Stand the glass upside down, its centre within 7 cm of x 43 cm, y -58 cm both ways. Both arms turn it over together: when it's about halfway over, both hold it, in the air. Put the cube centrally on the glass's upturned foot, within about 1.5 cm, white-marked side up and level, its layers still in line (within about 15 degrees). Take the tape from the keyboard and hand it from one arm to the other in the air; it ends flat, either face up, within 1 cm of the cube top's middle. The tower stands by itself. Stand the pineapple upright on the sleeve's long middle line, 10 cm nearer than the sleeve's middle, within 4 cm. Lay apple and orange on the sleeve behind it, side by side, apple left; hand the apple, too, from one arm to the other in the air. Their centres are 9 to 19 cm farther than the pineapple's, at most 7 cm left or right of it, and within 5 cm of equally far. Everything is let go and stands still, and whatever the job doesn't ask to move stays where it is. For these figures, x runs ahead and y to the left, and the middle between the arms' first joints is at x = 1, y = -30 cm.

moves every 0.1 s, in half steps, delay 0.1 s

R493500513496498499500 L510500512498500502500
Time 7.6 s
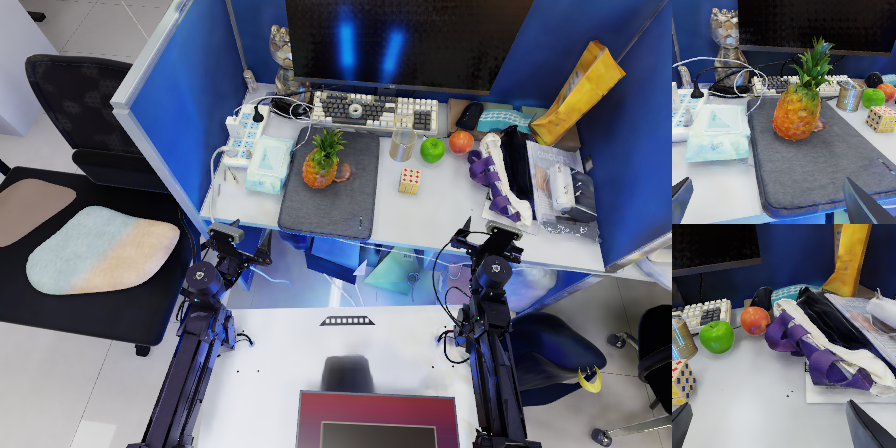C562 R603697358528513595595511470088 L457691355538506592592490463088

R487500526490496500500 L518498524495502503500
R477488548488492500500 L529488542497502506500
R472476564488490500500 L538474556501502506500
R473478556490490498500 L533472551503500507500
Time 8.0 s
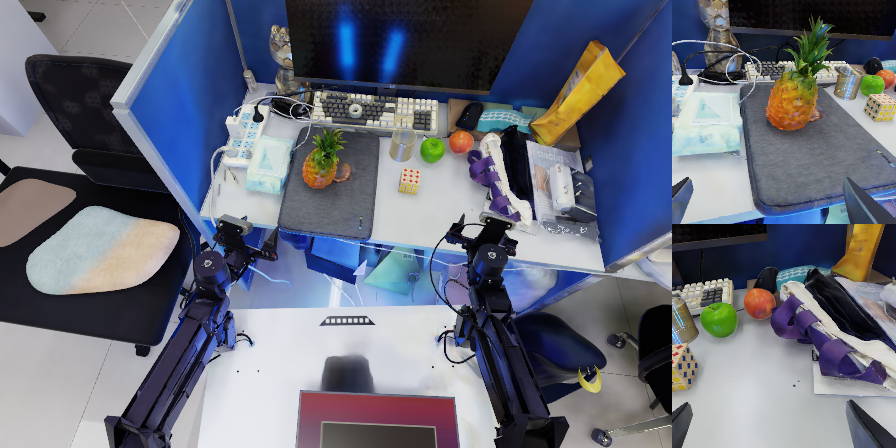C562 R600699364525524594596507473088 L462694359540515590592490461088

R473478558490490500500 L533470553503500505500
R470486563484490499500 L538476558499502508500
R466486569482488499500 L543480561499502508500
R466488569482488499500 L543480561499502508500
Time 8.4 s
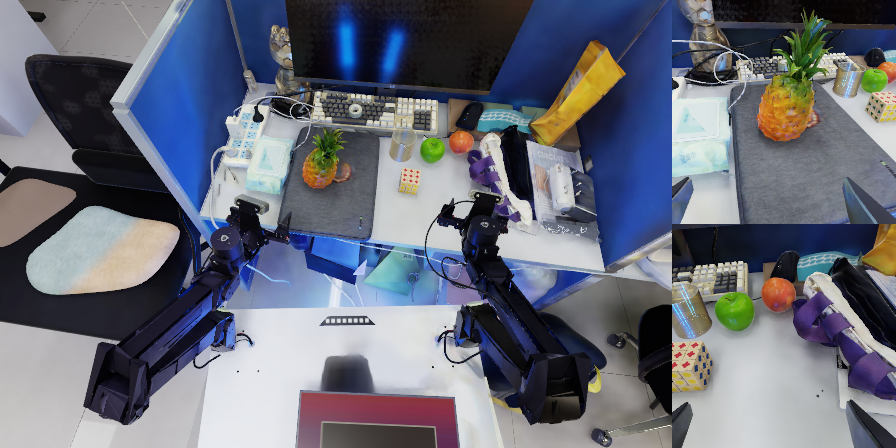C562 R594698376519535592598504478088 L469692370541521589591493459088

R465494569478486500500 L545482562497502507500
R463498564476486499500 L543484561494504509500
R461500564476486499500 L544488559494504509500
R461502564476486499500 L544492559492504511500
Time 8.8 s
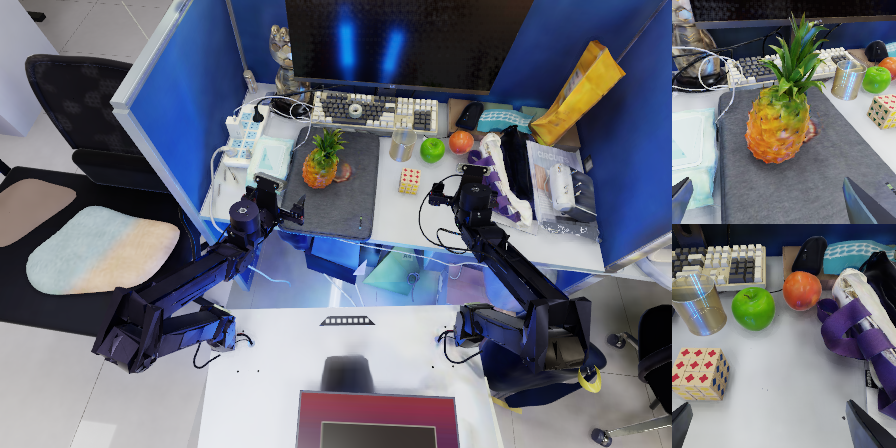C562 R588696389513547587599501485088 L478690381542526587590496457088

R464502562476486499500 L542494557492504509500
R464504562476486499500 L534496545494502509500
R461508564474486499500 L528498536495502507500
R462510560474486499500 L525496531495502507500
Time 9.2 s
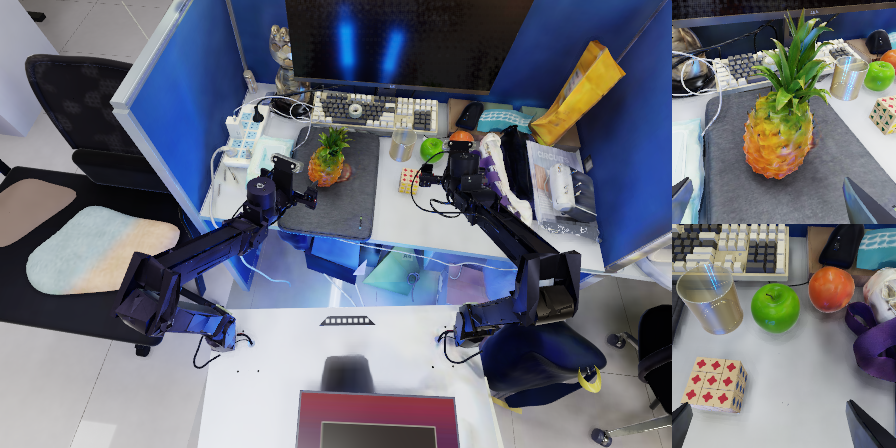C562 R582697402507560580600499493088 L485689391543533584589498455088

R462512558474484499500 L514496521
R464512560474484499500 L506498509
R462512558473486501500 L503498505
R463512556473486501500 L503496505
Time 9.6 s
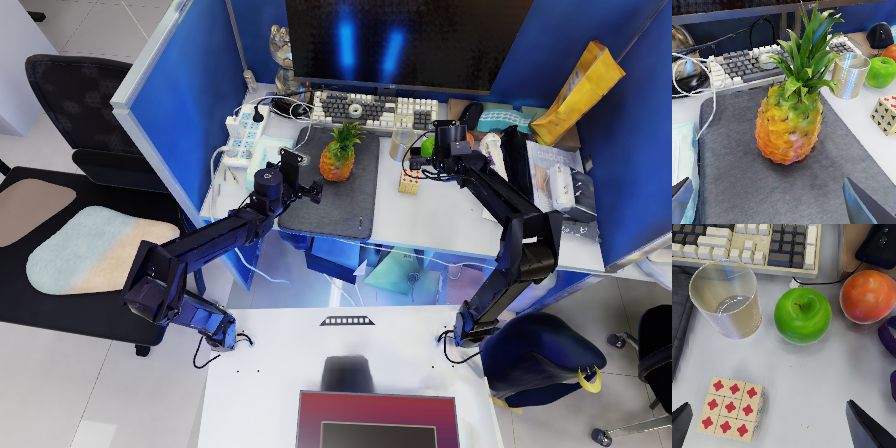C562 R576699415501572569600497501088 L488690394543536583589499454088

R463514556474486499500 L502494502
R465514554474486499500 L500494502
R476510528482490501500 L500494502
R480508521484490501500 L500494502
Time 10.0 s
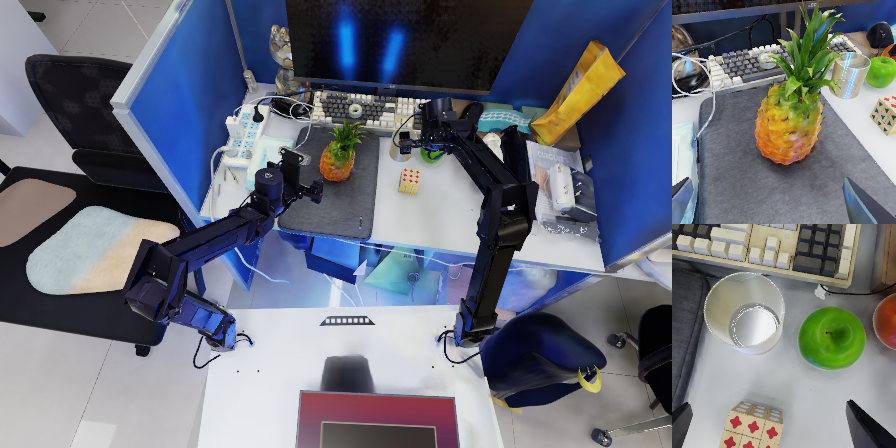C562 R570701427497581558600498508088 L488690395543536583589499454088

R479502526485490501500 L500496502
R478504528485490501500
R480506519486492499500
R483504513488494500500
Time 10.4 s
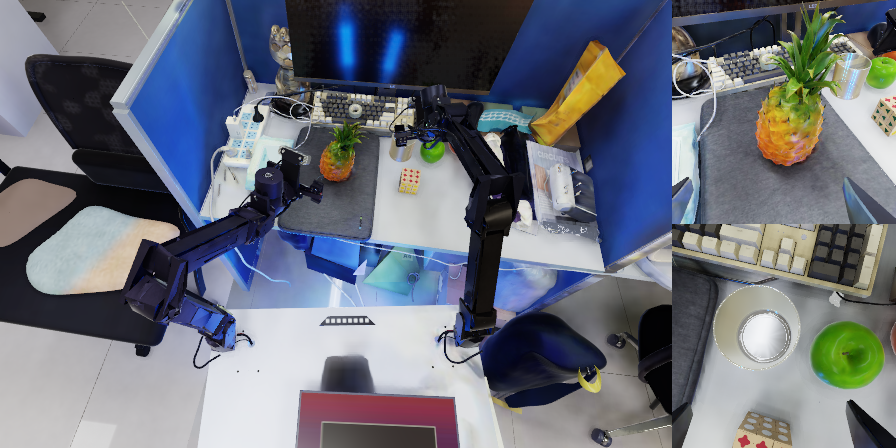C562 R567702434495586551599499513088 L488689395543536583589499454088

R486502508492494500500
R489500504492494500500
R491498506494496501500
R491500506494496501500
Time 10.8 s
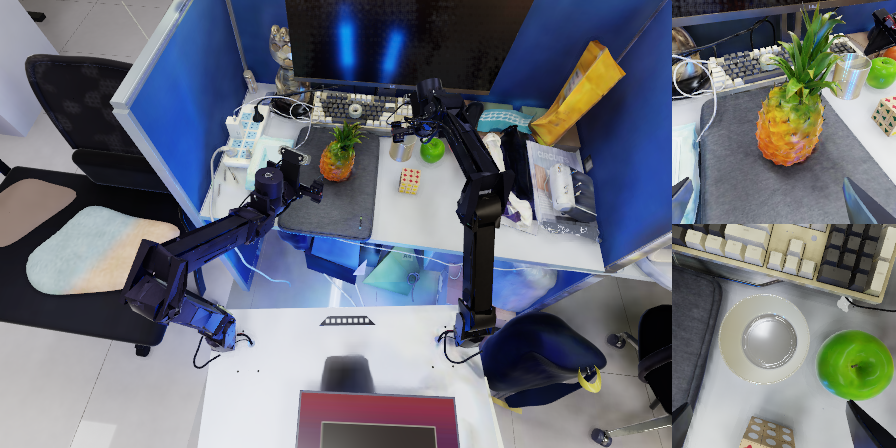C562 R565703437494588547599499515088 L488689395543536583589499455088

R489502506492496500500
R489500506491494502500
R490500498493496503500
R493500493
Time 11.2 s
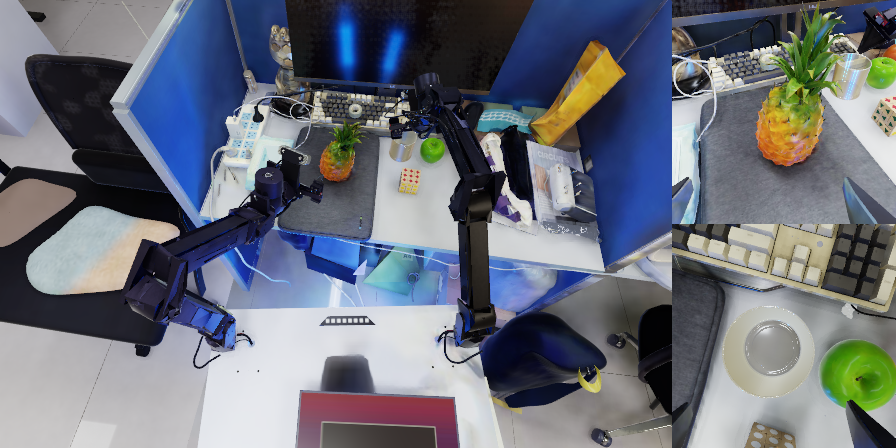C562 R564703439493590544599499516088 L488689395543536583589499455088

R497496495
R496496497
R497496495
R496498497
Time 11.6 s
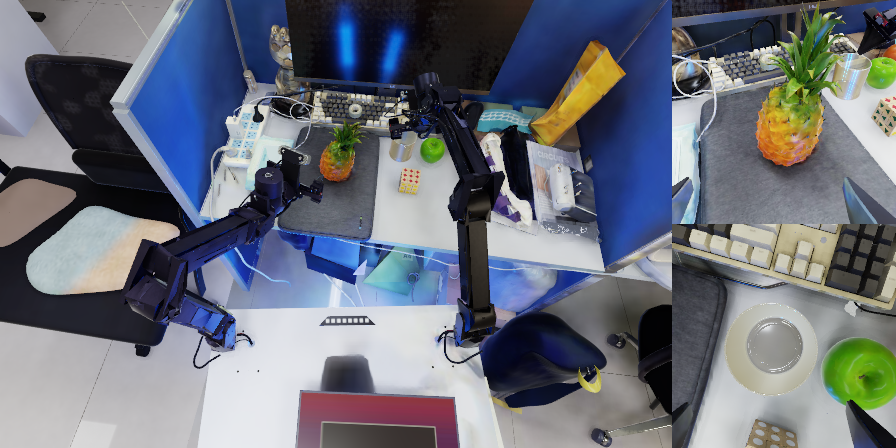C562 R563703439493590543599500517088 L488689395543536583589499454088

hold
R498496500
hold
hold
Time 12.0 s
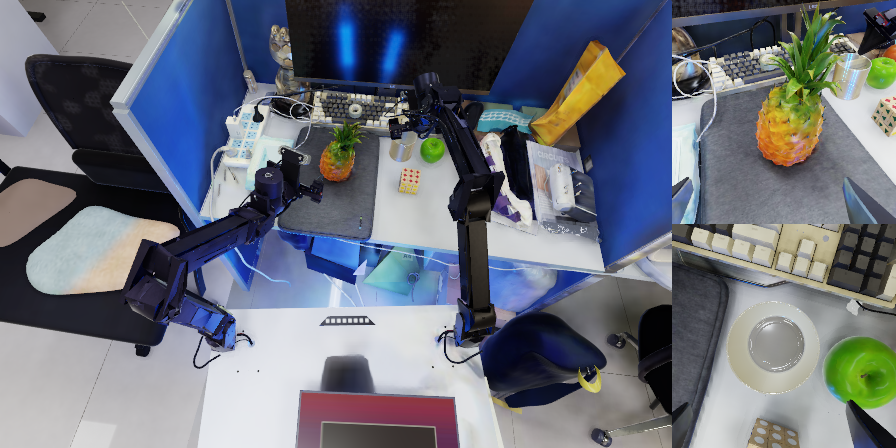C562 R563703439492590542599500517088 L488689395543536583589499455088

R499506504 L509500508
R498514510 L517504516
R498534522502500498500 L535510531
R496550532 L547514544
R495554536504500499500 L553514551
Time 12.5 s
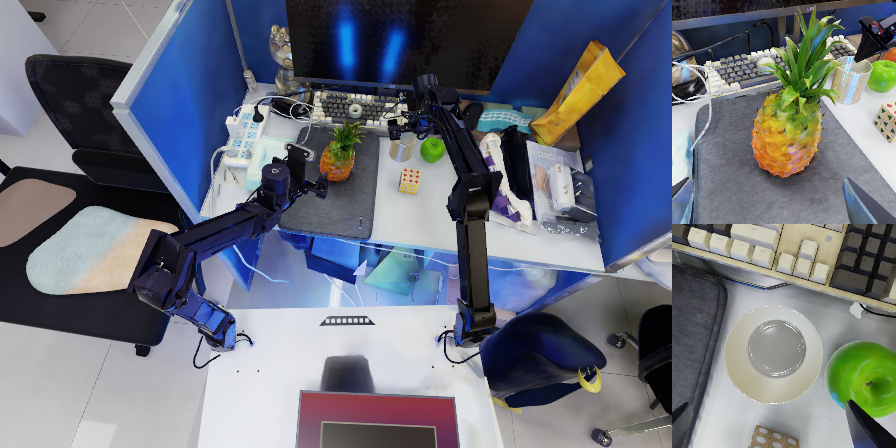C562 R563707440492590543599500517088 L493690399543536583589500454088

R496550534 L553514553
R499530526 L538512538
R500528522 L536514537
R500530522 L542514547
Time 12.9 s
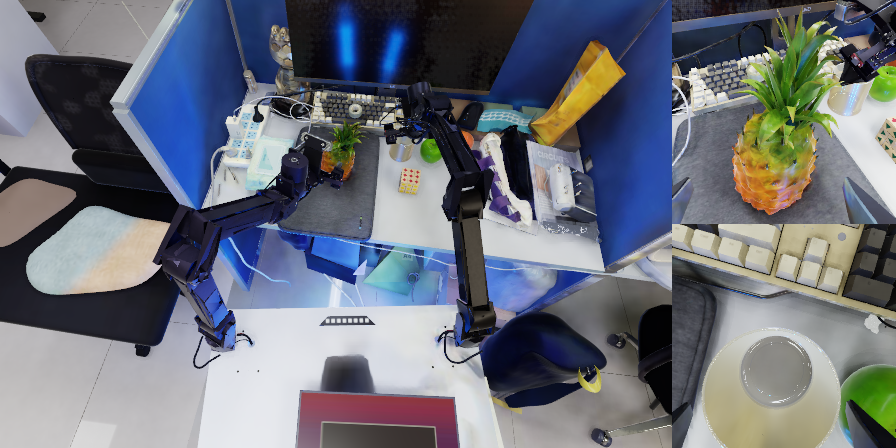C562 R562715445492590543598500517088 L501692408543536583589500454088

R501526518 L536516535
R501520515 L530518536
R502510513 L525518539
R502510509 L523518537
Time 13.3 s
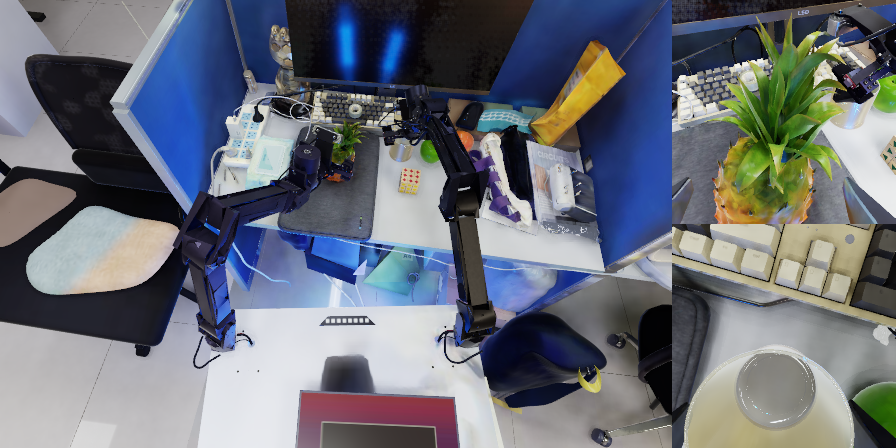C562 R561720448492590544598500517088 L508694416543535583589500454088

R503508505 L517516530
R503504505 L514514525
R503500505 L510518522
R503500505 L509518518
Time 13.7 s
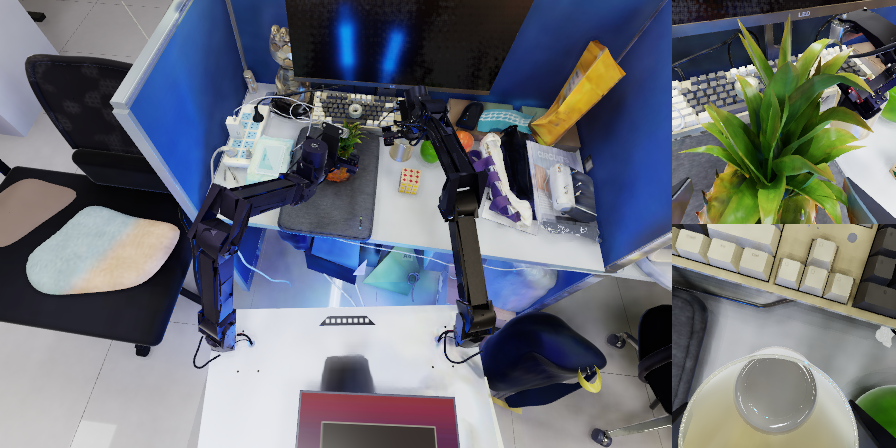C562 R561721448492590543598500517088 L511696423543535584589500454088

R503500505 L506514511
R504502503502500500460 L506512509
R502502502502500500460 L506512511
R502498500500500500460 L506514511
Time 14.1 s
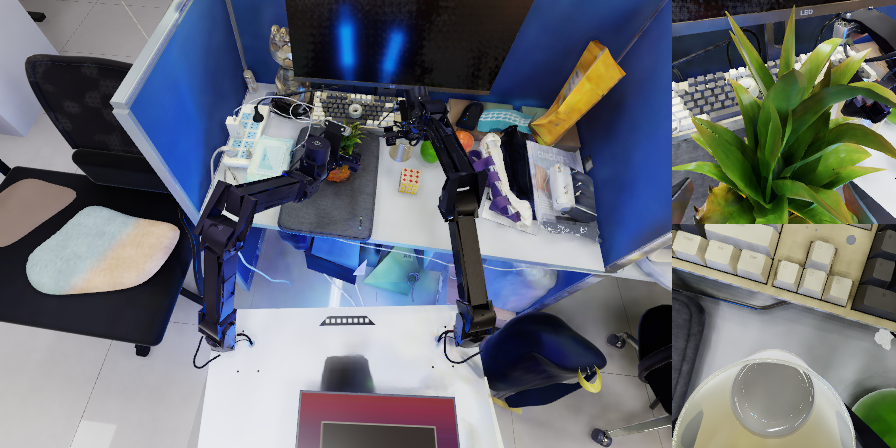C562 R561721448492589544598500517076 L513698425542535584589501455088

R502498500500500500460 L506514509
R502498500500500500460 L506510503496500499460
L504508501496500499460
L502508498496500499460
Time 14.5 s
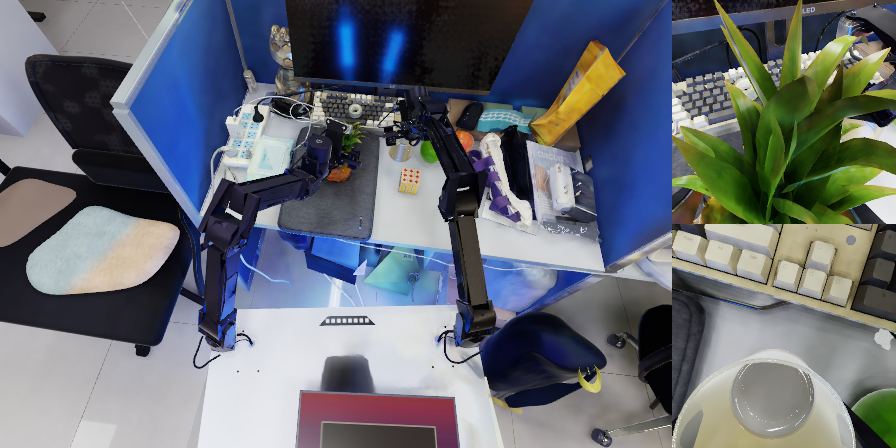C562 R561721448492590544598500518077 L513699427542535584589500455066

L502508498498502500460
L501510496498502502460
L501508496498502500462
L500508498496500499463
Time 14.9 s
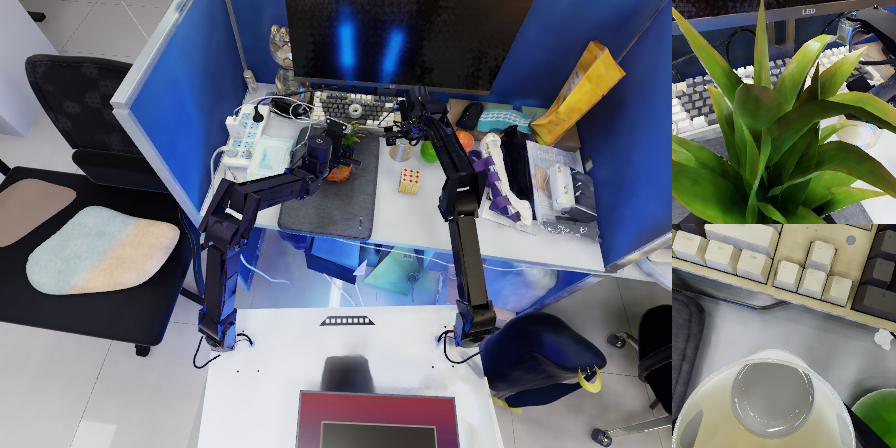C562 R561721448492590544598500518077 L514699428542535584589500455038

L500508498498500502463
L500508498
L500508498
L500506498
L500506498
L500506498
L500506498
L500506498
L500506498
L500506498
L500504498
L500504498
L500504498
L500504498
L500504498
L500504498
hold
R500488500502500500490 L498494498500500498490
R500478500504500501490 L498484498
R500452502510500502490 L493468484503500496490
R500426502514500503490 L489454471505500495490
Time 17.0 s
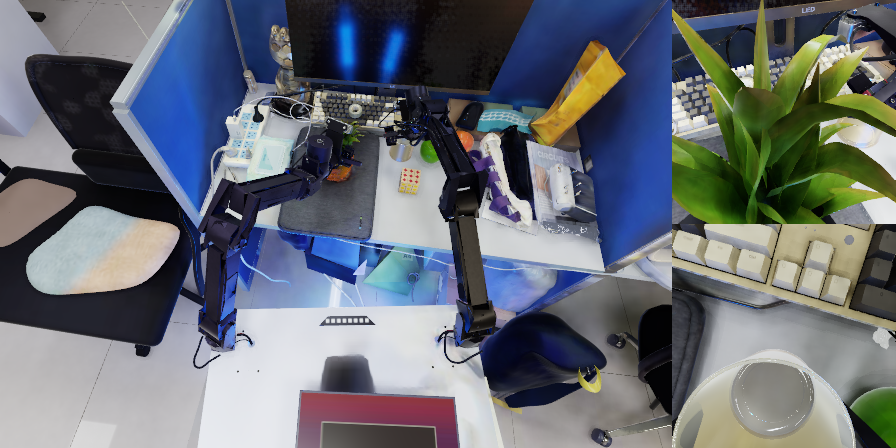C562 R562720448492589544598500518077 L513698427542536583589500455037

R499416506518500503490 L483454452507500495490
R499422506518500503490 L479452441509500494490
R499440504514500503490 L480450445509498494490
R493448503514500503490 L480452447509496494490
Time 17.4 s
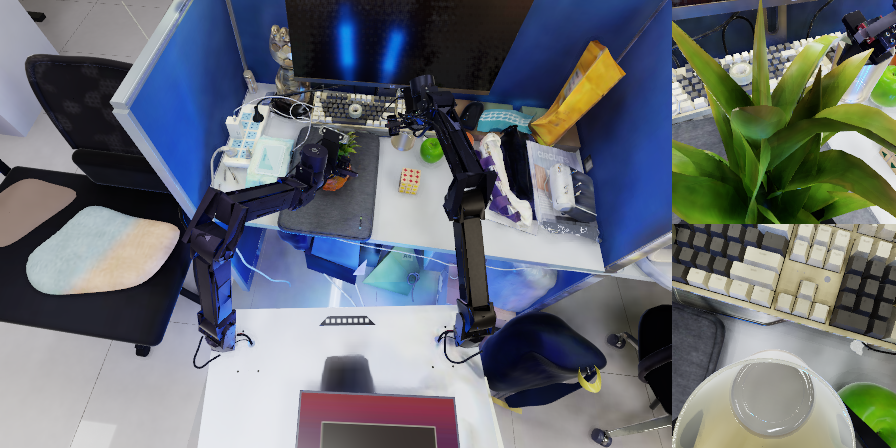C562 R562707448491585552598500518077 L510698415543539581588500453037

R487452504513498505490 L478452445512496492490
R481448504517498505490 L477452441512496492490
R483462505514498503490 L484454466512496492490
R458468504521494506490 L485460471512496492490
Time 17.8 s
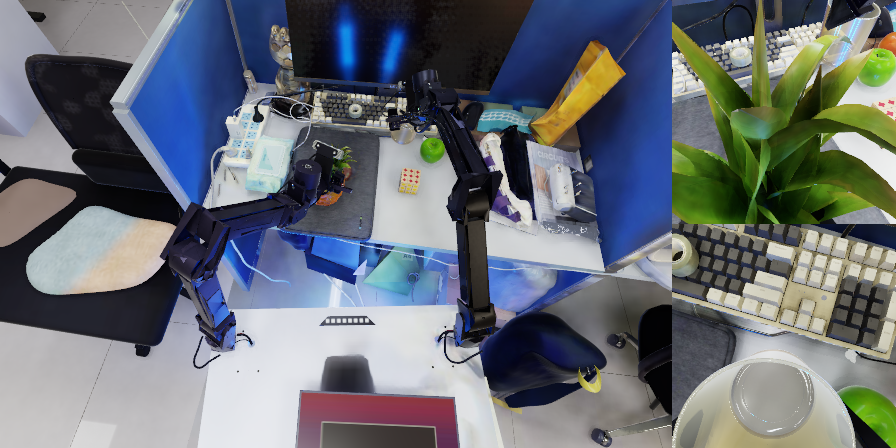C562 R560699448489581557598500518077 L507697403543541581588500453037

R436470502529492508490 L482470464512496492490
R442468505527492507490 L487468473512496492490
R437466512531492510490 L496478491510498492490
R433478510535492511490 L498488502510496492490
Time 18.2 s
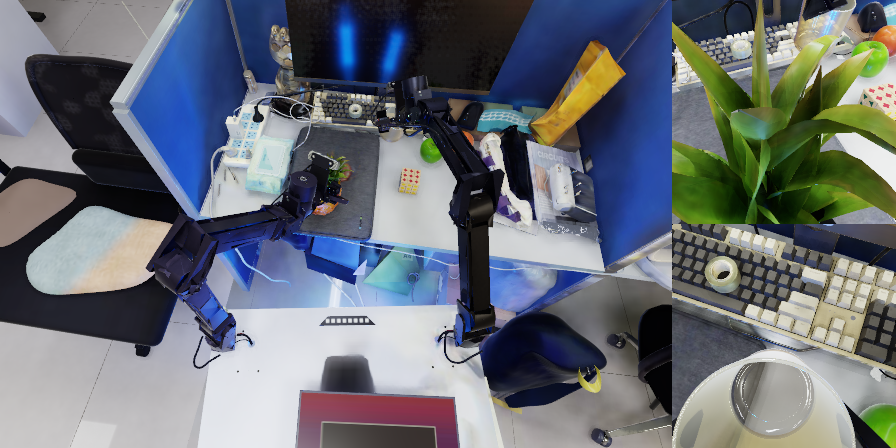C562 R550697447483574565597501524077 L504697395542541581588501453037

R439484509533494510490 L497492504510498492490
R426486506534490513490 L499496506507498493490
R427486508536490513490 L499502506505498495490
R437488508534492513490 L497504504
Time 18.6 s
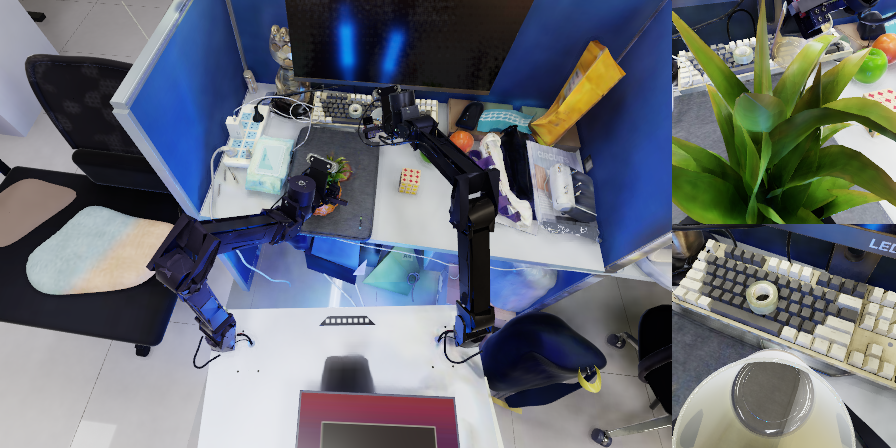C562 R539699447476562575595501530077 L504697395543536583589500454037

R444490508531494510490 L497504504
R454486507529496510490 L498504502
R462486509525496509490 L498504502
R468492506521496508490 L496506501
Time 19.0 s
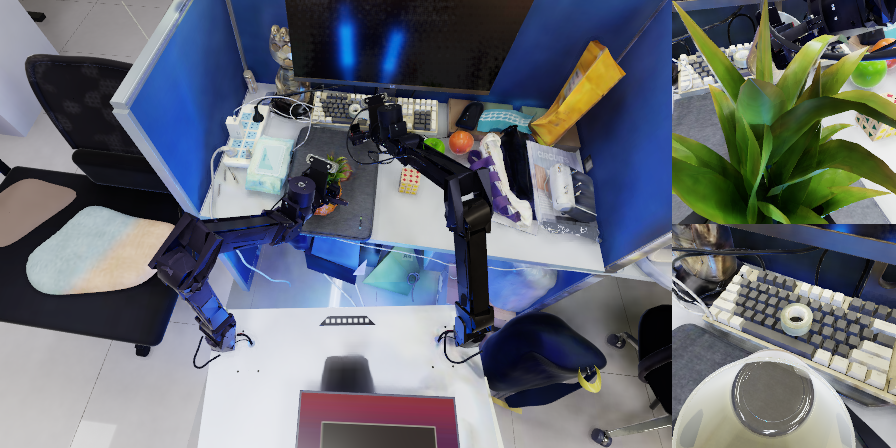C562 R529700447469549581594501535077 L504697396543535583589500454037

R475496505517498505490 L496506501
R479500504513498505490 L496504501
R481496504511498504490 L498504500
R483496505511498504490 L498504500
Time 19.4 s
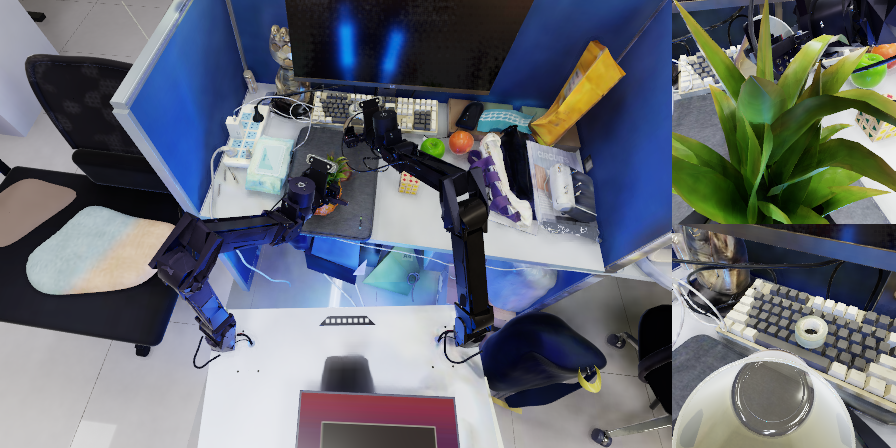C562 R525701447466543584593501537077 L504697396543534584589500454037

R483498503511498504490 L498504500
R481498503512498502490 L500504500
R483498503510498502490 L500504500
R489494504510500502490 L500504498
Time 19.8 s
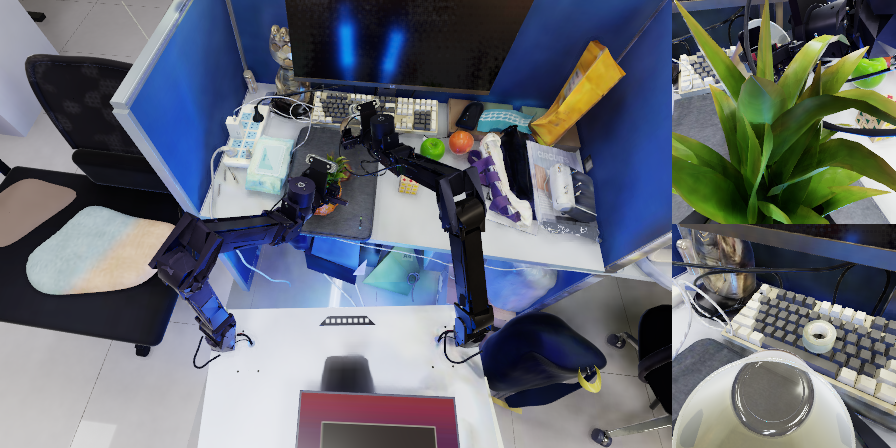C562 R522702447464539585592501538077 L504697396543534584589499455037

R495492503507500503490 L500504498
R497492504506502503490 L498504500
R497492504
R497492504
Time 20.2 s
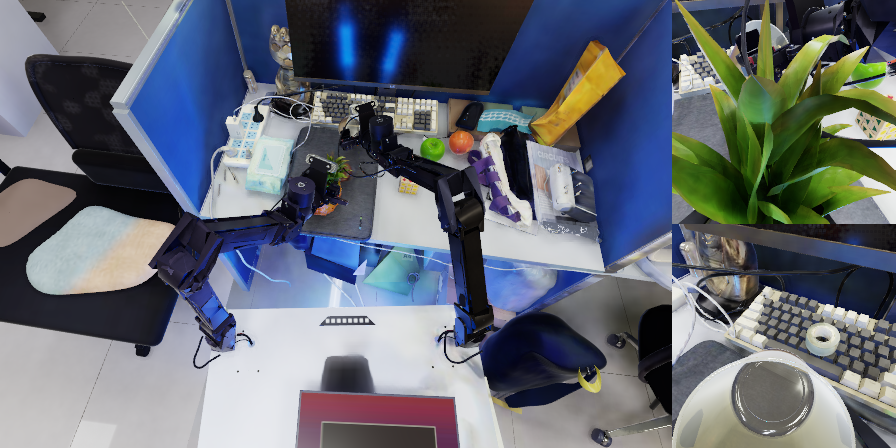C562 R522702447464538585592501539077 L504697396543534584589499455037

R497492504
R498494502
hold
hold
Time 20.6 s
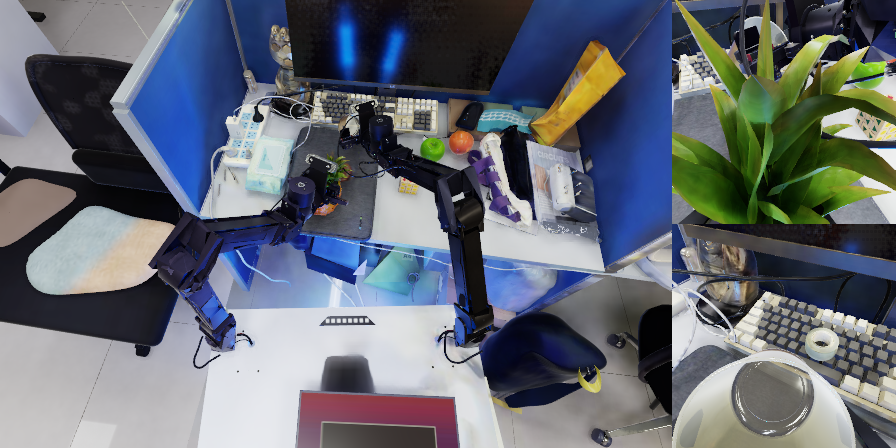C562 R521701447464536586592501538077 L504697396543534584589499455037

hold
hold
R509494496497500504490 L500502500500500502540
R518486491496502509490 L500500498500500502540
R538466481492504521490 L500498500502500500540
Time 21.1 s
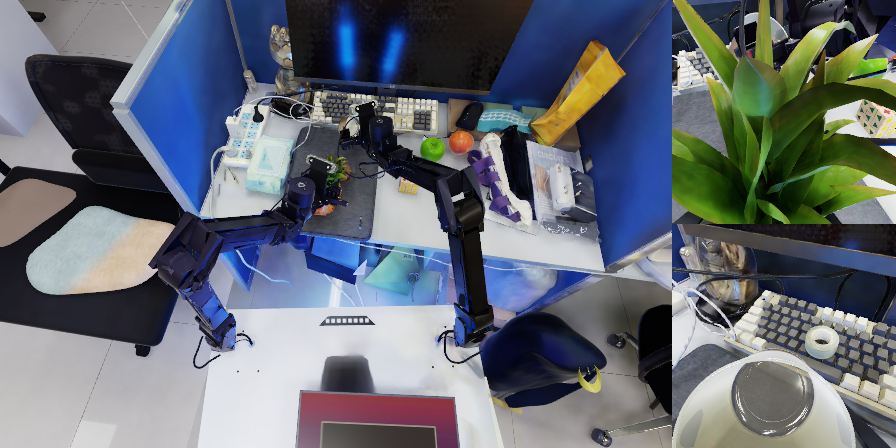C562 R522702447464537586592502538077 L504699395542537583589500454051

R552444475492506529490 L503482505507500497527
R542450482493506525490 L503480505505500497512
R542456482493506525490 L503482505505500497505
R544460472488504528490 L503482505505500497500
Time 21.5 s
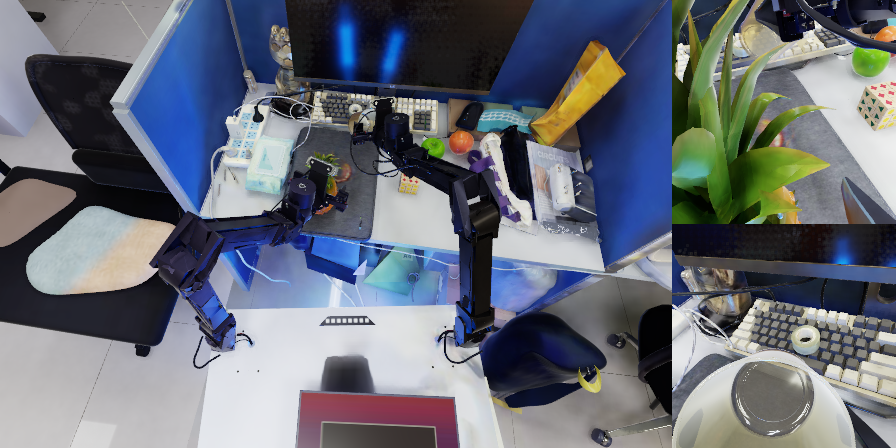C562 R530695443463535586593516533077 L504700395542538582589500454086

R542458473489504526490 L503482505505500495500
R549450477490506529490 L500480498505500495500
R552454471488506530490 L497478493505500497500
R542462471488504528490 L496478491
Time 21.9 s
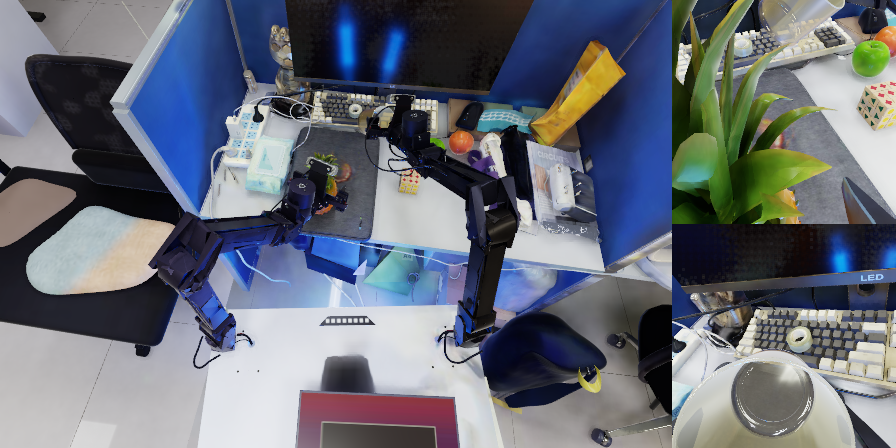C562 R539688439461534586590533527077 L503700394542538582589500454087

R544458472488504528490 L490472480505500497500
R549458469486504530490 L482466466505498497500
R542462471488504528490 L484464466507498495500
R544460470488506528490 L483460462505500495500
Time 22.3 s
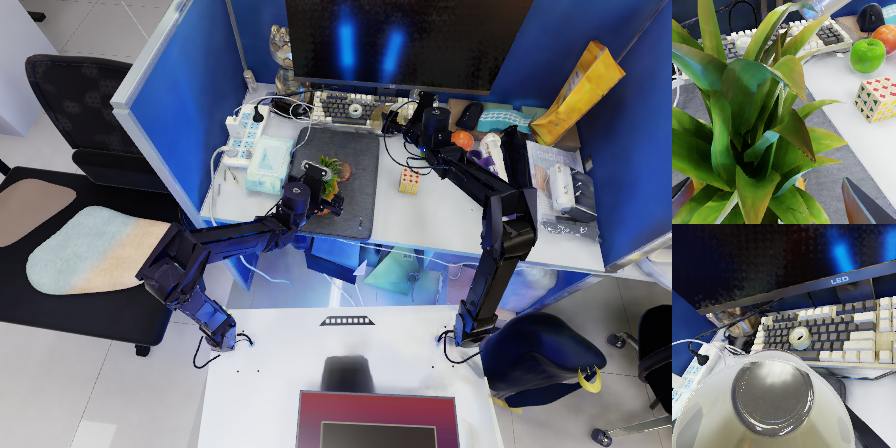C562 R548680434459532586584550521077 L500698389542538582589500454087

R546462464486504530490 L482458456503500493500
R539464467488502528490 L485458462503500493500
R536464460488504528490 L492454468496500487500
R534466448486504530490 L496446469491502482500
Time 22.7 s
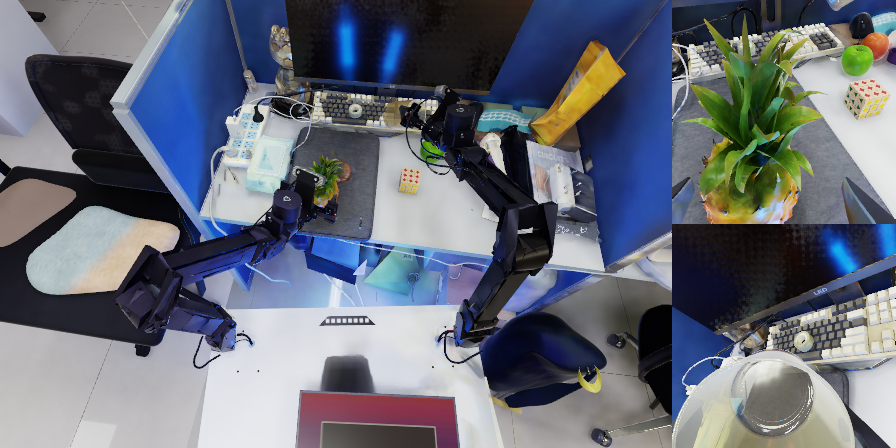C562 R557673429459530586575564514077 L497692381543538582589498454087

R528468450487502528490 L501446474494502480500
R528466450488504528490 L508442477490504476500
R531472445486506530490 L511436476487504473500
R526476448487504528490 L512434480489504473500
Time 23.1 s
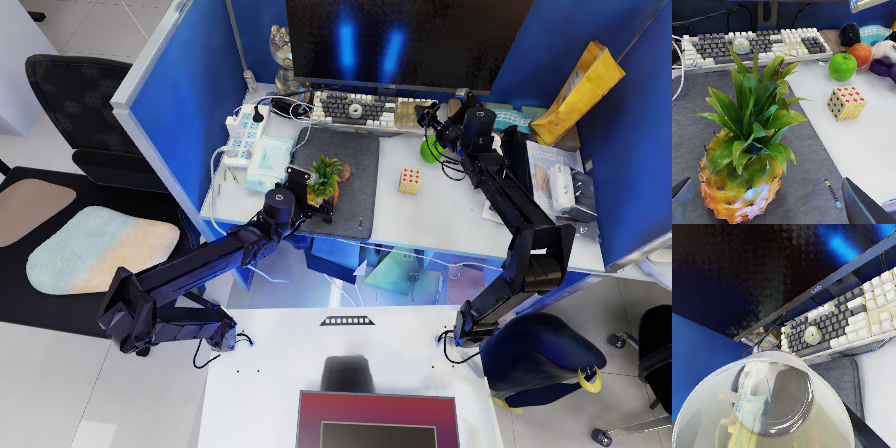C562 R563666420458528586564577506077 L496685376548539579588485455087

R524472448487504528490 L512436478487506473500
R527472442486504532490 L513436476485506471500
R525474446487502528490 L512438480487506471500
R527472446487502528490 L512436480487504471500
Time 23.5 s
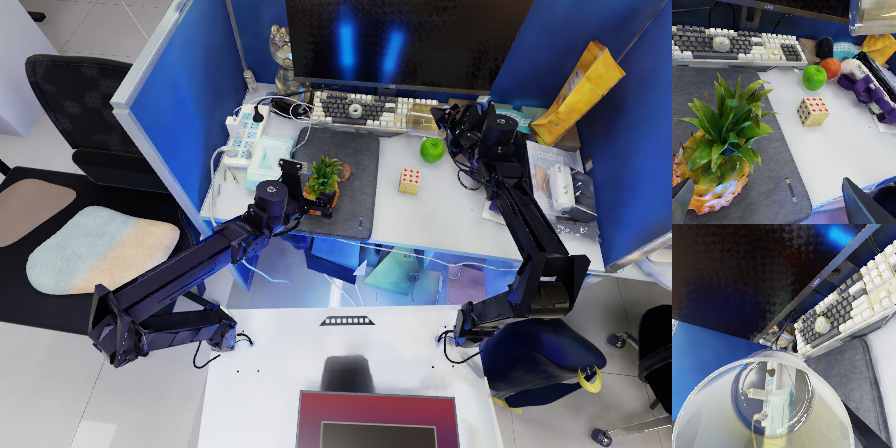C562 R569660411457526586549587499077 L497675372556539573583466455087

R529474442484504532490 L512434478485504471500
R522478447486502530490 L512434482489504473500
R524476448487504528490 L525436484486506469500
R527476444484504530490 L537432487482506464500
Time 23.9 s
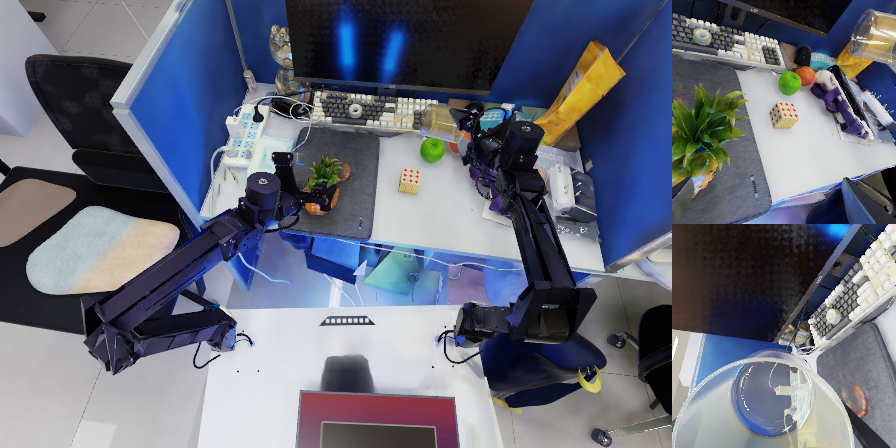C562 R575654402456523587534594492077 L499666368562537569576450459087

R519480453487502526490 L554430494481506462500
R510490467490500519490 L565434500479506459500
R501504484492496511490 L547454501487506473500
R498508491493496505490 L546450503489504471500
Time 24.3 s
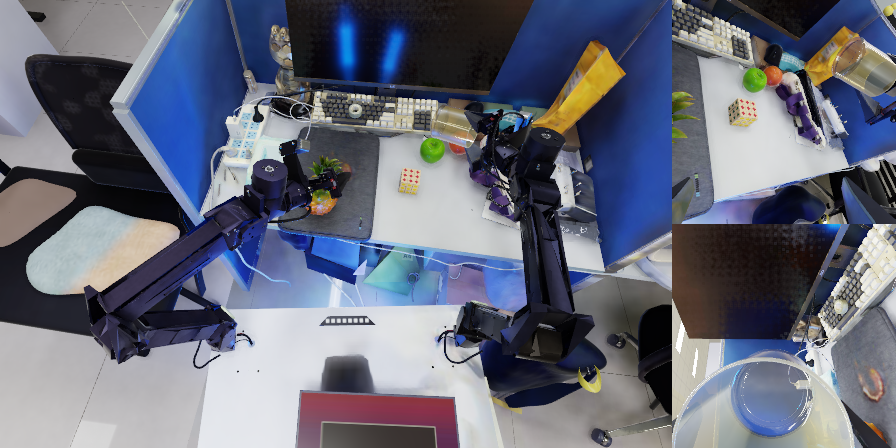C562 R579649395456522587521597487077 L507658367571534562563430466087

R497506495495498503490 L556438505486504465500
R496506497 L548448503491504472500
R496504497 L548444503490506469500
R496504497 L558438505486506465500
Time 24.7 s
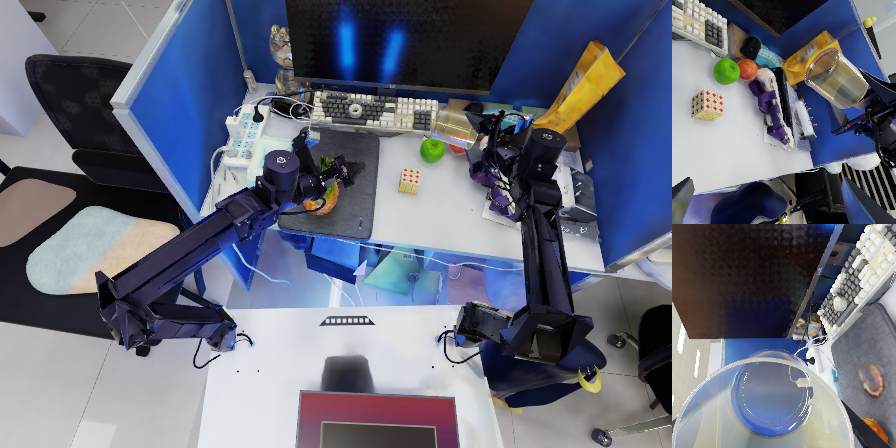C562 R579650394456522587520597485077 L516652368576530557552419473087

R498504498 L546446503491504470500
R498502498 L547454509491504470500
L556456517486504465500
L568468527484506458500
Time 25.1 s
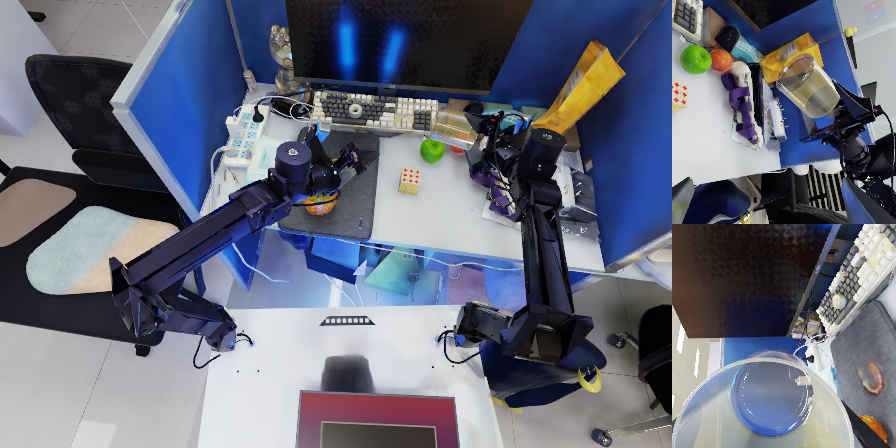C562 R579650394455523586519597484077 L525648370581523554538409481087

L567480535482508456500
L563488543482508456500
L559488544482506454500
L538476528492504466500
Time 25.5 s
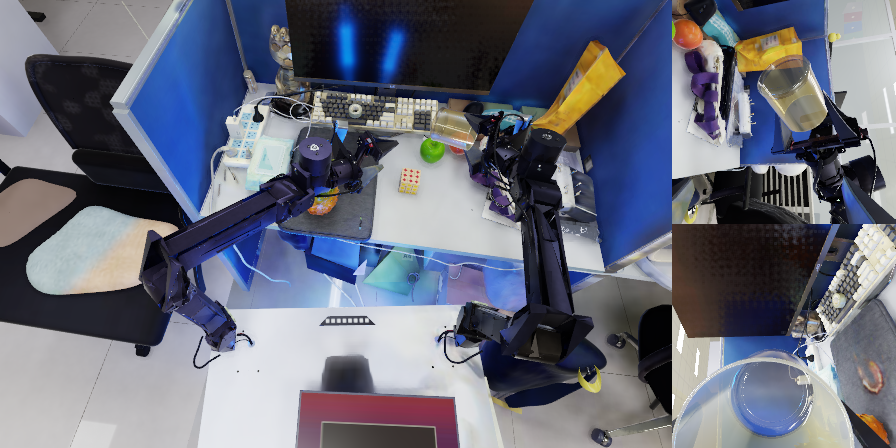C562 R579650394455523586519597484077 L537651377587513548517402496087

L536474525494504468500
L539474528494504466500
L539484528491504470500
L532484522493504474500
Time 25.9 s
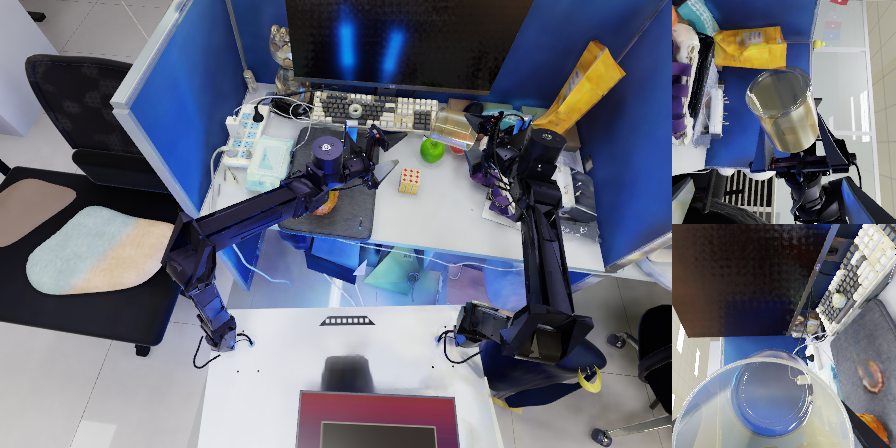C562 R579650394455523586519597484077 L544654383588504547501400506087

L525472517497504475500
L522474514500504478500
L518478512500504480500
L515476509501502482500
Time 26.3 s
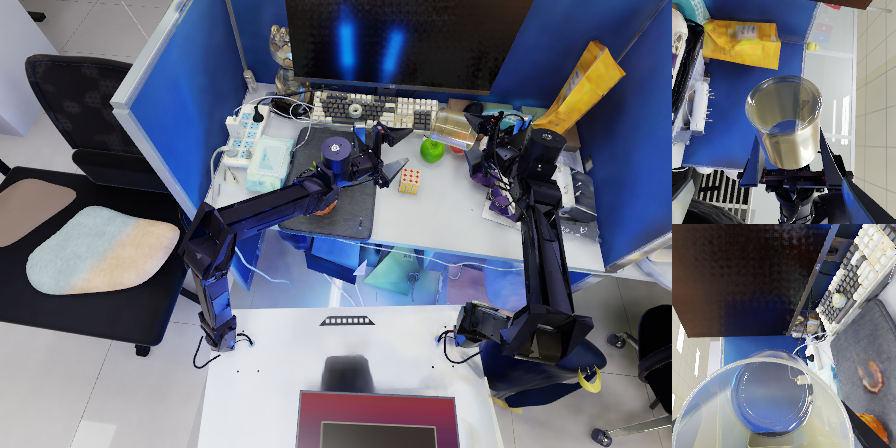C562 R579650394455523586519597484077 L549656387589498546492401513087

L511474506503502486500
L509472506505502487500
L511474506505502487500
L511478506503502486500
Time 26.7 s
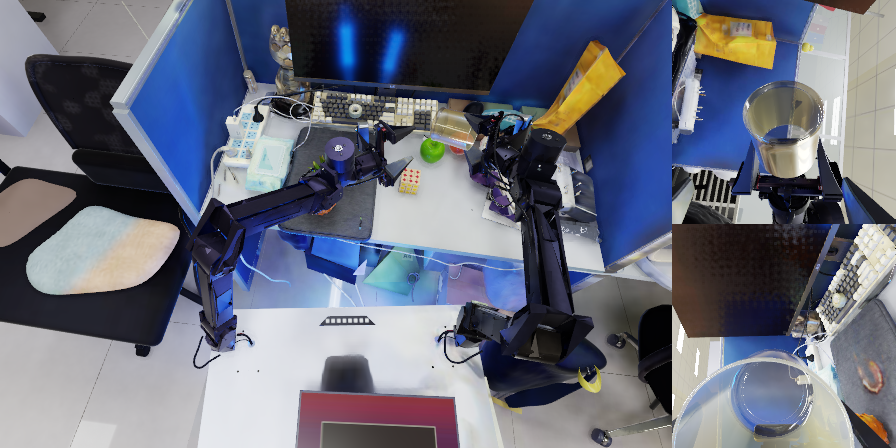C562 R579650394455523586519597484077 L551656389589495545487402516087

L509476504503502486500
L506472501504502489500
L502470498508502491500
L501472496507502493500
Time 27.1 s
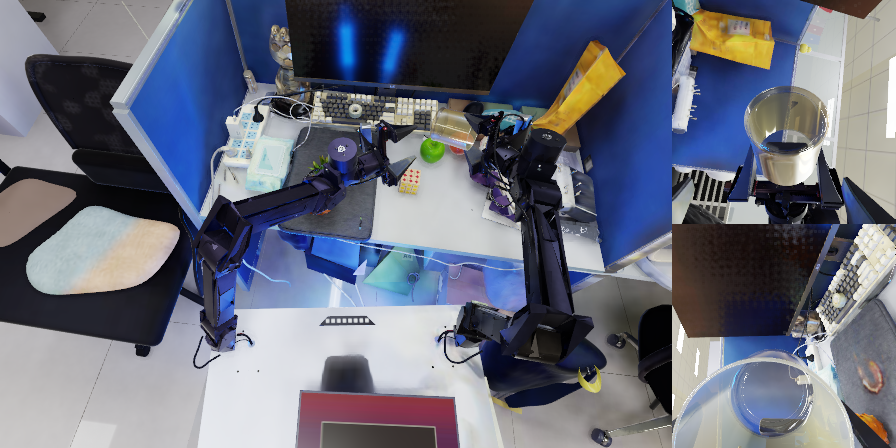C562 R579650394455523586519597484077 L553657391589493545483403518087

L501472496507502493500
L501474496507500493500
L501474496507500493500
L501478496507500495500
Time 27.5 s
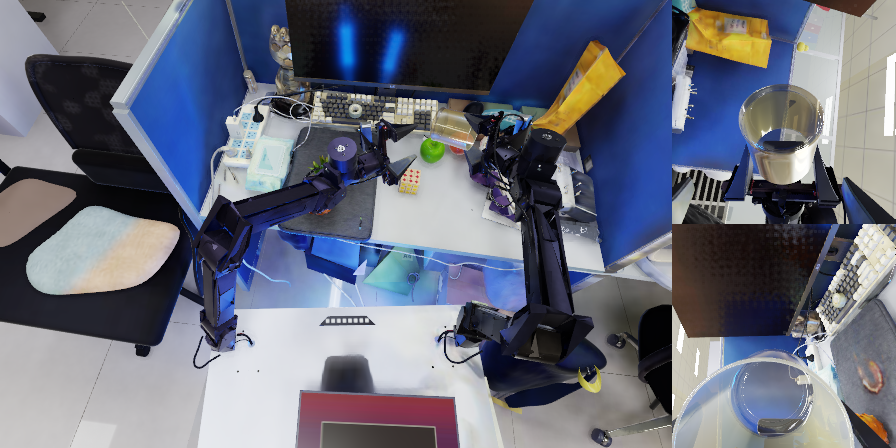C562 R579650394455523586519597484077 L553656390589492545482403517087

L500486498
L500492498
L500496498
hold
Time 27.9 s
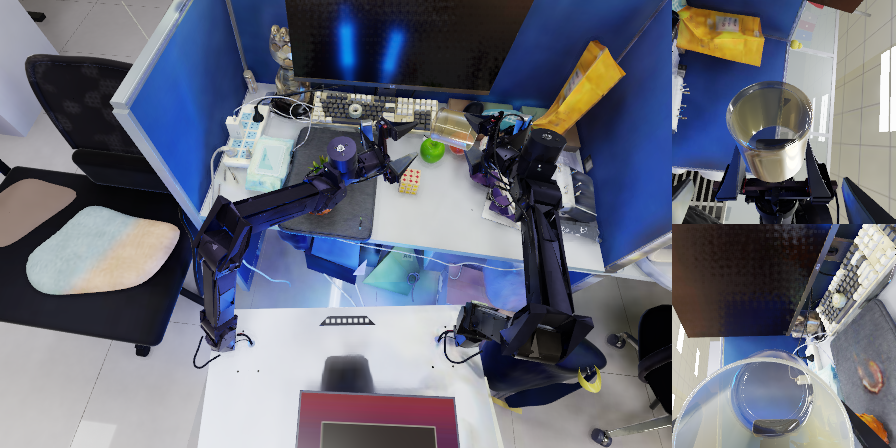C562 R579650394455523586519597484077 L553654390589489545481403515087

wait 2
L507498503
L517498507
L535502517
L548510525
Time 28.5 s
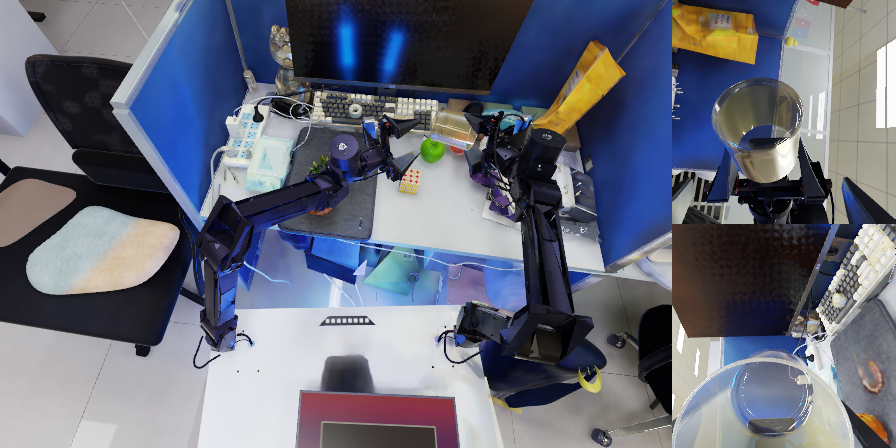C562 R579650394455523586519597484077 L555652391589487544479403513087

L552512528
L546510527
L535510521
L527510517
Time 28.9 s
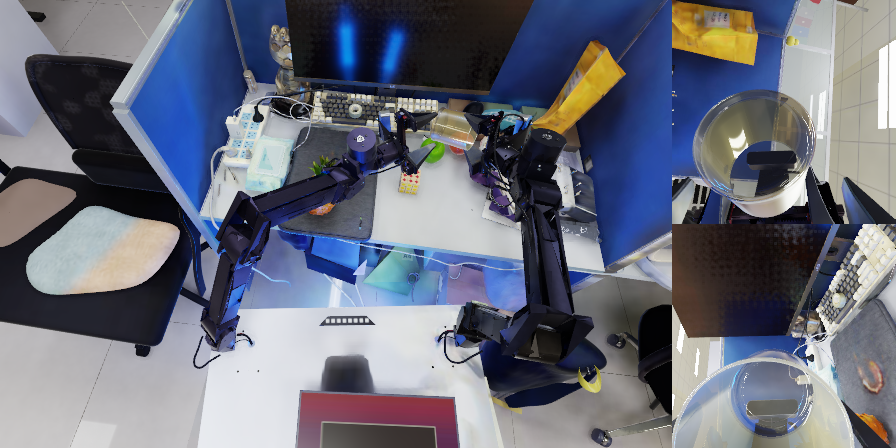C562 R579650394455523586519597484077 L564651395589487544480403514087

L524508515
L522508514
L518510512
L512510510
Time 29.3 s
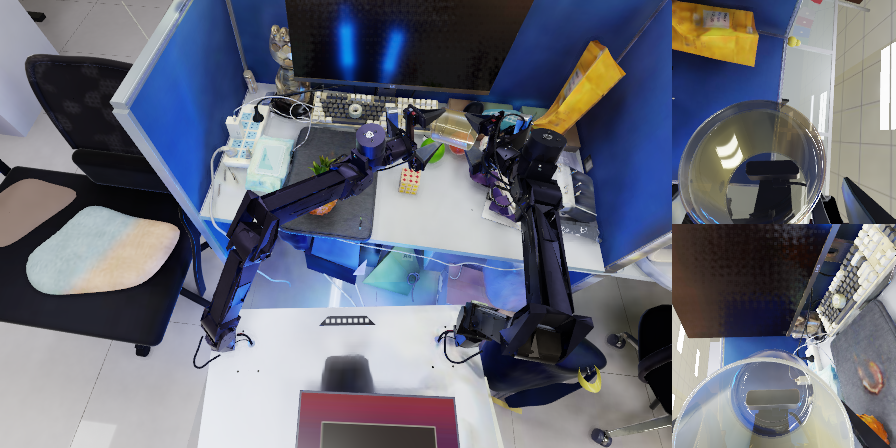C562 R579650394455523586519597484077 L568651397589488544480403514087

L512508510
L514508511
L515508509
L509508506
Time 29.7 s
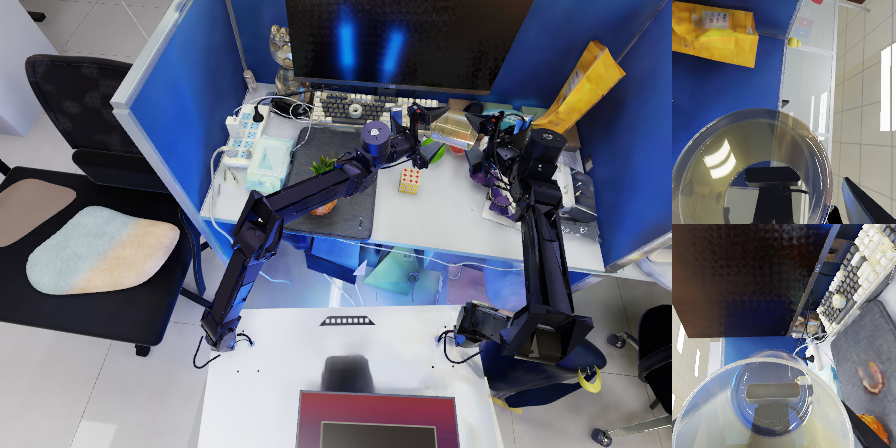C562 R579650394455523586519597484077 L571651399589488544480403514087

L505510505
L503510505
L501510504
L501510504498500502460
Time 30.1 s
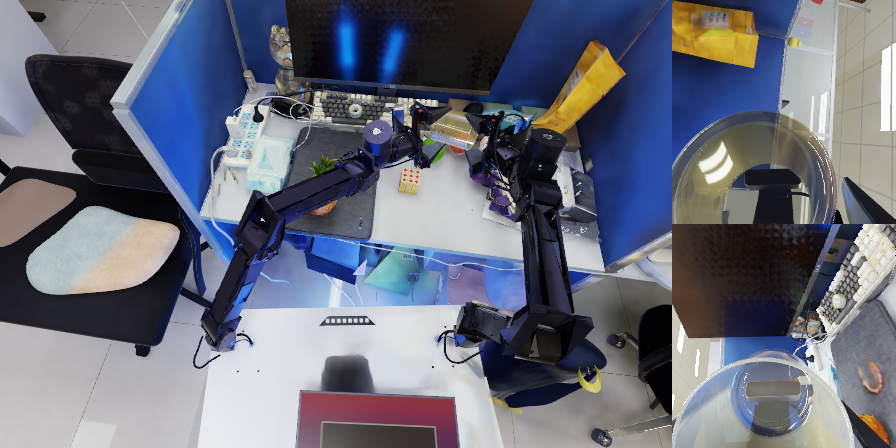C562 R579650394455523586519597484077 L572651399589488544480403514087

L501510504498500502460
L499502504498498500460
L499500504500498500460
L497500504500498500460
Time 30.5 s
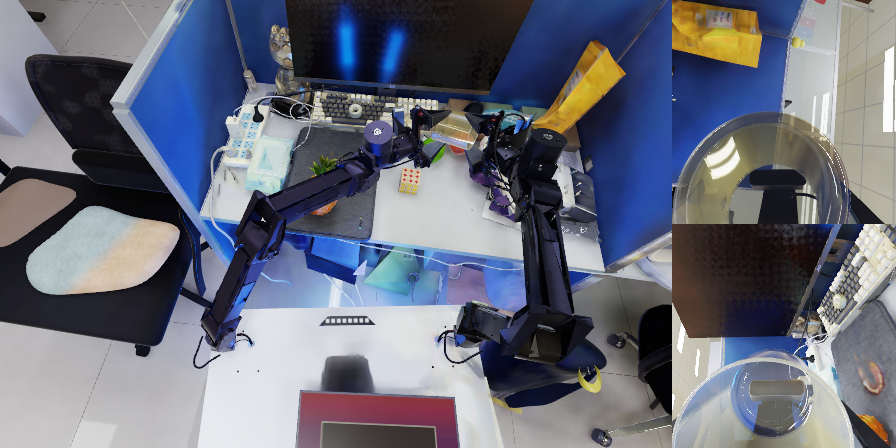C562 R579650394455523587519597485077 L572652399589489544481403515075

L497500504
hold
L497500504
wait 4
R500502500501500504490 L500500502501498504490
R500504500504500509490 L500500502504500509490
R500502500513498517490 L498496502513500519490
R498498498520498524490 L498488500520500524490
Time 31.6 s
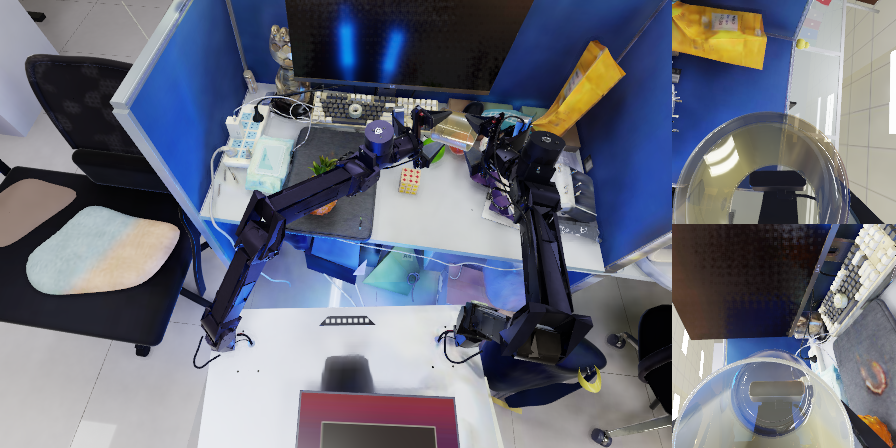C562 R579651394455520587515598485077 L572653399590493544485402514075

R498494498523498529490 L498486498523502529490
R496492497527498532490 L498482498525502531490
R496490497527498532490 L497482495527502532490
R496492497527498532490 L499484496527502532490
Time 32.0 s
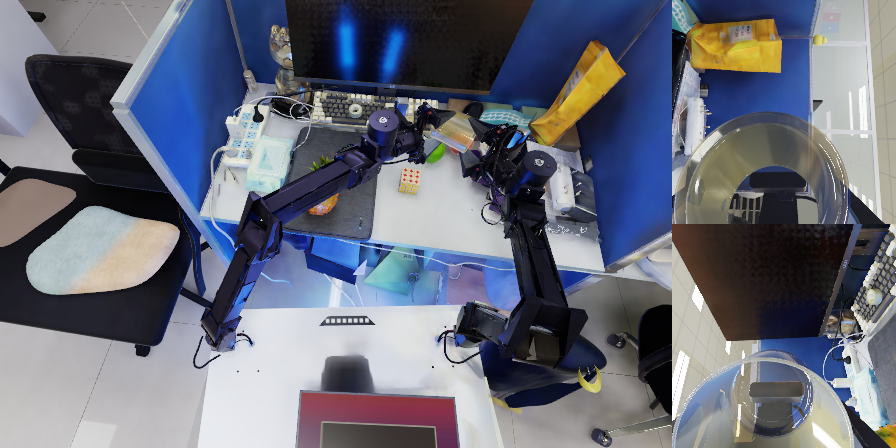C562 R579652394454500589497600498077 L572652399590504544504400502075

R498494498521498526490 L499488496521502526490
R498494498518500522490 L501490496518504522490
R503496493512500512514 L501492496512504512490
R507498485509500506512 L501496496507504505490
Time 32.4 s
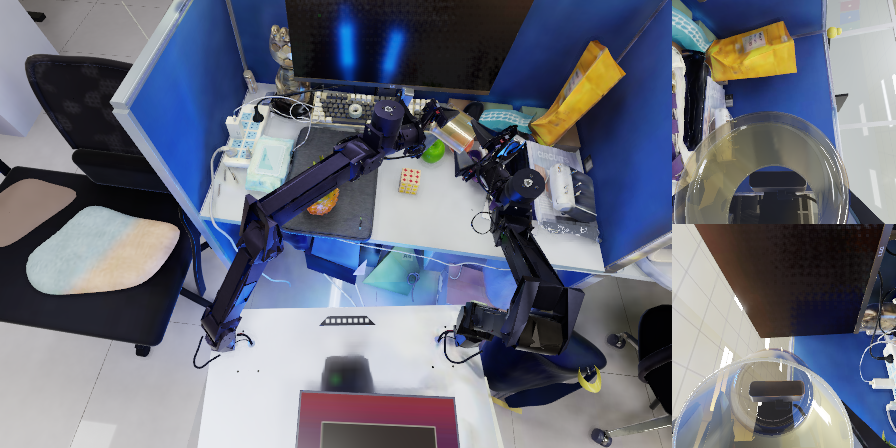C562 R579652394455483587481598509077 L572651399589513544519402490075

R521504463504500501510
R537510446 L503494494
R553512449500502492500 L508506489507508503490
R562512461499500485500 L510520488514510511490
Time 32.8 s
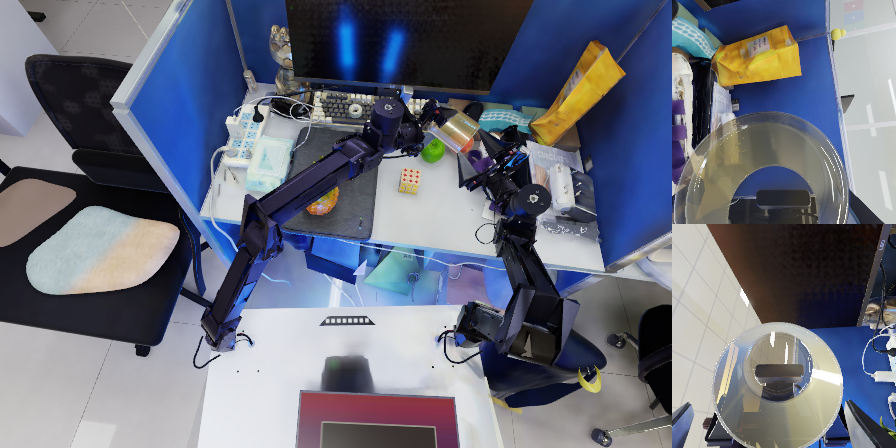C562 R583653386453481586481597511087 L571651400588515546522403488075

R569516491493498474500 L516542483523512519490
R571514513490496466500 L518556479528514524490
R574512530489496459500 L521560477532516526490
R573518532490496457500 L520556479534518525490
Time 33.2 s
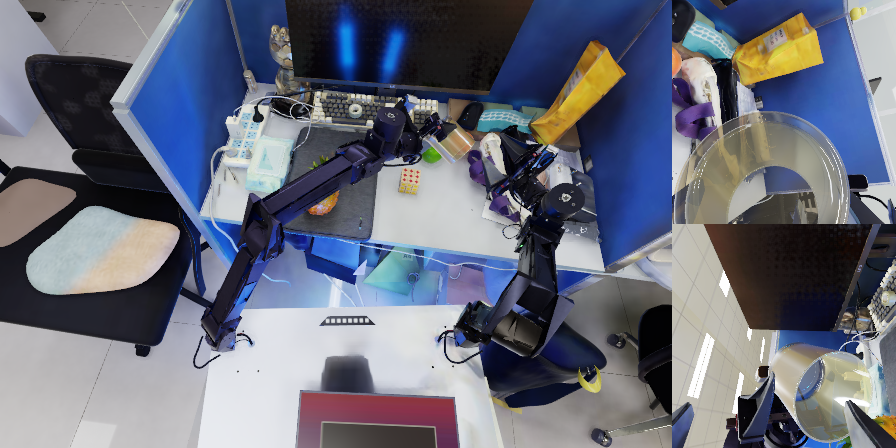C562 R595654385448492585498600508087 L572662399587522544535410476075

R547518521493498472500 L515528485524514515490
R536526527491498472500 L516530483526512515490
R537528542490498466500 L516538481529514520490
R536542558489498459500 L521556477534516525490
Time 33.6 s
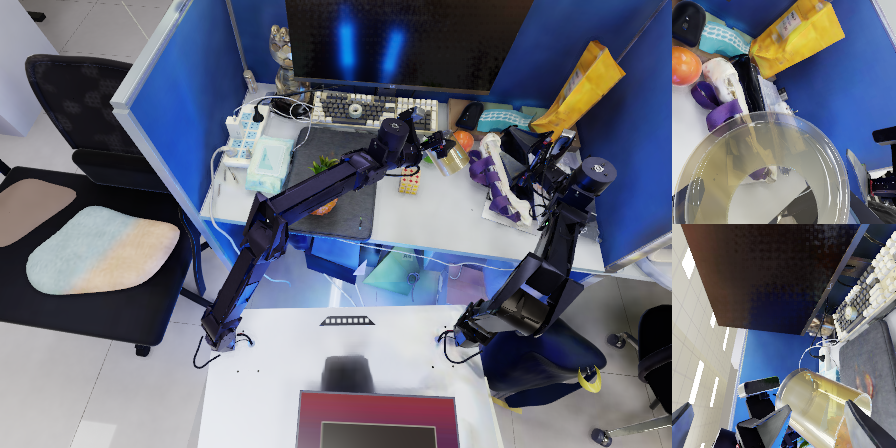C562 R604655390445506583518598505087 L574671398586528543546421460075

R523558563488498457500 L521560477534518527490
R511544541491500470500 L516534483524512515490
R511542541491500470500 L515530485524512515490
R514542554491498464500 L517534487527514517490
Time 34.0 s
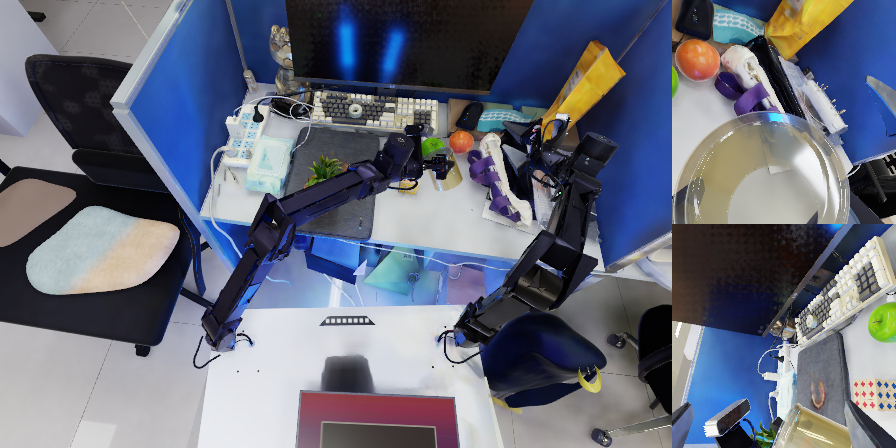C562 R607661400446522581539592501087 L575683396583536542555437445075

R511538541491500472500 L517528485522512512490
R505546536490498469500 L518540481521514516490
R502548545491496462500 L519544483527514519490
R487564546488496455500 L519554483532516524490
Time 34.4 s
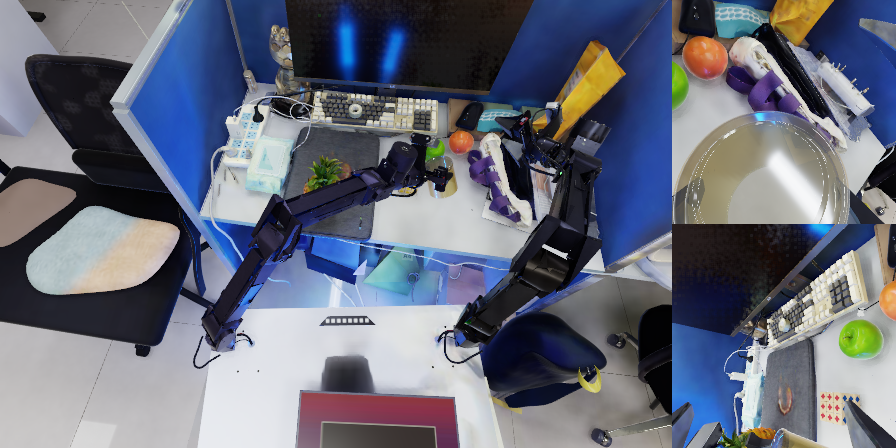C562 R608667409449535578556583499087 L577691395581540543559452435075

R479572537486498455500 L520562479534516527490
R472572529487498453500 L520560479534516527490
R472572529489496453500 L522554482534516525490
R485550515492498468500 L517530487522512514490
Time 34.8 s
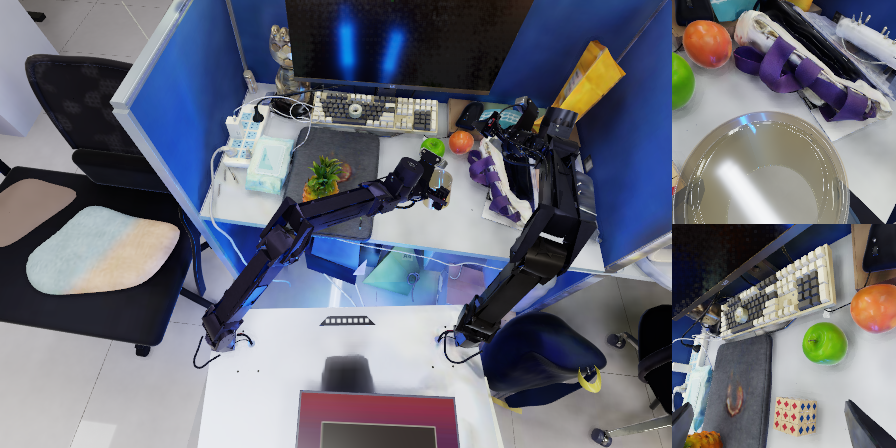C562 R602678416458553573576565497087 L579705392575547546560478423075

R487550516492500468500 L516530489520510512490
R480558521491500464500 L516534491522510512490
R481550517491498472500 L514528488517510509490
R485550515491498470500 L513530486509510504490
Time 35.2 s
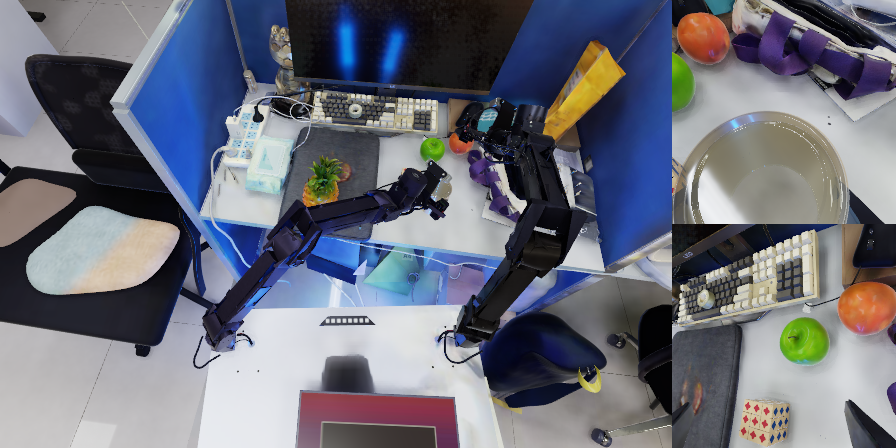C562 R596687420466563570587549498087 L580713392572550549558495419075

R486556520491498462500 L514526490506508499490
R484546517492498468500 L512516492504506499490
R487546516492498468500 L510516492
R494544519494500466500 L512508492501504496490
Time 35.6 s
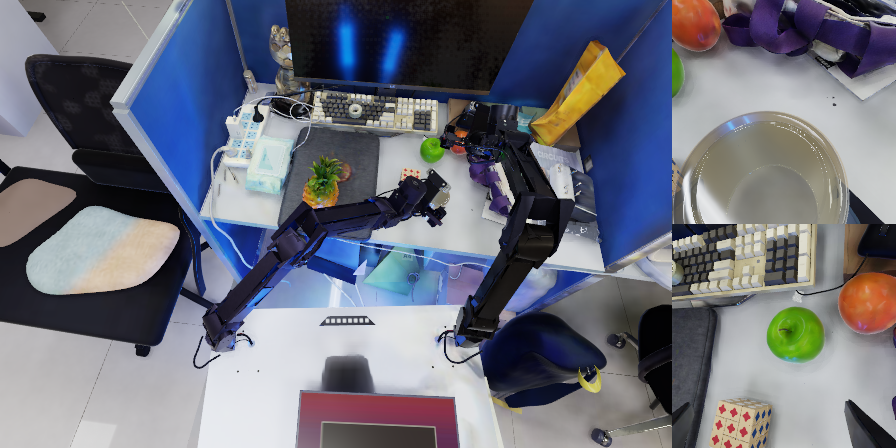C562 R591695423476572566595532499087 L580720391571551549557500418075

R489546516493498470500 L512506492501504494490
R493540515495498475500 L510502490499504494490
R499532514496500477500 L510496490499504496490
R502530513496502477500 L510496490499504496490
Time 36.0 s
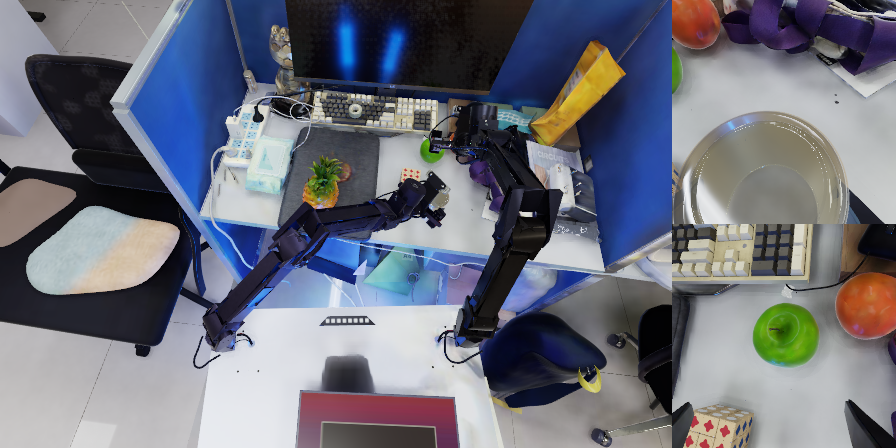C562 R588702426486577563599517501087 L580721391571550550557501418075

R500526508496500481500 L510498490
R505520507497500483500 L510498490499504496490
R507516505498502487500 L510498490499504496490
R505514505498502489500 L508498491
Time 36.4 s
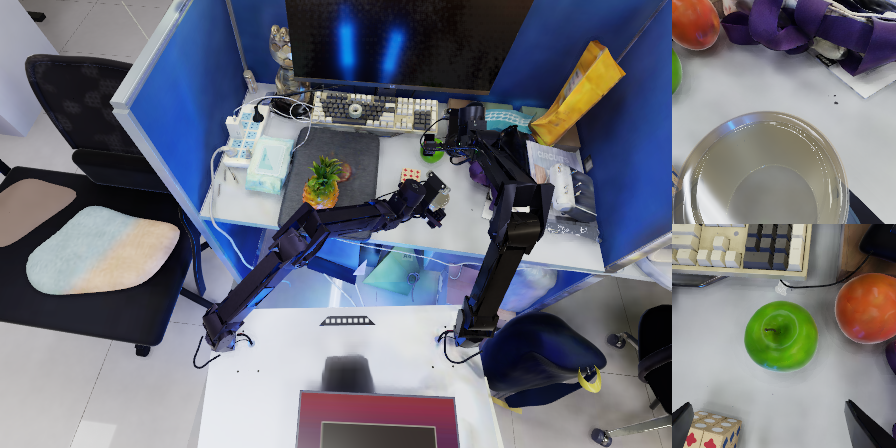C562 R586706428493579561600508502087 L581721391571549550557501418075

R503514505496502489500 L505498495
R503516505496500487500 L503498496
R504518501496500487500 L502498498
R508514500496502491500
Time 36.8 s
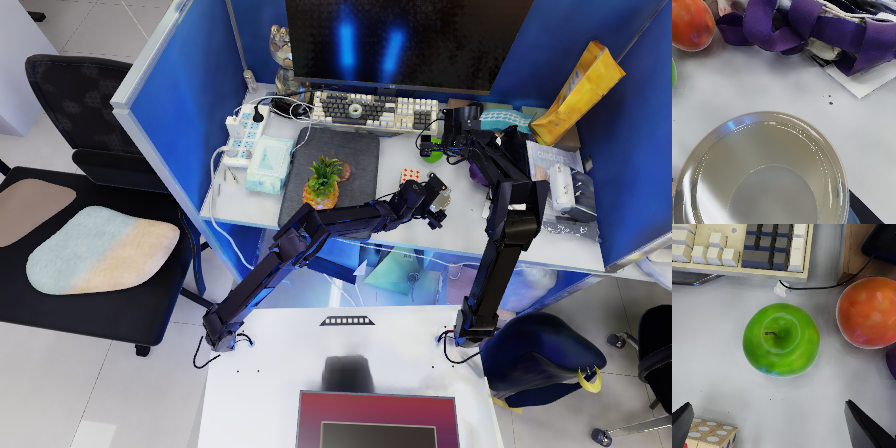C562 R585708429496579561600503502087 L581721390572549549556500417075

R511508498497502493500
R511506498
R509506496
R509506496
R509506496
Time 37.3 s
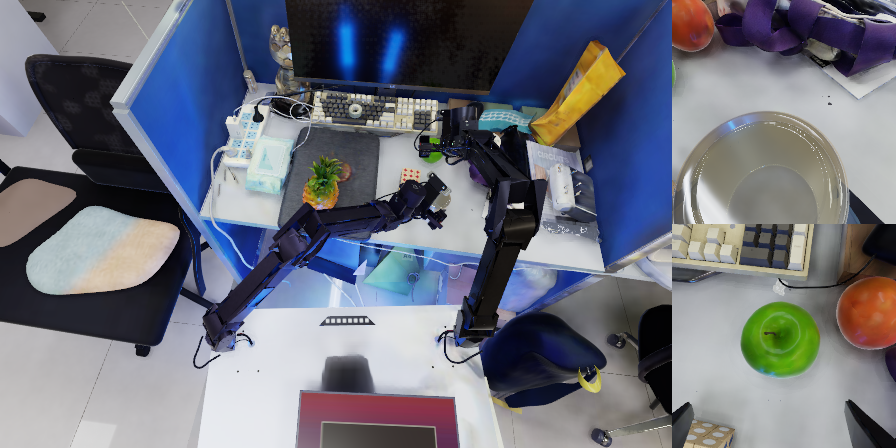C562 R585709429497579561600501502087 L581721390573549549556500417075

R507506495
R505506497
R503504496
hold
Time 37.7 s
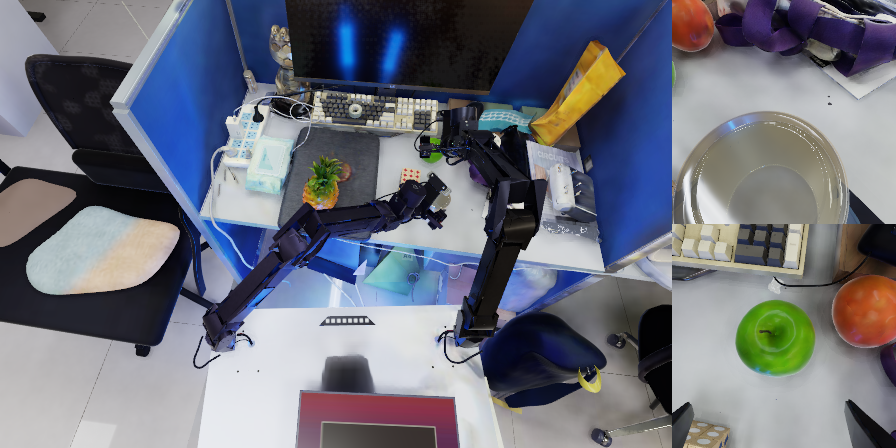C562 R586709429499580560600500502087 L581721390573549549556500417075

hold
hold
hold
R501508506 L500500500500500500514
R502514513502500500500 L500498500500500500514
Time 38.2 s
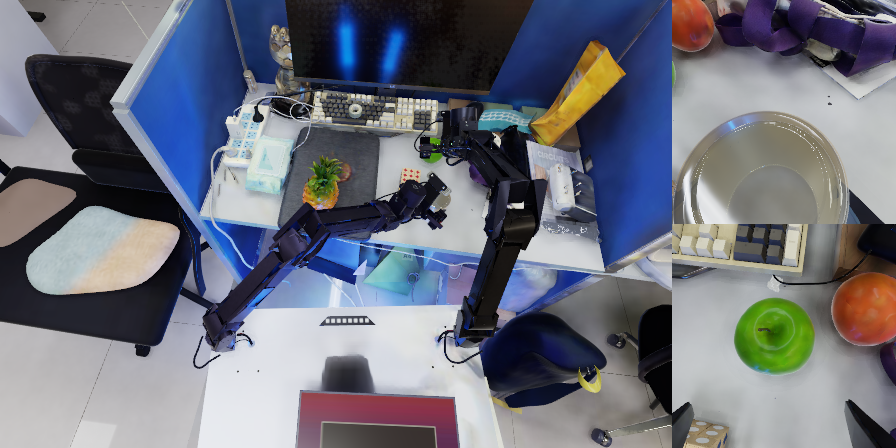C562 R586709429499580560600500502087 L581721390573549549556500417075

R500528531506500501500 L500498500500500500512
R500534545512500500500 L496506497
R498544551512500500500 L489504494
R500542555512500500500 L482498488
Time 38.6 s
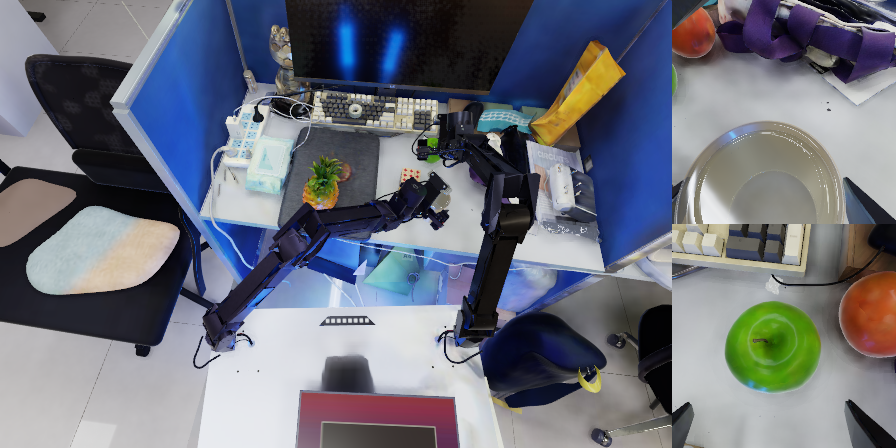C562 R586717433499579561600500502087 L582720390573547549556500417087

R500538553510500502500 L464482477
R500534551510500502500 L453464469
R498524540508500501500 L449450468
R498516534 L447448469
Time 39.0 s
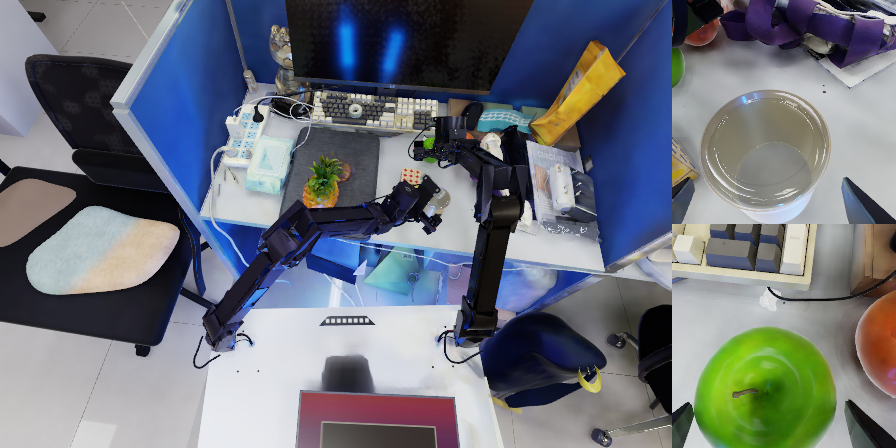C562 R587726441499577563600500502087 L575717385572549548555500417087

R497506526 L454458475
R496500520 L453456479502498498500
R497500514 L449454478
R498498512 L447448478502498498500
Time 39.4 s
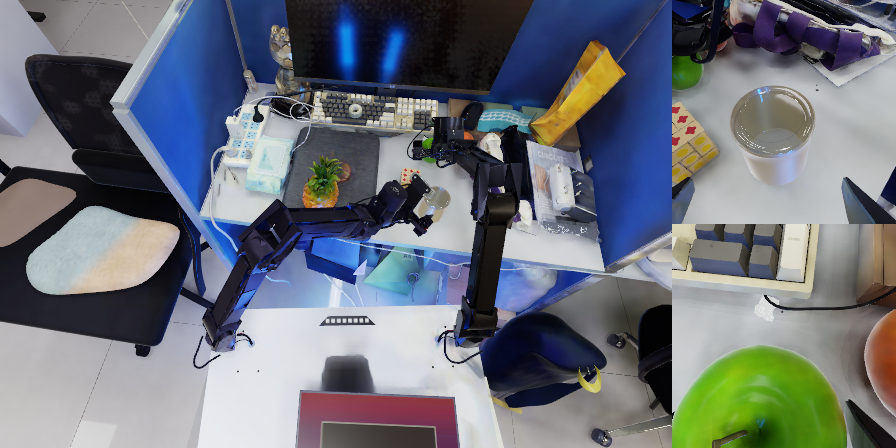C562 R587729444499577564600500501087 L566708380573548548555500417087

R498496510 L447446478503498496500
R496492509 L445452477
R497490507 L445450477502498498500
R497492507 L462470487
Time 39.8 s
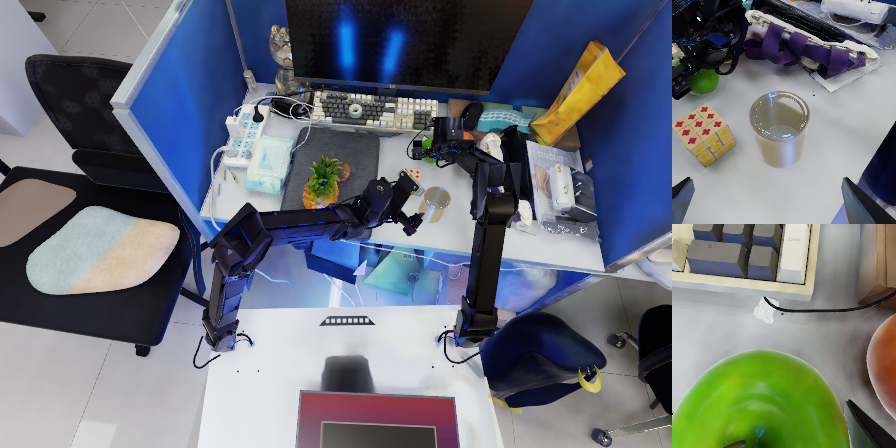C562 R587730445499577564600500501087 L557697375574545550556499417087

R497494506502500500460 L462474487
R497494506502500500460 L452472483499498504500
R497496504502500500460 L443456477500496500500
R498498502502500500460 L464472487
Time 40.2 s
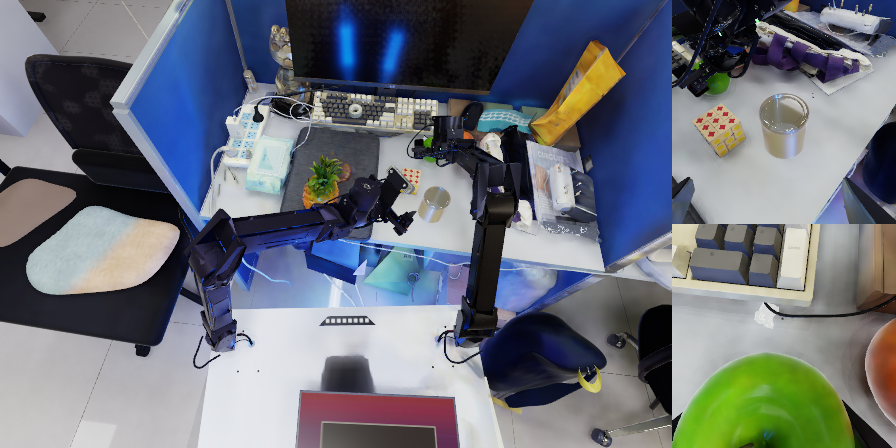C562 R587729446499576565600500501077 L549688372575543551556499417087

R498498502502500500460 L462478487
R498500500500500500460 L452476483
L443456477500496502500
L462474487
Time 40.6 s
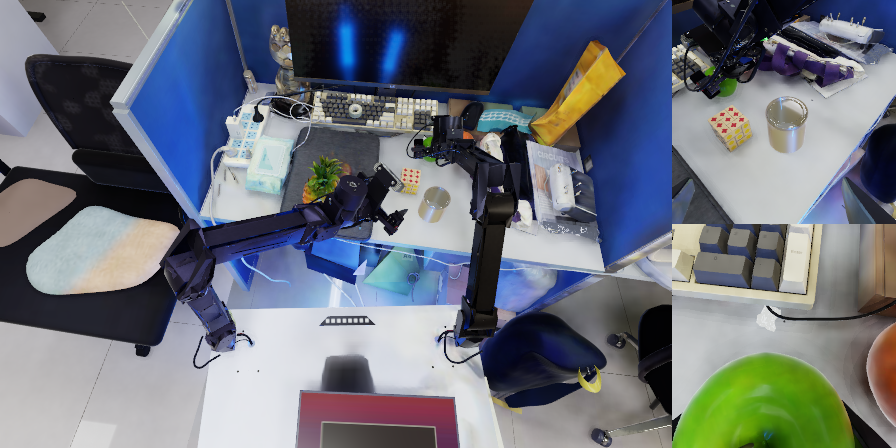C562 R586729446499576565600500502077 L542680368575541551557499418087

L462482487500498502500
L453478481
L445460477500498502500
L462474487
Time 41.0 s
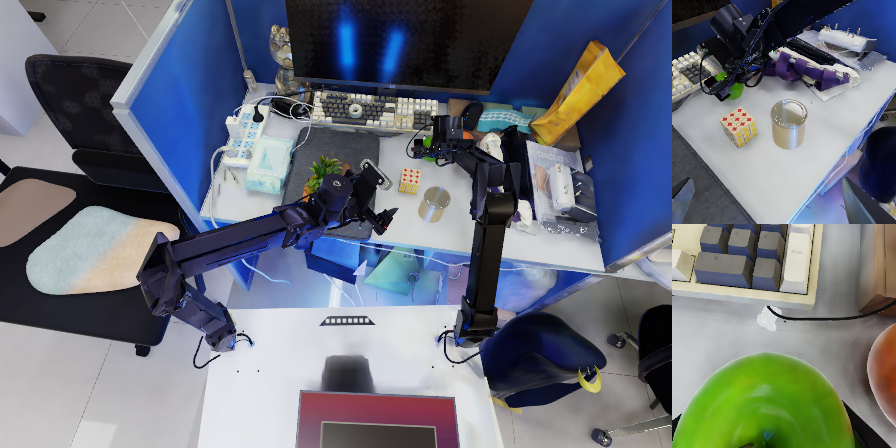C562 R586729446499576565600500502077 L535672364575539552557499418087

L468488488499498504500
L468492486
L466482487
L471486490
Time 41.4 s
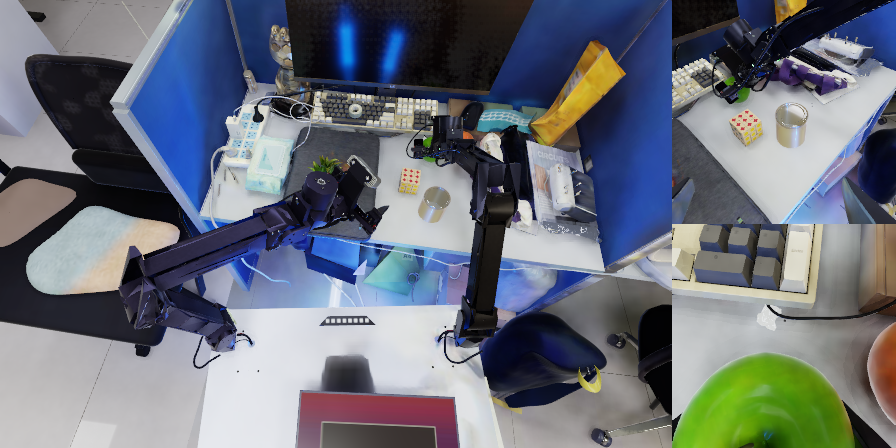C562 R586729446499576565600500502077 L529666361575538553558499419087

L477494492499498504500
L485496495
L486498497
L486502497
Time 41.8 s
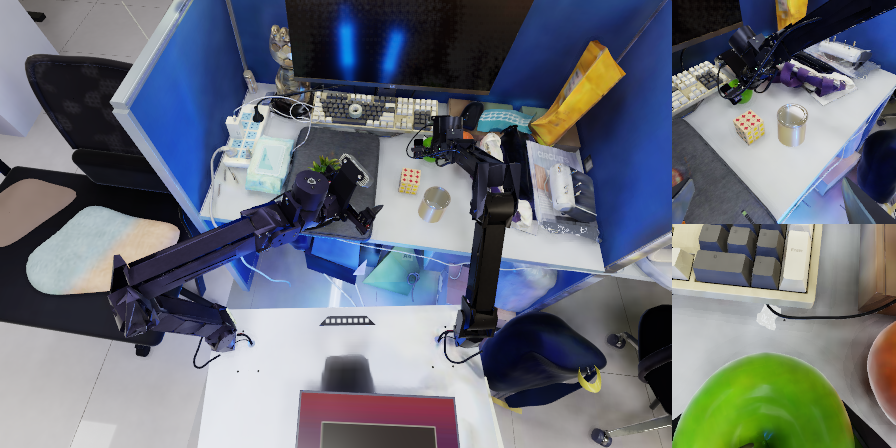C562 R586729446499576565600500502077 L525662360575538554558499419087

L486498497
L486496497
L486496497500498502500
L490498500
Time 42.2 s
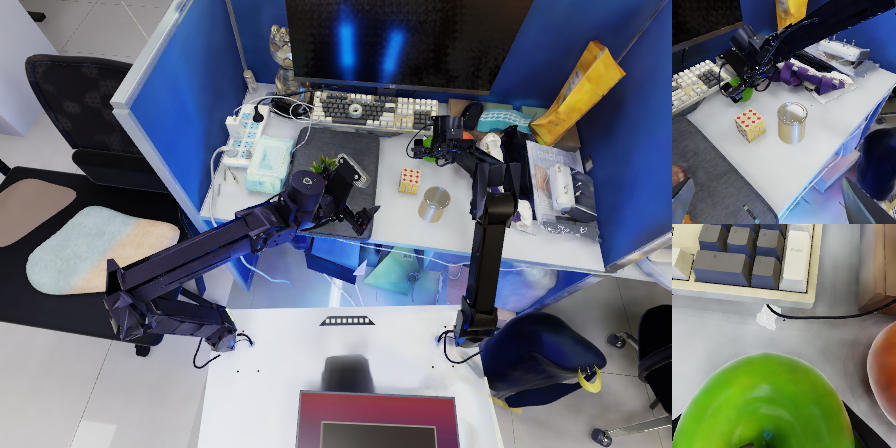C562 R586729446499576565600500501077 L523661358575538553558499419087

L494504501
L495508503
L497508504
L497508504
L497508504
L497506504
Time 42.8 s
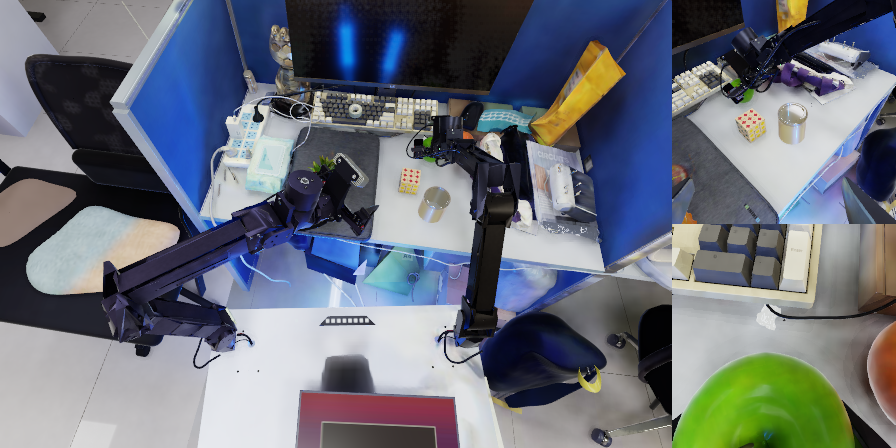C562 R586729446499576565600500501077 L523660358575538554558499419087

L498504502
hold
hold
hold
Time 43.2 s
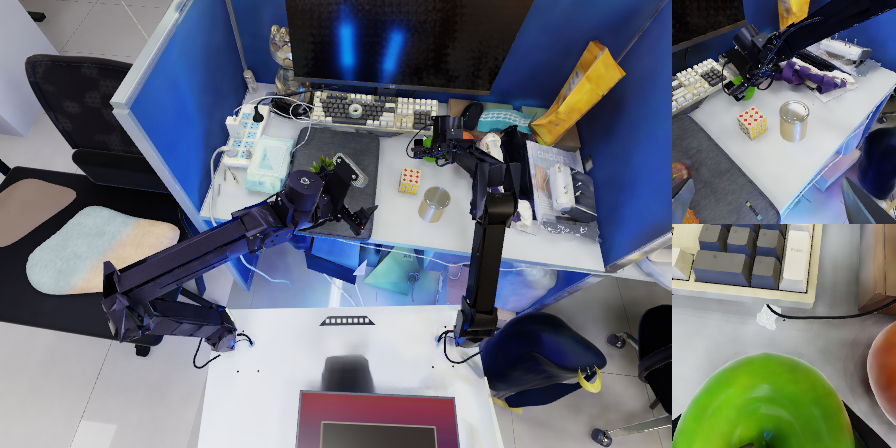C562 R586729446499576565600500501077 L522661358575539554559499419087

R500486502502500500490 L493488507501500496500
R498474502506500501490 L485476515500502492500
R493440505512500500490 L470446529499504482500
R490412510518500499490 L460424537499506473500
R484398509519500506490 L454414548500508467500
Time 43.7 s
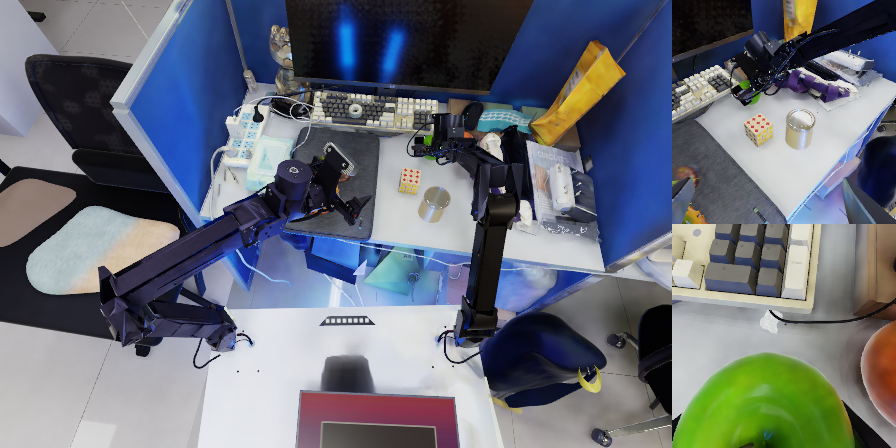C562 R586724446499574567600500501077 L518655364576534555559495420087

R483402503517500509490 L453414552500510465500
R483420493509498518490 L461434554500510467500
R480436488502498523490 L469452553499508471500
R479448484499498526490 L474468552499508475500
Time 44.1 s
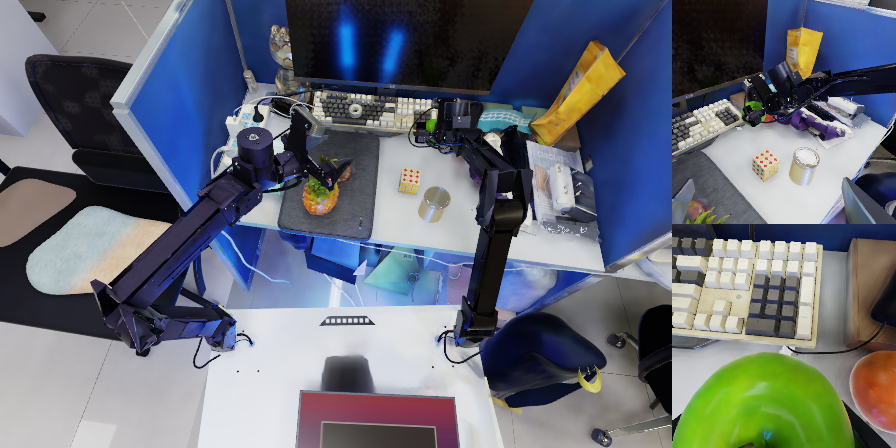C562 R583708446495568573600506502077 L508642376582519553556484419087

R481454480497498528490 L475470556501508474500
R481452480497498528490 L474472560501508474500
R481452480496498530490 L474474562501508476500
R486466487498498520490 L483478535501506482500
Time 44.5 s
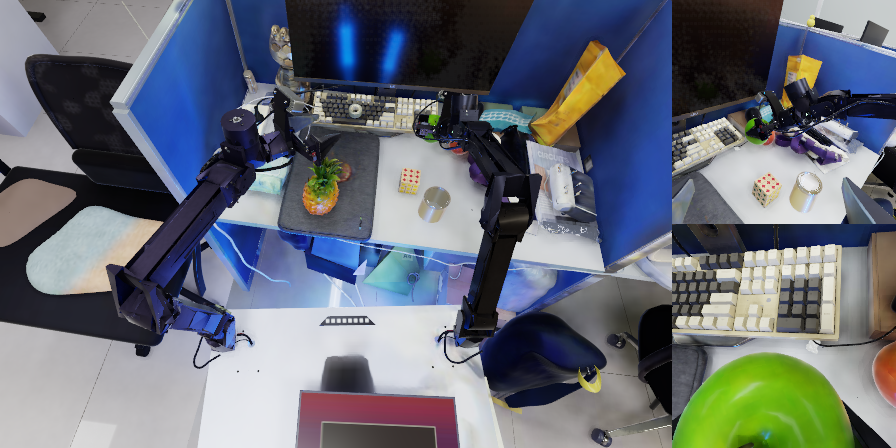C562 R579700442483568571597522501077 L502639388585507552552475418087

R485464485498498522490 L485480538503506482500
R481460480497498526490 L482480550502508480500
R478450477498498530490 L473486566500506478500
R478444477498498532490 L484496564501506474500
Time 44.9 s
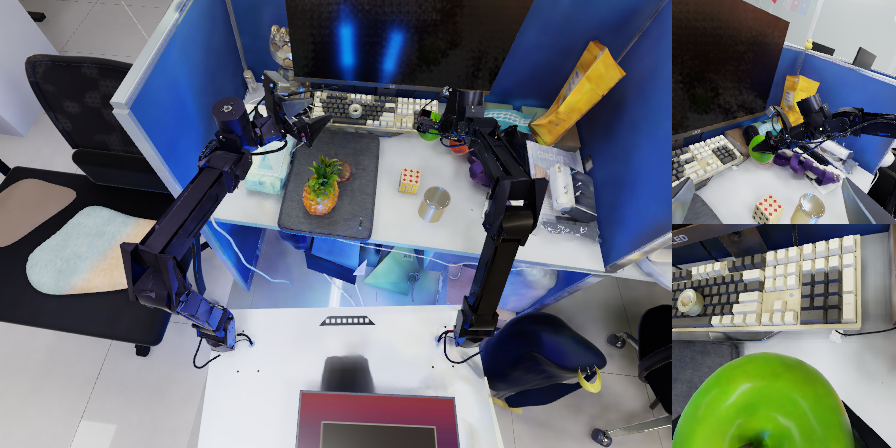C562 R576694439474567570593536501077 L498637399587497550547469417087

R476448475496496534490 L496506562503508472500
R478452477496496532490 L502510553503506476500
R479452480496498530490 L509516549502506478500
R477452479496498530490 L516520546504504476500
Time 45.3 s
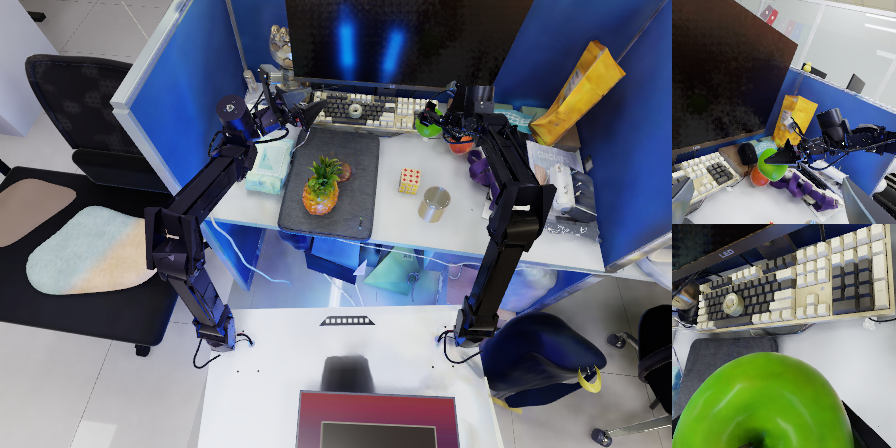C562 R573686435461562568585553500077 L497640412586485548540462416087

R478450477496496532490 L521534551503504476500
R485464485500496522490 L513520529501502484500
R477458483499496526490 L511512527503502484500
R469448480495498536490 L514514535504502480500
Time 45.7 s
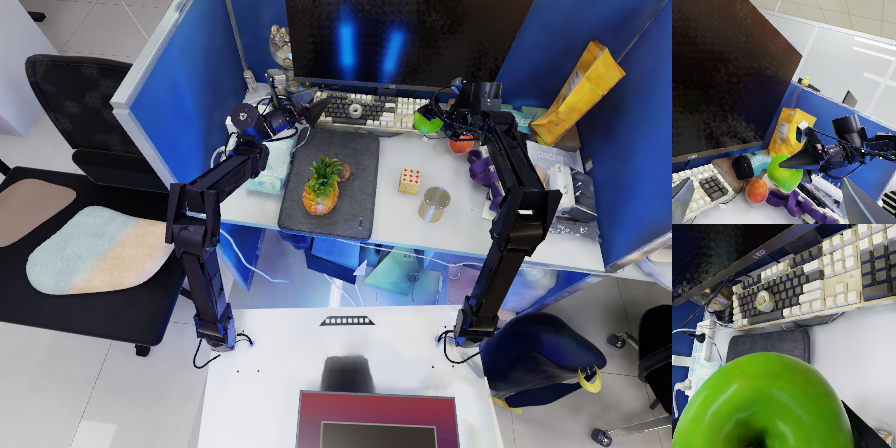C562 R569680432451557566575566498077 L500647420585475546534458416087

R452440483496496544490 L512524531501502486500
R443442491495496546490 L507512516498502491500
R433452499495494546490 L502486500505500495500
R428454503495494546490 L500488498
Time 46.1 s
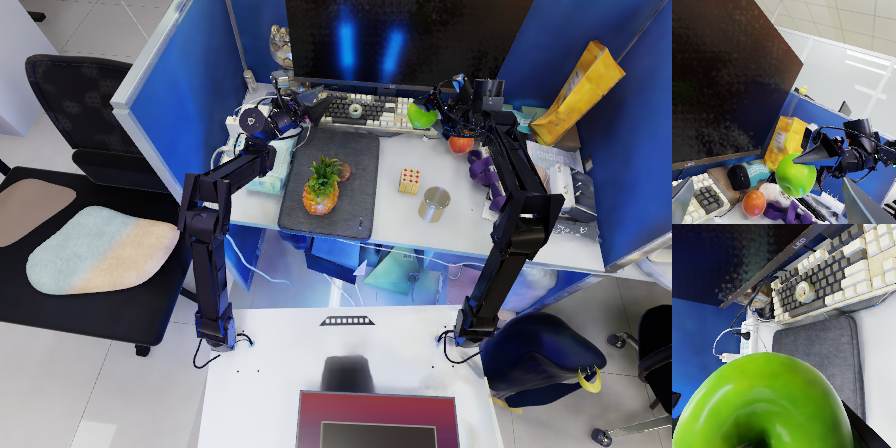C562 R561671430439546564557582494077 L501651425583469546530456416087

R428454505495496548490
R429456507495496548490
R431456507493496546490
R431456507493496546490
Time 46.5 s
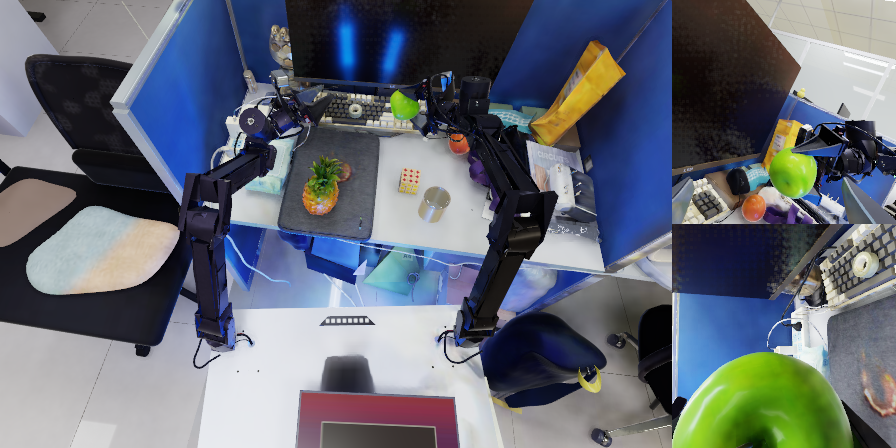C562 R548664431427530562531595491077 L501650425583468545530456415087

R431458507493496546490
R431458507495496546490
R433456508495496546490
R433456508495498546490
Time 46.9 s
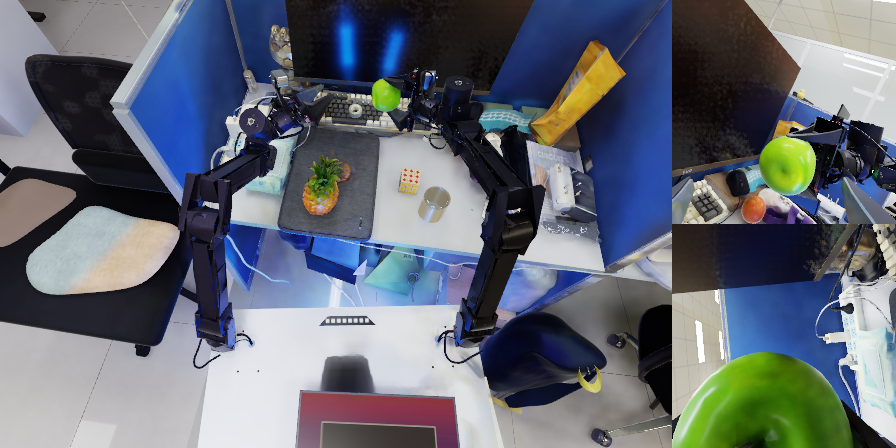C562 R535658432421512560505599486077 L501650425583468545530456415087

R437458508496498544490
R448462508496500540490
R462470507496500530490
R472470507499500524490
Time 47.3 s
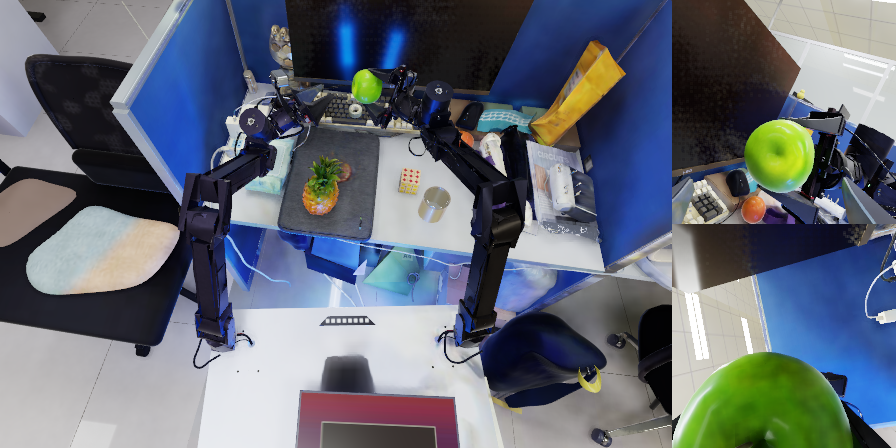C562 R523652433419495558480596481077 L501650425583468545530456415087

R476474508500500520490
R477476506501500518490
R481480504501500516490
R485482503502502513490
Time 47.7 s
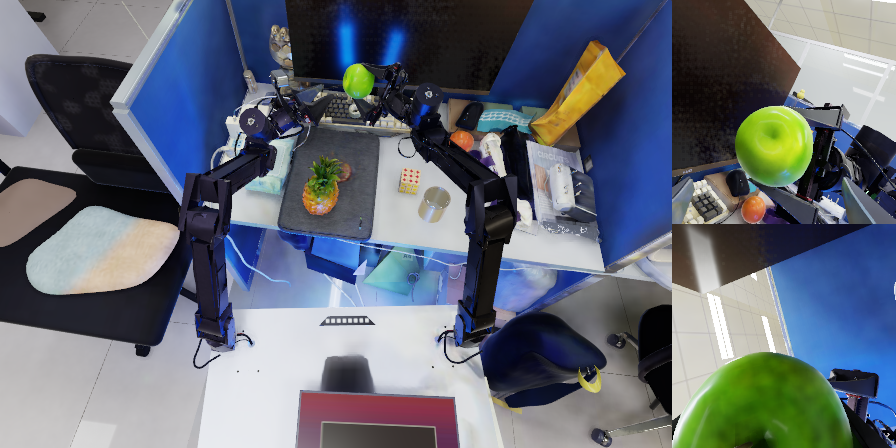C562 R518649434420486558469593479077 L501650425583468545530456415087

R491484502502502509490
R489484502502500509490
R489486502504500509490
R487488504502500511490
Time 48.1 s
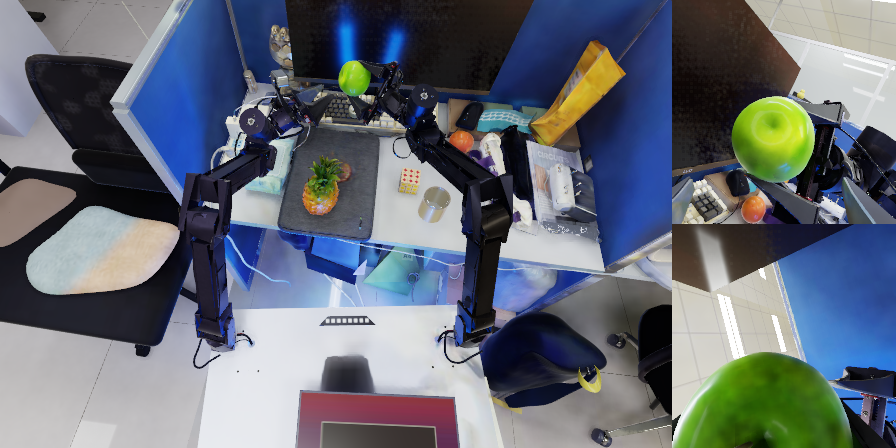C562 R516647434421482559463590478077 L501650425583468545530456415087

R491488502502500509490
R498488502503502505490
R502490502
R500492502
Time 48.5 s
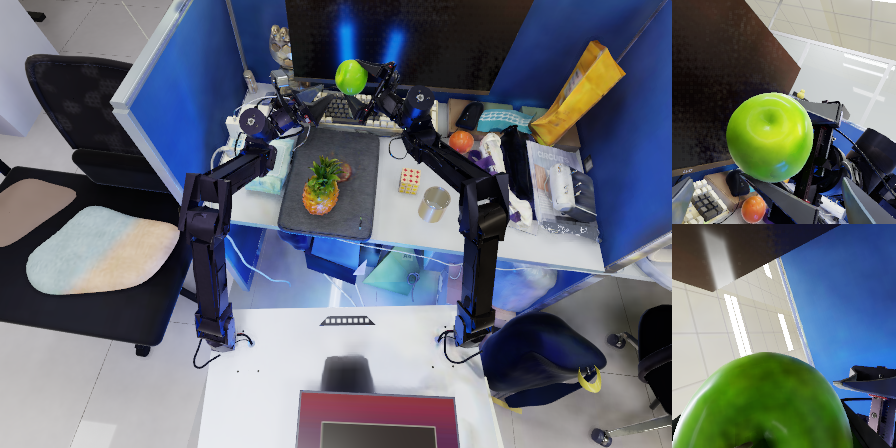C562 R514647434422480559460589477077 L501650425583468545530456415087

R500492500
R500492500
R500494500
R500496500
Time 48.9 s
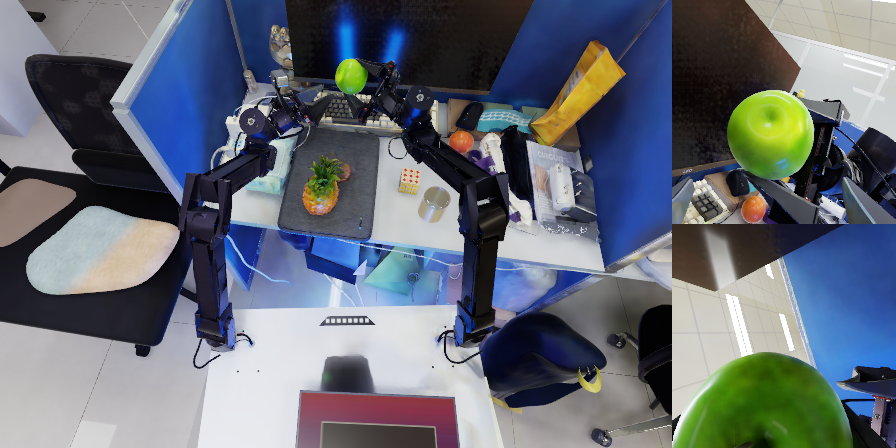C562 R514646434422479559460589478077 L501650425583468545530456415087

hold
hold
hold
L509498504
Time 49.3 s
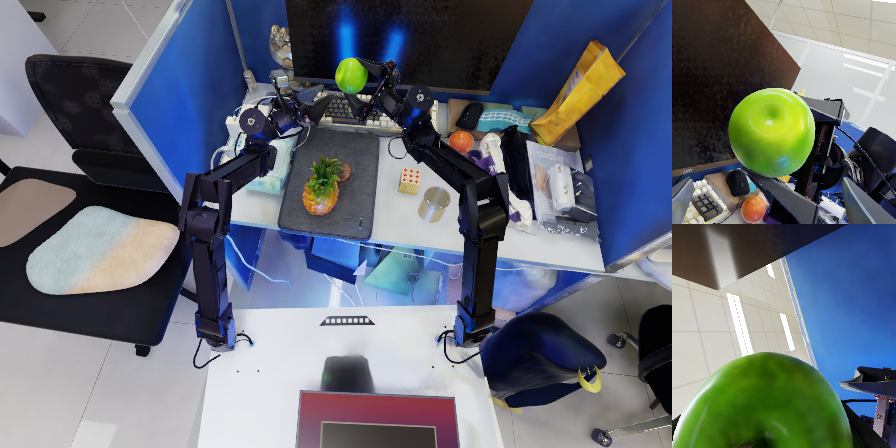C562 R514646434422479559459589479077 L501650425583468545530456415087

L517494509
L535490519
L548492527
L535500521
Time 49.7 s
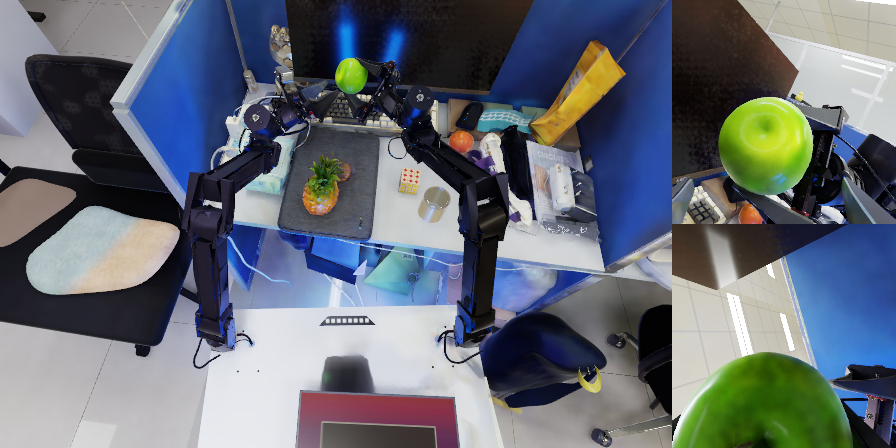C562 R514646434422479559460589479077 L506648427583467545529457414087

L531500520
L528496522
L528494522
L524498513
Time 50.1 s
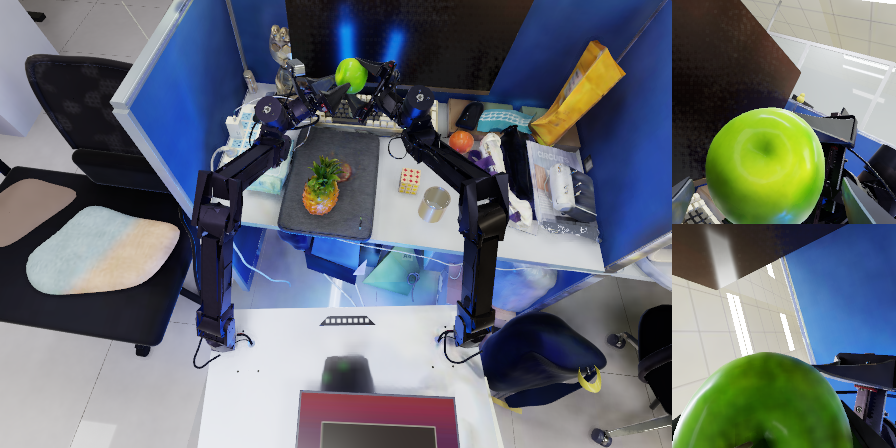C562 R514646434422479559460589479077 L512646430583467545529457415087

L518500514
L514500513
L516500511
L517498509
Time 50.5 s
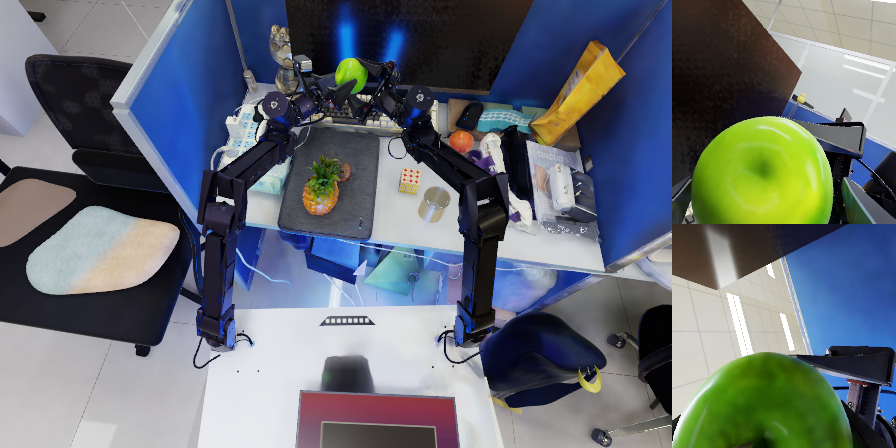C562 R514646434422479559460589479077 L515645432583467545529456415087

L514500511
L512500510
L512502510
L509502506
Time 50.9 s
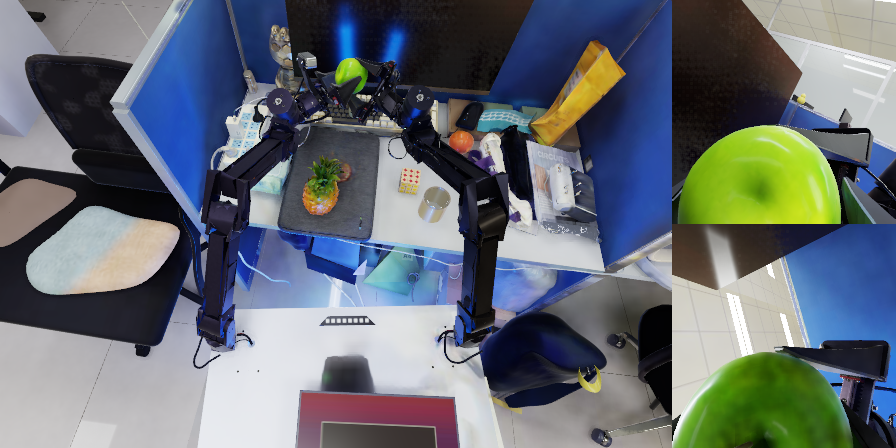C562 R514646434422479559460589479077 L518644434583467545529456415087

L506502503
L502502502500500502460
L502502502500500502460
L502502500500502502460
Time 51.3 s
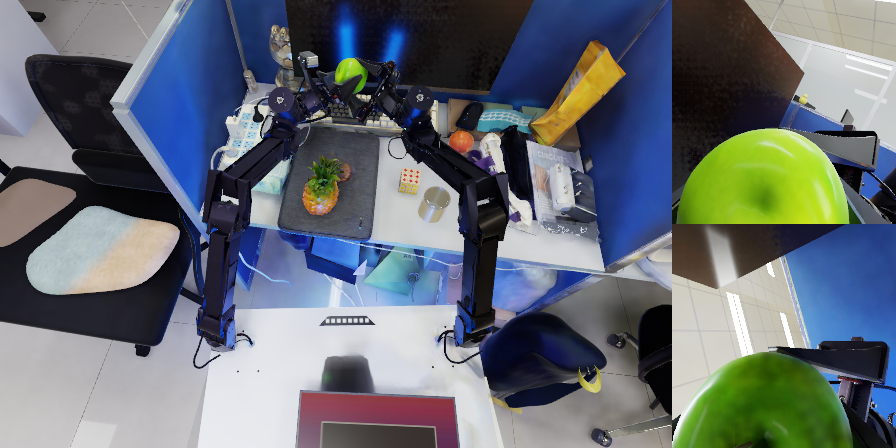C562 R514646434422478559460589479077 L518644434583468546530456415078

L504502501500502502460
L502502498500502500460
L502502498
hold
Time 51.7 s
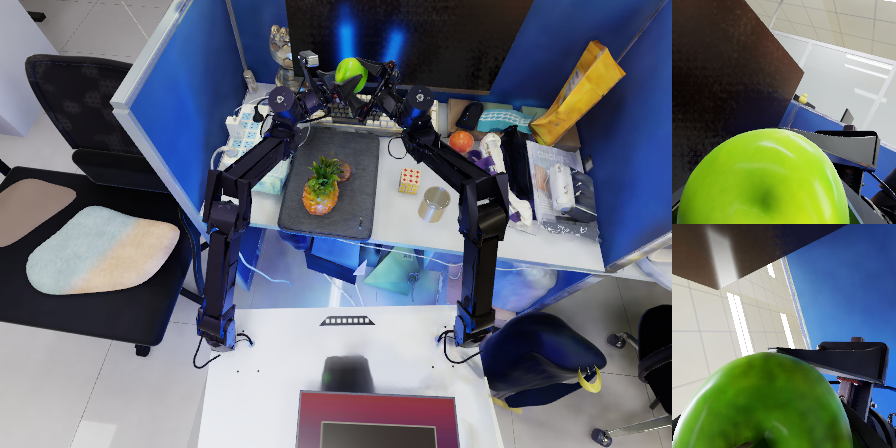C562 R514646434422478559459589479077 L518644434583468546530456415077

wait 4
R500500500500498500514
R500500500500498500511
R500500500500500500510
L497498504
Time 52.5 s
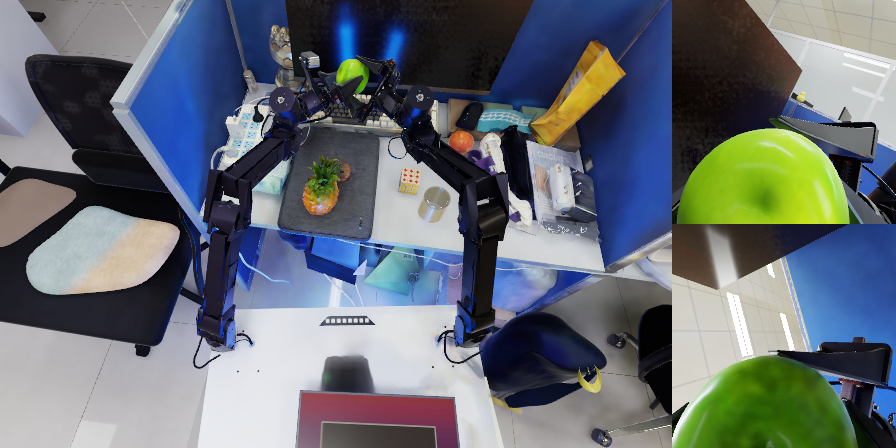C562 R514646434422478559460589479086 L519645434584468545528456415077

L495498505
L495498503
L495498503
R504502499 L495498503
R507502495 L496496501
R524506482
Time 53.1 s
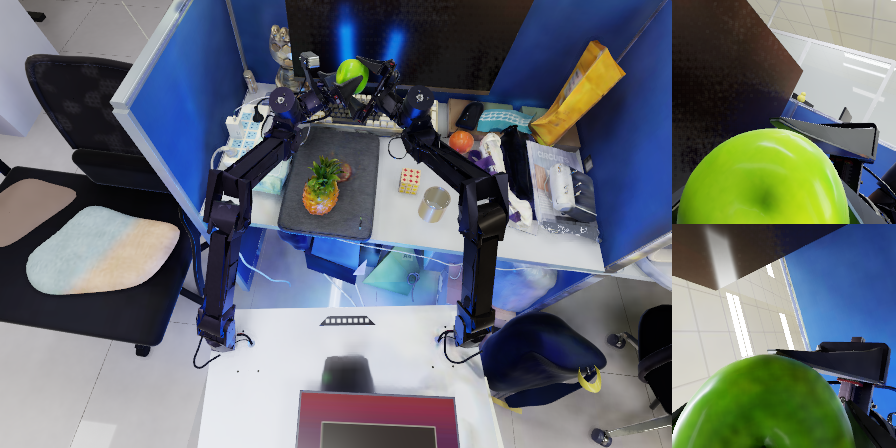C562 R514647434422479559460589479087 L519645434583468545529456415077

R541502469
R553508459503500496500 L496504501501500504490
R559514456503500493500 L492510500501500506490
R541506469505500493500 L494510499501500506490
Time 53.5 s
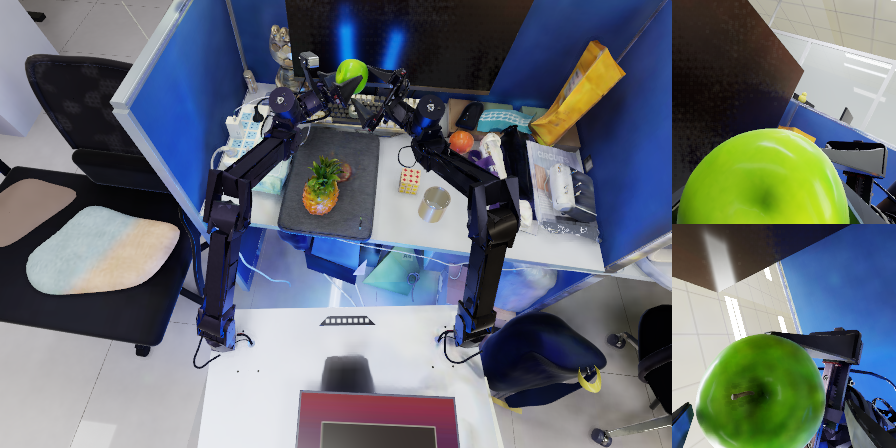C562 R522650429422481560461589478087 L518645434583468545530456415077

R534510480509502483500 L486524497499502514490
R534520484509506473500 L474536497500504520490
R541532489509508463500 L468550496501506527490
R540536495508510457500 L464558499500506531490
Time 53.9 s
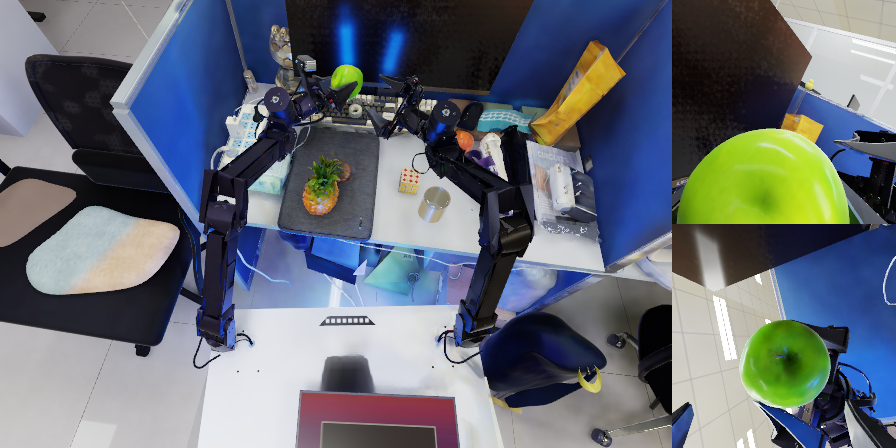C562 R530653426422487562471594482087 L515651435586476546533458416077

R537542497509510455500 L466560498500508531490
R536542495509510455500 L466558496502508531490
R540544495509510455500 L467560494502508531490
R541542498509512455500 L464560495502508531490
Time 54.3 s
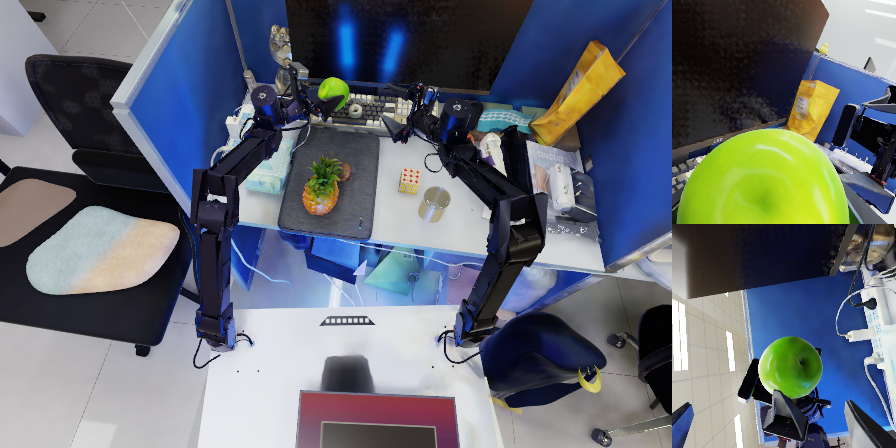C562 R538659425425505566496599488087 L507662436590492544538464415077

R541542498509512453500 L464560495500508531490
R541542498509512453500 L464558495500508531490
R541542498509512455500 L465556493502508531490
R541542498507510454500 L467556494502508531490
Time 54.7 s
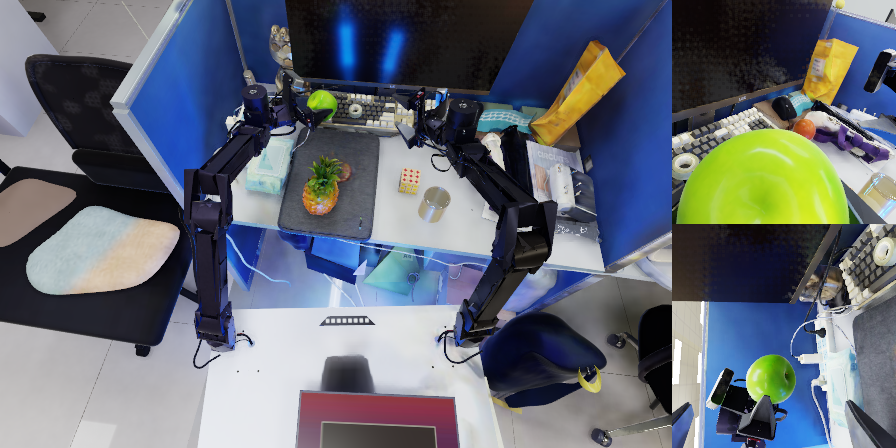C562 R545666425434521572522597492087 L499673437590509542543471415077

R538544493502506456500 L473562491500510531490
R537544489498502457500 L478566490499510528490
R530546483489496459500 L488578486497510528490
R526548481483494460500 L496580487498508530490
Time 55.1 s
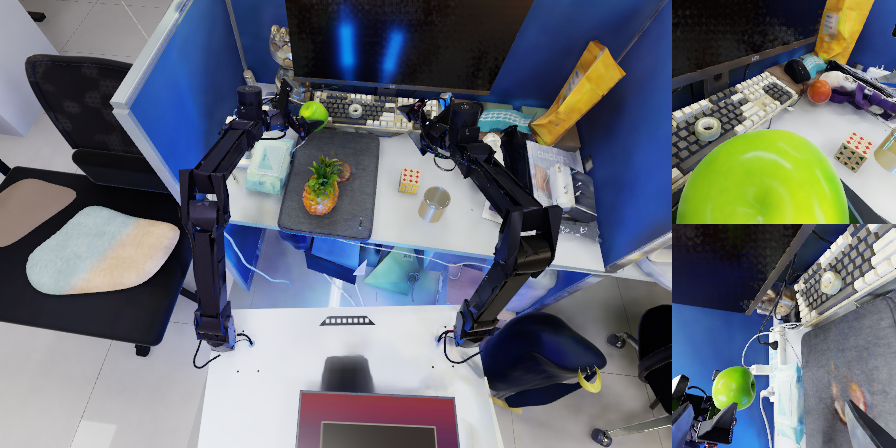C562 R552675423443537573546588491087 L494684437588526540545479413077

R523550478477490461500 L503576486498508530490
R523558476473490462500 L507576485498508530490
R523562474471490462500 L507576483499508528490
R524562472471490462500 L505576483499508528490
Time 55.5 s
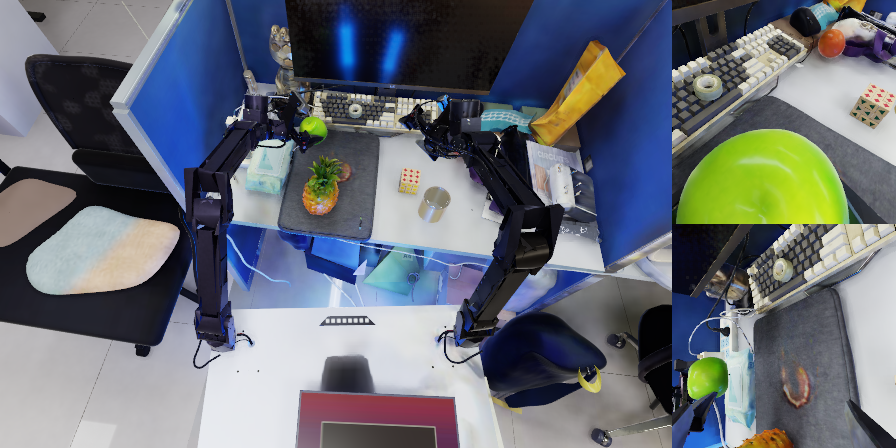C562 R556682420451559564566574483087 L493697435582543537546488412077

R522560472473488462500 L505574485499508528490
R520560469473488462500 L505576485497508528490
R520558469473488462500 L505572485497508524490
R522556470471488462500 L505568485498506520490
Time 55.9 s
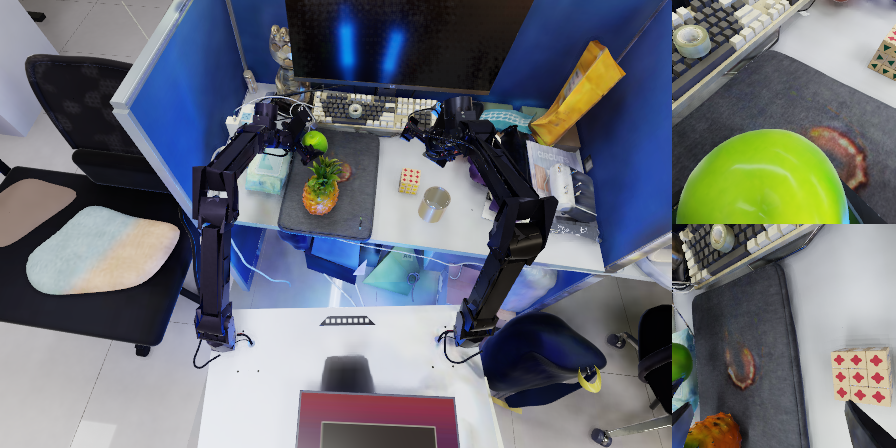C562 R560692416463578550582553478087 L493711434574557535545496411077

R520558471470488464500 L504558489498506512490
R519558473470488464500 L506554491497504504490
R514558478472490464500 L505540493
R509552483476490467500 L503526494
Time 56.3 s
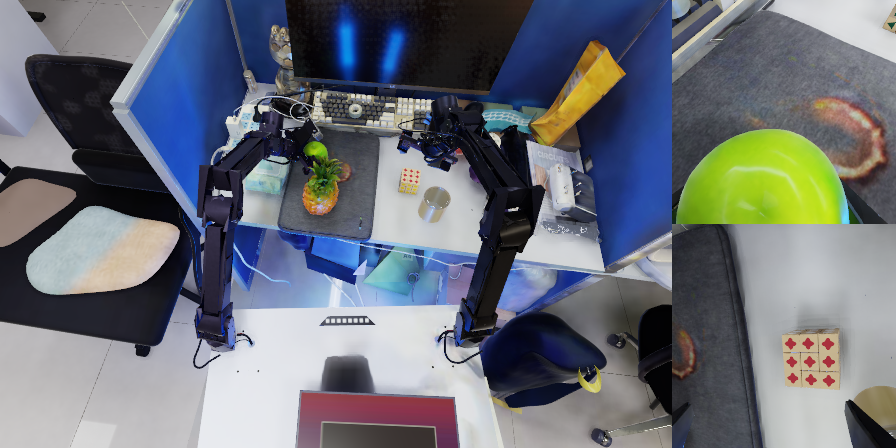C562 R563701412479591534592530477087 L493721433570563534544499410077

R505540487480492476500 L505514495
R506532489483494481500 L505508493
R506526489485496483500 L503508493
R504524489485496483500 L503506493
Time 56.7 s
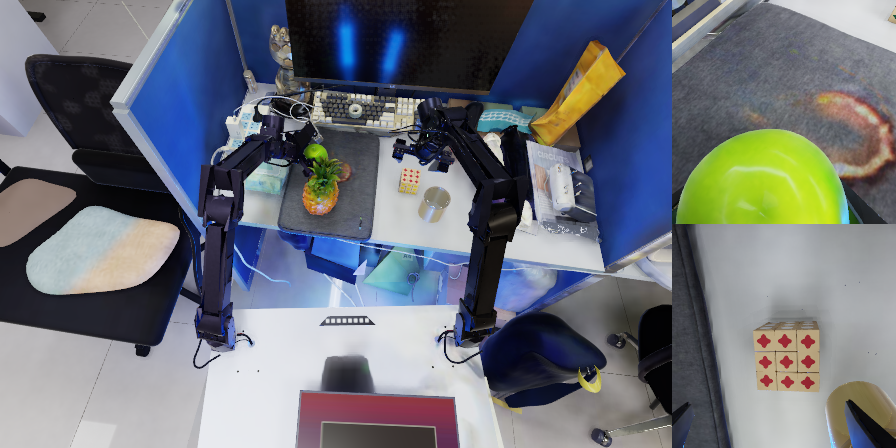C562 R564708412491597524597514479087 L493723433570563534544499410077

R502522488487496485500 L503504493
R502520490488496488500 L503504493
R504520491490496488500 L503504493
R504518491490496488500 L503504493
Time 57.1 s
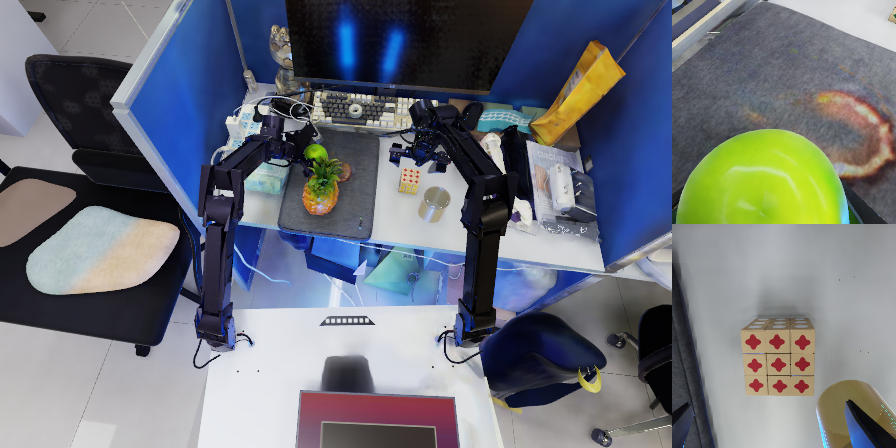C562 R564712411498598518598505480087 L493723433570563534544499410077

R504514491490496490500 L503502493
R502508490493498495500 L503502494
R504506491494498497500 L503502496
R501504492
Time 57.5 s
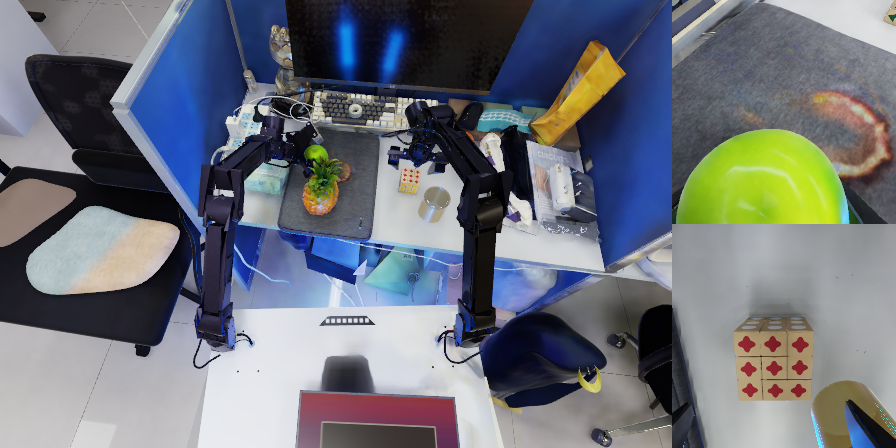C562 R564714411502599515598501481087 L494724432571562533543498410077

R501504492
R501504492
R501502492
R501502494
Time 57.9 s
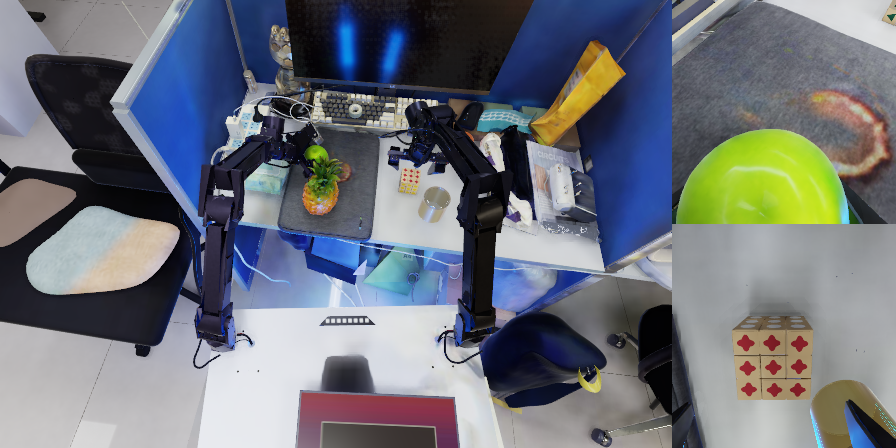C562 R564714411502599515598500482087 L494724432571562533543498410077

R501502496
hold
hold
R500508500 L500500500500500500514
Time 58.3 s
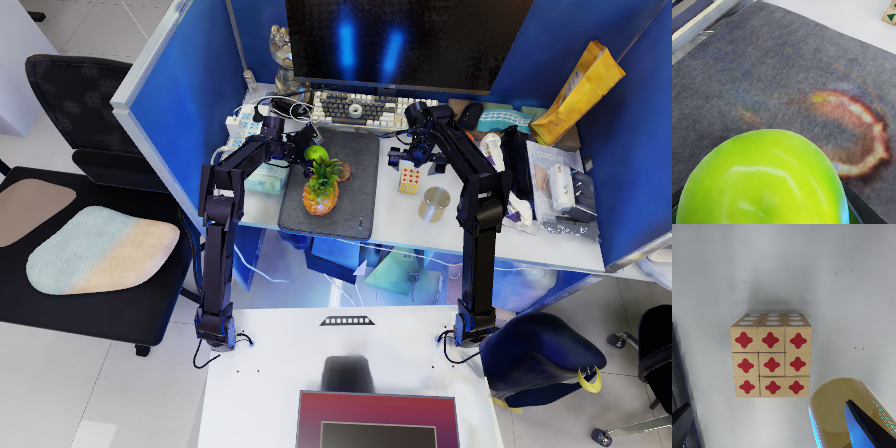C562 R564714410503599514598500482087 L494724432571562532543498410077

R502516500496500499500 L500500500500500500512
R501532506494500501500 L500500500500500500510
R502542509492500500500
R504548511491500502500 L494494499
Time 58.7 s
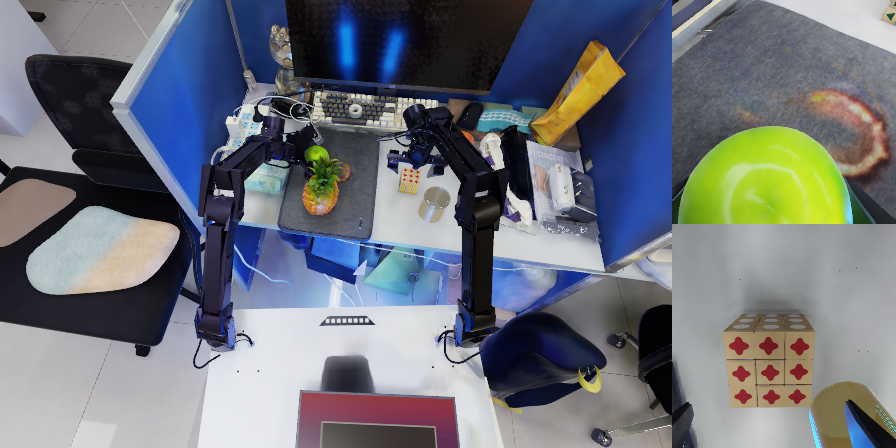C562 R565718410504599511598498482087 L494724432571562532543497410087

R504550513491500504500 L491490496
R501552515491500504500 L476478489
R501552515491500504500 L462462485
R500542510493500505500 L455440481504500499500
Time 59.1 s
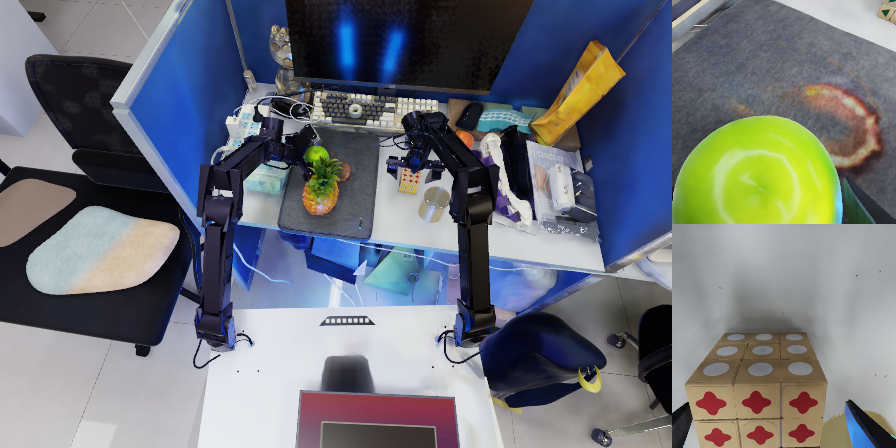C562 R566728412503600504598498483087 L492723430571563531543496410087

R499530506493500505500 L457430478505502497500
R499516506 L471446482505502497500
R500506502 L481444482505502493500
R500502500 L484436479504502491500
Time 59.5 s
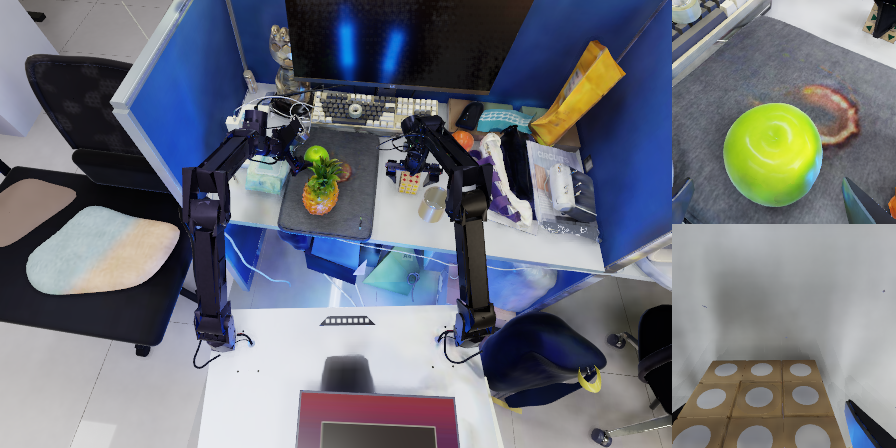C562 R566734413502600500598498483087 L485713427572561533543498410087

L483426481506502491500
R500500502500500502460 L483420482506502489500
R500500502500500502460 L484424479504502489500
R500500500500500502460 L484424477504504489500
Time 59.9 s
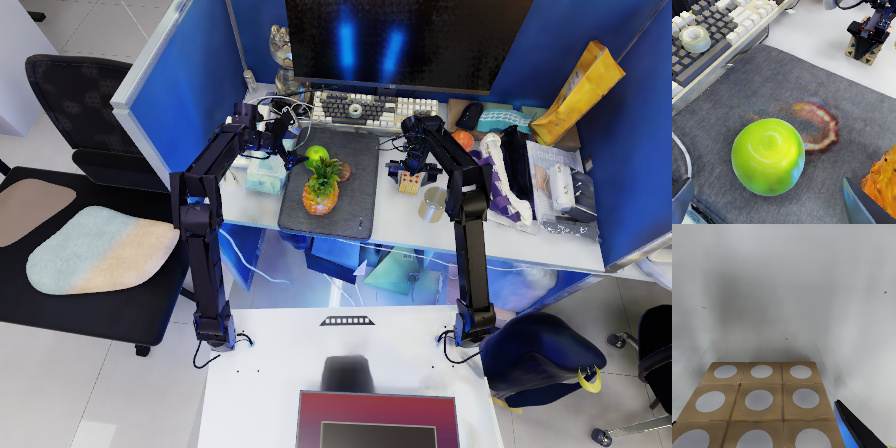C562 R566734414502600500599498483066 L483700424576555534542498409087

R500500500500500502460 L486420477506502489500
R500500500500500502460 L484418479506502489500
R498500500500500502460 L486418479506502489500
L486420479504502489500
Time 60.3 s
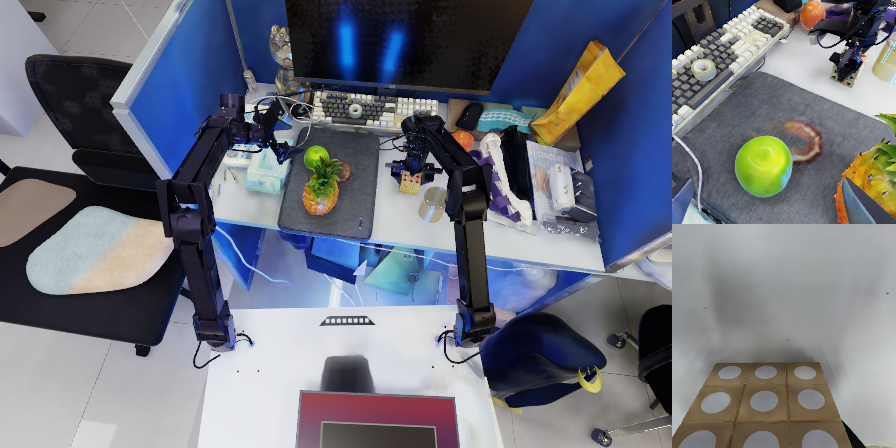C562 R565734414501600500599499483058 L480686420580549534540498408087

L484418477504502489500
L484418477504502489500
L491446484503502493500
L492456486503502493500
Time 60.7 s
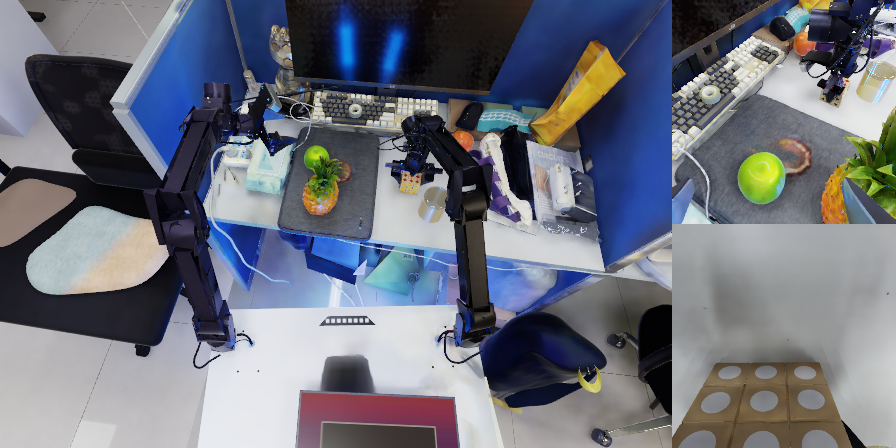C562 R565734414501600500599499483058 L477673417584542535539498408087

L490460488501500494500
L492452486503500493500
L492454488505500493500
L494464491503502494500
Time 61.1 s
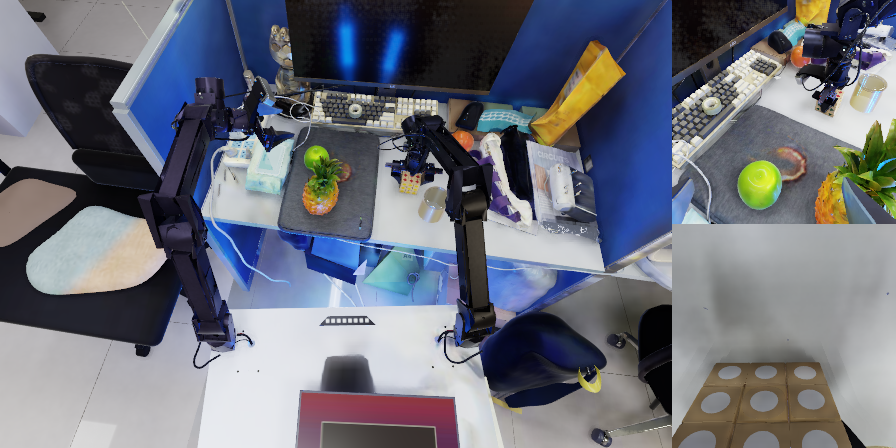C562 R565734414501600500599499483058 L476666415585539535538498408087

L493472495
L495478493
L495484493500500498500
L495482495
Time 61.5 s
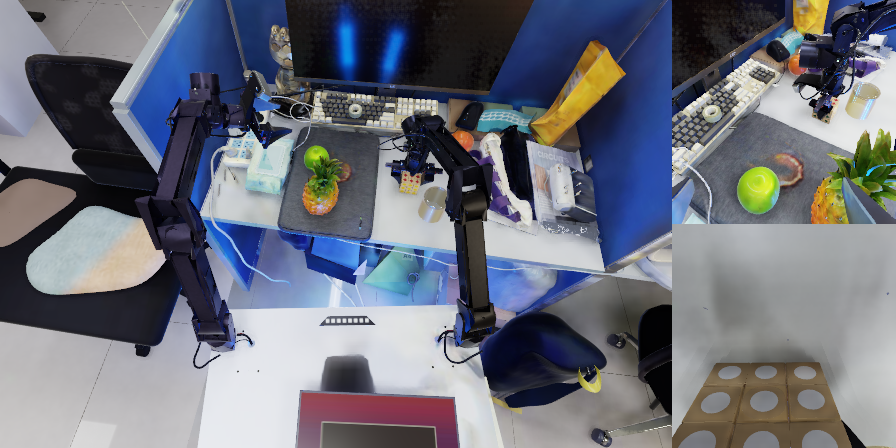C562 R565734414501600500599499483058 L476662414586537534538497407087

L495476495503500496500
L495474493
L497482493
L497488495
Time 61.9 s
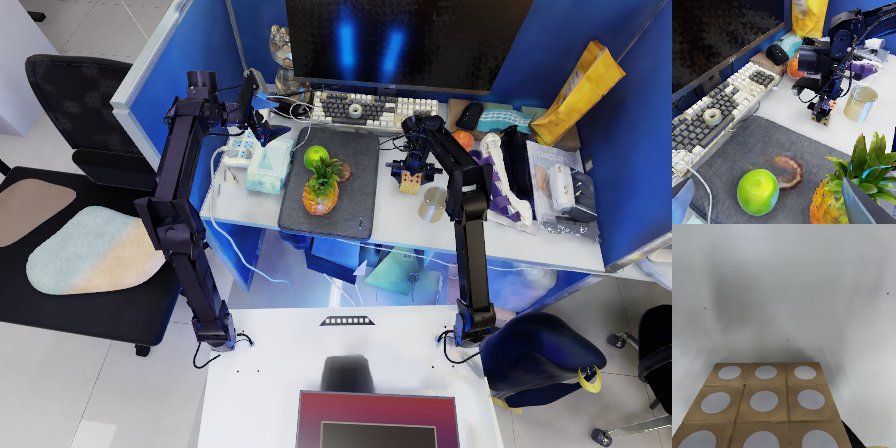C562 R565734414501600500599499483058 L475660414587536534537498407087

L498490498
L498492498
L498492498
L498492498
L498494498
L498496500
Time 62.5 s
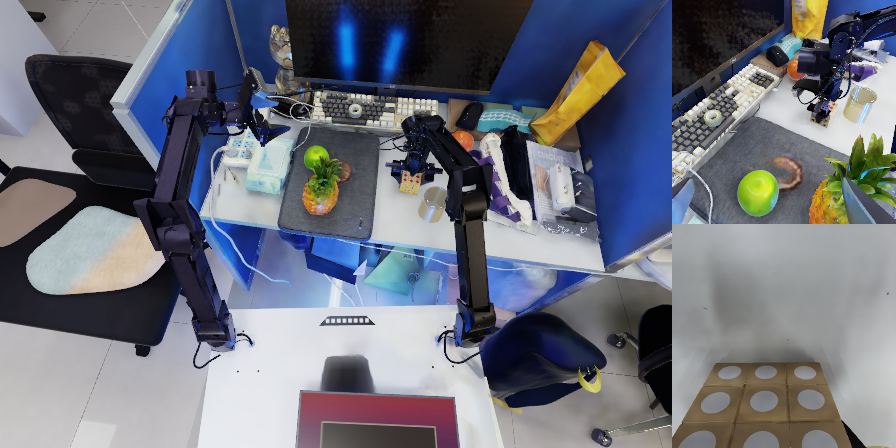C562 R565734414501600500599499483058 L475659413587536534537498407087

hold
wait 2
R500488502504500501490 L504494491
R499474504506500501490 L509490483500498500500
R499446508512500502490 L519480467500496500500
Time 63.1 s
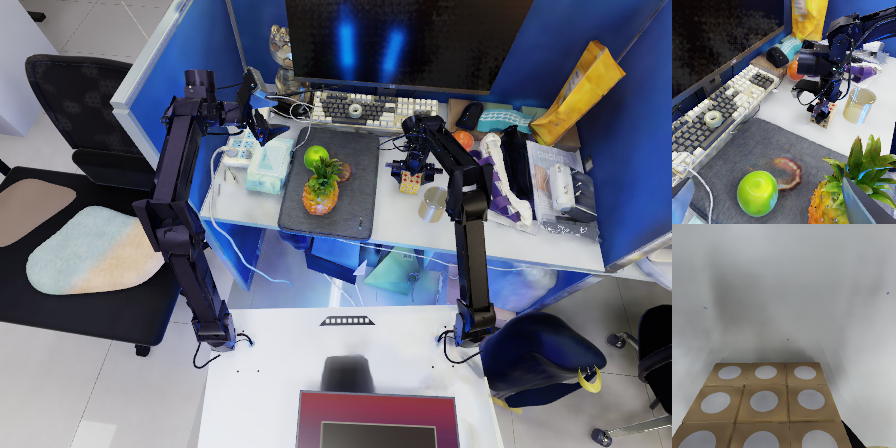C562 R565734414500600500599500483058 L475658412587535535538498407087

R501420515518500501490 L526476458502494500500
R502432513516500499490 L520482471502494502500
R504434509520500500490 L520480471502492502500
R505430507525500499490 L526482460499490504500
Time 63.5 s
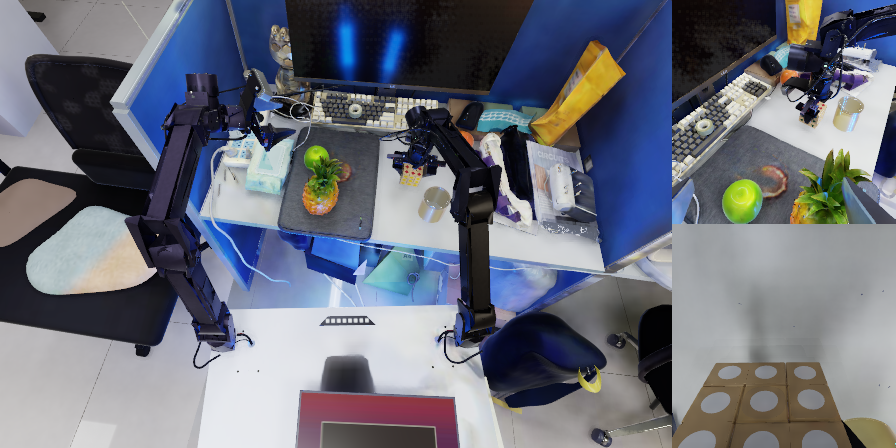C562 R565724415498600508598504483058 L479653405587534536539498408087

R504438513523500498490 L520482469499492504500
R506446511529496497490 L522478468500492502500
R511458498533494496490 L526486462497490504500
R509460504529496497490 L522486470500492502500
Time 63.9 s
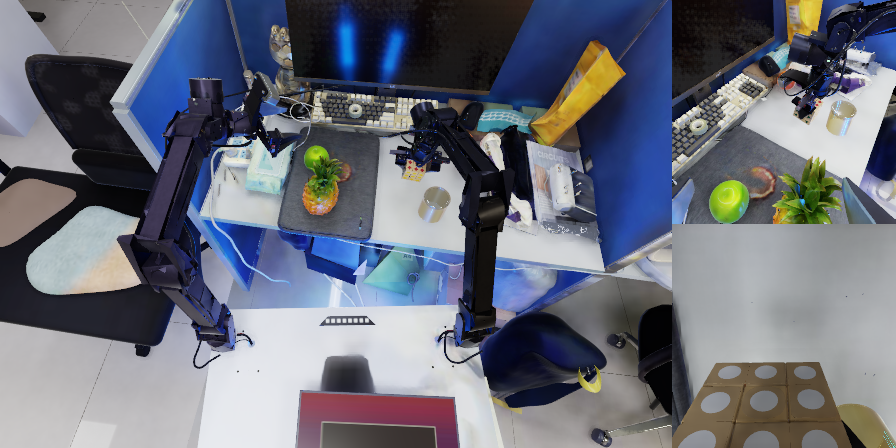C562 R565716414496598520599507485058 L484648397585536539542498409087

R508454512537496497490 L526490468502492502500
R512462500540494495490 L535502464499490504500
R512466502531496496490 L530502473500492502500
R510458512537496497490 L529502475502490502500
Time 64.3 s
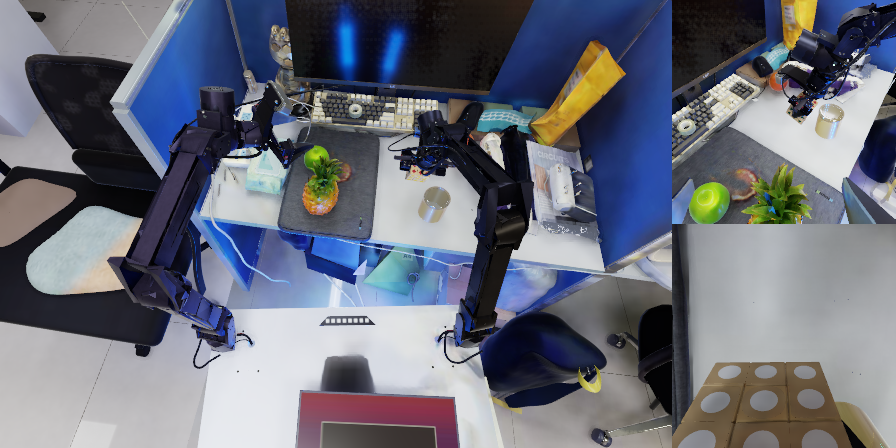C562 R567711411495593536599509490058 L491646388584536540544498410087

R512460502542496496490 L536512470499488504500
R511462504533498496490 L532508473500492502500
R510454510537496497490 L531504475502490500500
R513456505541496498490 L539510469502488502500
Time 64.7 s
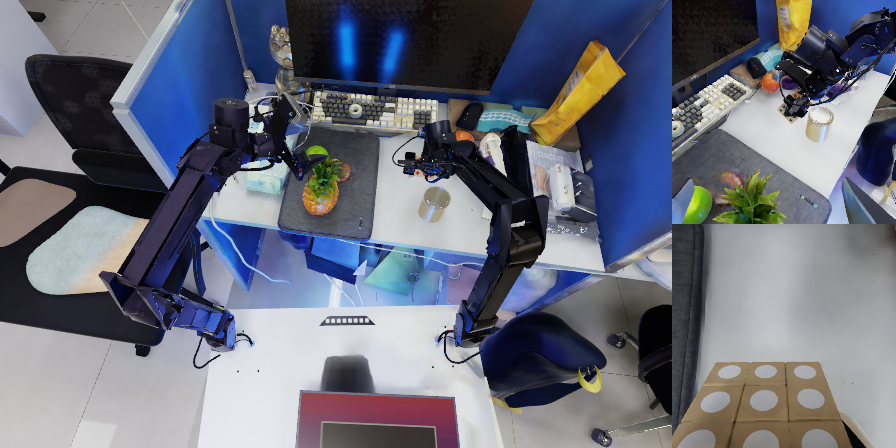C562 R568707409494585552599510495058 L497646381583537543547498412087

R513462505533498496490 L534506474502490502500
R512454510537498497490 L531504477502488500500
R514454503544496496490 L538512471502488502500
R511458504535498497490 L533508476502492502500
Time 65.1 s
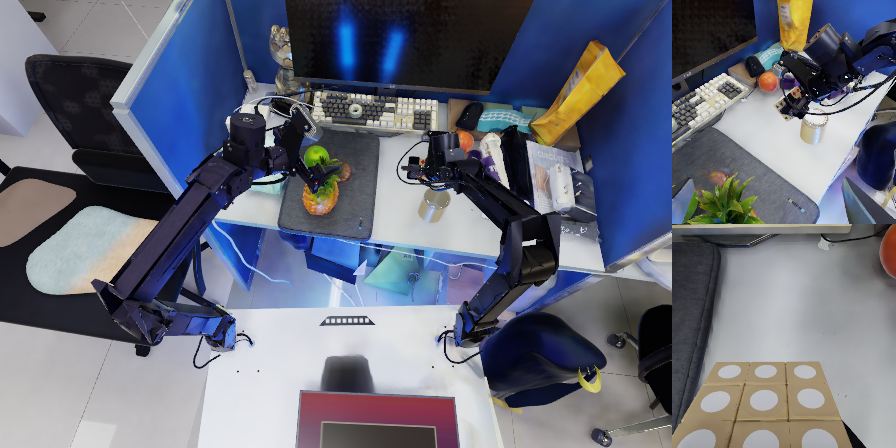C562 R570704406492575566599510500058 L504647373581537546550498413087

R513452509539498497490 L530514479502488500500
R514452501543496498490 L539526475502486502500
R512458502535498499490 L530520481502490500500
R511460504537496499490 L527524489502490500500
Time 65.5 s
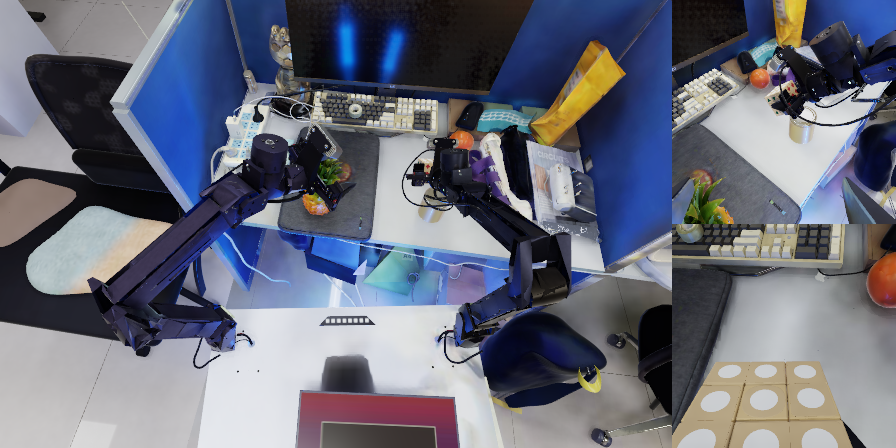C562 R572700404490561578599509505058 L512651365579539547552498415087

R515466495543496500490 L534534484502488500500
R513470498535496499490 L531530486502490500500
R515468499539496499490 L526526491502488500500
R516472491547494499490 L529528489504488499500
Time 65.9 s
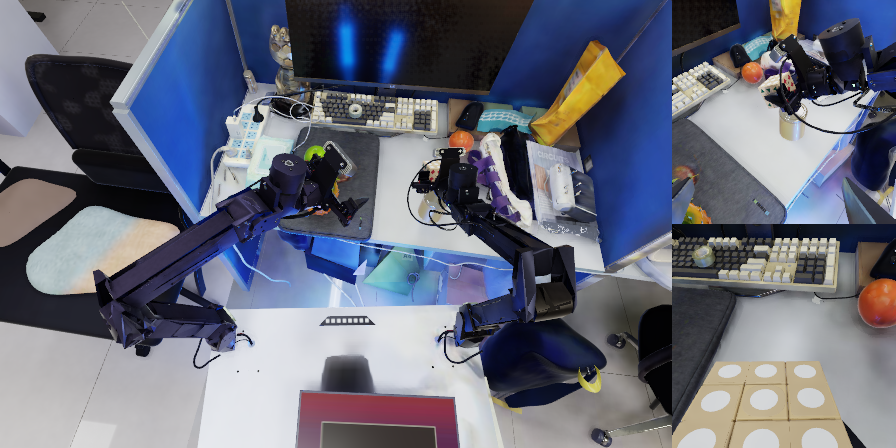C562 R574699401487547587599507510058 L518656361577539549554498416087

R522480482551494500490 L527528489502490500500
R521470484555494498490 L517520497502492500500
R518472489553494500490 L507506507502492498500
R516478491545496498490 L502504509502494500500
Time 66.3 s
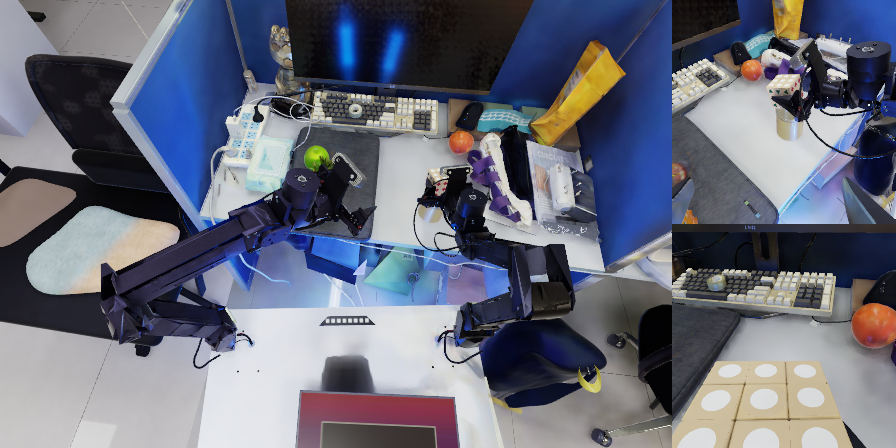C562 R578702396483526595599504516058 L522660358576539552557499418087

R511472498533498498490 L500502508502494500500
R506474503525500499490 L500502508502494500500
R503484505518500499490 L500502508
R504496501512502500490 L500502510
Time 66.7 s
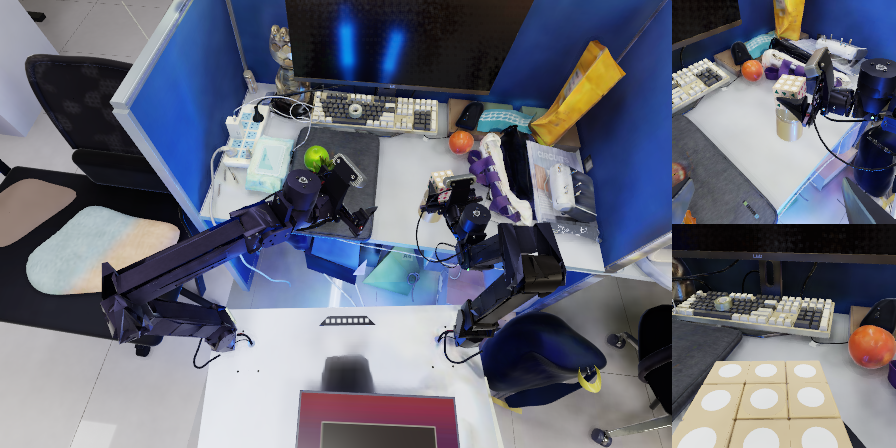C562 R579702395481513597598502519058 L522660358576539552557499418087

R506492503512502500490 L499502506
R506488503512502500490
R506490503510502500490
R503492505510502500490
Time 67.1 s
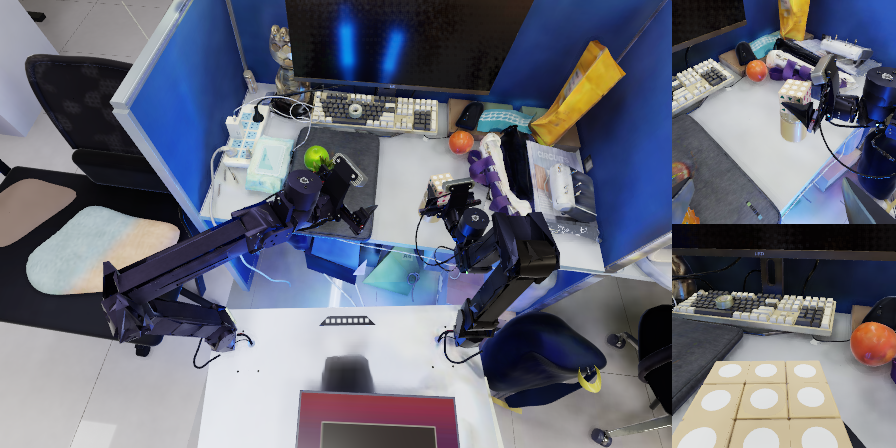C562 R579704394480511597598501520058 L522661359575539554559499419087

R503492505508502500490
R503486505508502500490
R503482505508502500490
R503482505508502501490
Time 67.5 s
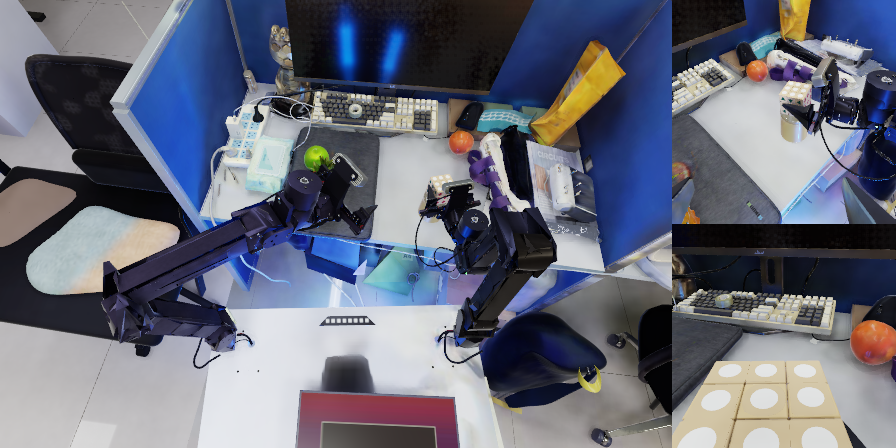C562 R579705394480510597598501520058 L522661359575539554559499419087

R505484505508504501490
R505484505508504500490
R505486505506504499490
R502490502
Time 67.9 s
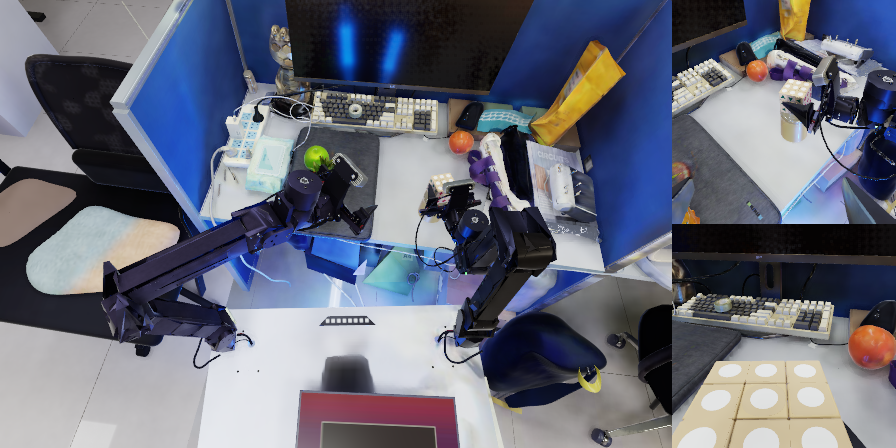C562 R580704395481508598598501519058 L522661359575539554559499419087

R500496500
hold
hold
hold
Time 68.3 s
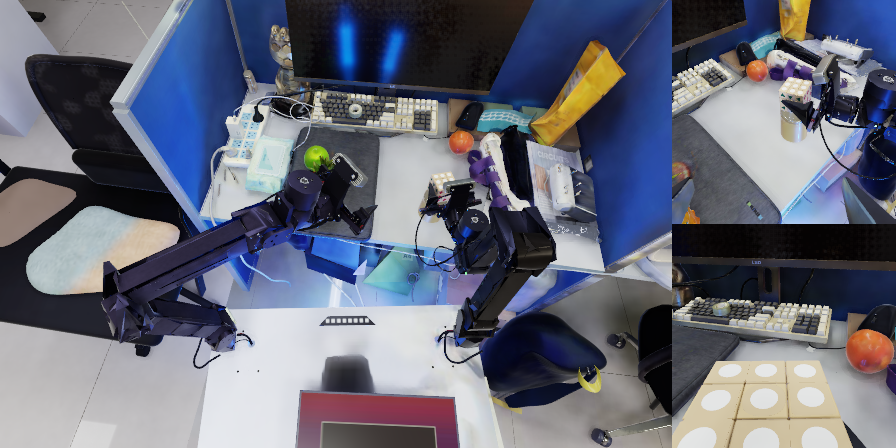C562 R580703395482507598598500518058 L522661359575539554559499419087

hold
R500504500
R498506502
R497512504
R497516504
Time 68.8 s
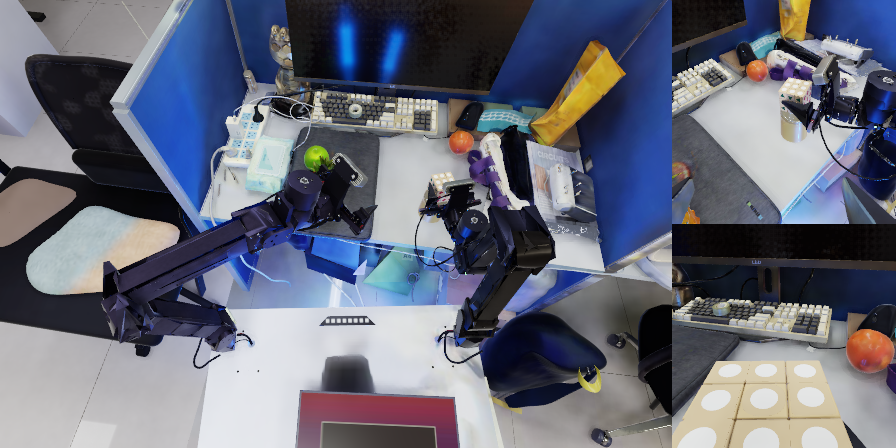C562 R580704395482507598598500518058 L522661359575539554559499419087

R498512502
R500508502
R500504500
hold
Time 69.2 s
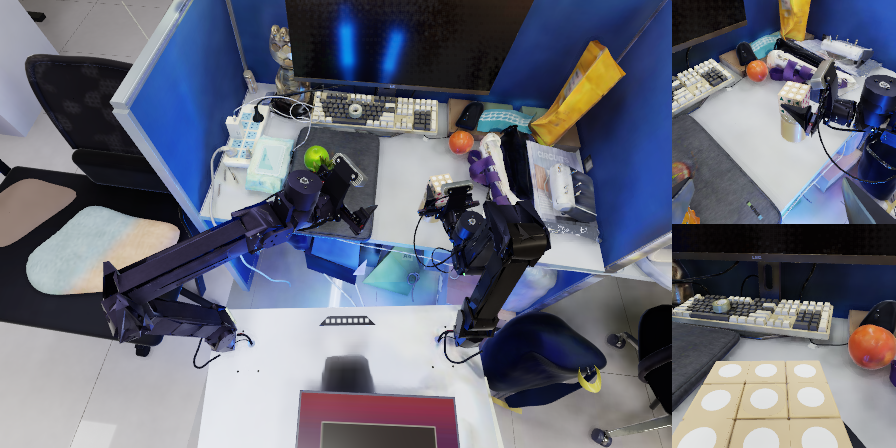C562 R579706395482507598598500518058 L522661359575539554559499419087

R500500500500500500531
R500502500500500500531
R500504500498500500526
R500506500498500502507
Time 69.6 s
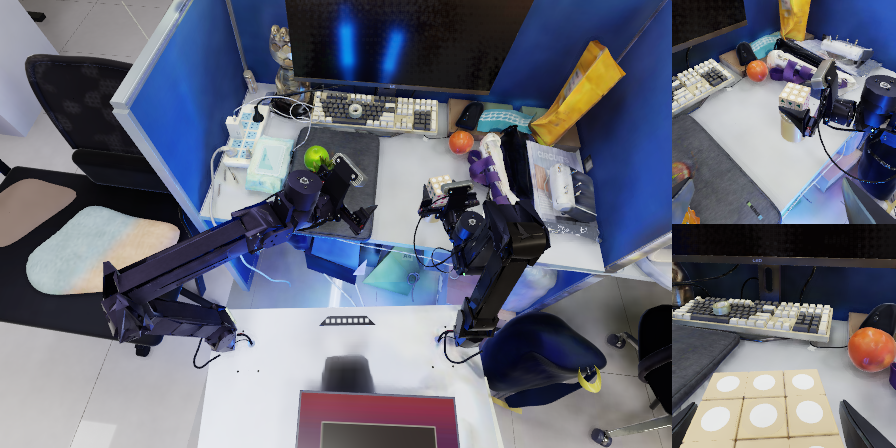C562 R579705395482505598598500518084 L522661359575539554559499419087

R500508500
R500506500
hold
R500490500
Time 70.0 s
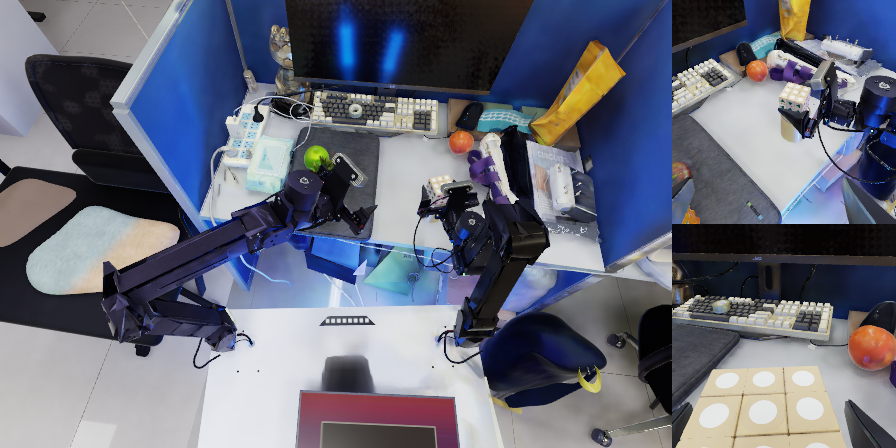C562 R579706395482506598598500518087 L522661359575539554559499419087

R500480498
R501456496
R501440496
R498430500
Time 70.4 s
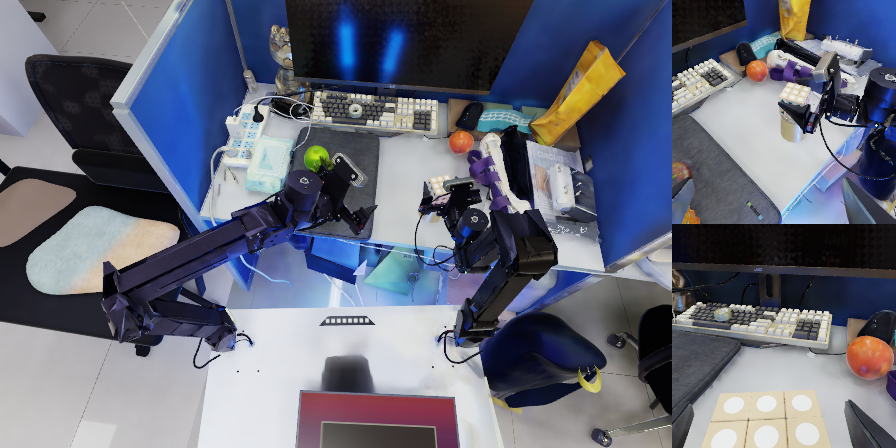C562 R579699395482504598598500518087 L522661359575539554559499419087

R493434503492498499500
R476452520490498500475
R458470537490498498475
R468492529492498499485
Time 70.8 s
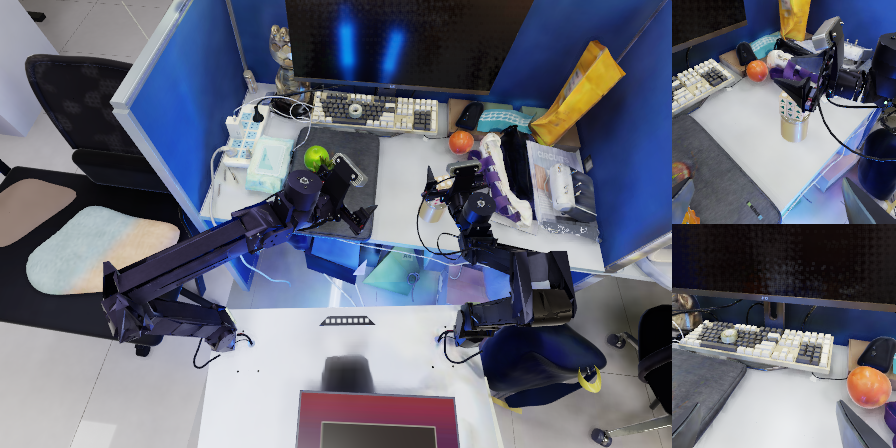C562 R576686398481505598598500520071 L522661359575539554559499419087

R467498534494500499500
R459502545494500499500
R447498555496498499500
R467498536
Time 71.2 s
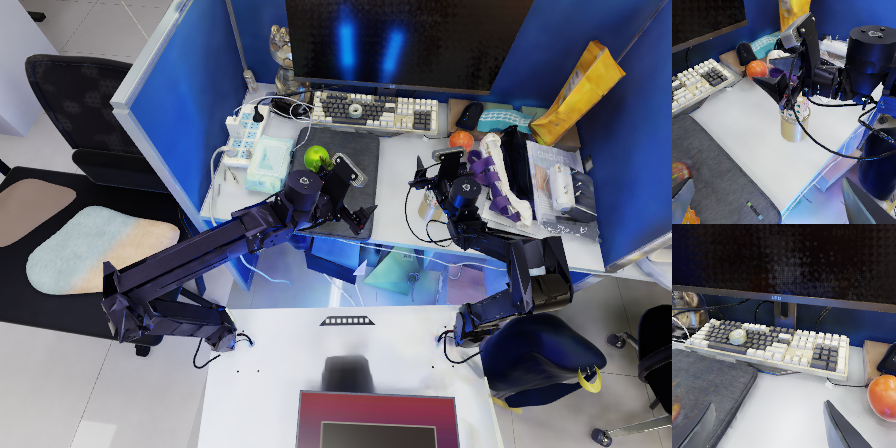C562 R568685405479509597598500521063 L522661359575539554559499419087

R467498536496498499500
R459496545
R445498555496496497500
R465502536
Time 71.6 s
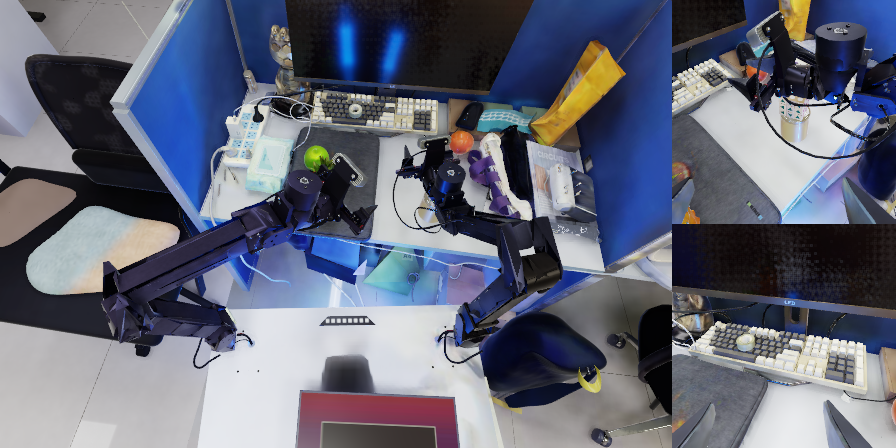C562 R560685413478511597597500523063 L522661359575539554559499419087

R467500536496500499500
R456498547496500499500
R443496554496496499500
R465500536
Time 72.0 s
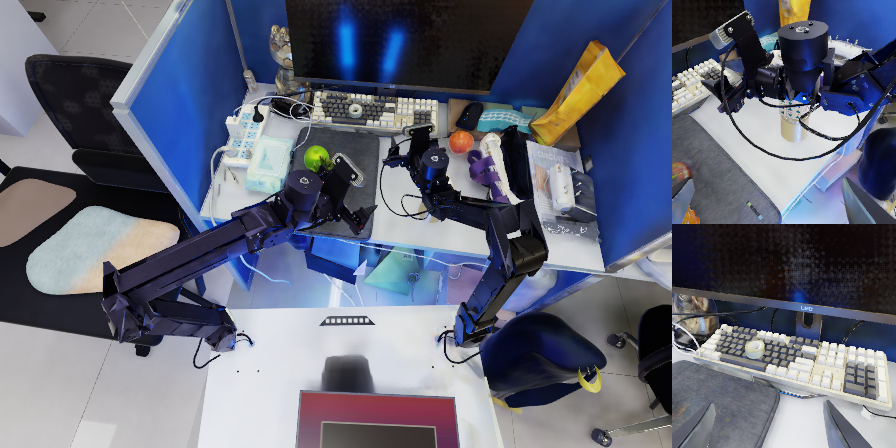C562 R552684422476513596597500524063 L522661359575539554559499419087

R471506537496498499500
R464512550
R455516556496498499500
R462526558494496499500
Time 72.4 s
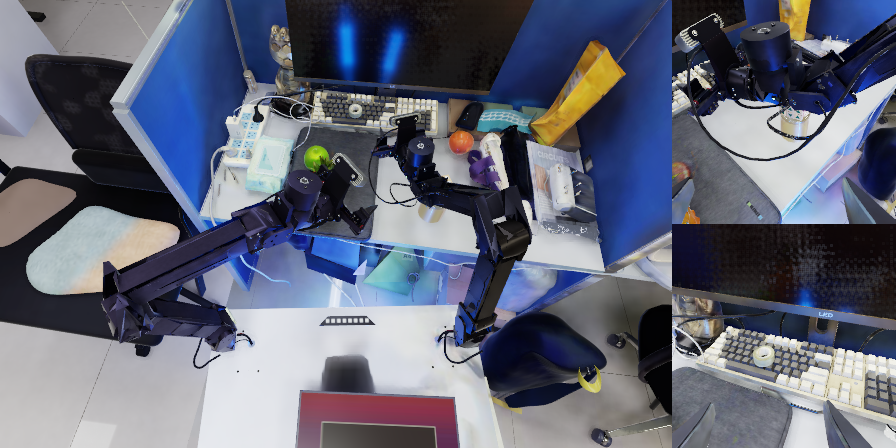C562 R544686431475515596597499526063 L522661359575539554559499419087

R472532560
R474540560496496499500
R485526538
R487524538498496500500
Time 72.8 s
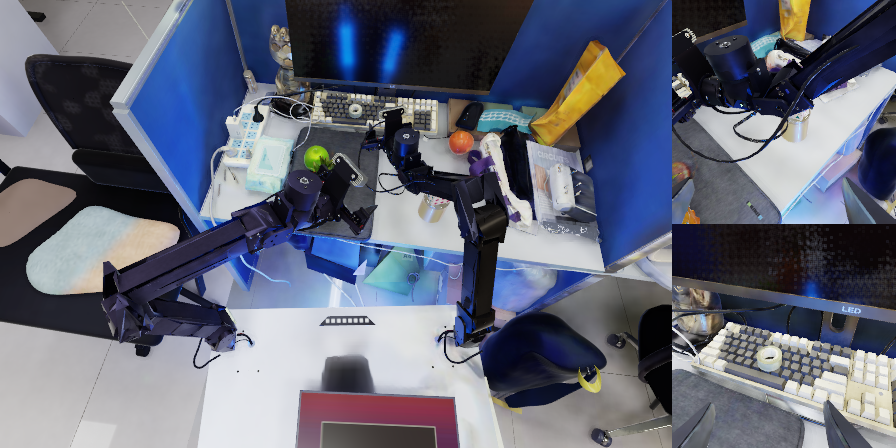C562 R539693441474518595596499527063 L522661359575539554559499419087

R482526550498496500500
R479542559496496499500
R485532538
R487528538496496499500
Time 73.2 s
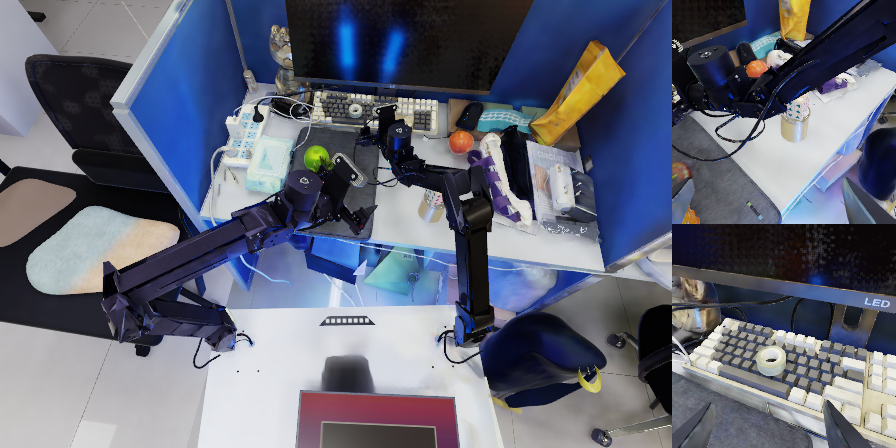C562 R536700450472520594596499528063 L522661359575539554559499419087

R482528550
R481544559496496499500
R487536538
R488526532
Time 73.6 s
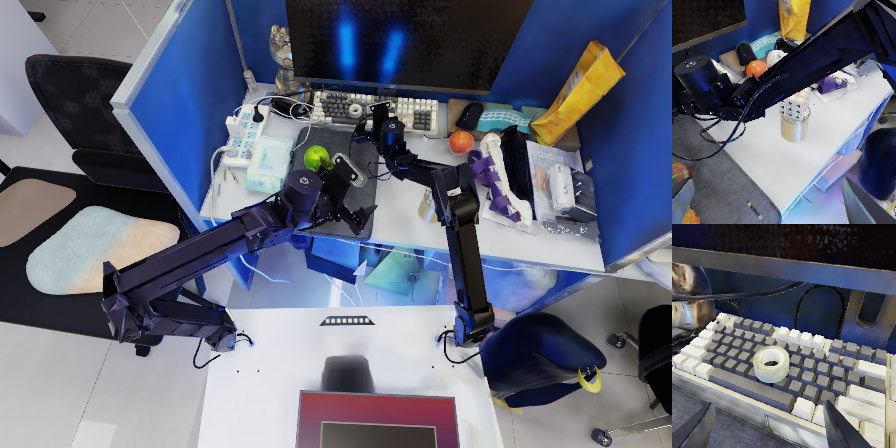C562 R533707459471522593595500530063 L522661359575539554559499419087

R487516536500496500500
R487522534
R491526527
R494516523498498500500
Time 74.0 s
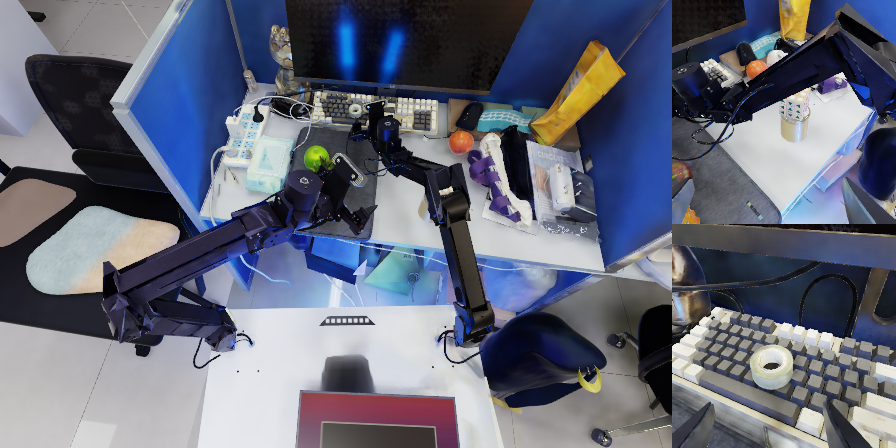C562 R530712465470523593595500531063 L522661359575539554559499419087

R495508517
R495506513
R495506513
R495506513498498500500
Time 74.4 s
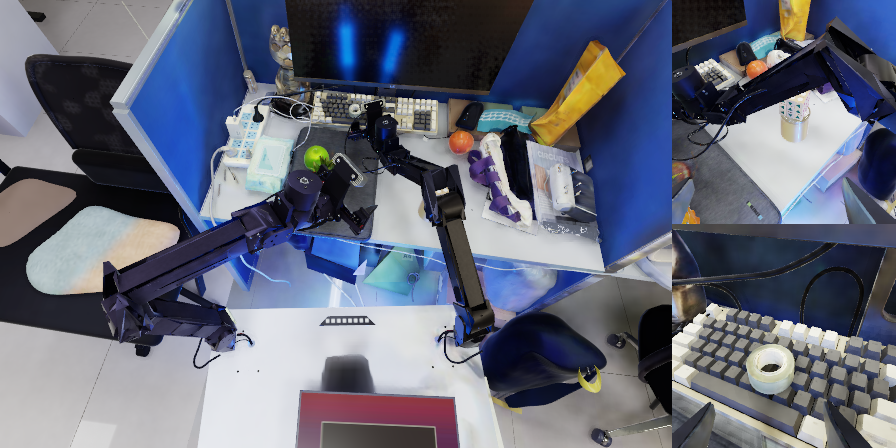C562 R529715468470524592595500531063 L522661359575539554559499419087

R495506513
R495504513
R498504510
R499502504
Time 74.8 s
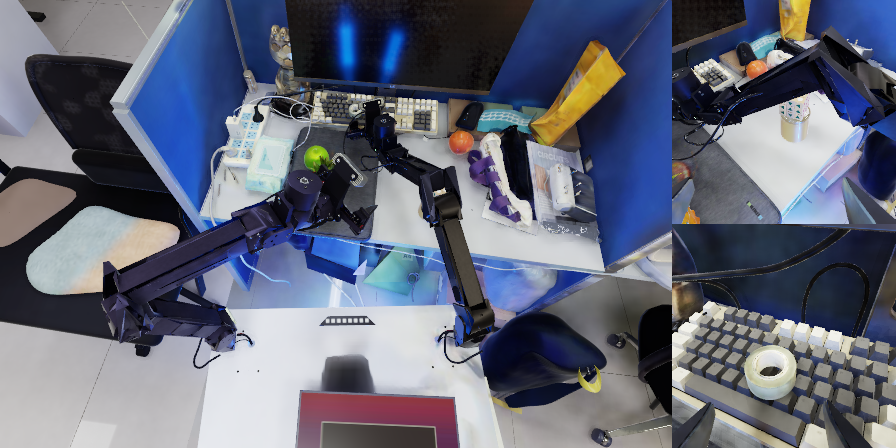C562 R528716470470525592595500531063 L522661359575539554559499419087

hold
R500494502
R500494502
R500494502
R500496502
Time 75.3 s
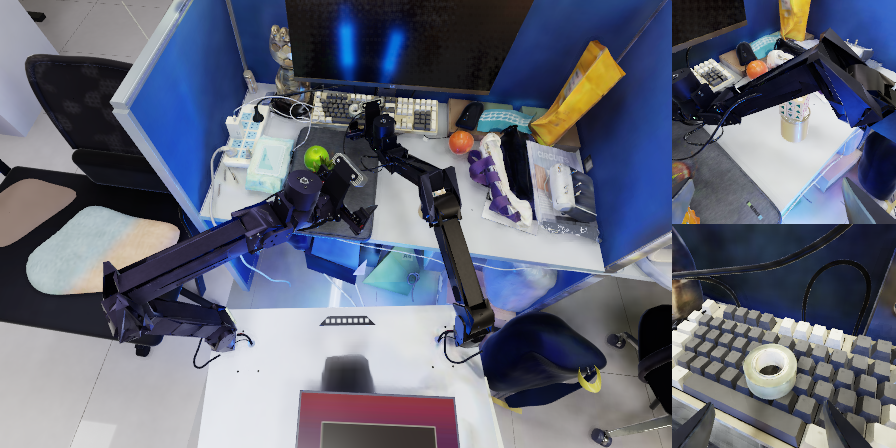C562 R528717471469525592595500532063 L522661359575539554559499419087

hold
hold
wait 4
R499502504
R499504508
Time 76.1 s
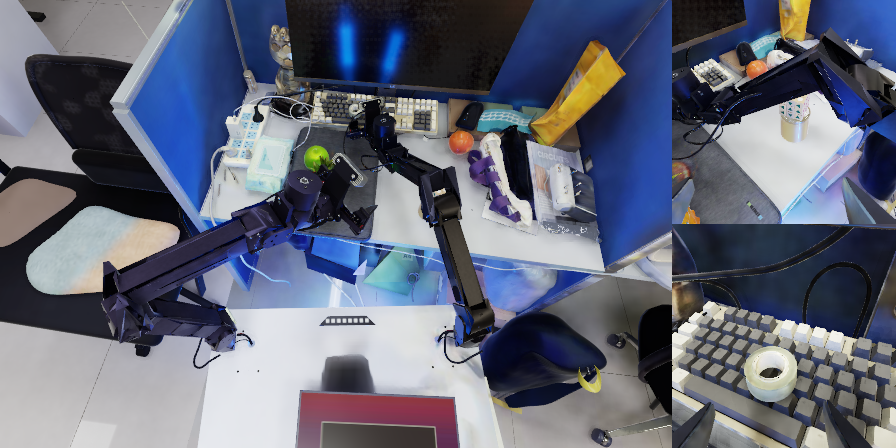C562 R528716471469525592595500532063 L522661359575539554559499419087

R495512515502502500500
R492516521502504500500
R492520523502506500500
R490518520502506500500
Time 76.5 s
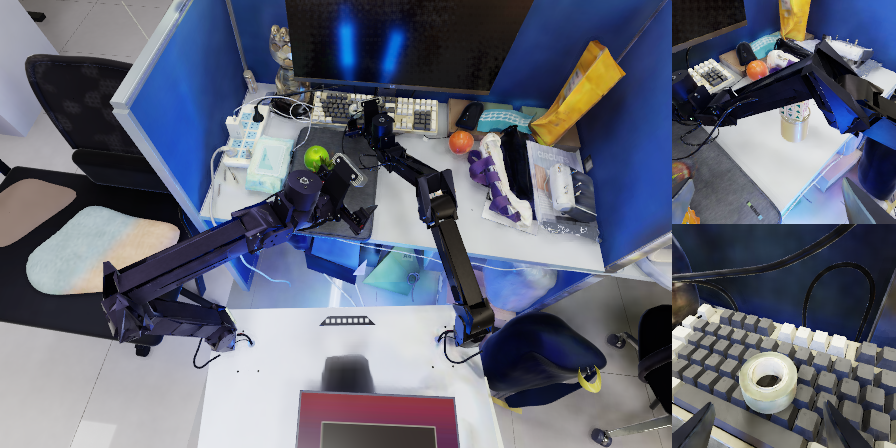C562 R527718474470523593595500531063 L522661359575539554559499419087

R491512517504506501500
R493510515
R495506513
R496508511502504500500
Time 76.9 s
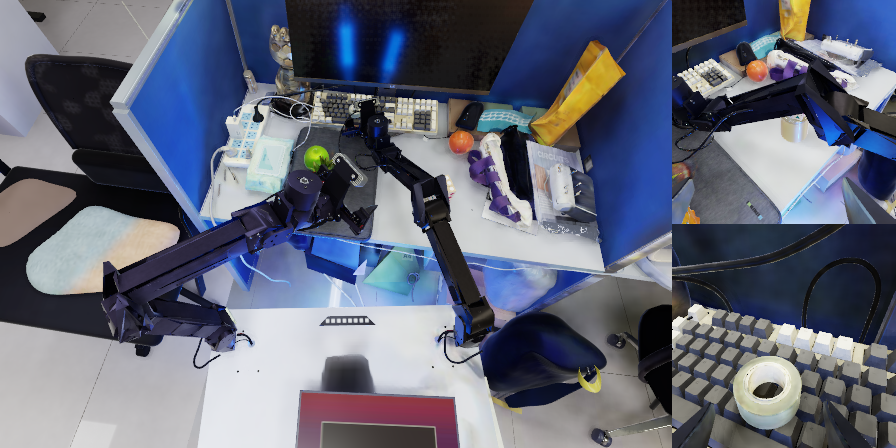C562 R526721478472521594596499529063 L522661359575539554559499419087

R496508511
R494510509500504500500
R494510509500504502500
R495504505
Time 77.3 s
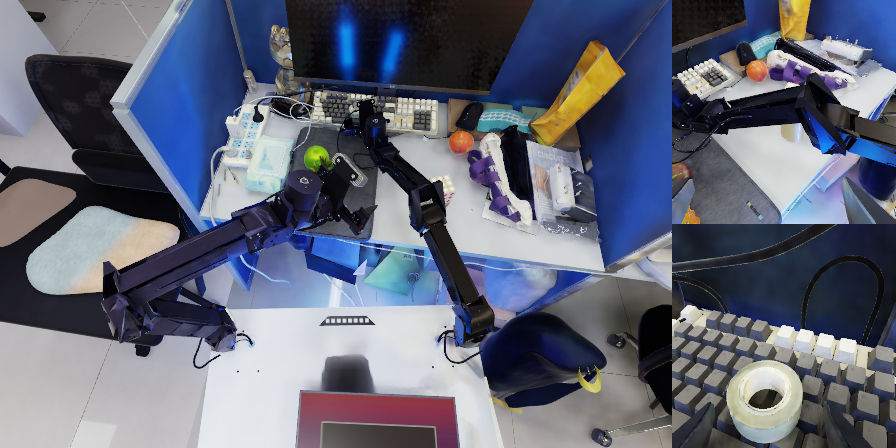C562 R525722480473520594596499528063 L522661359575539554559499419087

R498504502
hold
hold
R500498500500502500460
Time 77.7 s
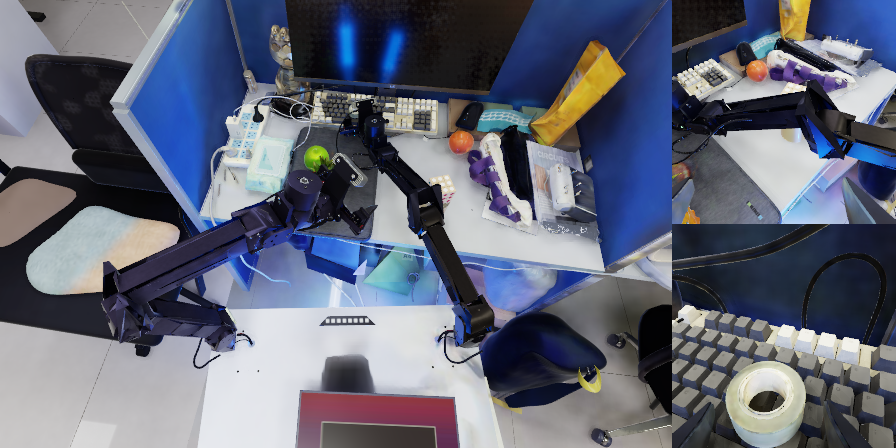C562 R525723481474520594596500527063 L522661359575539554559499419087

R500500500500502500460
R498498500500502500460
R498500500500500500460
R498500500500500500460
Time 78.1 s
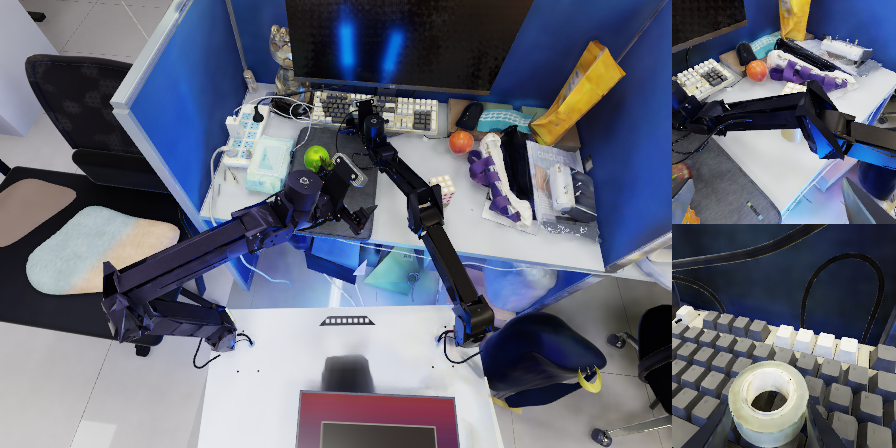C562 R525723481475520595597500526043 L522661359575539554559499419087

R500500500500500500460
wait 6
R500492500
R500486500502500500490
R500470498504500501490
R501454496506498501490
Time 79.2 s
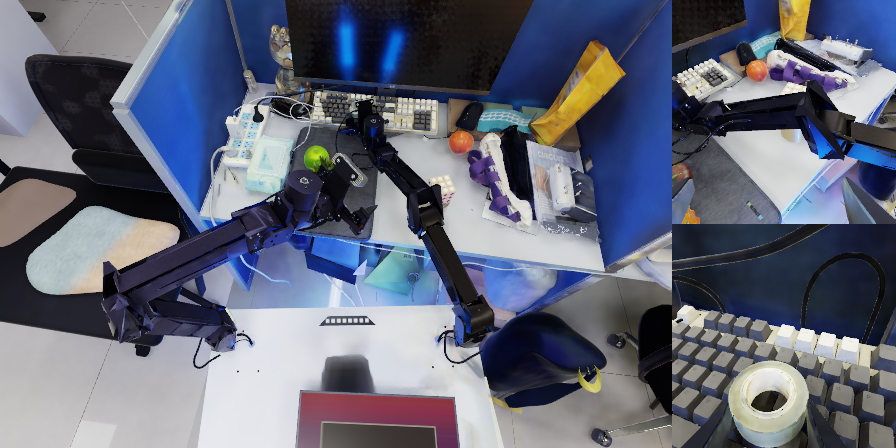C562 R525723481475520595597500526043 L522661359575539554559499419087

R508434481508490500490
R515416466510484500490 L502500500
R513426476512486500490
R517432473511486498490 L503500505502504500500
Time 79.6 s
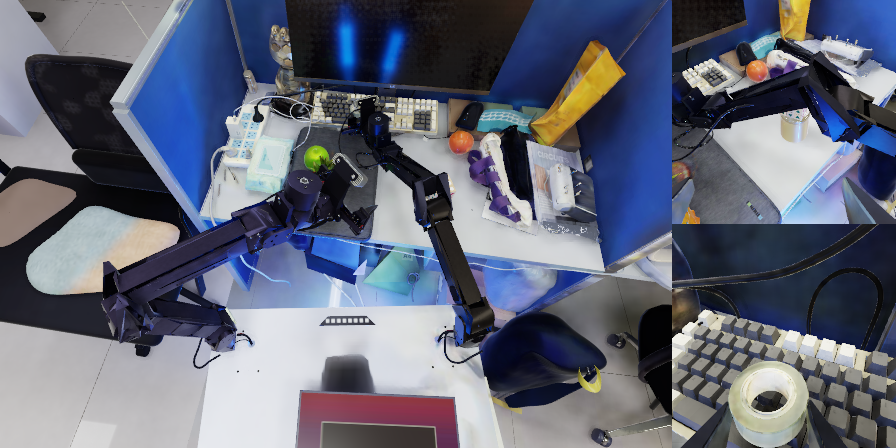C562 R526715476469520593595500532043 L522661359575539554559499419087

R522450457503482494490 L502500511502506500500
R521442445503476493490 L504498511502508500500
R523424445509474494490 L507494516504512501475
R525428446507474493490 L510492520506518501475
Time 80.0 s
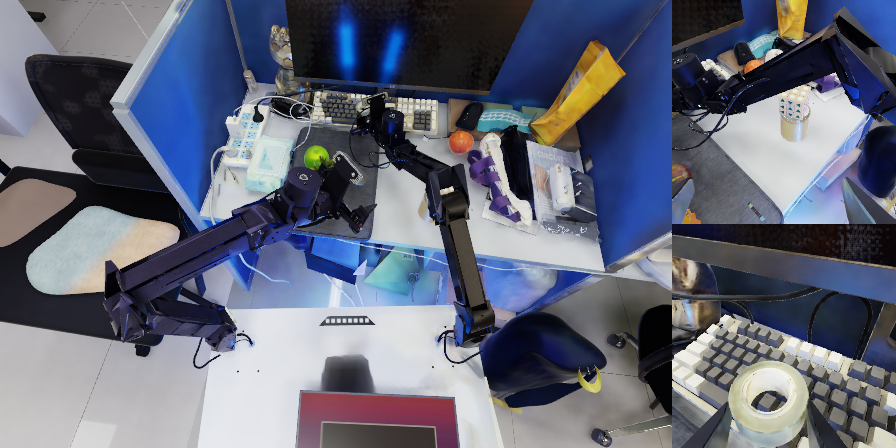C562 R530708468460521589591497542043 L522661360576539552557500418082

R523436443505474493490 L512494523506520501484
R519440441503474493490 L512494521506520499500
R518444438503472493490 L512492521506522499500
R518446436501472492490 L512492523506522499500
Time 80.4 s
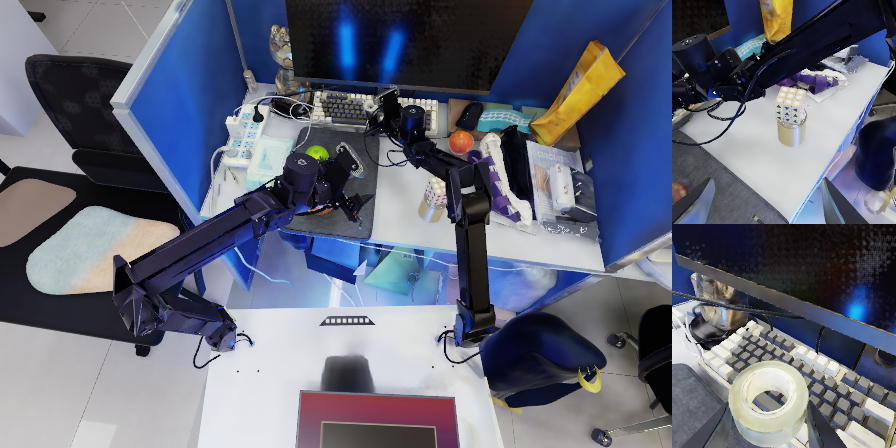C562 R535696458447521582583494555043 L524661365581538545548502412063

R516448436501474492490 L512492523506522501500
R515448434501474492490 L512494521506522501500
R513450433501472492490 L510496520506522501500
R513452433501472492490 L511498518506522501500
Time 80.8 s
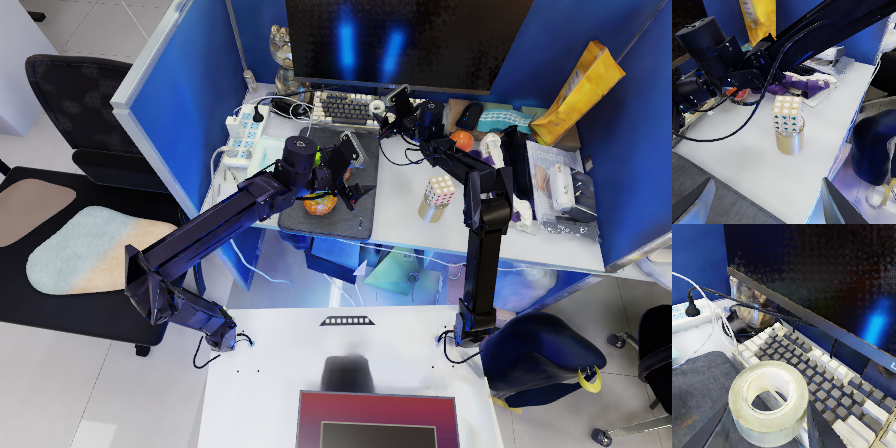C562 R538687446436523573574491567043 L526660370586537536537505407063

R513454431500474492490 L511498518506522503500
R513454431500474492490 L508498520506522503500
R510458429500472492490 L508498520504522501500
R510462427500472492490 L508500520504524501500
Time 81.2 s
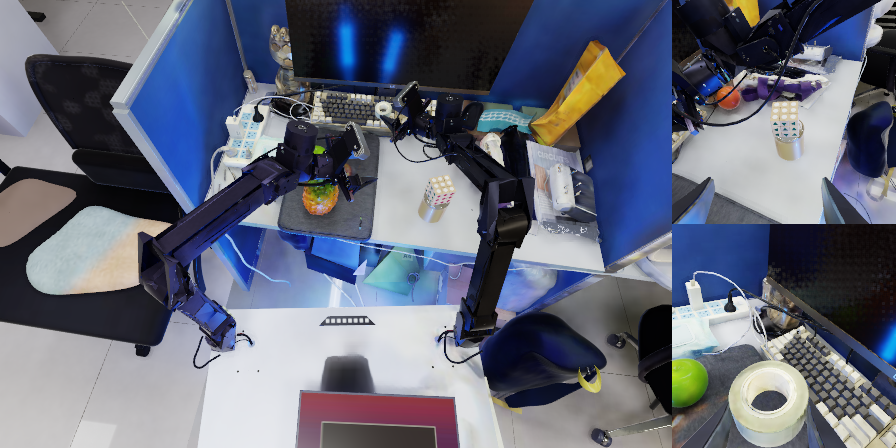C562 R541677435427526563562488577043 L527659375589536527526508404063

R510466425500472492490 L509500518504524501500
R509472420500472492490 L509498516504522501500
R506478418500472492490 L509498518504522503500
R504484417500472492490 L509498518504522503500
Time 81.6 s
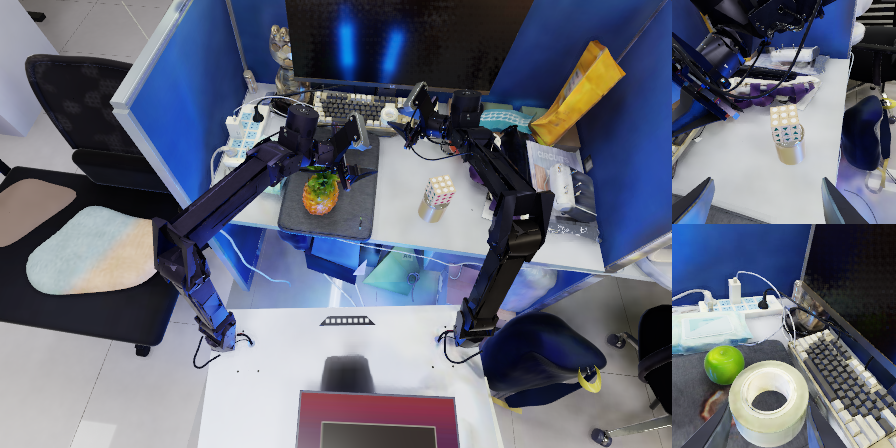C562 R544670422419529551549485586043 L529658380592536517514511402063

R502488415499472494490 L507500516504524501500
R503492411499472494490 L507500516504522501500
R502492413499472494490 L507500516504522501500
R501494441499480496490 L503500507502516500500
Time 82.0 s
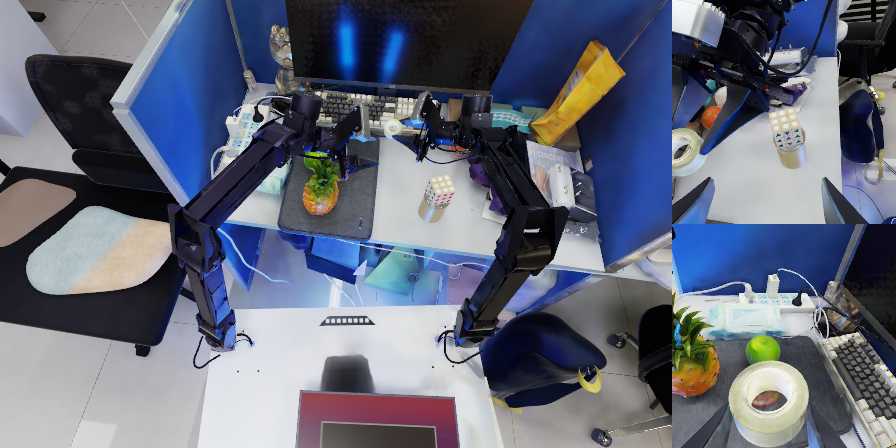C562 R545667408414533538535483592043 L531658385593536508502515401063

R500496447498482498490 L502502502500514500500
R502494449498484498490 L503498505500514500500
R500488445500482500490 L503500507500514500500
R499490453500484500490 L502502502500512502500
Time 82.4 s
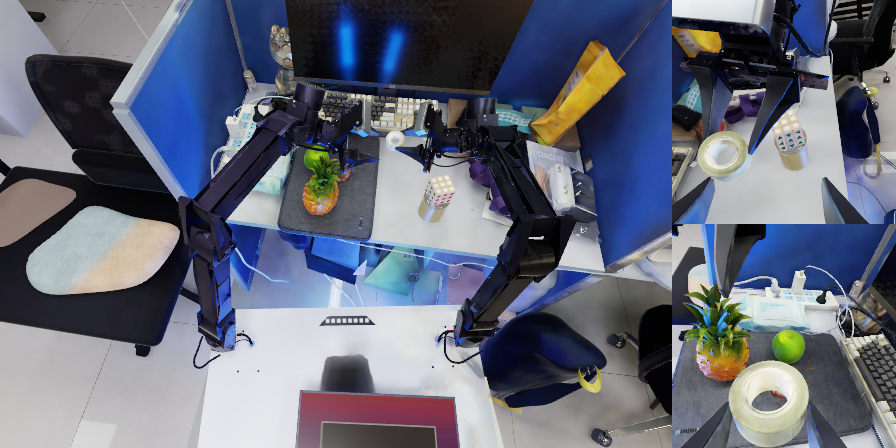C562 R545666399412537530525483595043 L532658388593537501495517402063

R499492461500486500490 L502500500500510500500
R500492469500490502490 L500498498498510500500
R499492473500492502490 L500500498498508500500
R499490475500492502490 L498502498498508500500
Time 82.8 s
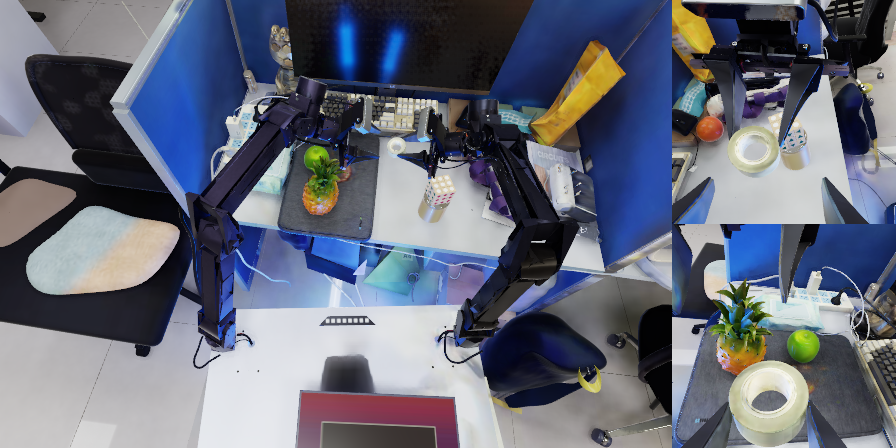C562 R545666394411538525520483597043 L532658389593537498491518402063

R499492475500492502490 L500500498498508500500
R499492475499492504490 L500498498498508500500
R499492475499492504490 L500500498498508500500
R498492479499492504490 L499500496496506497500
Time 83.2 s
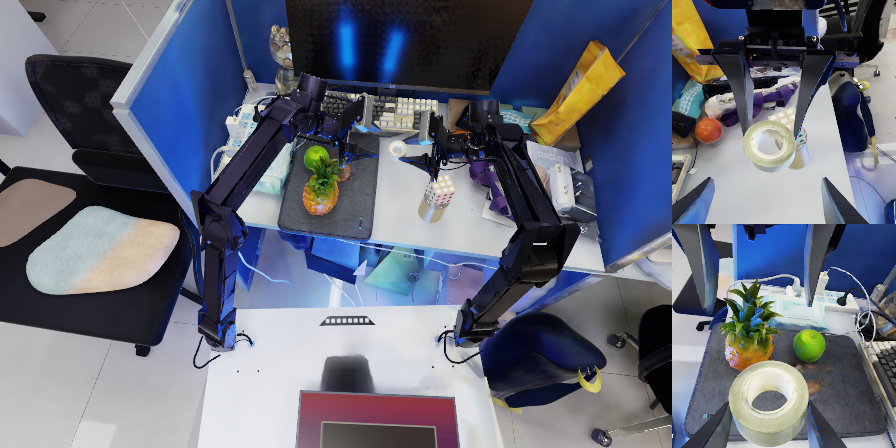C562 R546665391411539523517482597043 L532658390592538496488519402063

R497492485499494504490 L499500494
R496492489499496504490 L499498494
R498494491499496506490 L499496494
R498494491499496506490 L499498494
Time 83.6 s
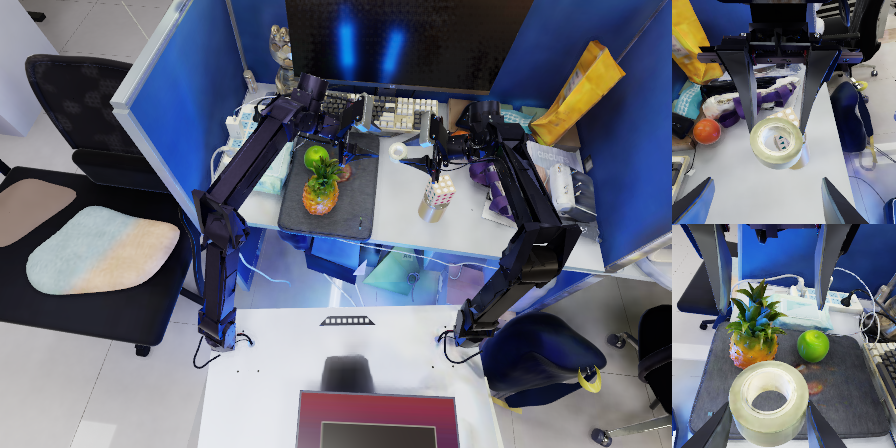C562 R546665390411540521515482597043 L532658390593537494487518403063

R498494491499496506490 L499498496
R497496493
hold
hold
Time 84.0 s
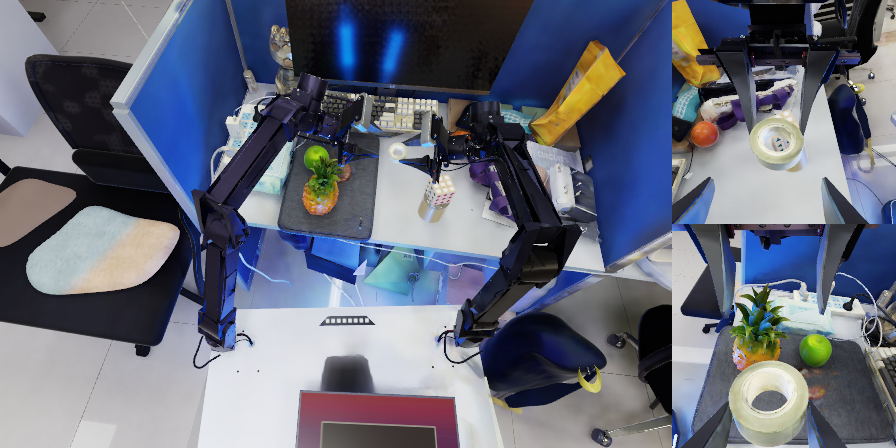C562 R545664389410538520514483597043 L532658390593537493486517403063

hold
hold
hold
L504506499
L511512498
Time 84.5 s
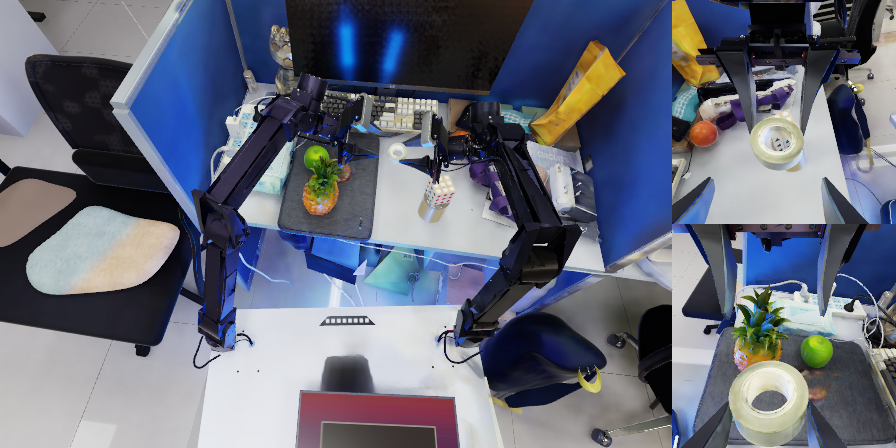C562 R545664389409538520514483598043 L532658390593537493486517402063

L523518496
L532518494
L523512498
L520508502
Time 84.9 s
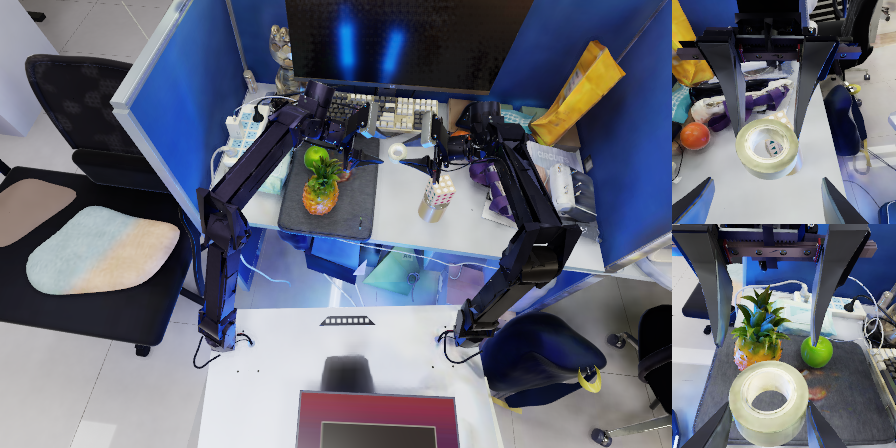C562 R545664388409538520514483598043 L536662388593536491484516403063

L520506504
L524508503
L520508504
L517512507
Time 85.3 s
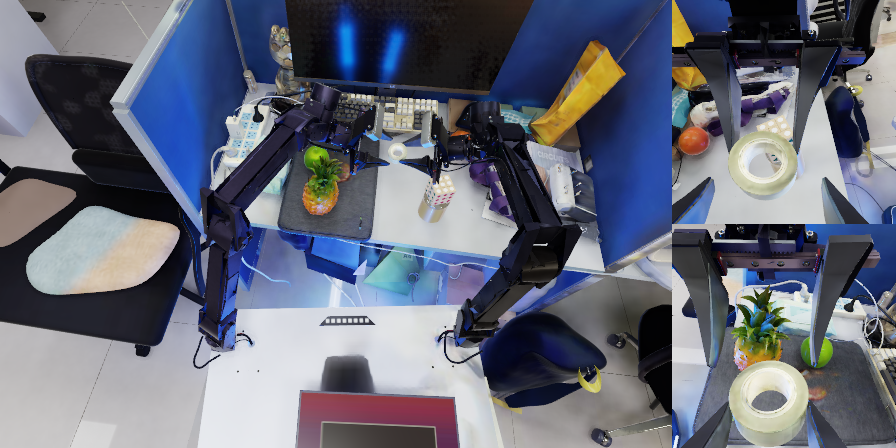C562 R545664388409538520514483598043 L539663388593536491485517403063

L515510507
L517506505
L517506505
L513506507
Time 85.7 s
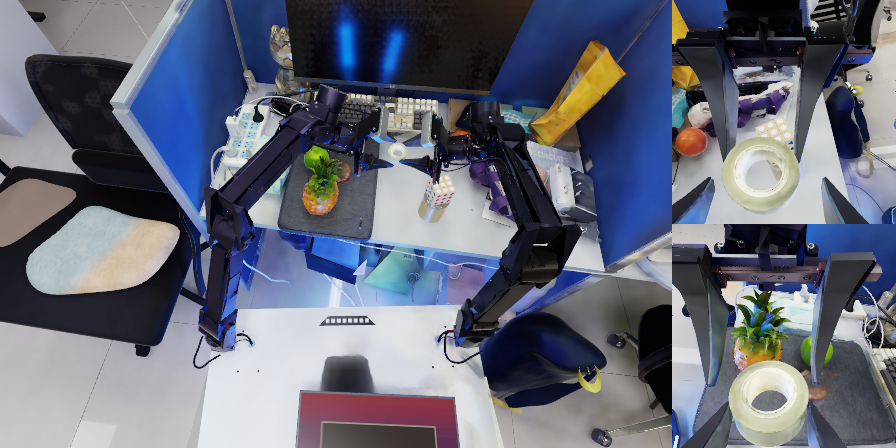C562 R545664388409538520514483598043 L542664388593536491485517403063

L509504506
L507502505
L505502507
L505502507504496503460
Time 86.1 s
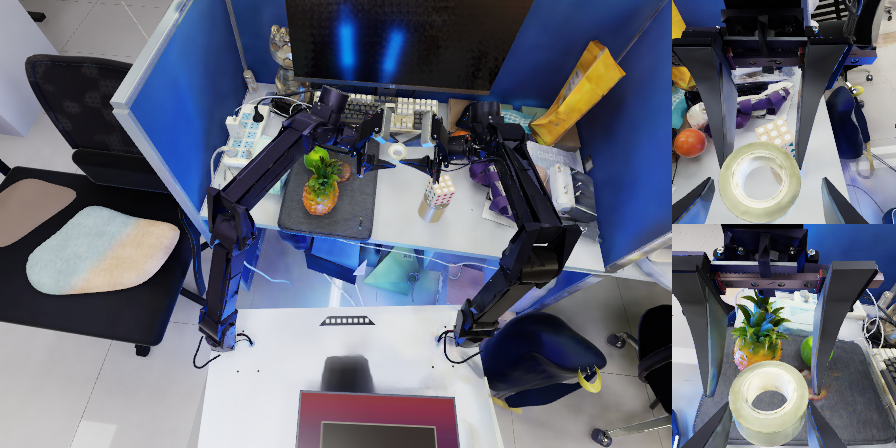C562 R545664388409538520514483598043 L543664388593536492485517403063

L503502507504496503460
L503502505502498502460
L502504502500500500460
L502504502500498500460
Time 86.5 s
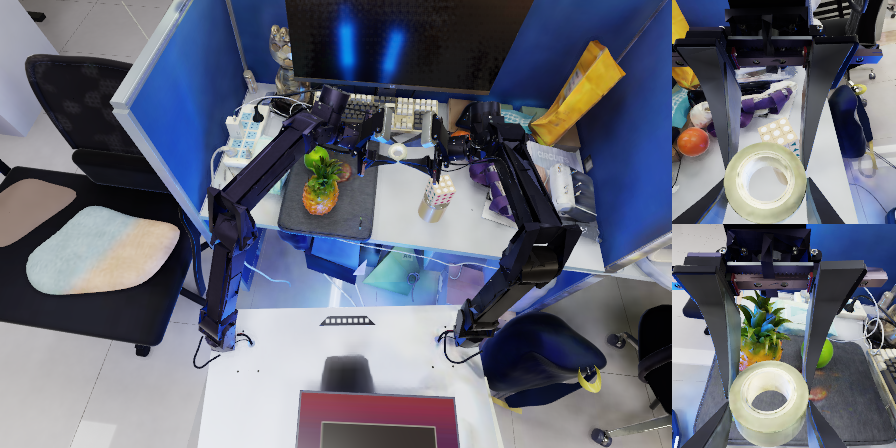C562 R545664388409537519514483598043 L543664388593537493485517403044

L502502502502498500460
hold
hold
hold
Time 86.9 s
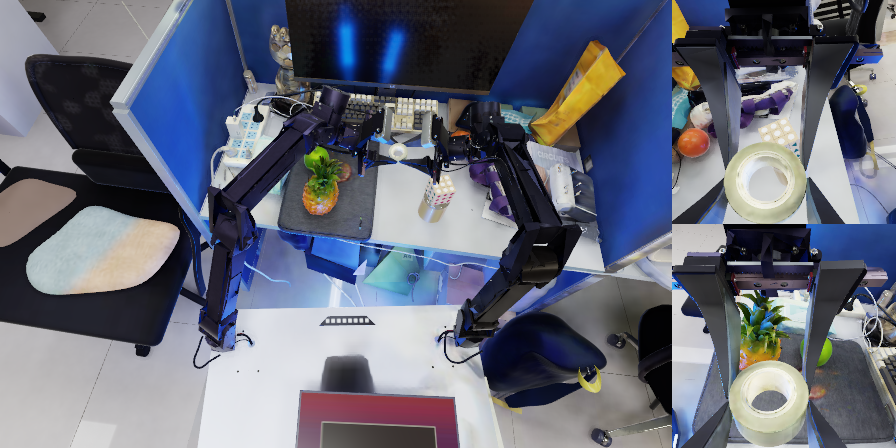C562 R545665389410538520514483597043 L544665388593536493485518403044

hold
hold
hold
hold
R500498500500500500540
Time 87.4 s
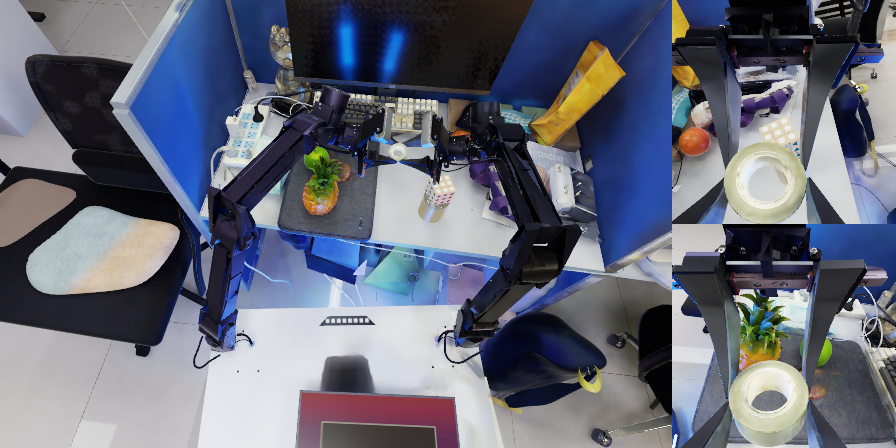C562 R545665389410538520514482597043 L543665388593537493486518403044

R500498500500500500540
R500500500500500500540
R504504503498502498520 L498496498
R504504503498502498505 L498496498
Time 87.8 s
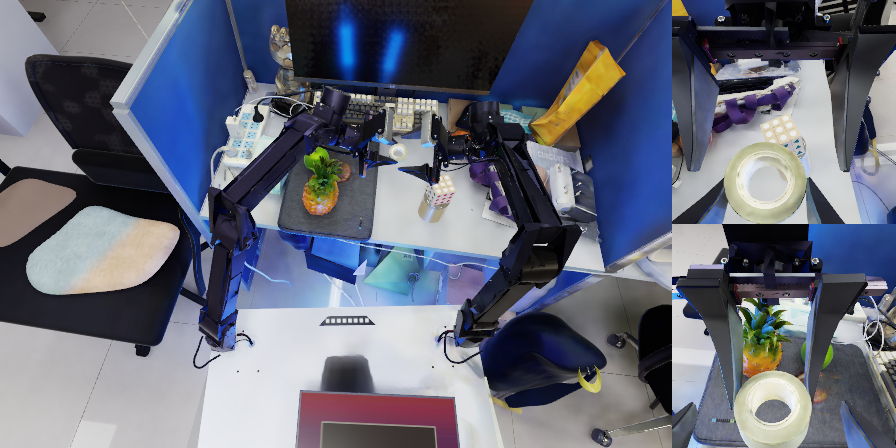C562 R545664388409537519513482598085 L544666389592538495487518402044

R504504503 L498496498
R504506503 L498496498
R504506503
R506504501
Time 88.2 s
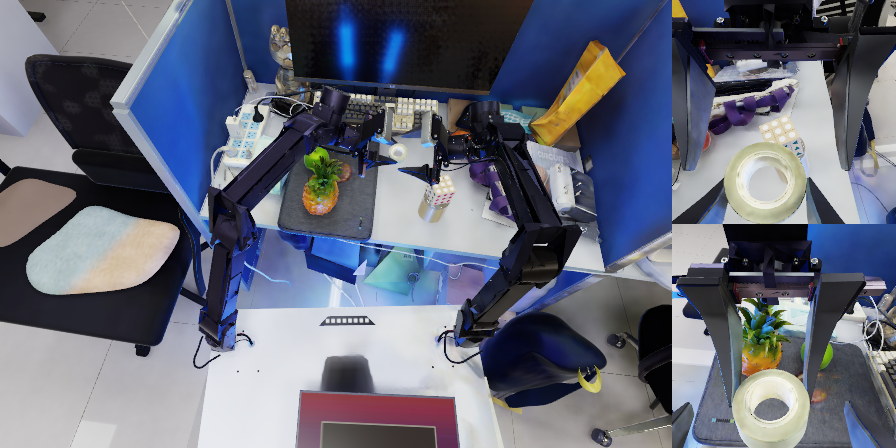C562 R545664388409537519514483598087 L544665389593537494486517402044

R508500500
R527492497
R545486496500502498500
R560488503499506494500
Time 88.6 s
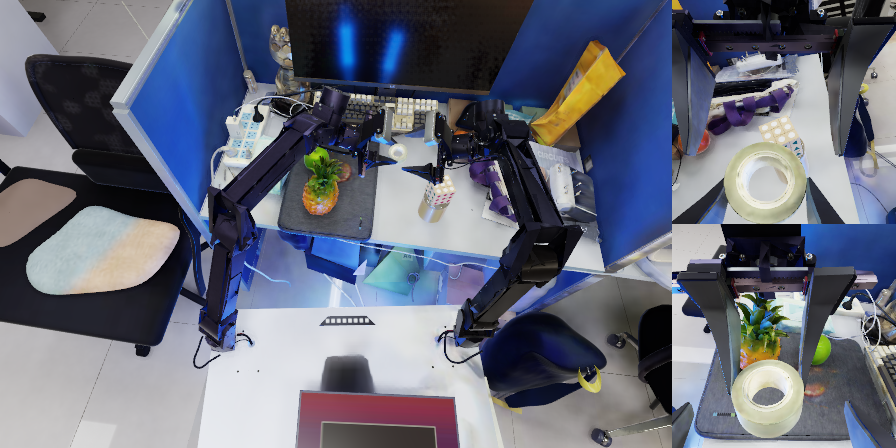C562 R549663389410539521515483597087 L544665389593537494486517402044

R565488510500508492500
R559494513500508492500
R559502523499510485500
R561506534497514481500 L502500498
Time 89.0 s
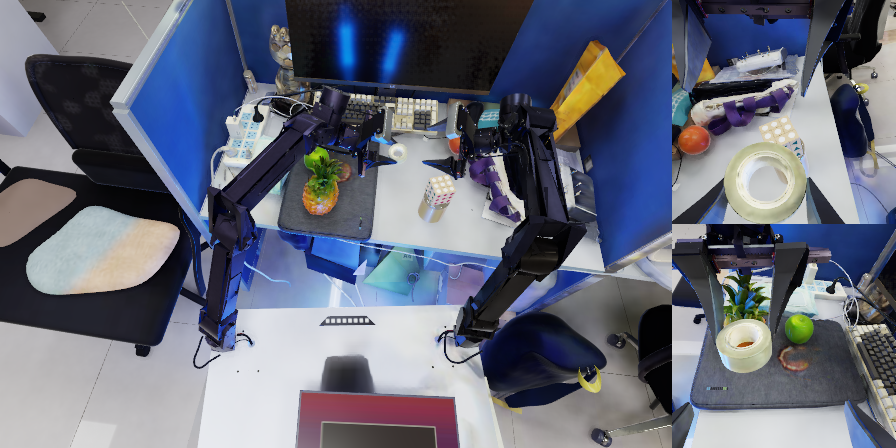C562 R561660392414543526521482596087 L543665389593537494486518402044

R565508541497518481500
R542508524496512487500
R542508526496512487500 L505502497498496502490
R551506532497514485500 L507504495496492501490
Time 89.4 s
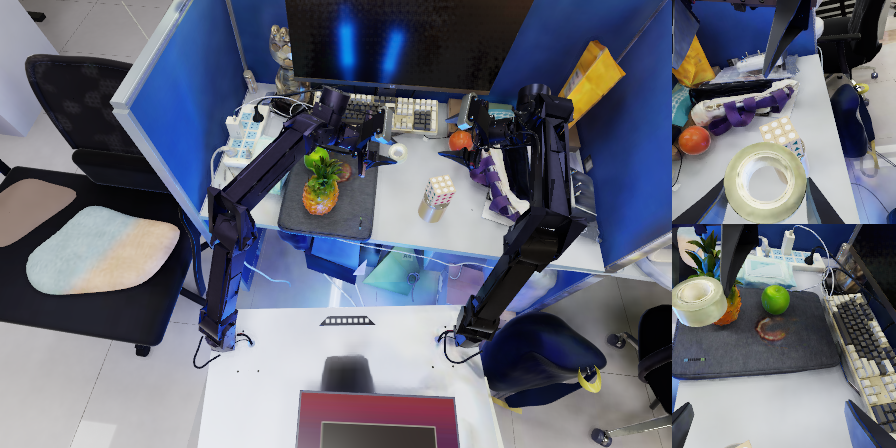C562 R571661398421552534527480594087 L544665388593537494486518403044

R567508541496520481500 L507506495496488501490
R546508527494514487500 L504504501498490502490
R543512529494514487500 L508506501498488502490
R550514538495516485500 L511510498498482502490
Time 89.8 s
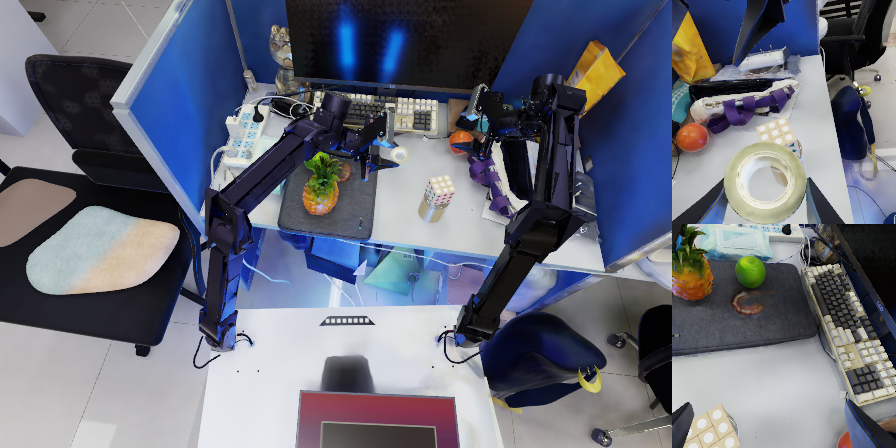C562 R581661405430559540534478591087 L545666387593537497490516402044

R560516546496520481500 L515512497496480501490
R554530549496522479500 L515508497496478501490
R543540551496522479500 L512510500496476501490
R538542556498522479500 L513510498496478501490
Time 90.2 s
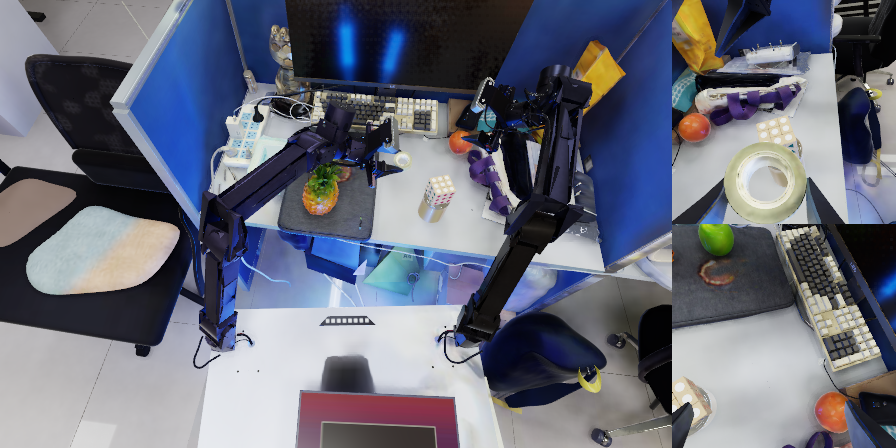C562 R590665413443568546542475587087 L547668385592538505500513401044

R530546559498522479500 L514510501496478501490
R525550560500522480500 L512510500496478501490
R523554561500520480500 L513510498496476501490
R518538542501514486500 L508506501496482499490
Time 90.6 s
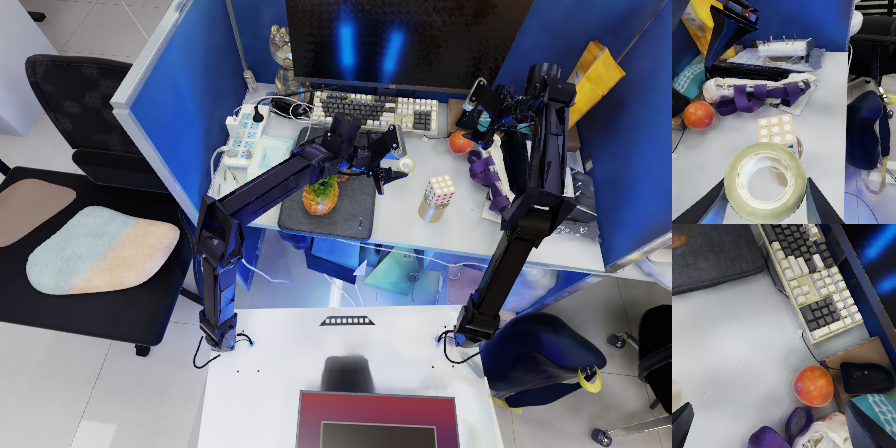C562 R596674423459575551549471582087 L549671383591540514511510401044

R519538540499516485500 L509508504496484499490
R519542548501518484500 L509512504496482499490
R519556559500520480500 L514518501496480501490
R514536541501514486500 L510510502498484500490
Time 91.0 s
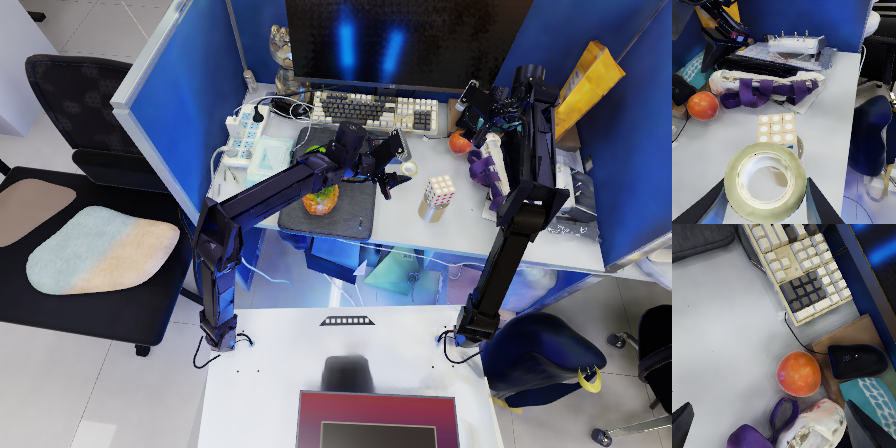C562 R599683431471579554554467577087 L551673381589540521520507402044

R513538537501516486500 L509512506498484500490
R514544543501518482500 L511516506498480500490
R513562551500522478500 L516522503498480502490
R508544532499514485500 L511514504498484502490
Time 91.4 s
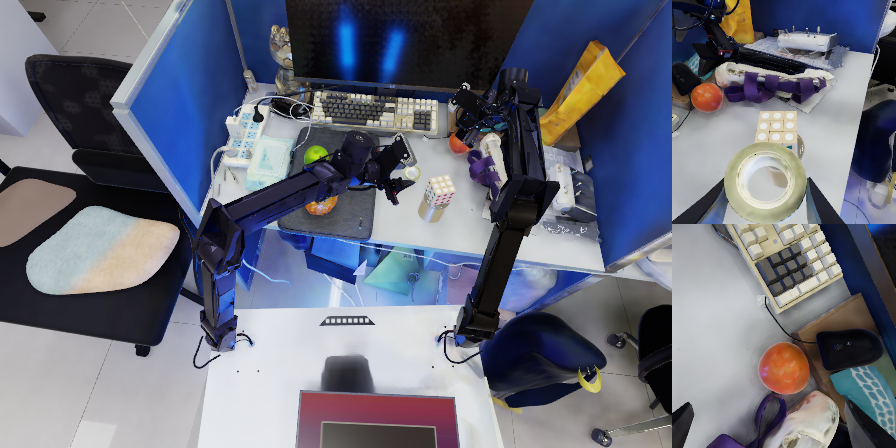C562 R601692438485582555558462572087 L553676380587541528528506404044

R509540530503514486500 L511516508498484500490
R508548534503518482500 L513526507496482501490
R507564540502520480500 L516532503496480501490
R501546527501514486500 L511526504496484501490
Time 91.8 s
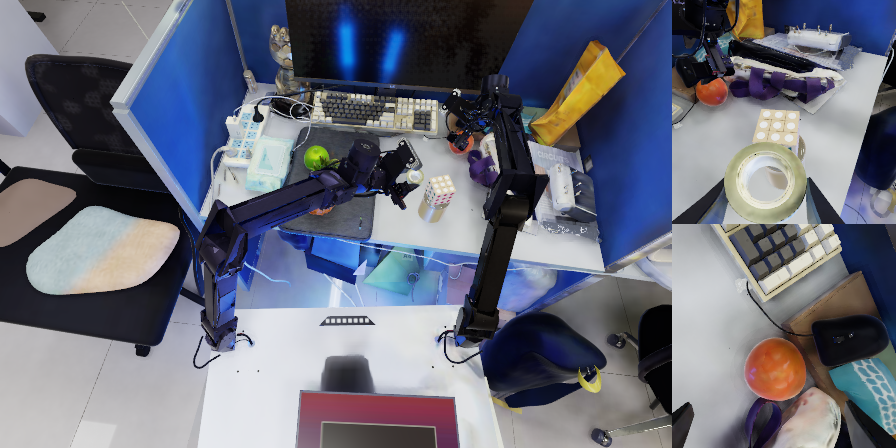C562 R602702443499584555561457567087 L556678380584542534536504407044

R506530523502512488500 L513526507496482501490
R508524524502512488500 L513528509496480501490
R508530522502512488500 L516532503496482501490
R499520514501508492500 L509524506498486502490
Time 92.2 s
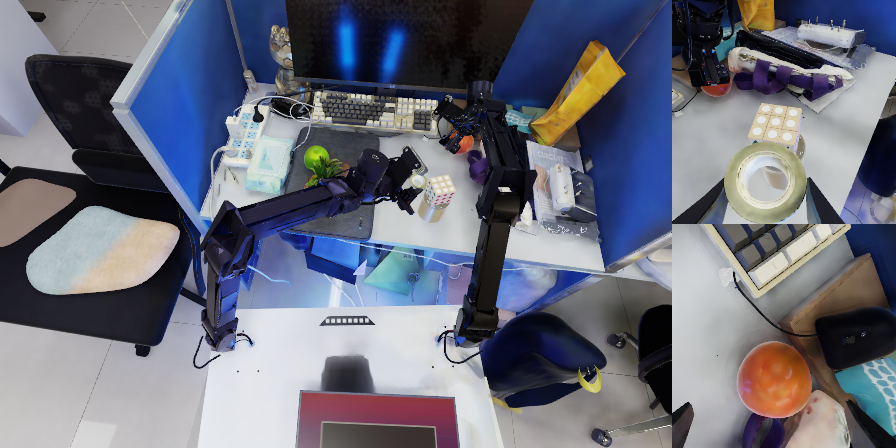C562 R602709446508584553562454564087 L558682379581543540543502410044

R502504511503504494500 L509522508498486502490
R504500509 L509522508498484502490
R505498507 L509524506498486502490
R503498507 L509520506498486500490
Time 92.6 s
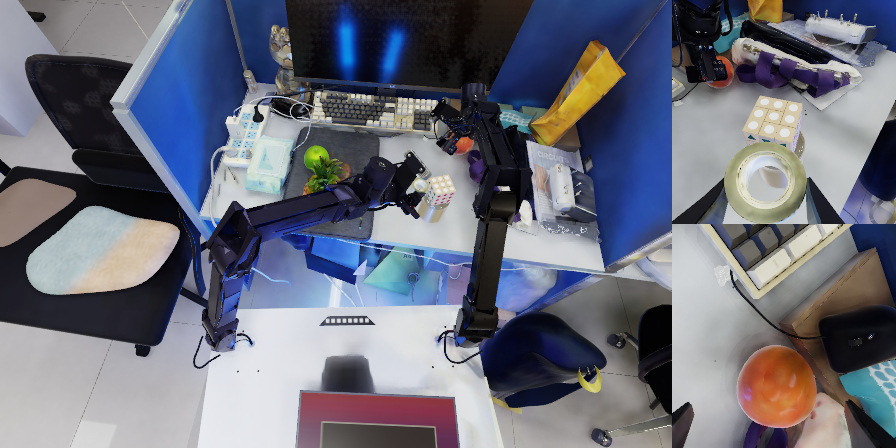C562 R602711447511584553562453563087 L560686378578545543548501412044

R503498507 L507516507500488500490
R503498507 L507518505500488500490
R503498505 L507520505498488502490
R503496505 L505518507498490502490
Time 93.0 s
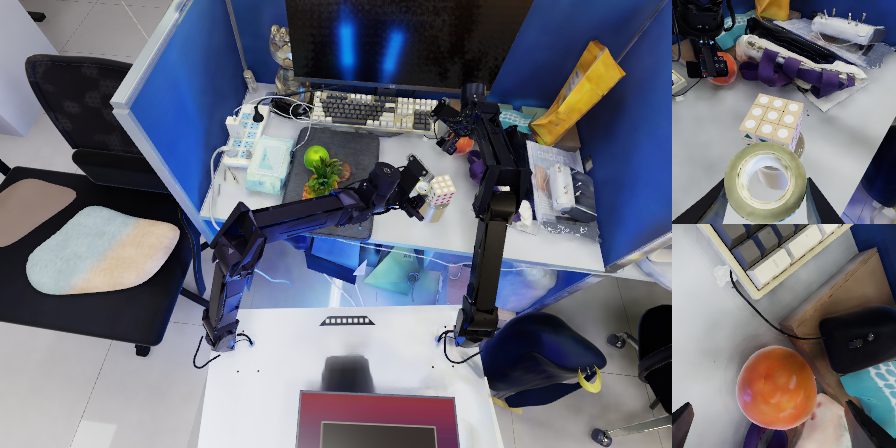C562 R602712448511584553562452562087 L562688378576545547552500415044

R501498504 L501512506500492502490
L499504508500494500490
L499504508
L500502508
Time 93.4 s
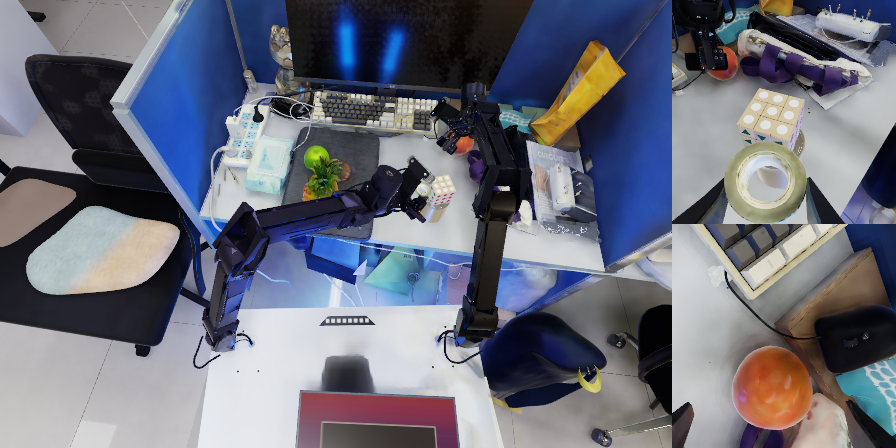C562 R602711448512584554562451562087 L562689378575546548554499416044

L500502508
L499502506
L499502504
hold
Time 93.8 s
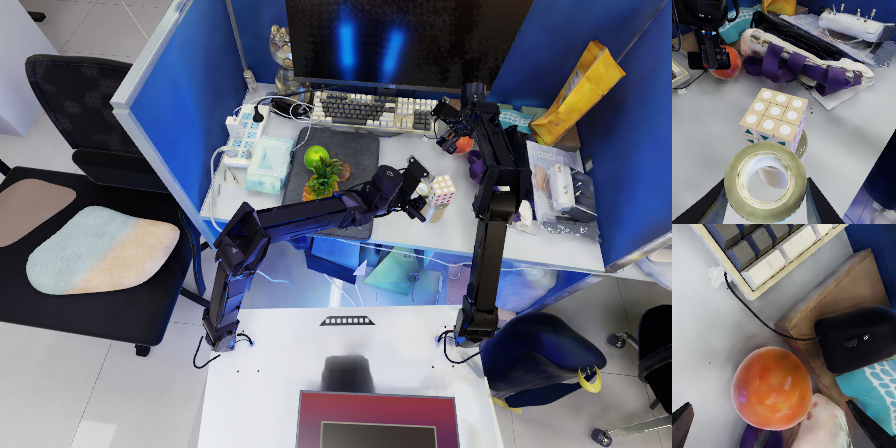C562 R602711448512583554562451562087 L562690379574546549555499417044

hold
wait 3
R506508501 L509500506
R509518504 L518502512
R517540505 L535506521
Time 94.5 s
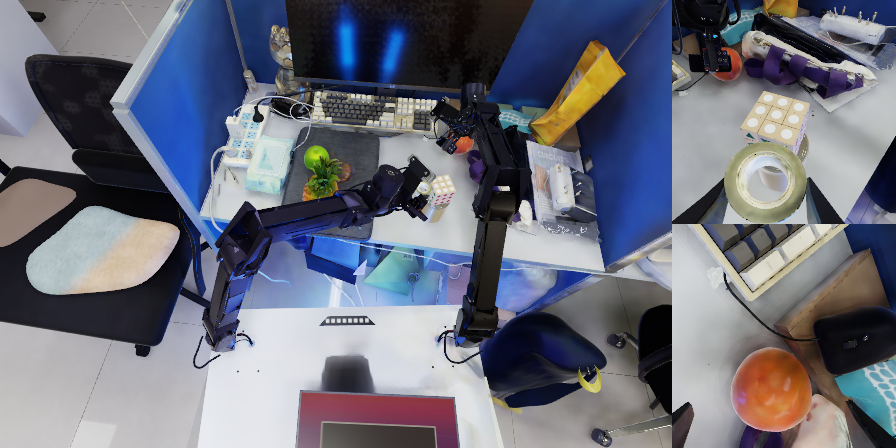C562 R602712449512583554562451561087 L563689380574545550556499417044

R525556509 L547512529
R529558510 L551514532
R524548511500500500500 L546514527
R517534509 L537512521
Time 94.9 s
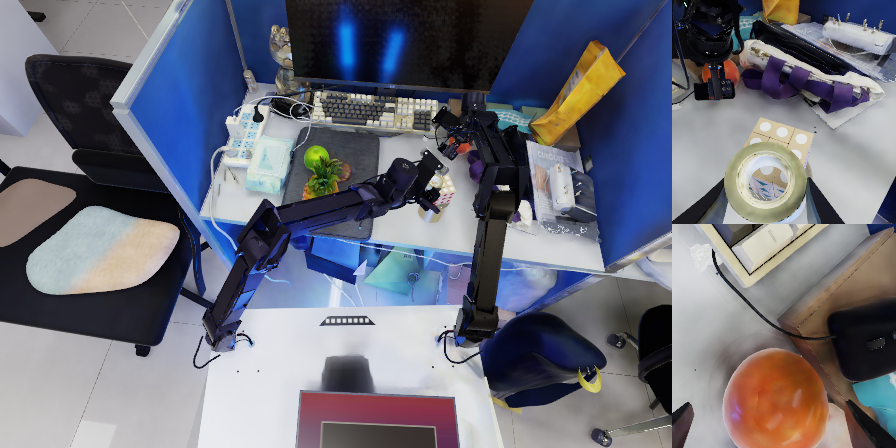C562 R606721450513584553562451561087 L572691386575544550556499417044

R515528509 L530512516
R513526509 L524516513
R511524506 L519514510
R509514504 L511512506
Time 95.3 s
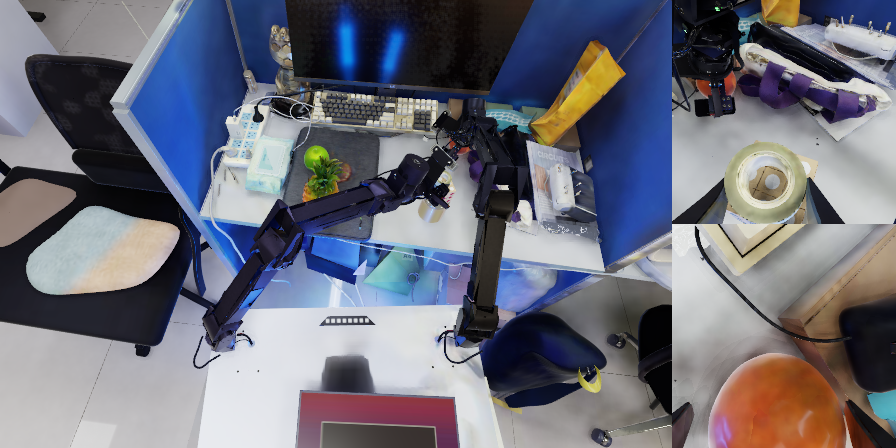C562 R609727451514584553562451561087 L578693389574545550556499417044

R507506505 L506512501
R506506503 L504514501
R504508503 L504516501
R502506502 L502512500
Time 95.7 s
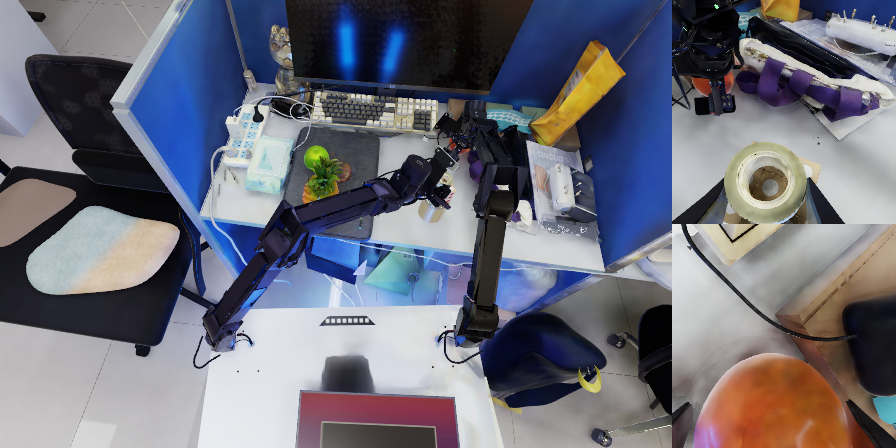C562 R610729452514583553562451561087 L580695390574546549556499417044

R502504500 L502508500
L500510498
R502500500502498502460 L500510498
R500500500502498502460 L498508498
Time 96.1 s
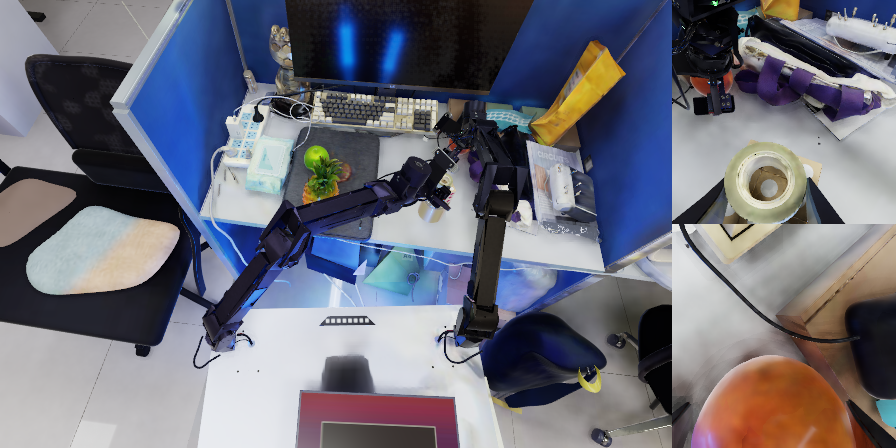C562 R610730453514583554562451561081 L580697390574545550556499417044

R500500498500498502460
R501500496498500502460
R501500496498500502460 L498504498
R501500496498500500460 L498504498
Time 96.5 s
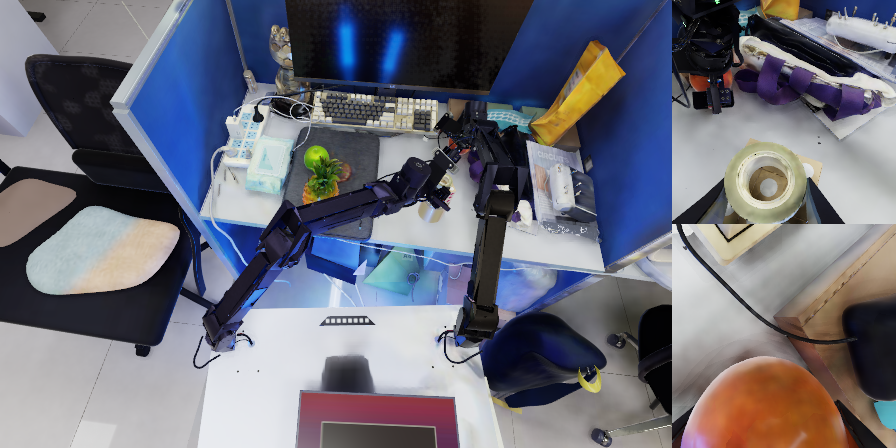C562 R610730453513583554562451561074 L580697390574545550556499417044

R500502498 L498504498
L498504498
hold
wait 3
R498490500502500500490 L498502500500500502540
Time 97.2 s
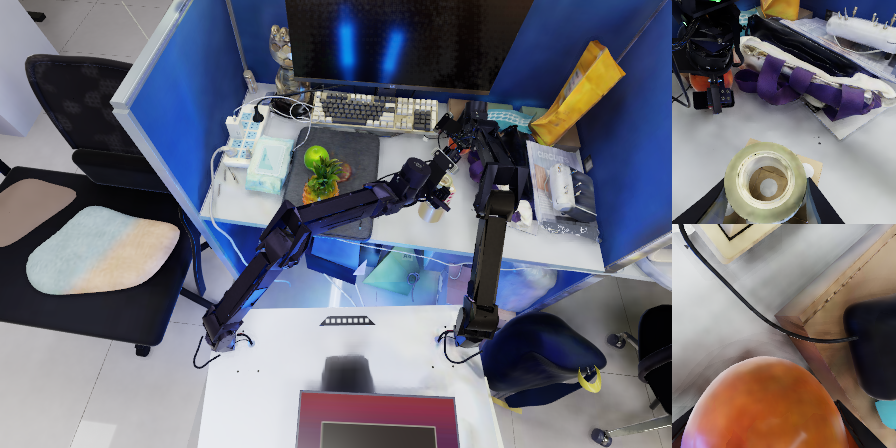C562 R610730453512583554562451561074 L580697390574545550556499417044

R498480502 L500502498500500502540
R491454504508500500490 L500498500500500500539
R486426508513500498490 L504488503503500496520
R477408506515500499490 L502478502505500495506
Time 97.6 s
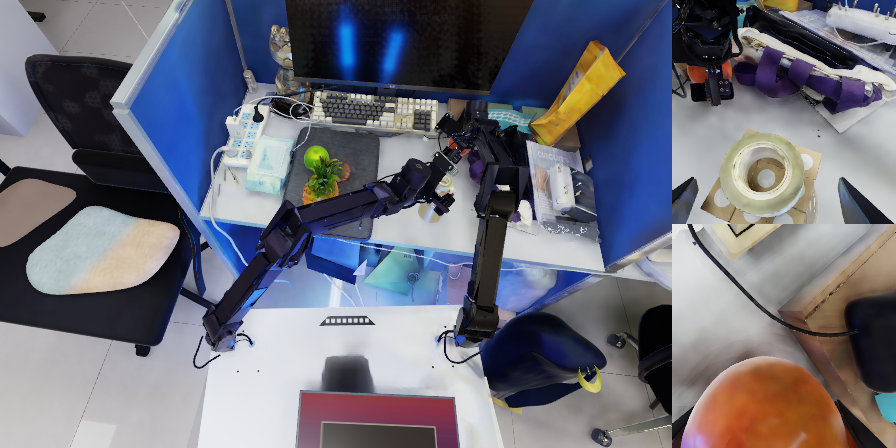C562 R610727451513583554562451561074 L579699390573547549556499417084

R468410498512500500490 L502466502505500493500
R469428492508500501490 L501462504505498493500
R461440489503498507490 L498454500506500491500
R452444487502498511490 L493452497506500491500
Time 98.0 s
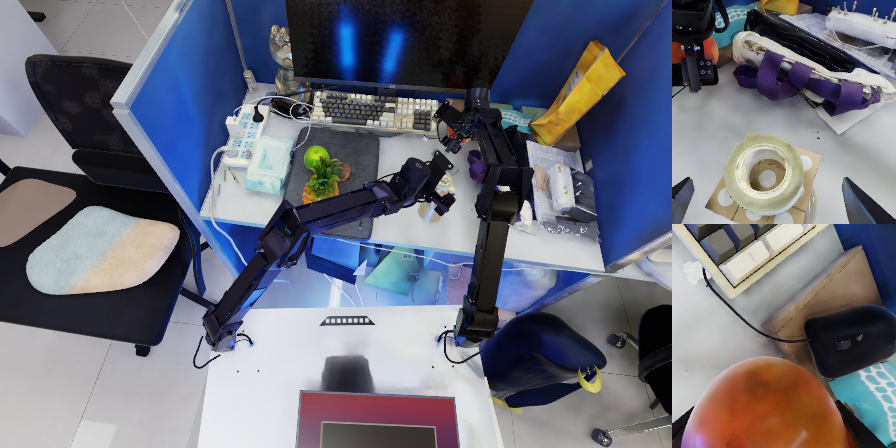C562 R605713450512581558562448560074 L579697389574546549556499417087

R440440484502496513490 L489448494506500491500
R429436488503494515490 L480452488506500491500
R427442490503494517490 L469460480505500493500
R427448488501494516490 L466460477505500493500
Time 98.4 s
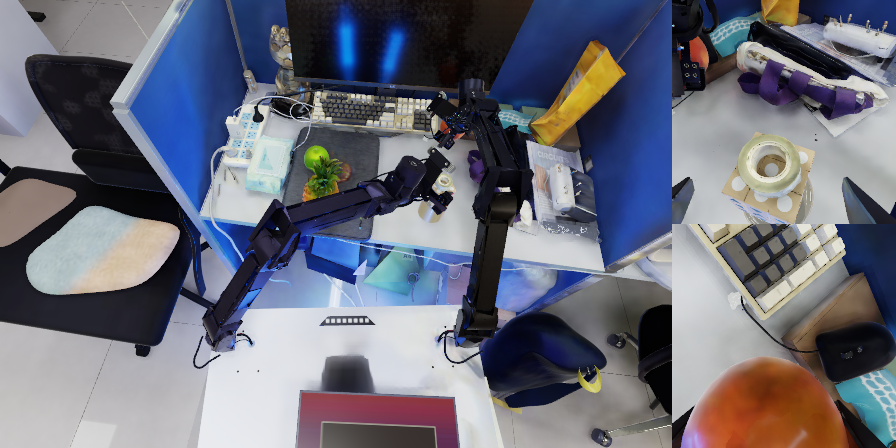C562 R595705447506582556563453562074 L575691387575544550556499417087

R449462492502496513490 L480464486505500493500
R449458492502496513490 L473468481505498493500
R441454491501494515490 L459474472505498495500
R429448488501494516490 L449468466505498493500
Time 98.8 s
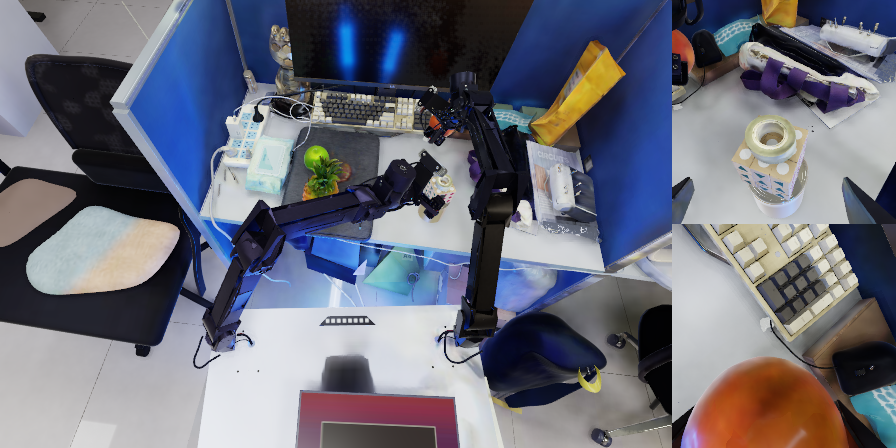C562 R585699445498584555564459565074 L568689382575544550556499417087

R443462491501494515490 L467466480506498491500
R445468491501496515490 L463470479506498491500
R439472490501496516490 L451478468505498493500
R427464490501494516490 L442472462505498493500
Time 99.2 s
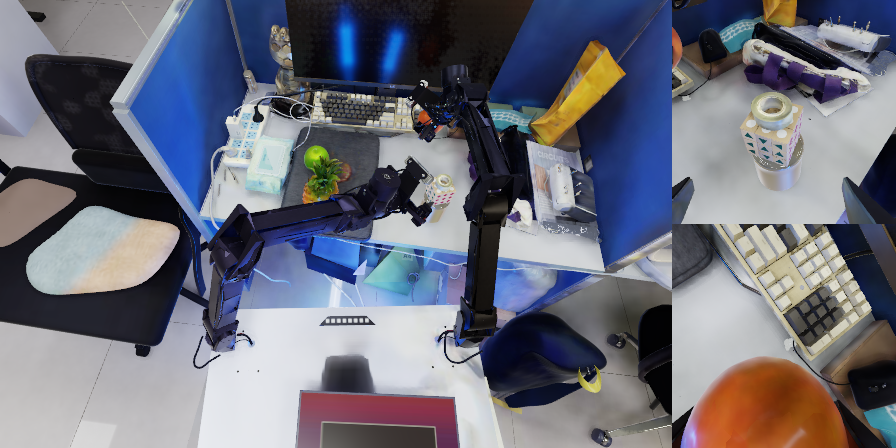C562 R575693442491584553565465567074 L559686375575542551556500417087

R438470492501494515490 L464470477506498491500
R440486495501494515490 L464472477506498491500
R436504492497496516490 L453478469505498493500
R422504491499494518490 L442474462505498493500
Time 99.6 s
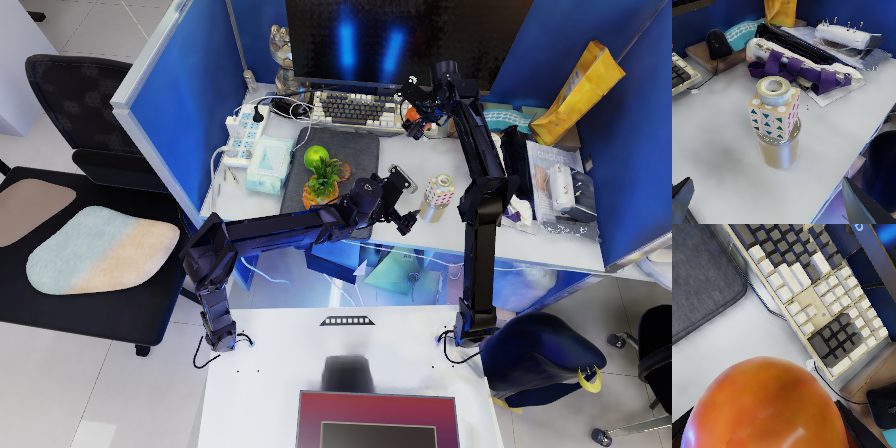C562 R564690440483584552565470570074 L550684369576540551556500417087

R434498495501494515490 L464474477505498493500
R437498498503494515490 L465478479503498493500
R431498499503496517490 L459482472503498494500
R419502497503494519490 L449478468503498493500
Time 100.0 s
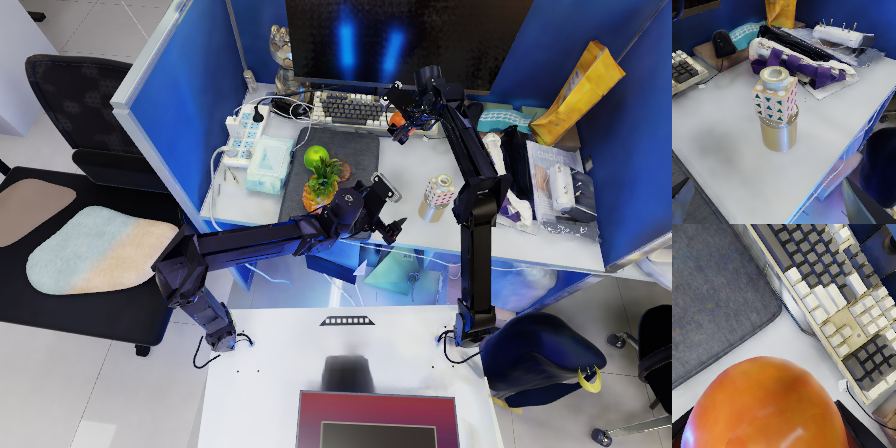C562 R553693437475584549564477573074 L541682362576538552556500417087

R433496497503494515490 L465480479503498493500
R435498498503494515490 L478486488503498494500
R431500499503496517490 L483488491
R418506494501494518490 L481486490
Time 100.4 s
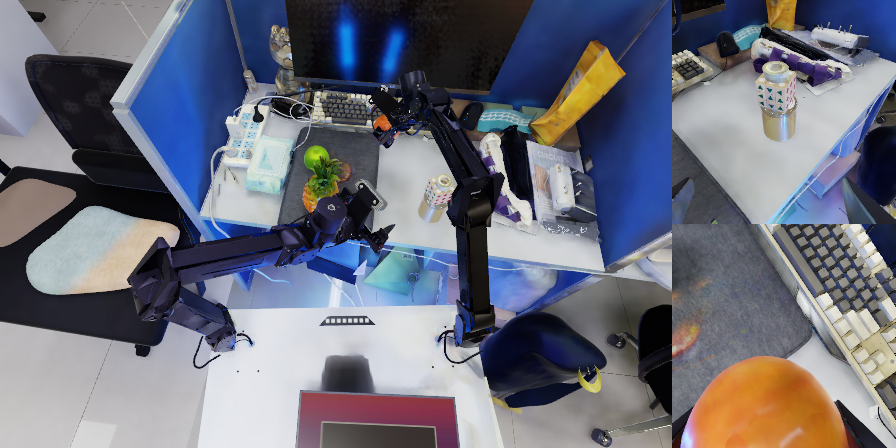C562 R541695436468582547564482575074 L534680357577536553557500418087

R431502497501494516490 L489488496
R438512496501494516490 L496494499
R435522498501494516490
R425526496501494518490 L502496502
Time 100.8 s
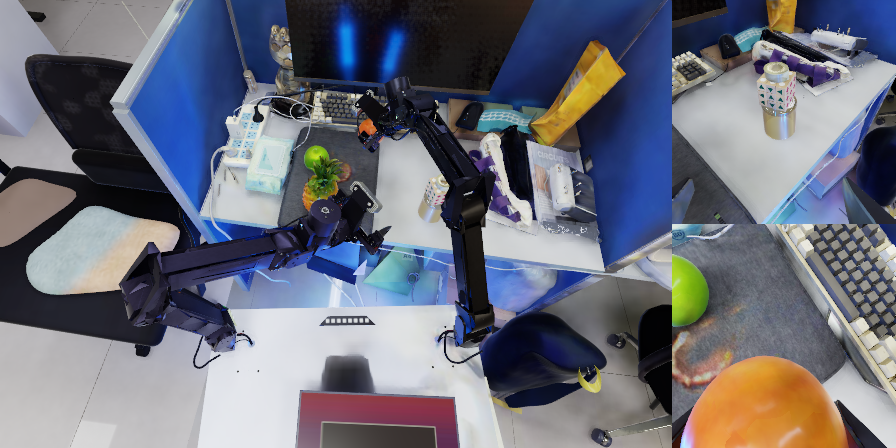C562 R530698433461581544562488577074 L532679356577535553557500418087

R422532495502492523490 L503492505
R434548494500492522490 L503494505
R445552498500492520490 L501494504
R460524505503496515490 L502492502
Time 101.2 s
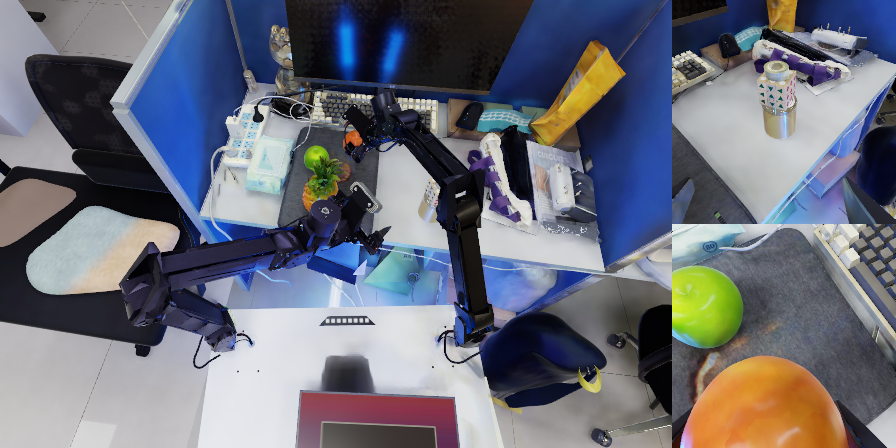C562 R519707431451578540560496580074 L532679356577535553557500418087

R465522503504496513490 L502494502
R469526502504496513490 L502496502
R471532501502496513490
R473526503502496511490
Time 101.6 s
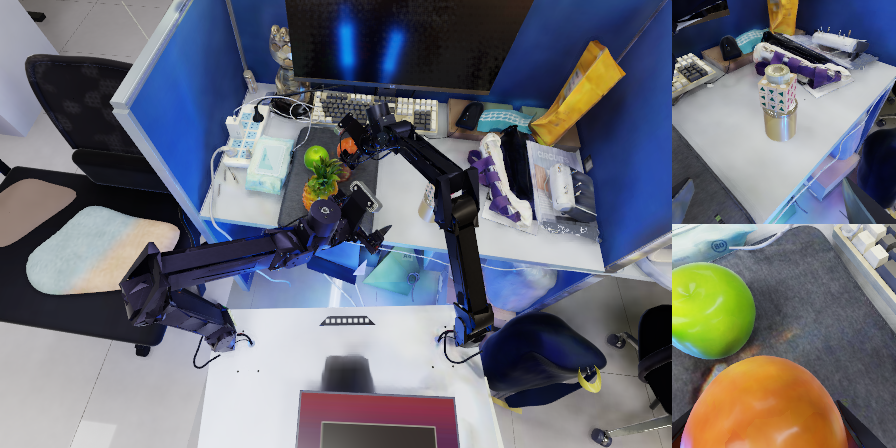C562 R515714430447575539559499581074 L532678356577534554557500418087

R477518504504496509490
R483514505504496509490
R485512503503498507490
R487508504503498507490
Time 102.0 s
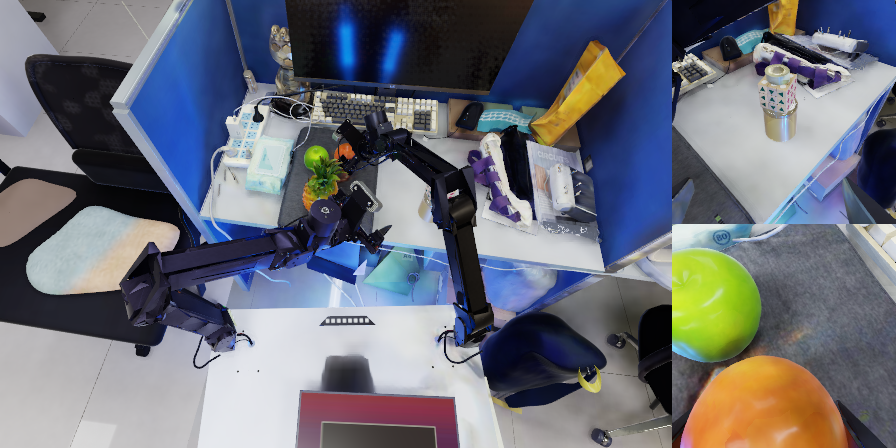C562 R513719430445574538558501582074 L532678356577534554557500418087

R489508504503498505490
R489508506503498505490
R489510504503498505490
R489506504503498505490
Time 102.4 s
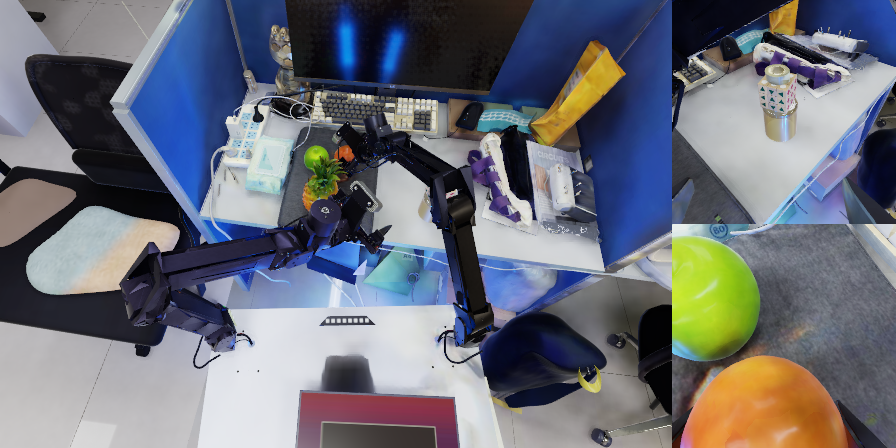C562 R513722430445574538558501582074 L532678356577534554557500418087

R489500504503498505490
R489494504503498505490
R489494504503498505490
R489494504503498505490
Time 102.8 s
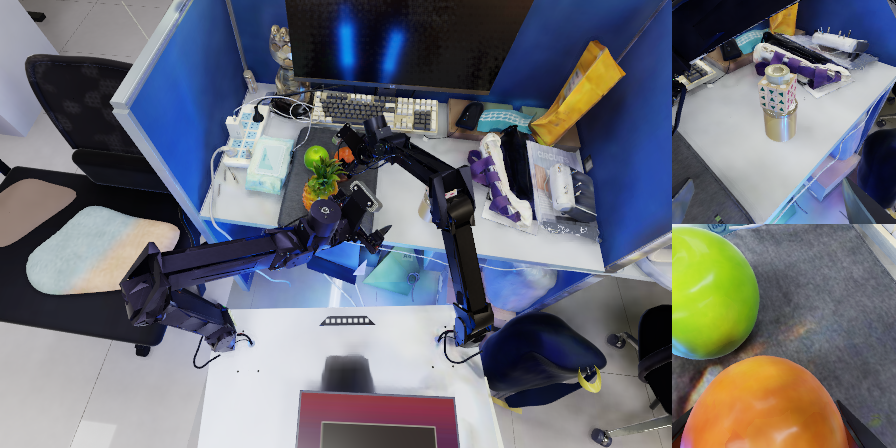C562 R513723430445574539558501582074 L532678356577534554557500418087

R491496502
R494498501
hold
hold
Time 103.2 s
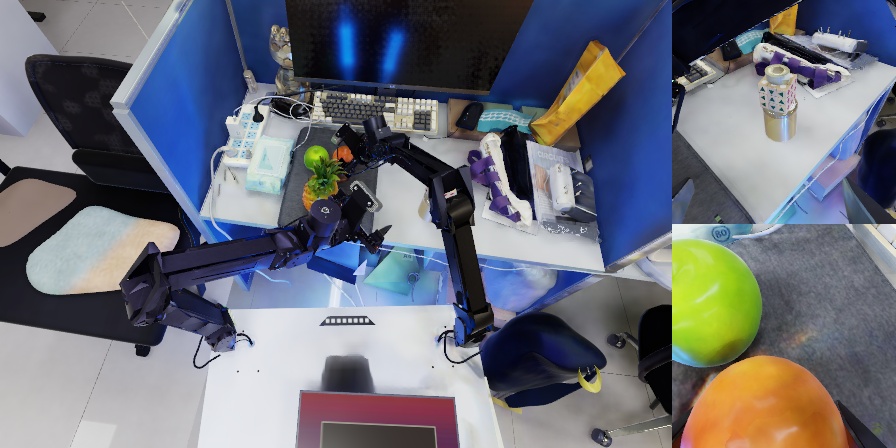C562 R512722430443572539557501582074 L532678356577534554557500418087

hold
hold
R500500500500500500515
R500500500500500500515
R500500500500500500513
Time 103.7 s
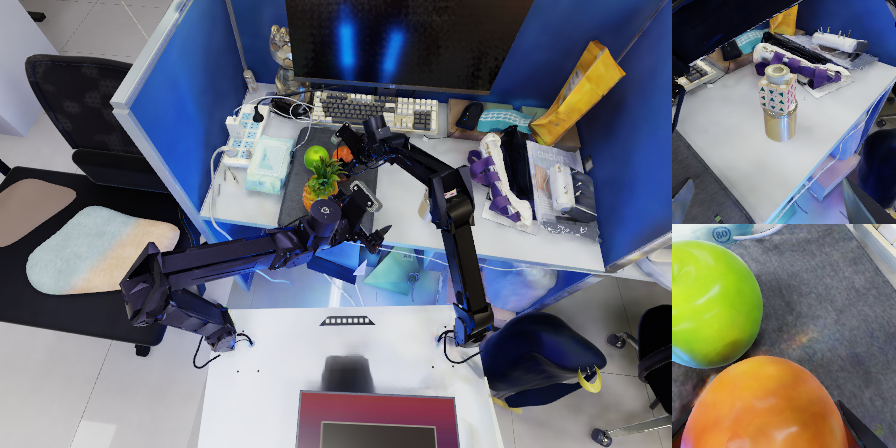C562 R512722430443572539557501582080 L532678356577534554557500418087

hold
hold
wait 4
R505496497
R509490496
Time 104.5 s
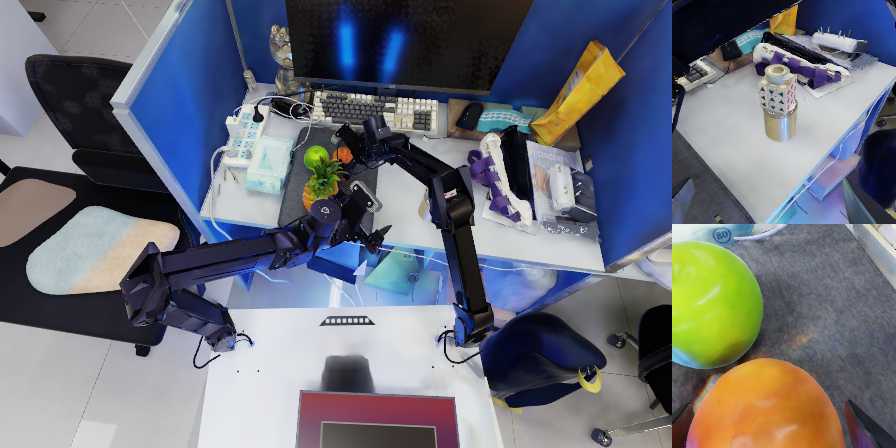C562 R512723430443572539557501582087 L532678356577534554557500418087

R521474488
R532454482
R540432481
R544424482
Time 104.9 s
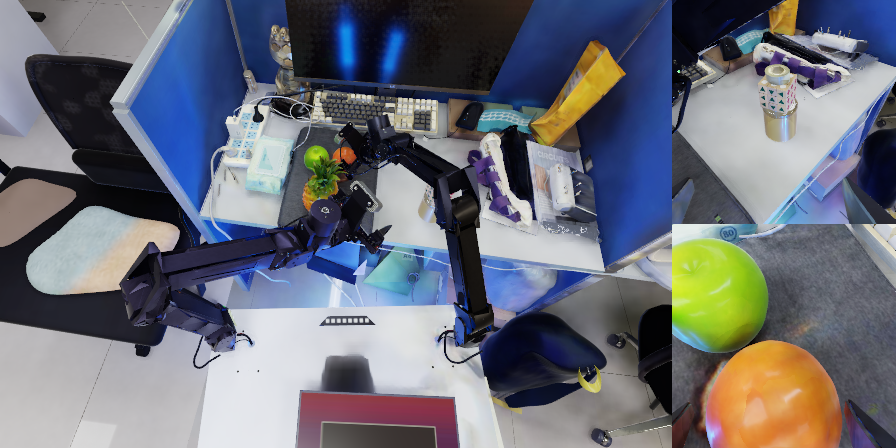C562 R515718427443572539558502582087 L532678356577534554557500418087

R541416486
R537414489
R526430491
R522446494
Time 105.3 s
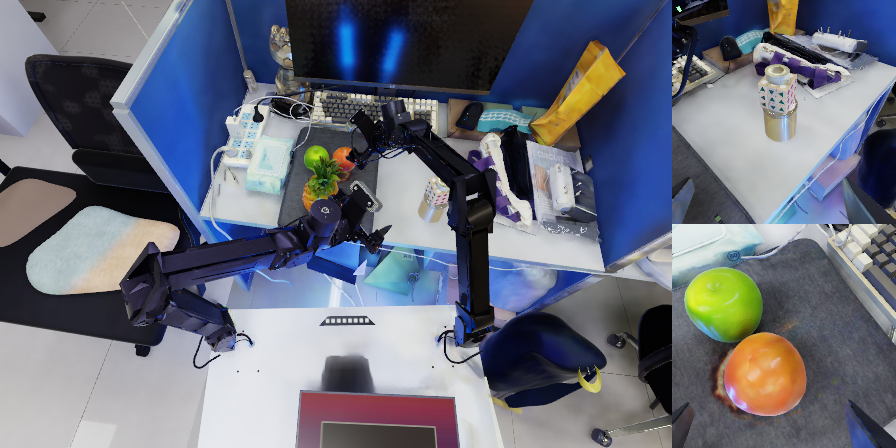C562 R522704426443572540558501581087 L532678356577534554557500418087

R513472494
R507488495
R503492496
R503492496
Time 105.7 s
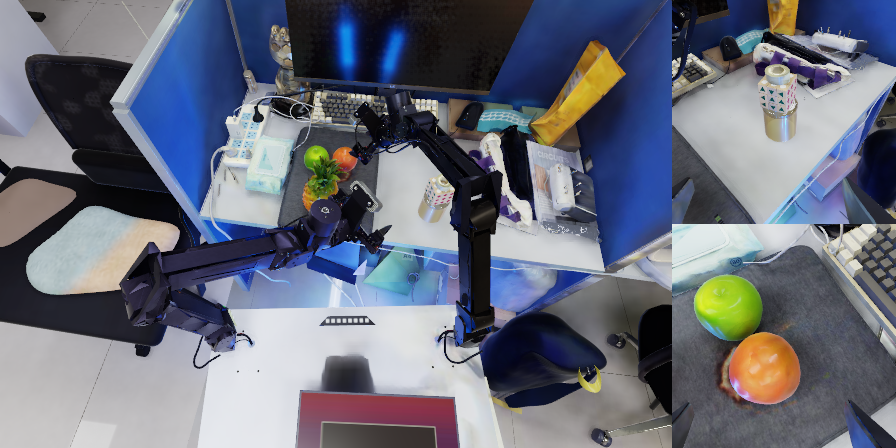C562 R523700426443572539558502582087 L532678356577534554557500418087

R503492496
R502492498
R502494498
R502496498
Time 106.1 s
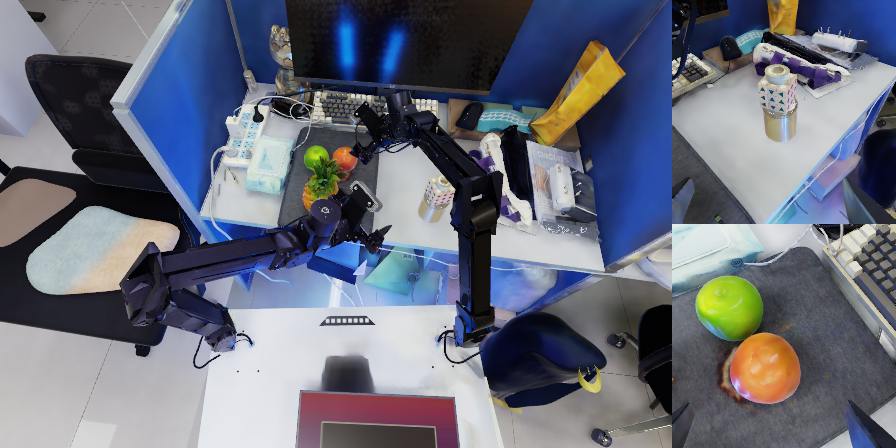C562 R523699426443572539557502582087 L532678356577534554557500418087

R502496500
hold
hold
hold
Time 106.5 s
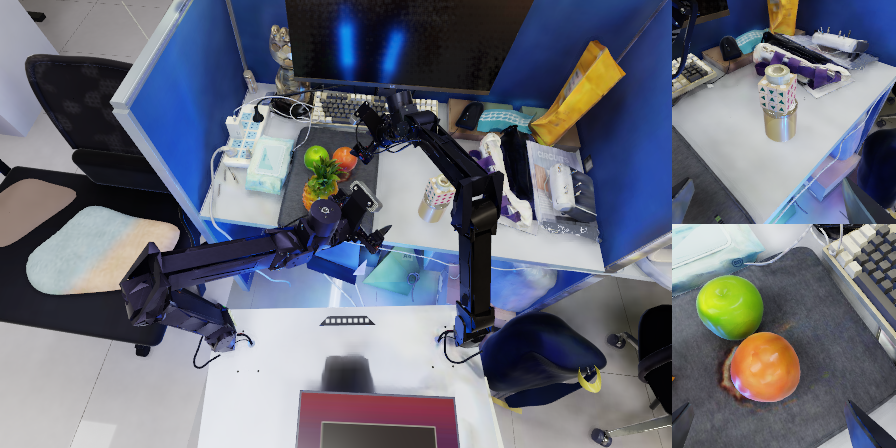C562 R524699425443572539557501582087 L532678356577534554557500418087

hold
hold
hold
hold
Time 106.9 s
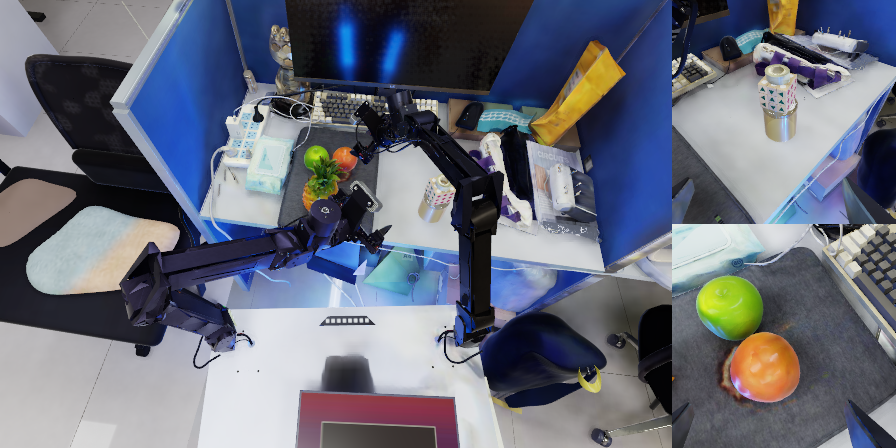C562 R524698426443572539557501582087 L532678356577534554557500418087

hold
hold
hold
hold
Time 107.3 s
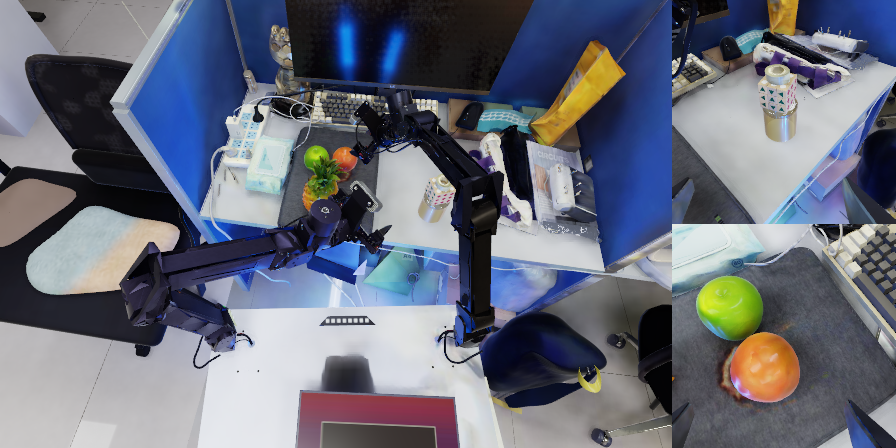C562 R524698426443572539557501582087 L532678356577534554557500418087

hold
hold
hold
hold
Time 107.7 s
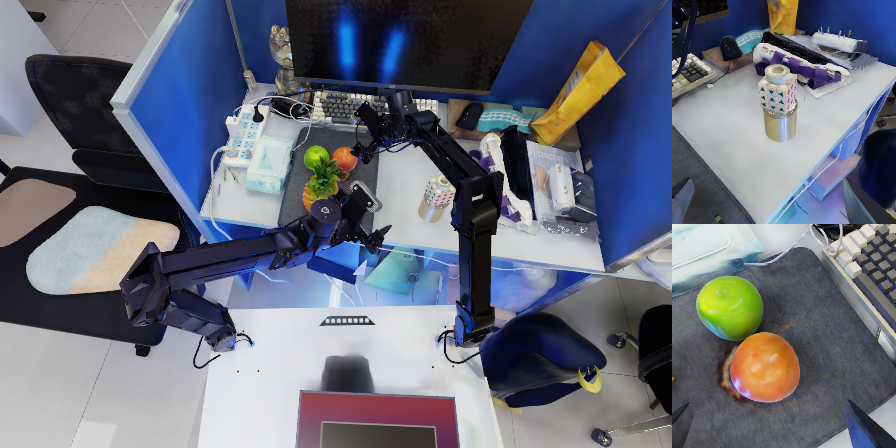C562 R524698426443572539557501582087 L532678356577534554557500418087

done
